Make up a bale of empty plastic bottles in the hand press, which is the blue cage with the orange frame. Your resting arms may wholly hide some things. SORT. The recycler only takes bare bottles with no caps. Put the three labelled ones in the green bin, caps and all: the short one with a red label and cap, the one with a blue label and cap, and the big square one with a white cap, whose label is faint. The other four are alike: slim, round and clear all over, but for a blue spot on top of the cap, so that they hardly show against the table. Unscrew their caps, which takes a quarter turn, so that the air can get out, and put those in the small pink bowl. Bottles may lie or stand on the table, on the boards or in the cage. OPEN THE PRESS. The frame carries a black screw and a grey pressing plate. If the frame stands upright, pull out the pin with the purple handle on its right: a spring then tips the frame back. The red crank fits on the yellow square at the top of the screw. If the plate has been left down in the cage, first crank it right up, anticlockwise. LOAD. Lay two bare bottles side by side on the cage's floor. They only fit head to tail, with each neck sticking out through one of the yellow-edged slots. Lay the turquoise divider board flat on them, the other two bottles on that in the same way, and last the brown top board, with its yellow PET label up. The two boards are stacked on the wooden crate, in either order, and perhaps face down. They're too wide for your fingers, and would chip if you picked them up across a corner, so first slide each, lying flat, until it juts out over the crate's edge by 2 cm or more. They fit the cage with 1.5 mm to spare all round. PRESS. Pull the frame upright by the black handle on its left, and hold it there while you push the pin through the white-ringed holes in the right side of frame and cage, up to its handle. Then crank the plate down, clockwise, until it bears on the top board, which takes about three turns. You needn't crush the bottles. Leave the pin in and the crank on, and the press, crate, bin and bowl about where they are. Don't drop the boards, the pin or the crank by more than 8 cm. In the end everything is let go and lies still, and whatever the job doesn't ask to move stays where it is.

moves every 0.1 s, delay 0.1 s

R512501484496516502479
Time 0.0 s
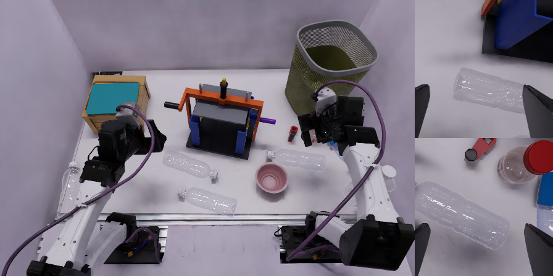C558 R587693373489572568595488528085 L454688369531548582593468483086

R525502469492533504479
R538496452494551505485
R548488441498563504500
R552484436503569502500
R554483434507572501500
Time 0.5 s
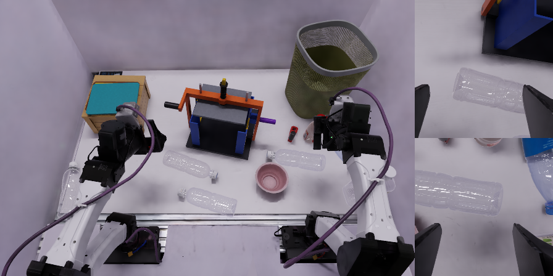C558 R597690359519574565598493480065 L454688369531548582593468483086

R554484434511572499500
R554483433515572496500
R553479440517563490500
R552476446517556485500
R543482460511541484500
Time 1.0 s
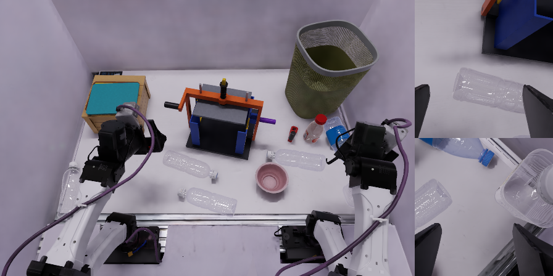C558 R614681338565561545556501417065 L454688369531548582593468483086

R534489472506530486500
R521494483502519490500
R514494490502512493500
R510493494502508495500
R508494496502506496500
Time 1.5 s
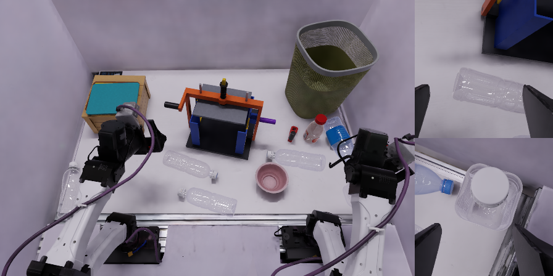C558 R620680332579553531537500407065 L454688369531548582593468483086

R506495497502505496500
R506495497502504497500
R505496498501504497500
R503497499501502498500
R502498500
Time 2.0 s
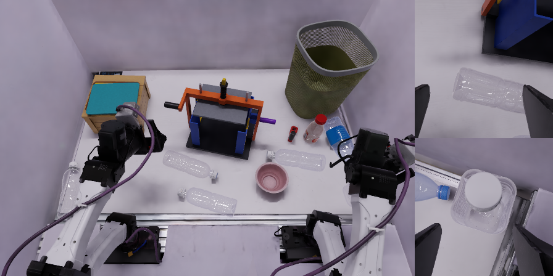C558 R622679331582550529533500406065 L454688369531548582593468483086

hold
hold
hold
hold
hold
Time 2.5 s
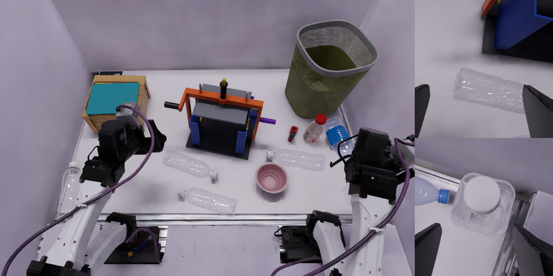C558 R622678331582550529533501405065 L454688369531548582593468483086

R505504508501496500500
R510508516503492499500
R517512517503492499500
R518511519503492499500
R517507519504493499500
R513503518504493499500
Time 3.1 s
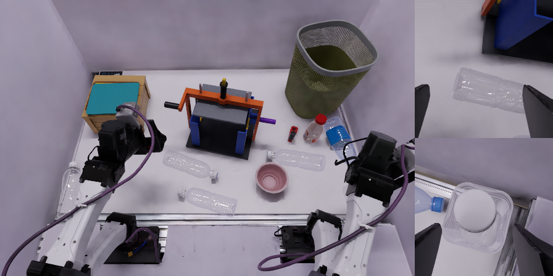C558 R629684332583548528531501405065 L454688369531548582593468483086

R509504515502494500500
R507504512501495501500
R505506509500496501500
R505507507499497502500
R504507506499497502500
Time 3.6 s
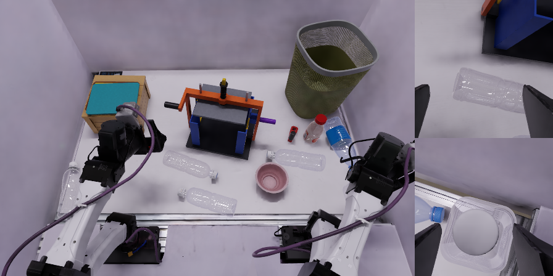C558 R633686333583548528531501405065 L454688369531548582593468483086

R504507505499498502500
R504508505499498502500
R502506506500497502500
R501503506501497501500
R499501507501496501500
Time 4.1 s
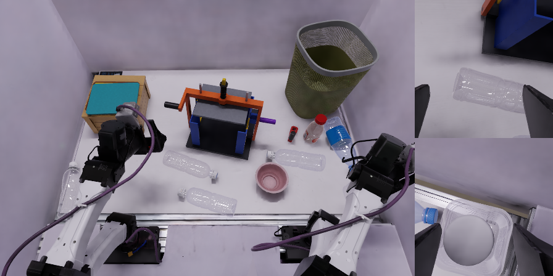C558 R634688333583549526530499405065 L454688369531548582593468483086

R499500507501496501500
R498500507501496501500
R498500507501496501500
R499500505501497501500
R499500504
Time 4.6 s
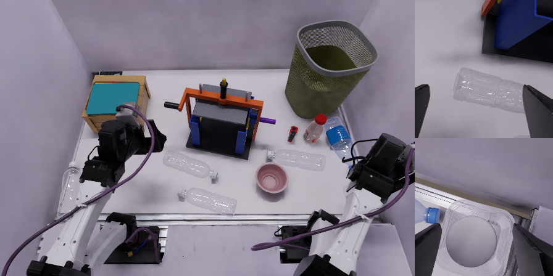C558 R634688334582550528532500405065 L454688369531548582593468483086

R500500502
hold
hold
hold
hold
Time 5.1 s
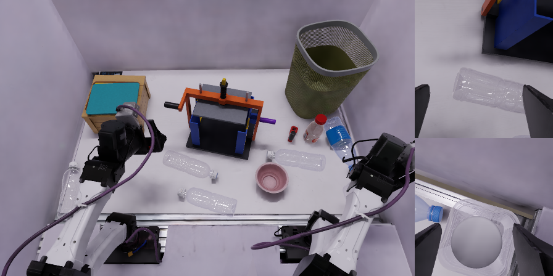C558 R634689334581550529533500406065 L454688369531548582593468483086

R500499500500501500460
R500498500500501500460
R500498500500501500460
R500498499500501500461
R500498499500501499462
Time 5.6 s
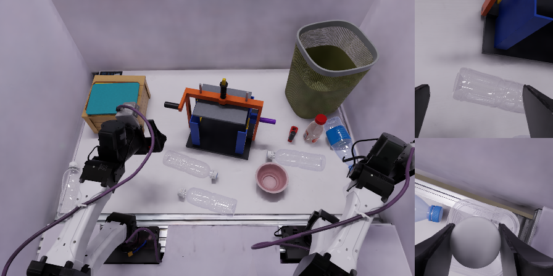C558 R634689334581551529533500406039 L454688369531548582593468483086

R500497499501501499462
R500497499
R501498498
R501498498
R500498499
R500498499
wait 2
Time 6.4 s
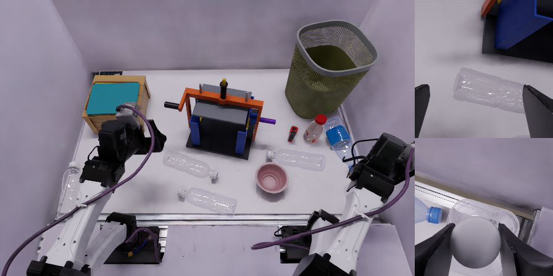C558 R634688334582550528532500405038 L454688369531548582593468483086

hold
R500486502
R501473503501499500490
R504451514508498497490
R508437526514497494490
R507429534521496493490
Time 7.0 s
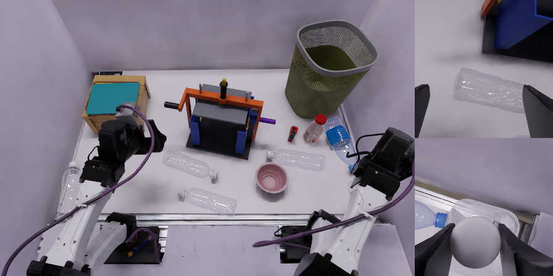C558 R636674337584544532532506406038 L454688369531548582593468483086

R505424540526495493490
R501417542532494493490
R498411543537493493490
R494408544541492495490
R491407545544491497490
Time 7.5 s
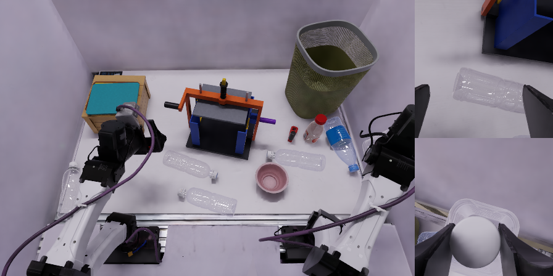C558 R637648348586525545536532412038 L454688369531548582593468483086

R490411551545489500490
R490416555544487503490
R492429562539486506490
R494439566534485508490
R494455571526483508490
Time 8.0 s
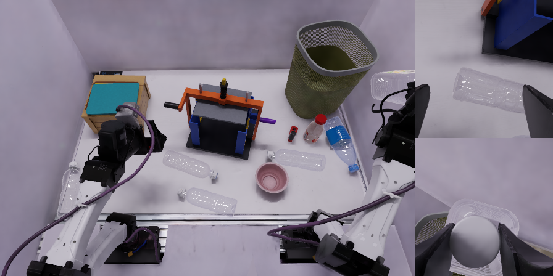C558 R636622366581504558541568439038 L454688369531548582593468483086

R494466573519483507490
R491481576510481505490
R487486575506480502490
R483498577498477498490
R480511579491475494490
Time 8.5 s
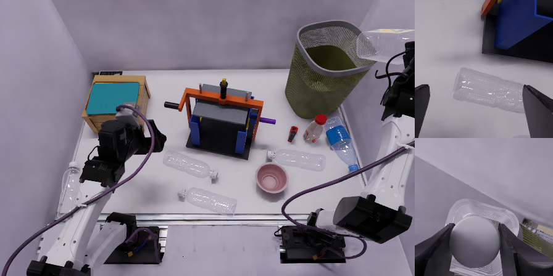C558 R638620395570507571543576451038 L454688369531548582593468483086

R474523578483472489490
R469533575477470484490
R464542568474468479490
R462547562472467476490
R462552556472467473490
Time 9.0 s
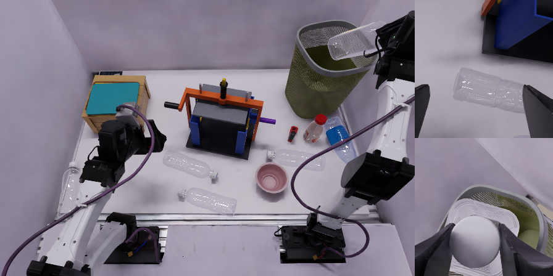C558 R630635424548520585566555450038 L454688369531548582593468483086

R464553554473467472490
R467557551475469472490
R471559550477471472490
R478562548480476475490
R484563547483481477490
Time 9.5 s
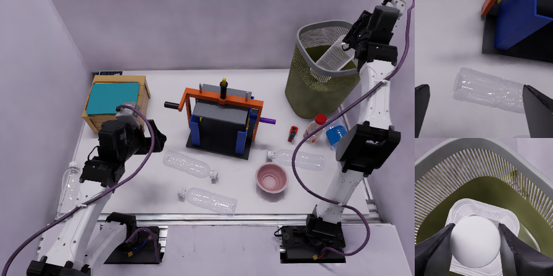C558 R620661446528540588592515464038 L454688369531548582593468483086

R490559542487487482490
R494553537491491486490
R497539528494495490490
R500526522497497492490
R500507514501498494490
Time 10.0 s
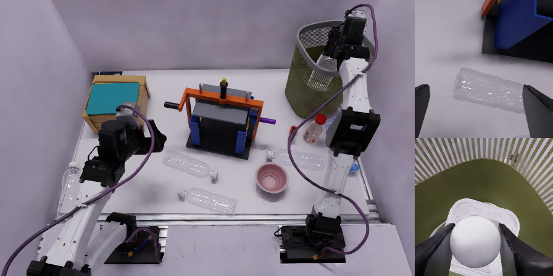C558 R619683457526549583596499471038 L454688369531548582593468483086

R499496508502497496490
R497490505503497497490
R497489505503497498490
R497490505503497498490
R497491505503497498490
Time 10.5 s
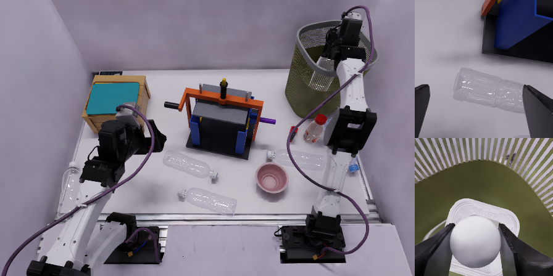C558 R620683458527548583596497471038 L454688369531548582593468483086

R497495504502497498490
R496498503
R496498503
R496499503
R497500502
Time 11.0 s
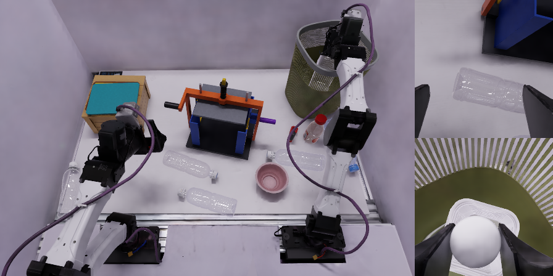C558 R619682459527547584596495472038 L454688369531548582593468483086

hold
R500502500
R500503499
R501503499
R501503499
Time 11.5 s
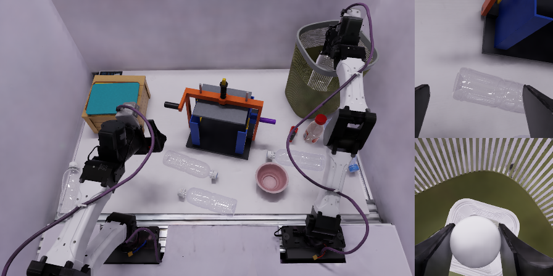C558 R619681460526546585596496473038 L454688369531548582593468483086

R501503499
R501503499
R501503499
R501503499
R501503499499501501522
R501503499499501501522
R500503499499501501521
R500503499
R500503499
R500503499
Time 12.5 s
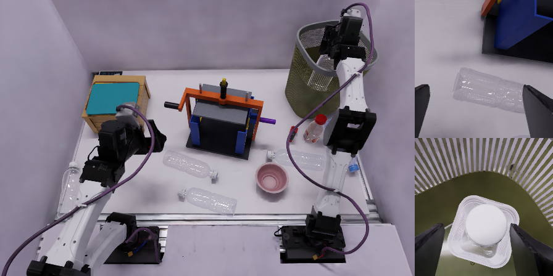C558 R619681460526546585596496473059 L454688369531548582593468483086

R500503499
R500503499
R500503499
R500503499
R500502499
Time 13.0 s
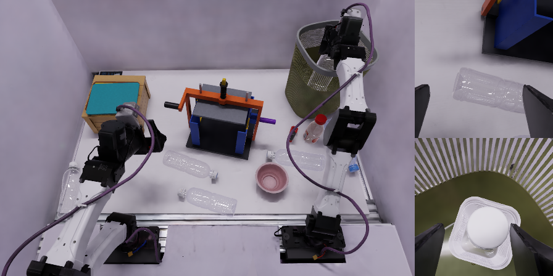C558 R619681460526546585596497473059 L454688369531548582593468483086

R500502499
hold
hold
hold
R499495496498498500500
R498490491496497500500
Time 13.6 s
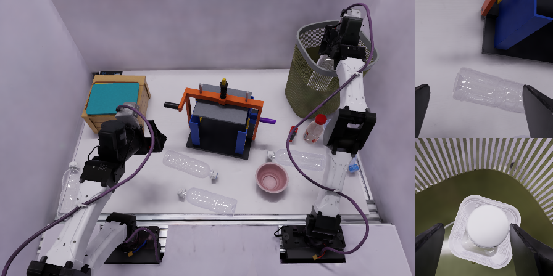C558 R619682459526547585596496473059 L454688369531548582593468483086

R497469484500489499500
R495446479506481497500
R501433458509480498500
R508416437511482499500
R512408421514486500500
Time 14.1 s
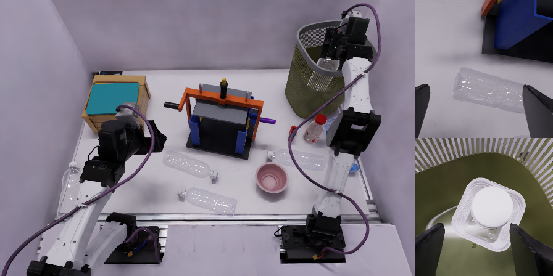C558 R620676446511552585599500488059 L454688369531548582593468483086

R512405419518489500500
R507430423515491500500
R503455431512492499500
R502482441508491498500
R502498447506491497500
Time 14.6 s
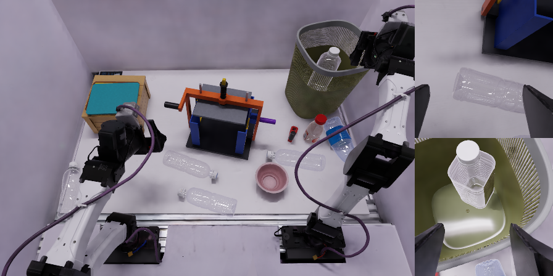C558 R625659417505543590600505492059 L454688369531548582593468483086

R504510451505489494500
R505516454506487490500
R506529455505485486500
R508540456503484484500
R509548456502484481500
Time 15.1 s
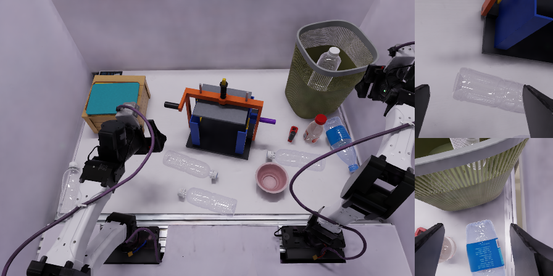C558 R628675398499547588600502500059 L454688369531548582593468483086

R510552456502484479500
R508550452502485476500
R506546449502486474500
R504541447503488474500
R504540447503489474500
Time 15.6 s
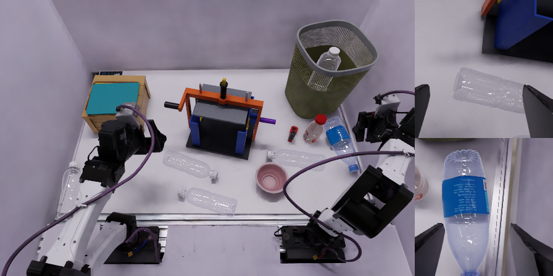C558 R631702376498555584598486511059 L454688369531548582593468483086

R504540451503492479500
R504540456502494484500
R503532467502496489500
R502524476502497493500
R501509490503496494500
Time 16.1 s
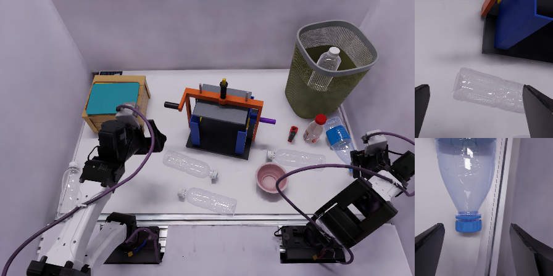C558 R633722355505559581596475512059 L454688369531548582593468483086

R500499499504496495500
R499494504505495496500
R497494504504496497500
R496495503504496498500
R496496502503497499500
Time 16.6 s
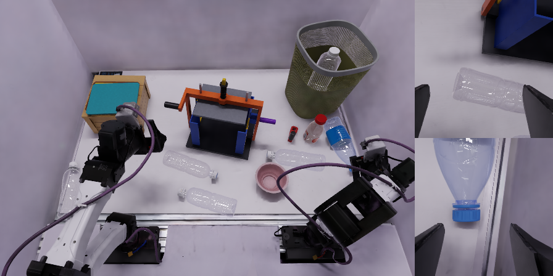C558 R633722355506557582595472513059 L454688369531548582593468483086

R497496502503497499500
R498496501502498499500
R499497501
hold
hold
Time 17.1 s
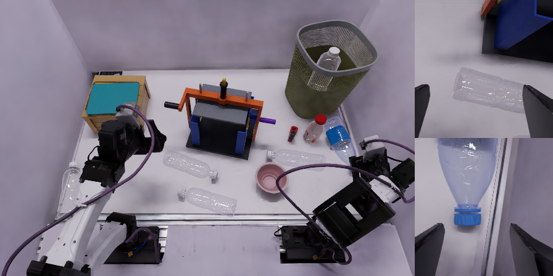C558 R632721356504555584594470515059 L454688369531548582593468483086

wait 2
R508504506502501496500
R516508513505502492500
R513517514504502494500
R510523513502502497500
R506521511
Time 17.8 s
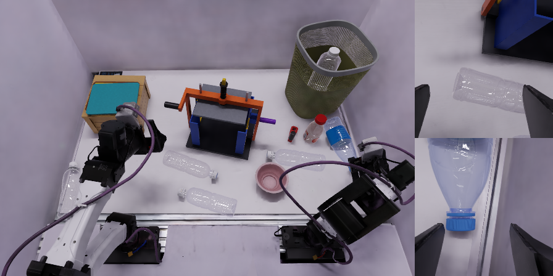C558 R634726358505552585593467514059 L454688369531548582593468483086

R506516509500502499500
R505513505499502499500
R504511503498502500500
R502512502497502501500
R499513501496502502500
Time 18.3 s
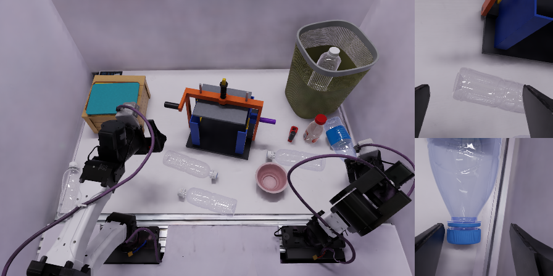C558 R634730360504552585593467515059 L454688369531548582593468483086

R499514500496502503500
R498514499496503503500
R499513499496503503500
R499511499497503502500
R501508499497503501500
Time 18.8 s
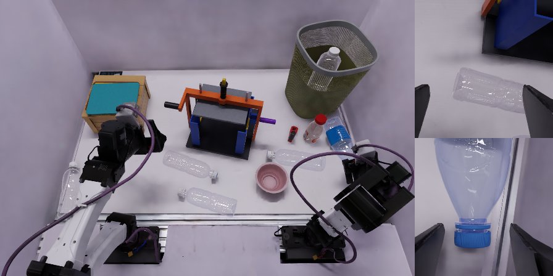C558 R633733360503553585594469516059 L454688369531548582593468483086

R502506499498503501500
R502506499498502501500
R502505500498502501500
R502506499497502501500
R502504499498502501500
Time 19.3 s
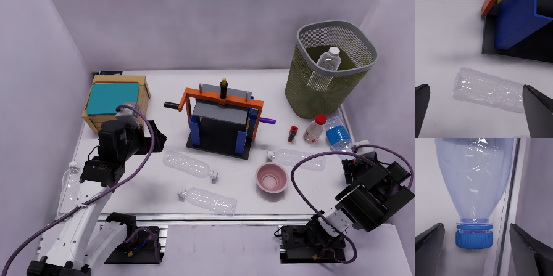C558 R633734360503554584594470516059 L454688369531548582593468483086

R502502500
hold
hold
hold
R501499501
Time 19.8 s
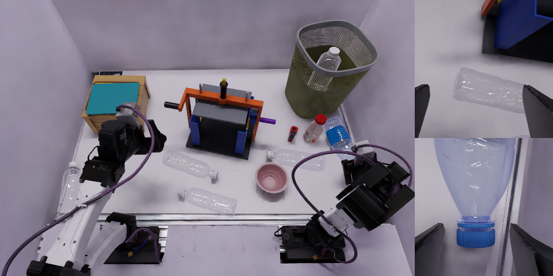C558 R633735360504555583594471515059 L454688369531548582593468483086

R501498501
R501498501
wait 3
R501499501500500499460
R501499501500500499460
R501499501500500500460
R501499501500500500469
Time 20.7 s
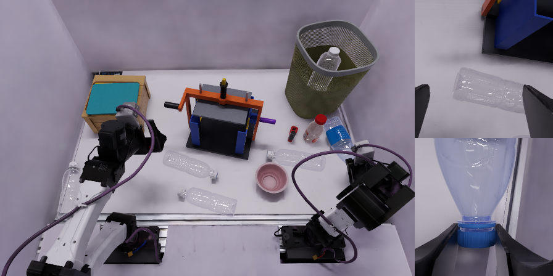C558 R633735360504555583594471515031 L454688369531548582593468483086

R501499500500500500469
R501499500500500500469
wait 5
R498495492494504504490
R495492483489507508490
R496475484485507503490
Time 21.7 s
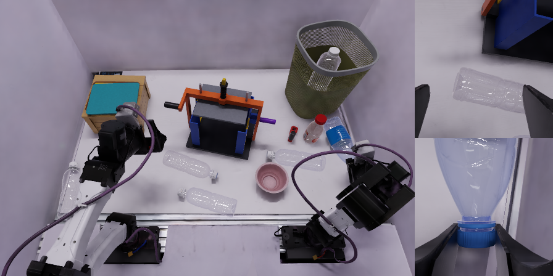C558 R633734359505557582595473514031 L454688369531548582593468483086

R496463486483505497490
R499455489478497488490
R503454487473491481490
R511455488469485474490
R515457490467480468490
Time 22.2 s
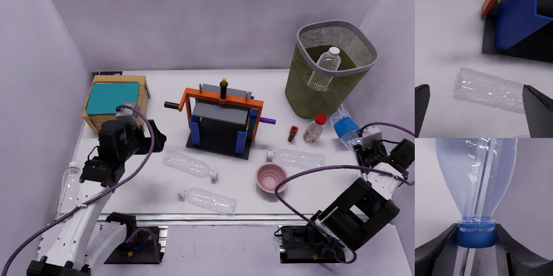C558 R637712360514569571588458524031 L454688369531548582593468483086

R515461492464476465490
R514465493460473464490
R508467497455471463490
R502465500453470461490
R492465505452470462490
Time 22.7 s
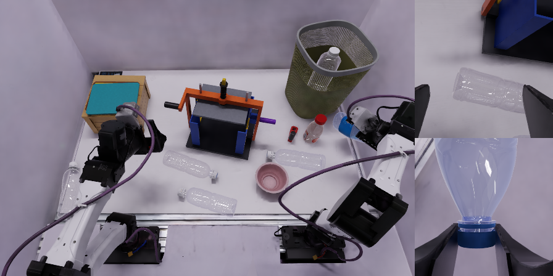C558 R640692366529583548548445568031 L454688369531548582593468483086

R486466506452472463490
R484477503452476467490
R485486500452480470490
R489501499458485475490
R491508501463488480490
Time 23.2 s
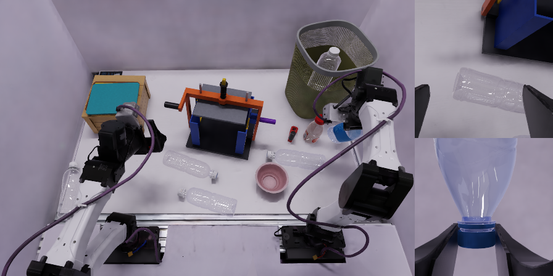C558 R630684377548586517501480598031 L454688369531548582593468483086

R498514498475493486490
R502514496484497490490
R505515490490499492490
R505518487491500494490
R504519487491499495490
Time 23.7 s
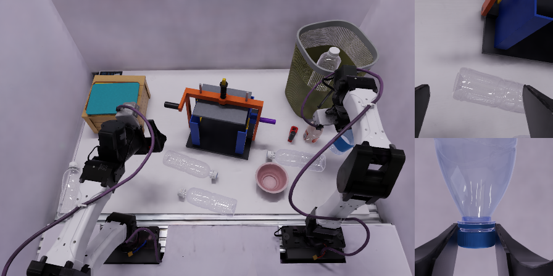C558 R629689377554584507496494600031 L454688369531548582593468483086

R503512490493499496490
R504506493495499496490
R503505492495499496490
R503505492495499496490
R503505491495500496490
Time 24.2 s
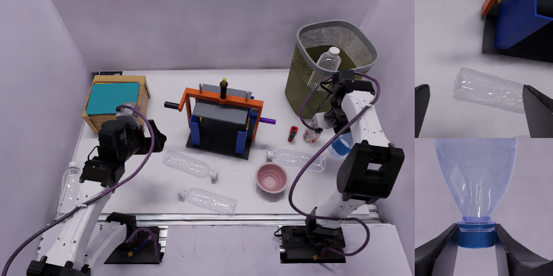C558 R629691377555584506495496600031 L454688369531548582593468483086

R502505492495500497490
R500505492495500499490
R499504493496500500490
R499504494497500501490
R499504495
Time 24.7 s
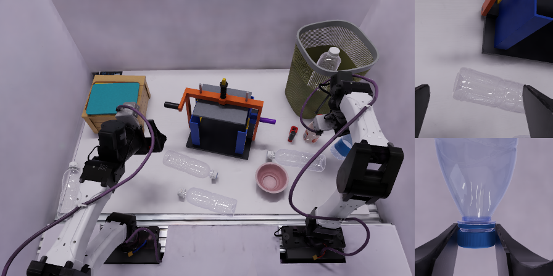C558 R630691376558581504495498600031 L454688369531548582593468483086

R498504496
R498504497
R498504498
R499503498
R498503498
R498503498
R498503498
R499503498
R499502498
R498502498
R498502498
R499502498
R499502498
R499502498
R498502499
R499502499
R499502499
R499502499499500501531
R499502499499499501531
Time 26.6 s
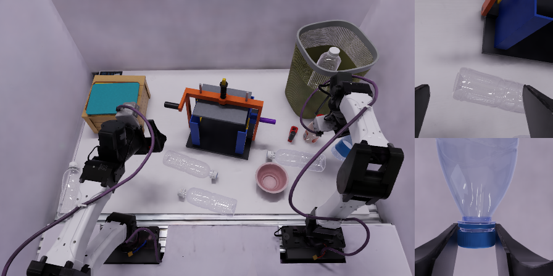C558 R630691376558581504495499600032 L454688369531548582593468483086

R499502500499499501529
R505493508505500496500
R507488515509501494500
R508488515509501494500
R508488514508501494500
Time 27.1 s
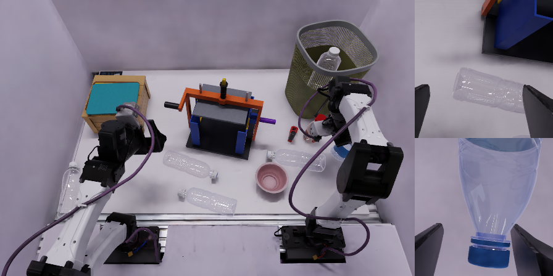C558 R628695372553585498493506600061 L454688369531548582593468483086

R508489512508501494500
R505490509506501495500
R504492507505501497500
R502494503503501499500
R501496502
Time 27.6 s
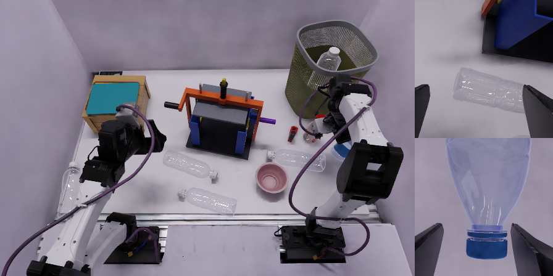C558 R629693375557582502494502600061 L454688369531548582593468483086

R499497501
hold
hold
hold
hold
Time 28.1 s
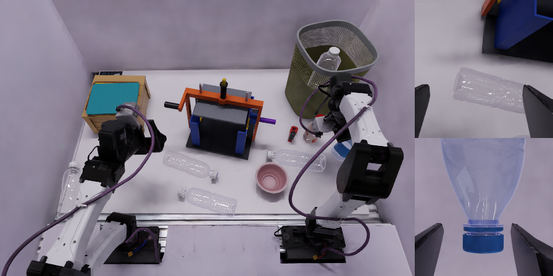C558 R629692375557582503494500600061 L454688369531548582593468483086

R498491498500501502500
R496482497500501503500
R494481500512510510500
R490489502522518518500
R488498499532528525500
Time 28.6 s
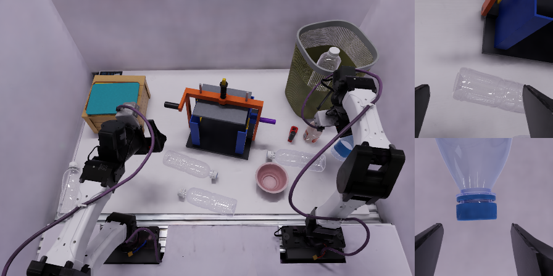C558 R629685377554584508500490599061 L454688369531548582593468483086

R488499496539535529500
R486495496543540531500
R484491500547542531500
R482491504547543533500
R482494508547542534500
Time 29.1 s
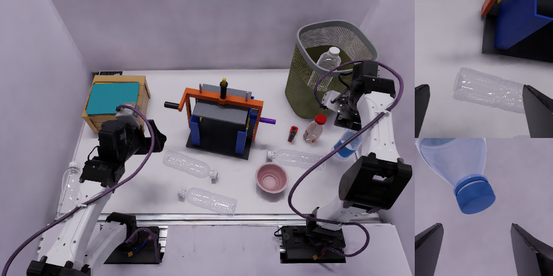C558 R627682374537588529551455573061 L454688369531548582593468483086

R483496511547541536500
R485496514547539537500
R489490519550537537500
R493484523552536536500
R498484523553533535500
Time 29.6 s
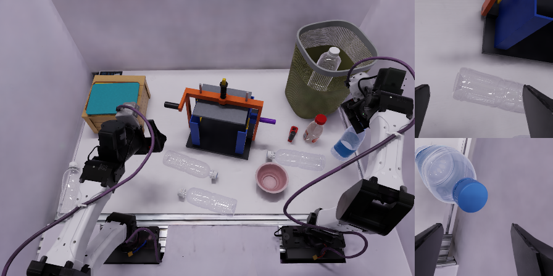C558 R625680373529577557591459510061 L454688369531548582593468483086

R502485524553530533500
R503496520545524527500
R504504518537518522500
R502510520526509514500
R502513521518503508500
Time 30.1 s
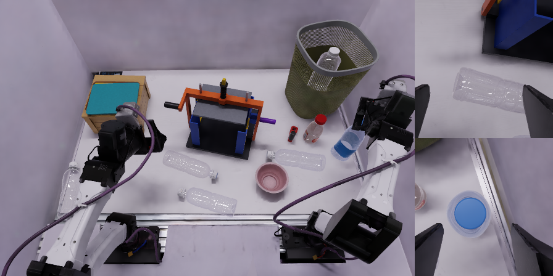C558 R627683375533556575593493464061 L454688369531548582593468483086

R500517520511499504500
R499522517507497503500
R498519513505497502500
R497513510504497501500
R497504509505497500500
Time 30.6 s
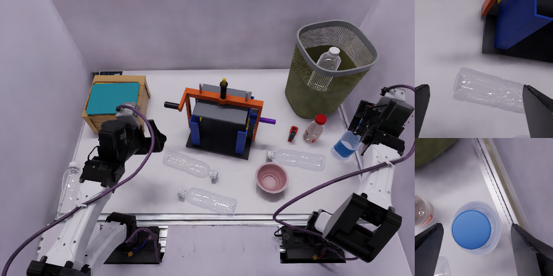C558 R628690378533554577592499461061 L454688369531548582593468483086

R497500508505497500500
R498502507504497500500
R497503506503497500500
R497503506503497500500
R497502504502497500500
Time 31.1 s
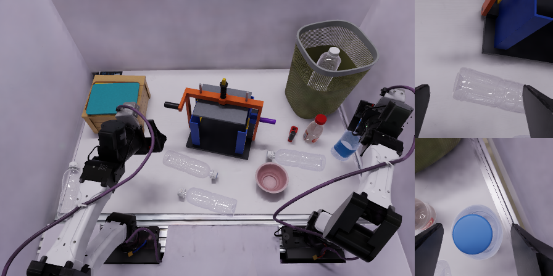C558 R628690379532552579593500462061 L454688369531548582593468483086

R499500503
R500499502
hold
hold
hold
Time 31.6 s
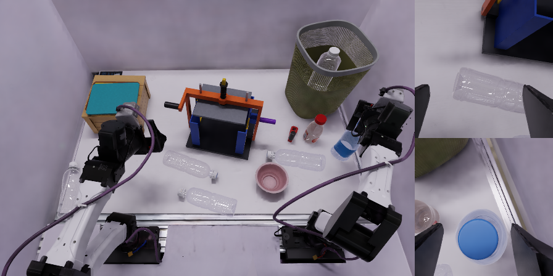C558 R627690380531551581593501464061 L454688369531548582593468483086

hold
hold
R500500499500500500460
R500500499500500500460
R500500499500500500460
R500500499500500500469
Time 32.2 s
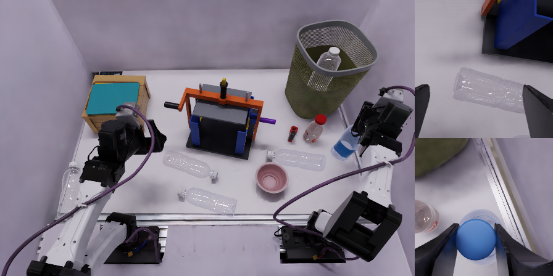C558 R627690380530551581593501464031 L454688369531548582593468483086

R499500499500500500469
R500500499500500500469
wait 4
R499489498498500500490
R498478497497499499490
R495453499500494493490
R492430503504490486490
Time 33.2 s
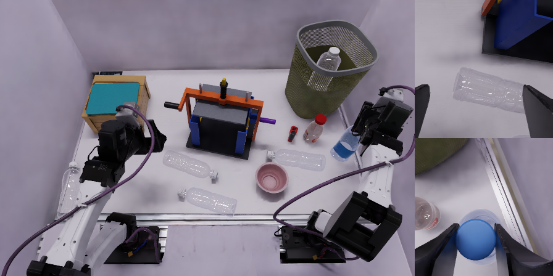C558 R627688379530553580594500465031 L454688369531548582593468483086

R487411506508483477490
R481402506510478471490
R474398506511475466490
R471398506511473463490
R470401509513475463490
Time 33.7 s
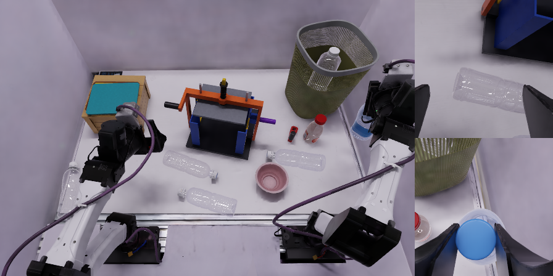C558 R621651383522531592594468488031 L454688369531548582593468483086

R470402511515477465490
R472412516516481471490
R475422520516483477490
R477435527515485484490
R479439532515486489490
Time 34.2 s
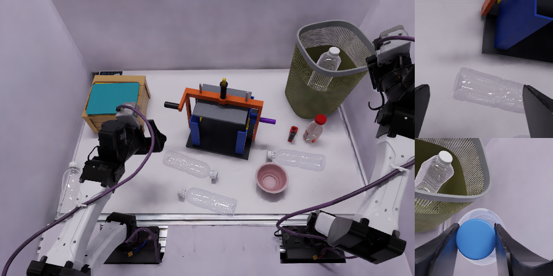C558 R613625389508511599583444500031 L454688369531548582593468483086

R478448539513486497490
R478456544512486503490
R480476548506487510490
R482494550500487515490
R485513549494489521490
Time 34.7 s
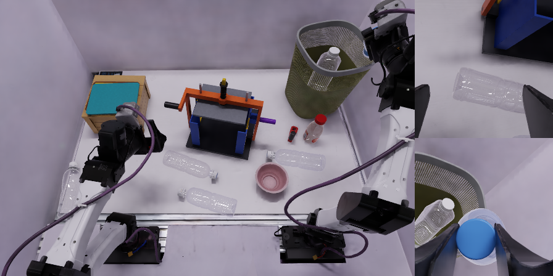C558 R608617407492505600583446510031 L454688369531548582593468483086

R486526547489490525490
R488542545484494529490
R490551545481496530490
R492560544479500530490
R494564543478503528490
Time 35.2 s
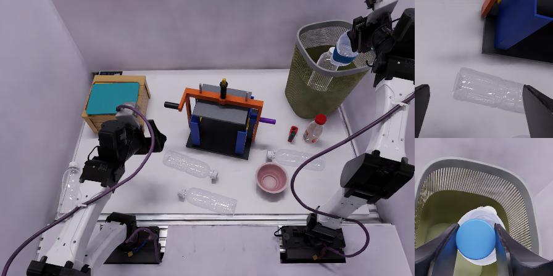C558 R607637426481521596594477523031 L454688369531548582593468483086

R495566542479506524490
R496564541480509520490
R498563541483513513490
R500562542484515508490
R497557539488515502490
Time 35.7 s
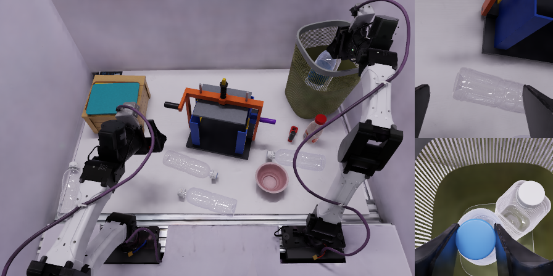C558 R606668442482543589598505518031 L454688369531548582593468483086

R496550538490514498490
R493537529494511497490
R493522525497509496490
R497505515500507497490
R501491511503505498490
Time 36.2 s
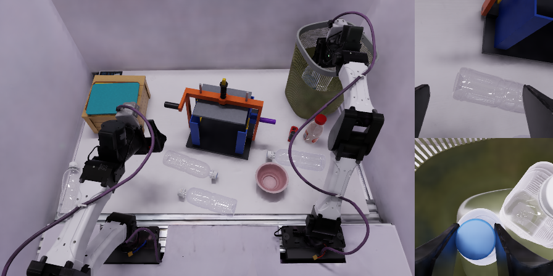C558 R603689452490555583600505508031 L454688369531548582593468483086

R502485507504504499490
R502485506504504499490
R501485506504503499490
R501485506504503499490
R500487506504502500490
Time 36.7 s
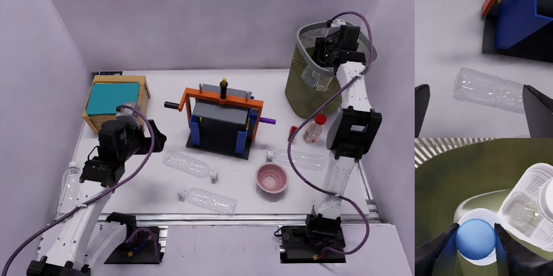C558 R603687453493554584600504506031 L454688369531548582593468483086

R499492504
R498499502
R499501502
R499501502
hold
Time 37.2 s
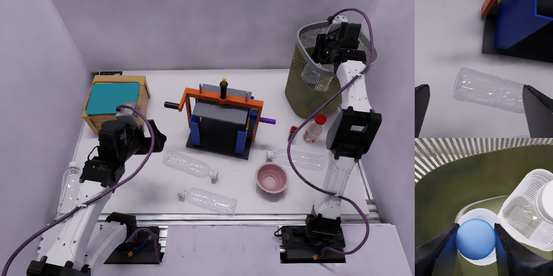C558 R603685454494552585600504505031 L454688369531548582593468483086

hold
hold
hold
R500501500499500500522
R500501499499500500522
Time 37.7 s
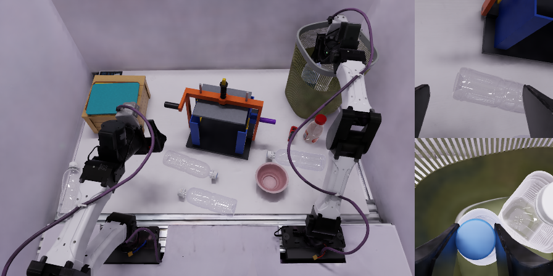C558 R603685454494552585600504505031 L454688369531548582593468483086

R500501499499500500521
hold
hold
hold
hold
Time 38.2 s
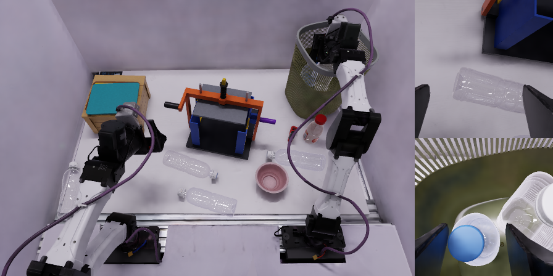C558 R603685454494552585600504505052 L454688369531548582593468483086

hold
hold
hold
hold
hold
hold
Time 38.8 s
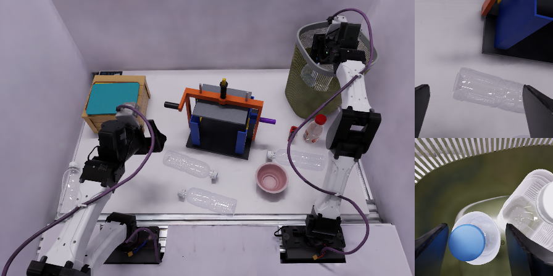C558 R603685454494553585600504505052 L454688369531548582593468483086

hold
R493487496500497501512
R487477492500494502512
R494461478501490503509
R502455464501487504500
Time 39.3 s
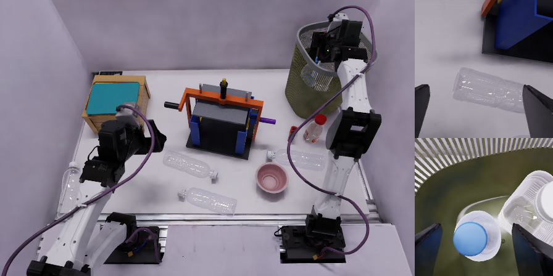C558 R602679453492551586600505507064 L454688369531548582593468483086

R509453446500486501500
R515439433502487498500
R513433428504487494500
R504442428502486492500
R498467432498485491500
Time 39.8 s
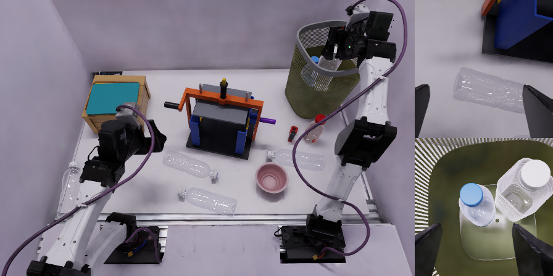C558 R608658434484549586598501518064 L454688369531548582593468483086

R498491437493485491500
R499509442489485491500
R502515444489485492500
R503520446489484492500
R501523447489483493500
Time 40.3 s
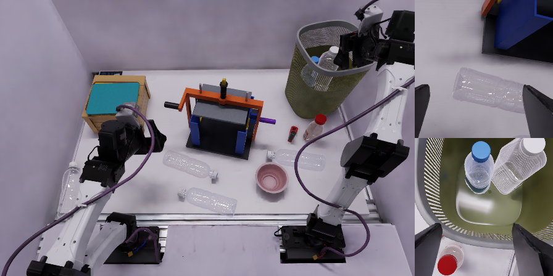C558 R609656414478559578594490534064 L454688369531548582593468483086

R498527452490479494500
R496532455490477495500
R493543460491471498500
R490551463491467500500
R486563468494463505500
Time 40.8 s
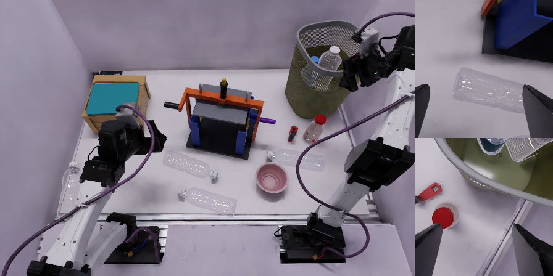C558 R611667402467569565583488555064 L454688369531548582593468483086

R484572474496461510500
R486579478498464513500
R490578481499469515500
R493562480500478515500
R494544480501486513500
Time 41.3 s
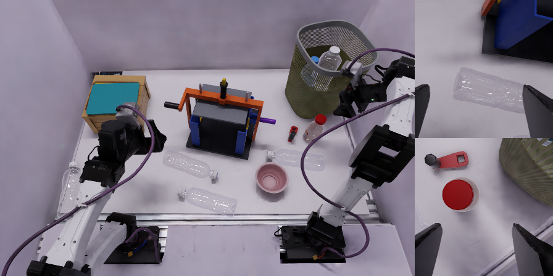C558 R611694395442569543557497582064 L454688369531548582593468483086

R492522484502492511500
R490510487501495510500
R489504491500497509500
R488503491499498509500
R489504491498500510500
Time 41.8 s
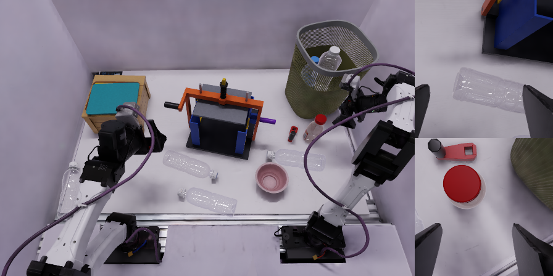C558 R612699394438567541551495586064 L454688369531548582593468483086

R489504491497500510500
R490504491497500509500
R493502493497500506500
R495502496498500504500
R498502498
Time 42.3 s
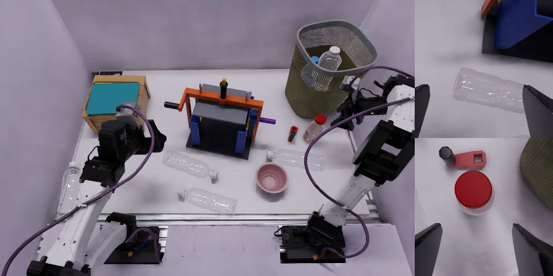C558 R609699391433562540551500586064 L454688369531548582593468483086

R500502499
hold
hold
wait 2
R499507509502502498500
R497515518504504497500
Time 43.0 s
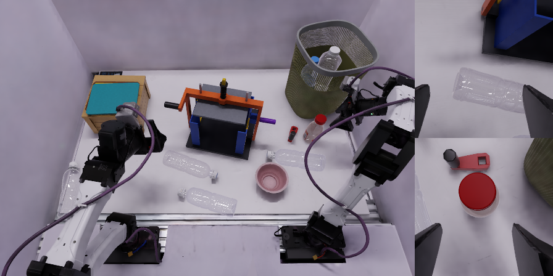C558 R609700391432561539551502586064 L454688369531548582593468483086

R497513518504504497500
R493508519505502496500
R488501518506501496500
R485502514504500497500
R485501512504500497500
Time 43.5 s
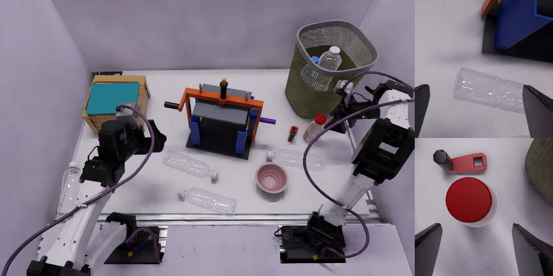C558 R604710394432562539553505585064 L454688369531548582593468483086

R491493512505500497500
R493491510505500497500
R493490507505500497500
R492492505504500497500
R490492504504499497500
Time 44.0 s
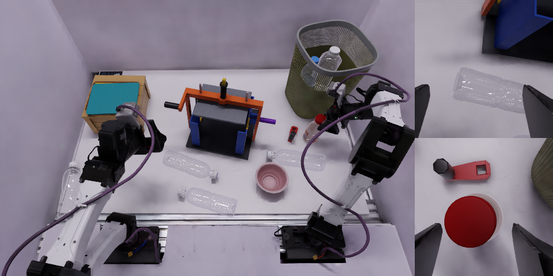C558 R602712395431562539553505585064 L454688369531548582593468483086

R491490505504499497500
R492489506504499497500
R495488505505500497500
R497487505505500497500
R498487505505500497500
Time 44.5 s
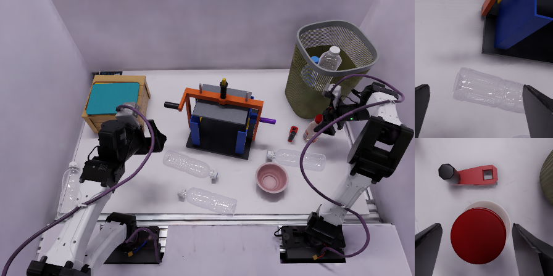C558 R600714395431562537552507585064 L454688369531548582593468483086

R499485506505500497500
R499485506505500497500
R499485506505500497500
R499486506505500497500
R499489505504500497500
R500494504502500498500
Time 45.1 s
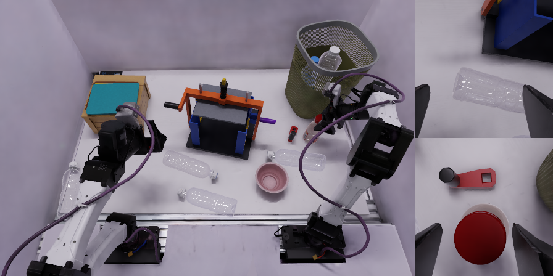C558 R599710396432561540552502586064 L454688369531548582593468483086

R501499502
R502502501
R503502501
R503502501
R502502501
R502502501
R502502501
R502502501
R502503500
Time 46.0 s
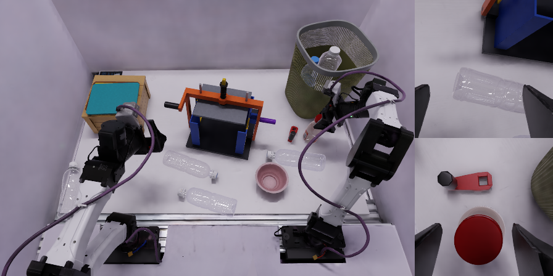C558 R599709396432562540552501586064 L454688369531548582593468483086

R501503500
R501504499
R500503499499500500460
R500503499499500500460
R500501499500500500460
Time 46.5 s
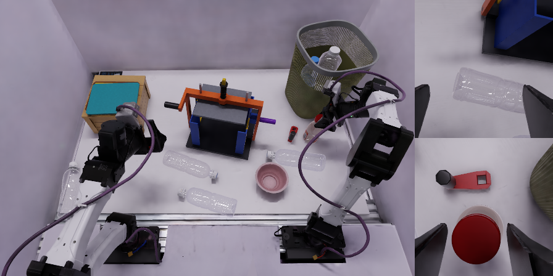C558 R599709396433562540552501586038 L454688369531548582593468483086

R500501499500500500462
R500501499500500501462
R500501499500500501462
hold
hold
R498501499
R498501499
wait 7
R498488499
R498475498500499501490
R504453498502504500490
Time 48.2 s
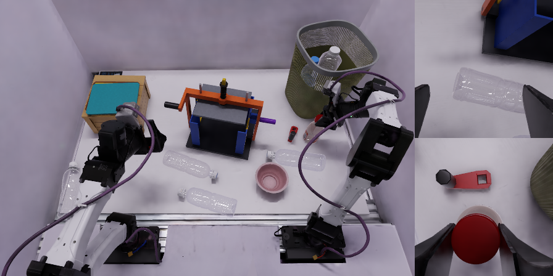C558 R599709396432562539552502586038 L454688369531548582593468483086

R511431500505509499490
R509413501502519504490
R506398498498529509490
R493389500494535516490
R482389503492537522490
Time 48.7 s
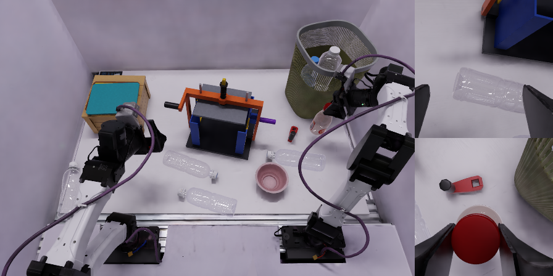C558 R602682398440559555571506570038 L454688369531548582593468483086

R474393505495533525490
R471397507499529525490
R470403507505522520490
R474403507512517515490
R480410505516513508490
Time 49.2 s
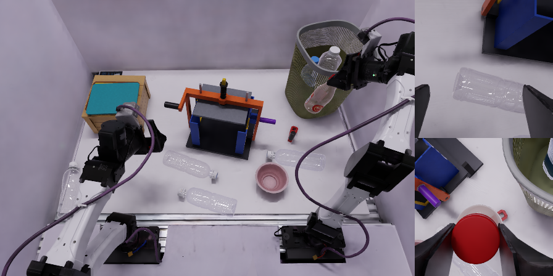C558 R594654401445548569584526548038 L454688369531548582593468483086

R485416504519511504490
R492423507521512498490
R497428510522513494490
R507433518524516486490
R514436524526518481490
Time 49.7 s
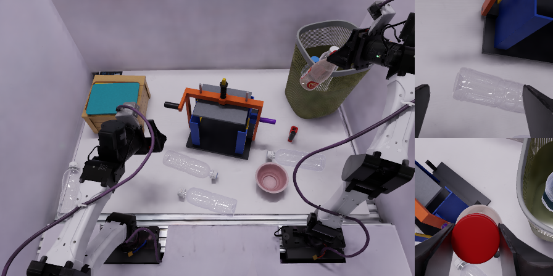C558 R589635404451536580587521544038 L454688369531548582593468483086

R522449531524519477490
R528464537520520475490
R534481542515521474490
R537492543511521474490
R540498540508522473490
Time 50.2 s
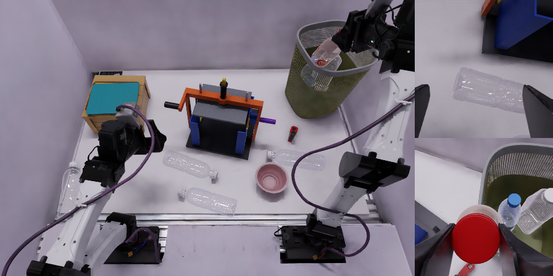C558 R594630416472533590595494532038 L454688369531548582593468483086

R543496537508522471490
R546503537505524470490
R549509539502525469490
R548522540498526472490
R546533540495527475490
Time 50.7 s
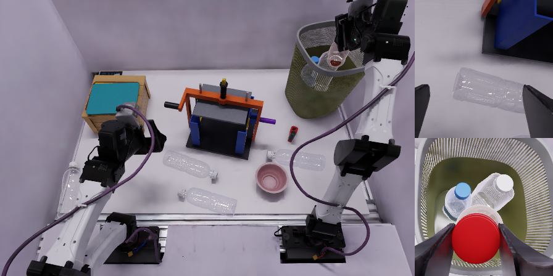C558 R606644430500545589593468516038 L454688369531548582593468483086

R542544533493527482490
R539544529494527486490
R535543524496528492490
R532546522498529497490
R528552520500531504490
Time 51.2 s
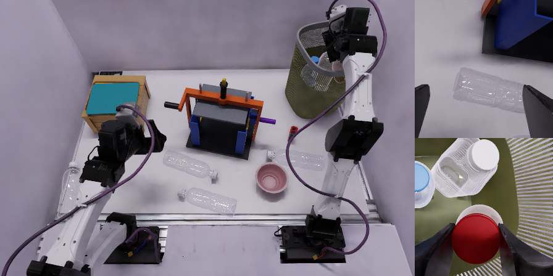C558 R616674440525563573591459504038 L454688369531548582593468483086

R525554518501532508490
R522549514503530509490
R520545512504529509490
R519528508506524506490
R517515507507521503490
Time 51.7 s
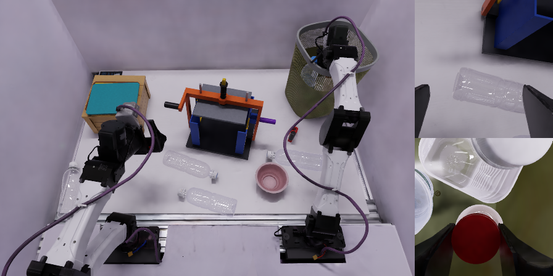C558 R618702443533575557594471483038 L454688369531548582593468483086

R517501506507516500490
R517493507508513498490
R516488507507510496490
R516483507508508495490
R516481507508508495490
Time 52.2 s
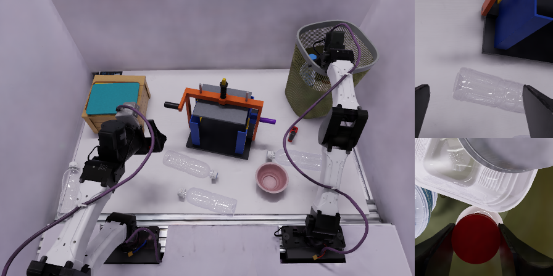C558 R619707443535576554594475476038 L454688369531548582593468483086

R515481507508507495490
R514482506507507495490
R511483505506505496490
R507485504505503497490
R503490503503501498490
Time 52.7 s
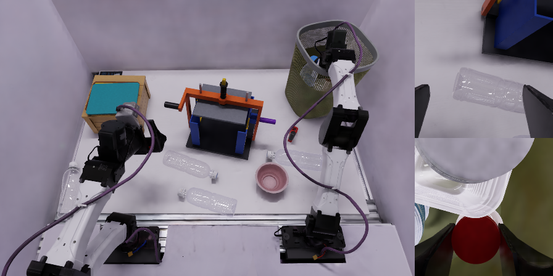C558 R622704445541572556591473469038 L454688369531548582593468483086

R500496501
R499497500
R499498500
R499498500
R498499499
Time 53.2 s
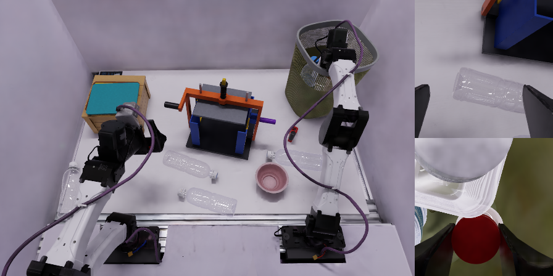C558 R623703445542571557590472468038 L454688369531548582593468483086

R498500499
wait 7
R499500499500499500516
R499500499500499500516
R499500499500499500516
R499496499
R499493500
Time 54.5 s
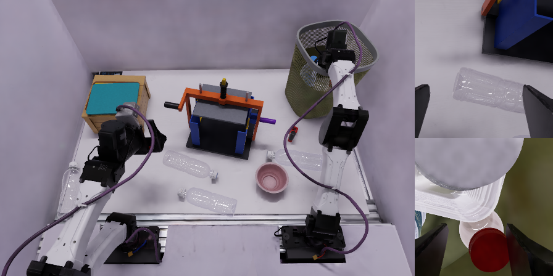C558 R623705445542572556591472469053 L454688369531548582593468483086

R499493500
R499496500
hold
R500504500
R500505499
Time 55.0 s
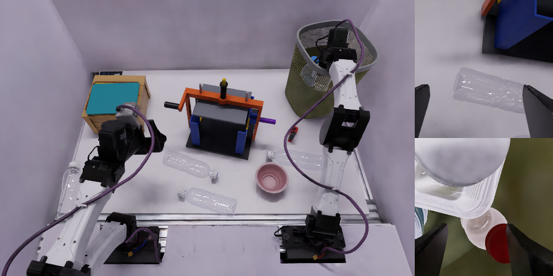C558 R623702445542570558591472468053 L454688369531548582593468483086

R500504500
R500504500
R500503500
R500502500
R500503500
R500502500
R500502500
R500502500
R500502500
R500502500
R501502500
R501502500
R495485509509501503486
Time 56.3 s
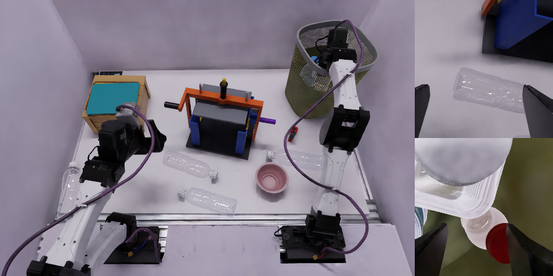C558 R623702445542570558591472468051 L454688369531548582593468483086

R490468519518502507486
R481442520527500509490
R475418517533498511500
R469397504535492510500
R462381497537486509500
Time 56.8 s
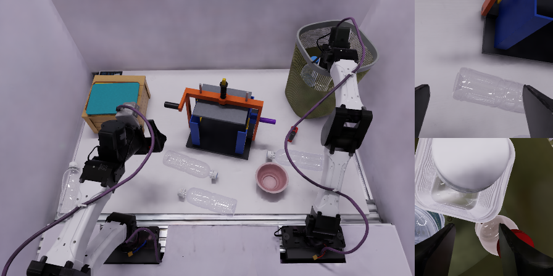C558 R619691448536562570593486465039 L454688369531548582593468483086

R456387482533478504500
R452401471528472500500
R452428457520467493500
R452446448515464487500
R455468443512463480500
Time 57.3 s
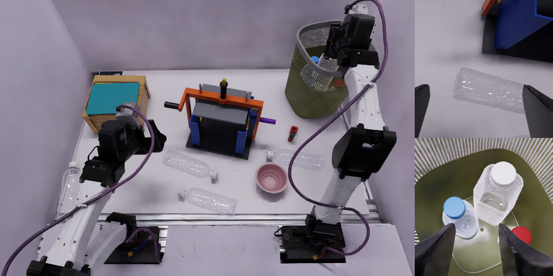C558 R603657431509538592599491494039 L454688369531548582593468483086

R458481442512462475500
R463494449513465471500
R467502457515466469500
R471509468518469466500
R475513475521472463500
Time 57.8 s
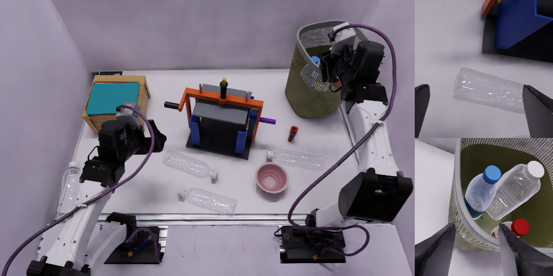C558 R592657411484530594589464527039 L454688369531548582593468483086

R474520480526474457500
R473523482531475451500
R466536478532477451500
R462544474531479453500
R460547467529482460500
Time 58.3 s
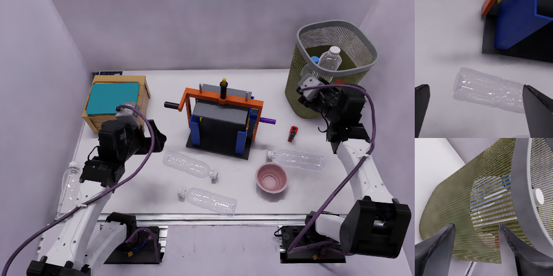C558 R581677400469522592549421536039 L454688369531548582593468483086

R461545462528484466500
R466531465527489473500
R470521468527493478500
R467514481522495484500
R464515489517497488500
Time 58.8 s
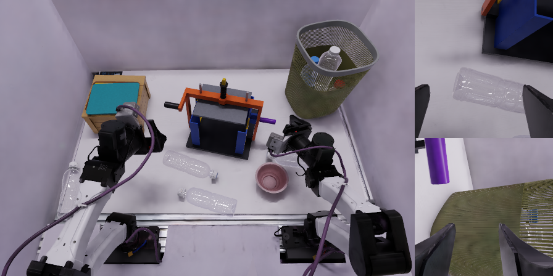C558 R565698385455516588513404524039 L454688369531548582593468483086

R466515500509498492500
R471514505505499495500
R488504505505501498500
R497494504506502500500
R501489503506503501500
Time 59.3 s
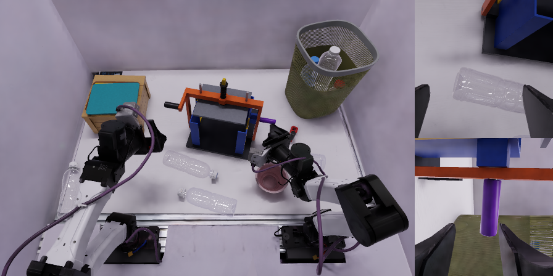C558 R553707385451518585503403522039 L454688369531548582593468483086

R501490502505502502500
R501492501504502501500
R501494501503501501500
R501496500
hold
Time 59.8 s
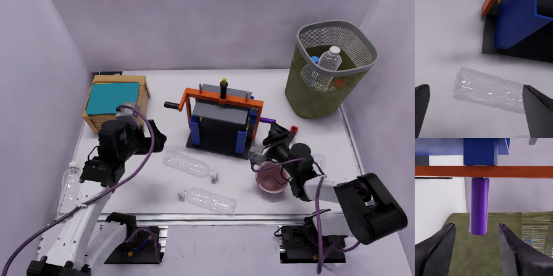C558 R554704386453514587504402518039 L454688369531548582593468483086

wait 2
R500502499
R500503499
R500503499
R500502499
R500502499
R500502499
R500502499
R494500506501498502500
R490498512502497504500
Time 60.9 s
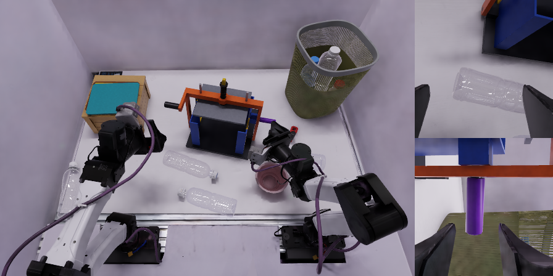C558 R554703386453513587504402517039 L454688369531548582593468483086

R487496516503495505500
R488489515504496506500
R488481516506496506500
R490481516506497506500
R491487516504498505500
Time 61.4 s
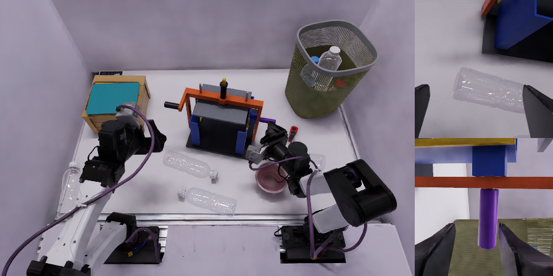C558 R551706389450513586505402518039 L454688369531548582593468483086

R492492515502498504500
R493492514502498504500
R494491515502498504500
R493492514502498503500
R494491512502498503500
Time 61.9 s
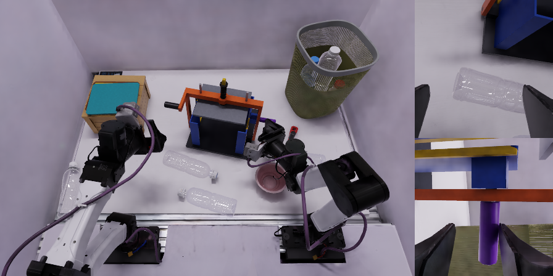C558 R549708392449514585506402519039 L454688369531548582593468483086

R495491510502498503500
R496491508502499503500
R497491507502499503500
R497491507502499503500
R497491508502499503500
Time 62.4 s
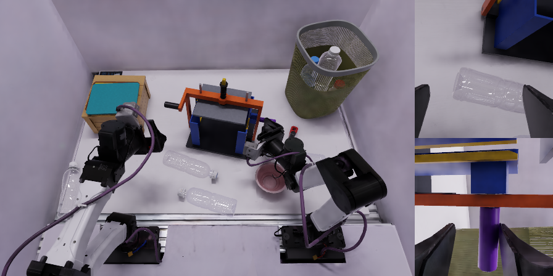C558 R549708393449513585506402519039 L454688369531548582593468483086

R497491507502499503500
R499494504
R501497501
hold
hold
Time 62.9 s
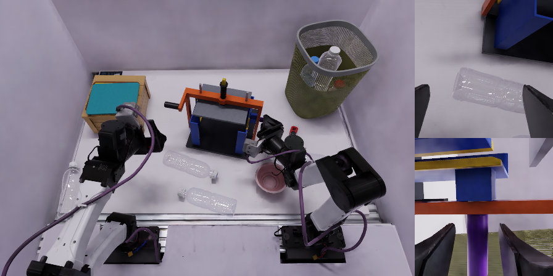C558 R548705394447510584509402517039 L454688369531548582593468483086

R500500500500500499460
R500501500500500499460
R500501500500500499473
R500501500500500499483
R500501500500500499483
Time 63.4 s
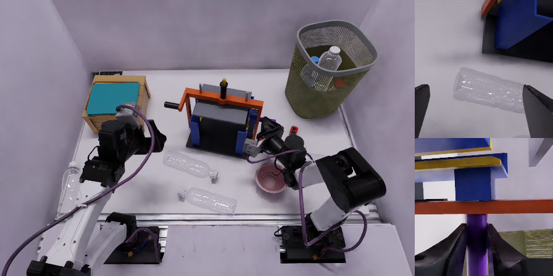C558 R548705394447510584508402517017 L454688369531548582593468483086

R500501500500500499483
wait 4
R503500499
R505500498
R508500497500499500490
R511500496
R514500495
R517500494
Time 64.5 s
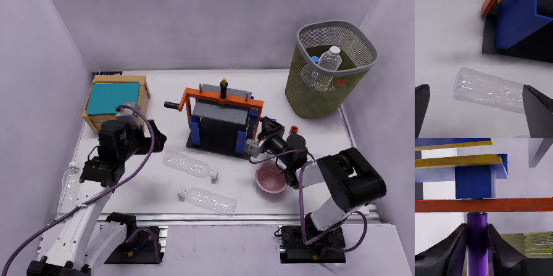C558 R548705394445510583507402517017 L454688369531548582593468483086

R519500494
R522500493499503500490
R522500492499503500490
R520501492
R524500492500503500490
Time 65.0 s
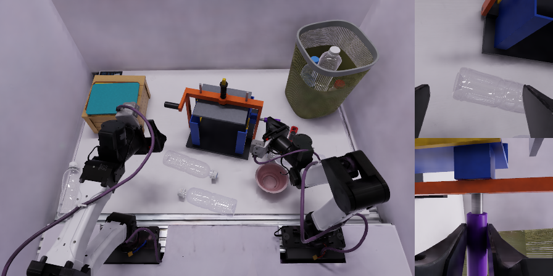C558 R554705394445511583508402518017 L454688369531548582593468483086

R524500492501503500490
R517501491
R508502491
R500502491
R499500492
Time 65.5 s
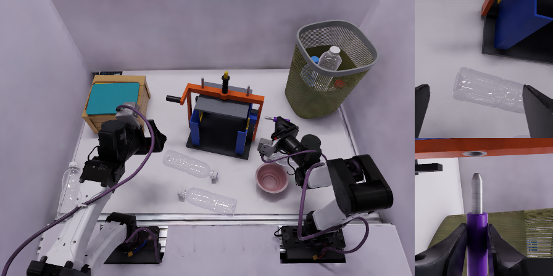C558 R560705394448511585508402517017 L454688369531548582593468483086

R500500492
R500501492
R500500493
R500499496
R500498499
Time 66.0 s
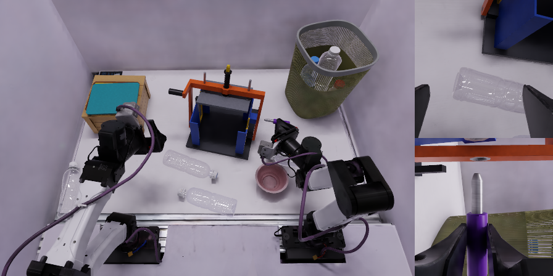C558 R560705392448511585508402517017 L454688369531548582593468483086

hold
hold
hold
hold
hold
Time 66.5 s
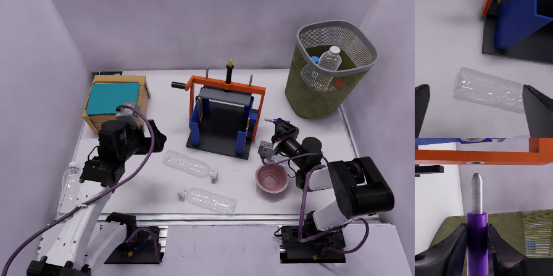C558 R560705392448510585508402517017 L454688369531548582593468483086

hold
hold
hold
hold
hold
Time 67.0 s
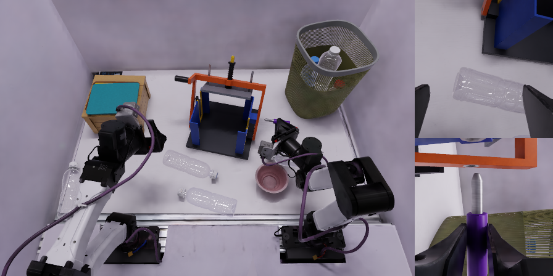C558 R560705392448510585508402517017 L454688369531548582593468483086

hold
hold
hold
hold
hold
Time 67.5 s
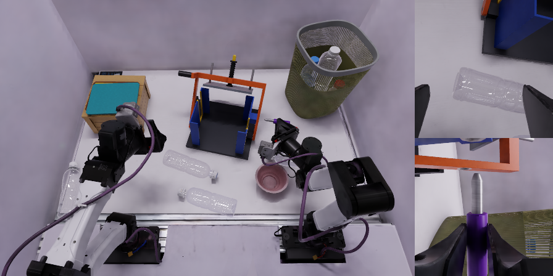C558 R560705392448510585508402517017 L454688369531548582593468483086

hold
hold
hold
hold
hold
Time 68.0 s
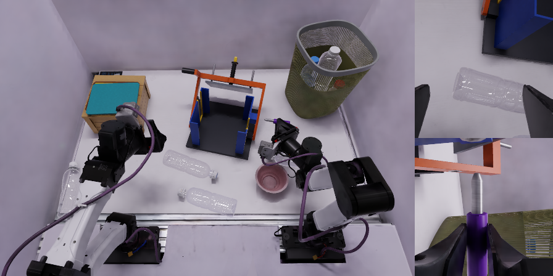C558 R560705392448510585508402517017 L454688369531548582593468483086

hold
hold
R513518502486507508490 L501508497499510511500
R526535503474514515490 L502516494498520521500
R545542506465524523490 L506525493497533531500
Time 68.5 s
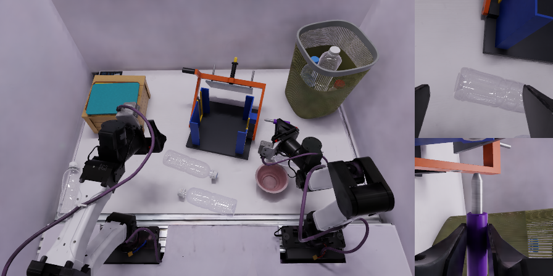C558 R562708392450514585513404524017 L454689368532550581594473479086

R558540510461532528490 L509527493497542536500
R562531513463538532490 L512526494498550537500
R562524512465541535490 L515525493498555536500
R558525507467542537490 L516526492499559533500
R556527502469544538490 L516527491499561530500
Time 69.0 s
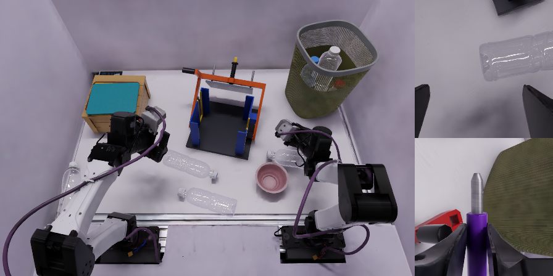C558 R585719396478538590559431543017 L456701369542571557575508435086

R555527499472546538490 L516528489500563525500
R554529496473547538490 L517527489500564522500
R554531491475549538490 L519526489500565517500
R553530486476551537490 L520526488499565514500
R544527487479548533490 L519524489498558508500
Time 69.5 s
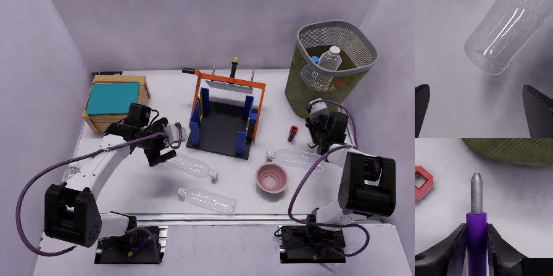C558 R606726395506559580596476511017 L460713369547585523511520403086

R536526489481544530490 L518522488497552505500
R524521501488531520490 L515516488497539501500
R516516511495520512490 L513511489496528499500
R507520507496511506490 L511504488496518498500
R503524502496506504490 L509500489495511497500
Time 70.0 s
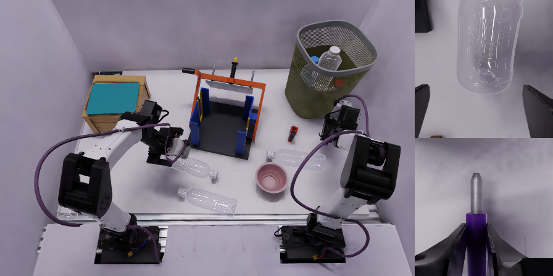C558 R615736394517574565597500475017 L464721369546589502467519408086

R503516503498504502490 L508497488495507497500
R503508505 L507497488495505497500
R504502505 L506498488494504497500
R504500505 L506498488494503497500
R504500504 L506499489494502498500
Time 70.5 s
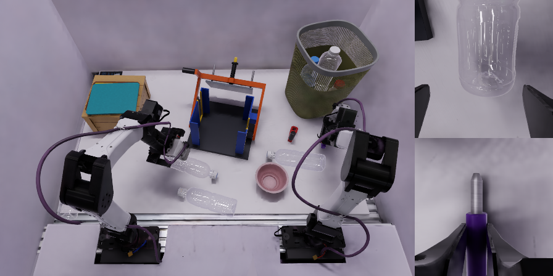C558 R615738394516575564596501473017 L465720368548588499463519409086

R504501504 L504500491496501498500
R503501503 L502500494
R503501503 L500500497
R502499503
R501497503
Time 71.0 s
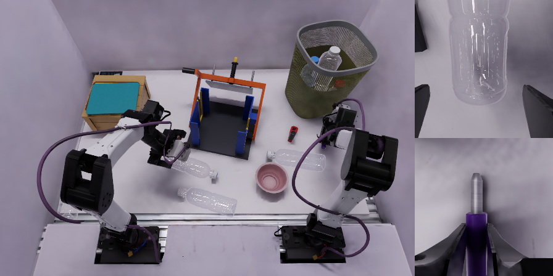C558 R615740394517576563596501473017 L466720366549587495462516409086

R501496504
R501497503
R501497503
R500498502
hold
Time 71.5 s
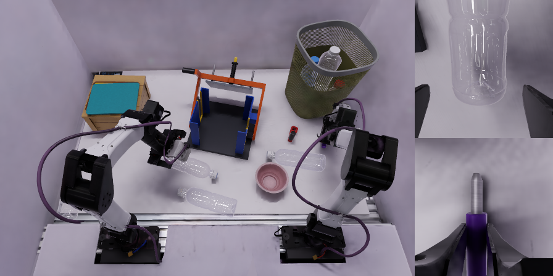C558 R616739394518575563596500472017 L466720366549587495462516409086

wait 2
R500499501500499500523
R500499500500499500523
R500500500500499500521
R499501499
R499501499
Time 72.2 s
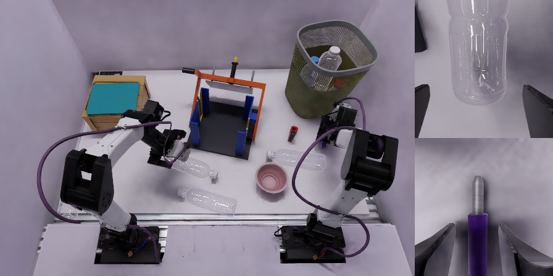C558 R616738395518575564596500472039 L466720366549587495462516409086

R499501499
R499501499
R499501499
hold
R500501498
R500501498
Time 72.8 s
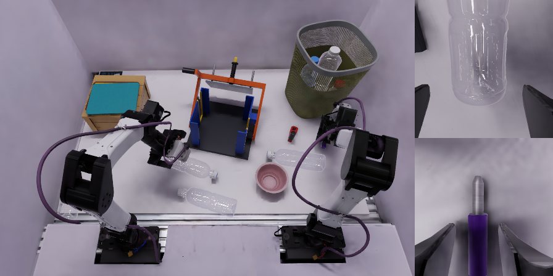C558 R616738395518575564596500473039 L466720366549587496462517409086

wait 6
R499501499
hold
hold
L508510507503499500500
L516519514505497499500
L519527511504497499500
L520529508502498499500
L516529505
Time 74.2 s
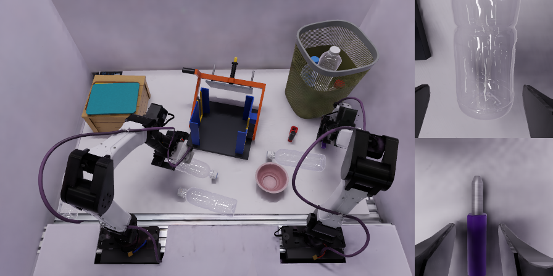C558 R616739395518575564596500473039 L470726367550587499463520409086

L513526504
L509519504
L507516502499499501500
L506514500
L505515497497499502500
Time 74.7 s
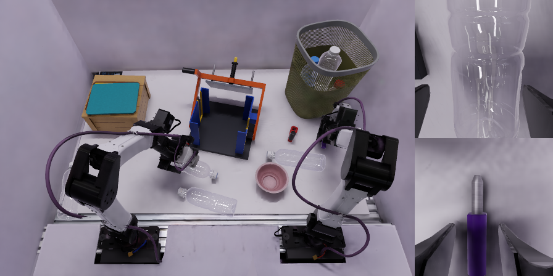C558 R616739395518575564596500473039 L473731368550586500463521409086

L504516495496500502500
L503516495496500502500
L503516494496500502500
L503515494496500502500
L503512496496500501500
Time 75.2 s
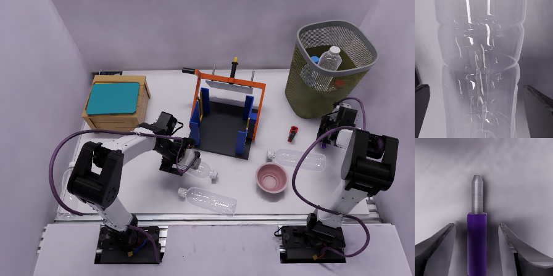C558 R616739395518575564596500473039 L474734366549587498462519409086

L502509498497499501500
L501508499
L501507499
L501507499
L501507498
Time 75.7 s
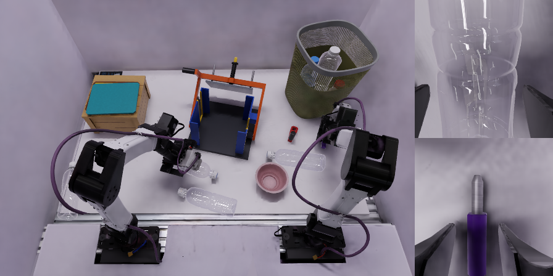C558 R616739395518575564596500473039 L474735366549587497463518409086

L501504499
hold
hold
L500500500500500500460
L500500500500500500460
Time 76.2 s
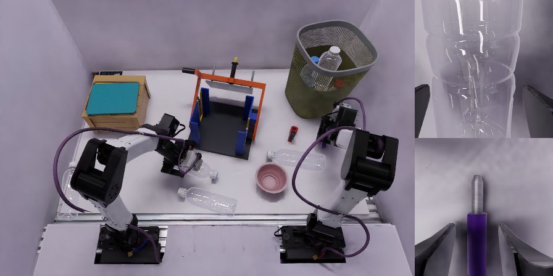C558 R616739395518575564596500473039 L474736365549587496463516408075

L500500500500500500460
L500500500500500500460
L500500500500500500460
L500500500500500500460
hold
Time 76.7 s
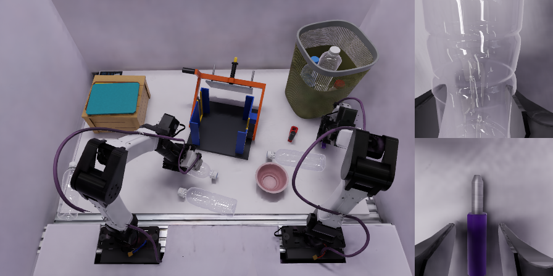C558 R616739395518575564596500473039 L474736365549587496463516408055

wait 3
R497492495497500502510 L495490493496497503490
R494483490495500503510 L490479486492493506490
R480460494502500514508 L502457493491486504490
R470435504513500524500 L516436502493480502490
R456419505519499534500 L537420515499478496490
R447415501520498541500 L547417517501478492490
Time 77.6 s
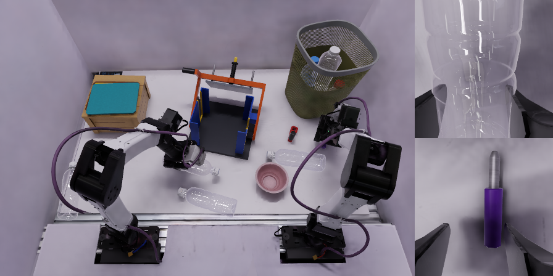C558 R609728392505575566595517473049 L479724366547588497475510404055

R438421493516495545500 L546423512502482490490
R432425487513492546500 L542428511503486489490
R431426482510489546500 L540430513507493488490
R433425478509487545500 L540431517512499487490
R436425472508484544500 L543434524518507487490
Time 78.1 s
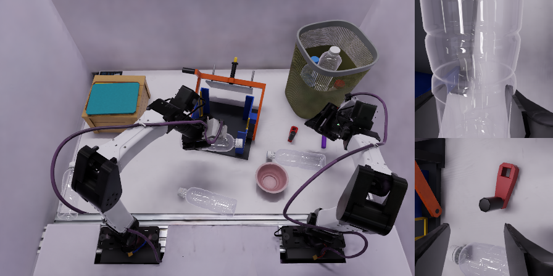C558 R588702388468555577576563487049 L497699373558581510489520403055

R438425468506482543500 L547440529523514487490
R441427463504479540500 L553447538529521488490
R444430459502477538500 L558451546535527487490
R451438460501477531500 L557454546535527488490
R457445462500477526500 L555455543534526487490
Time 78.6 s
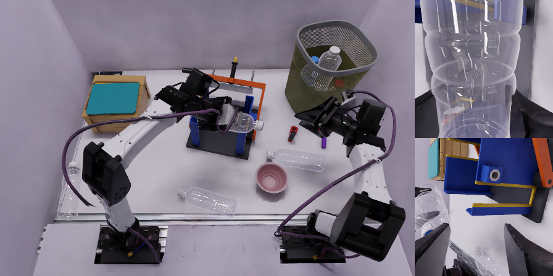C558 R569677377435527571542591504049 L514685385569570517474546415055

R466458470501481518500 L544458533528521488490
R474468477501485512500 L535461525522516489490
R484478485502490507500 L523467515516511491490
R491485491502494504500 L516470509512508492490
R495490494502496502500 L511474504509506493490
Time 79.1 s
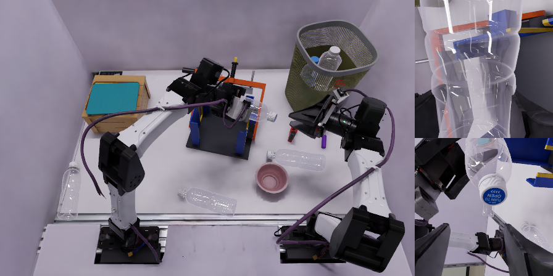C558 R561667370421516560526596509049 L524680394576562519466563430055

R496492496503497501500 L510476503507505494490
R497493496503497500500 L509476503507504494490
R497493497503497500500 L509477503507504494490
R497494497503498500500 L508480502506504495490
R498495498503498500500 L505486501504503496490
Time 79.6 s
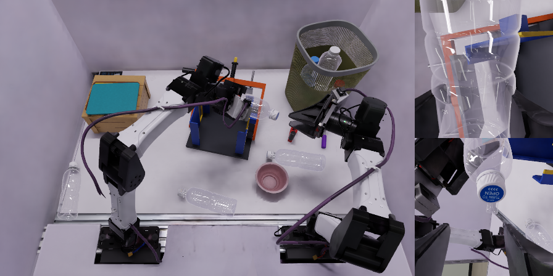C558 R560666369420515559525596509049 L526676394578559519466567434055

R499495499 L503491500502501498490
R500497500 L501496500
hold
hold
hold
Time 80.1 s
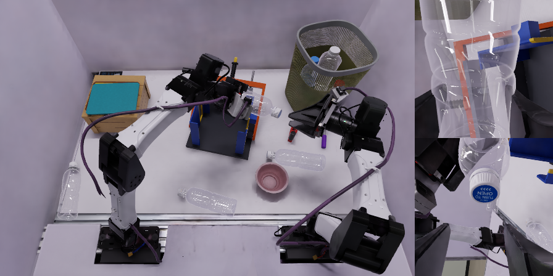C558 R560665369419513558525596512049 L527674395580557519466569436055

L498501500
L498501500
L498501500
L498501500
L499501500
L499501500
hold
L498502500
L498502500
L499502500
L499502500
L498502500
R501501510501502500500 L499502500
R502501520503504500500
R502501520503504500500
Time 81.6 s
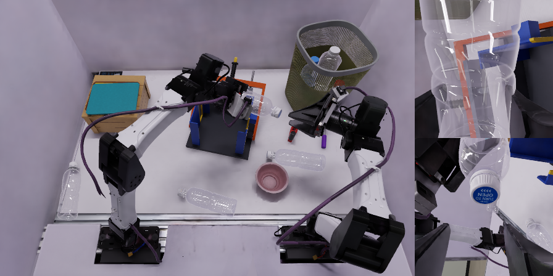C558 R560665370420513558524596513049 L527674394580557519466569436055

R495503517502503500500
R489504512
R485505510
R487508509499501500500
R493510508498502500500
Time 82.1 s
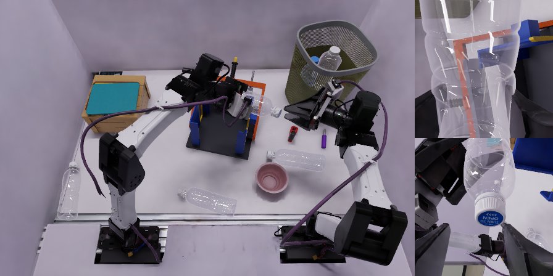C558 R556664375419511558524596516049 L527674395580557519466569436055

R495512506497502500500
R494512504497501500500
R492512503
R491513502497500500500
R492513502497500500500
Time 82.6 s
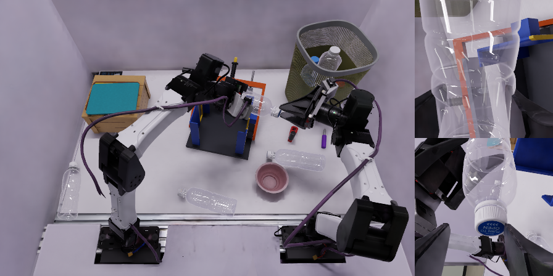C558 R554665376419512558524596515049 L526674395579558521466569436055

R493512500 L502499498
R494511499 L503499497
R495510499 L504498497500502498490
R495510499 L504498497500502498490
R495510499 L504498497
R495510498 L504498497500502498490
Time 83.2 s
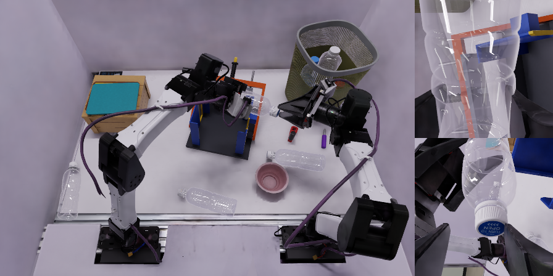C558 R553665377419512558525596515049 L525675395578559521466568435055

R497510498 L505498497500503498490
R498508498 L506497497501503498490
R498506498 L507495498502503497490
R499505499 L507494498502503497490
R499504499 L507494498502503497490
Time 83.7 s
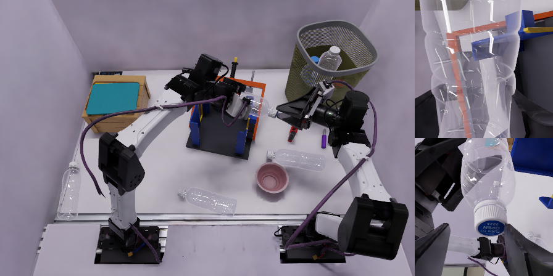C558 R552667377419512558524596514049 L525676395577560520466567434055

R499502499 L507492499502503497490
L507492499502502497490
R500501499499499500460 L507492498502502497490
R500501499499499500460 L506493498501502497490
R499500498499499501460 L506494497501502497490
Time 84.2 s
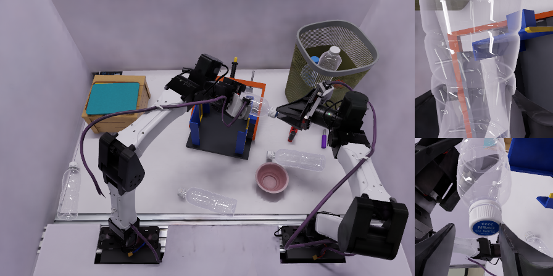C558 R552668377419513558524596512012 L525675396578559521466568435055

R499498499500499500487 L506495495500502498490
R500498500500500500495 L505496495499502498490
R500498500 L504498493498502499490
L504498493498502499490
R501498500 L504498493498502499490
R501498500 L504498493
R501498500 L504498494
R501498500 L504498494
L504498494
R501498500 L504498494
L504498494
L504498494
R500498500 L504498494
R500498500 L504498494
R501498500 L504498494
R501498500 L504498494
R501498500 L504498494
R501498500 L504498494
R500498500501500500540 L504498494
R501498500501500500540 L504498494
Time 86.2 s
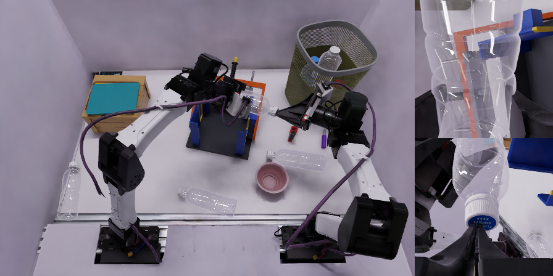C558 R552668376419513556524596512021 L525675396579558522467569436055

R501498501501500500540 L504498494
R501498501501501500513 L502499495
R505498503501502500508 L486503511501495504490
R506498504 L480504518502492504490
R505498504 L481505517502492505490
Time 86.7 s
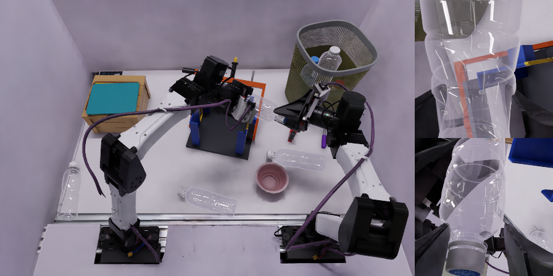C558 R551668375417513555523597512049 L532673390583554512464569437055

R504498503 L482505516502492505490
R503498502 L485505513502493505490
R503497502 L489505509502495505490
R501498501 L492504505501496504490
R500498500 L495503502500498503490
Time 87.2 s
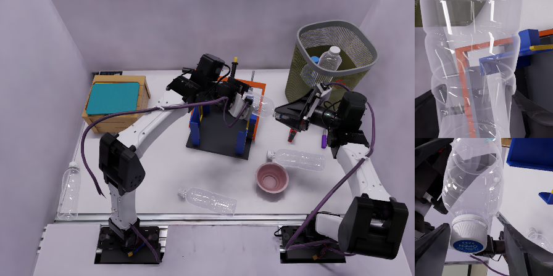C558 R552668376419513556523597511049 L528673394581556518466569436055

R500497500 L497503501
R500498500 L498501500
R500498500
R500498500
hold
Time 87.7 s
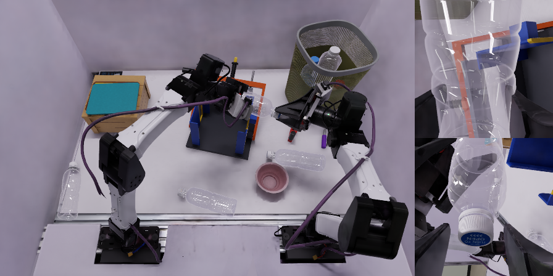C558 R552668376419513557524596512049 L527674394580558519466568435055

hold
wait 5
R500498499501500500460
R499498499501500500460
R499498499501500500461
R499498499501500500471
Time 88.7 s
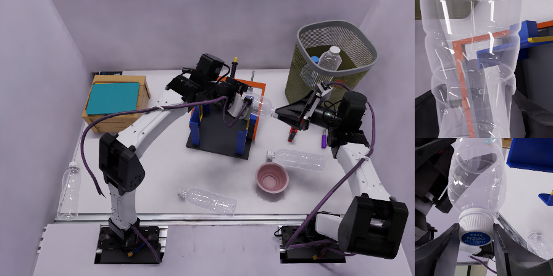C558 R552668377419513557523596512029 L527674394580557519466569436055

R500499499501500500471
R500499499501500500471
L501501499
hold
L501501499
hold
L501501499
hold
L501501499
hold
L501502499
L501502499
L500502499
L500502499
L500502499
R499501500507498495490 L500502499
R499501500514497490490 L500502499
R499500499528495480490 L500502499
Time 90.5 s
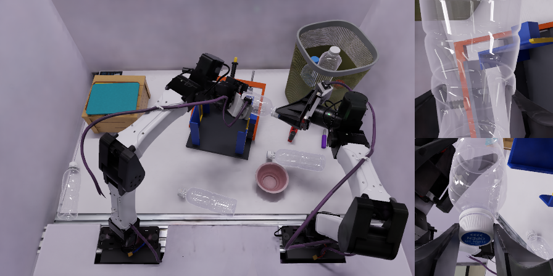C558 R552667376419512557525595516029 L527673394580557519466569436055

R499499499539494472490 L500502499
R500498500546494467490
R499498501550493464490 L499502501
R499499501551493463490 L498502502
R499500502551493463490 L498502502
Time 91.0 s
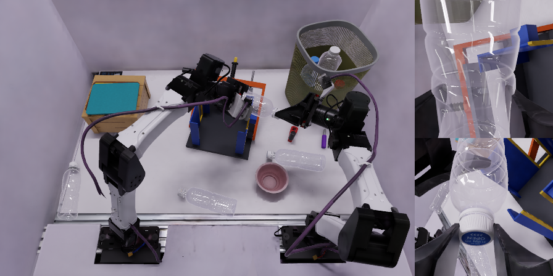C558 R552667375419510557551561561029 L528674394580557518465569436055

R499500502551493463490 L498502502
R500501502550494463490 L498501502
R500502502551494463490 L499501502
R500503501551494463490 L499501502
R500505501544495468490 L498502501
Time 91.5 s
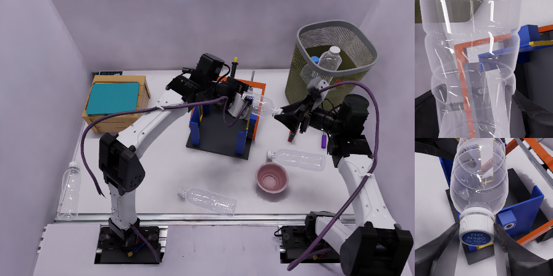C558 R552666375418510557555483582029 L528673394581556518466569436055

R499506502536495472490 L498503500
R499506503523497481490 L499503499
R499506504513498488490 L499502499
R500506503506499494490 L500503498
R501505502502500496490 L500502498
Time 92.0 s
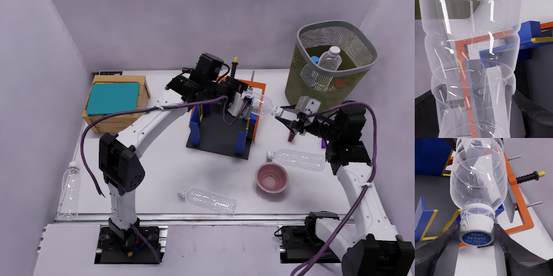C558 R552666375418510557546453575029 L527673395580557520467569436055

R503504499 L501502497
R506504497 L500502498
R510503494 L500502498
R513503491 L499502499
R515503490 L499502499
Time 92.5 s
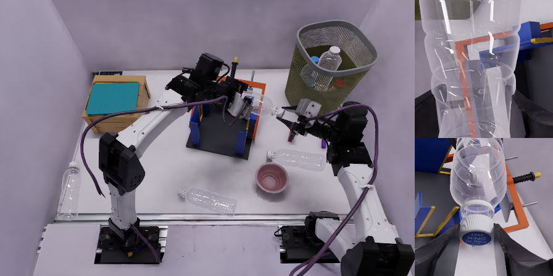C558 R554665373419510557545449573029 L527674394580557519466569435055

R513505490496499500490
R507509492494498500490 L502497501
R502510495493498501490 L502496502
R499510497493498501490 L502496502
R499509498493499501490 L501496502
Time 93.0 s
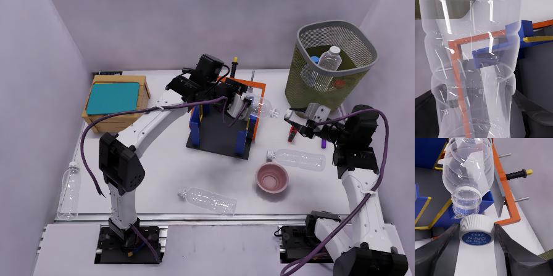C558 R557664371419509557545447572029 L527675394579558518465567435055

R500509499493500501490 L502496502
R500508499493500501490 L502496502
R500507499494500501490 L502496502
R500505500496500501490 L502496502
L501496502
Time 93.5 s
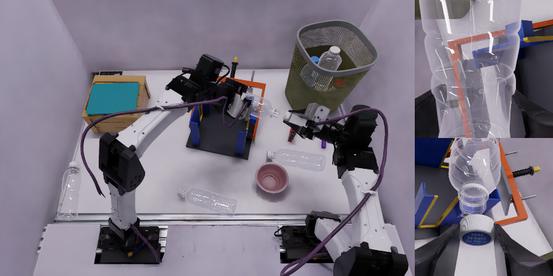C558 R557667371418512557545452575029 L527675394579558518465567435055

L501496502
R500497501 L501497502
R500497501 L501498501
R501497501 L501498500
R500497500
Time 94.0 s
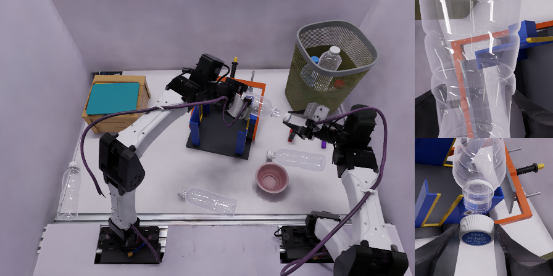C558 R557667371418512556545453576029 L527674394580557519466568435055

R500497500
R500497500
R500497500
R500497500
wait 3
R501515499484507503490 L485515495490494508490
R503531498468515507490 L470531488479488516490
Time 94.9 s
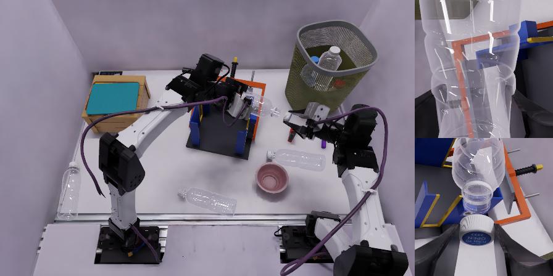C558 R558667371419513558547455576029 L526674394579559519466567434055

R501548494452523509490 L457542489471481522490
R499562490441528510490 L449551491465476526490
R499570485436534506490 L448553497466476526490
R503573482435539502490 L448551499469477525490
R508574477437545495490 L458540499476482519490
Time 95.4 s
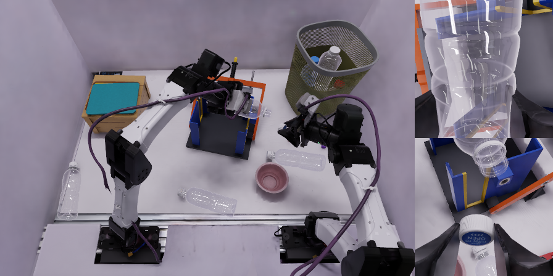C558 R555683368432540561568504574029 L515684395562577516470542414055

R513574473440548489490 L468530498482487514490
R517572468446551481490 L479521496487491509490
R520570465451552475490 L485515495491494507490
R518563469464548470490 L488513494492495505490
R516555477475543468490 L489512494493496504490
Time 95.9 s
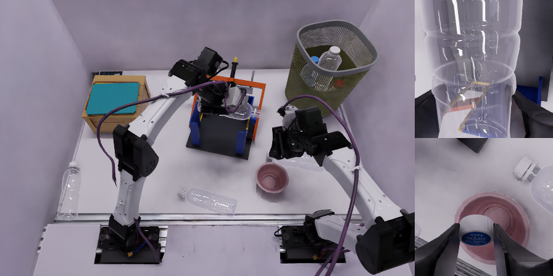C558 R553707357469585542595523523029 L510688396553584513475531408055

R511545488488530474490 L491511495493497504490
R506537498496518482490 L491511495494497504490
R507534502501511489490 L492510496494498503490
R508538502502506493490 L494508497496498503490
R513544494499504493490 L496506498497499502490
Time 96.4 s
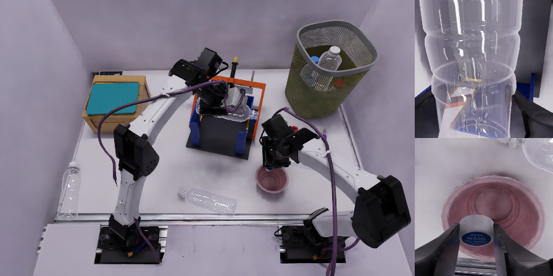C558 R552720355494593536600506500029 L508690395551586511476526406055

R514545488496502492490 L499503499
R513532490497502493490
R511521493499502493490 L501497501
R510513495500501494490 L502497501
R510511495500501494490 L501497501
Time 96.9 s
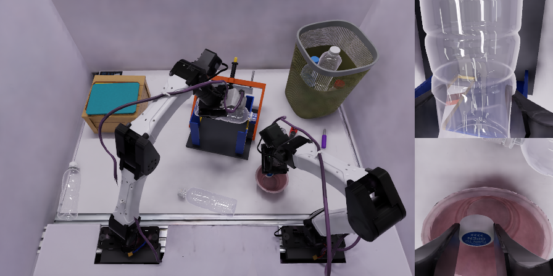C558 R552729354496594534600505499029 L507691395549587509477523406055

R511511492499501494490 L501498500
R511511491499501494490
R510510491498501494490
R507506495499500496490
R504502498
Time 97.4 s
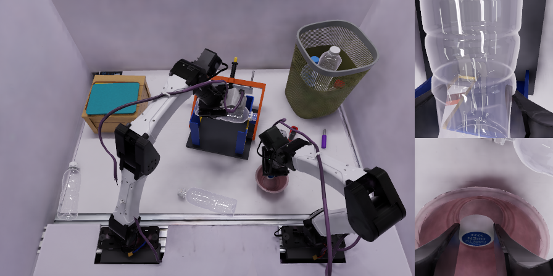C558 R555731352500594534600500498029 L507691395549586509477524406055

R503502499
R502501498
hold
hold
R500500499499500500515
R500500499499500500515
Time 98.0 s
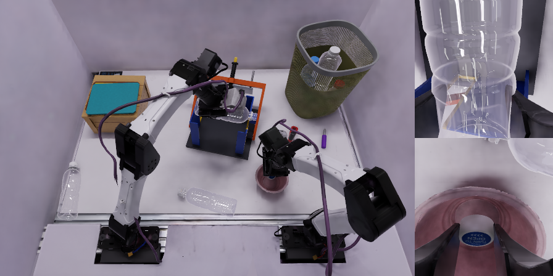C558 R555731352501594534600500498035 L507691395549586509477524406055

R500500499499500500514
hold
hold
hold
hold
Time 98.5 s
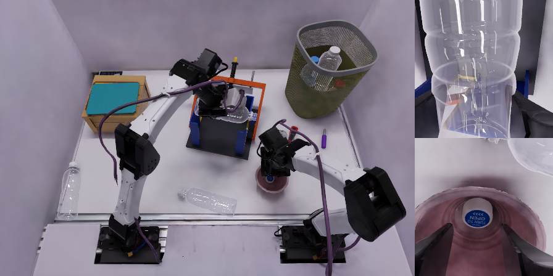C558 R555732352501594533600499498043 L507691395549586509477524406055

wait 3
R499499501
R498499501
R498499501
R498499501
R499499502
R499499502
R499499502
R498498501
R498498502
R499498502
R499498502 L501505500499500498490
R499498502 L502509500497501497490
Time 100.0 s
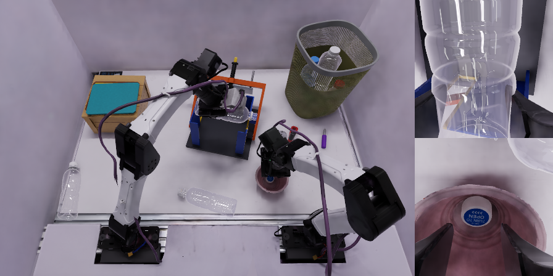C558 R555732352501595532600499498043 L507691395550586510477524406055

R499498502 L499523494491501499490
R499498502 L496533488485501501490
R499499501 L495532489485501501490
L497540495485501502490
L500549500484501502490
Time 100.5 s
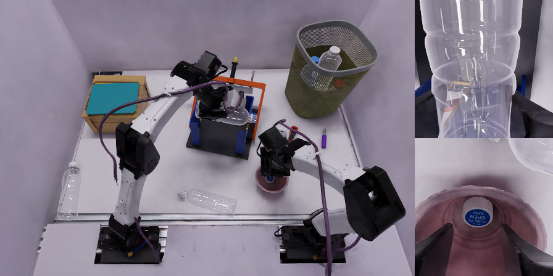C558 R555732352501594533600499498043 L508695395551586505477519405055

L499558499483501503490
L499560497483501503490
L495555490481501504490
L492552484479501505490
L492544484481501504490
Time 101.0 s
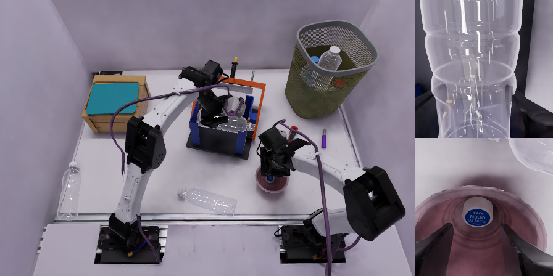C558 R555732352501594533600499498043 L507714394546588490476502403055

L494541488483501503490
L497531493487500502490
L499527497488500500490
L499525498489500500490
L498521495490500500490
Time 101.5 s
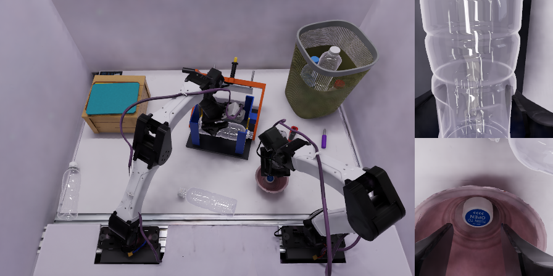C558 R555732352501594533600499498043 L508723395544588483476494403055

L496520493490500501490
L496517492491500501490
L496518492491500501490
L495520492490500501490
L495520492490500501490
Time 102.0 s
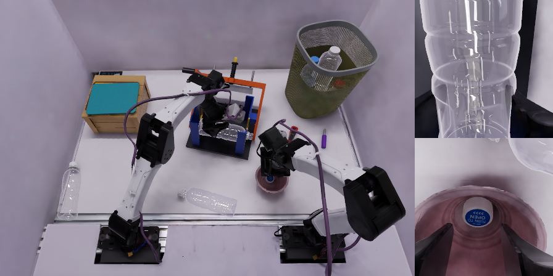C558 R555732352501594533600499498043 L508726395543588481476491403055

L495520492490500501490
L495517492491500501490
L495513492492500500490
L495510492493500500490
L495509492493500500490
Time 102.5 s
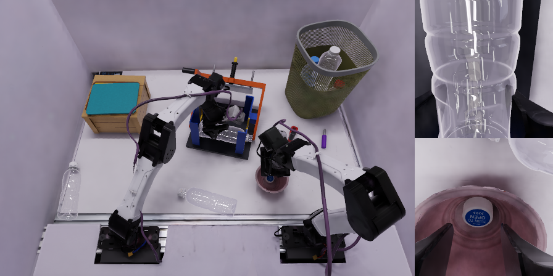C558 R555732352501594533600499498043 L508729395543588479476489404055

L495509492493500500490
L495509492493500500490
L495509492493500500490
L496509493494500501490
L497506494496500501490
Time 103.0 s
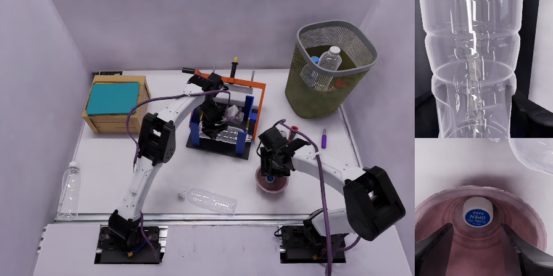C558 R555732352501594533600499498043 L507731394544587476476485404055

L498502497
L499498499
L500497500
L501497501
L501497501
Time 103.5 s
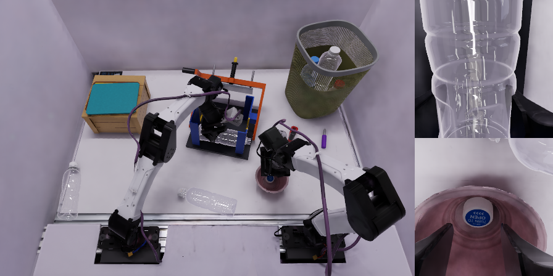C558 R555732352501594533600500498043 L507732393543586473476482405055

L501498501
L501498501
L501498501
L501498501
L501498501
L500498501
L500498501501500500524
L500498500501500500524
L500498500501500500522
L500498500
hold
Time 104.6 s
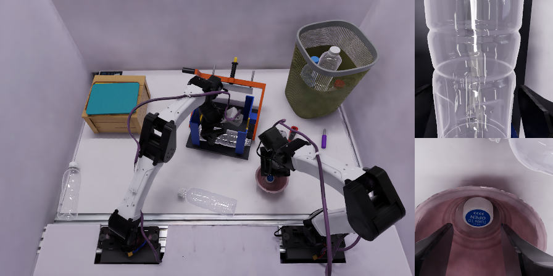C558 R555732352501594533600500498043 L507732393543586473476482405078

L500498500
L500497501
L501496502
L501496502
L501496502
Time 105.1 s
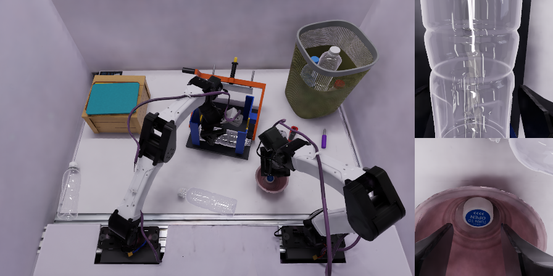C558 R555732352501594533600500498043 L506732393543586473476482405078

L501498501
L500499501
hold
hold
hold
R505488493497500498540
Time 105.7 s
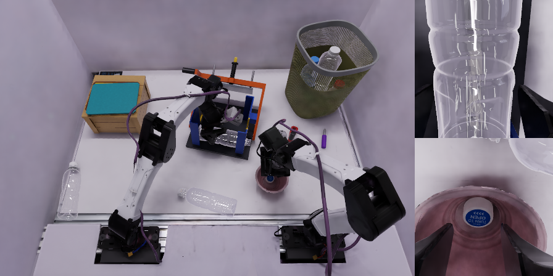C558 R555731352501594533600500498048 L507732393543586474476483404078

R509475486494500496540
R507456495498496496530
R502439509504492496500
R480450505507478501500
R463468492507465503500
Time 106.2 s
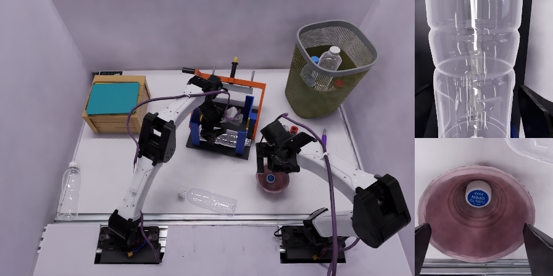C558 R554717354499593537600499503083 L507732393543587474476483404078

R444491469503453505500
R430501457500446508500
R424505452500442509500
R422506449502439509500
R428506452504442507500
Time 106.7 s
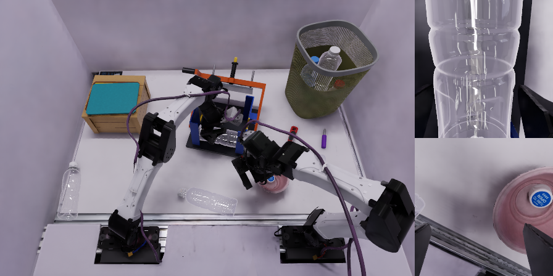C558 R531715339470590531578505563083 L507732393543587474476483404078

R435510455506446504500
R452513464505458500500
R464513471505468498500
R477507484503481499500
R484502493502490501500
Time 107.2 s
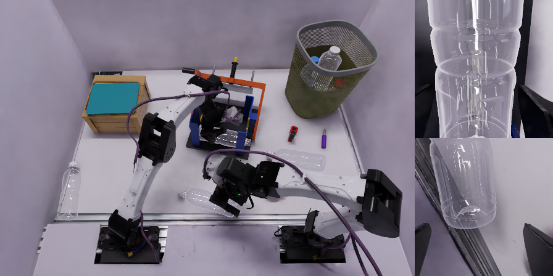C558 R515720324459590516535500594083 L507731393543587474476484404078

R488498500501495502500
R490497501500497503500
R491497501500498502500
R491497500500498502500
R492498500
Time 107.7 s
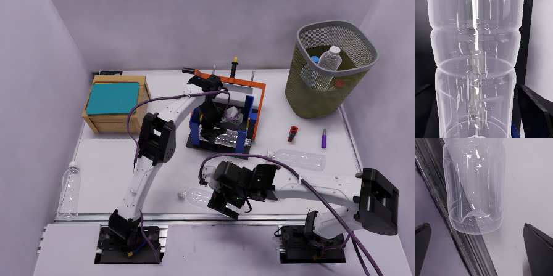C558 R514720324458589516533499594083 L507731393543587474476484404078

R493497501
R494496501
R495495500
R497497500
hold
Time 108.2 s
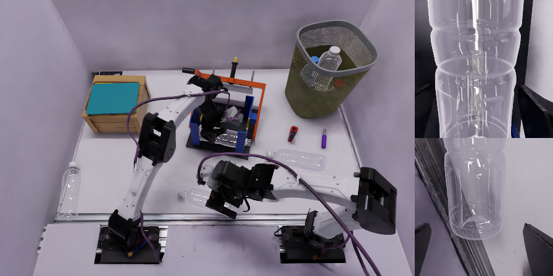C558 R512719324456589516532499595083 L507731393543587474476484404078

hold
hold
R489508503501499503500
R478515507502499505500
R478515507502499505500
R482522505501499503500
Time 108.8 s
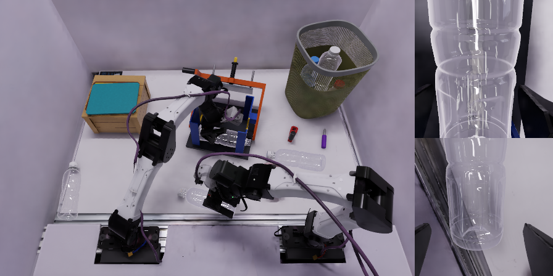C558 R508722326454587516532499595083 L507731393543587474476484404078

R487523502
R491525501
R495527499499499498500
R500524498
R503522496499499497500
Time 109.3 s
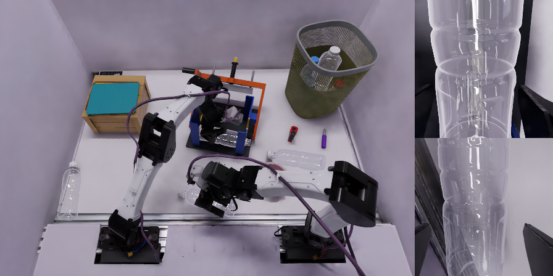C558 R502728328452586516532500595083 L507731393543587474476484404078

R505519496499499497500
R506518495499499497500
R509520495498499495500
R510522494498499494500
R511522494498499494500
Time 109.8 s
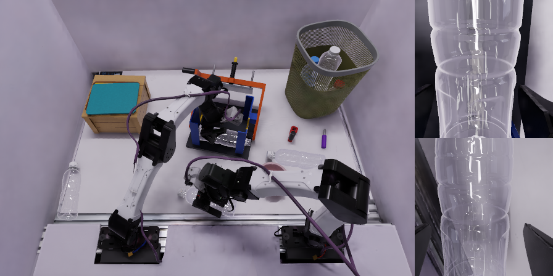C558 R501731328453587516531500595083 L507731393543587474476484404078

R510518495499499495500
R510514495499499497500
R510511495499500497500
R510511495499500497500
R511511495499500497500
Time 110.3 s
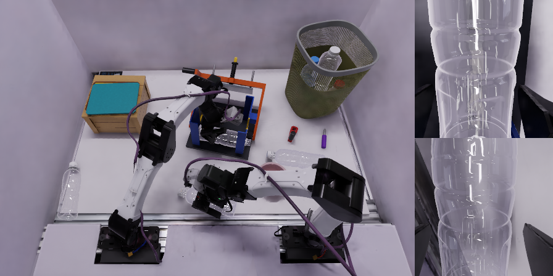C558 R500733328454587515531500595083 L507731393543587474476484404078

R511511495499500497500
R510509495499500497500
R506505497
R502501499
hold
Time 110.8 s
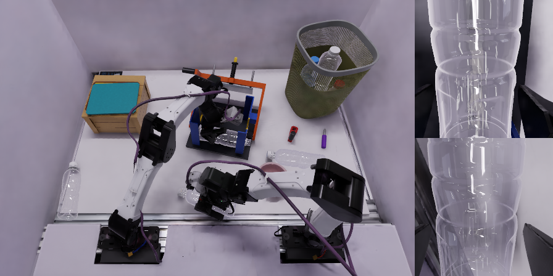C558 R503735327456589514530500595083 L507731393543587474476484404078

hold
hold
R500499500500500500460
R500499500500500500460
R500499500500500500460
R500499500500500500460
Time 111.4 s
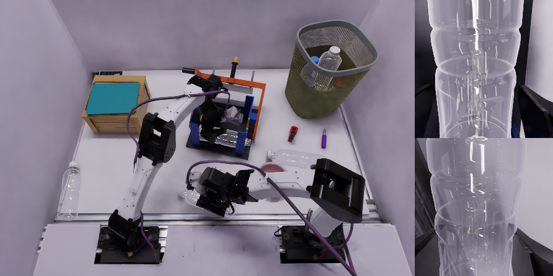C558 R503736326456589514530500595055 L507731393543587474476484404078

R500499500500500500460
R500499500500500500460
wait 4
L501492503
L502483507501500500500
R508490492496496496490 L503474511508500498500
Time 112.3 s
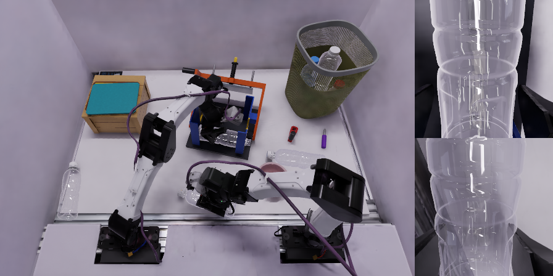C558 R503736326456589514530500595055 L508730395544587476476485404078

R516481484493492493490 L502469510513499497500
R518460499492491494490 L494462497512499499500
R514441518492490498490 L493444492515500498500
R510431544497492503490 L500424498518498494500
R513432560501494504490 L507418500517496491500
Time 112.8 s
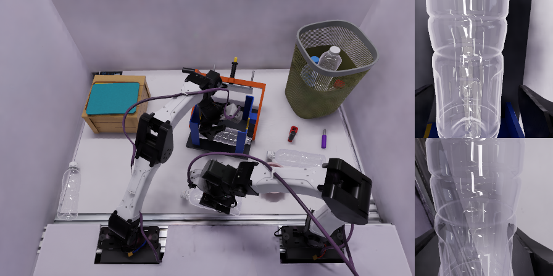C558 R507723330459591506525505597055 L505720394543589483477493403078

R520440559503493502490 L513414502508484481500
R523445555504492501490 L515413502498474471500
R523447553506490503490 L507403505488467460500
R523449553507489505490 L497391509483464452500
R523450554509487506490 L485385511483468449500
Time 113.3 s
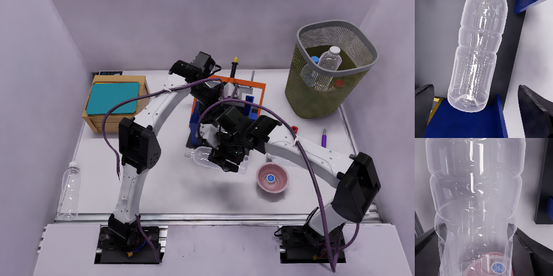C558 R516697358452586515523496597055 L505689397572570501509492401078

R521449556511485508490 L480385509485475449500
R519449560515482509490 L482396502491485455500
R518452562518480510490 L483406498496493460500
R518456565521479509490 L485428495500498470500
R518459567523478508490 L486446494502500478500
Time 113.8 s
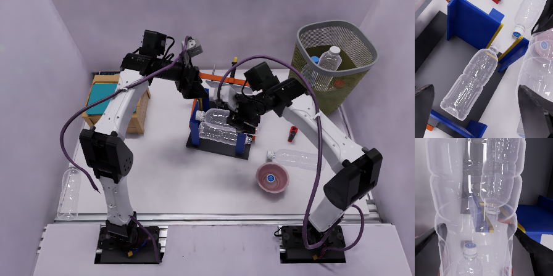C558 R526679384441577525511477597055 L495661401593534515525473407078

R517462563523481507490 L492463494504502486500
R516465558522483507490 L497473493504503491500
R513473543517487505490 L500479492505503494500
R510477533514491505490 L500482492505503495500
R503485518508493504490 L499483493505502496500
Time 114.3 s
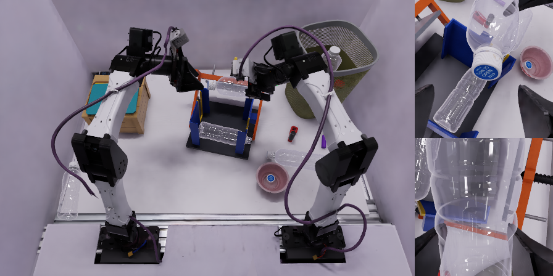C558 R533669403435568534502456590055 L494657401595528515523470408078

R499490509505495503490 L499483494506502496500
R496492506503496503490 L499485494505501497500
R496494504502497503490 L498488496504501498500
R496495504501497503490 L499493498
R496495504501497503490
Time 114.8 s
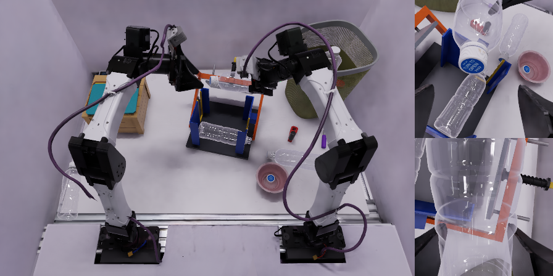C558 R534668405433566534499453588055 L494652399596523514520474406078

R497496504501498503490 L500504502
R499498502 L500504502
R501499500 L500504502
L500504502
L500504502
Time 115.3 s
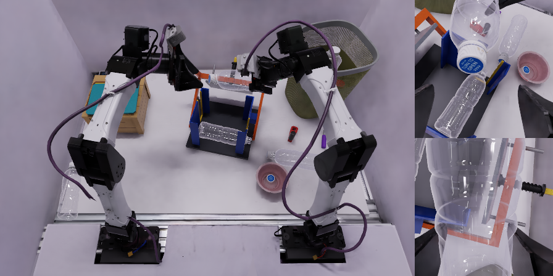C558 R533667406431564533499453588055 L494652399596523514520474406078

L500504502
L500503502
L500503502
L500503502
L507504507500499501484
L513505511500499501484
L516505513501499501488
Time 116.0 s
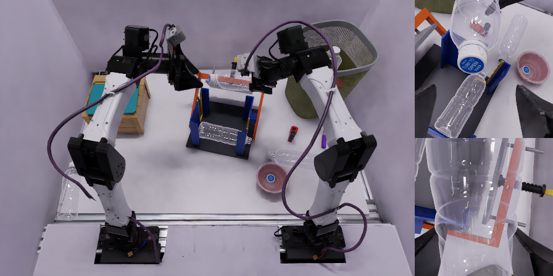C558 R533666406431564533499453588055 L494653399596524514520473406063

L518504511
L519501505502500500500
L518499502
L516500501501500500500
L515502501
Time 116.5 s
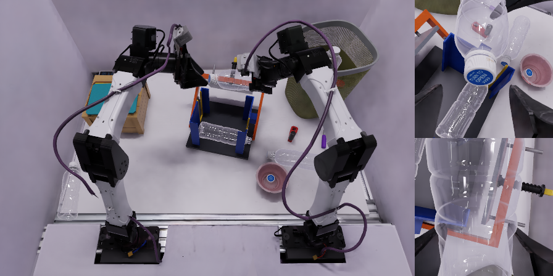C558 R533666406431564534499452588055 L499654401596524514520474406063

L515505501
L515506501500500501500
L512507502
L509507502
L507507503
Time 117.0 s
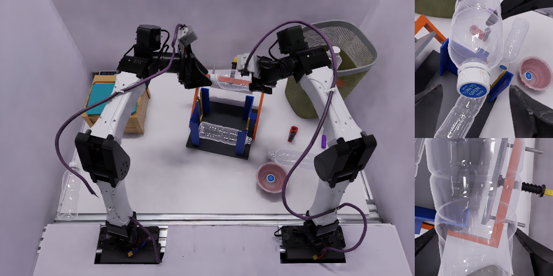C558 R533667406431564533499453588055 L501654401596524513519474405063

L506506503
L506506502
L506506502
L506505502
L504505501
L502504501
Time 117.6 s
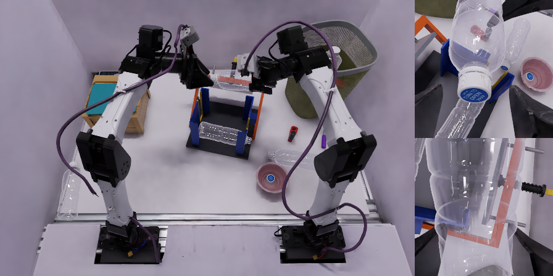C558 R533667406431564533499453588055 L503655401596524513520474405063

L500502501
hold
hold
hold
L500499500500501500460
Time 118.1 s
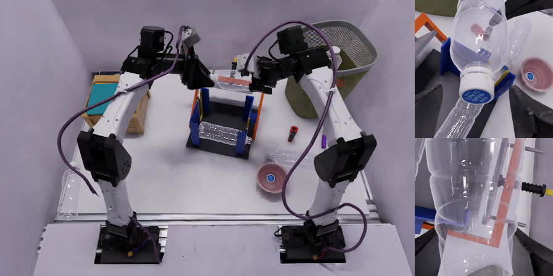C558 R533667406431564533499453588055 L503656401596525514520473406063

L500499500500501500460
L500499500500501500460
L499497499500500500471
L499496499501500500471
L499496499501500500471
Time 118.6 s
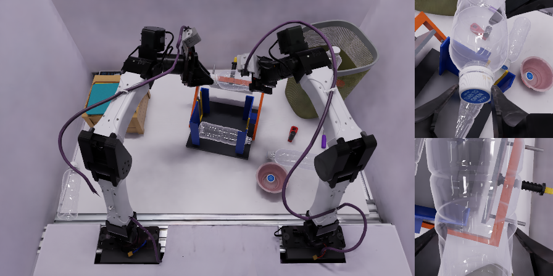C558 R533667406431564534499452588055 L503656401596525513520473406030

L499496499
L499497499
L499498499
hold
hold
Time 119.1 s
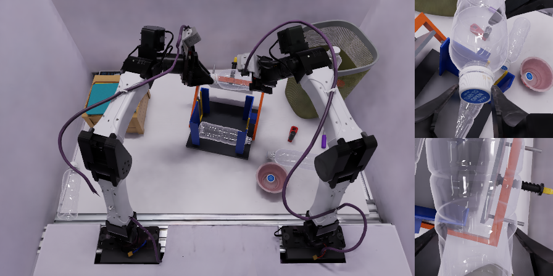C558 R533666406431564534499452588055 L503656401596525513520473406030

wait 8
L500499500492498498490
L500499500483496497490
L500499501467492495490
L500500501453489493490
R500501502 L500500503443486491490
R499501502 L499501502437485490490
R500500502 L499501502435485489490
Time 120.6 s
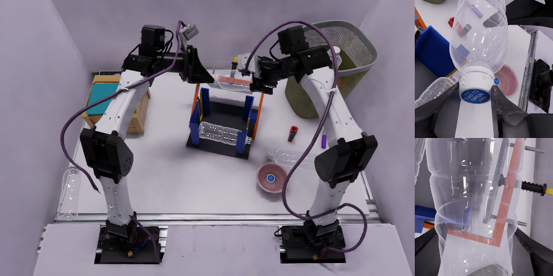C558 R533667405431564533499453588055 L503656401596526514528434430030

R500500503 L499501502434485489490
R500500503 L499500502434485488490
R500500503 L499501501434485488490
R500501502 L499501501434485487490
R501500503 L499500500435485487490
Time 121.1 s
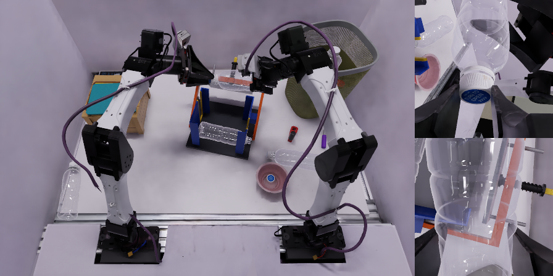C558 R534667405431564533499453588055 L503658402595527514527404499030

R500500502 L499498499444487489490
R498498502 L499495498453489491490
R496497502 L499492498470493493490
R496497502 L499491498482495495490
R495497501 L498491497491498496490
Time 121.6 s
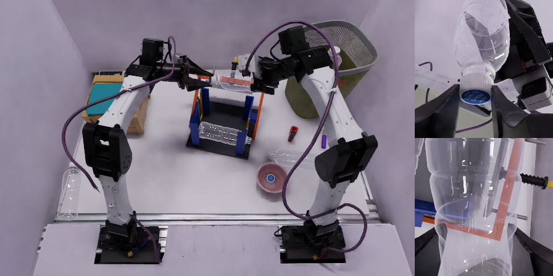C558 R535667406433565535500453588055 L503659402596526513516415551030

R495498501 L498492497496499497490
R495499500 L495492495498500497490
R496499499 L492491494
R496500499 L487491494
R498501499 L483491494
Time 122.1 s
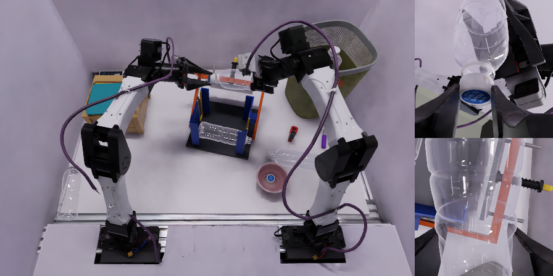C558 R534666406430563535499451587055 L501657402596525514514417554030

R500502499 L480493494
R502504499 L479494494
R503504499 L484495494
R503504499 L490494493
R503504499 L495493492
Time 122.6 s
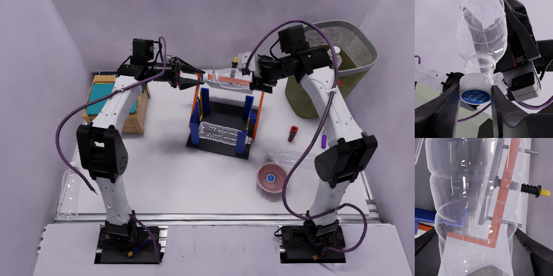C558 R533666406430562534499451587055 L496657402596525514513418555030

R503504499 L497492493
R503504499 L497491493
R503503499 L497491494
R503503499 L497492494
R503503500 L497493496
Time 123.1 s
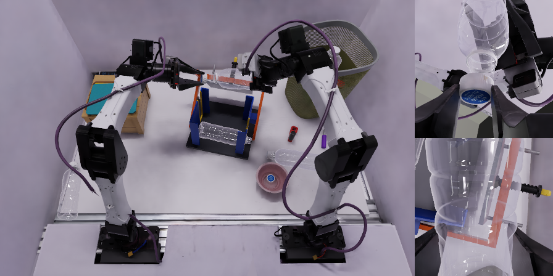C558 R533666406430563534499452588055 L496656401596524513514417555030

R502502500 L498496499
hold
L500501502
L500501502
L500501502
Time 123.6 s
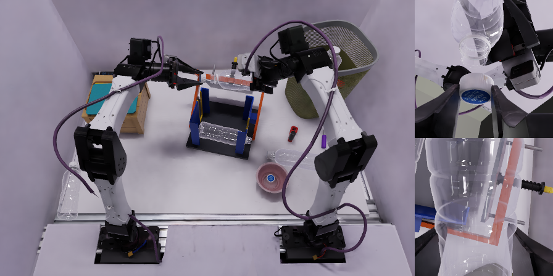C558 R534667406431564534499452588055 L495655400596524513513417554030

L500501502
L500501502
L500502502
L500502502
L500503502
L500502502
R500511506495509496490 L492511504510494510490
R500522512491518492490 L484519507521489520490
R488538518488525487490 L470518505534485532490
R477548523488528485490 L459511500544484540490
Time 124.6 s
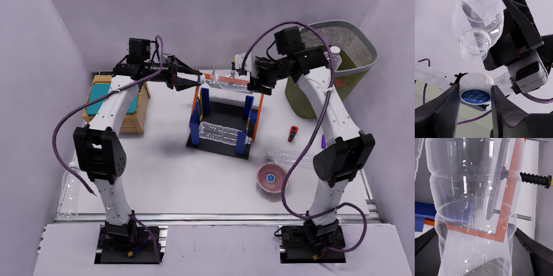C558 R532672408438570536506459591055 L493658402592532522520412544030

R470547521491527485490 L449505493548486548490
R469542518495524486490 L442505490548488553490
R476528515499519490490 L435512490543490558490
R482515513502514494490 L430520491538491561490
R492501512504509497490 L425523491532492565490
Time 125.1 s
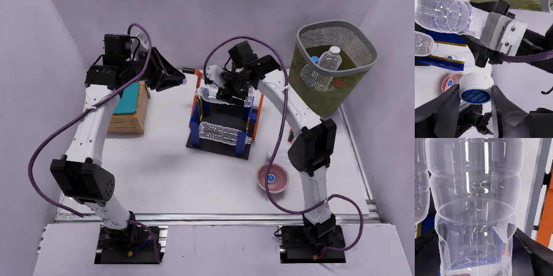C558 R518693410461585535518469594055 L475652396564549559564423495030

R497492512505506500490 L422521488529493567490
R500488512506504501490 L428515486523496562490
R501489510505503501490 L435510484518498557490
R501490509505502501490 L453508487511499543490
R500490509505502501490 L467510491506499533490
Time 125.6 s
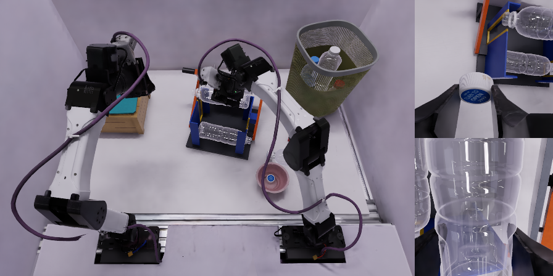C558 R518693411463585538521468592055 L452651390525556579597485481030

R499490508504501502490 L480513496502499521490
R498492506503501502490 L488513500500498513490
R499495504 L493512501499498508490
L496510501499498505490
R500502500 L497509501499498504490
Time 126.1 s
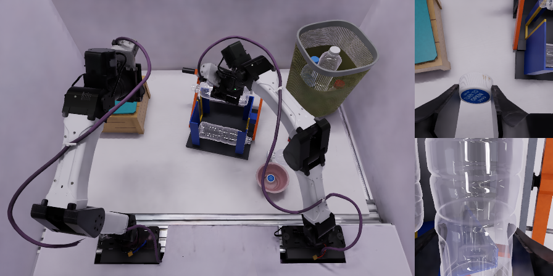C558 R517690413462583541523465591055 L448652389519557580598496480030

R500502500 L498509501499497504490
R501502500 L498508501499498503490
R501502499 L499504501
L498500502
L499498502
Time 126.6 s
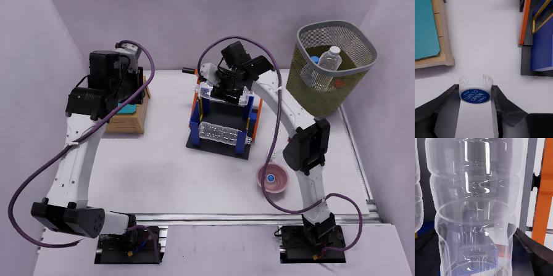C558 R517690413462583541523465591055 L447656389515560579598500481030

L500497502
L501497501
L501497501
L501497501
L501497501
L501498501
L501498501
hold
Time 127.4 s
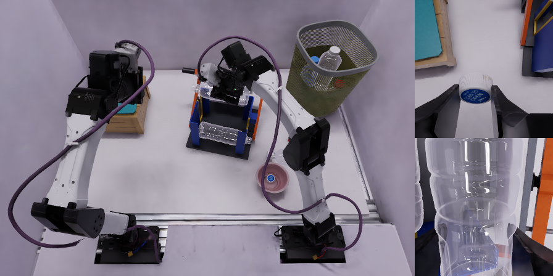C558 R517690413462583541523465591055 L447655389515559579598500481030

hold
hold
hold
hold
hold
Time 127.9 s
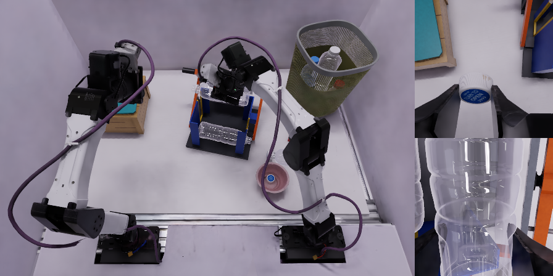C558 R517691413463583541523466591055 L447655389515559579598500481030

hold
R499503508502500502490
R498508516503500505490
R497518515503500505490
R496525512503500505490
R493531506503499504490
R493530504504498503490
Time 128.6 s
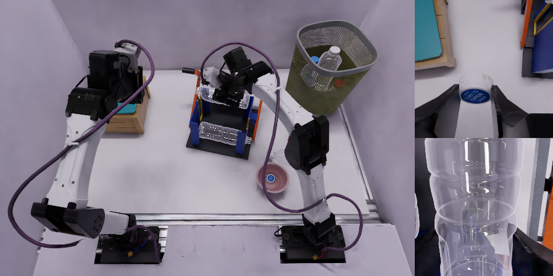C558 R518701415461583540524468591055 L447655389515559579598500481030

R496534506504499502490
R497534507505500501490
R497532504503499502490
R497530501501499502490
R497520500500499502490
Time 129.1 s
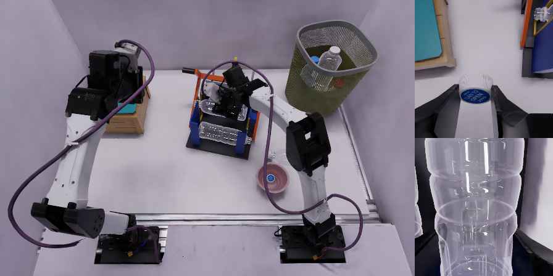C558 R518719414461583539524469592055 L447655389515559579598500481030

R498520501498499502490
R498522501496499502490
R498526500495499502490
R498530499494499502490
R498529498494499501490
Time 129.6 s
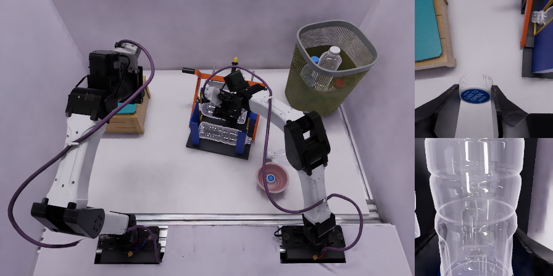C558 R518724414459583537524471592055 L447655389515559579598500481030

R499525499494500501490
R500521499495500500490
R500519499495500500490
R500518499496500500490
R500517499496500500490
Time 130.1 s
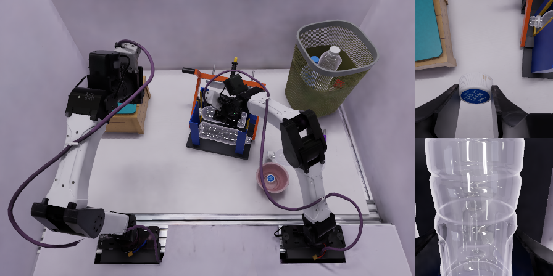C558 R518729414460585534524474593055 L447655389515559579598500481030

R500516499496500501490
R500514498496500501490
R500512498496500500490
R500511498497500500490
R500511498497500500490
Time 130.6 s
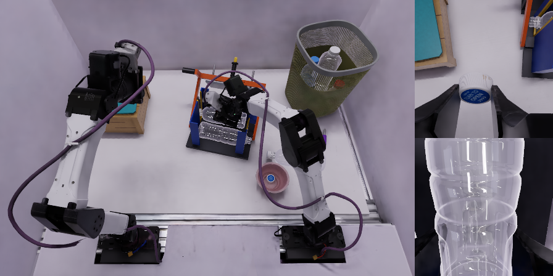C558 R518731414459585533524475594055 L447655389515559579598500481030

R500511498497500500490
R500510498
R500507498
R500505498
R500505498
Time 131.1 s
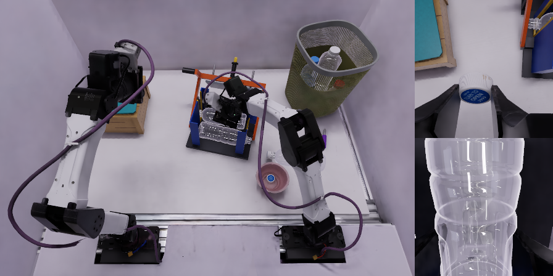C558 R518732414459585532525476594055 L447655389515559580598500481030

R500505498
R500505498
R500504498
R501504498
R501504498
R501504498
R500503498
R500503498
R501503498
R501503498
R501503498
R501503498
R501503498499500499524
R501503498499500499524
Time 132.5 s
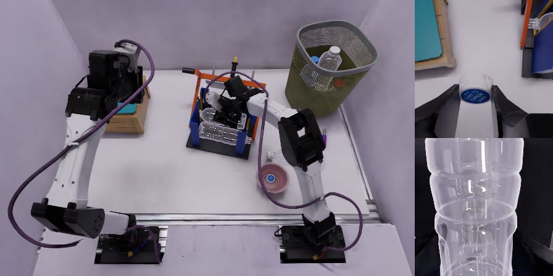C558 R518732414458585532525477594055 L447655389515559580598500481030

R501503498499500499522
R499496499
R500500500500500500500
hold
hold
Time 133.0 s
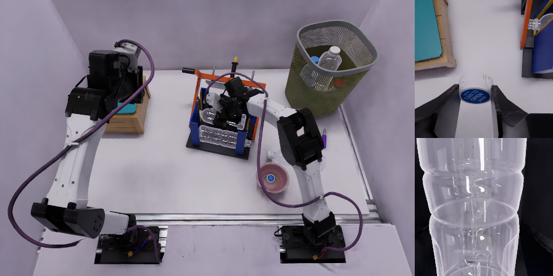C558 R519735414458586531526479594077 L447655389515559580598500481030

hold
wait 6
R502487500502500497500
R504475499504500495500
R505461493507500494500
R505446489509499493500
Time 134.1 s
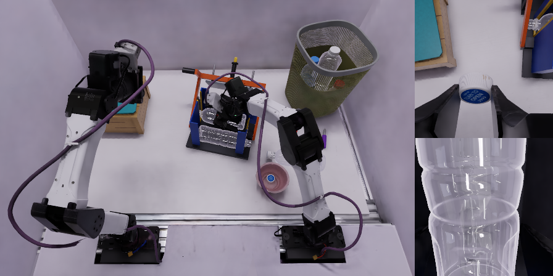C558 R520735414461587531526479594077 L447655389515559580598500481030

R503430488509499495500
R501416490508498498500
R491405492505496510500 L512509494495503499490
R482398496504495520500 L525517489490506497490
R493401487500496527500 L547528483485512497490
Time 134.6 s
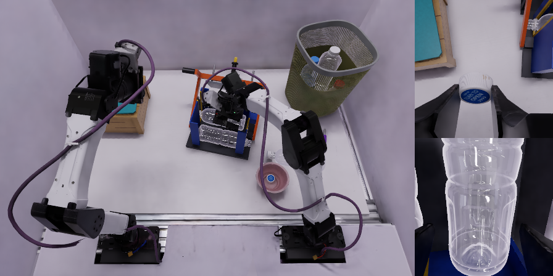C558 R519720410464588530522477595077 L450655388517559579598499479030

R507406477496497529500 L562538479480516496490
R527416472494501526500 L573545476477519497490
R537424470495503522500 L576546474476520498490
R541441466495503514500 L575545472478519499490
R543457463495502508500 L573543470480519500490
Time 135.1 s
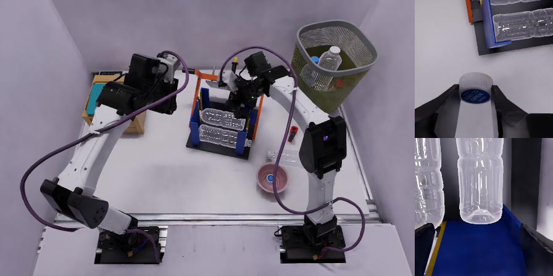C558 R530700404446580525531491595077 L478668382535574557589491456030

R546470463495499503500 L571543469482518502490
R550478462496497499500 L571542469483517503490
R560485461498493496500 L571542469486516504490
R565488460500488496500 L570542468488515504490
R569491459502485497500 L570541467492515504490
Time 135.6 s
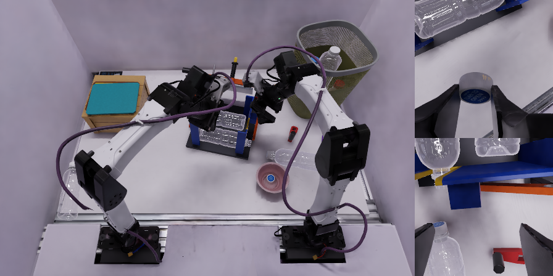C558 R552699394450585517532500595077 L507684370543584533576486436030

R570492459503483499500 L572538470495514502490
R568495455503484500500 L574534472500514501490
R566495454503485502500 L574533474503513500490
R564494451504487502500 L571536474507512501490
R563493451505489501500 L568539476509511502490
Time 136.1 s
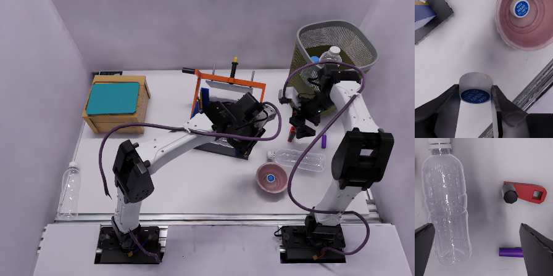C558 R583704381453588508524504597077 L536698356546586521559487421030

R556494454506491500500 L559545479510510504490
R549495457506492498500 L551548483510509506490
R535494466505494497500 L534546493508505504490
R525494473504495497500 L522540500507503502490
R511490482504496498500 L509535506505500500490
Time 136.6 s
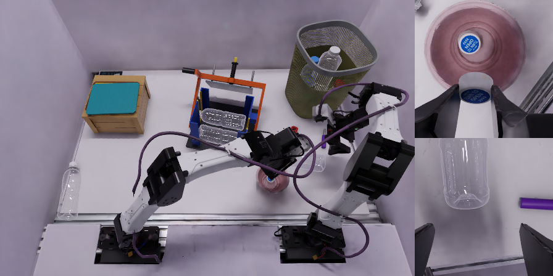C558 R605708368454588507522503598077 L556716345546586522548496413030

R502488487504496498500 L501537508504499500490
R496487490504497499500 L493544506502499504490
R494486491503498499500 L488546503500499506490
R494486491503498500500 L490535503500500506490
R494485492504498500500 L491526503501500505490
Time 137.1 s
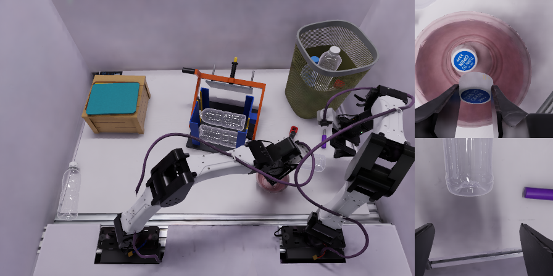C558 R606708367454589507520503598077 L556725346546586523549497413030

R495486492503499500500 L492519503501500504490
R495490495 L491516503501500504490
R497496498 L490516503501499505490
R498501500 L489515503500499505490
R499503501 L490514502500500504490
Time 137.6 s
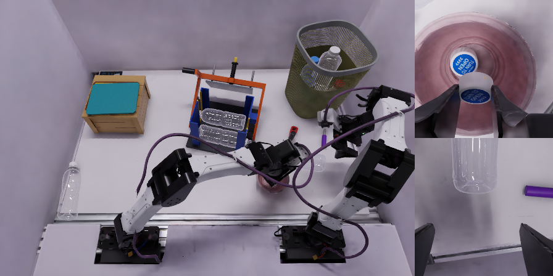C558 R605704364455589509518500598077 L556727346545586523549498413030

R499503502 L492511501500500504490
R499502502 L495508501
R500502502 L499502502
R500502502 L500499502
R500502502 L500497501
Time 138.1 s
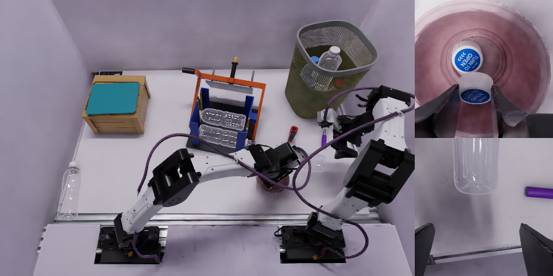C558 R605704364455589508518500598077 L554730346542588523549500413030

R500502502 L501497501
R500501502 L501497501
L501497501
L501497501
L501497501
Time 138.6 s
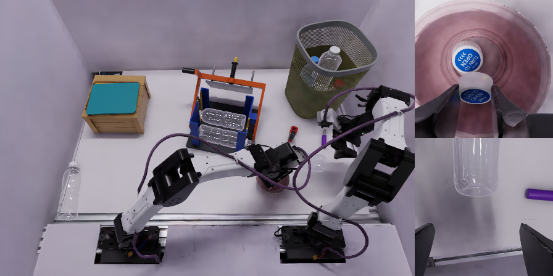C558 R605705364454588508518501598077 L554730346542588523549500413030

L501497501
L500497501
hold
hold
hold
hold
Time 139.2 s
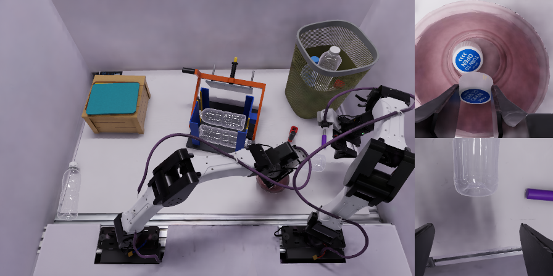C558 R605705365454588508518501598077 L554730346542588523549500413030

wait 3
L501500500500500499515
L501500500500500499515
L501500500500500499515
hold
hold
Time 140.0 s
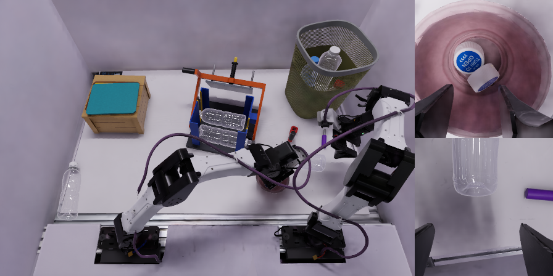C558 R605705365454588508518500598077 L554730347542588523549500413044

hold
hold
hold
hold
hold
hold
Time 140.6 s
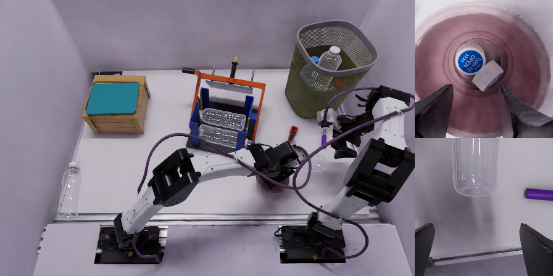C558 R605705365454588508518500598077 L554730347543587524549500413044

L499501499
L498501499
hold
hold
L500498499
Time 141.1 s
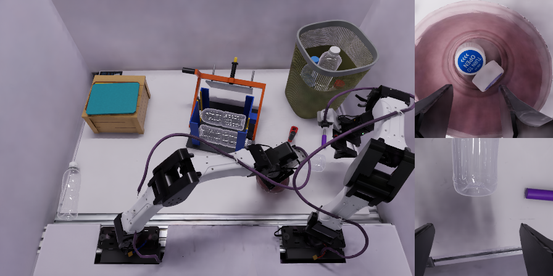C558 R605705365454588508518500598077 L554730347542588523549500413044

L500498499
L500498500
L500498500
L501497500
L501497500
L495486498499500503512
L489476496498500506512
L493458497497500505509
L499442498498500502500
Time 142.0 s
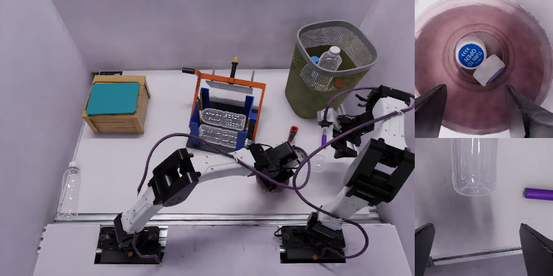C558 R605705365454588508518500598077 L553727346540589523549500413055

L485436506497497501500
L466440511494494503500
L442447521492490507500
L433444530493488506500
L429444535494487505500
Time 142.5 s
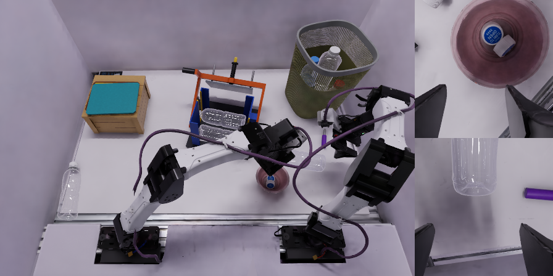C558 R605705365454588508518500598077 L544706355538590523556498417056

L428449536495487504500
L427459537496487505500
L427469538496488506500
L427477539497489506500
L428481541498489506500
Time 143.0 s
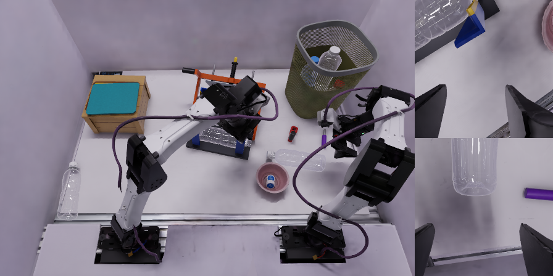C558 R605705365454588508518500598077 L518692375529591528574498432056

L428483542499489504500
L430483544501488503500
L431486546503488502500
L432487547504488501500
L433491549506489500500
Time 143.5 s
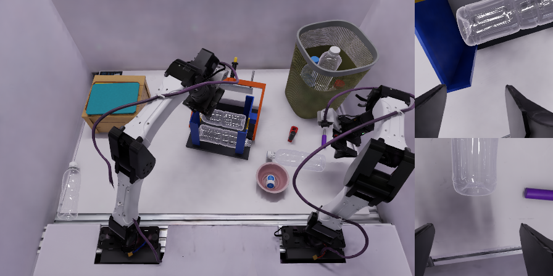C558 R605705365454588508518500598077 L489690396519592534587501450056

L435492552508489499500
L437496556510489499500
L439497559512489498500
L440499562514490498500
L439502565515490498500
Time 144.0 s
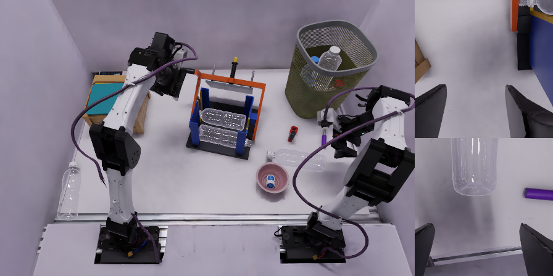C558 R605705365454588508518500598077 L457687417510587549596505472056

L438505566516491498500
L438505566517492497500
L437505564518493497500
L436505563519493496500
L436511558518494496500
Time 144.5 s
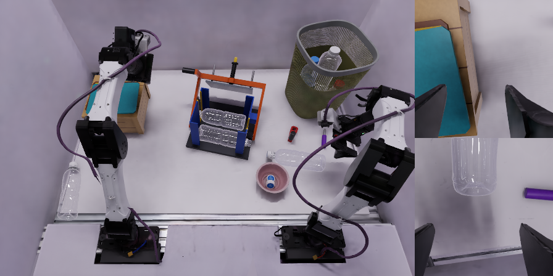C558 R605705365454588508518500598077 L432689435504578563599505488056

L436518554517495495500
L443527544513497495500
L452536535508498495500
L471540522503501496500
L487539514500502497500
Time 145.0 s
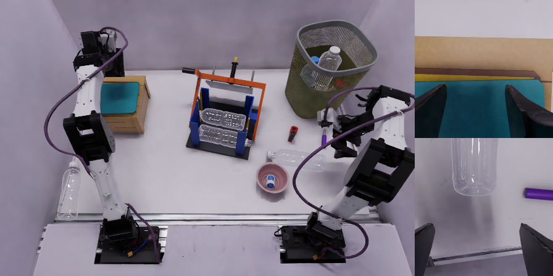C558 R605705365454588508518500598077 L406696447499568574600501500056

L500534507499504498500
L505529505499504499500
L506528502498504499500
L506527499497503499500
L506518500498503499500
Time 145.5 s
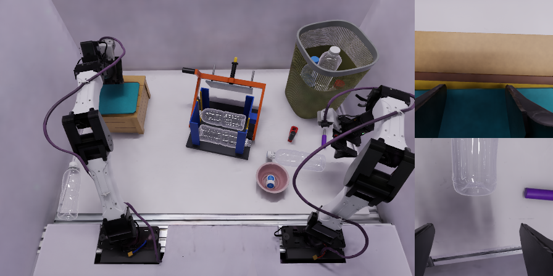C558 R605705365454588508518500598077 L405705447501570571600499500056

L505514501499503499500
L506514499498503499500
L505514498497502499500
L505514497496502499500
L505514497496502499500
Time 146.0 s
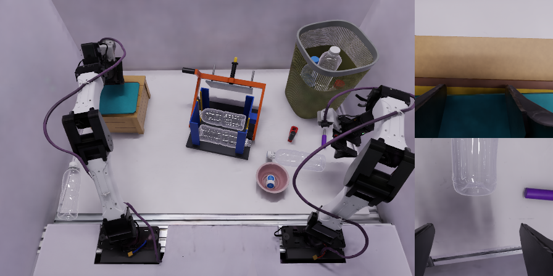C558 R605705365454588508518500598077 L405705448501568573600499499056

L505513497496502499500
L505513497496502499500
L505513497496502499500
L504513497496502499500
L503512496496501499500
L502512496496501499500
L501511496496500499500
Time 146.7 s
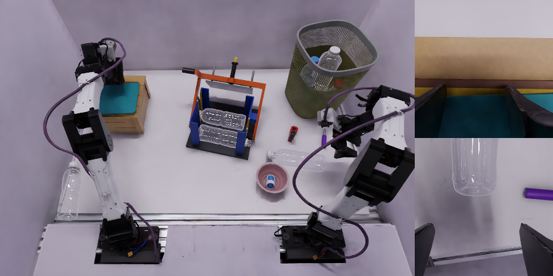C558 R605705365454588508518500598077 L406705448502568573600499498056

L501511496496500499500
L501510496496500499500
L500509495496499500500
L499508495496499500500
L499507495497499500500
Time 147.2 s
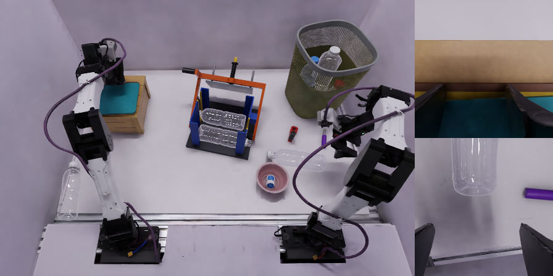C558 R605705365454588508518500598077 L406706449503568573600499497056

L499507495497499500500
L499507495497499500500
L499507495497499500500
L499507495497499500500
L499507495497499500500
L500506495497499500500
L500506495497500500500
L500506495497500500500
L500506495497499500500
L500506495
L500505494498500500500
L499503493499500500500
L499502491
L500502488
L501502485
L501502482
L501502481
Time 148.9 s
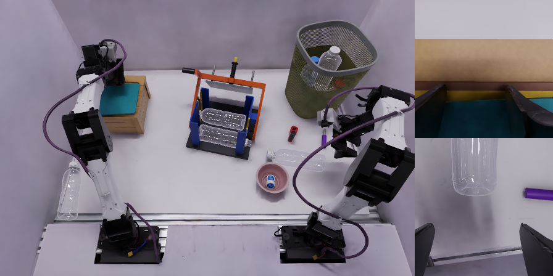C558 R605705365454588508518500598077 L407706447503567574600499497056

L500502481
L499502481
L498502480
L498503479
L497502479
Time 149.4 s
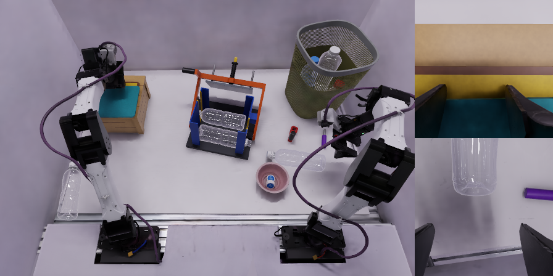C558 R605705365454588508518500598077 L407706444503567574600499497056

L497502479
L496503480
L496503481
L496503482
L496504481497499500500
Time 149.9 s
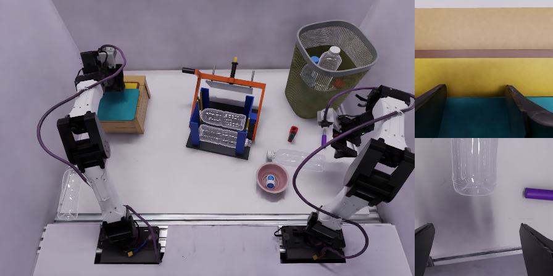C558 R605705365454588508518500598077 L407706440504566575600499496056

L496504480496499500500
L496504482496499500500
L496504485496499500500
L495505487496499500500
L495505487496499500500
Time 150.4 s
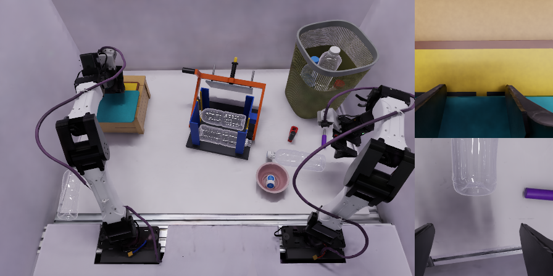C558 R605705365454588508518500598077 L408706438504566575600499496056

L495505487496499500500
L495505487496499500500
L495505487496499500500
L495505487496499500500
L495504487496499500500
L495505487496499499500
L495505487496499499500
L495505487496499500500
L495505487496499500500
L494493494500499500500
L493482501503499501500
L491468508507499502500
L490455516511499503500
L489447522515499504500
L488440529519498504500
L488440529520498504500
L488439528521498504500
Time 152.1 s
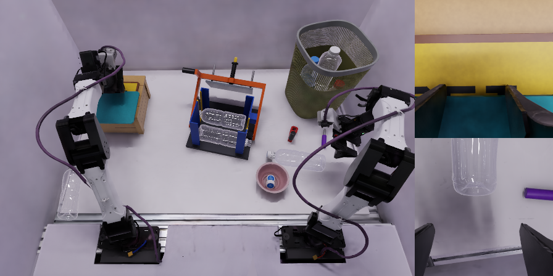C558 R605705365454588508518500598077 L408706437505571571600498495056

L488439527522498505500
L488439527522498505500
L488439527522498505500
L488439527522498505500
L489441527522499504500
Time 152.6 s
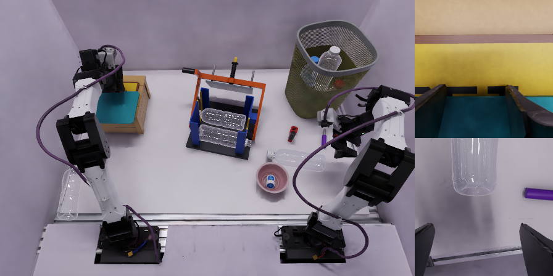C558 R605705365454588508518500598077 L407704438503570571600499496056

L491447524520499504500
L494455521518500503500
L497462518516501503500
L499466516514501503500
L499473514512501502500
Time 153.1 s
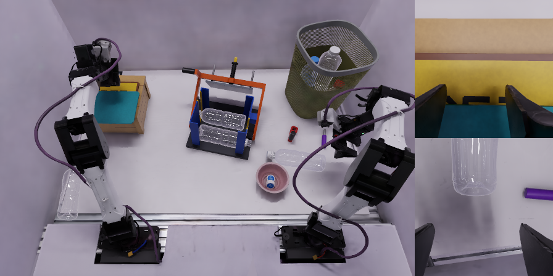C558 R605705365454588508518500598077 L404696442501563578600502497056

L500482511509501501500
L501492508505501500500
L502500504
L502504501
L502505500
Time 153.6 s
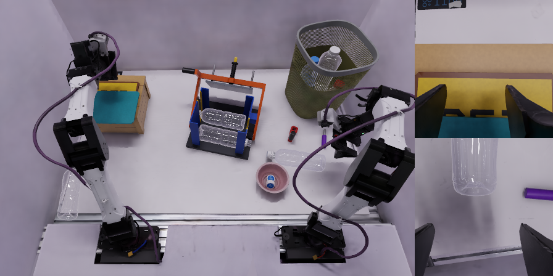C558 R605705365454588508518500598077 L404690445500555583600504497056

L502506499
L501506499
L501506499
L500506499
L500506499
L500506499
L500505499
L500501487499500500477
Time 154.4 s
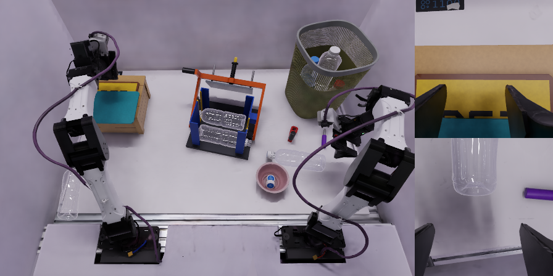C558 R605705365454588508518500598077 L404690445501555583600503497056

L500496474500501501477
L499490447499501501482
L497478428
L492450428511504509500
L488432436520507515500
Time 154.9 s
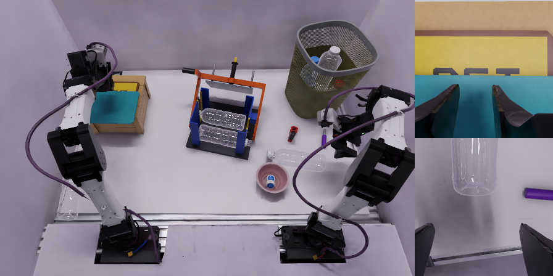C558 R605705365454588508518500598077 L403685423500556583600503497033

L491444453528515527500
L495466466532521537500
L495497470531525547500
L492511472532525553500
L488513471530521555500
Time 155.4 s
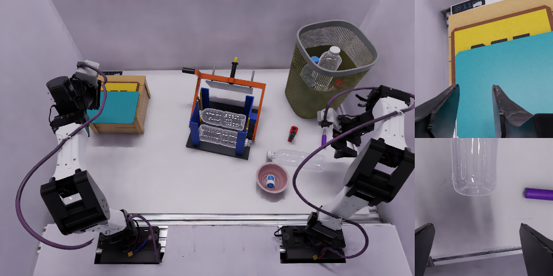C558 R605705365454588508518500598077 L401680406503531595591538484033

L488507469530518554500
L494494474530516553500
L497488477529515552500
L503492479526515550500
L506500479523515548500
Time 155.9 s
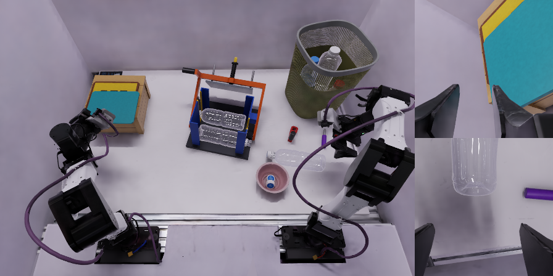C558 R605705365454588508518500598077 L396687394510507599555583489033

L510518481517516544500
L513531483513516541500
L516537491511517537500
L519538497510518533500
L517533503507515525500
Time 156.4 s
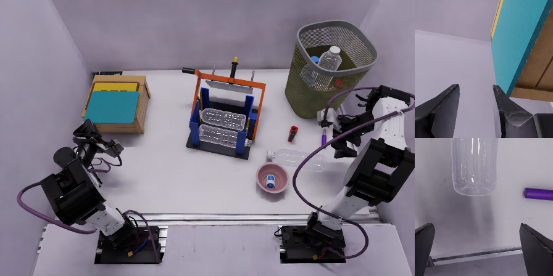C558 R605705365454588508518500598077 L398702390529502596514599493033

L515528505505512518500
L510513503504507513500
L507505502504504509500
L504500501503502506500
L503501501502502504500
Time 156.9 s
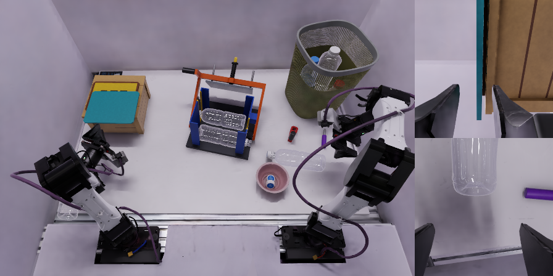C558 R605705365454588508518500598077 L401706390536502593502600497033

L502504501
L502506501
L501506501
L501505501
L501502501
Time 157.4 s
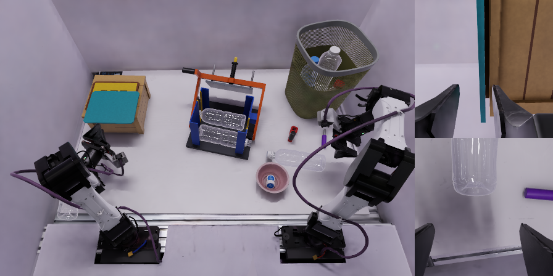C558 R605705365454588508518500598077 L401707391537502593500600498033

L500501500
hold
hold
L502500510500498499500
L504500517500497499500
L504501522501495499500
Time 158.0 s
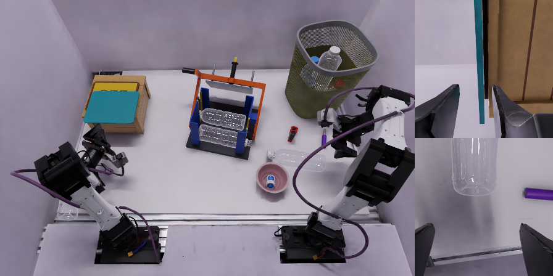C558 R605705365454588508518500598077 L403707393538502592499600498033

L499501516500494498500
L497502512500494498500
L497500509500496498500
L500500510500497498500
L502501509
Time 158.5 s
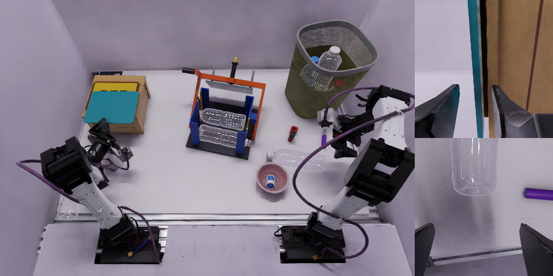C558 R605705365454588508518500598077 L405708398537502593498600499033

L502501508500498498500
L502501508
L501501508500499498500
L500500506
L498499504500498498500
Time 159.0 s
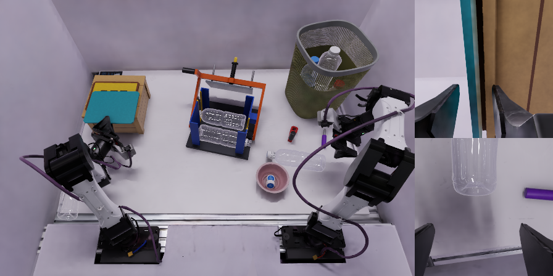C558 R605705365454588508518500598077 L407708401539502592498600499033

L497499502500497498500
L497500501500497497500
L497499501500497498500
L497500501500497498500
L497499501
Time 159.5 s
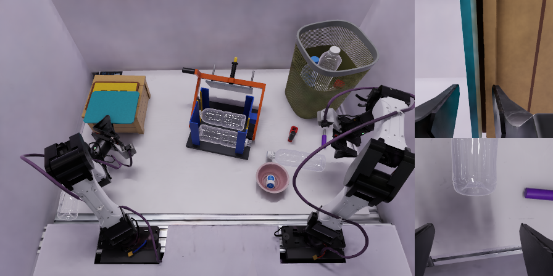C558 R605705365454588508518500598077 L407708401538502592499600499033

L498499500
hold
hold
hold
L501501499500501500468
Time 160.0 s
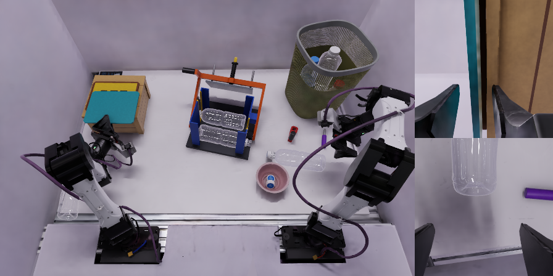C558 R605705365454588508518500598077 L406708401536501593500600499027

L501501499500501500468
L501501499499501500479
L501501499499501500495
L501501499500501500495
L500501499500500500495
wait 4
L500497500497500498495
L501493500494500497495
L501483500494500497495
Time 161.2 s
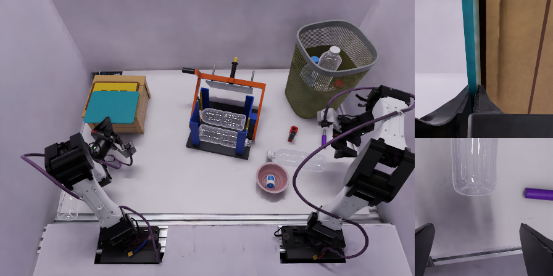C558 R605705365454588508518500598077 L406708401536501593501600498006

L500474499495500497495
L496464501499498499495
L492458504502495501495
L506456512502494500495
L520455518502493499495
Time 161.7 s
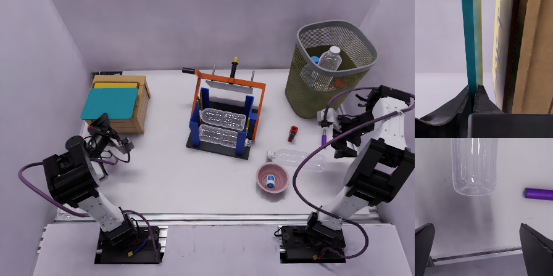C558 R605705365454588508518500598077 L408696401534504594503600495006

L548459521500497497495
L565463520499501495495
L572470516497502495495
L572474512496502496495
L571474507496500497495
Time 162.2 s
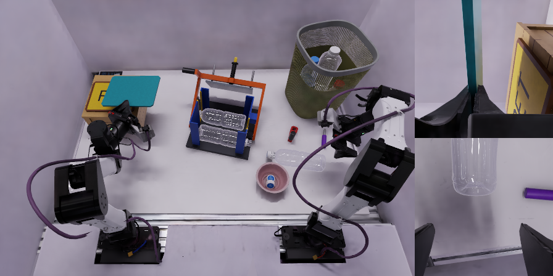C558 R605705365454588508518500598077 L436689406544506590506599490006

L570472503497500498495
L570469497499499500495
L570466494501499501495
L569467489502498502495
L569466485502497502495
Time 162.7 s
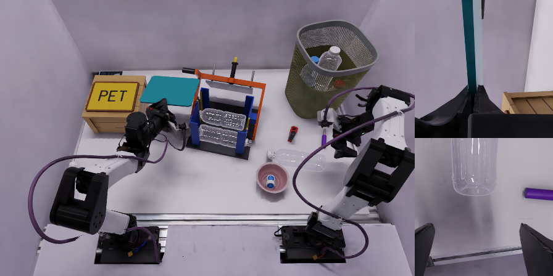C558 R605705365454588508518500598077 L473686402553516583502598480006

L568471481502497502495
L567476479501496503495
L562488481500496503495
L558501483498496504495
L543505489498496503495
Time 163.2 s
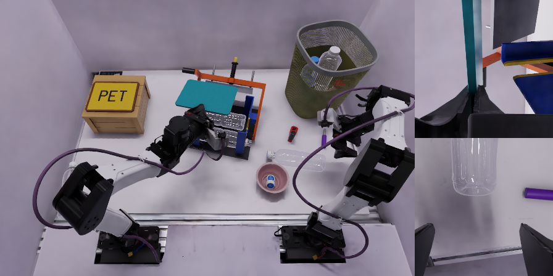C558 R605705365454588508518500598077 L503687391557523578493597476006

L532503493499496502495
L516490500502496499495
L507481503504496496495
L502478505505496496495
L501476505505497495495
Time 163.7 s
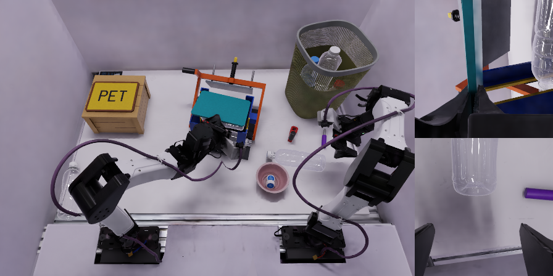C558 R605705365454588508518500598077 L509692389556529578489596473006

L502476505505497495495
L502476505505497495495
L502478504505497495495
L502483502504499496495
L501490500502500497495
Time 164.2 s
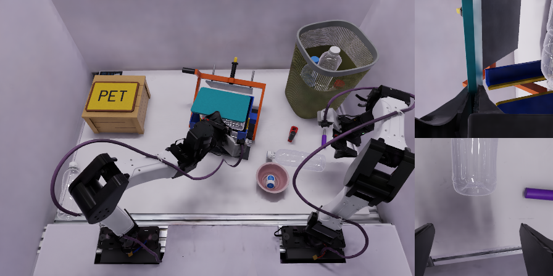C558 R605705365454588508518500598077 L509688390554526580491596475006

L501492500
L501493500
L501493500
L501493500
L501494500
L501496499
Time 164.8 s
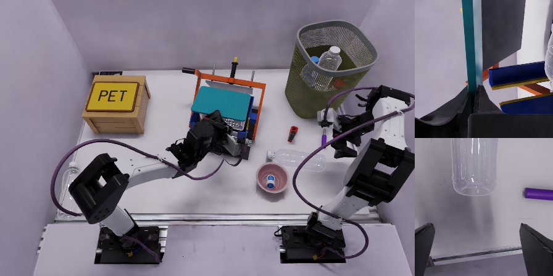C558 R605705365454588508518500598077 L509687391554524581493597476006

L500496499
L500498499
L500498499
hold
hold
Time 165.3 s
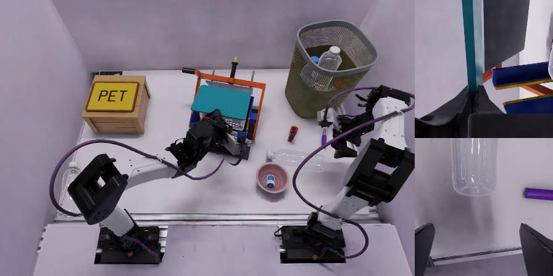C558 R605705365454588508518500598077 L509686391554523581494597477006

hold
hold
L500502500
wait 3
L499506498498501505495
L499509497496502509495
L499505497497502509495
L500498498499502507495
L499503499500502506495
L499510499500501506495
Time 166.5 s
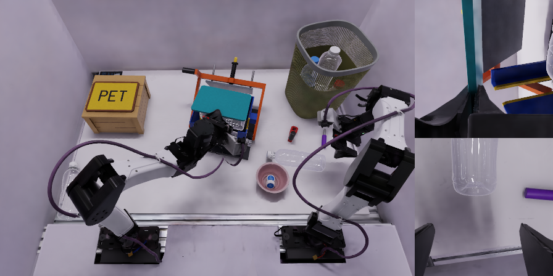C558 R605705365454588508518500598077 L509685390555526579491596475006

L500515499499501506495
L502517498498501506495
L504517498498500505495
L506517498498500503495
L506522498497500502495
L505526500496500501495
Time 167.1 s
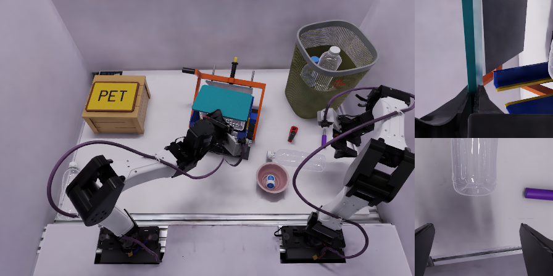C558 R605705365454588508518500598077 L510685389556526579490596476006

L503530502496499500495
L501533502495499499495
L499537501495498499495
L497543501494498500495
L497544501495498500495
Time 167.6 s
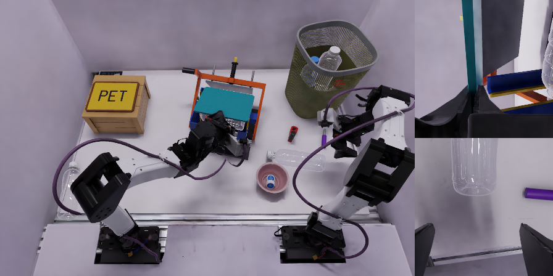C558 R605705365454588508518500598077 L512689390556525579495596474006

L496542503496498500495
L496539501499499500495
L496542501500499501495
L494546500500499502495
L493549500501498504495
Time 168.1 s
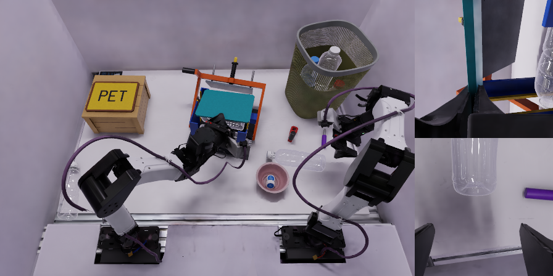C558 R605705365454588509518500598077 L513692390558515580503598480006

L491551499500498505495
L490554499500498506495
L489555499499498507495
L489557499498497507495
L489559499497497508495
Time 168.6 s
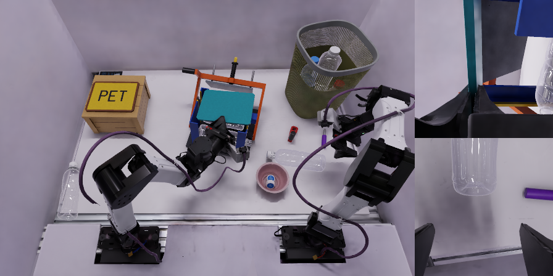C558 R605705365454588509518500598077 L514696390559504581507599490006

L488562499496497509495
L487564498495497510495
L486565498493497510495
L486562498491497511495
L486562498490496511495
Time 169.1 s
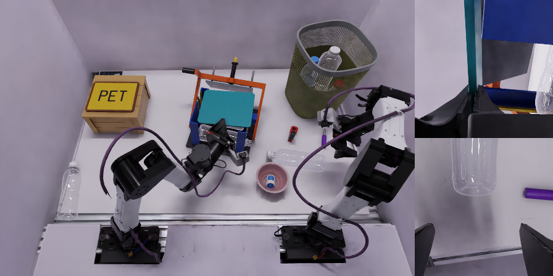C558 R605705365454588509518500598077 L514699390559494580510599500006

L486563498489496512495
L486565498488496512495
L486567498487496513495
L486568498486496514495
L486570498485496515495
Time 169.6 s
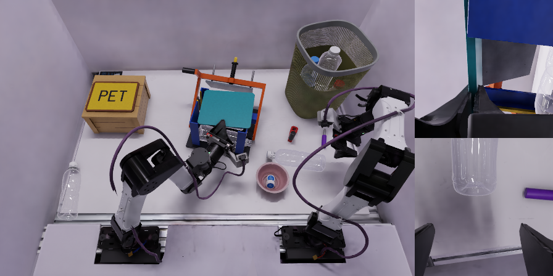C558 R605705365454588509518500598077 L514700390559490580513599503006

L486568498485496516495
L486567498485496517495
L486566498486496518495
L486566498486496519495
L486566498486496519495
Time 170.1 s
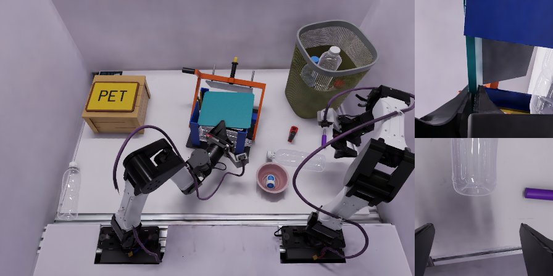C558 R605705365454588509518500598077 L514701390559488580516599503006

L486565498486496519495
L487564498486497520495
L488560499486497520495
L490559499486498521495
L491558500487498521495
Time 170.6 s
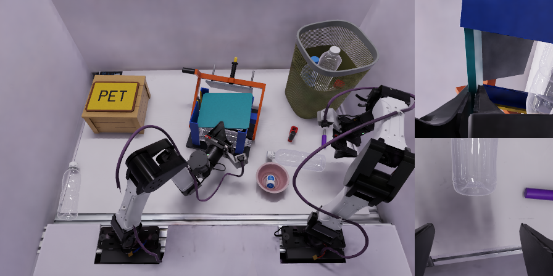C558 R605705365454588509518500598077 L513702389558487581518598503006

L491557500487498520495
L491557500487498520495
L491557500487498521495
L492556500487498521495
L492556500487498520495
L491556500487498521495
L491557500487498521495
L491557500487498521495
L492557500487498521495
L492556500487498521495
L500500500500500500495
L500500500
L499504500
L499505500
L499505500
L499505500
L499505500
L499505500
L499504500
L499500500
L500495500498500503495
L500487501497501504495
L500479501496501505495
L500469502496501506495
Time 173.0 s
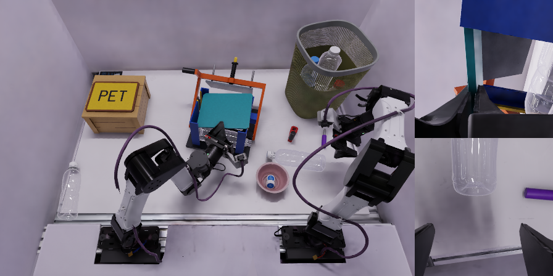C558 R605705365454588509518500598077 L513702389558491581516599499006

L501460502498501505495
L499458502496503506495
L498459501493504508495
L497458501491506510495
L498460501490507511495
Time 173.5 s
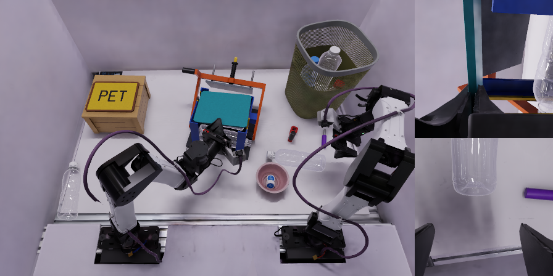C558 R605705365454588509518500598077 L510697389560510580500599487006

L499458503491507510495
L498456503492506508495
L498456503494505506495
L497456503496504504495
L498463503
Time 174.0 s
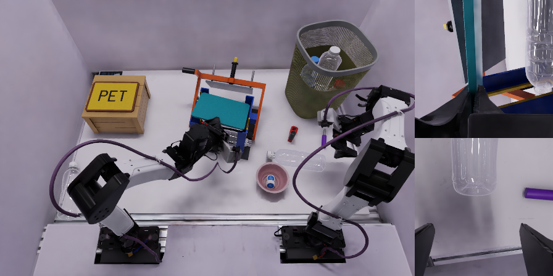C558 R605705365454588509518500598077 L508695388561535571481594471006

L499468504503501497495
L500469505505500494495
L501469506506499492495
L501471506506499491495
L501473507506499491495
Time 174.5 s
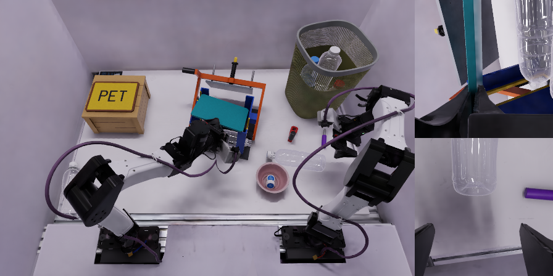C558 R605705365454588509518500598077 L508696387561539569476592469006

L501476507506499491495
L501478507506499491495
L501478507506498491495
L502477507505498491495
L501476507505498491495
L501476507505498491495
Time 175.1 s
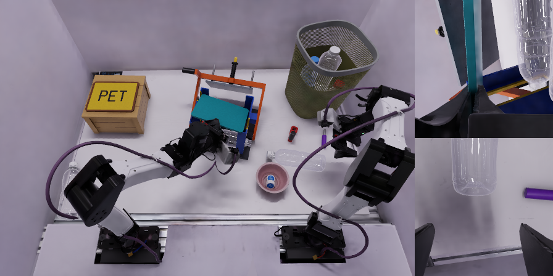C558 R605705365454588509518500598077 L508696387561538569476592470006

L501476507505498491495
L501476507504498492495
L501476507504498492495
L501477507504498493495
L501478506504499494495
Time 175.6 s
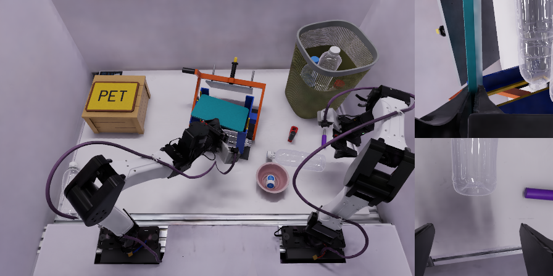C558 R605705365454588509518500598077 L508695388562536570479593470006

L501480506504499495495
L501481504504499496495
L502483504504499497495
L502484503504499498495
L501485503504500498495
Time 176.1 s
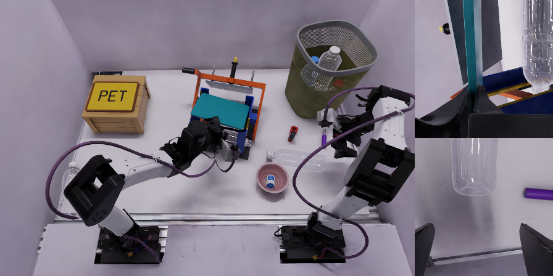C558 R605705365454588509518500598077 L508693389562534570482594470006

L501489501504500499495
L500493500
L501496499
L502500497
L504503496499503501495
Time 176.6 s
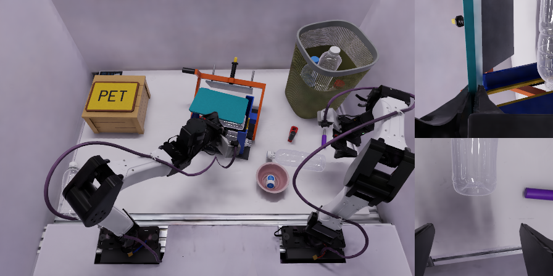C558 R605705365454588509518500598077 L507690390561530574485595474006

L505504495499503501495
L505504495499503501495
L505504495499503501495
L504504496498502501495
L503504497
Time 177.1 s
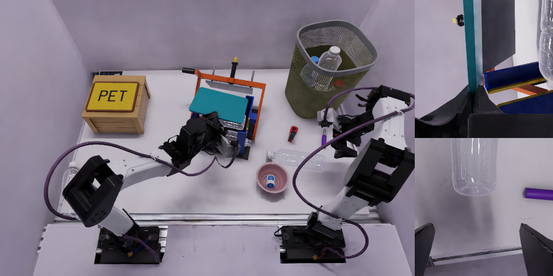C558 R605705365454588509518500598077 L507690390561530574484595474006

L502504497
L502504497
L504504497
L506504498499500501495
L509502498500498501495
L510501499500497501495
L508502501500496501495
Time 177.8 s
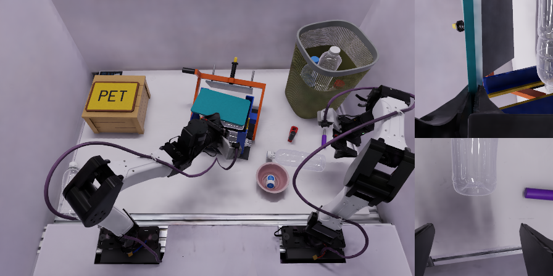C558 R605705365454588509518500598077 L510689389562530573484595475006

L505507503499496501495
L502514504498496502495
L500518505497496502495
L499519506497496500495
L498520505496496499495
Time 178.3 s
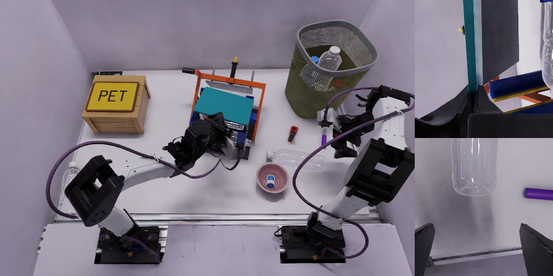C558 R605705365454588509518500598077 L511688388562529573484596476006

L498523505496496498495
L497525505495495498495
L496526504495496499495
L495525504495496500495
L494525503496496501495
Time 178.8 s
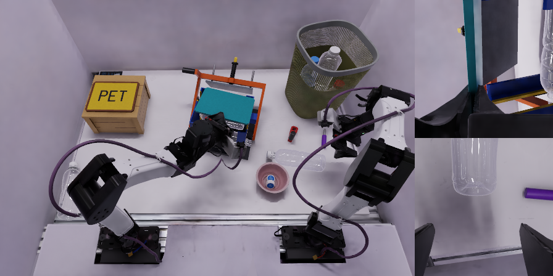C558 R605705365454588509518500598077 L512689389562528573488596474006

L494525503496496501495
L495525502496497502495
L494524502496497502495
L494524502496497502495
L494523502496497502495
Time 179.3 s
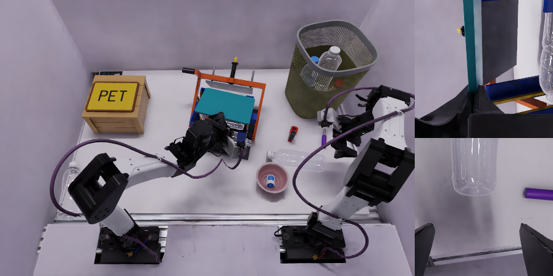C558 R605705365454588509518500598077 L512689389562526574490596475006

L495522501496497503495
L494520500496498504495
L494518499496498505495
L494517498495499506495
L494517498495499506495
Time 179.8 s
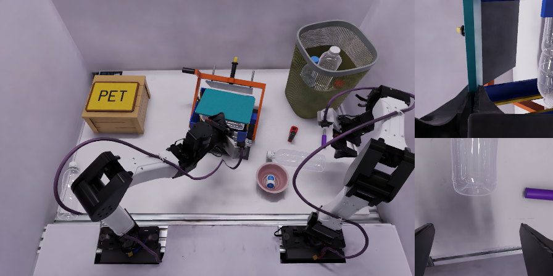C558 R605705365454588509518500598077 L513690390562524574492597475006

L494517498495499506495
L495516498496499506495
L495516498496499505495
L495514499496499505495
L495514499496499505495
L496513499497499505495
L497510499497499503494
L497510499497499503494
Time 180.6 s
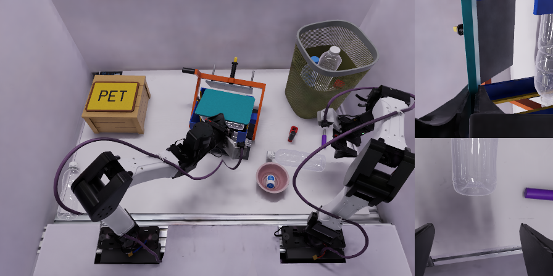C558 R605705365454588509518500598077 L512691390562526574491596474007

L497510499498499503494
L497510499498499503494
L497509499498499503494
L497509499498499503495
L497509499498499503494
L497509499498499503494
L497508499498499503494
L497508499498500503494
L497508499498500503494
L498508499498500503494
L498508499498500502494
L497508499498500502494
L498508499498500502494
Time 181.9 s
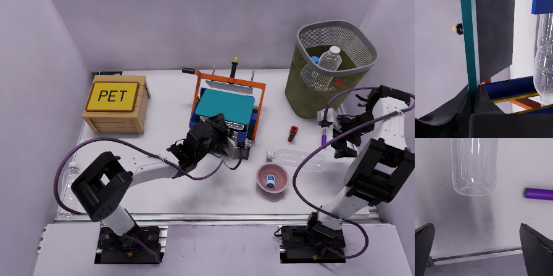C558 R605705365454588509518500598077 L512692389561527574491596474007

L498506500
L501503500
L502502499
L502502499
L502502499
L502502499
L502502499
L502499498500503501493
L501495497501504502493
L500491497502504502493
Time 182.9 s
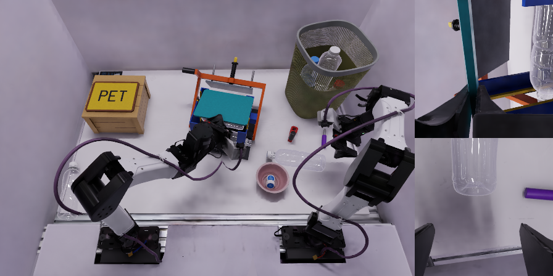C558 R605705365454588509518500598077 L511693390560528575490596473008

L499486497502503503493
L498485497503504505493
L498485497503505507493
L503479499506505503495
L504467504511504499494
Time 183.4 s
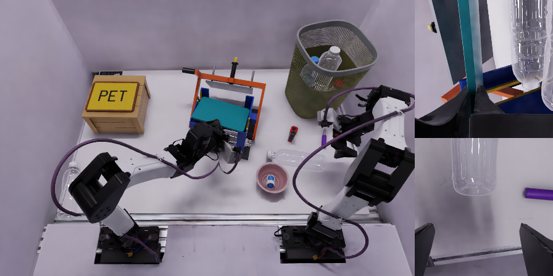C558 R605705365454588509518500598077 L508698388558539571479592467007

L504470504512504499494
L505473503512503498494
L506476503512503498494
L508479502511503498495
L508482503510502497494
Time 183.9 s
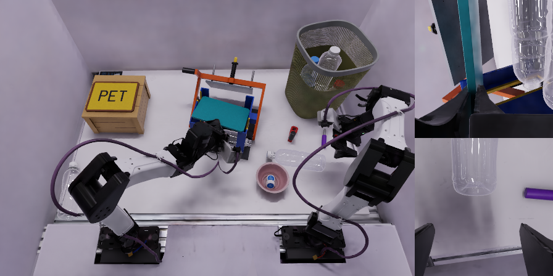C558 R605705365454588509518500598077 L508698388559539571478592468007

L508484503508502495494
L508485503508502495494
L508488503507501494495
L508490503506501493495
L508492503504500492495
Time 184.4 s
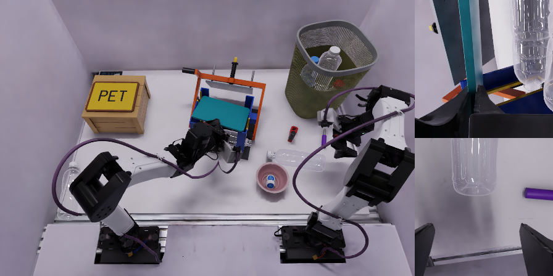C558 R605705365454588509518500598077 L509699389559537572480593468007

L508491502505501494495
L507490501505501494495
L507490501505501495495
L507489500505502496495
L507489500505502496495
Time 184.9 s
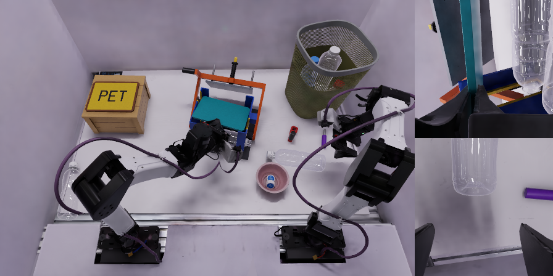C558 R605705365454588509518500598077 L509699389559536572482593468006

L507489500505502496495
L507489500505502496495
L507489500505502496495
L507489500505502496495
L507489500505502496495
L507489500505502496495
L507489500505502496495
L507489500505502496495
L507489501504501495495
L508489502503500495495
L508490502503500494495
L508491503502499494495
L508494503502499493495
L508497503502499493495
L507497501503499492495
L507487502506499489495
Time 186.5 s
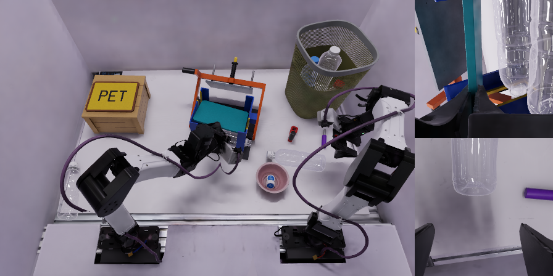C558 R605705365454588509518500598077 L509707389557541571480591463006

L507479502507499488495
L508480503507499489495
L508481503507499489495
L508482503508499489495
L508481502509499488495
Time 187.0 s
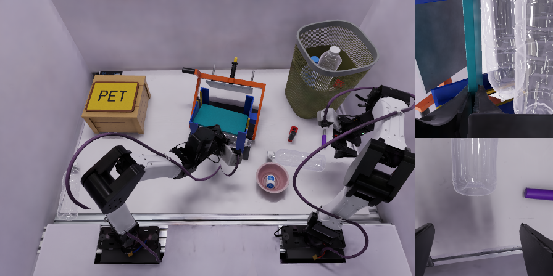C558 R605705365454588509518500598077 L509709389558541571482591463006

L508482502509499489495
L508482502509499489495
L508480503508499490495
L508479503508499490495
L508477503507499491495
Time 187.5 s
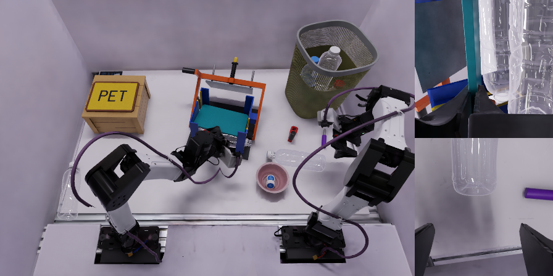C558 R605705365454588509518500598077 L509711389559538572484592465006

L508476502507499491495
L507476502507499491495
L507476502507499491495
L507476502507499491495
L507477503506499491495
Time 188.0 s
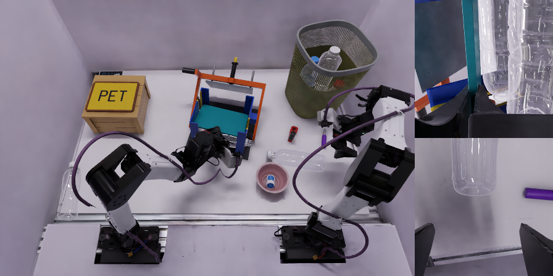C558 R605705365454588509518500598077 L509711389559537572484592465006

L505478504506499492495
L505478504506499492495
L506478504506500493495
L506478504506500493495
L505479504506500493495
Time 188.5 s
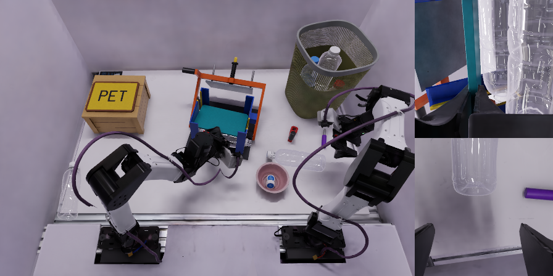C558 R605705365454588509518500598077 L509711389558537572486592465006

L505479504506500494495
L505480504506500494495
L505481504505500495495
L505481504505501496495
L505482504505501496495
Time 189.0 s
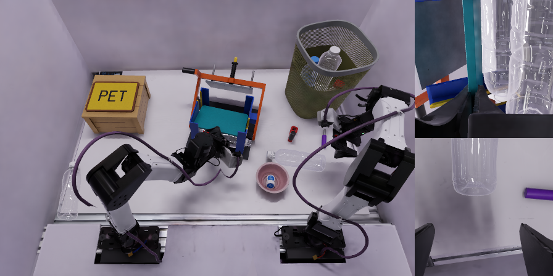C558 R605705365454588509518500598077 L509711389558535573488593465006

L505482504505501496495
L505483504505501496495
L505485503504501497495
L504487502503501498495
L504490501502502499495
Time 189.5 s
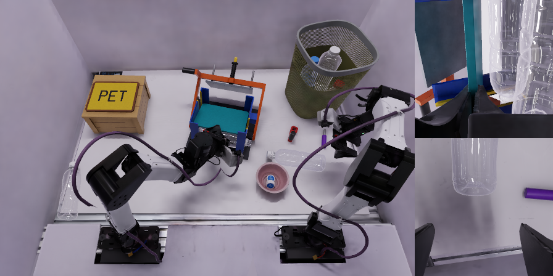C558 R605705365454588509518500598077 L509709390558532574490594467006

L504492501
L504492501
L504492501
L504493500
L503496500
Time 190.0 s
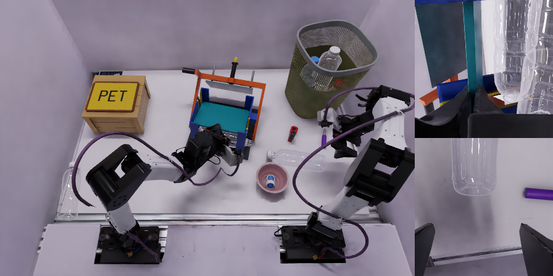C558 R605705365454588509518500598077 L510707390559530575491595469006

L502500499
L501503499
L501504499
L502504498
L502503498
L501504499
L501503499
L501503499
L501503498
L501503499
L502501500503500498495
L502499500508500496495
L502503500510500495495
L500508499511500495495
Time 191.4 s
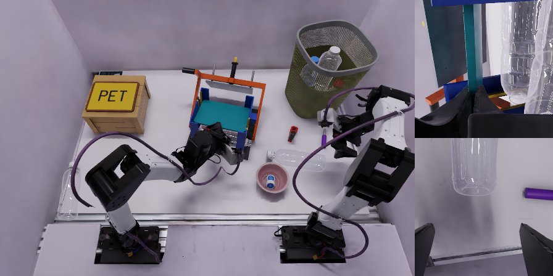C558 R605705365454588509518500598077 L510706390560527576493596472006

L500512498511500495495
L500514498511499496495
L500516498510499496495
L500517498509499497495
L500519498508499498495
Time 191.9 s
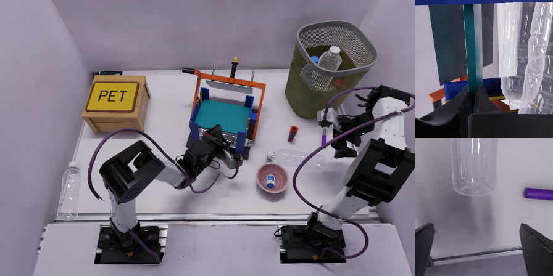C558 R605705365454588509518500598077 L510710390561516578497598483006

L500520498506499499495
L500517499504500500495
L500516499503500501495
L500517499503500501495
L500519499
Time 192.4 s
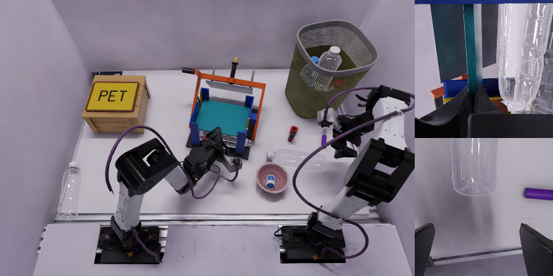C558 R605705365454588509518500598077 L510713389560509579499599490006

L500521499
L500521499499500503495
L500523499498500504495
L500522499497500504495
L500522499496500504495
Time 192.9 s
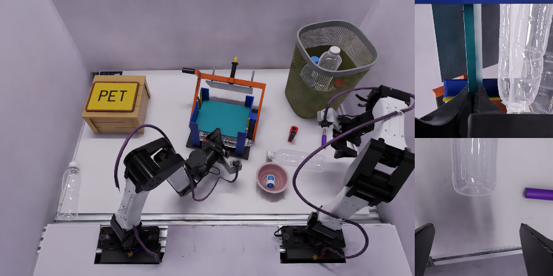C558 R605705365454588509518500598077 L510714389560505580500600494006

L500521499496500504495
L500521499496500505495
L500521499496500505495
L500521499496500505495
L500520499496500504495
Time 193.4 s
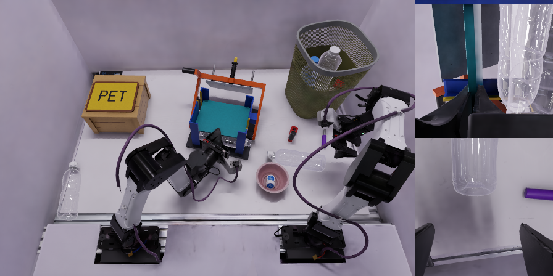C558 R605705365454588509518500598077 L510714389560504580500600495006

L500519499495500505495
L500519499495500505495
L500519499495500505495
L500519499495500505495
L500519499495500505495
L500519499495500505495
L500519499495500505495
L500519499495500505495
L500519499495500505495
L500519499495500505495
L499517498495500505495
L498515497495500505495
L498516497495500505495
L498517497495500505495
L498517497495500505495
L498517497495500505495
L498517497495500505495
L498517496495500505495
L498517497495500505495
L498517497495500505495
L498517497495500505495
L498517497495500505495
L498517497495500505495
L498516497495500504495
L498516497495500504495
L498515497495500504495
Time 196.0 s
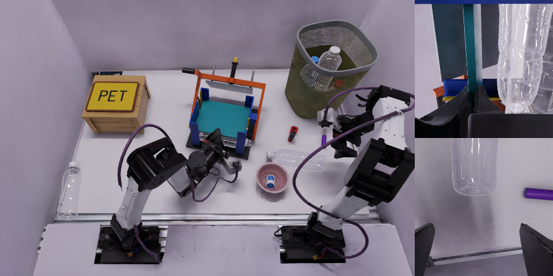C558 R605705365454588509518500598077 L510717389560507579498600493006

L498508497
L499497498
L499497498
L498497498
L498497498
L499497498
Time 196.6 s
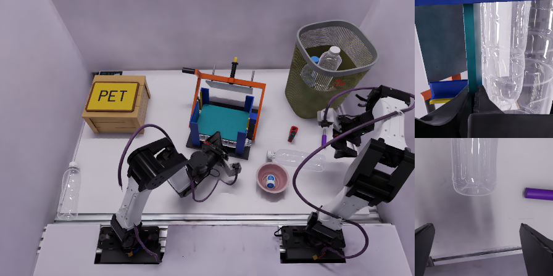C558 R605705365454588509518500598077 L510719389560511579496599490006

L499497499
L499497499
L499498499
L499498500
L499497500
L499498500
L499498500
L499498500
L499498500
L499498500501500499514
L499498500501500499510
L499498500501500499508
L501492505502499498500
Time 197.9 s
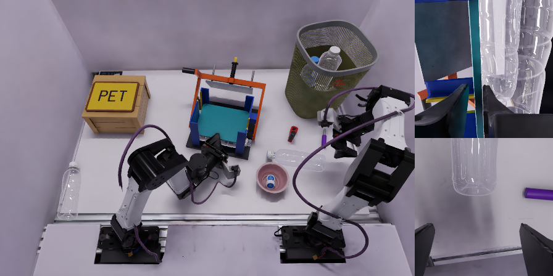C558 R605705365454588509518500598077 L509721387561513578494599489016

L501491507502499498500
L501491506502499498500
L501491506502499498500
L502491505502499498500
L502492505502499498500
L501494504
L500496502
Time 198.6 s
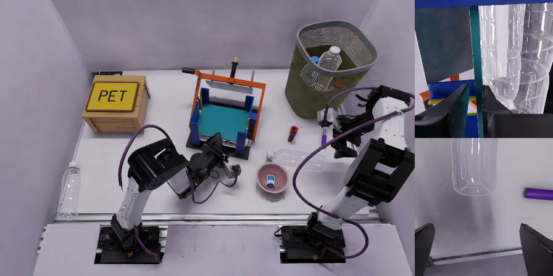C558 R605705365454588509518500598077 L510720388561511578496599490015

L499498502
L498498501
L498498501
L498498501
L499498501
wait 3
R499510509504502498507 L496497492501499499500
R498520518507504497507 L492494484502498498500
R490532517507504497505 L490497477501498499500
R483536515506503498500 L488501472499498501500
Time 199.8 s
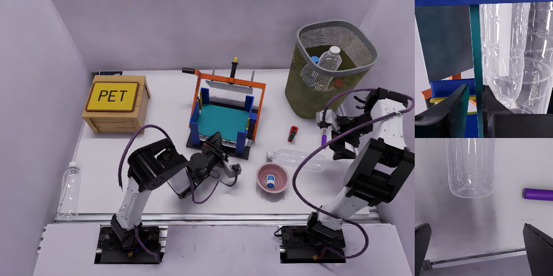C558 R604710366455589510520499598084 L508719386560510579496599490015

R480534512506503498500 L492502472498499502500
R480533512506503499500 L494499472
R480533512506502499500 L495498473498501501500
R483526512506502500500 L496500476497501501500
R484523511505502500500 L496503482497501502500
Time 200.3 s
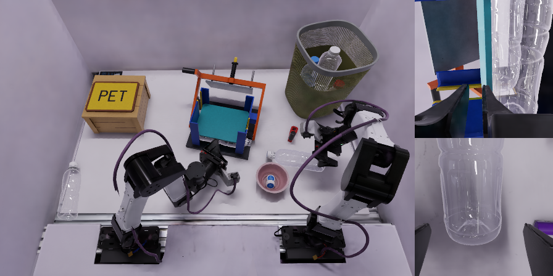C558 R596725366456589510520499598084 L508717378561510579496599490015

R487520510504502500500 L496506489497500502500
R487519508503501501500 L496511491497500503500
R488517507503501501500 L496514491496500504500
R491513506 L496514491496500504500
R491512503501501502500 L496514491496500504500
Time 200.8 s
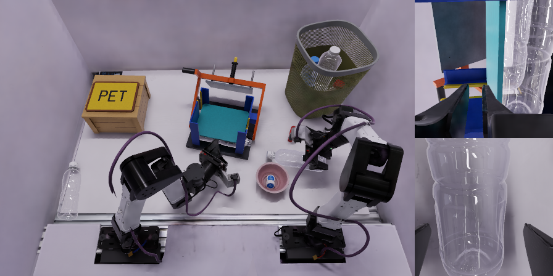C558 R592731367457589512520497598084 L507716376560510579497599490015

R492511501 L497512493497501504500
R491512499499500502500 L498508496498500503500
R490512497498500503500 L499504499
R490512497498499503500
R490512497497499503500
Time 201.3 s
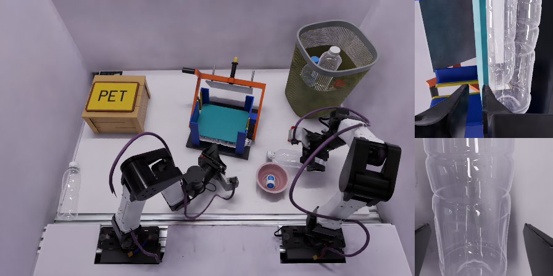C558 R590733366457589511520498598084 L507718375560513579494599488015

R491510497498500502500
R493508499
R494506499
R496505500
R496505500
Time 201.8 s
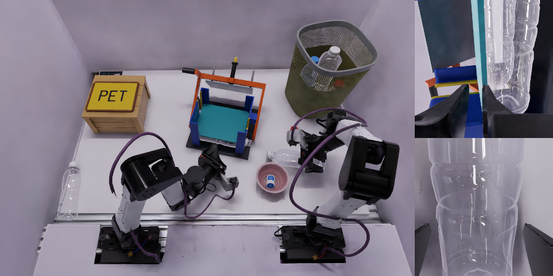C558 R589735366456589509519499598084 L507719375560514579494599488015

R496504500
R496504500
R497503500
R498502500
hold
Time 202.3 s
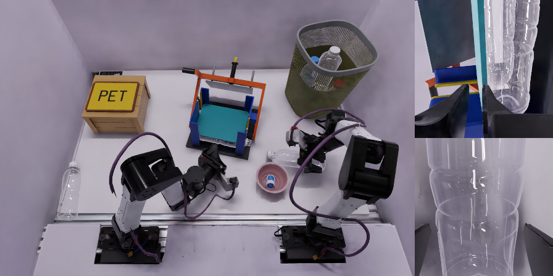C558 R588736366455589509520500598084 L507719375560514579494599488015

hold
hold
hold
R500500500500500500460
R500500500500499500460
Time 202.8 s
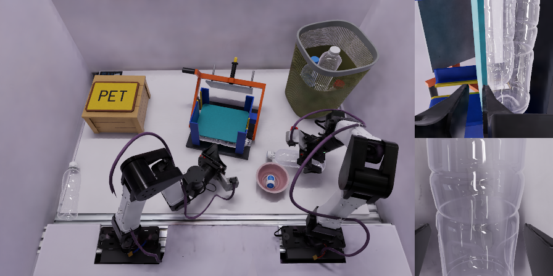C558 R588736366455589509520500598074 L507719375560514579494599488015

R500500500500499500460
R500500500500500500460
R500500500500500500460
R500500500500500500460
hold
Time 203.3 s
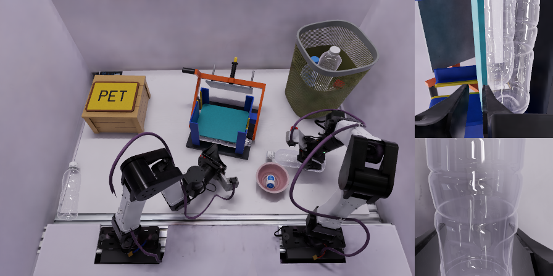C558 R588736366455589509520500598055 L507719375560514579494599488015

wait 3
R496487492496501502490 L512500495497510503540
R493475483492502504490 L524501490494520506540
R487455495494501508490 L534485496494531508536
R483436513499499511490 L539471505496539509509
R475425533507494512490 L535459519497542508506
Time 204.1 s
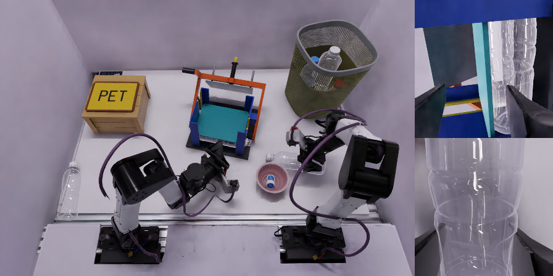C558 R586726367450586505520505598055 L514710376576516563489599488061

R467425537509490513490 L532457522497544508500
R462431534509489511490 L523460516496546507500
R462435533508489510490 L515461510495546506500
R462439535510491506490 L505463504495542504500
R461440538513492503490 L498462501495537502500
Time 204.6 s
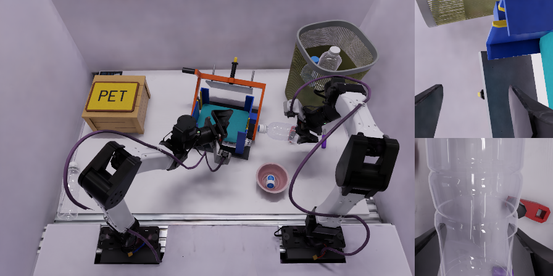C558 R573702384441580511506490599055 L519686391595516528485599498062

R461447535513494500490 L495470499496528501500
R463453531512496498490 L493479501497520500500
R472463524509498498490 L495495498496513501500
R480469520508499497490 L497505496495509502500
R493480513505501497490 L499511496495506502500
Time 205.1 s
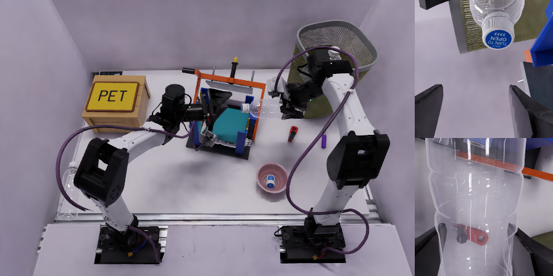C558 R559688394439578516497477597055 L517676392598514512486599501062

R501487508503502497490 L499510498496505502500
R505492504502503497490 L499508500497504501500
R506493503502502497490 L498508501497503501500
R505492504503502497490 L498508502497502501500
R505492504503502497490 L498508503497501501500
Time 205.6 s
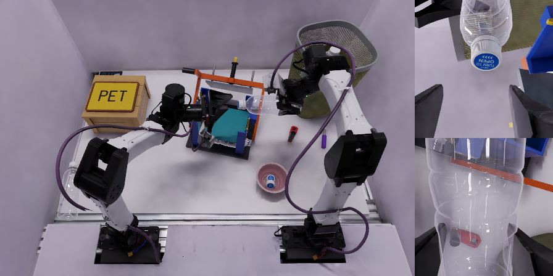C558 R558687395440578516497477597055 L517677391599514508486599500062

R504492504503502498490 L500506502
R503494503502501499490 L500502501
R502496501
R501497500
hold
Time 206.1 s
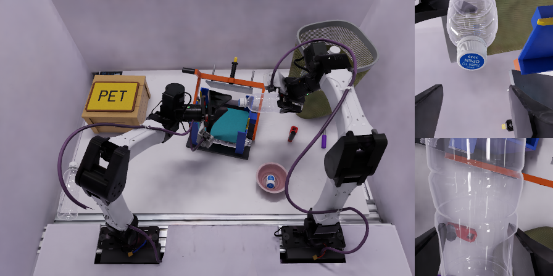C558 R559685396442579519497475597055 L517679391599516507485599498062

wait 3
L503500503501498499500
L507500505501497498500
L513501505501497498500
L518503504501497498500
L520502503
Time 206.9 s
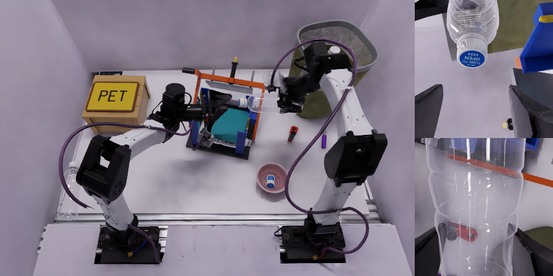C558 R559685396442579519497475597055 L518680393599515508485599498062

L521499501
L515496502
L513497502501499498500
L512498501
L514500500
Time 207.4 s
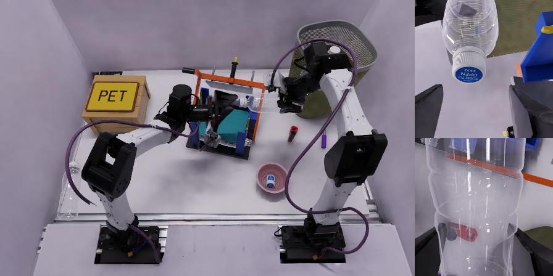C558 R559685396442579519497475597055 L522680393599514508486599499062

L515500498500500499500
L514499498
L511498499
L508499500
L507499500
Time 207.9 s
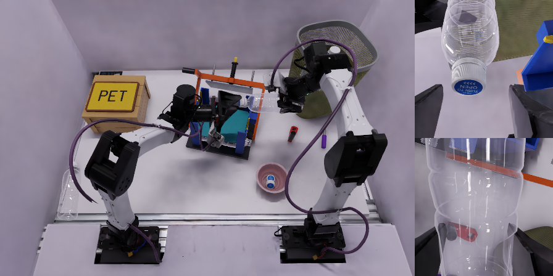C558 R559685396442579519497475597055 L525680392599514507486599499062

L506499500
L506499500
L506499500
L506499500
L504499500
L501498501
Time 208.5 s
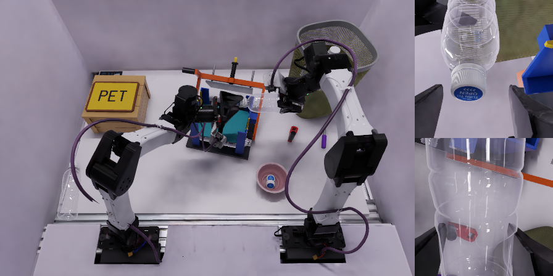C558 R559685396442579519497475597055 L527681392599514507486599498062

L500498501
hold
hold
hold
hold
L499500500500501500460
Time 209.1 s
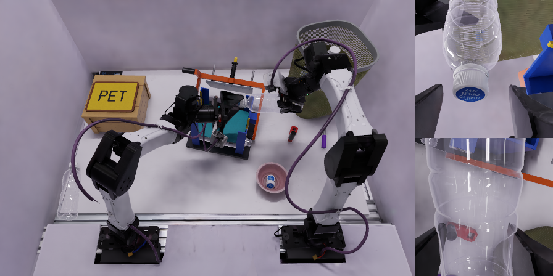C558 R559685396442579519497475597055 L527680393599513508487599498062

L499500500500501500460
L499500500500501500460
L499502499500501501471
L500502499499501501471
L500502499499501501471
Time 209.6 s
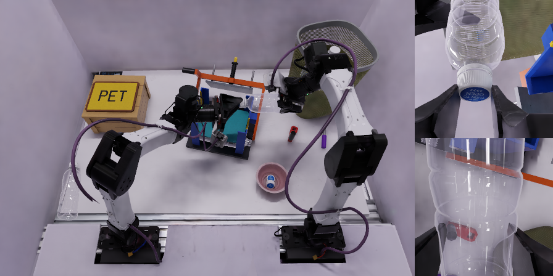C558 R559685396442579519497475597055 L527680393599513508487599499030

L500502499
L500502499
L500502498
L500502498
L500502498
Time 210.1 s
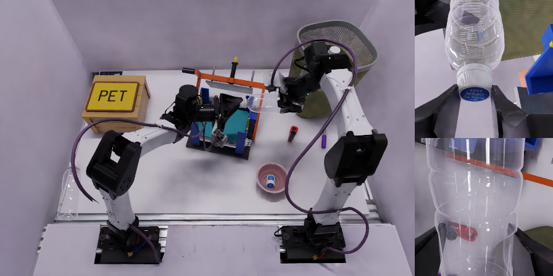C558 R559685396442579519498475597055 L527680393599514508487599499030

L500502498
L500502498
L500502498
L500501499
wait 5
L500501499491499499490
L500500499483498498490
L500499500466496497490
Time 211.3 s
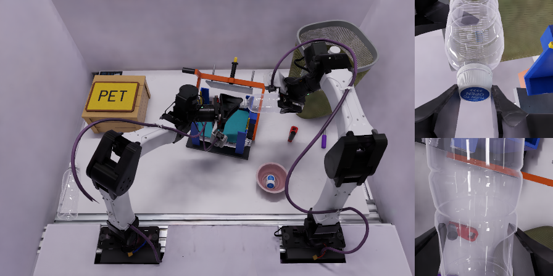C558 R559685396442579518498476597055 L527680393599514507487599496030

L499498500451494497490
L499498501441493496490
L499499500436492496490
L499499500434492495490
L499500500433492495490
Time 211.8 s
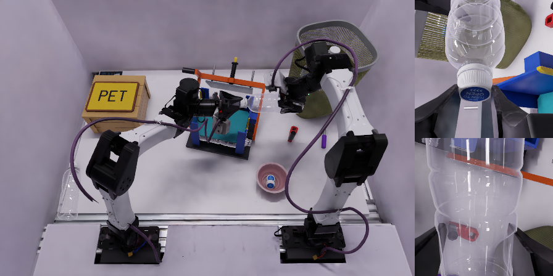C558 R559685396441579518498476597055 L527679393599514506492580440030

L499501501432492495490
L499501501432492495490
L499501501432492495490
L499502500432492495490
L499502500441492496490
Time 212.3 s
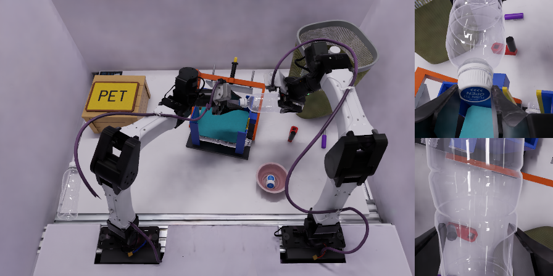C558 R559685396441579519498475597055 L527679394599512504502517402030

L500502500449493497490
L501501499466495498490
L501501500478496499490
L501501500488498499490
L501500501493498499490
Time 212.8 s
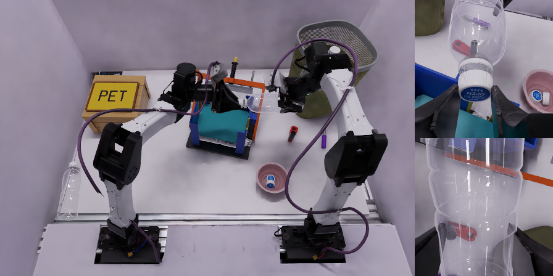C558 R559685396442579519497475597055 L526679394599512504507477403030

L498500501496499499490
L495500501497499499490
L489499500
L485499499
L481498498
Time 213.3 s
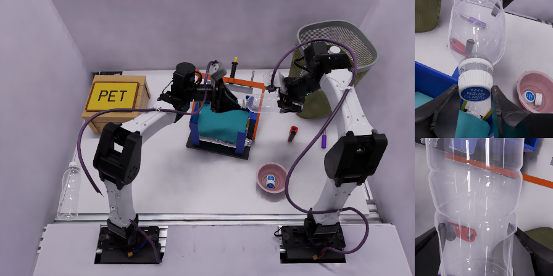C558 R559685396441579518496475597055 L525679394599511503506473404030

R503501501 L478498498
R503501501 L482498498
R503501500 L487496498
R502501498 L492491499503497500490
R501501498 L493489499504497499490
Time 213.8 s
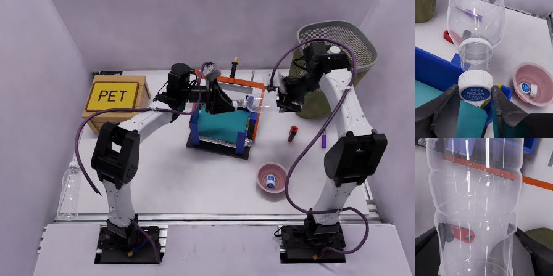C558 R558685397441579519497474597055 L521681393599512502505470405030

R501502498 L493489500504497499490
R501502498 L494488500505497499490
R501501498 L494488501505497499490
R501501498 L496491503504497499490
R501501498 L498498504503498500490
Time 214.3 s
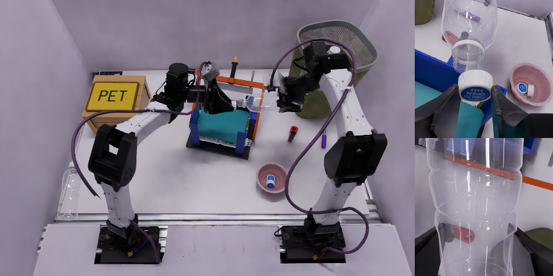C558 R558685396441579519497474597055 L520677392599511503506472404030

R501501498 L499504505
R501501498 L501505505
L501505504
L501504503
L501504502
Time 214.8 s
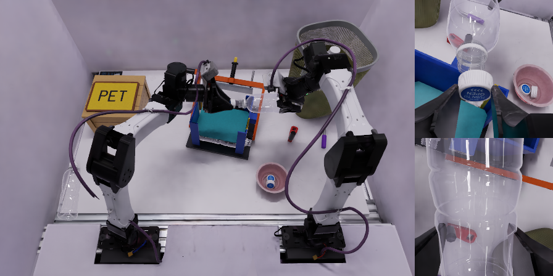C558 R558685396441579518497475597055 L519677393599511504507474404030

L501504502
L501504501
L501503501
L501503501
L501504501
L501503501
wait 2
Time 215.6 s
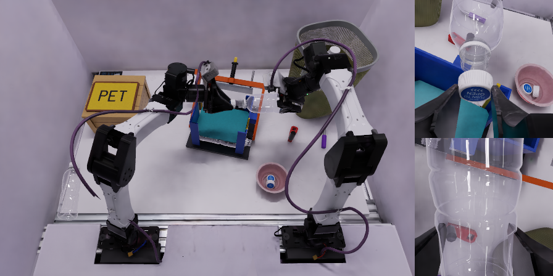C558 R559685396441579518497475597055 L520679393599512504507473404030

hold
L500498500
hold
L500498500
L500498500
L500498500
L500498500
hold
R510495501498515499490 L508512488494503506490
R520490501495530499490 L516526477487507513490
R532479500495547500490 L533536462487513519490
R539468501497557501490 L548543451489518524490
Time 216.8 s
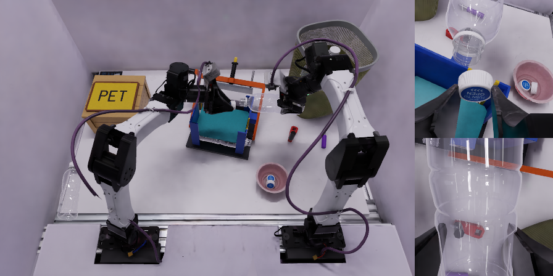C558 R562683394446580525514479597055 L522681391598518500506469405030

R542463501500563505490 L555549440497522526490
R543462502503565508490 L553552435503524527490
R544465502505566512490 L546550433513526524490
R544466504507566515490 L543546434519528521490
R544466505511565517490 L540547434525531516490
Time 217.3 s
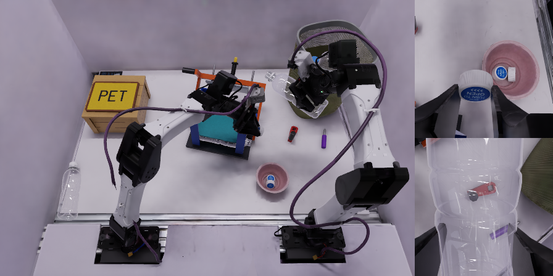C558 R577668390471576558576482562055 L547695369587543474483476404030

R543465505514563519490 L539548435527532512490
R539468506516555518490 L529555443524529511490
R536469507517549516490 L521559452520525512490
R528476509515536512490 L511553471514516509490
R521482510512527508490 L506545484509510505490
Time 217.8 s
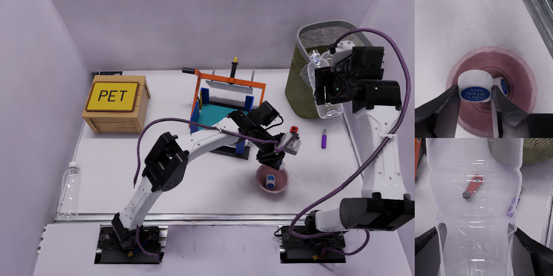C558 R588658386499565576600495505055 L561714348569561460451498413030

R515488512509517505490 L499538494505504503490
R511492513506511502490 L498537496502502501490
R509494513505507501490 L496541493500502503490
R507495513505506499490 L494542492499502504490
R507495513505505499490 L495532492499502504490
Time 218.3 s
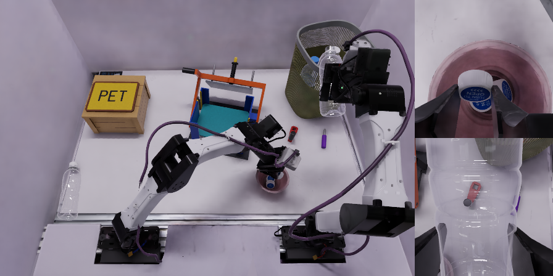C558 R590657385505562578600500494055 L561726347566564461449500414030

R506495513505504499490 L495521492499501503490
R505495512504503499490 L497511493
R503497510503502499490 L498507493
R502500507 L497505492
R501501505 L497505492
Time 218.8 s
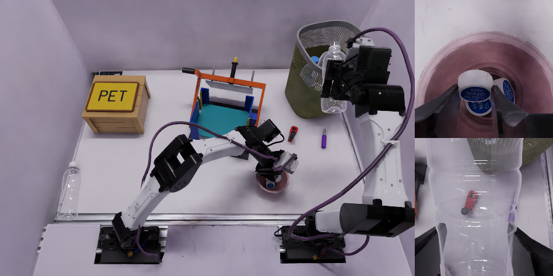C558 R592655388509558581599500489055 L561730347566565461449500414030

R500502502 L496505493
R499502500 L496504494
L496504494
L495503494498501503490
L495503494498501503490
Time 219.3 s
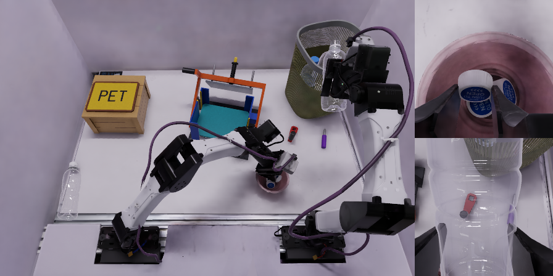C558 R592655389509559581599499489055 L561731348566564461449501414030

L495503494498501503490
L495503494498501503490
L495503494498501503490
L496502495498501503490
L496502495
L496502496
L497502498
L499502499
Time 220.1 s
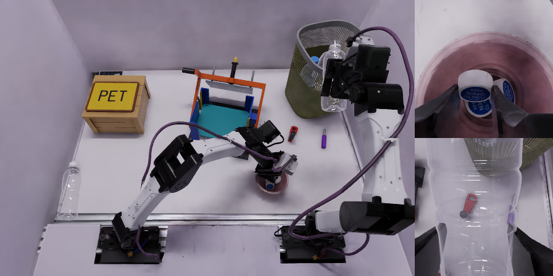C558 R592655389509559581599499489055 L560731346565565459448499415030

hold
L501502501
L502501503
L502501503
L502501503
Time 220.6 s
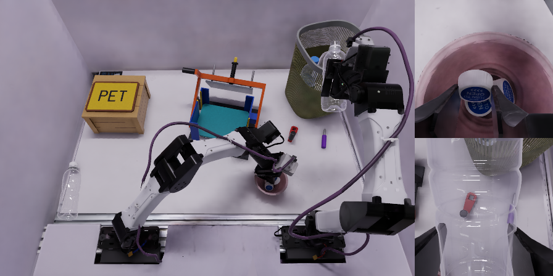C558 R592655389509559580599499489055 L559731345563565458448497415030

L502501504
L502501504
L502501503
L502501503501499499515
L502501503501499499515
L502501503501499499515
L501502502
L500502502
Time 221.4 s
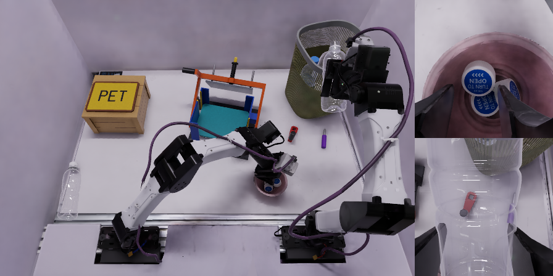C558 R592656389509559580599499489055 L560731345564565459448497415043

L500502502
L501502502
L500502502
L500502502
L500502501
hold
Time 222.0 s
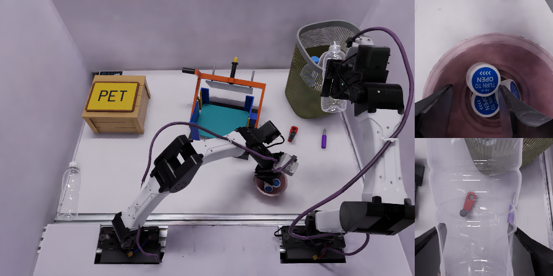C558 R592656389509559580599499489055 L560731346564565459448498415043

hold
L499501501
L499501501
L499501501
hold
L499501501
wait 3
R487507502496491498490 L494491498499500503540
R475514503491482495490 L490480495497500505540
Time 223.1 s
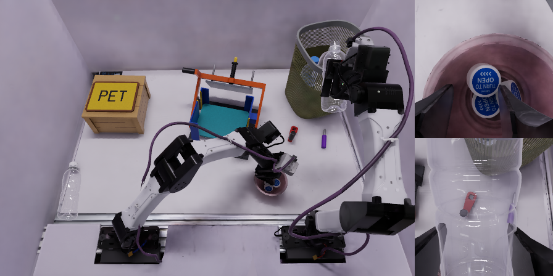C558 R592656389509559580599499489055 L560730345565564459448498415052

R455523511487470492490 L491464495497500505532
R439530520484462490490 L496443494496501501505
R430536526484458489490 L482432494490498501500
R427538527485457487490 L468424495485495499500
R428537525489457485490 L445428496478490502500
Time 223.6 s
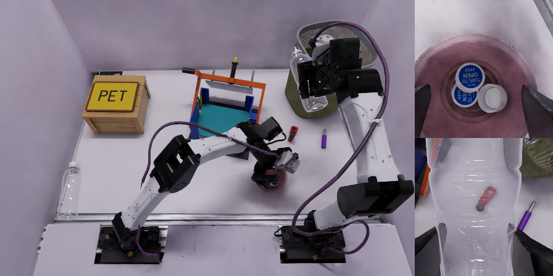C558 R571665396485572568595491531055 L555725344558569457450488414084

R428534524492456484490 L428428500473485502500
R428533523497456482490 L419438502470481504500
R428533524500455481490 L417451499468479506500
R427533523504456481490 L419463495467478507500
R427532524506457481490 L421471493468477507500
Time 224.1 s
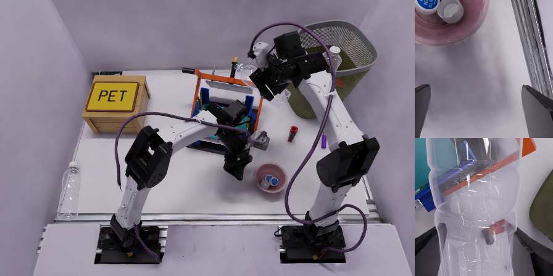C558 R543677406468580551562476575055 L523716349559565453479456413084

R434532521506464484490 L421473493470474507500
R440532520506470486490 L422473494473473507500
R457529514504480490490 L422472495478471506500
R468525512503486492490 L423473495482471507500
R483514509502492495490 L422476493487471507500
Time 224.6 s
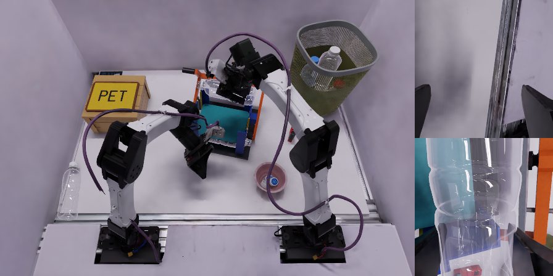C558 R520689411463583541527467591055 L489717349564562455519430431084

R491506509503496497490 L421480493492473510500
R497503506502498498490 L419485490497474512500
R498503504 L418488489501475514500
R498503504 L418491486506477515500
R498503504 L417494486510478516500
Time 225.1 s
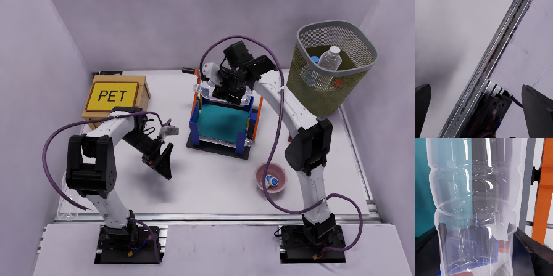C558 R519690412463583541523465591055 L456717346566571475555432451084

R498503503 L416496485514480519500
R498505502 L415498486517481521500
R498505501 L414498487520482525500
R498502500 L413498490523483528500
L410497492524483531500
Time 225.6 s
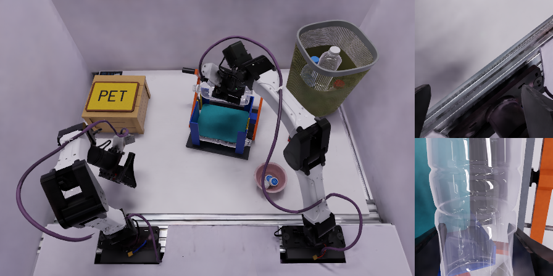C558 R518691413464584541522465591055 L423719339547588507584458466084

R500498500 L408495493525482534500
R500498500 L407493490524480535500
L406491488523478536500
L416491484520478532500
L424491482517478529500
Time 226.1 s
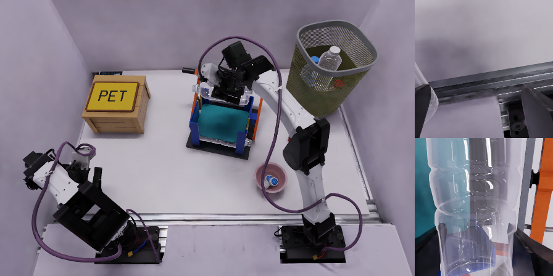C558 R518691413464583542522464591055 L392721330506594535600497493084

L444494484513483521500
L458494486510486516500
L472491496508493512500
L480487503507498510500
L485485508507501509500
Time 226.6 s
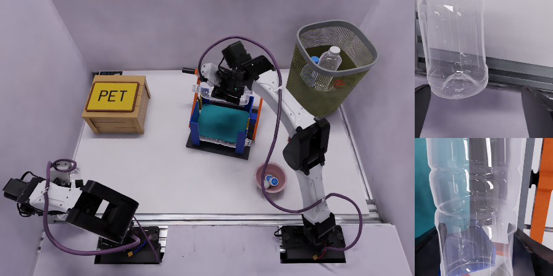C558 R518691413464583542522464591055 L380724322487591539599509513084

L487484508506502508500
L489485507506502507500
L490485507506501507500
L490486507506501506500
L492488507505501505500
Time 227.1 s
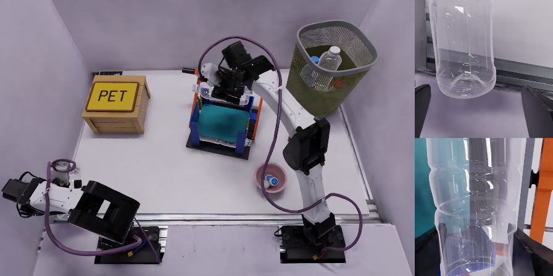C558 R518691413464583542522464591055 L378723322483590540598513513084

L495491506504501502500
L496494505503501501500
L496494503
L497497501
hold
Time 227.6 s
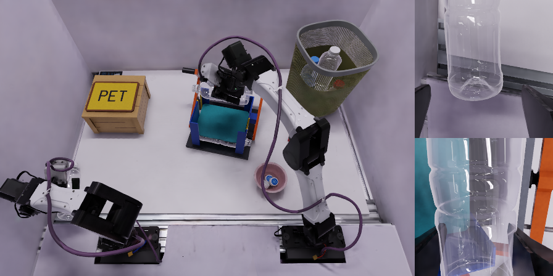C558 R518691413464583542522464591055 L377720324481588544598515512084

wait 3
R500502505502500502490
R499504511505500503490
R499514511505500503490
R498523507504500502490
R500527504503500502490
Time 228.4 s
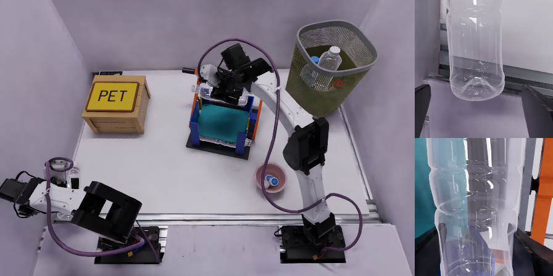C558 R517697415463583542522464591055 L377720324481588544598515512084

R500524504505500503490
R500524501503500503490
R501522500502500502490
R500516499501500502490
R501511498
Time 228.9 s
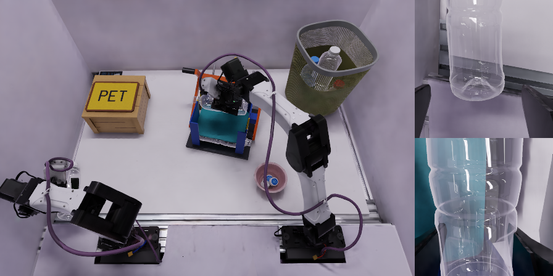C558 R518709414464584540522466591055 L377720324481588544598515512084

R501510496500500502490
R501506496
R501502497
R502504498499500502490
R503507498
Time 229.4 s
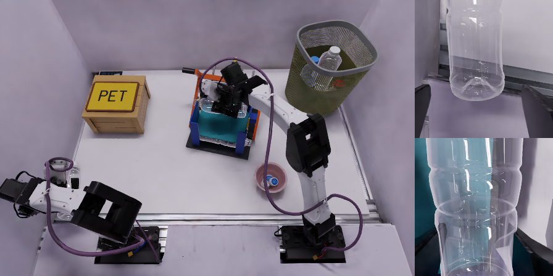C558 R518712414464584540522466591055 L377721324481588544598515512084

R503509498497500502490
R504512498496500502490
R504513498496500502490
R503513498496500501490
R503512498497500501490
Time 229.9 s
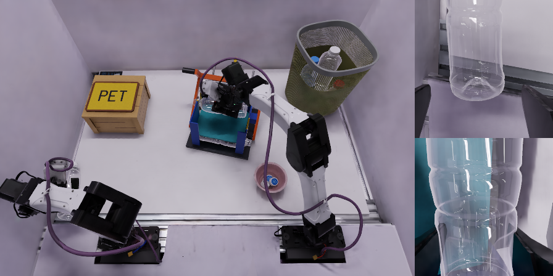C558 R518712414463584540522466592055 L377721324481588544598515512084

R502512498497500500490
R502512497497500500490
R503512498497500500490
R502512498497500500490
R502512498
R502510498
R502507498
R502503498
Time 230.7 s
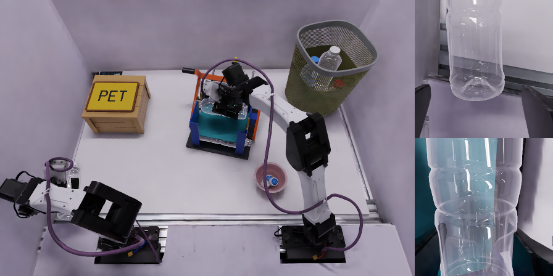C558 R518714414462584538522468592055 L377721324481588544598515512084

R502502498
R502502498
R502501498
R502501498
R502501498
R501501498
R501501498
R501501498
R501501498
R501501498
R501501498499500500523
R501501498499500500523
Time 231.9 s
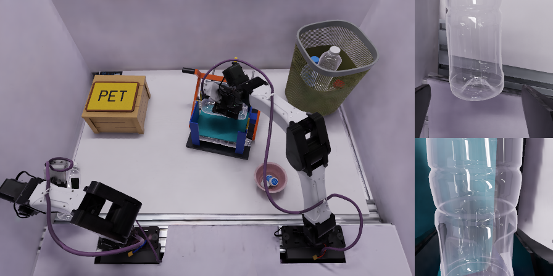C558 R518715414462584538522468592056 L377721324481588544598515512084

R501501498499500500522
R500498501
R498496504
R498496504
R498496504
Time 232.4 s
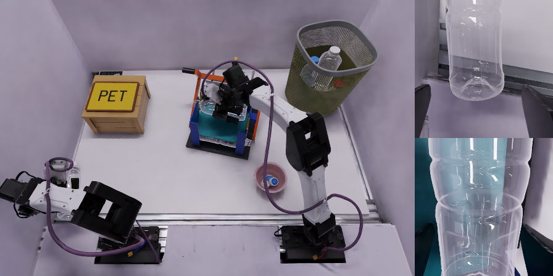C558 R519716413463586536522470593077 L377721324481588544598515512084

R497496504
R497496503
R497496503
R497496503
R498497502
R498497501
R499497500
R499498500
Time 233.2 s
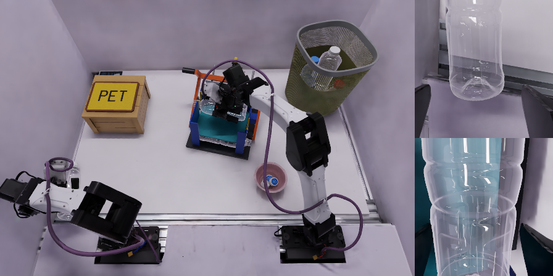C558 R519716413462585537522470593077 L377721324481588544598515512084

R499498500
R499498500
R499498500
R499498500
R500498500
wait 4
L490505510501499503500
L479510520502498507500
L477511521502498508500
L481519522503499506500
L488524518502499503500
L493528517
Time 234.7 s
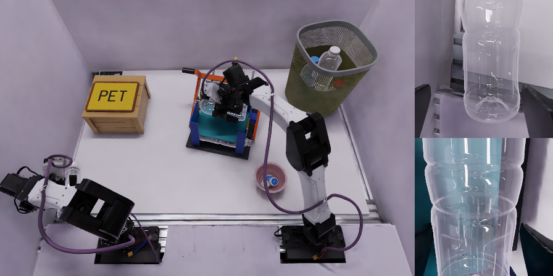C558 R519716413462585537522470593077 L371726329478587545598518512084

L495526516
L495517512
L497513509502499502500
L500512508501500500500
L504514507
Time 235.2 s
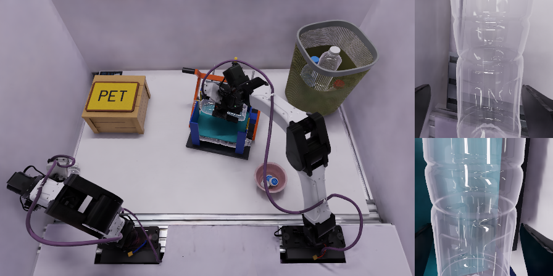C558 R519716413462585537522470593077 L370731332478587545597519512084

L506515506500501498500
L507514505500500498500
L507514505500500498500
L507514505500500498500
L506512505
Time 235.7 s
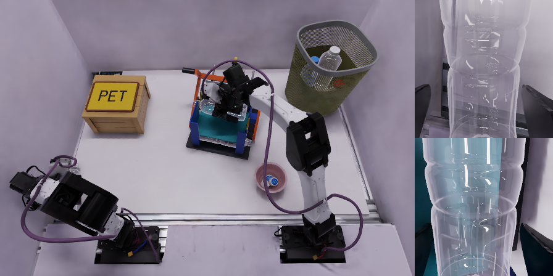C558 R519715413462585537522470593077 L371735333481588544598516511084

L505509504
L504506504
L504506503
L505506503
L505506503
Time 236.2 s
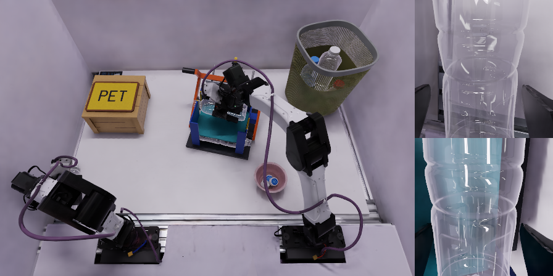C558 R519715413462585537522470593077 L371736333481588544598516511084

L505505502
L502502502
hold
hold
hold
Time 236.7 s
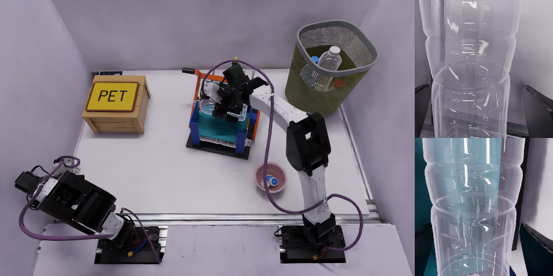C558 R519715413462585537522469593077 L372737334481588544598515511084

L500500499500501500460
L500500499499501500460
L500500499499501500460
L501500500500501500460
L501500500500501499460
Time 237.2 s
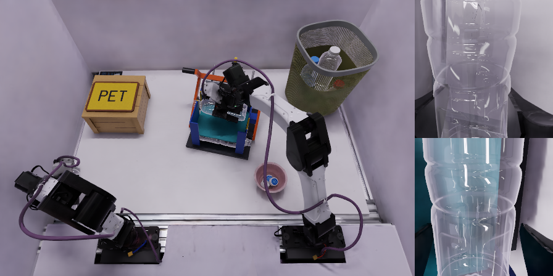C558 R519715413462585537522469593077 L372737334481588544598516511051

L501500500500501499460
hold
hold
hold
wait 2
R501489498502501498500 L508490493496500496490
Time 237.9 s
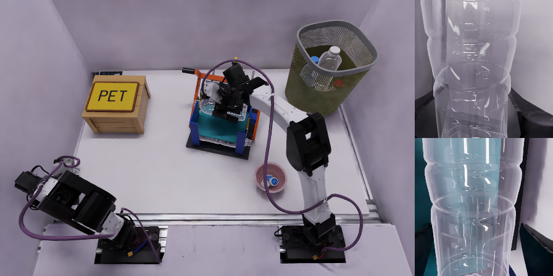C558 R519715413462585537522469593077 L372737334481588544598516511051

R503477497503502496500 L516481486492500493490
R492460491501502506500 L529462502492510493490
R480446487498503516500 L536445521494520496490
R475432481492508532500 L548440542499528494490
R473426475485513544500 L557445548502531490490
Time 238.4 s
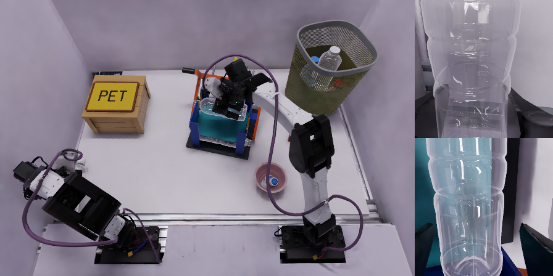C558 R515700410452578539531474591077 L382722342496591542599510489051

R472423466477513551500 L566456545503531485490
R471422463472511555500 L571461543505531481490
R472427458469504553500 L572462543506533482490
R471433455468497551500 L571459544508534484490
R475443459472492543500 L570455544511536488490
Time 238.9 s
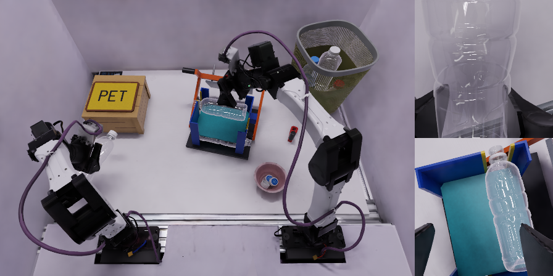C558 R510672399419549532546518587077 L403709359525588541588497452051

R481450464476490536500 L569453544513537491490
R486464474483490525500 L569452543516538494490
R490476482488491517500 L570451542518539496490
R493490490493494510500 L571451541521539498490
R495500495495496505500 L571451540523539499490
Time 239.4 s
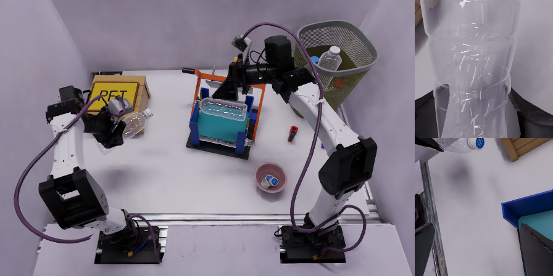C558 R506656389405525518528547584077 L431691378550578537550509414051

R496505498496498503500 L571451539525539500490
R497506500498498501500 L571452539526538501490
R497507501 L567455535526535501490
R498507501 L562458531525531501490
R498508502 L549466523521523500490
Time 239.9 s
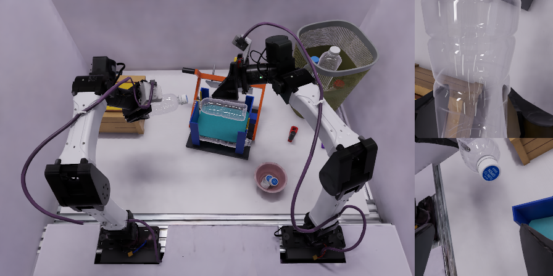C558 R505655389404524516526548583077 L455678391562572532510533406051

R498508502 L538470518517517499490
R498507502 L524478511512510498490
R499506502 L514482509509506498490
R499505502 L508486506507503497490
R499505502 L507487505506503497490
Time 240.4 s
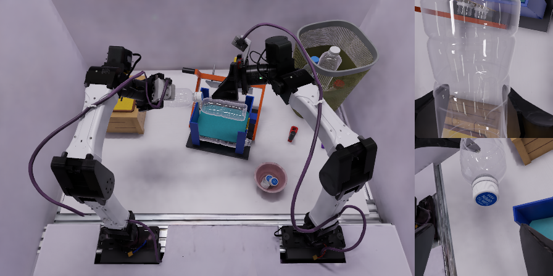C558 R505656388404523516525549584077 L463673394565570530497542409051

R499505502 L507487505506502497490
R499505502 L507487505506502497490
R499504502 L506488505505502497490
R499502501 L505490503504501498490
L503493502503501498490
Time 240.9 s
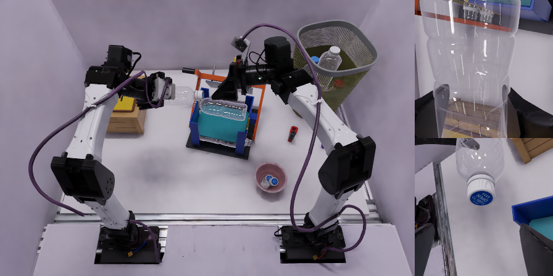C558 R505657389404524515526550583077 L464671396567567532496546411051

L501497500
hold
hold
L499501498
L499501498
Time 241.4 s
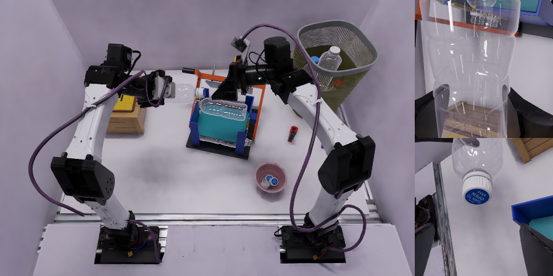C558 R505658389404524515526550583077 L465670396568566532496547412050

L499501498
L498501498
L499501498
L499501498
L499501499
L499501499
hold
L499501499
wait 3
R496500502501502502484
R491501505501504503484
R484503505501503503488
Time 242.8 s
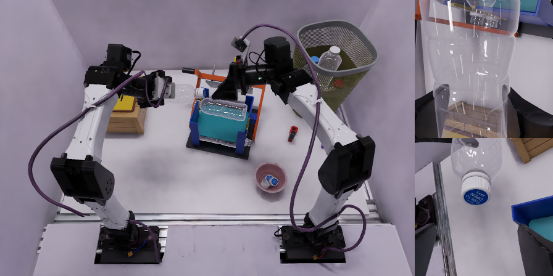C558 R505658390404523516526549583062 L465670396568566532496547412050

R481503504500503503500
R479502503
R481505505
R487508506
R489510506498502500500
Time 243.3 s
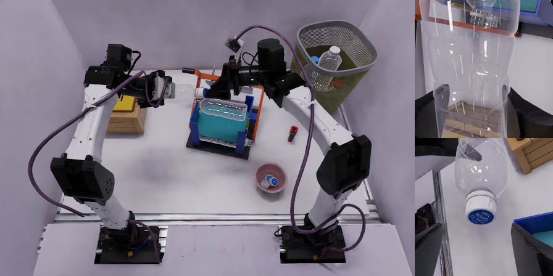C558 R499658390404521517525548584062 L465670396568566532496547412050

R490507504
R489506503499500500500
R487506502
R488505503
R491502503
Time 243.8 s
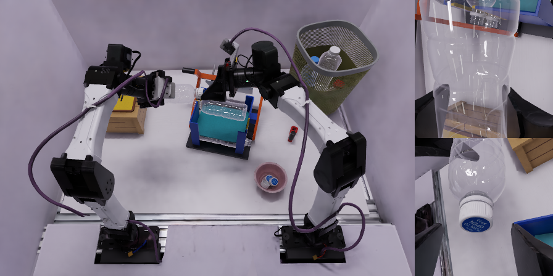C558 R495661390404522516525550583062 L465670396568566532496547412050

R494497503
R496495504
R496495504
R496495504
R496496503
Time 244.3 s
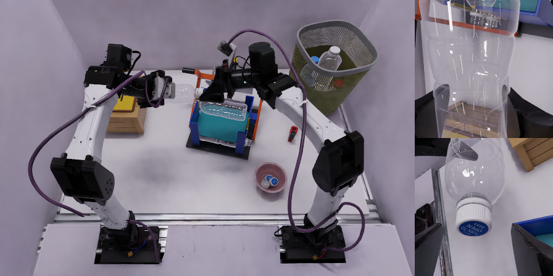C558 R495661390404522516526550583062 L465670396568566532496547412050

R497497502
R498496502
R499497501
R500498501
hold
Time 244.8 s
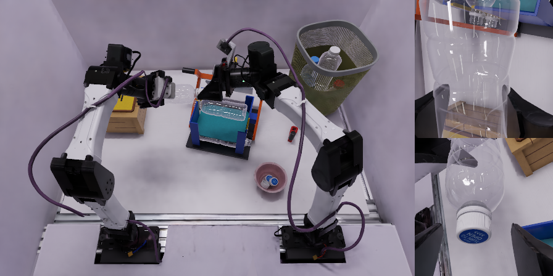C558 R494660391404521517526549583062 L465670396568566532496547412050

hold
hold
R501501499499499500460
R501501499499499500460
R501501499500499500460
R501501499500499500471
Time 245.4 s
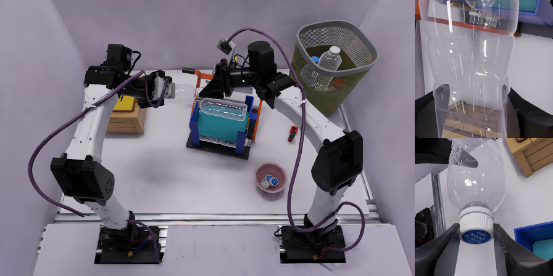C558 R494660391404521517526549583029 L465670396568566532496547412050

R501501499500499499471
R501501499499500500471
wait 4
R500501499508498498490
R500501498517496497490
R500501498533493494490
R501500497547491492490
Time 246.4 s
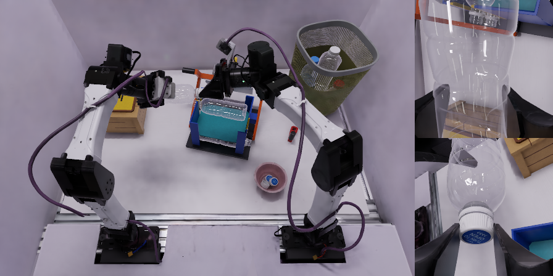C558 R494660391404521516524542588029 L464670396568566532496547412050

R501500497557489491490
R503499496563489490490
R503499496565489490490
R502500497566489490490
R503500498566489490490
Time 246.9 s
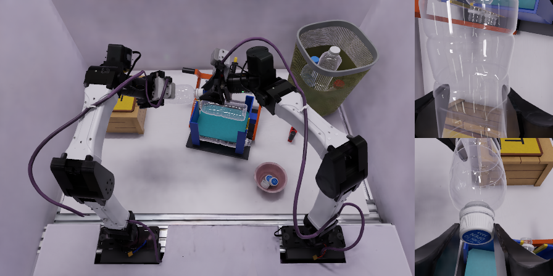C558 R493661390403520515510476597029 L464671395567567532496546411050

R503500499566489490490 L501499501
R503500499566489490490 L501499501
R503500500566490490490 L502499501
R503500500557492491490 L502499501
R502500500549493492490 L502499501
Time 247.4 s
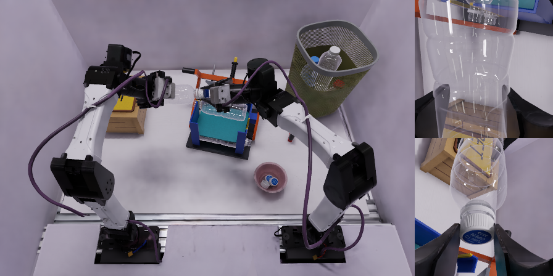C558 R494661389403519514492418556029 L464671396567567532496546412050

R501499501534496495490
R501499500522499497490
R501499499512500498490 L503500499
R502499498507501499490 L503500498
R505499497505501499490 L503501498
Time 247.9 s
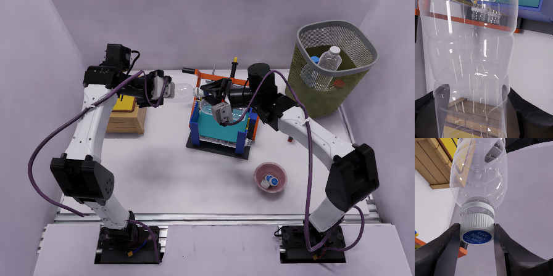C558 R494661390403520514486406532029 L464670397567566533497548412050

R509498497504502499490 L503501497
R514497496503502499490 L502501497
R519497496 L501502498
R521498495 L500502498
R522498496 L498503499
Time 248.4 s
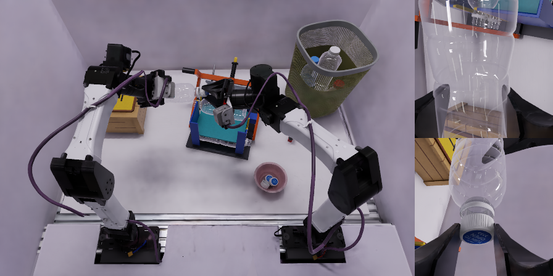C558 R496660389403519515486405528029 L465670396569565532496548412050

R518499497 L496503500499498502490
R512502496 L496503500
R506506494497499499490 L496502500
R505508495496499499490 L496502501
R505507495496499499490 L496502501
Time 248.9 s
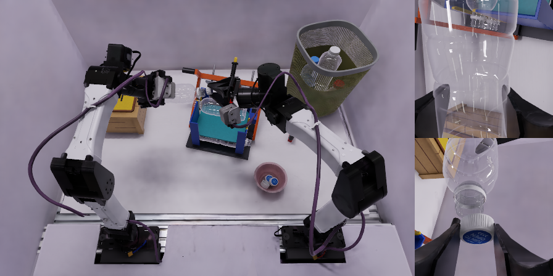C558 R500658389403518517487404526029 L465670396569565531496547412050

R505506495496500499490 L496502501
R505506496497500499490 L497502501
R504502497 L498501501
R502500498
hold
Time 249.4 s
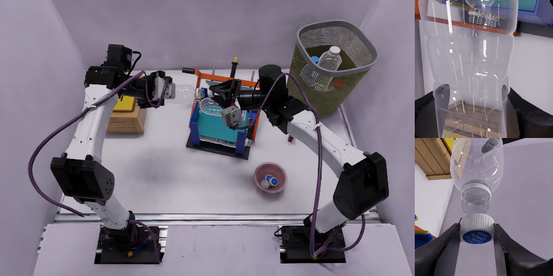C558 R501659388403520516486405529029 L464671396568566532496547412050

hold
hold
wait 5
R510520492485503495490 L509507498494500502490
R520541483470506489490 L518515495488499505490
R536557472458512483490 L539525497484501509490
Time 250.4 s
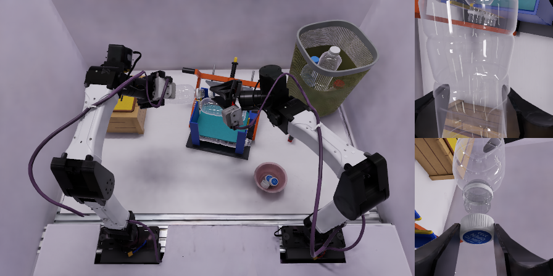C558 R503663386404524515483409537029 L466671395567568531496544411050

R548564466451518479490 L555534502482502512490
R557567461451522475490 L565543505483503516490
R559568458452524473490 L569546504486504517490
R561569455454524470490 L565542501491504516490
R564569453456525468490 L558536502495503514490
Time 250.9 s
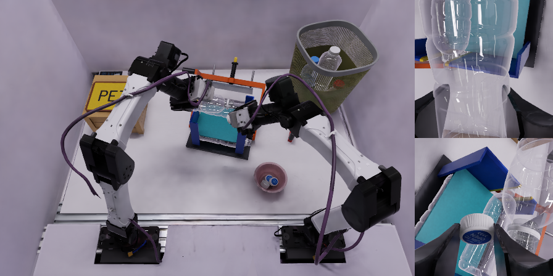C558 R520682373417554515479446581029 L494683394558581512480528406050

R567565451458524465490 L541530504497501511490
R570561448461522464490 L530526506498500508490
R570554450465520462490 L513521506498499506490
R570551450468517461490 L503515505498499505490
R557549461473512466490 L499509506499499503490
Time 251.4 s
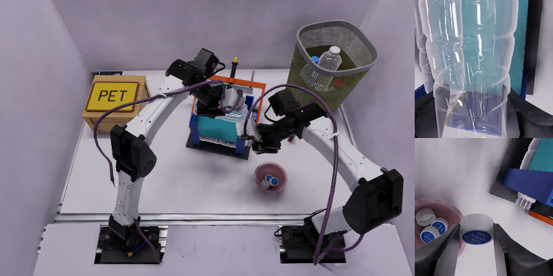C558 R543702356450587500492495600029 L506690394551585509475525406050

R545550472477508470490 L499507505
R529549484483504479490 L499508505
R517545492490502486490 L499509505
R509540497495500492490 L499508504
R504537502499500496490 L500507503
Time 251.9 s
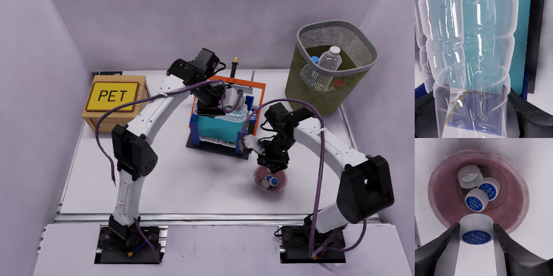C558 R552717349468594487499514599029 L507691394550586509475524406050

R504535501498500496490 L500503501
R505533496497499496490
R504523497497499496490 L500498500
R503514499498499497490
R502507502
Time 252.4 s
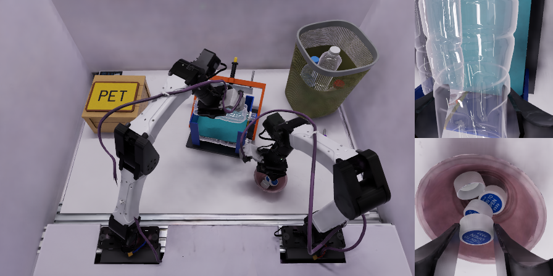C558 R553727348469594485500515599029 L507692395549587508475523406050

R502506501
R503506499498499497490
R503506498498499497490
R503505498498499498490
R502503499
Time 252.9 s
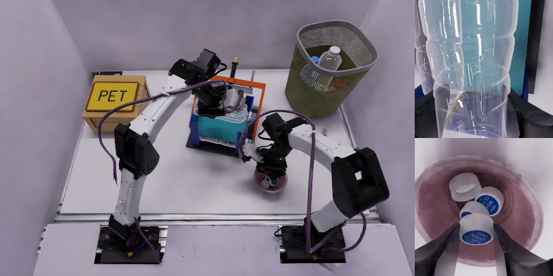C558 R553728348470594484500516599029 L507692395549587508475523406050

R502501499
hold
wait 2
R500500499500499500515
R500500499500499500515
R500500499500499500514
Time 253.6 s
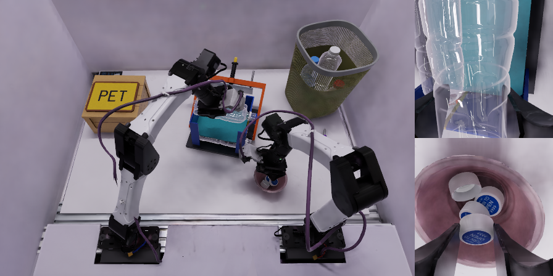C558 R554728348471594484499516599041 L507692395549587508475523406050

hold
hold
L500498500
L500498500
L500498500
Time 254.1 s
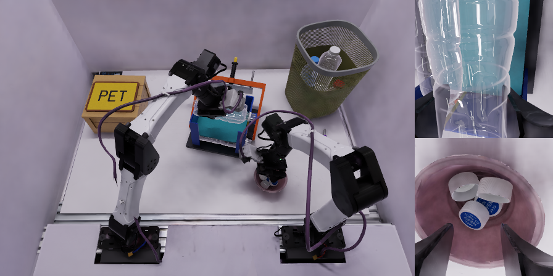C558 R554728348471594484499516599043 L506693394549587508475522406050

L501497500
L501497501
L501496501
L501496501
L501496501
L501497501
L501497501
L501497501
L501497501
L500497501
L501497501
L501497501
L503501504500500499490
L506506506498501499490
L503519500495501500490
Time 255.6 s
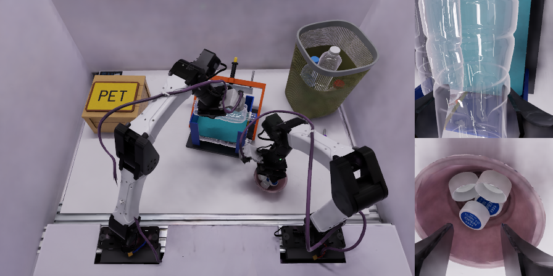C558 R554728348471594484499516599043 L507691395550586509475525406050

L499535492490501502490
L496555488484501505490
L496558489482501506490
L499543495486501504490
L499545496485500504490
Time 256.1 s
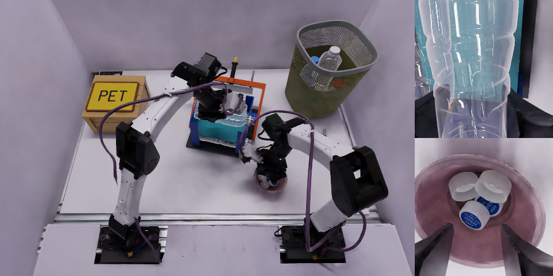C558 R554728348471594484499516599043 L507698394549587503474518405050

L498545496484500504490
L496540495485500504490
L496536494486500504490
L495530493487500503490
L495528494489500503490
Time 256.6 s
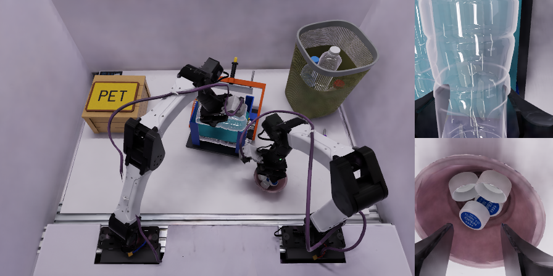C558 R554728348471594484499516599043 L508706394547588496474509404050

L495528495489500503490
L495529496489500503490
L496531496489500504490
L495532495489500504490
L494530494489500504490
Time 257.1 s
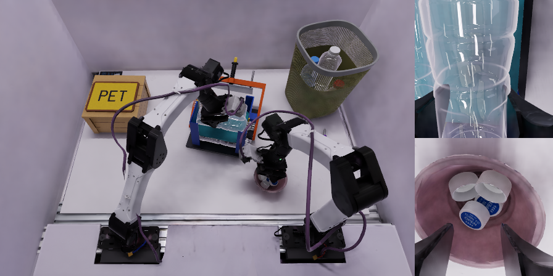C558 R554728348471594484499516599043 L508709395547588493474506404050

L494526494490500504490
L494523494491500503490
L494522494491500503490
L494522494492500503490
L494522494492500503490
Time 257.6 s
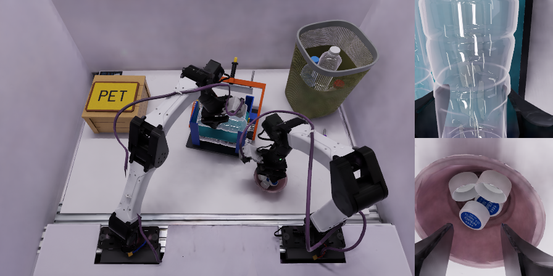C558 R554728348471594484499516599043 L508710395546588492474504403050

L494520494492500503490
L495515495494500503490
L496508496496500502490
L498500498
L499497499
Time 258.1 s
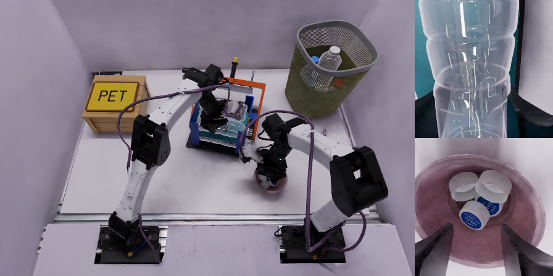C558 R554728348471594484499516599043 L507716394544589485474497403050

L500497499
L500498500
L501498501
L501498501
L501498501
L501498501
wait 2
L500499500501500500529
L500500500501500500529
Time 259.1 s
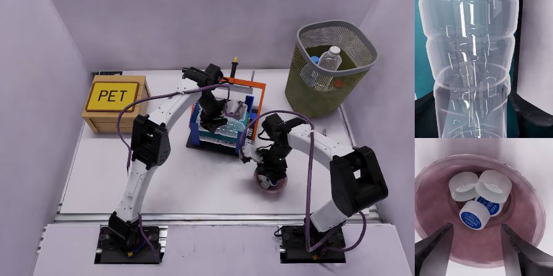C558 R554728348471594484499516599043 L506716394544589485474497403050

L500500500501500500527
hold
hold
hold
hold
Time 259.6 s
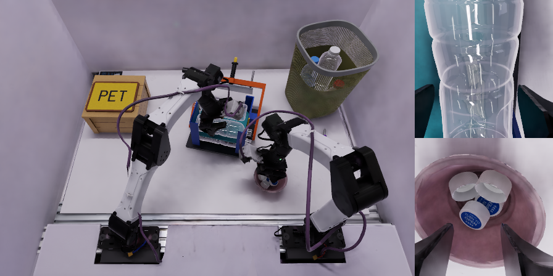C558 R554728348471594484499516599043 L506716393544589485474496403077

L500498500
L500496501
L501495501
L501494501
L501494500
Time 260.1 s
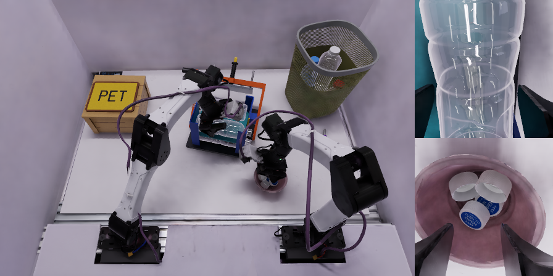C558 R554728348471594484499516599043 L506717394543589485474496403077

L500495501
L500497501
hold
hold
hold
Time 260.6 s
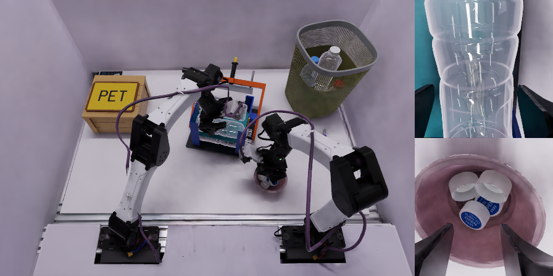C558 R554728348471594484499516599043 L506715394544589486474498403077

R503487494497500498500 L503491506502500499500
R506474487494500497500 L506480511505500498500
R501458491495502499500 L504476510509500498500
R494445501499503503500 L499484503509500499500
R495453518505516505500 L490488494503487502500
R501467527507529506500 L488474494502475501500
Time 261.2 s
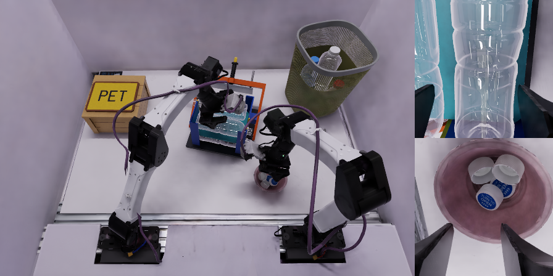C558 R554715348470594485504517598043 L505707395545589496478506403077

R526491535510541499500 L482455507503460497500
R546505544513547493500 L475447515501449495500
R559514552516551488500 L457456528500448495500
R566519553517553485500 L441468539498450496500
R566518557520556488500 L428483551499456498500
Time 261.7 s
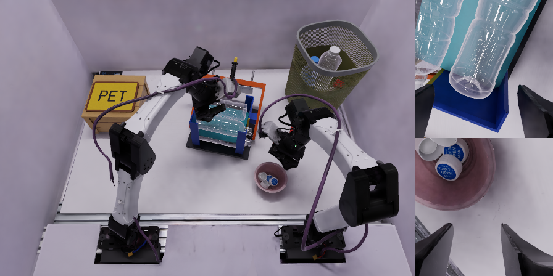C558 R571717358477597508553505584043 L496690399546587520523510403077

R565515561522558492500 L422492553500461499500
R564512565525559498500 L423506550498466500500
R564508568528559502500 L426519548497469501500
R564507570530557506500 L428528552497470500500
R565505570532556508500 L428535555498469500500
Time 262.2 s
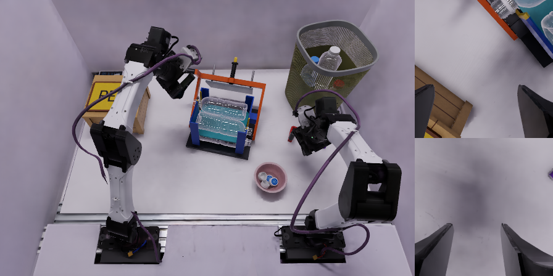C558 R594722374499592538595489529043 L466684418534584542562513423077

R560504565531548509500 L428534560502469498500
R555503560529541508500 L428530564507468497500
R542505547522529506500 L428521566513468495500
R532506537516521504500 L427514569517468494500
R520503527511513502500 L427507568521469493500
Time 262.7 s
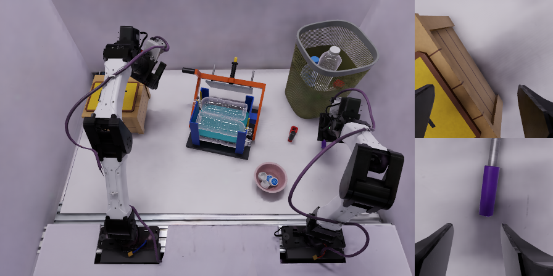C558 R612726388514582555598497480043 L438692436518581556587514452077

R513499521509508500500 L425507566521470491500
R510496518508505499500 L429514556518471487500
R509496516507503498500 L433523548514473484500
R509497514506503498500 L444534536509478484500
R508497513505502498500 L455544526504483485500
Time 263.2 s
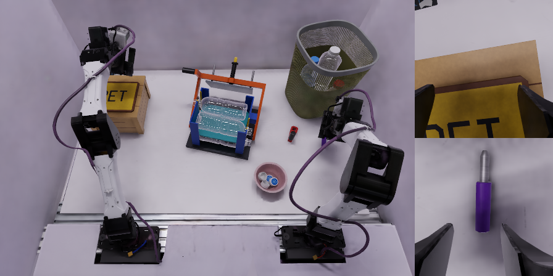C558 R613727390515580558597500475043 L409695452503567574599507489077

R508498512505502498500 L475543517501491488500
R506498509504501499500 L491540511499496491500
R504497507503501499500 L500538507498499494500
R502497504 L503536506498500495500
R500498502 L502537503498499496500
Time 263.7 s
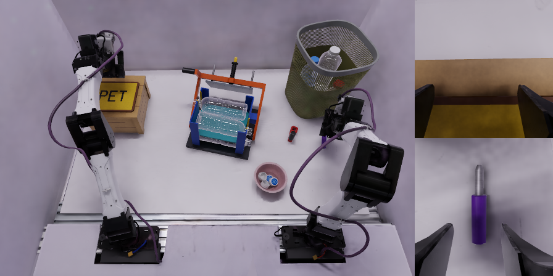C558 R615727393517578560596500473043 L404703453503569573600501495077

L502534500498499496500
L501526502499499497500
L501514501
L501514500
L501514500
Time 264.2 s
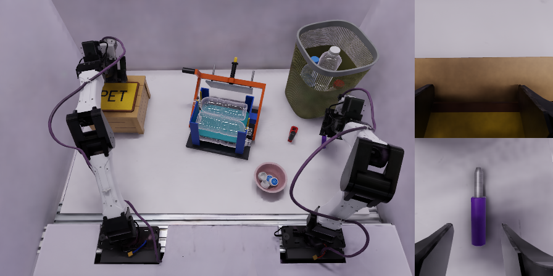C558 R615727393518578561596500473043 L405708453504569572600499495077

L501514500
L501514500
L501514500
L501514500
L501513499498500498500
L501513498497500498500
L501513498497500498500
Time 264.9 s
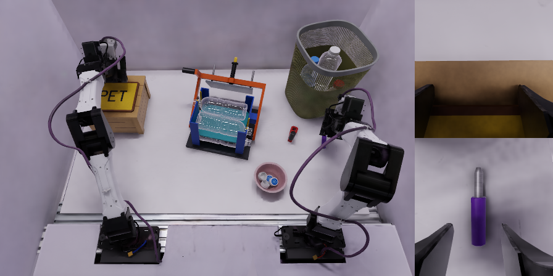C558 R615727393518578561596500473043 L405708454504568574600499496077

L501513497496500499500
L501513497496500499500
L501513497496500499500
R501498501 L501512497497500499500
R501498501 L501512497497500499500
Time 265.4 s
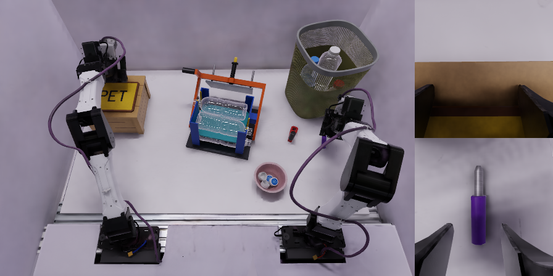C558 R615727393517578560596500473043 L405708454504568574600499496077

L501512497497500499500
L501512497497500499500
L501511497497500499500
L501511497497500499500
L501511497497500499500
L501511497497500499500
L501511497497500499500
L501512497497500499500
L501510496
L500509495498501499500
L500509493
L500509491
L500509489
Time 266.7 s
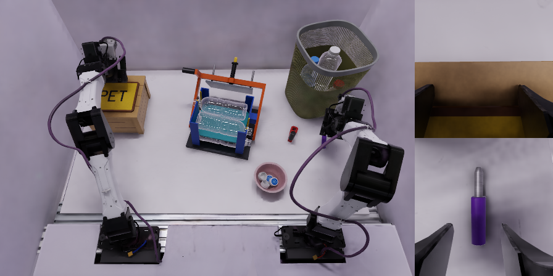C558 R615726393518578560596500473043 L405708454504566575600499495077

L500509487
L500509485497500499500
L500508483496500499500
L500508481495500499500
L499507479494500499500
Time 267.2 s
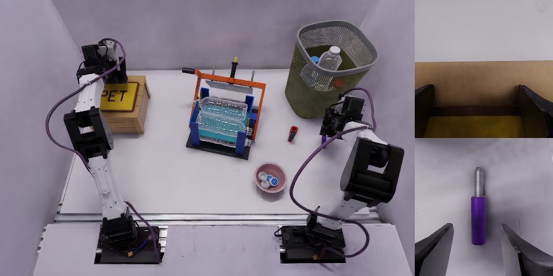C558 R615726393518578560596500473043 L405708453504563577600499495077

L499508476493500499500
L499508474493500499500
L499508471492499499500
L499508469491499500500
L499508468490499500500
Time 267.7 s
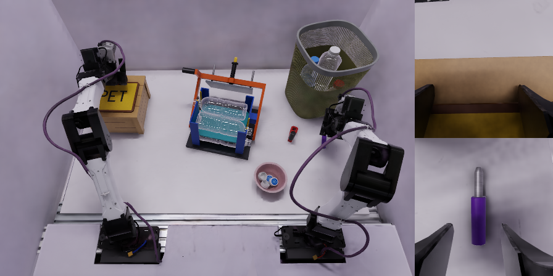C558 R615726393518578560596500473043 L405708451506560579600499494077

L498509467490499500500
L498509467489499500500
L497509466489499500500
L497509466489499500500
L497509465489498500500
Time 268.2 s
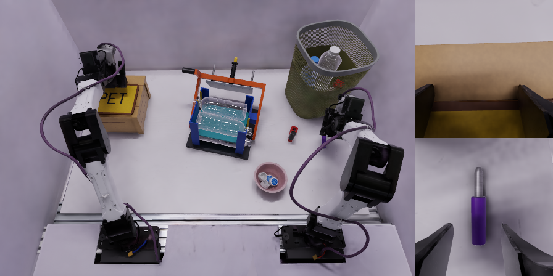C558 R615726393518578560596500473043 L405708448506560580600499493077

L496510464489498500500
L496510464489498500500
L496510464489498500500
L496510464489498501500
L495511467489498501500
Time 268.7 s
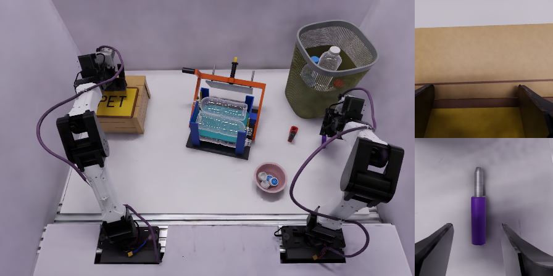C558 R615726393518578560596500473043 L406707444507560580600498493077

L495511467489498501500
L495512467489497500500
L495512466489497500500
L495512468488497501500
L495513471488497501500
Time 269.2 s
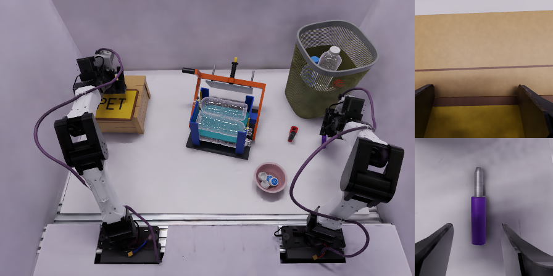C558 R615726393518578560596500473043 L406707441507560580600498493077

L495513473488497501500
L495513473488497501500
L495513473488497501500
L495513473488497501500
L495513474488497501500
L495513474488497501500
L495513474488497501500
L495513473488497501500
L496513474488498500500
L496513477489498500500
L496513480490498500500
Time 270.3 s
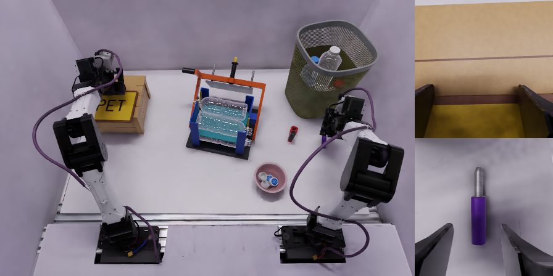C558 R615726393518578560596500473043 L405707439507561579600498493077

L497513482490498500500
L497513483491498500500
L497513484491498500500
L497513484491498500500
L497513484491498500500
L497513484491498500500
L497513484491498500500
L497513484491498500500
L497513484491498500500
L497513484491498500500
L497513484491498500500
L500500500500500500500
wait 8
L499503495497499500500
L498505491495498500500
L498506489494498501500
L497508486493497501500
L497509483492497501500
L497510481491496501500
L497509480491496501500
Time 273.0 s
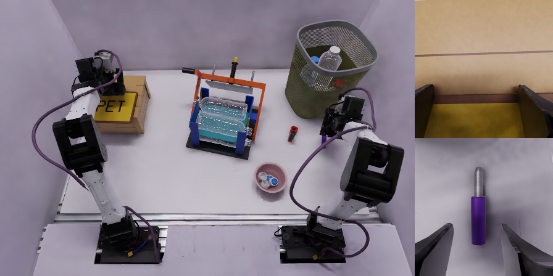C558 R615726393518578560596500473043 L405706437506562578600499493077

L497509479492497501500
L498509481492497500500
L498509483493497500500
L499509488494498500500
L499509490494498500500
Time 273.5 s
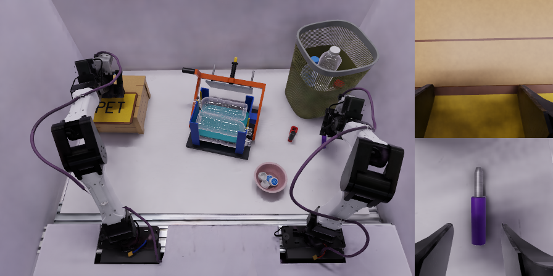C558 R615726393518578560596500473043 L405706435505564577600499495077

L499509490494498499500
L499509491494498500500
L499509491494498500500
L499509491494498500500
L499509491494498500500
L499509491494498500500
L499509491494498500500
L499509491494498500500
L499509491494498500500
L497497497498498500500
L496485504502498501500
L494472511505498502500
L493459519509498503500
L492451524513498504500
L492443533518499505500
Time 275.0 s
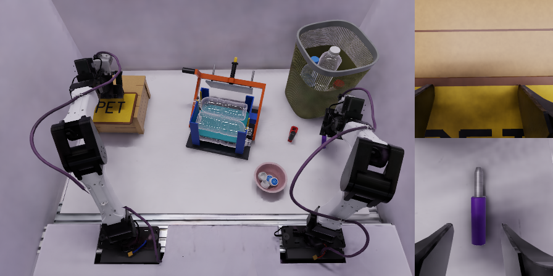C558 R615726393518578560596500473043 L404707432503568573600499496077

L493443534519500505500
L494444534520500504500
L495448531519500504500
L496451529518500504500
L496452529518500504500
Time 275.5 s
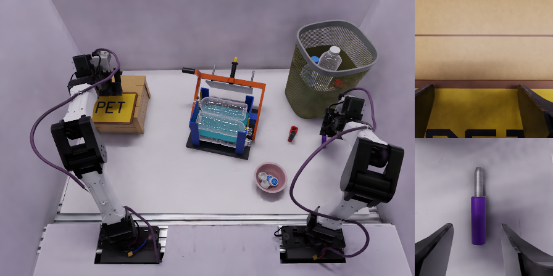C558 R615726393518578560596500473043 L403705434502568573600500497077

L496451529519500504500
L497453528518501504500
L497461524516501503500
L498468520514501503500
L500477515511501502500
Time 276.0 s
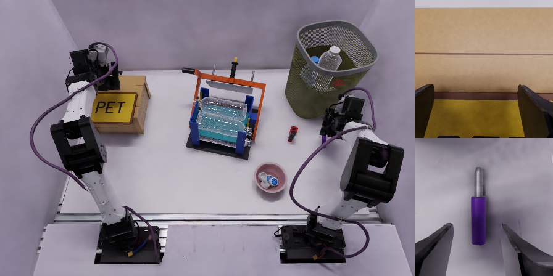C558 R615726393518578560596500473043 L402696439500560580600503498077

L501486509507501501500
L501490506505501501500
L502493503503501501500
L502495501
L502497499
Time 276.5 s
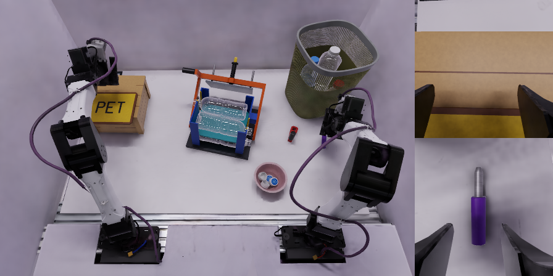C558 R615726393518578560596500473043 L401693442499555583600504498077

L501499498
L501499498
L501499498
L501499498
L501499498
L501499498
L501499498
L501499498
L500499498
L500500498
L500501498
L500502498
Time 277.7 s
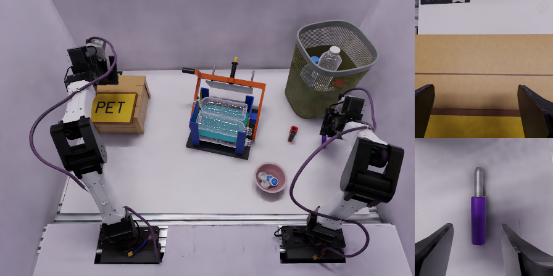C558 R615726393518578560596500473043 L401692441500555584600504498077

L500503498
L500503499
L501499487499501500460
L500495475500502501460
L500490450499502501466
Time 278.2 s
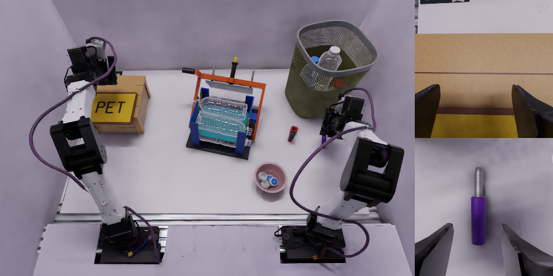C558 R615726393518578560596500473043 L403693437501556583600504496038

L498482434500502501493
L488469430505501506500
L482462432509501510500
L489463454520512523500
L499467475530522534500
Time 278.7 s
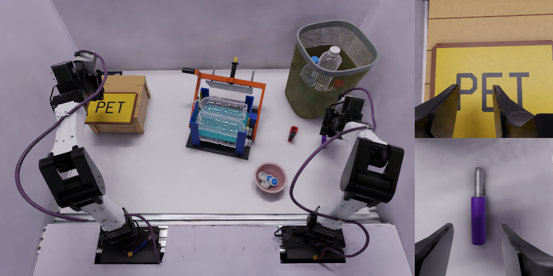C558 R615726393518578560596500473043 L400679411498549587599512496033

L502489494535531542500
L499503504536535546500
L491508500535532550500
L490505491536528552500
L493501484534522551500
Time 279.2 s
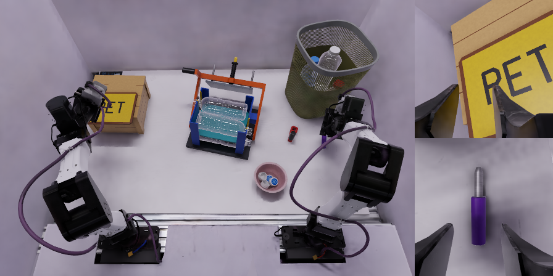C558 R615726393518578560596500473043 L399685404515520597577558476033

L497500479531518548500
L500499479527513544500
L500501480524510540500
L501509481519508536500
L500517482516506534500
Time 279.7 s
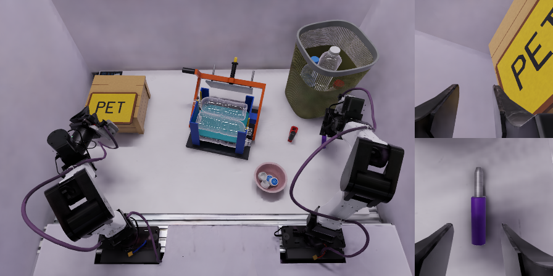C558 R615726393518578560596500473043 L399687394526501597537592489033

L501526483513505531500
L502532485511505529500
L502539492507505525500
L503541497505505521500
L503540503502505515500
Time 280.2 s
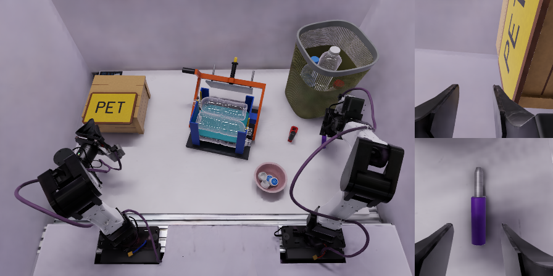C558 R615726393518578560596500473043 L400701390533501594505600497033

L503540505499504509500
L501528504499503505500
L500516503499501503500
L499508502
L498506502
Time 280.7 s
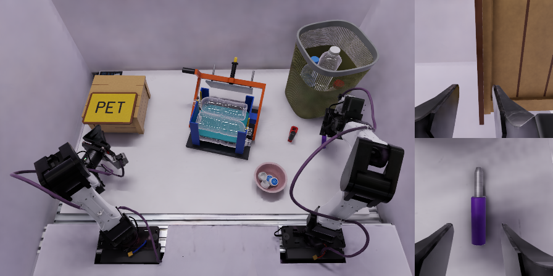C558 R615726393518578560596500473043 L401708390536504593499600496033

L497506502
L497506502
L498506502
L498506502
L498504502
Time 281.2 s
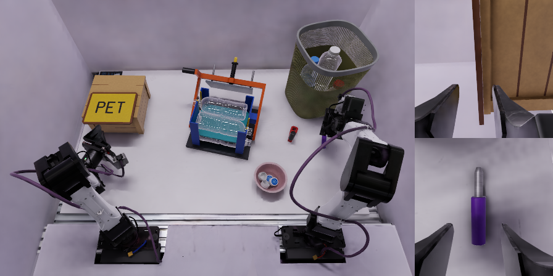C558 R615726393518578560596500473043 L401709390536505593499600495033

L498501501
hold
hold
hold
L501500509501498499500
L501500517501497499500
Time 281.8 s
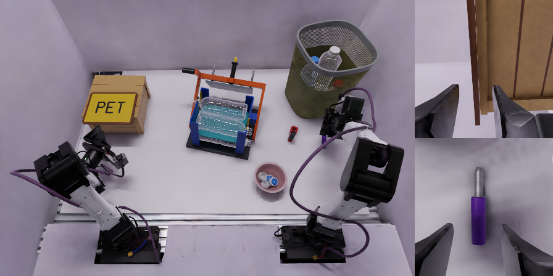C558 R615726393518578560596500473043 L400710391536505593499600496033

L502500522501496499500
L501500517500496498500
L501499513500497498500
L501501510500498497500
L504501510
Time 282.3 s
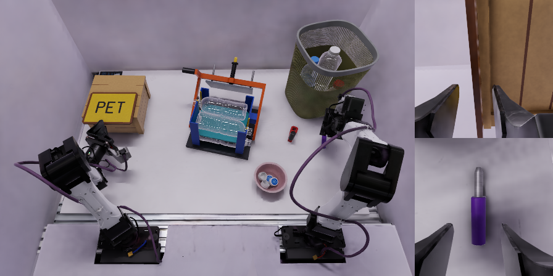C558 R615726393518578560596500473043 L402709397535503594498600497033

L505502509499500497500
L505501508
L505500509500500498500
L505502509
L504503506
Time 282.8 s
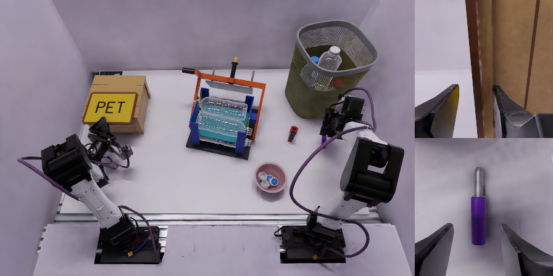C558 R615726393518578560596500473043 L404709400536503593498600498033

L501502503
hold
hold
L500500501499500498467
L500500501499500498467
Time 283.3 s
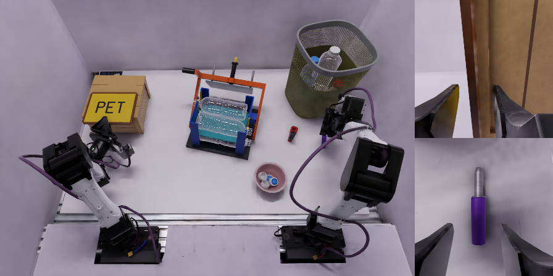C558 R615726393518578560596500473043 L404709401536503593499600498014

L500500501500500499479
L501503500499500499495
L501502500499500499495
L501502500499500500495
L501502500
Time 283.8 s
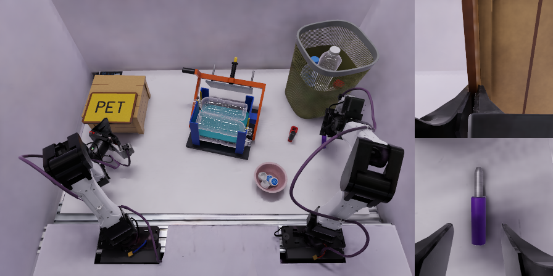C558 R615726393518578560596500473043 L404709401536502593500600498006

L501502500
L500502500
L500502500
L500502500
L500502500
L500502500
L500502500
L500502500
L500502500
L500502500
L500502500
L500502500
L501498499497500498495
L501494499494500496495
L501483499494500496495
L501474499496500497495
L497464501500498499495
L494455504504495501495
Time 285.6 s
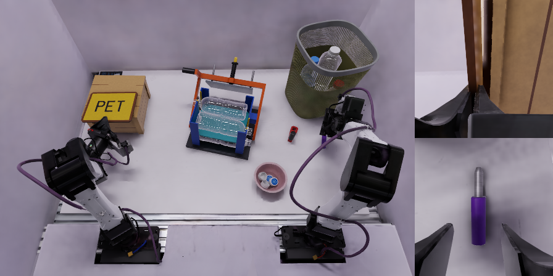C558 R615726393518578560596500473043 L405706400536509593503599490006

L508449512506494501495
L525445518508494501495
L551447521507499499495
L565449520506501497495
L570455515504502496495
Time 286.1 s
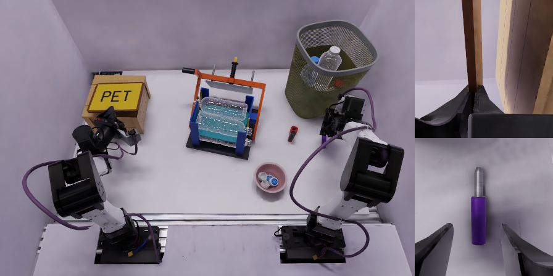C558 R615726393518578560596500473043 L420694406537510592503599488006

L571458511503502495495
L571460506503501496495
L570461503503500496495
L571460498504499497495
L570457494506499497495
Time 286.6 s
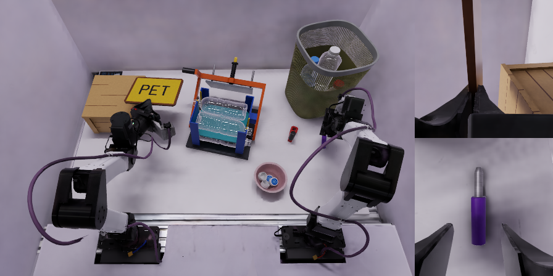C558 R615726393518578560596500473043 L459690406549519585501598478006

L569457490507498497495
L569457486507497497495
L569461483507497497495
L569466481506497496495
L564478483504497496495
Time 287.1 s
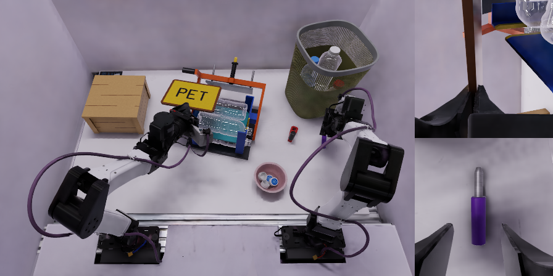C558 R615726393518578560596500473043 L489685396554523581493597477006

L559492485502497497495
L545497491502497497495
L535494495503497495495
L518483503505496492495
L510480505505496490495
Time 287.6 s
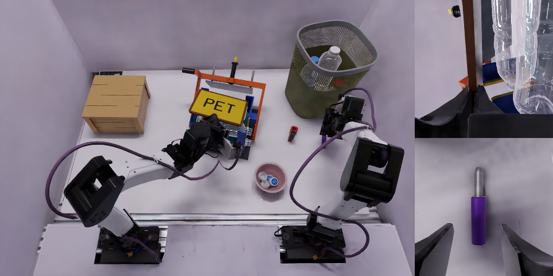C558 R615726393518578560596500473043 L508691389555531578483595473006

L504477507505496489495
L503475508506496489495
L503474509506496489495
L503474509506496489495
L502475509506497489495
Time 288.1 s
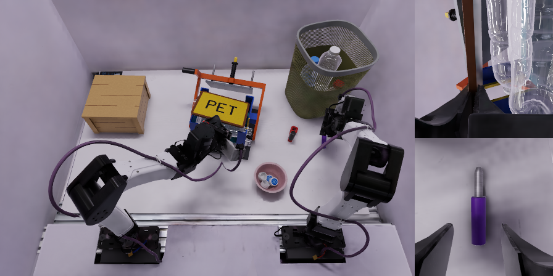C558 R615726393518578560596500473043 L508692389554532578485595472006

L502477507506497490495
L502480506506498492495
L504482504506500493495
L504485503505501495495
L504489501503502496495
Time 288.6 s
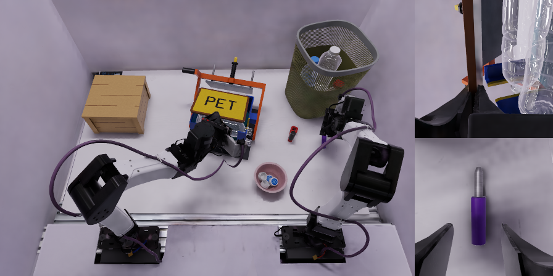C558 R615726393518578560596500473043 L508688390553526581492596475006

L504493500502502498495
L503497499
L502499499
L502501499
L501501499
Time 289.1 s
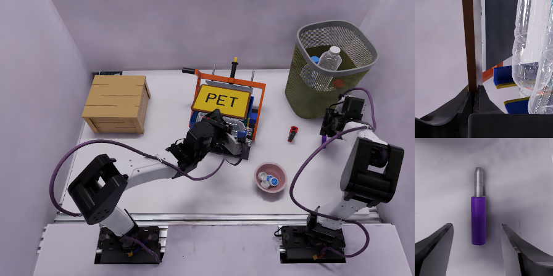C558 R615726393518578560596500473043 L509686390554522581494597477006

L501501499
hold
hold
hold
hold
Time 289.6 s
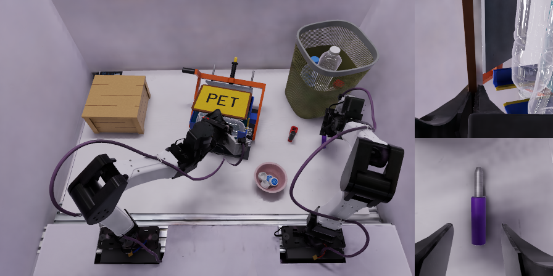C558 R615726393518578560596500473043 L509686390555522581494597477006

hold
L498507499498501505495
L498511498497502509495
L498511498497502509495
L498508500498501508495
L498504501499500505495
L498505501500500504495
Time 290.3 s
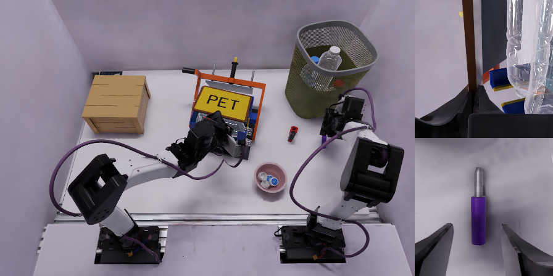C558 R615726393518578560596500473043 L510687390555527579487596476006

L498509501500500503495
L497510501499500503495
L497513501499500503495
L497516500498500503495
L496519500498499503495
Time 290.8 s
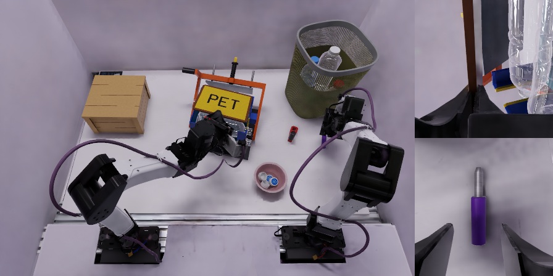C558 R615726393518578560596500473043 L510687390555527579486596477006

L496518500498499503495
L495516500499499503495
L495514500
L495513500
L495513500
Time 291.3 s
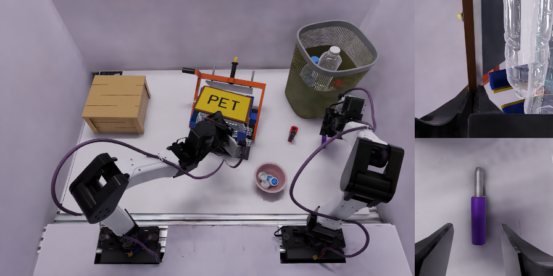C558 R615726393518578560596500473043 L510688390555528579485596476006

L495514500
L495513499
L495511499
L497506500
hold
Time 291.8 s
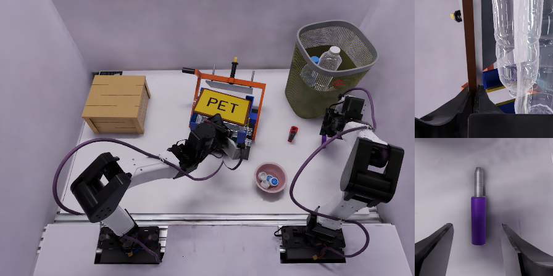C558 R615726393518578560596500473043 L509692390554530578483595475006

L499498501
L500498501
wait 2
L501500501500499498495
L502501501500499496495
L502503501500499495495
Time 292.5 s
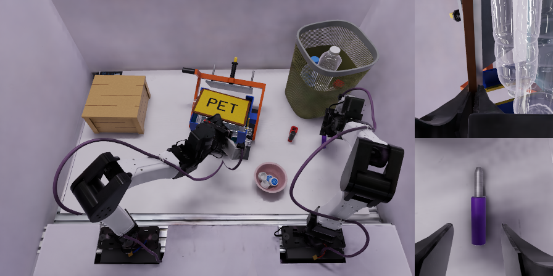C558 R615726393518578560596500473043 L509692390554529579484596476006

L501504501500498495495
L500506500500498494495
L500506499499498494495
L500507500500498495495
L500508500500498496495
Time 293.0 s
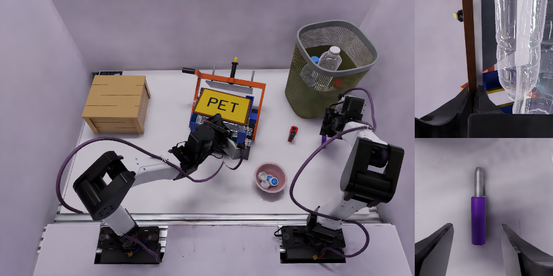C558 R615726393518578560596500473043 L510692390555525580489597478006

L500509500500499497495
L500509500
L500510500500499498495
L500510500
L500511500500499498495
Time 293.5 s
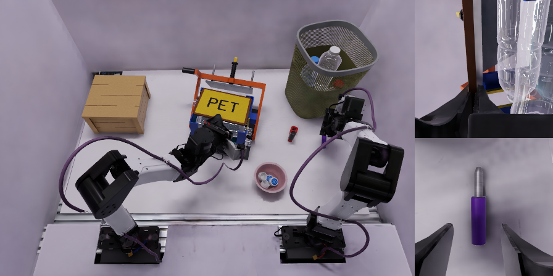C558 R615726393518578560596500473043 L510693390555521581492598481006

L500511500
L500511500500499498495
L500511501
L500511501500499498495
L500511501
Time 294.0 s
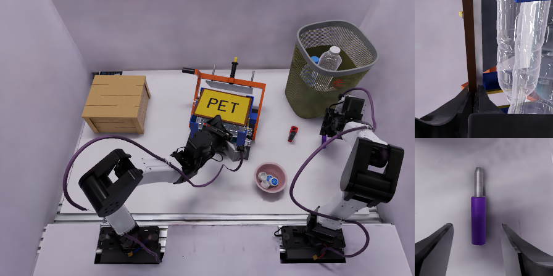C558 R615726393518578560596500473043 L510694390556518581493598483006

L500511501499499498495
L500510501499499498495
L500511501499499498495
L500511501499499498495
L500511501499499497495
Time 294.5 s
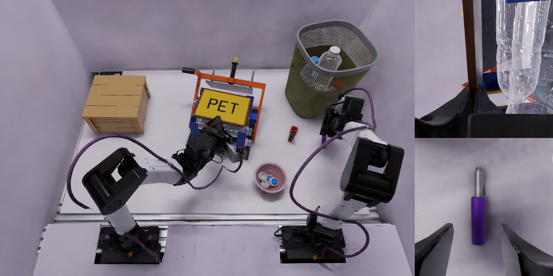C558 R615726393518578560596500473043 L510695390556515582494599487006

L501511501499499497495
L500511501499499497495
L500510501499499497495
L500510501
L500510501499499497495
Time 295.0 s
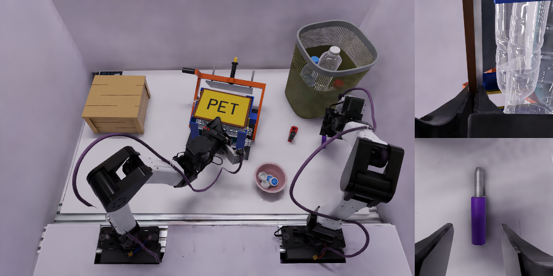C558 R615726393518578560596500473043 L510696390556511582495599490006

L500510501
L500510502499499497495
L500510502
L500510501499499497495
L500510501
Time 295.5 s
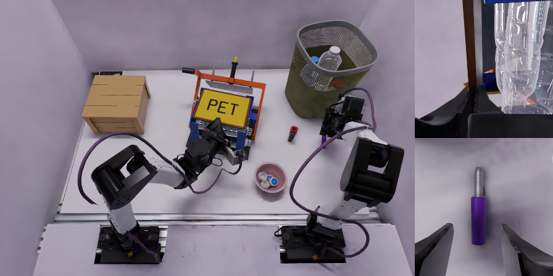C558 R615726393518578560596500473043 L510697389556508582496600493006

L500510501499499498495
L500510501499499498495
L500510501
L500510501499499498495
L500510501499499498495
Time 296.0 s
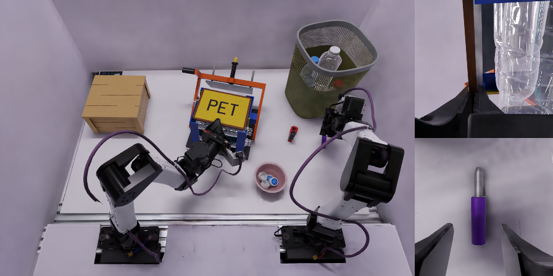C558 R615726393518578560596500473043 L510698389556505583496600496006

L500512501
L500514501
L500513501497499499495
L500512501496499499495
L500511501495499499495
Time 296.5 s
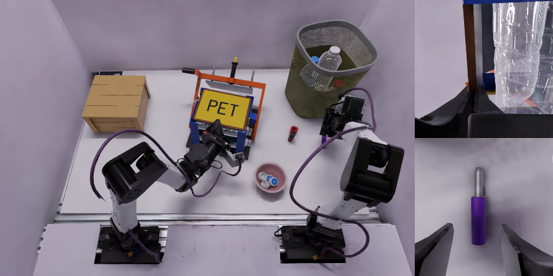C558 R615726393518578560596500473043 L509699389556503583497600499006

L500511501495499499495
L500511501495499499495
L500511501495499499495
L500511501495499499495
L500511501495499499495
L500511501495499499495
L500510501495499499495
L500510501495499499495
L500510501495499500495
L500510501495499500495
L500510500495499499495
L499510498495499498495
L499511498495499498495
L499512498495499498495
L499512498495499499495
L499513498495499500495
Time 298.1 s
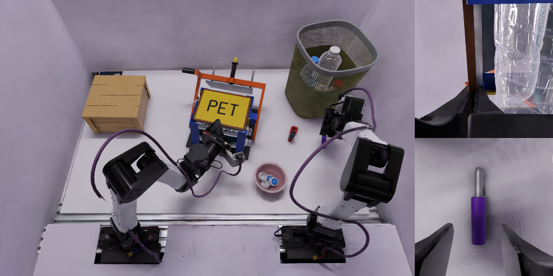C558 R615726393518578560596500473043 L510699389556501583500600499006

L499513498495499500495
L499513498495499501495
L499513498495499501495
L499512498496500502495
L499512499496500502495
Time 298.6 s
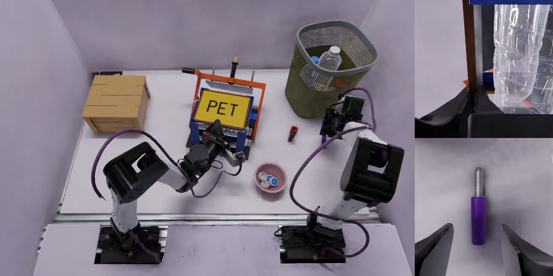C558 R615726393518578560596500473043 L509700389555502583502600496006

L500509499498500503495
hold
L500498500
L500498500
L500498500
L500497500
L499498501
L499498501
L500497500
L500497500
L500497500
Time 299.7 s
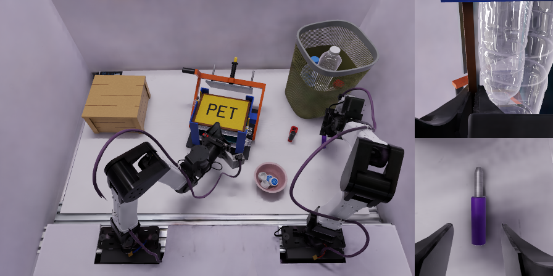C558 R615726393518578560596500473043 L509703389555506583499600493006

L499497501
L500497500
L500497501501500500514
L500497500501500499510
L500497501501500499509
L502497499
L503498499
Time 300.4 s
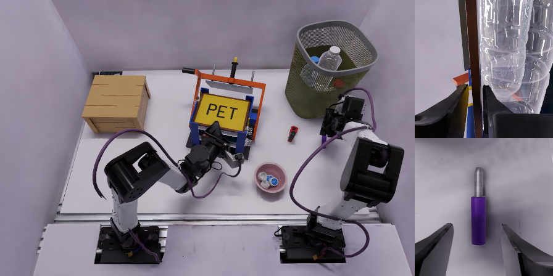C558 R615726393518578560596500473043 L508703389554506584499600494016

L503498499
L503498499
L503498499
L503498499
L503498499
L502498499
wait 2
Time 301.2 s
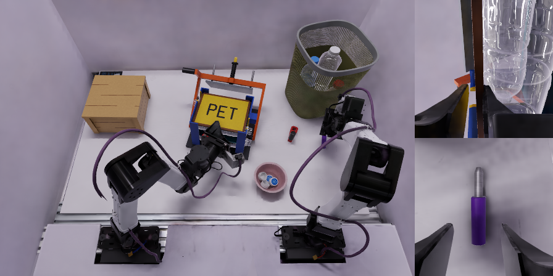C558 R615726393518578560596500473043 L509702389555505584499600495016

hold
hold
hold
L494498488500498500534
L488497477500496500534
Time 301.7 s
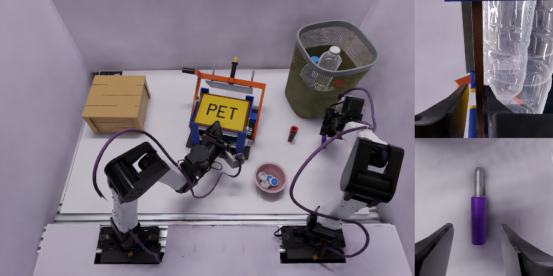C558 R615726393518578560596500473043 L509702389555505583499600495025

L483507462492495496525
L483517453484495493500
L486509464476492480500
L488504478470490471500
L490494498467486463500
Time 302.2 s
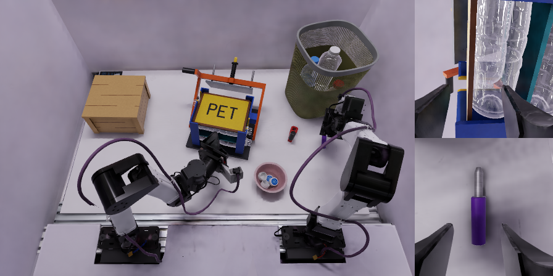C558 R615726393518578560596500473043 L506702374556510582518596476050

L492489509466485458500
L494482525468483455500
L493477537469482453500
L488480546468479453500
L486483549468478452500
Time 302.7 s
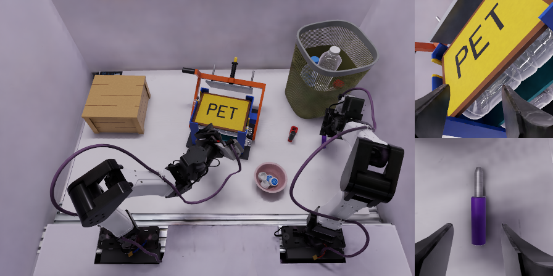C558 R615726393518578560596500473043 L505693383546509588565564459050

L482490551466475450500
L479497553464472449500
L475511554462469449500
L473524552460468450500
L472532547460466450500
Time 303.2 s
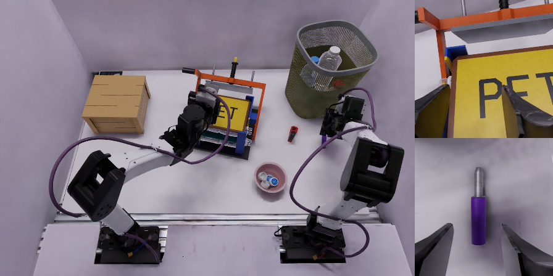C558 R615726393518578560596500473043 L497684406524517595597497476050

L471533542461464450500
L472527538463463449500
L473522536465461449500
L473517534468461448500
L474515532470460448500
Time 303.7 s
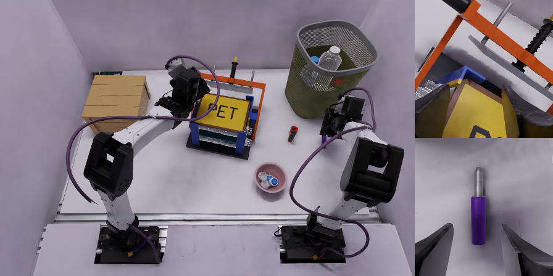C558 R615726393518578560596500473043 L489686426505543590575438525050

L474515528474464453500
L475514526477467459500
L479514519483474470500
L482512515487481479500
L487513505490488488500
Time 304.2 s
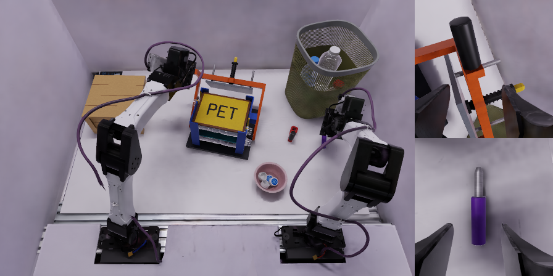C558 R615726393518578560596500473043 L482687439500559581522421558050

L491510500492493494500
L492508498494495498500
L492507498495496500500
L492507498495497501500
L492507498495498502500
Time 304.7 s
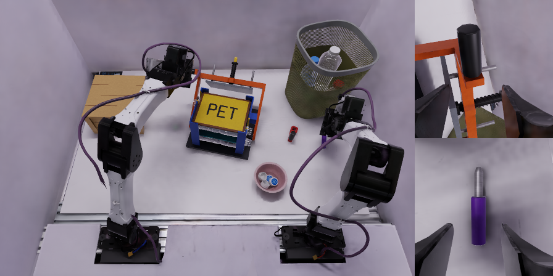C558 R615726393518578560596500473043 L481687439501561579516422560050

L493507499496498502500
L493507499497498502500
L496506499498499502500
L497503499
hold
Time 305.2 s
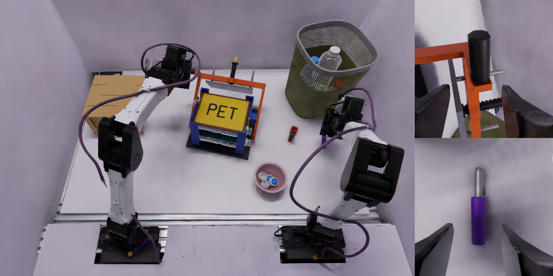C558 R615726393518578560596500473043 L480689439499565576516425564050

L499499501
L499498501
L499498501
L499498501
hold
hold
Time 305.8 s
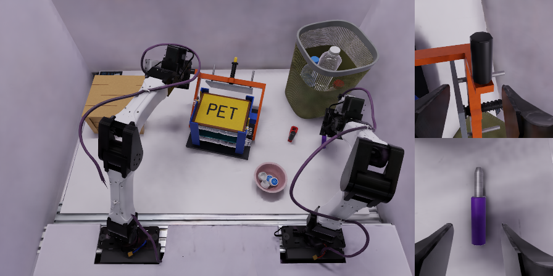C558 R615726393518578560596500473043 L480689439498564576516425564050

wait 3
R502509507502501499500 L501503507
R505515513504502499500 L502507513
R505517513504502499500 L502507514
R504524508 L501511516
R502524502499502500500 L500511515
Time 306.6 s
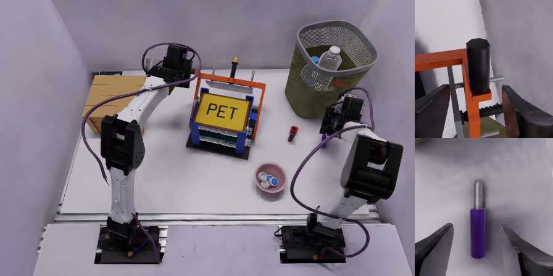C558 R616729396518576563596500472043 L480692442498565576516425564050

R502522501 L500508515
R502519500 L501504513
R502519498 L502503511
R501518497498502500500 L503501509502502499500
R501518496 L503500509502502499500
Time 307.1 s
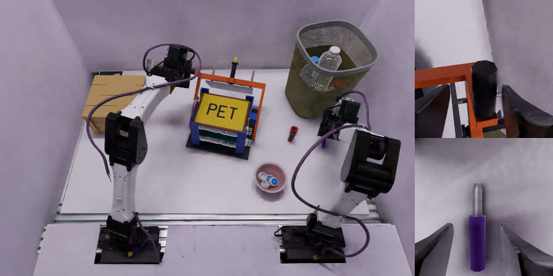C558 R617734397518576563596500472043 L479695445497565576516426565050

R501518495497502500500 L502502509
R500518494497502500500 L502502510
R500517494497502500500 L503502508
R501514495498502500500 L504501506
R501512495 L505499504501502498500
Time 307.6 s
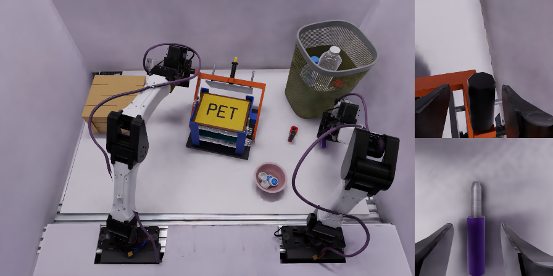C558 R617737396518577561596499472043 L478697447496565576516426565050

R501510496 L504497503502502498500
R501510496 L505497503502502498500
R501510496 L504499502
R500510496 L503500501
R500509496 L502502500
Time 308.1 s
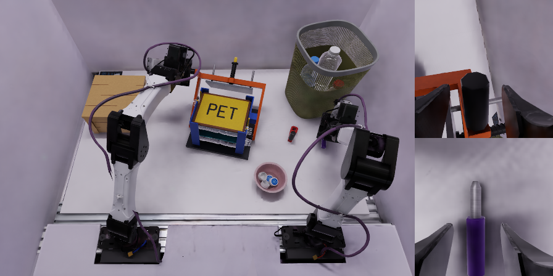C558 R617738396519577561596499472043 L479696448498563577515424563050

R500506497 L501503499
L500503499
L499504499
L499504499
L499504499
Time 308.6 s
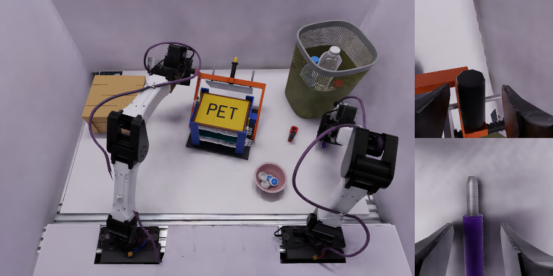C558 R617739395520577560595499470043 L480695449499563578515423563050

L499504499
L499504499
R500500500499499500460 L499504499499500501460
R500500500499499500460 L499503499499500501460
R500500500499499500469 L499504499499500501462
R500500500499499500484 L500501500500499500480
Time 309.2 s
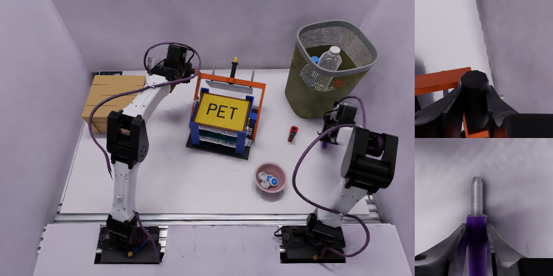C558 R617739395520577560595499470016 L480696448499564577516424563022

R500500500499500501484 L500501500500499500480
R500500500500500501484 L500501500500499500480
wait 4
L500493499505499499490
L499485498509499497490
L497480492512499497490
L496475486513499497490
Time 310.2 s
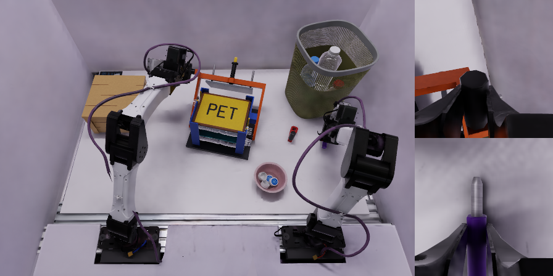C558 R617739395520577560595499470017 L480696448500559581515420559022

L494471479513499497490
L493467472512499497490
L492466467512499497490
L491466465512499497490
L490468464513499497490
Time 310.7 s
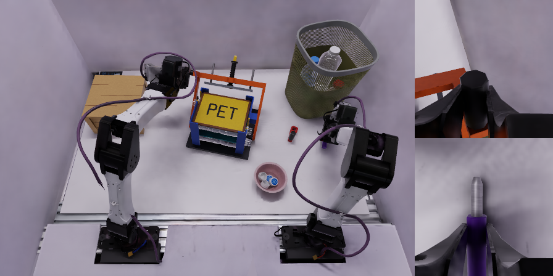C558 R617739395519578560595499470017 L478691442502545589511411544022

L491469463513499497490
R501481507503497497490 L490470463514499496490
R504463513506494495490 L490472462515499496490
R496452513512482483490 L490473462516499496490
R490441512520471472490 L490474461516499496490
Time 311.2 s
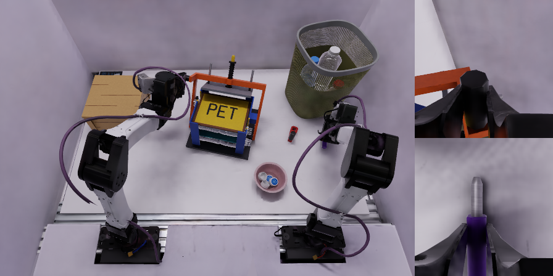C558 R617737395518578560597498474016 L475685429504529596507404529022

R470442511523459463490 L490476460517499496490
R452451511523451459490 L490477460518499495490
R442456514524448455490 L489479460518499495490
R438456514527448453490 L489481460519499495490
R438448510533451452490 L490486462517499496490
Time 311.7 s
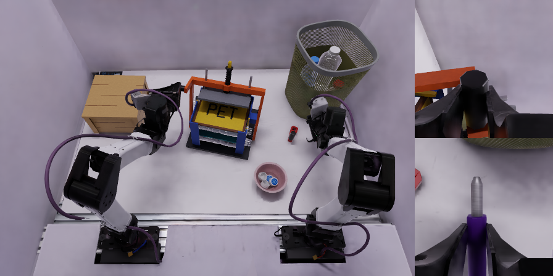C558 R599725396504559580588459526016 L471683415504511599502401511022

R438439509539453452490 L491491463515499496490
R436435504545456453490 L492493470512499497490
R433434498548458455490 L493494475510499498490
R435442490545463461490 L494493480509499498490
R438446485543467467490 L494494481508498498490
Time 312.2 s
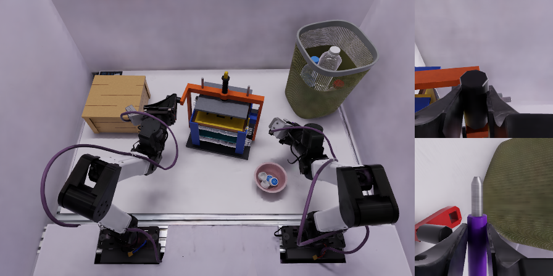C558 R573715395474534591532415541016 L468683405505497600499400497022

R452456484535476476490 L495499480506499499490
R463466484527482484490 L495504480504499500490
R480475490519491491490 L496503485
R491481493514496495490 L497501490
R498484496510499498490 L499500495
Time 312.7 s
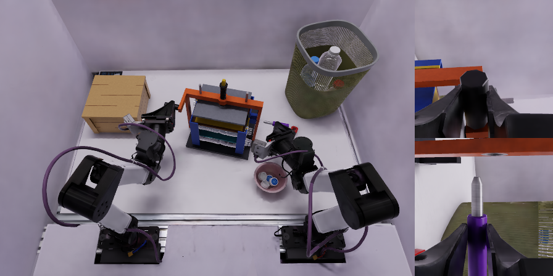C558 R559708391457519588504403523016 L467685400505492600498400492022

R501487496508500500490 L499500496
R501488495507500500490 L499500496
R501489495507500501490 L499500496
R501490496506500501490 L499500496
R500489498505500501490 L499500496
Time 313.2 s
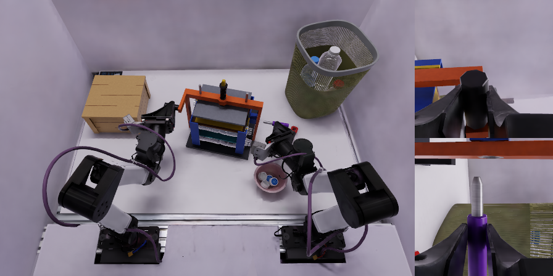C558 R559707390457516589504402519016 L467685400505492600498400492022

R500490500504500501490 L499500496
R500494500 L499500496
R500496500 L499499496
R501498500 L499500496
L499500496
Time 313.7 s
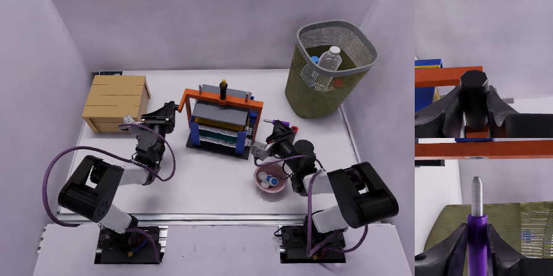C558 R559705390456512589504401516016 L467685400505492600498400492022

L499500496
R501502500 L499500496
R501503500 L499499496
R501503500 L499500496
R501503500 L499500496
R500503500 L499500496
R500503500 L499499496
R500503500 L499500496
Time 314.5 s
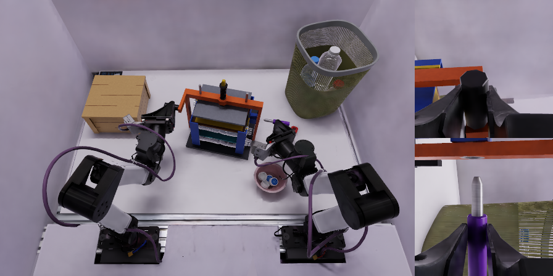C558 R559704390456512589504401516016 L467685400505492600498400492022

R501502500 L499500496
L499500496
L499500496
L499500496
L499500496
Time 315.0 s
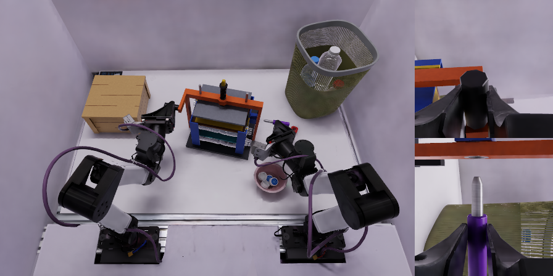C558 R558705390456513589504401516016 L467685400505492600498400492022

L499500496
R498499501 L499500496
R496499501501501500490 L499500496
R494499502 L499499496
R492500502 L499500496
R493500503 L499499496
R494499505 L499500496
R494496506502502501490 L499500496
R493493507503502501490 L499500496
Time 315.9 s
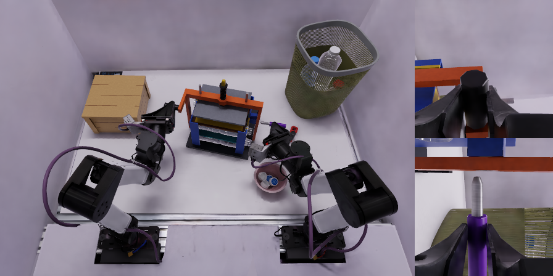C558 R555707389455515588503402518016 L467685400505492600498400492022

R492491507503502501490 L499500496
R491489508504501502490 L499500496
R493488509504502502490 L499500496
R494488509504501502490 L499500496
R494487509504500502490 L499500496
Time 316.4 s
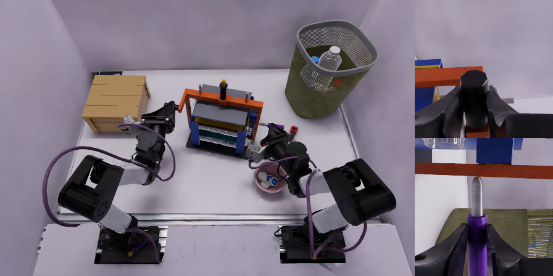C558 R554708389457517589502402519016 L467685400505492600498400492022

R494487509504500503490 L499500496
R494487509504500503490 L499500496
R494487509504500503490 L499500496
R494487508504499503490 L499500496
R494487505504499502490 L499499496
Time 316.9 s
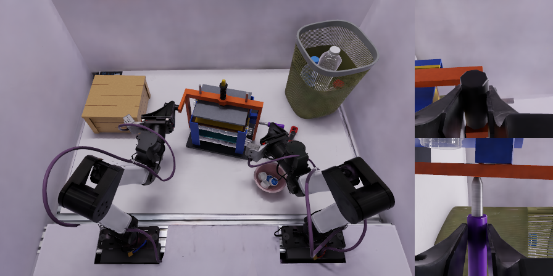C558 R555708391459516590502402519017 L467685400505492600498400492022

R493488503504498502490 L499500496
R493489502504497502490 L499500496
R493490501504497502490 L499500496
R493491500503497502490 L499500496
R493491500503497502490 L499500496
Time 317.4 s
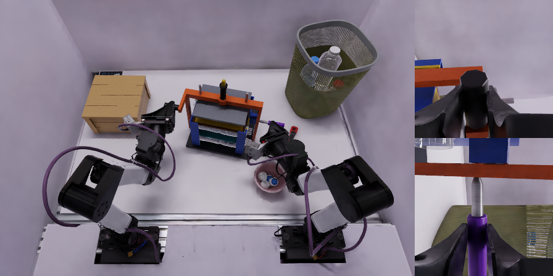C558 R555707391460516590503402518017 L467685400505492600498400492022

R493491500503497501490 L499500496
R493491500503497501490 L499500496
R494491500503497501490 L499500496
R494491500503497501490 L499500496
R494491500503497501490 L499500496
R494491500503497501490 L499500496
R494491500503497501490 L499500496
R494491500503497501490 L499500496
R499493499503497501490 L499499496
R504495498503497501490 L499500496
R507494497503497501490 L499500496
R510494496503497501490 L499500496
R510498495 L499499496
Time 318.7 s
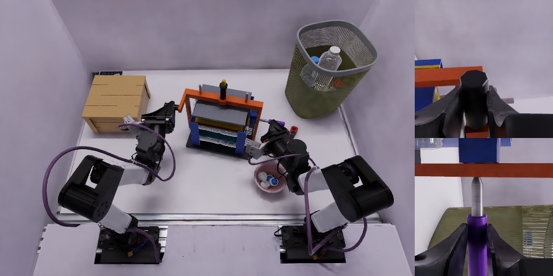C558 R554705392456511589505401515016 L467685400504492600498400492022

R515503495 L499500496
R517503494499503498490 L499500496
R516503494499504498490 L499500496
R515503495499504498490 L499500496
R513503496499505498490 L499499496
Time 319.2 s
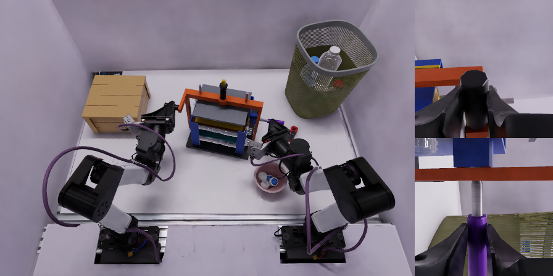C558 R554705391453512588505401516016 L467685400504492600498400492022

R511503497500505498490 L499500496
R510503497500505498490 L499500496
R508503497500505498490 L499500496
R509503497500505498490 L499500496
R509503498500504498490 L499500496
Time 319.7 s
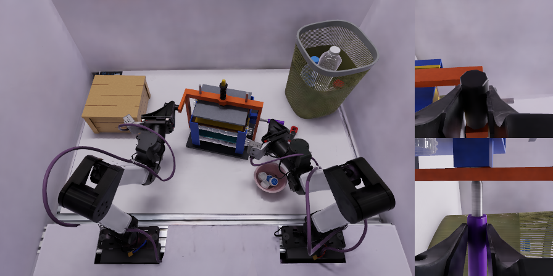C558 R554705391454512588505401516016 L467685400504492600498400492022

R509503498500504498490 L499500496
R509503498500504498490 L499500496
R509503498500504498490 L499500496
R509503498500504498490 L499500496
R509503498500503498490 L499500496
R509503498499503499490 L499499496
R508503498499503499490 L499500496
R508503498499503499490 L499500496
R508503498499503499490 L499500496
R507503498499503499490 L499500496
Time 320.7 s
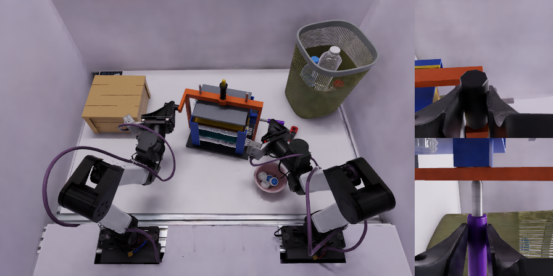C558 R555704391455511589504401515016 L467685400504492600498400492022

R505504498 L499500496
R503505499 L499500496
R502514499495501499490 L499500496
R502520499493500498490 L499499496
R501520499493500498490 L499500496
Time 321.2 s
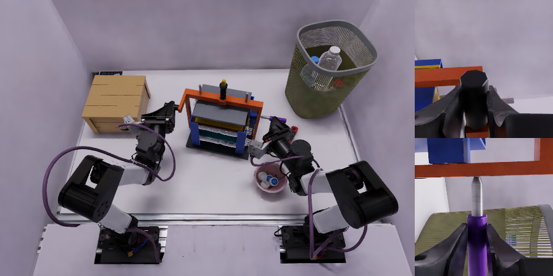C558 R555700391456506589506401509016 L467685400504492600498400492022

R501520498493500498490 L499500496
R501518499493500498490 L499500496
R501512499495500499490 L499500496
R500506500 L499500496
L499500496
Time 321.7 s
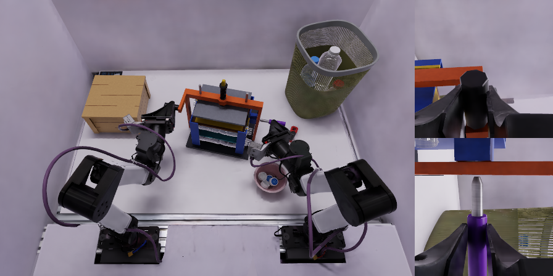C558 R555705390456513589503401516016 L467685400504492600498400492022

L499500496
L499500496
R500498500 L499500496
R500498500 L499500496
R501498501 L499500496
R502498502501501501490 L499500496
R501498503 L499499496
R500498502 L499500496
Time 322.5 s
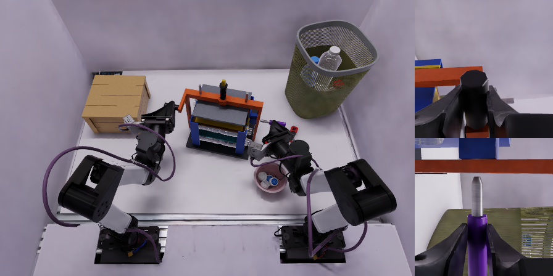C558 R556706391456514589504402517016 L467685400504492600498400492022

R498496502 L499500496
R497493502 L499500496
R496493502 L499500496
R495493503503500500490 L499500496
R495492503503501500490 L499500496
R494491503504501501490 L499500496
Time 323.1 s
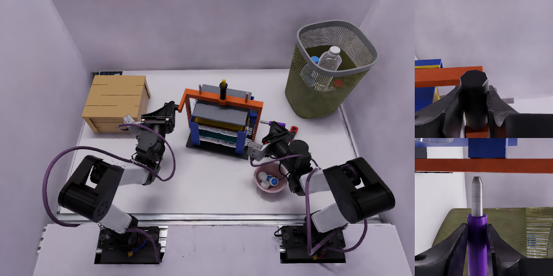C558 R556708391457515589503402519016 L467685400504492600498400492022

R492489503504501501490 L499500496
R492489504504501501490 L499500496
R494488504504501501490 L499500496
R495488505504500501490 L499499496
R495488505504500501490 L499499496
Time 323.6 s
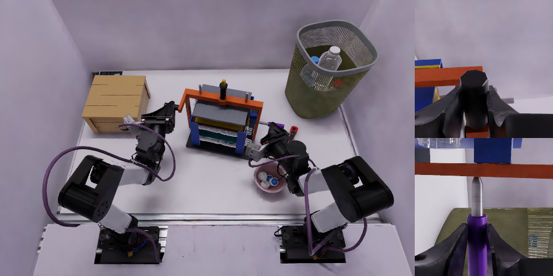C558 R555708390458516589503402519016 L467685400504492600498400492022

R495488505504500501490 L499500496
R495488505504500501490 L499500496
R495487505504500501490 L499499496
R495487505504499501490 L499500496
R495488505504499501490 L499500496
R495490503503499501490 L499500496
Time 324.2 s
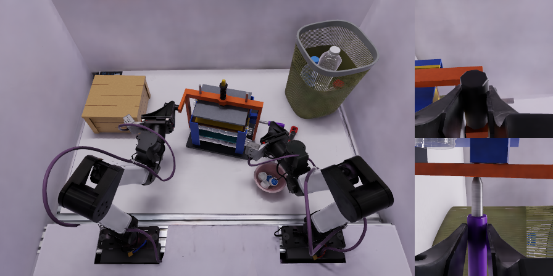C558 R555707391459515590503402518016 L467685400504492600498400492022

R495493501503498501490 L499500496
R495494501502498501490 L499500496
R495494500502498501490 L499500496
R495495500502498501490 L499500496
R496494500502498501490 L499500496
R496494500502498501490 L499499496
R496495500502498501490 L499500496
R496495500502498501490 L499500496
R496495500502498501490 L499500496
R496495500502498501490 L499499496
R496495500502498501490 L499500496
R496495500502498501490 L499500496
R496495500 L499500496
R498494500 L499500496
R499493499502498501490 L499500496
R499492498502498501490 L499500496
R500491498502498501490 L499500496
R499491498 L499500496
R499490498 L499499496
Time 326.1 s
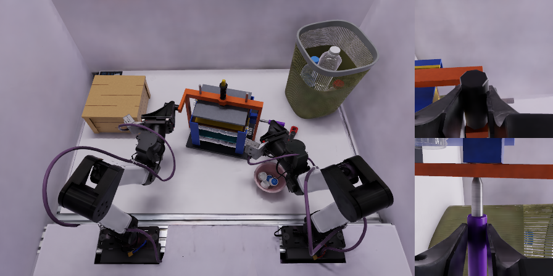C558 R555706391459513590504401516016 L467685400504492600498400492022

R498492499 L499499496
R499495499 L499500496
R501498500 L499500496
R499498500 L499499496
L499500496
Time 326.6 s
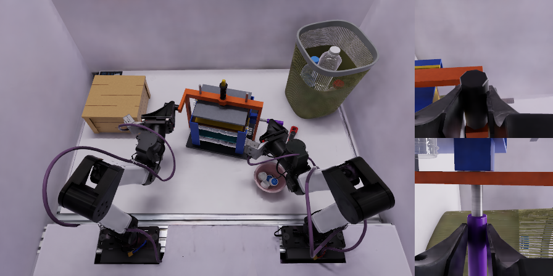C558 R553705391457513590504401516016 L467685400504492600498400492022

R501498500 L499500496
R501498500 L499500496
R502498500 L499500496
R502498500 L499500496
R502497500 L499500496
R502497500 L499500496
R502498500 L499500496
R503498500 L499500496
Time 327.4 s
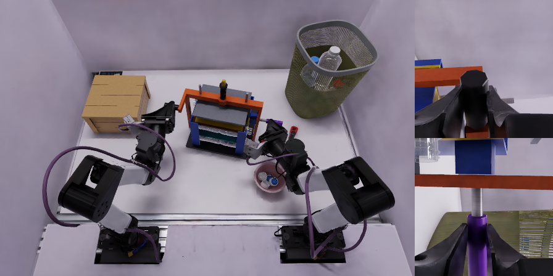C558 R553705392457513589504401516016 L467685400504492600498400492022

R502498500 L499500496
R502498500 L499500496
R502498500 L499500496
R502498500 L499500496
R500499500 L499500496
R498499500 L499500496
R495500500 L499500496
R492500500 L499500496
R490500501 L499500496
R487500502 L499500497
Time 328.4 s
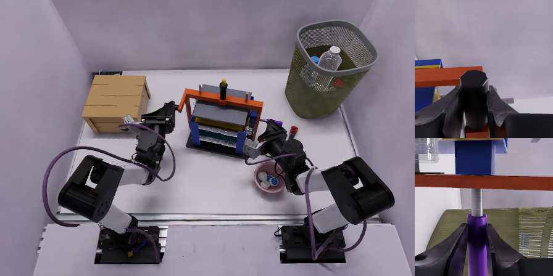C558 R553705391460513591504401516016 L467685400504492600498400492022

R484500502 L499500496
R484500502 L499500496
R484500502501497501490 L499500496
R483500503501497501490 L499500496
R482500503501496501490 L499500496
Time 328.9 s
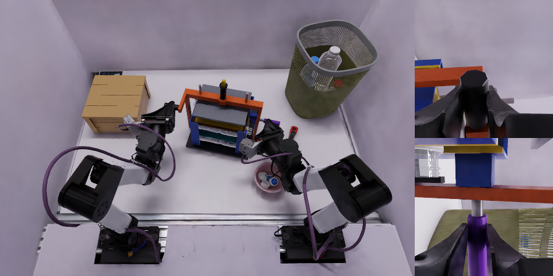C558 R549705392461513591504401516016 L467685400504492600498400492022

R484500502501496501490 L499500496
R488499501501497500490 L499500496
R490500500501497500490 L499500497
R491499500501497500490 L499500496
R491500500501497501490 L499500496
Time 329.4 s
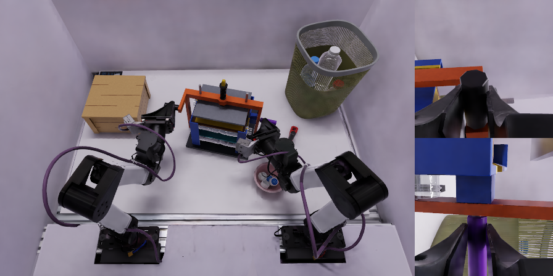C558 R547705393461513591504401516016 L467685400504492600498400492022

R491499500501497501490 L499500496
R492499500501497501490 L499500496
R493499499501497500490 L499500496
R494499499501497500490 L499500496
R494500499500497500490 L499500496
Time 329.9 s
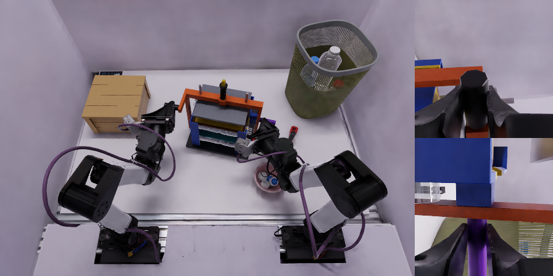C558 R547705393461513591504401516016 L467685400504492600498400492022

R494499499500497500490 L499500496
R494499499500497500490 L499500496
R494500499500497500490 L499500497
R494499499500497500490 L499500496
R494500499500497500490 L499500496
R495500499500497500490 L499500496
R495499499500497500490 L499500496
R494499499500497500490 L499500496
R497500500500497500520 L499500496499499501528
R500500500500497500520 L499500496499499501528
R500500500500497500518 L499500497499499501525
R506505501 L503495499
R506506500 L505494500
R506506500 L505494501
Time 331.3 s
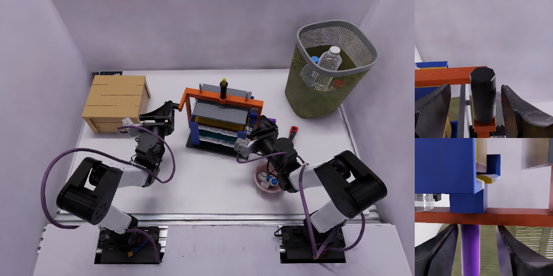C558 R545703393458511590505401514035 L466686398502494600499400494048

R506506500 L503495501
R506506500 L502495502
R506506500 L502494502
R506507500 L502494502
R506507499 L502494502
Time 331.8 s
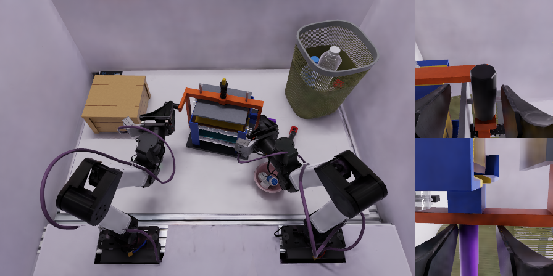C558 R545703393456510589505401514035 L466686398502494600499400494048

R505507499498502498500 L501495501
R505507499498502499500 L501497500
R505507499498502499500
R505507499498502499500
R505507499498502499500
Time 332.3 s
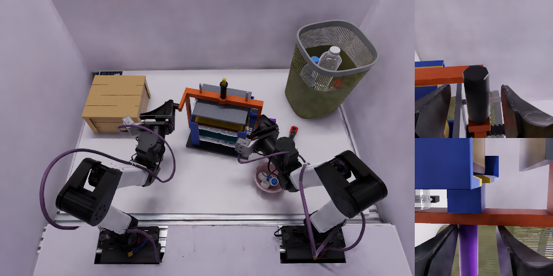C558 R545703393456510589505401514035 L466685399503493600499400493048

R505507499498502499500
R510510488496502498510 L498507488498499502500
R515512477495502497510 L496515475496498504500
R530511469491508508508 L498521465493502523500
R542512468487515518500 L499531460490506541500
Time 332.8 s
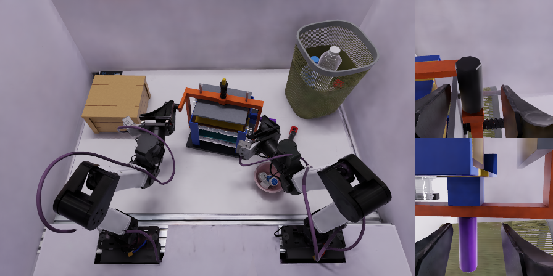C558 R548700387455507589508401512045 L467684392506493600506400492048

R548519481482523529500 L489529472492506557500
R551528494478529535500 L483530483494506566500
R553540505473535541500 L476542493491506573500
R554549508471538545500 L471548499489506576500
R551548508473541549500 L471541502490508575500
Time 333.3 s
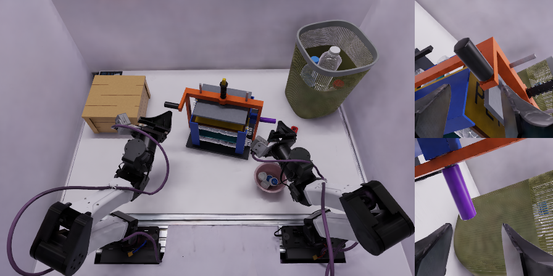C558 R560703384473508596548415521045 L461686386512500599564423492048

R548544510476543550500 L472528503492511573500
R544542512480544552500 L473518505494512565500
R542541511483545552500 L473513505495512557500
R542540510487546551500 L476509504496509542500
R540537510491547550500 L480506502497506530500
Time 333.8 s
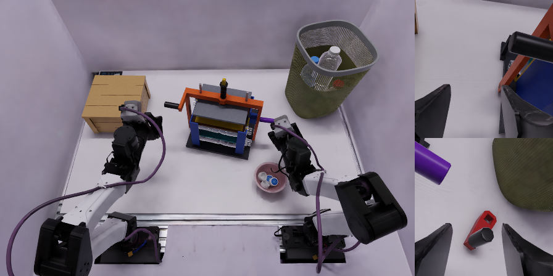C558 R572714389506523597593463504045 L450688389517514597598485485048

R538531511496546540500 L489506501498504518500
R537528511498545531500 L494505500498502510500
R527525510497536519500 L496505501498501505500
R520522510497529510500 L496503501
R516516504496520503500 L496501502
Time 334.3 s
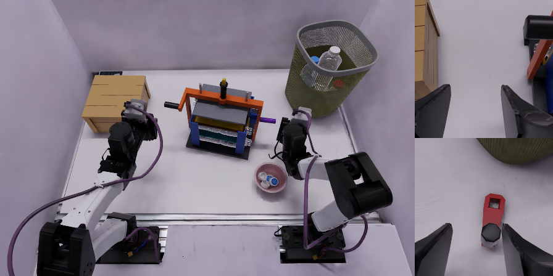C558 R579721396531533589594500467045 L448689389519519596598500480048

R514513499496515500500 L496501502
R515510494496512498500 L497501502
R513508494496510497500 L498502501
R512508495496509497500 L499502501
R511508495496508497500 L499502501
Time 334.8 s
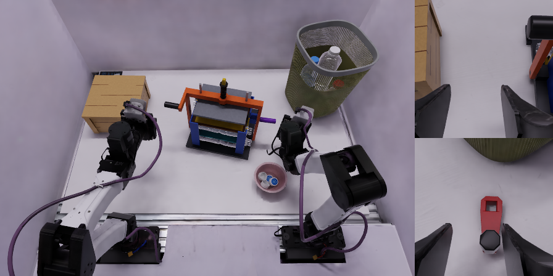C558 R580722397538534586591502459045 L448689389519519596598500481048

R510507495496507497500 L499502501
R508506495496505497500 L500502501
R505503497498503498500
R503501499
hold
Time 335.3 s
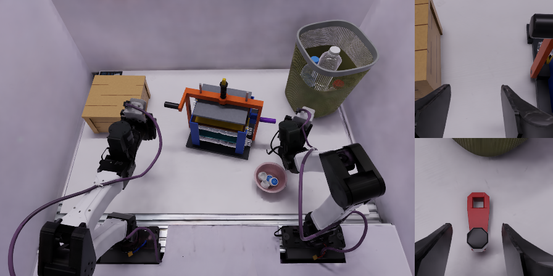C558 R583724396543536583589499454045 L447689389518520596598500481048

hold
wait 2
R499504508503498501500
R498508516506496502500
R501516518506496502500
R502518516506496501500
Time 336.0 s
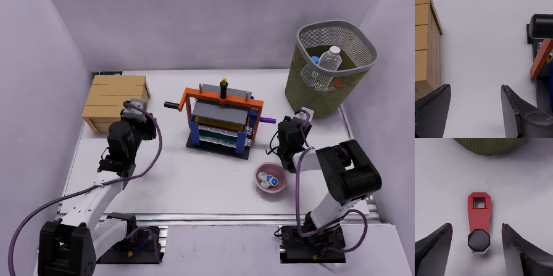C558 R582729398543536583589499455045 L447689389518520596598500481048

R504512513506498501500
R502508508505498501500
R500506504503497501500
R500506502501497501500
R501508500
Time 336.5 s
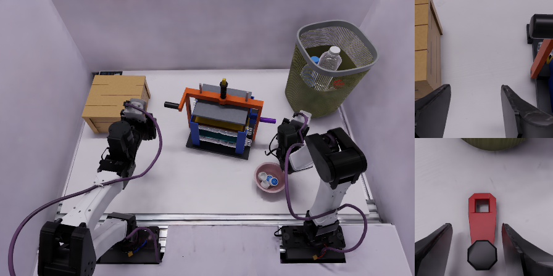C558 R583734400542534584589501455045 L447689389518520596598500481048

R501510498499498500500
R501510497499498499500
R501510497498498499500
R501509497
R501506497
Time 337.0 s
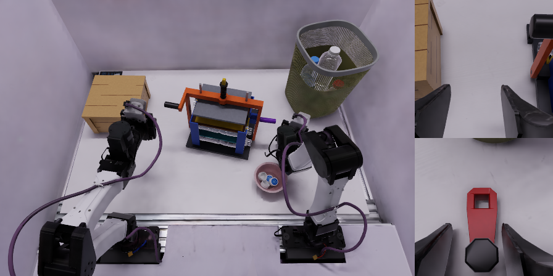C558 R584738400542535583589499455045 L447689389518520596598500481048

R501503497
R501501498
R501501498
R501501497
R501501497
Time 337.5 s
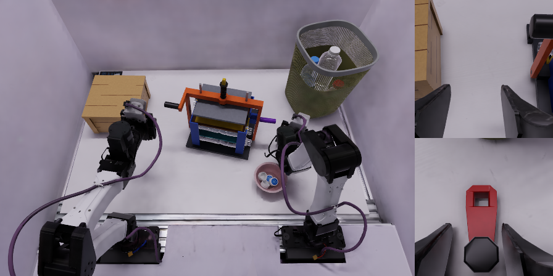C558 R583738400542535584589499455045 L447689389518520596598500481048

R501502497
R501503496
R501503497
R501502498
hold
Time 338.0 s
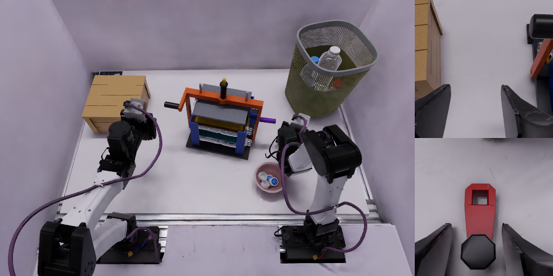C558 R584738399541535584590499457045 L447689389518520596598500481048

R500500499500500500460
R500500499500500500460
R500500500500500500466
R500500500500500500477
R500500500500500500477
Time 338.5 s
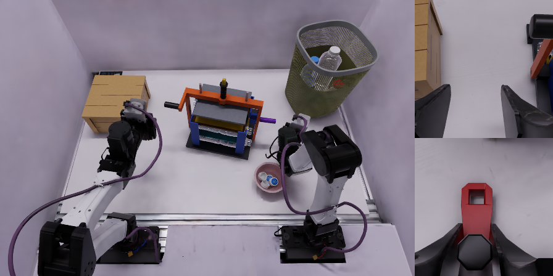C558 R584739399541535584590499457023 L447689389518520596598500481048

R500500500500500500477
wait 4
R499496495494498499490
R498492490489496497490
R492483490479481493490
R486474494472467490490
R480461504472453488490
R473451512474445487490
R462447510478438489490
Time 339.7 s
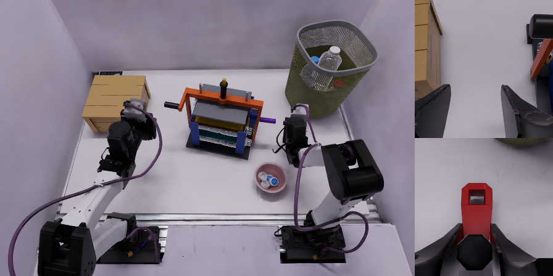C558 R582726400518551584598483489023 L447689389518520596598500481048

R453447503479434492490
R446438498484439499490
R442428495489445506490
R439422490492453513490
R439421485492459517490
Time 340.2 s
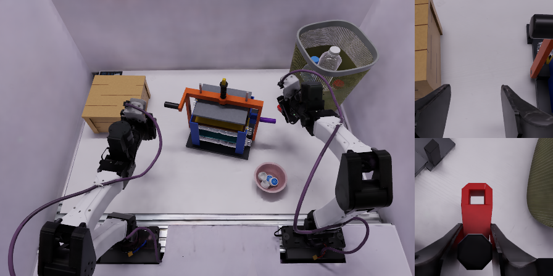C558 R567700407468561572583481553023 L447689389518520596598500481048

R439425480492461518490
R439429476492461518490
R438430471495460519490
R438428468497460520490
R438433466499462519490
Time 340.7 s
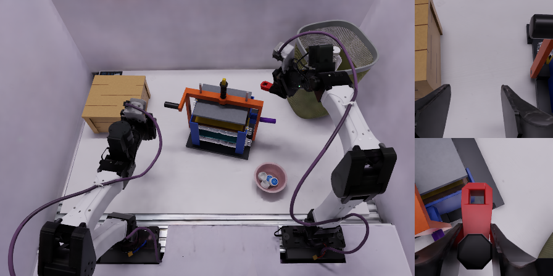C558 R549670407431551551557494582023 L447689389518520596598500481048

R440438467500465519490
R451454471499472515490
R462466475498479512490
R476479480497486508490
R485486483497491505490
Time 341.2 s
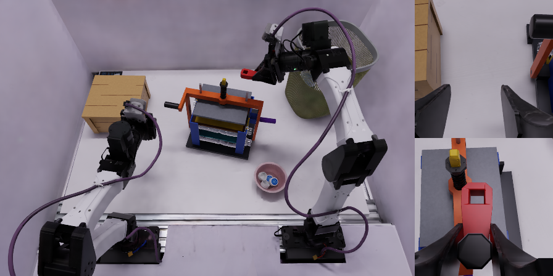C558 R533655402412538529531498595023 L447689389518520596598500481048

R490489485498493504490
R492490487498495503490
R492490489499495503490
R492490489499495503490
R493491490499496503490
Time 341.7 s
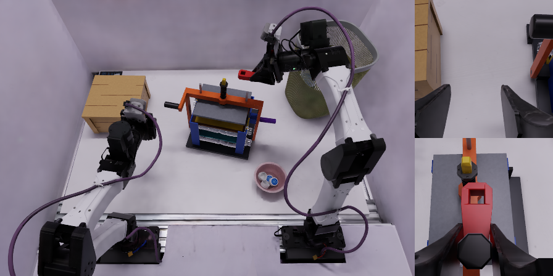C558 R532654401411537527529499596023 L447689389518520596598500481048

R495494493499497502490
R498498496
hold
hold
R501501501
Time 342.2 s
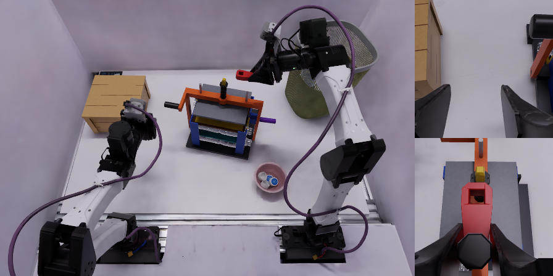C558 R531652399409535524526501597023 L447689389518520596598500481048

R501501502
R501501502
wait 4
R492498509502506500490
R484497516502511500490
R484497516503511500490
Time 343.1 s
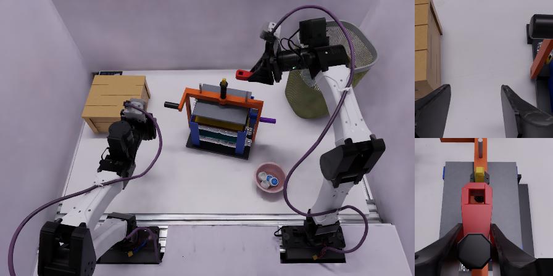C558 R528652401410535526528500596023 L447689389518520596598500481048

R482499512502510500490
R485498509502510500490
R485497507502510500490
R485496504503509500490
R490497501503507500490
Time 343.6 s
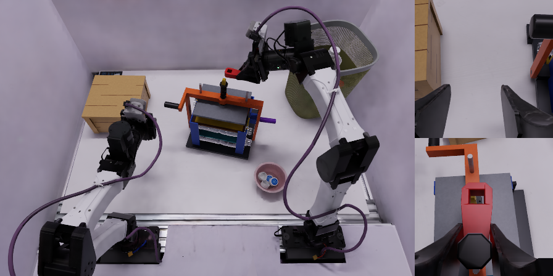C558 R520655403412536531533502594023 L447689389518520596598500481048

R496497500503505500490
R499498499503504500490
R500498497503503500490
R498500496503503500490
R498499495503502500490
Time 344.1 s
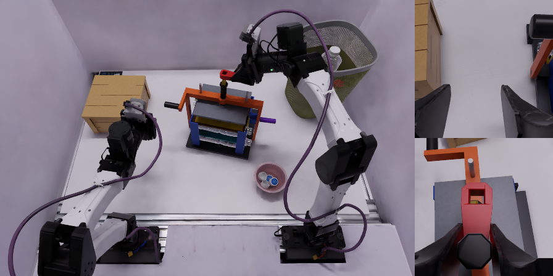C558 R518657403412537531534503594023 L447689389518520596598500481048

R499495496503502500490
R501493497504503501490
R502493498504503501490
R502493498504503500490
R502493498503503500490
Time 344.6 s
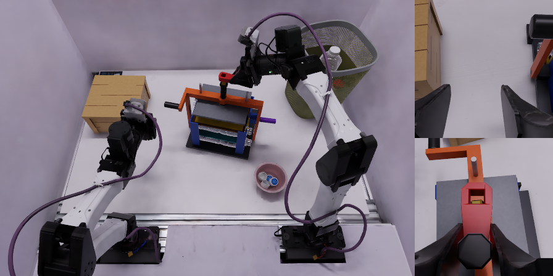C558 R517658402412537531534503594023 L447689389518519596598500481048

R502493498503503500490
R502493498503502500490
R501494499503502500490
R501496501
hold
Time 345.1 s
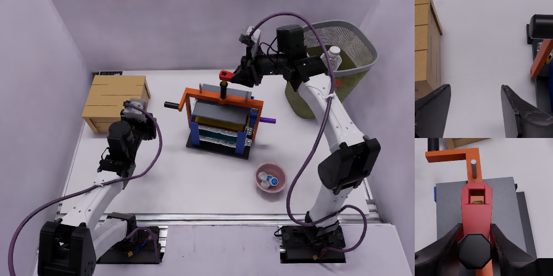C558 R518655402413535534536499593023 L447689389518519596598500481048

R500504501
R500504501
R499504500
R499502500
R500502500
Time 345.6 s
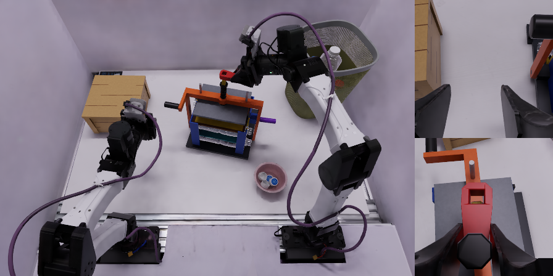C558 R518655402413536535537499593023 L447689389518519596598500481048

R500502500
R500502501
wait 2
R500504501
R500506502500499501490
R499509502
R500510502
R500507501
R500506502503500501490
R500509501
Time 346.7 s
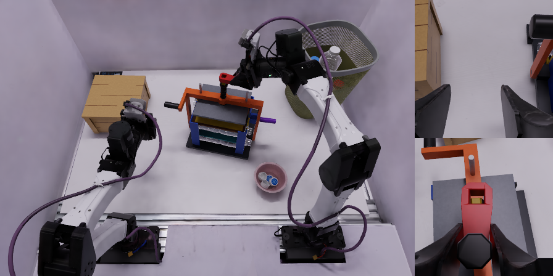C558 R518659402413535535536498593023 L447689389518519596598500481048

R500512501
R500515501498500500490
R500517501497500499490
R500520500495500499490
R500520500495500498490
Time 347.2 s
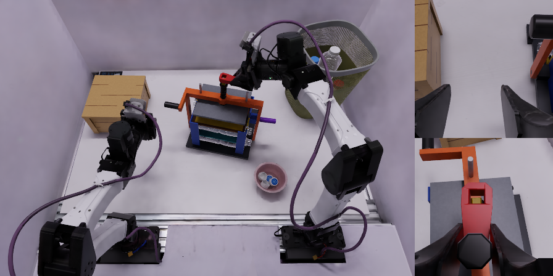C558 R518659402412532536536496593023 L447689389518519596598500481048

R500520500495500498490
R500519500494500498490
R500520500494500498490
R500519500494500498490
R500519501494500498490
R500519500494500498490
R500518501494500498490
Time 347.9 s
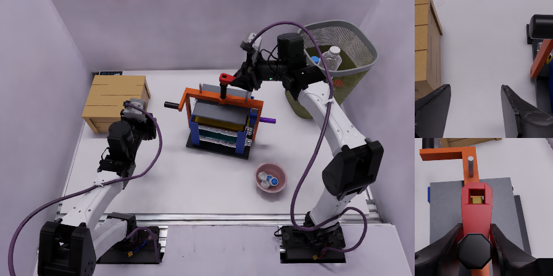C558 R518661402412533535536498593023 L447689389518519596598500481048

R500515501495500498490
R500502500
R500502501
R500502501
R500502500
R500502500
hold
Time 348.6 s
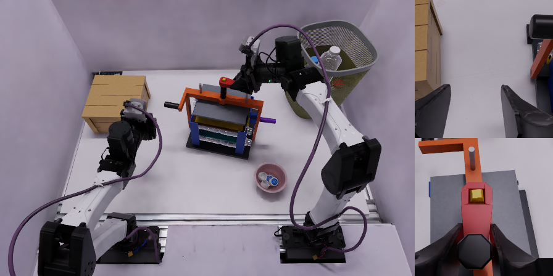C558 R518663402412534534536499593023 L447689389518519596598500481048

R500502500
hold
hold
hold
R500502500500500499519
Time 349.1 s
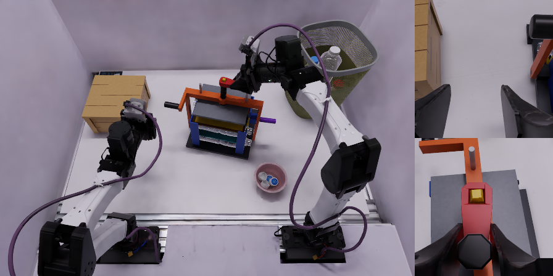C558 R518663402412535534536500593023 L447689389518519596598500481048

R500502500500500499519
R500502500500500500518
R500491501504500501500
R502478501508500503500
R502476500509500504500
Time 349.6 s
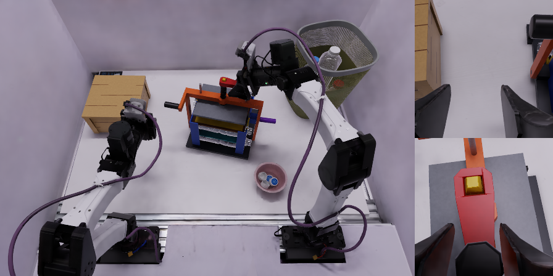C558 R518670402414541531537506593041 L447689389518519596598500481048

R501476500509500504500
R505477504507509502500
R507482507503518500500
R509491508499524498500
R508498508496526498500
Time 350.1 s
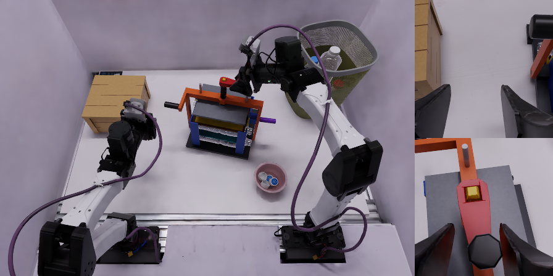C558 R520662402418536543546498589041 L447689389518519596598500481048

R507503506494525498500
R509503507494526498500
R510503507495526498500
R510502506495526498500
R510502504495525498500
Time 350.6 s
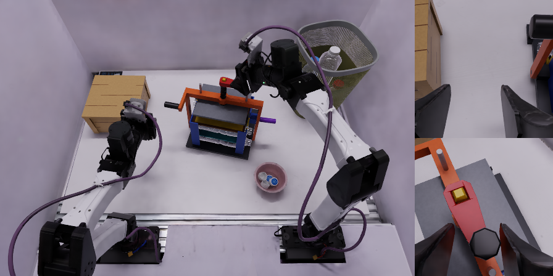C558 R521660403434540563569499573041 L447689389518519596598500481048

R511502504495525498500
R508501502495522498500
R504499500496518499500
R503497500497512499500
R503494501499509500500
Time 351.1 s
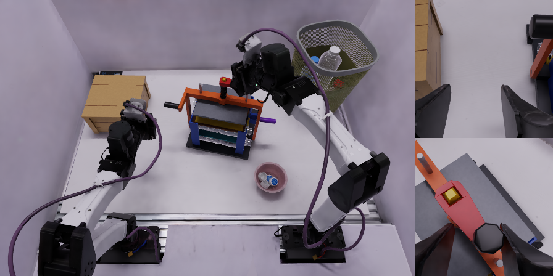C558 R521661402447544572580499560041 L447689389518519596598500481048

R504492503500506501500
R503492503500505501500
R501492502500503501500
R501492501
R500493501
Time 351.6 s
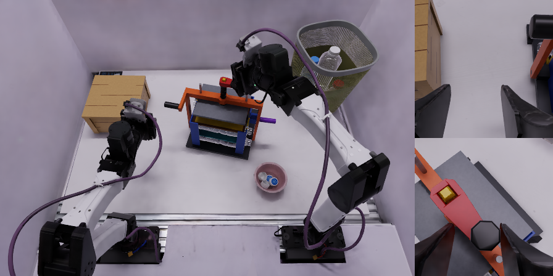C558 R522659402450544574583499556041 L447689389518519596598500481048

hold
R499503500
R499503501
R499503501
R499502501
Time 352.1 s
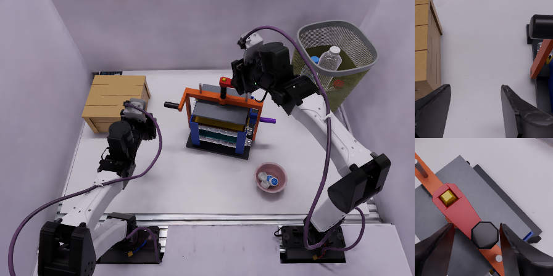C558 R522658402451544575583500555041 L447689389518519596598500481048

R499502502
R499502502
R499502501
R499503501
R499503501
R499503501500500500460
R499503501500500500460
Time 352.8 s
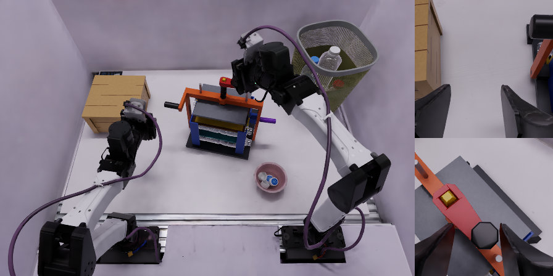C558 R522658402451544575583500555029 L447689389518519596598500481048

R500502501500500500471
R499502500500500500480
R499502500500500500480
R500502500500500500480
hold
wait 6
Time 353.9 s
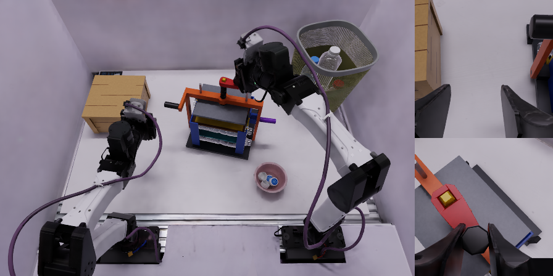C558 R522658403451544575584499555020 L447689389518519596598500481048

hold
R499502499
R499502499
R500502499
R500502499
R499502498
R489503485
R479505473
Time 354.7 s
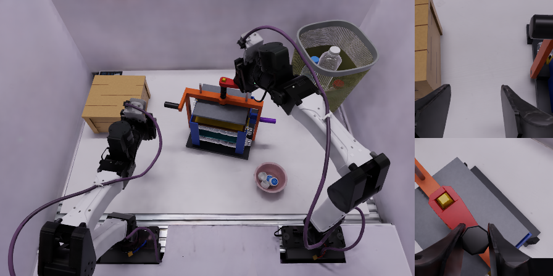C558 R522658402452543577585498553020 L447689389518519596598500481048

R468506463
R460507458498498500490
R460506473
R472505490498502501490
R479505502496503501490
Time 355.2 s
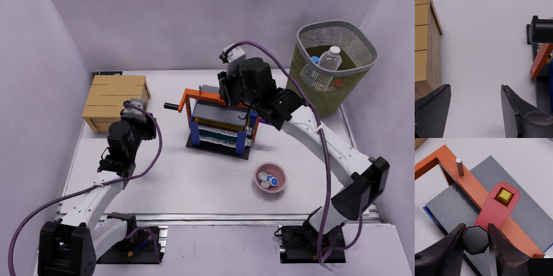C558 R510660393451541577583497555020 L447689389518519596598500481048

R477505509496501500490
R478505522496500500490
R483506533496501499490
R491507543496501499490
R497508548496501499490
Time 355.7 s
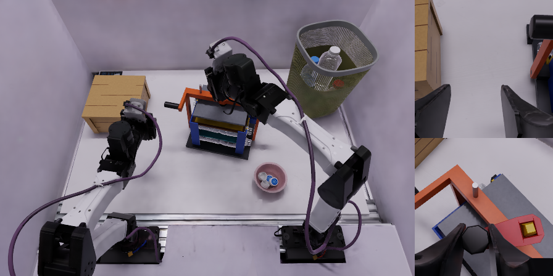C558 R499660400449541576583498556020 L447689389518519596598500481048

R511508552496501499490
R520510552496502497490
R528512544496501496490
R532512537496501496490
R531510524497499497490
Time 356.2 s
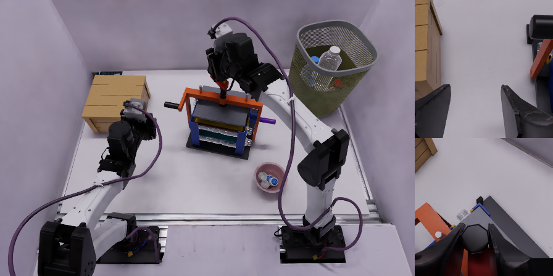C558 R504661418450542576583501555020 L447689389518519596598500481048

R531508517498499497490
R532507509
R536508502500503497490
R537508489500504497490
R535509476499504496490
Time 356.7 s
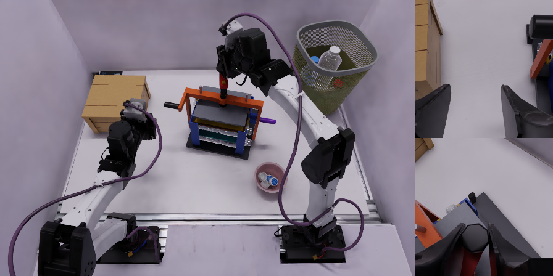C558 R513661419447540575582501557020 L447689389518519596598500481048

R525509460498502496490
R517509450497502496490
R505510444496501496490
R491510438495498497490
R476510441495496498490
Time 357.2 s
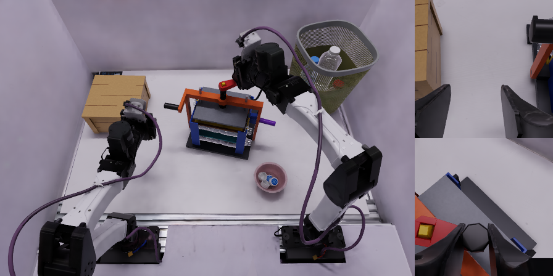C558 R523662407456540580587497549020 L447689389518519596598500481048

R465510444495493499490
R459509457495493500490
R464508473496496501490
R478507493496502500490
R477507500495501500490
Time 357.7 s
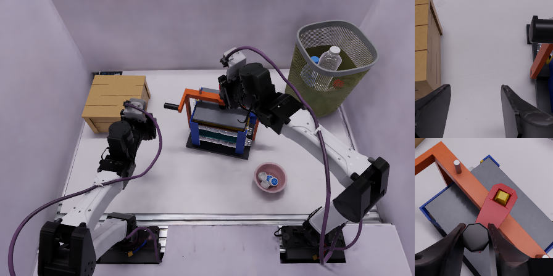C558 R510663393451540577584497554020 L447689389518519596598500481048

R474507511495500500490
R475507522495500499490
R485507535495501499490
R492508543496501498490
R503508548496500498490
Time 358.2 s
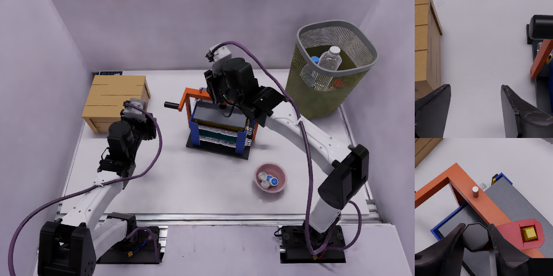C558 R499663401449540576583499556020 L447689389518519596598500481048

R512509552496500497490
R523509550496501497490
R530509547497502496490
R532508533497501496490
R528507523498499497490
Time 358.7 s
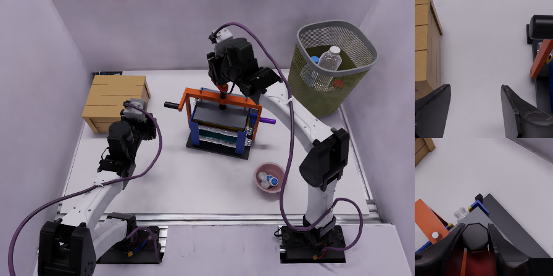C558 R505665418450542575583501555020 L447689389518519596598500481048

R527507514
R533507510
R538506499500503497490
R540505488500504497490
R536505482499504496490
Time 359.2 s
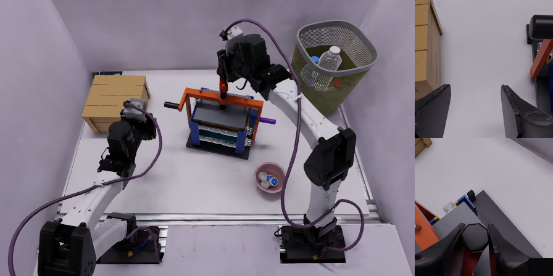C558 R512665419447541575582502557020 L447689389518519596598500481048

R530504478498502496490
R520503484497501496490
R514503490497501496490
R509502493498500497490
R509503494498500497490
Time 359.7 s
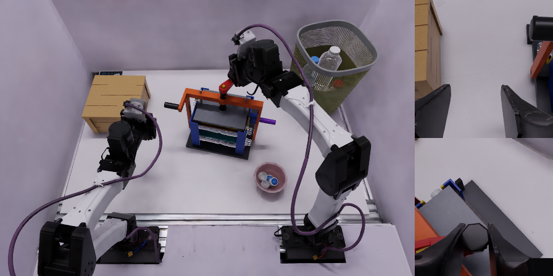C558 R519666416450541576584501555020 L447689389518519596598500481048

R509503494498500497490
R509503494497500497490
R507503493497500497490
R505503494497500498490
R504503495498500498490
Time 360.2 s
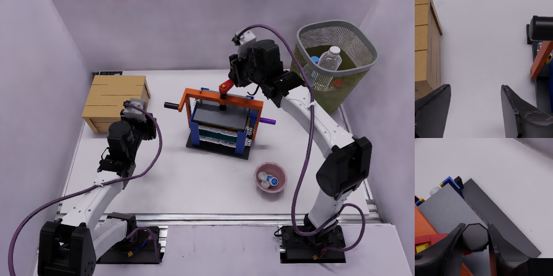C558 R520666415450542576583500555020 L447689389518519596598500481048

R502502496
R501502498
R500502500
R500502501
R499502501
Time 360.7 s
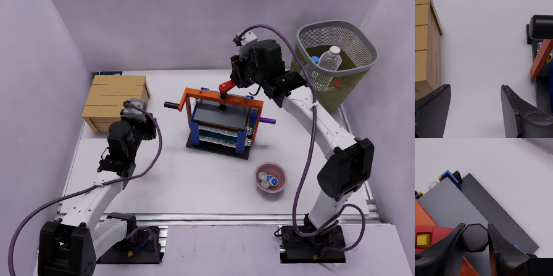C558 R521666414451543575583499555020 L447689389518519596598500481048

R500502501
R500502501
R500502501
R500502501
R500502501
R500502501
hold
R499503492
R498505482
R494506465
R489507451
R480508448
R472508449497498500490
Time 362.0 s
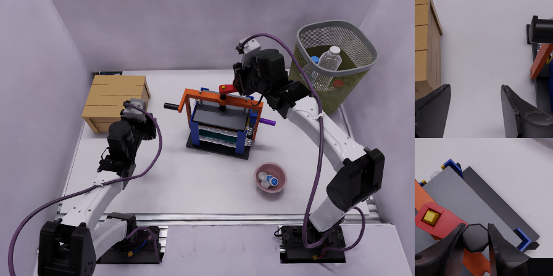C558 R522666402453543578585497553020 L447689389518519596598500481048

R464507461498497501490
R466507472
R473506488498502501490
R472506495497502501490
R468506506497500501490
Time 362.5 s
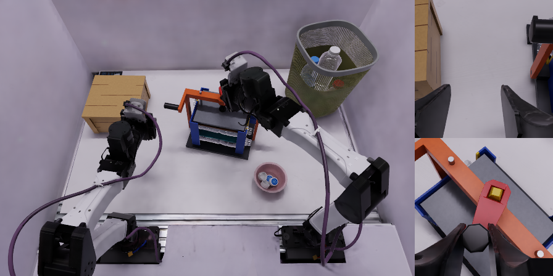C558 R511667393452542577584496554020 L447689389518519596598500481048

R466506516496499501490
R473506532497499501490
R480506543497500501490
R490507551
R501507558
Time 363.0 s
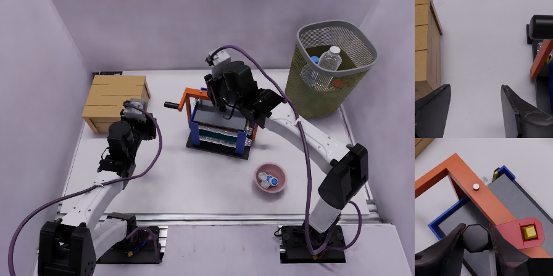C558 R499668401448543574582500558020 L447689389518519596598500481048

R514508557
R524508554499504498490
R533508546499504497490
R537508540499504497490
R537507525499502497490
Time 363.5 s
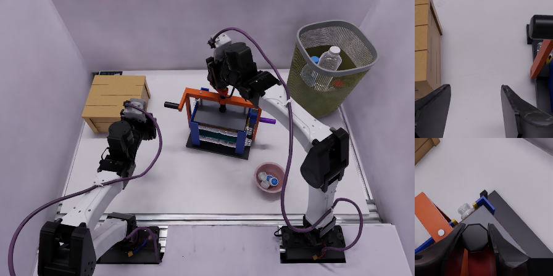C558 R506669418449543575583501556020 L447689389518519596598500481048

R531506513
R527505501
R532506492502502498490
R528506477501502498490
R519506465
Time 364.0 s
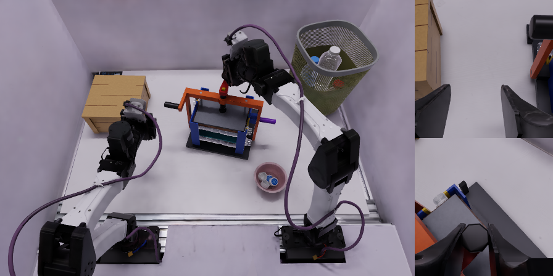C558 R517670417450543575584502555020 L447689389518519596598500481048

R507506455
R497507449
R484508447499497498490
R474509448499496499490
R466510457498496500490
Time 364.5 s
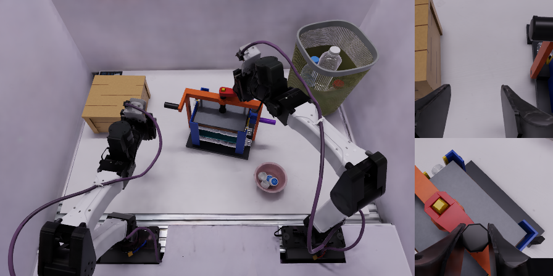C558 R520669400453543577585498553020 L447689389518519596598500481048

R464510466498498501490
R471508485
R474506496
R473505501497498501490
R469505505497496501490
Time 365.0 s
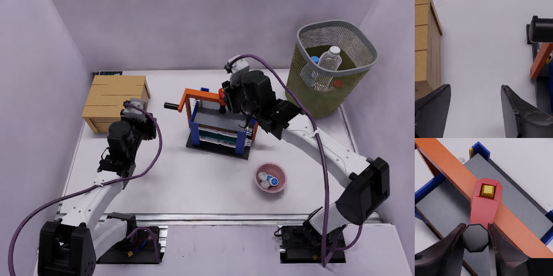C558 R513670394455542578586497551020 L447689389518519596598500481048

R472505503497495501490
R478504503498496501490
R483504504499497501490
R484504504499497501490
R484504503499497501490
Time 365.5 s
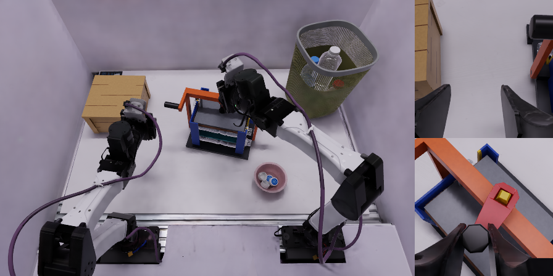C558 R510670394454544577585498553020 L447689389518519596598500481048

R484504504499497501490
R485504504499497501490
R488504503
R489504503
R489504503
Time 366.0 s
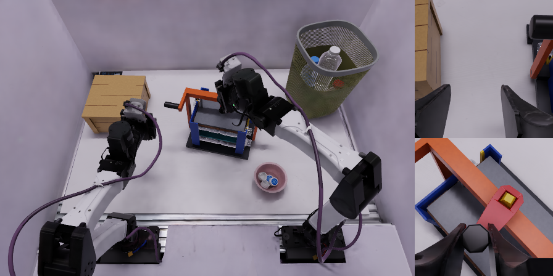C558 R509670394453544576585498553020 L447689389518519596598500481048

R489504503
R489504503
R489504503
R489504503
R489504503
R489504503
R489504503
R492503503500498502527
R494502502500498502527
R497501501500498502524
R500495501
R501496502
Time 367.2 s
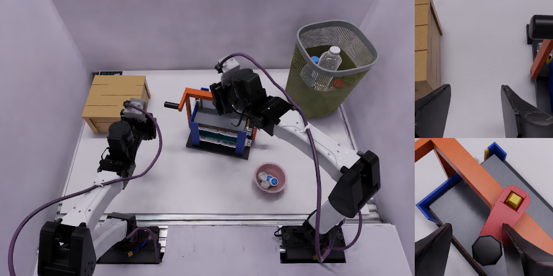C558 R508672394452545575584498555045 L447689389518519596598500481048

R500496501
R500495501
R500496501
R500496501
R499496501
R499496500
R499496500
R499496500
R500496500
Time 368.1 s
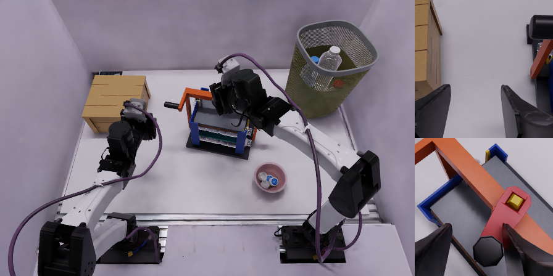C558 R508672394451544575583499555045 L447689389518519596598500481048

R500496500
R501496500
R501496500
R508493491499501499500
R515490482497501497500
R525481473496498499500
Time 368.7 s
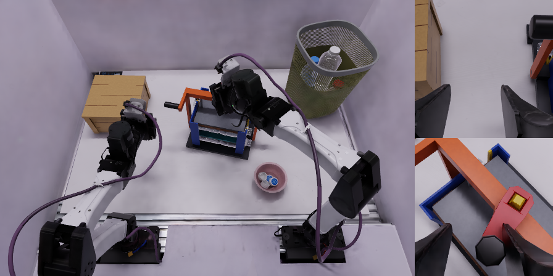C558 R508672392451546574583499556045 L447689389518519596598500481048

R532472468496496503500
R551479480495503502500
R569492494494511500500
R578508503492516496500
R580520505491518494500
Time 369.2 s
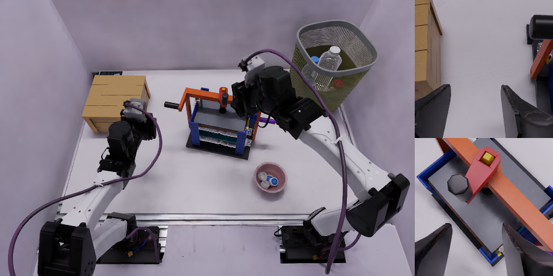C558 R532666387457550575588504548045 L447689389518519596598500481048

R579520503492519494500
R579515501494520494500
R573508501497519494500
R567505502499518494500
R551504502500514494500
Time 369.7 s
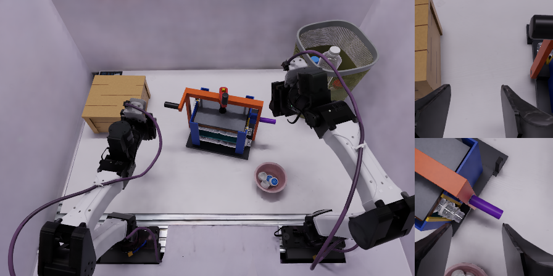C558 R558671387477558578597504525045 L447689389518519596598500481048

R539504502500511494500
R523501502501506495500
R514498502501504496500
R510497502502503496500
R508495502502502496500
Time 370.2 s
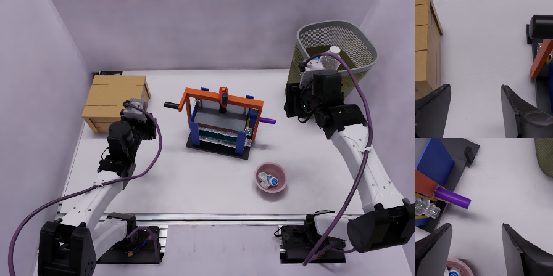C558 R566674387484560578598503518045 L447689389518519596598500481048

R507495503502502496500
R507495503502502496500
R507495503502502497500
R505495503502502498500
R503495502
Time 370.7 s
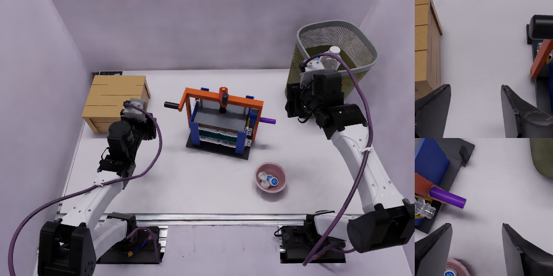C558 R568674387487560579599500516045 L447689389518519596598500481048

R501495502
R500495502
R499495501
R499495501
R499495501
R499496501
R499496501
R499496501
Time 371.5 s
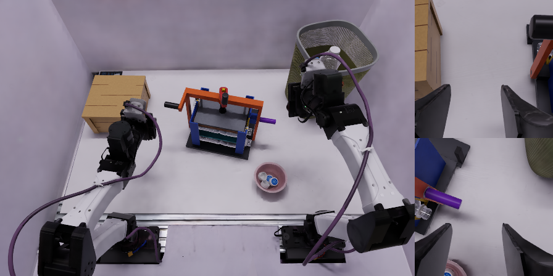C558 R568674387488560579599499515045 L447689389518519596598500481048

R499497501
R499497501
hold
hold
hold
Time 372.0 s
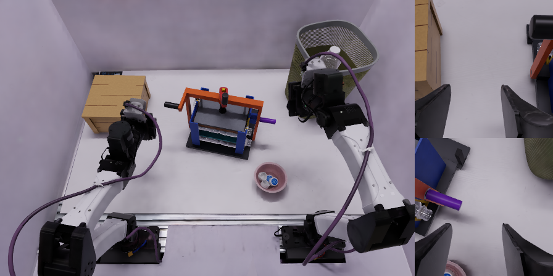C558 R568673388488559580599499515045 L447689389518519596598500481048

hold
hold
hold
hold
hold
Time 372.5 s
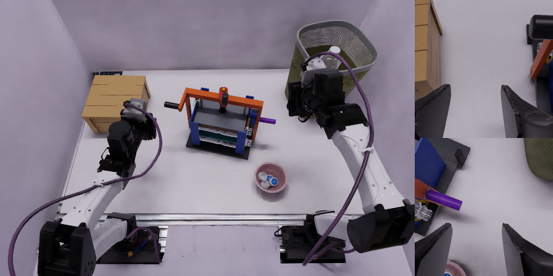C558 R568673388488559580599499515045 L447689389518519596598500481048

hold
hold
hold
hold
hold
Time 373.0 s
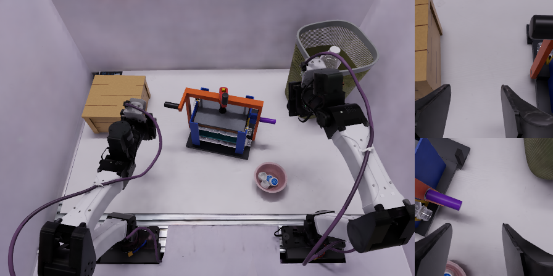C558 R568673388488559580599499515045 L447689389518519596598500481048

done
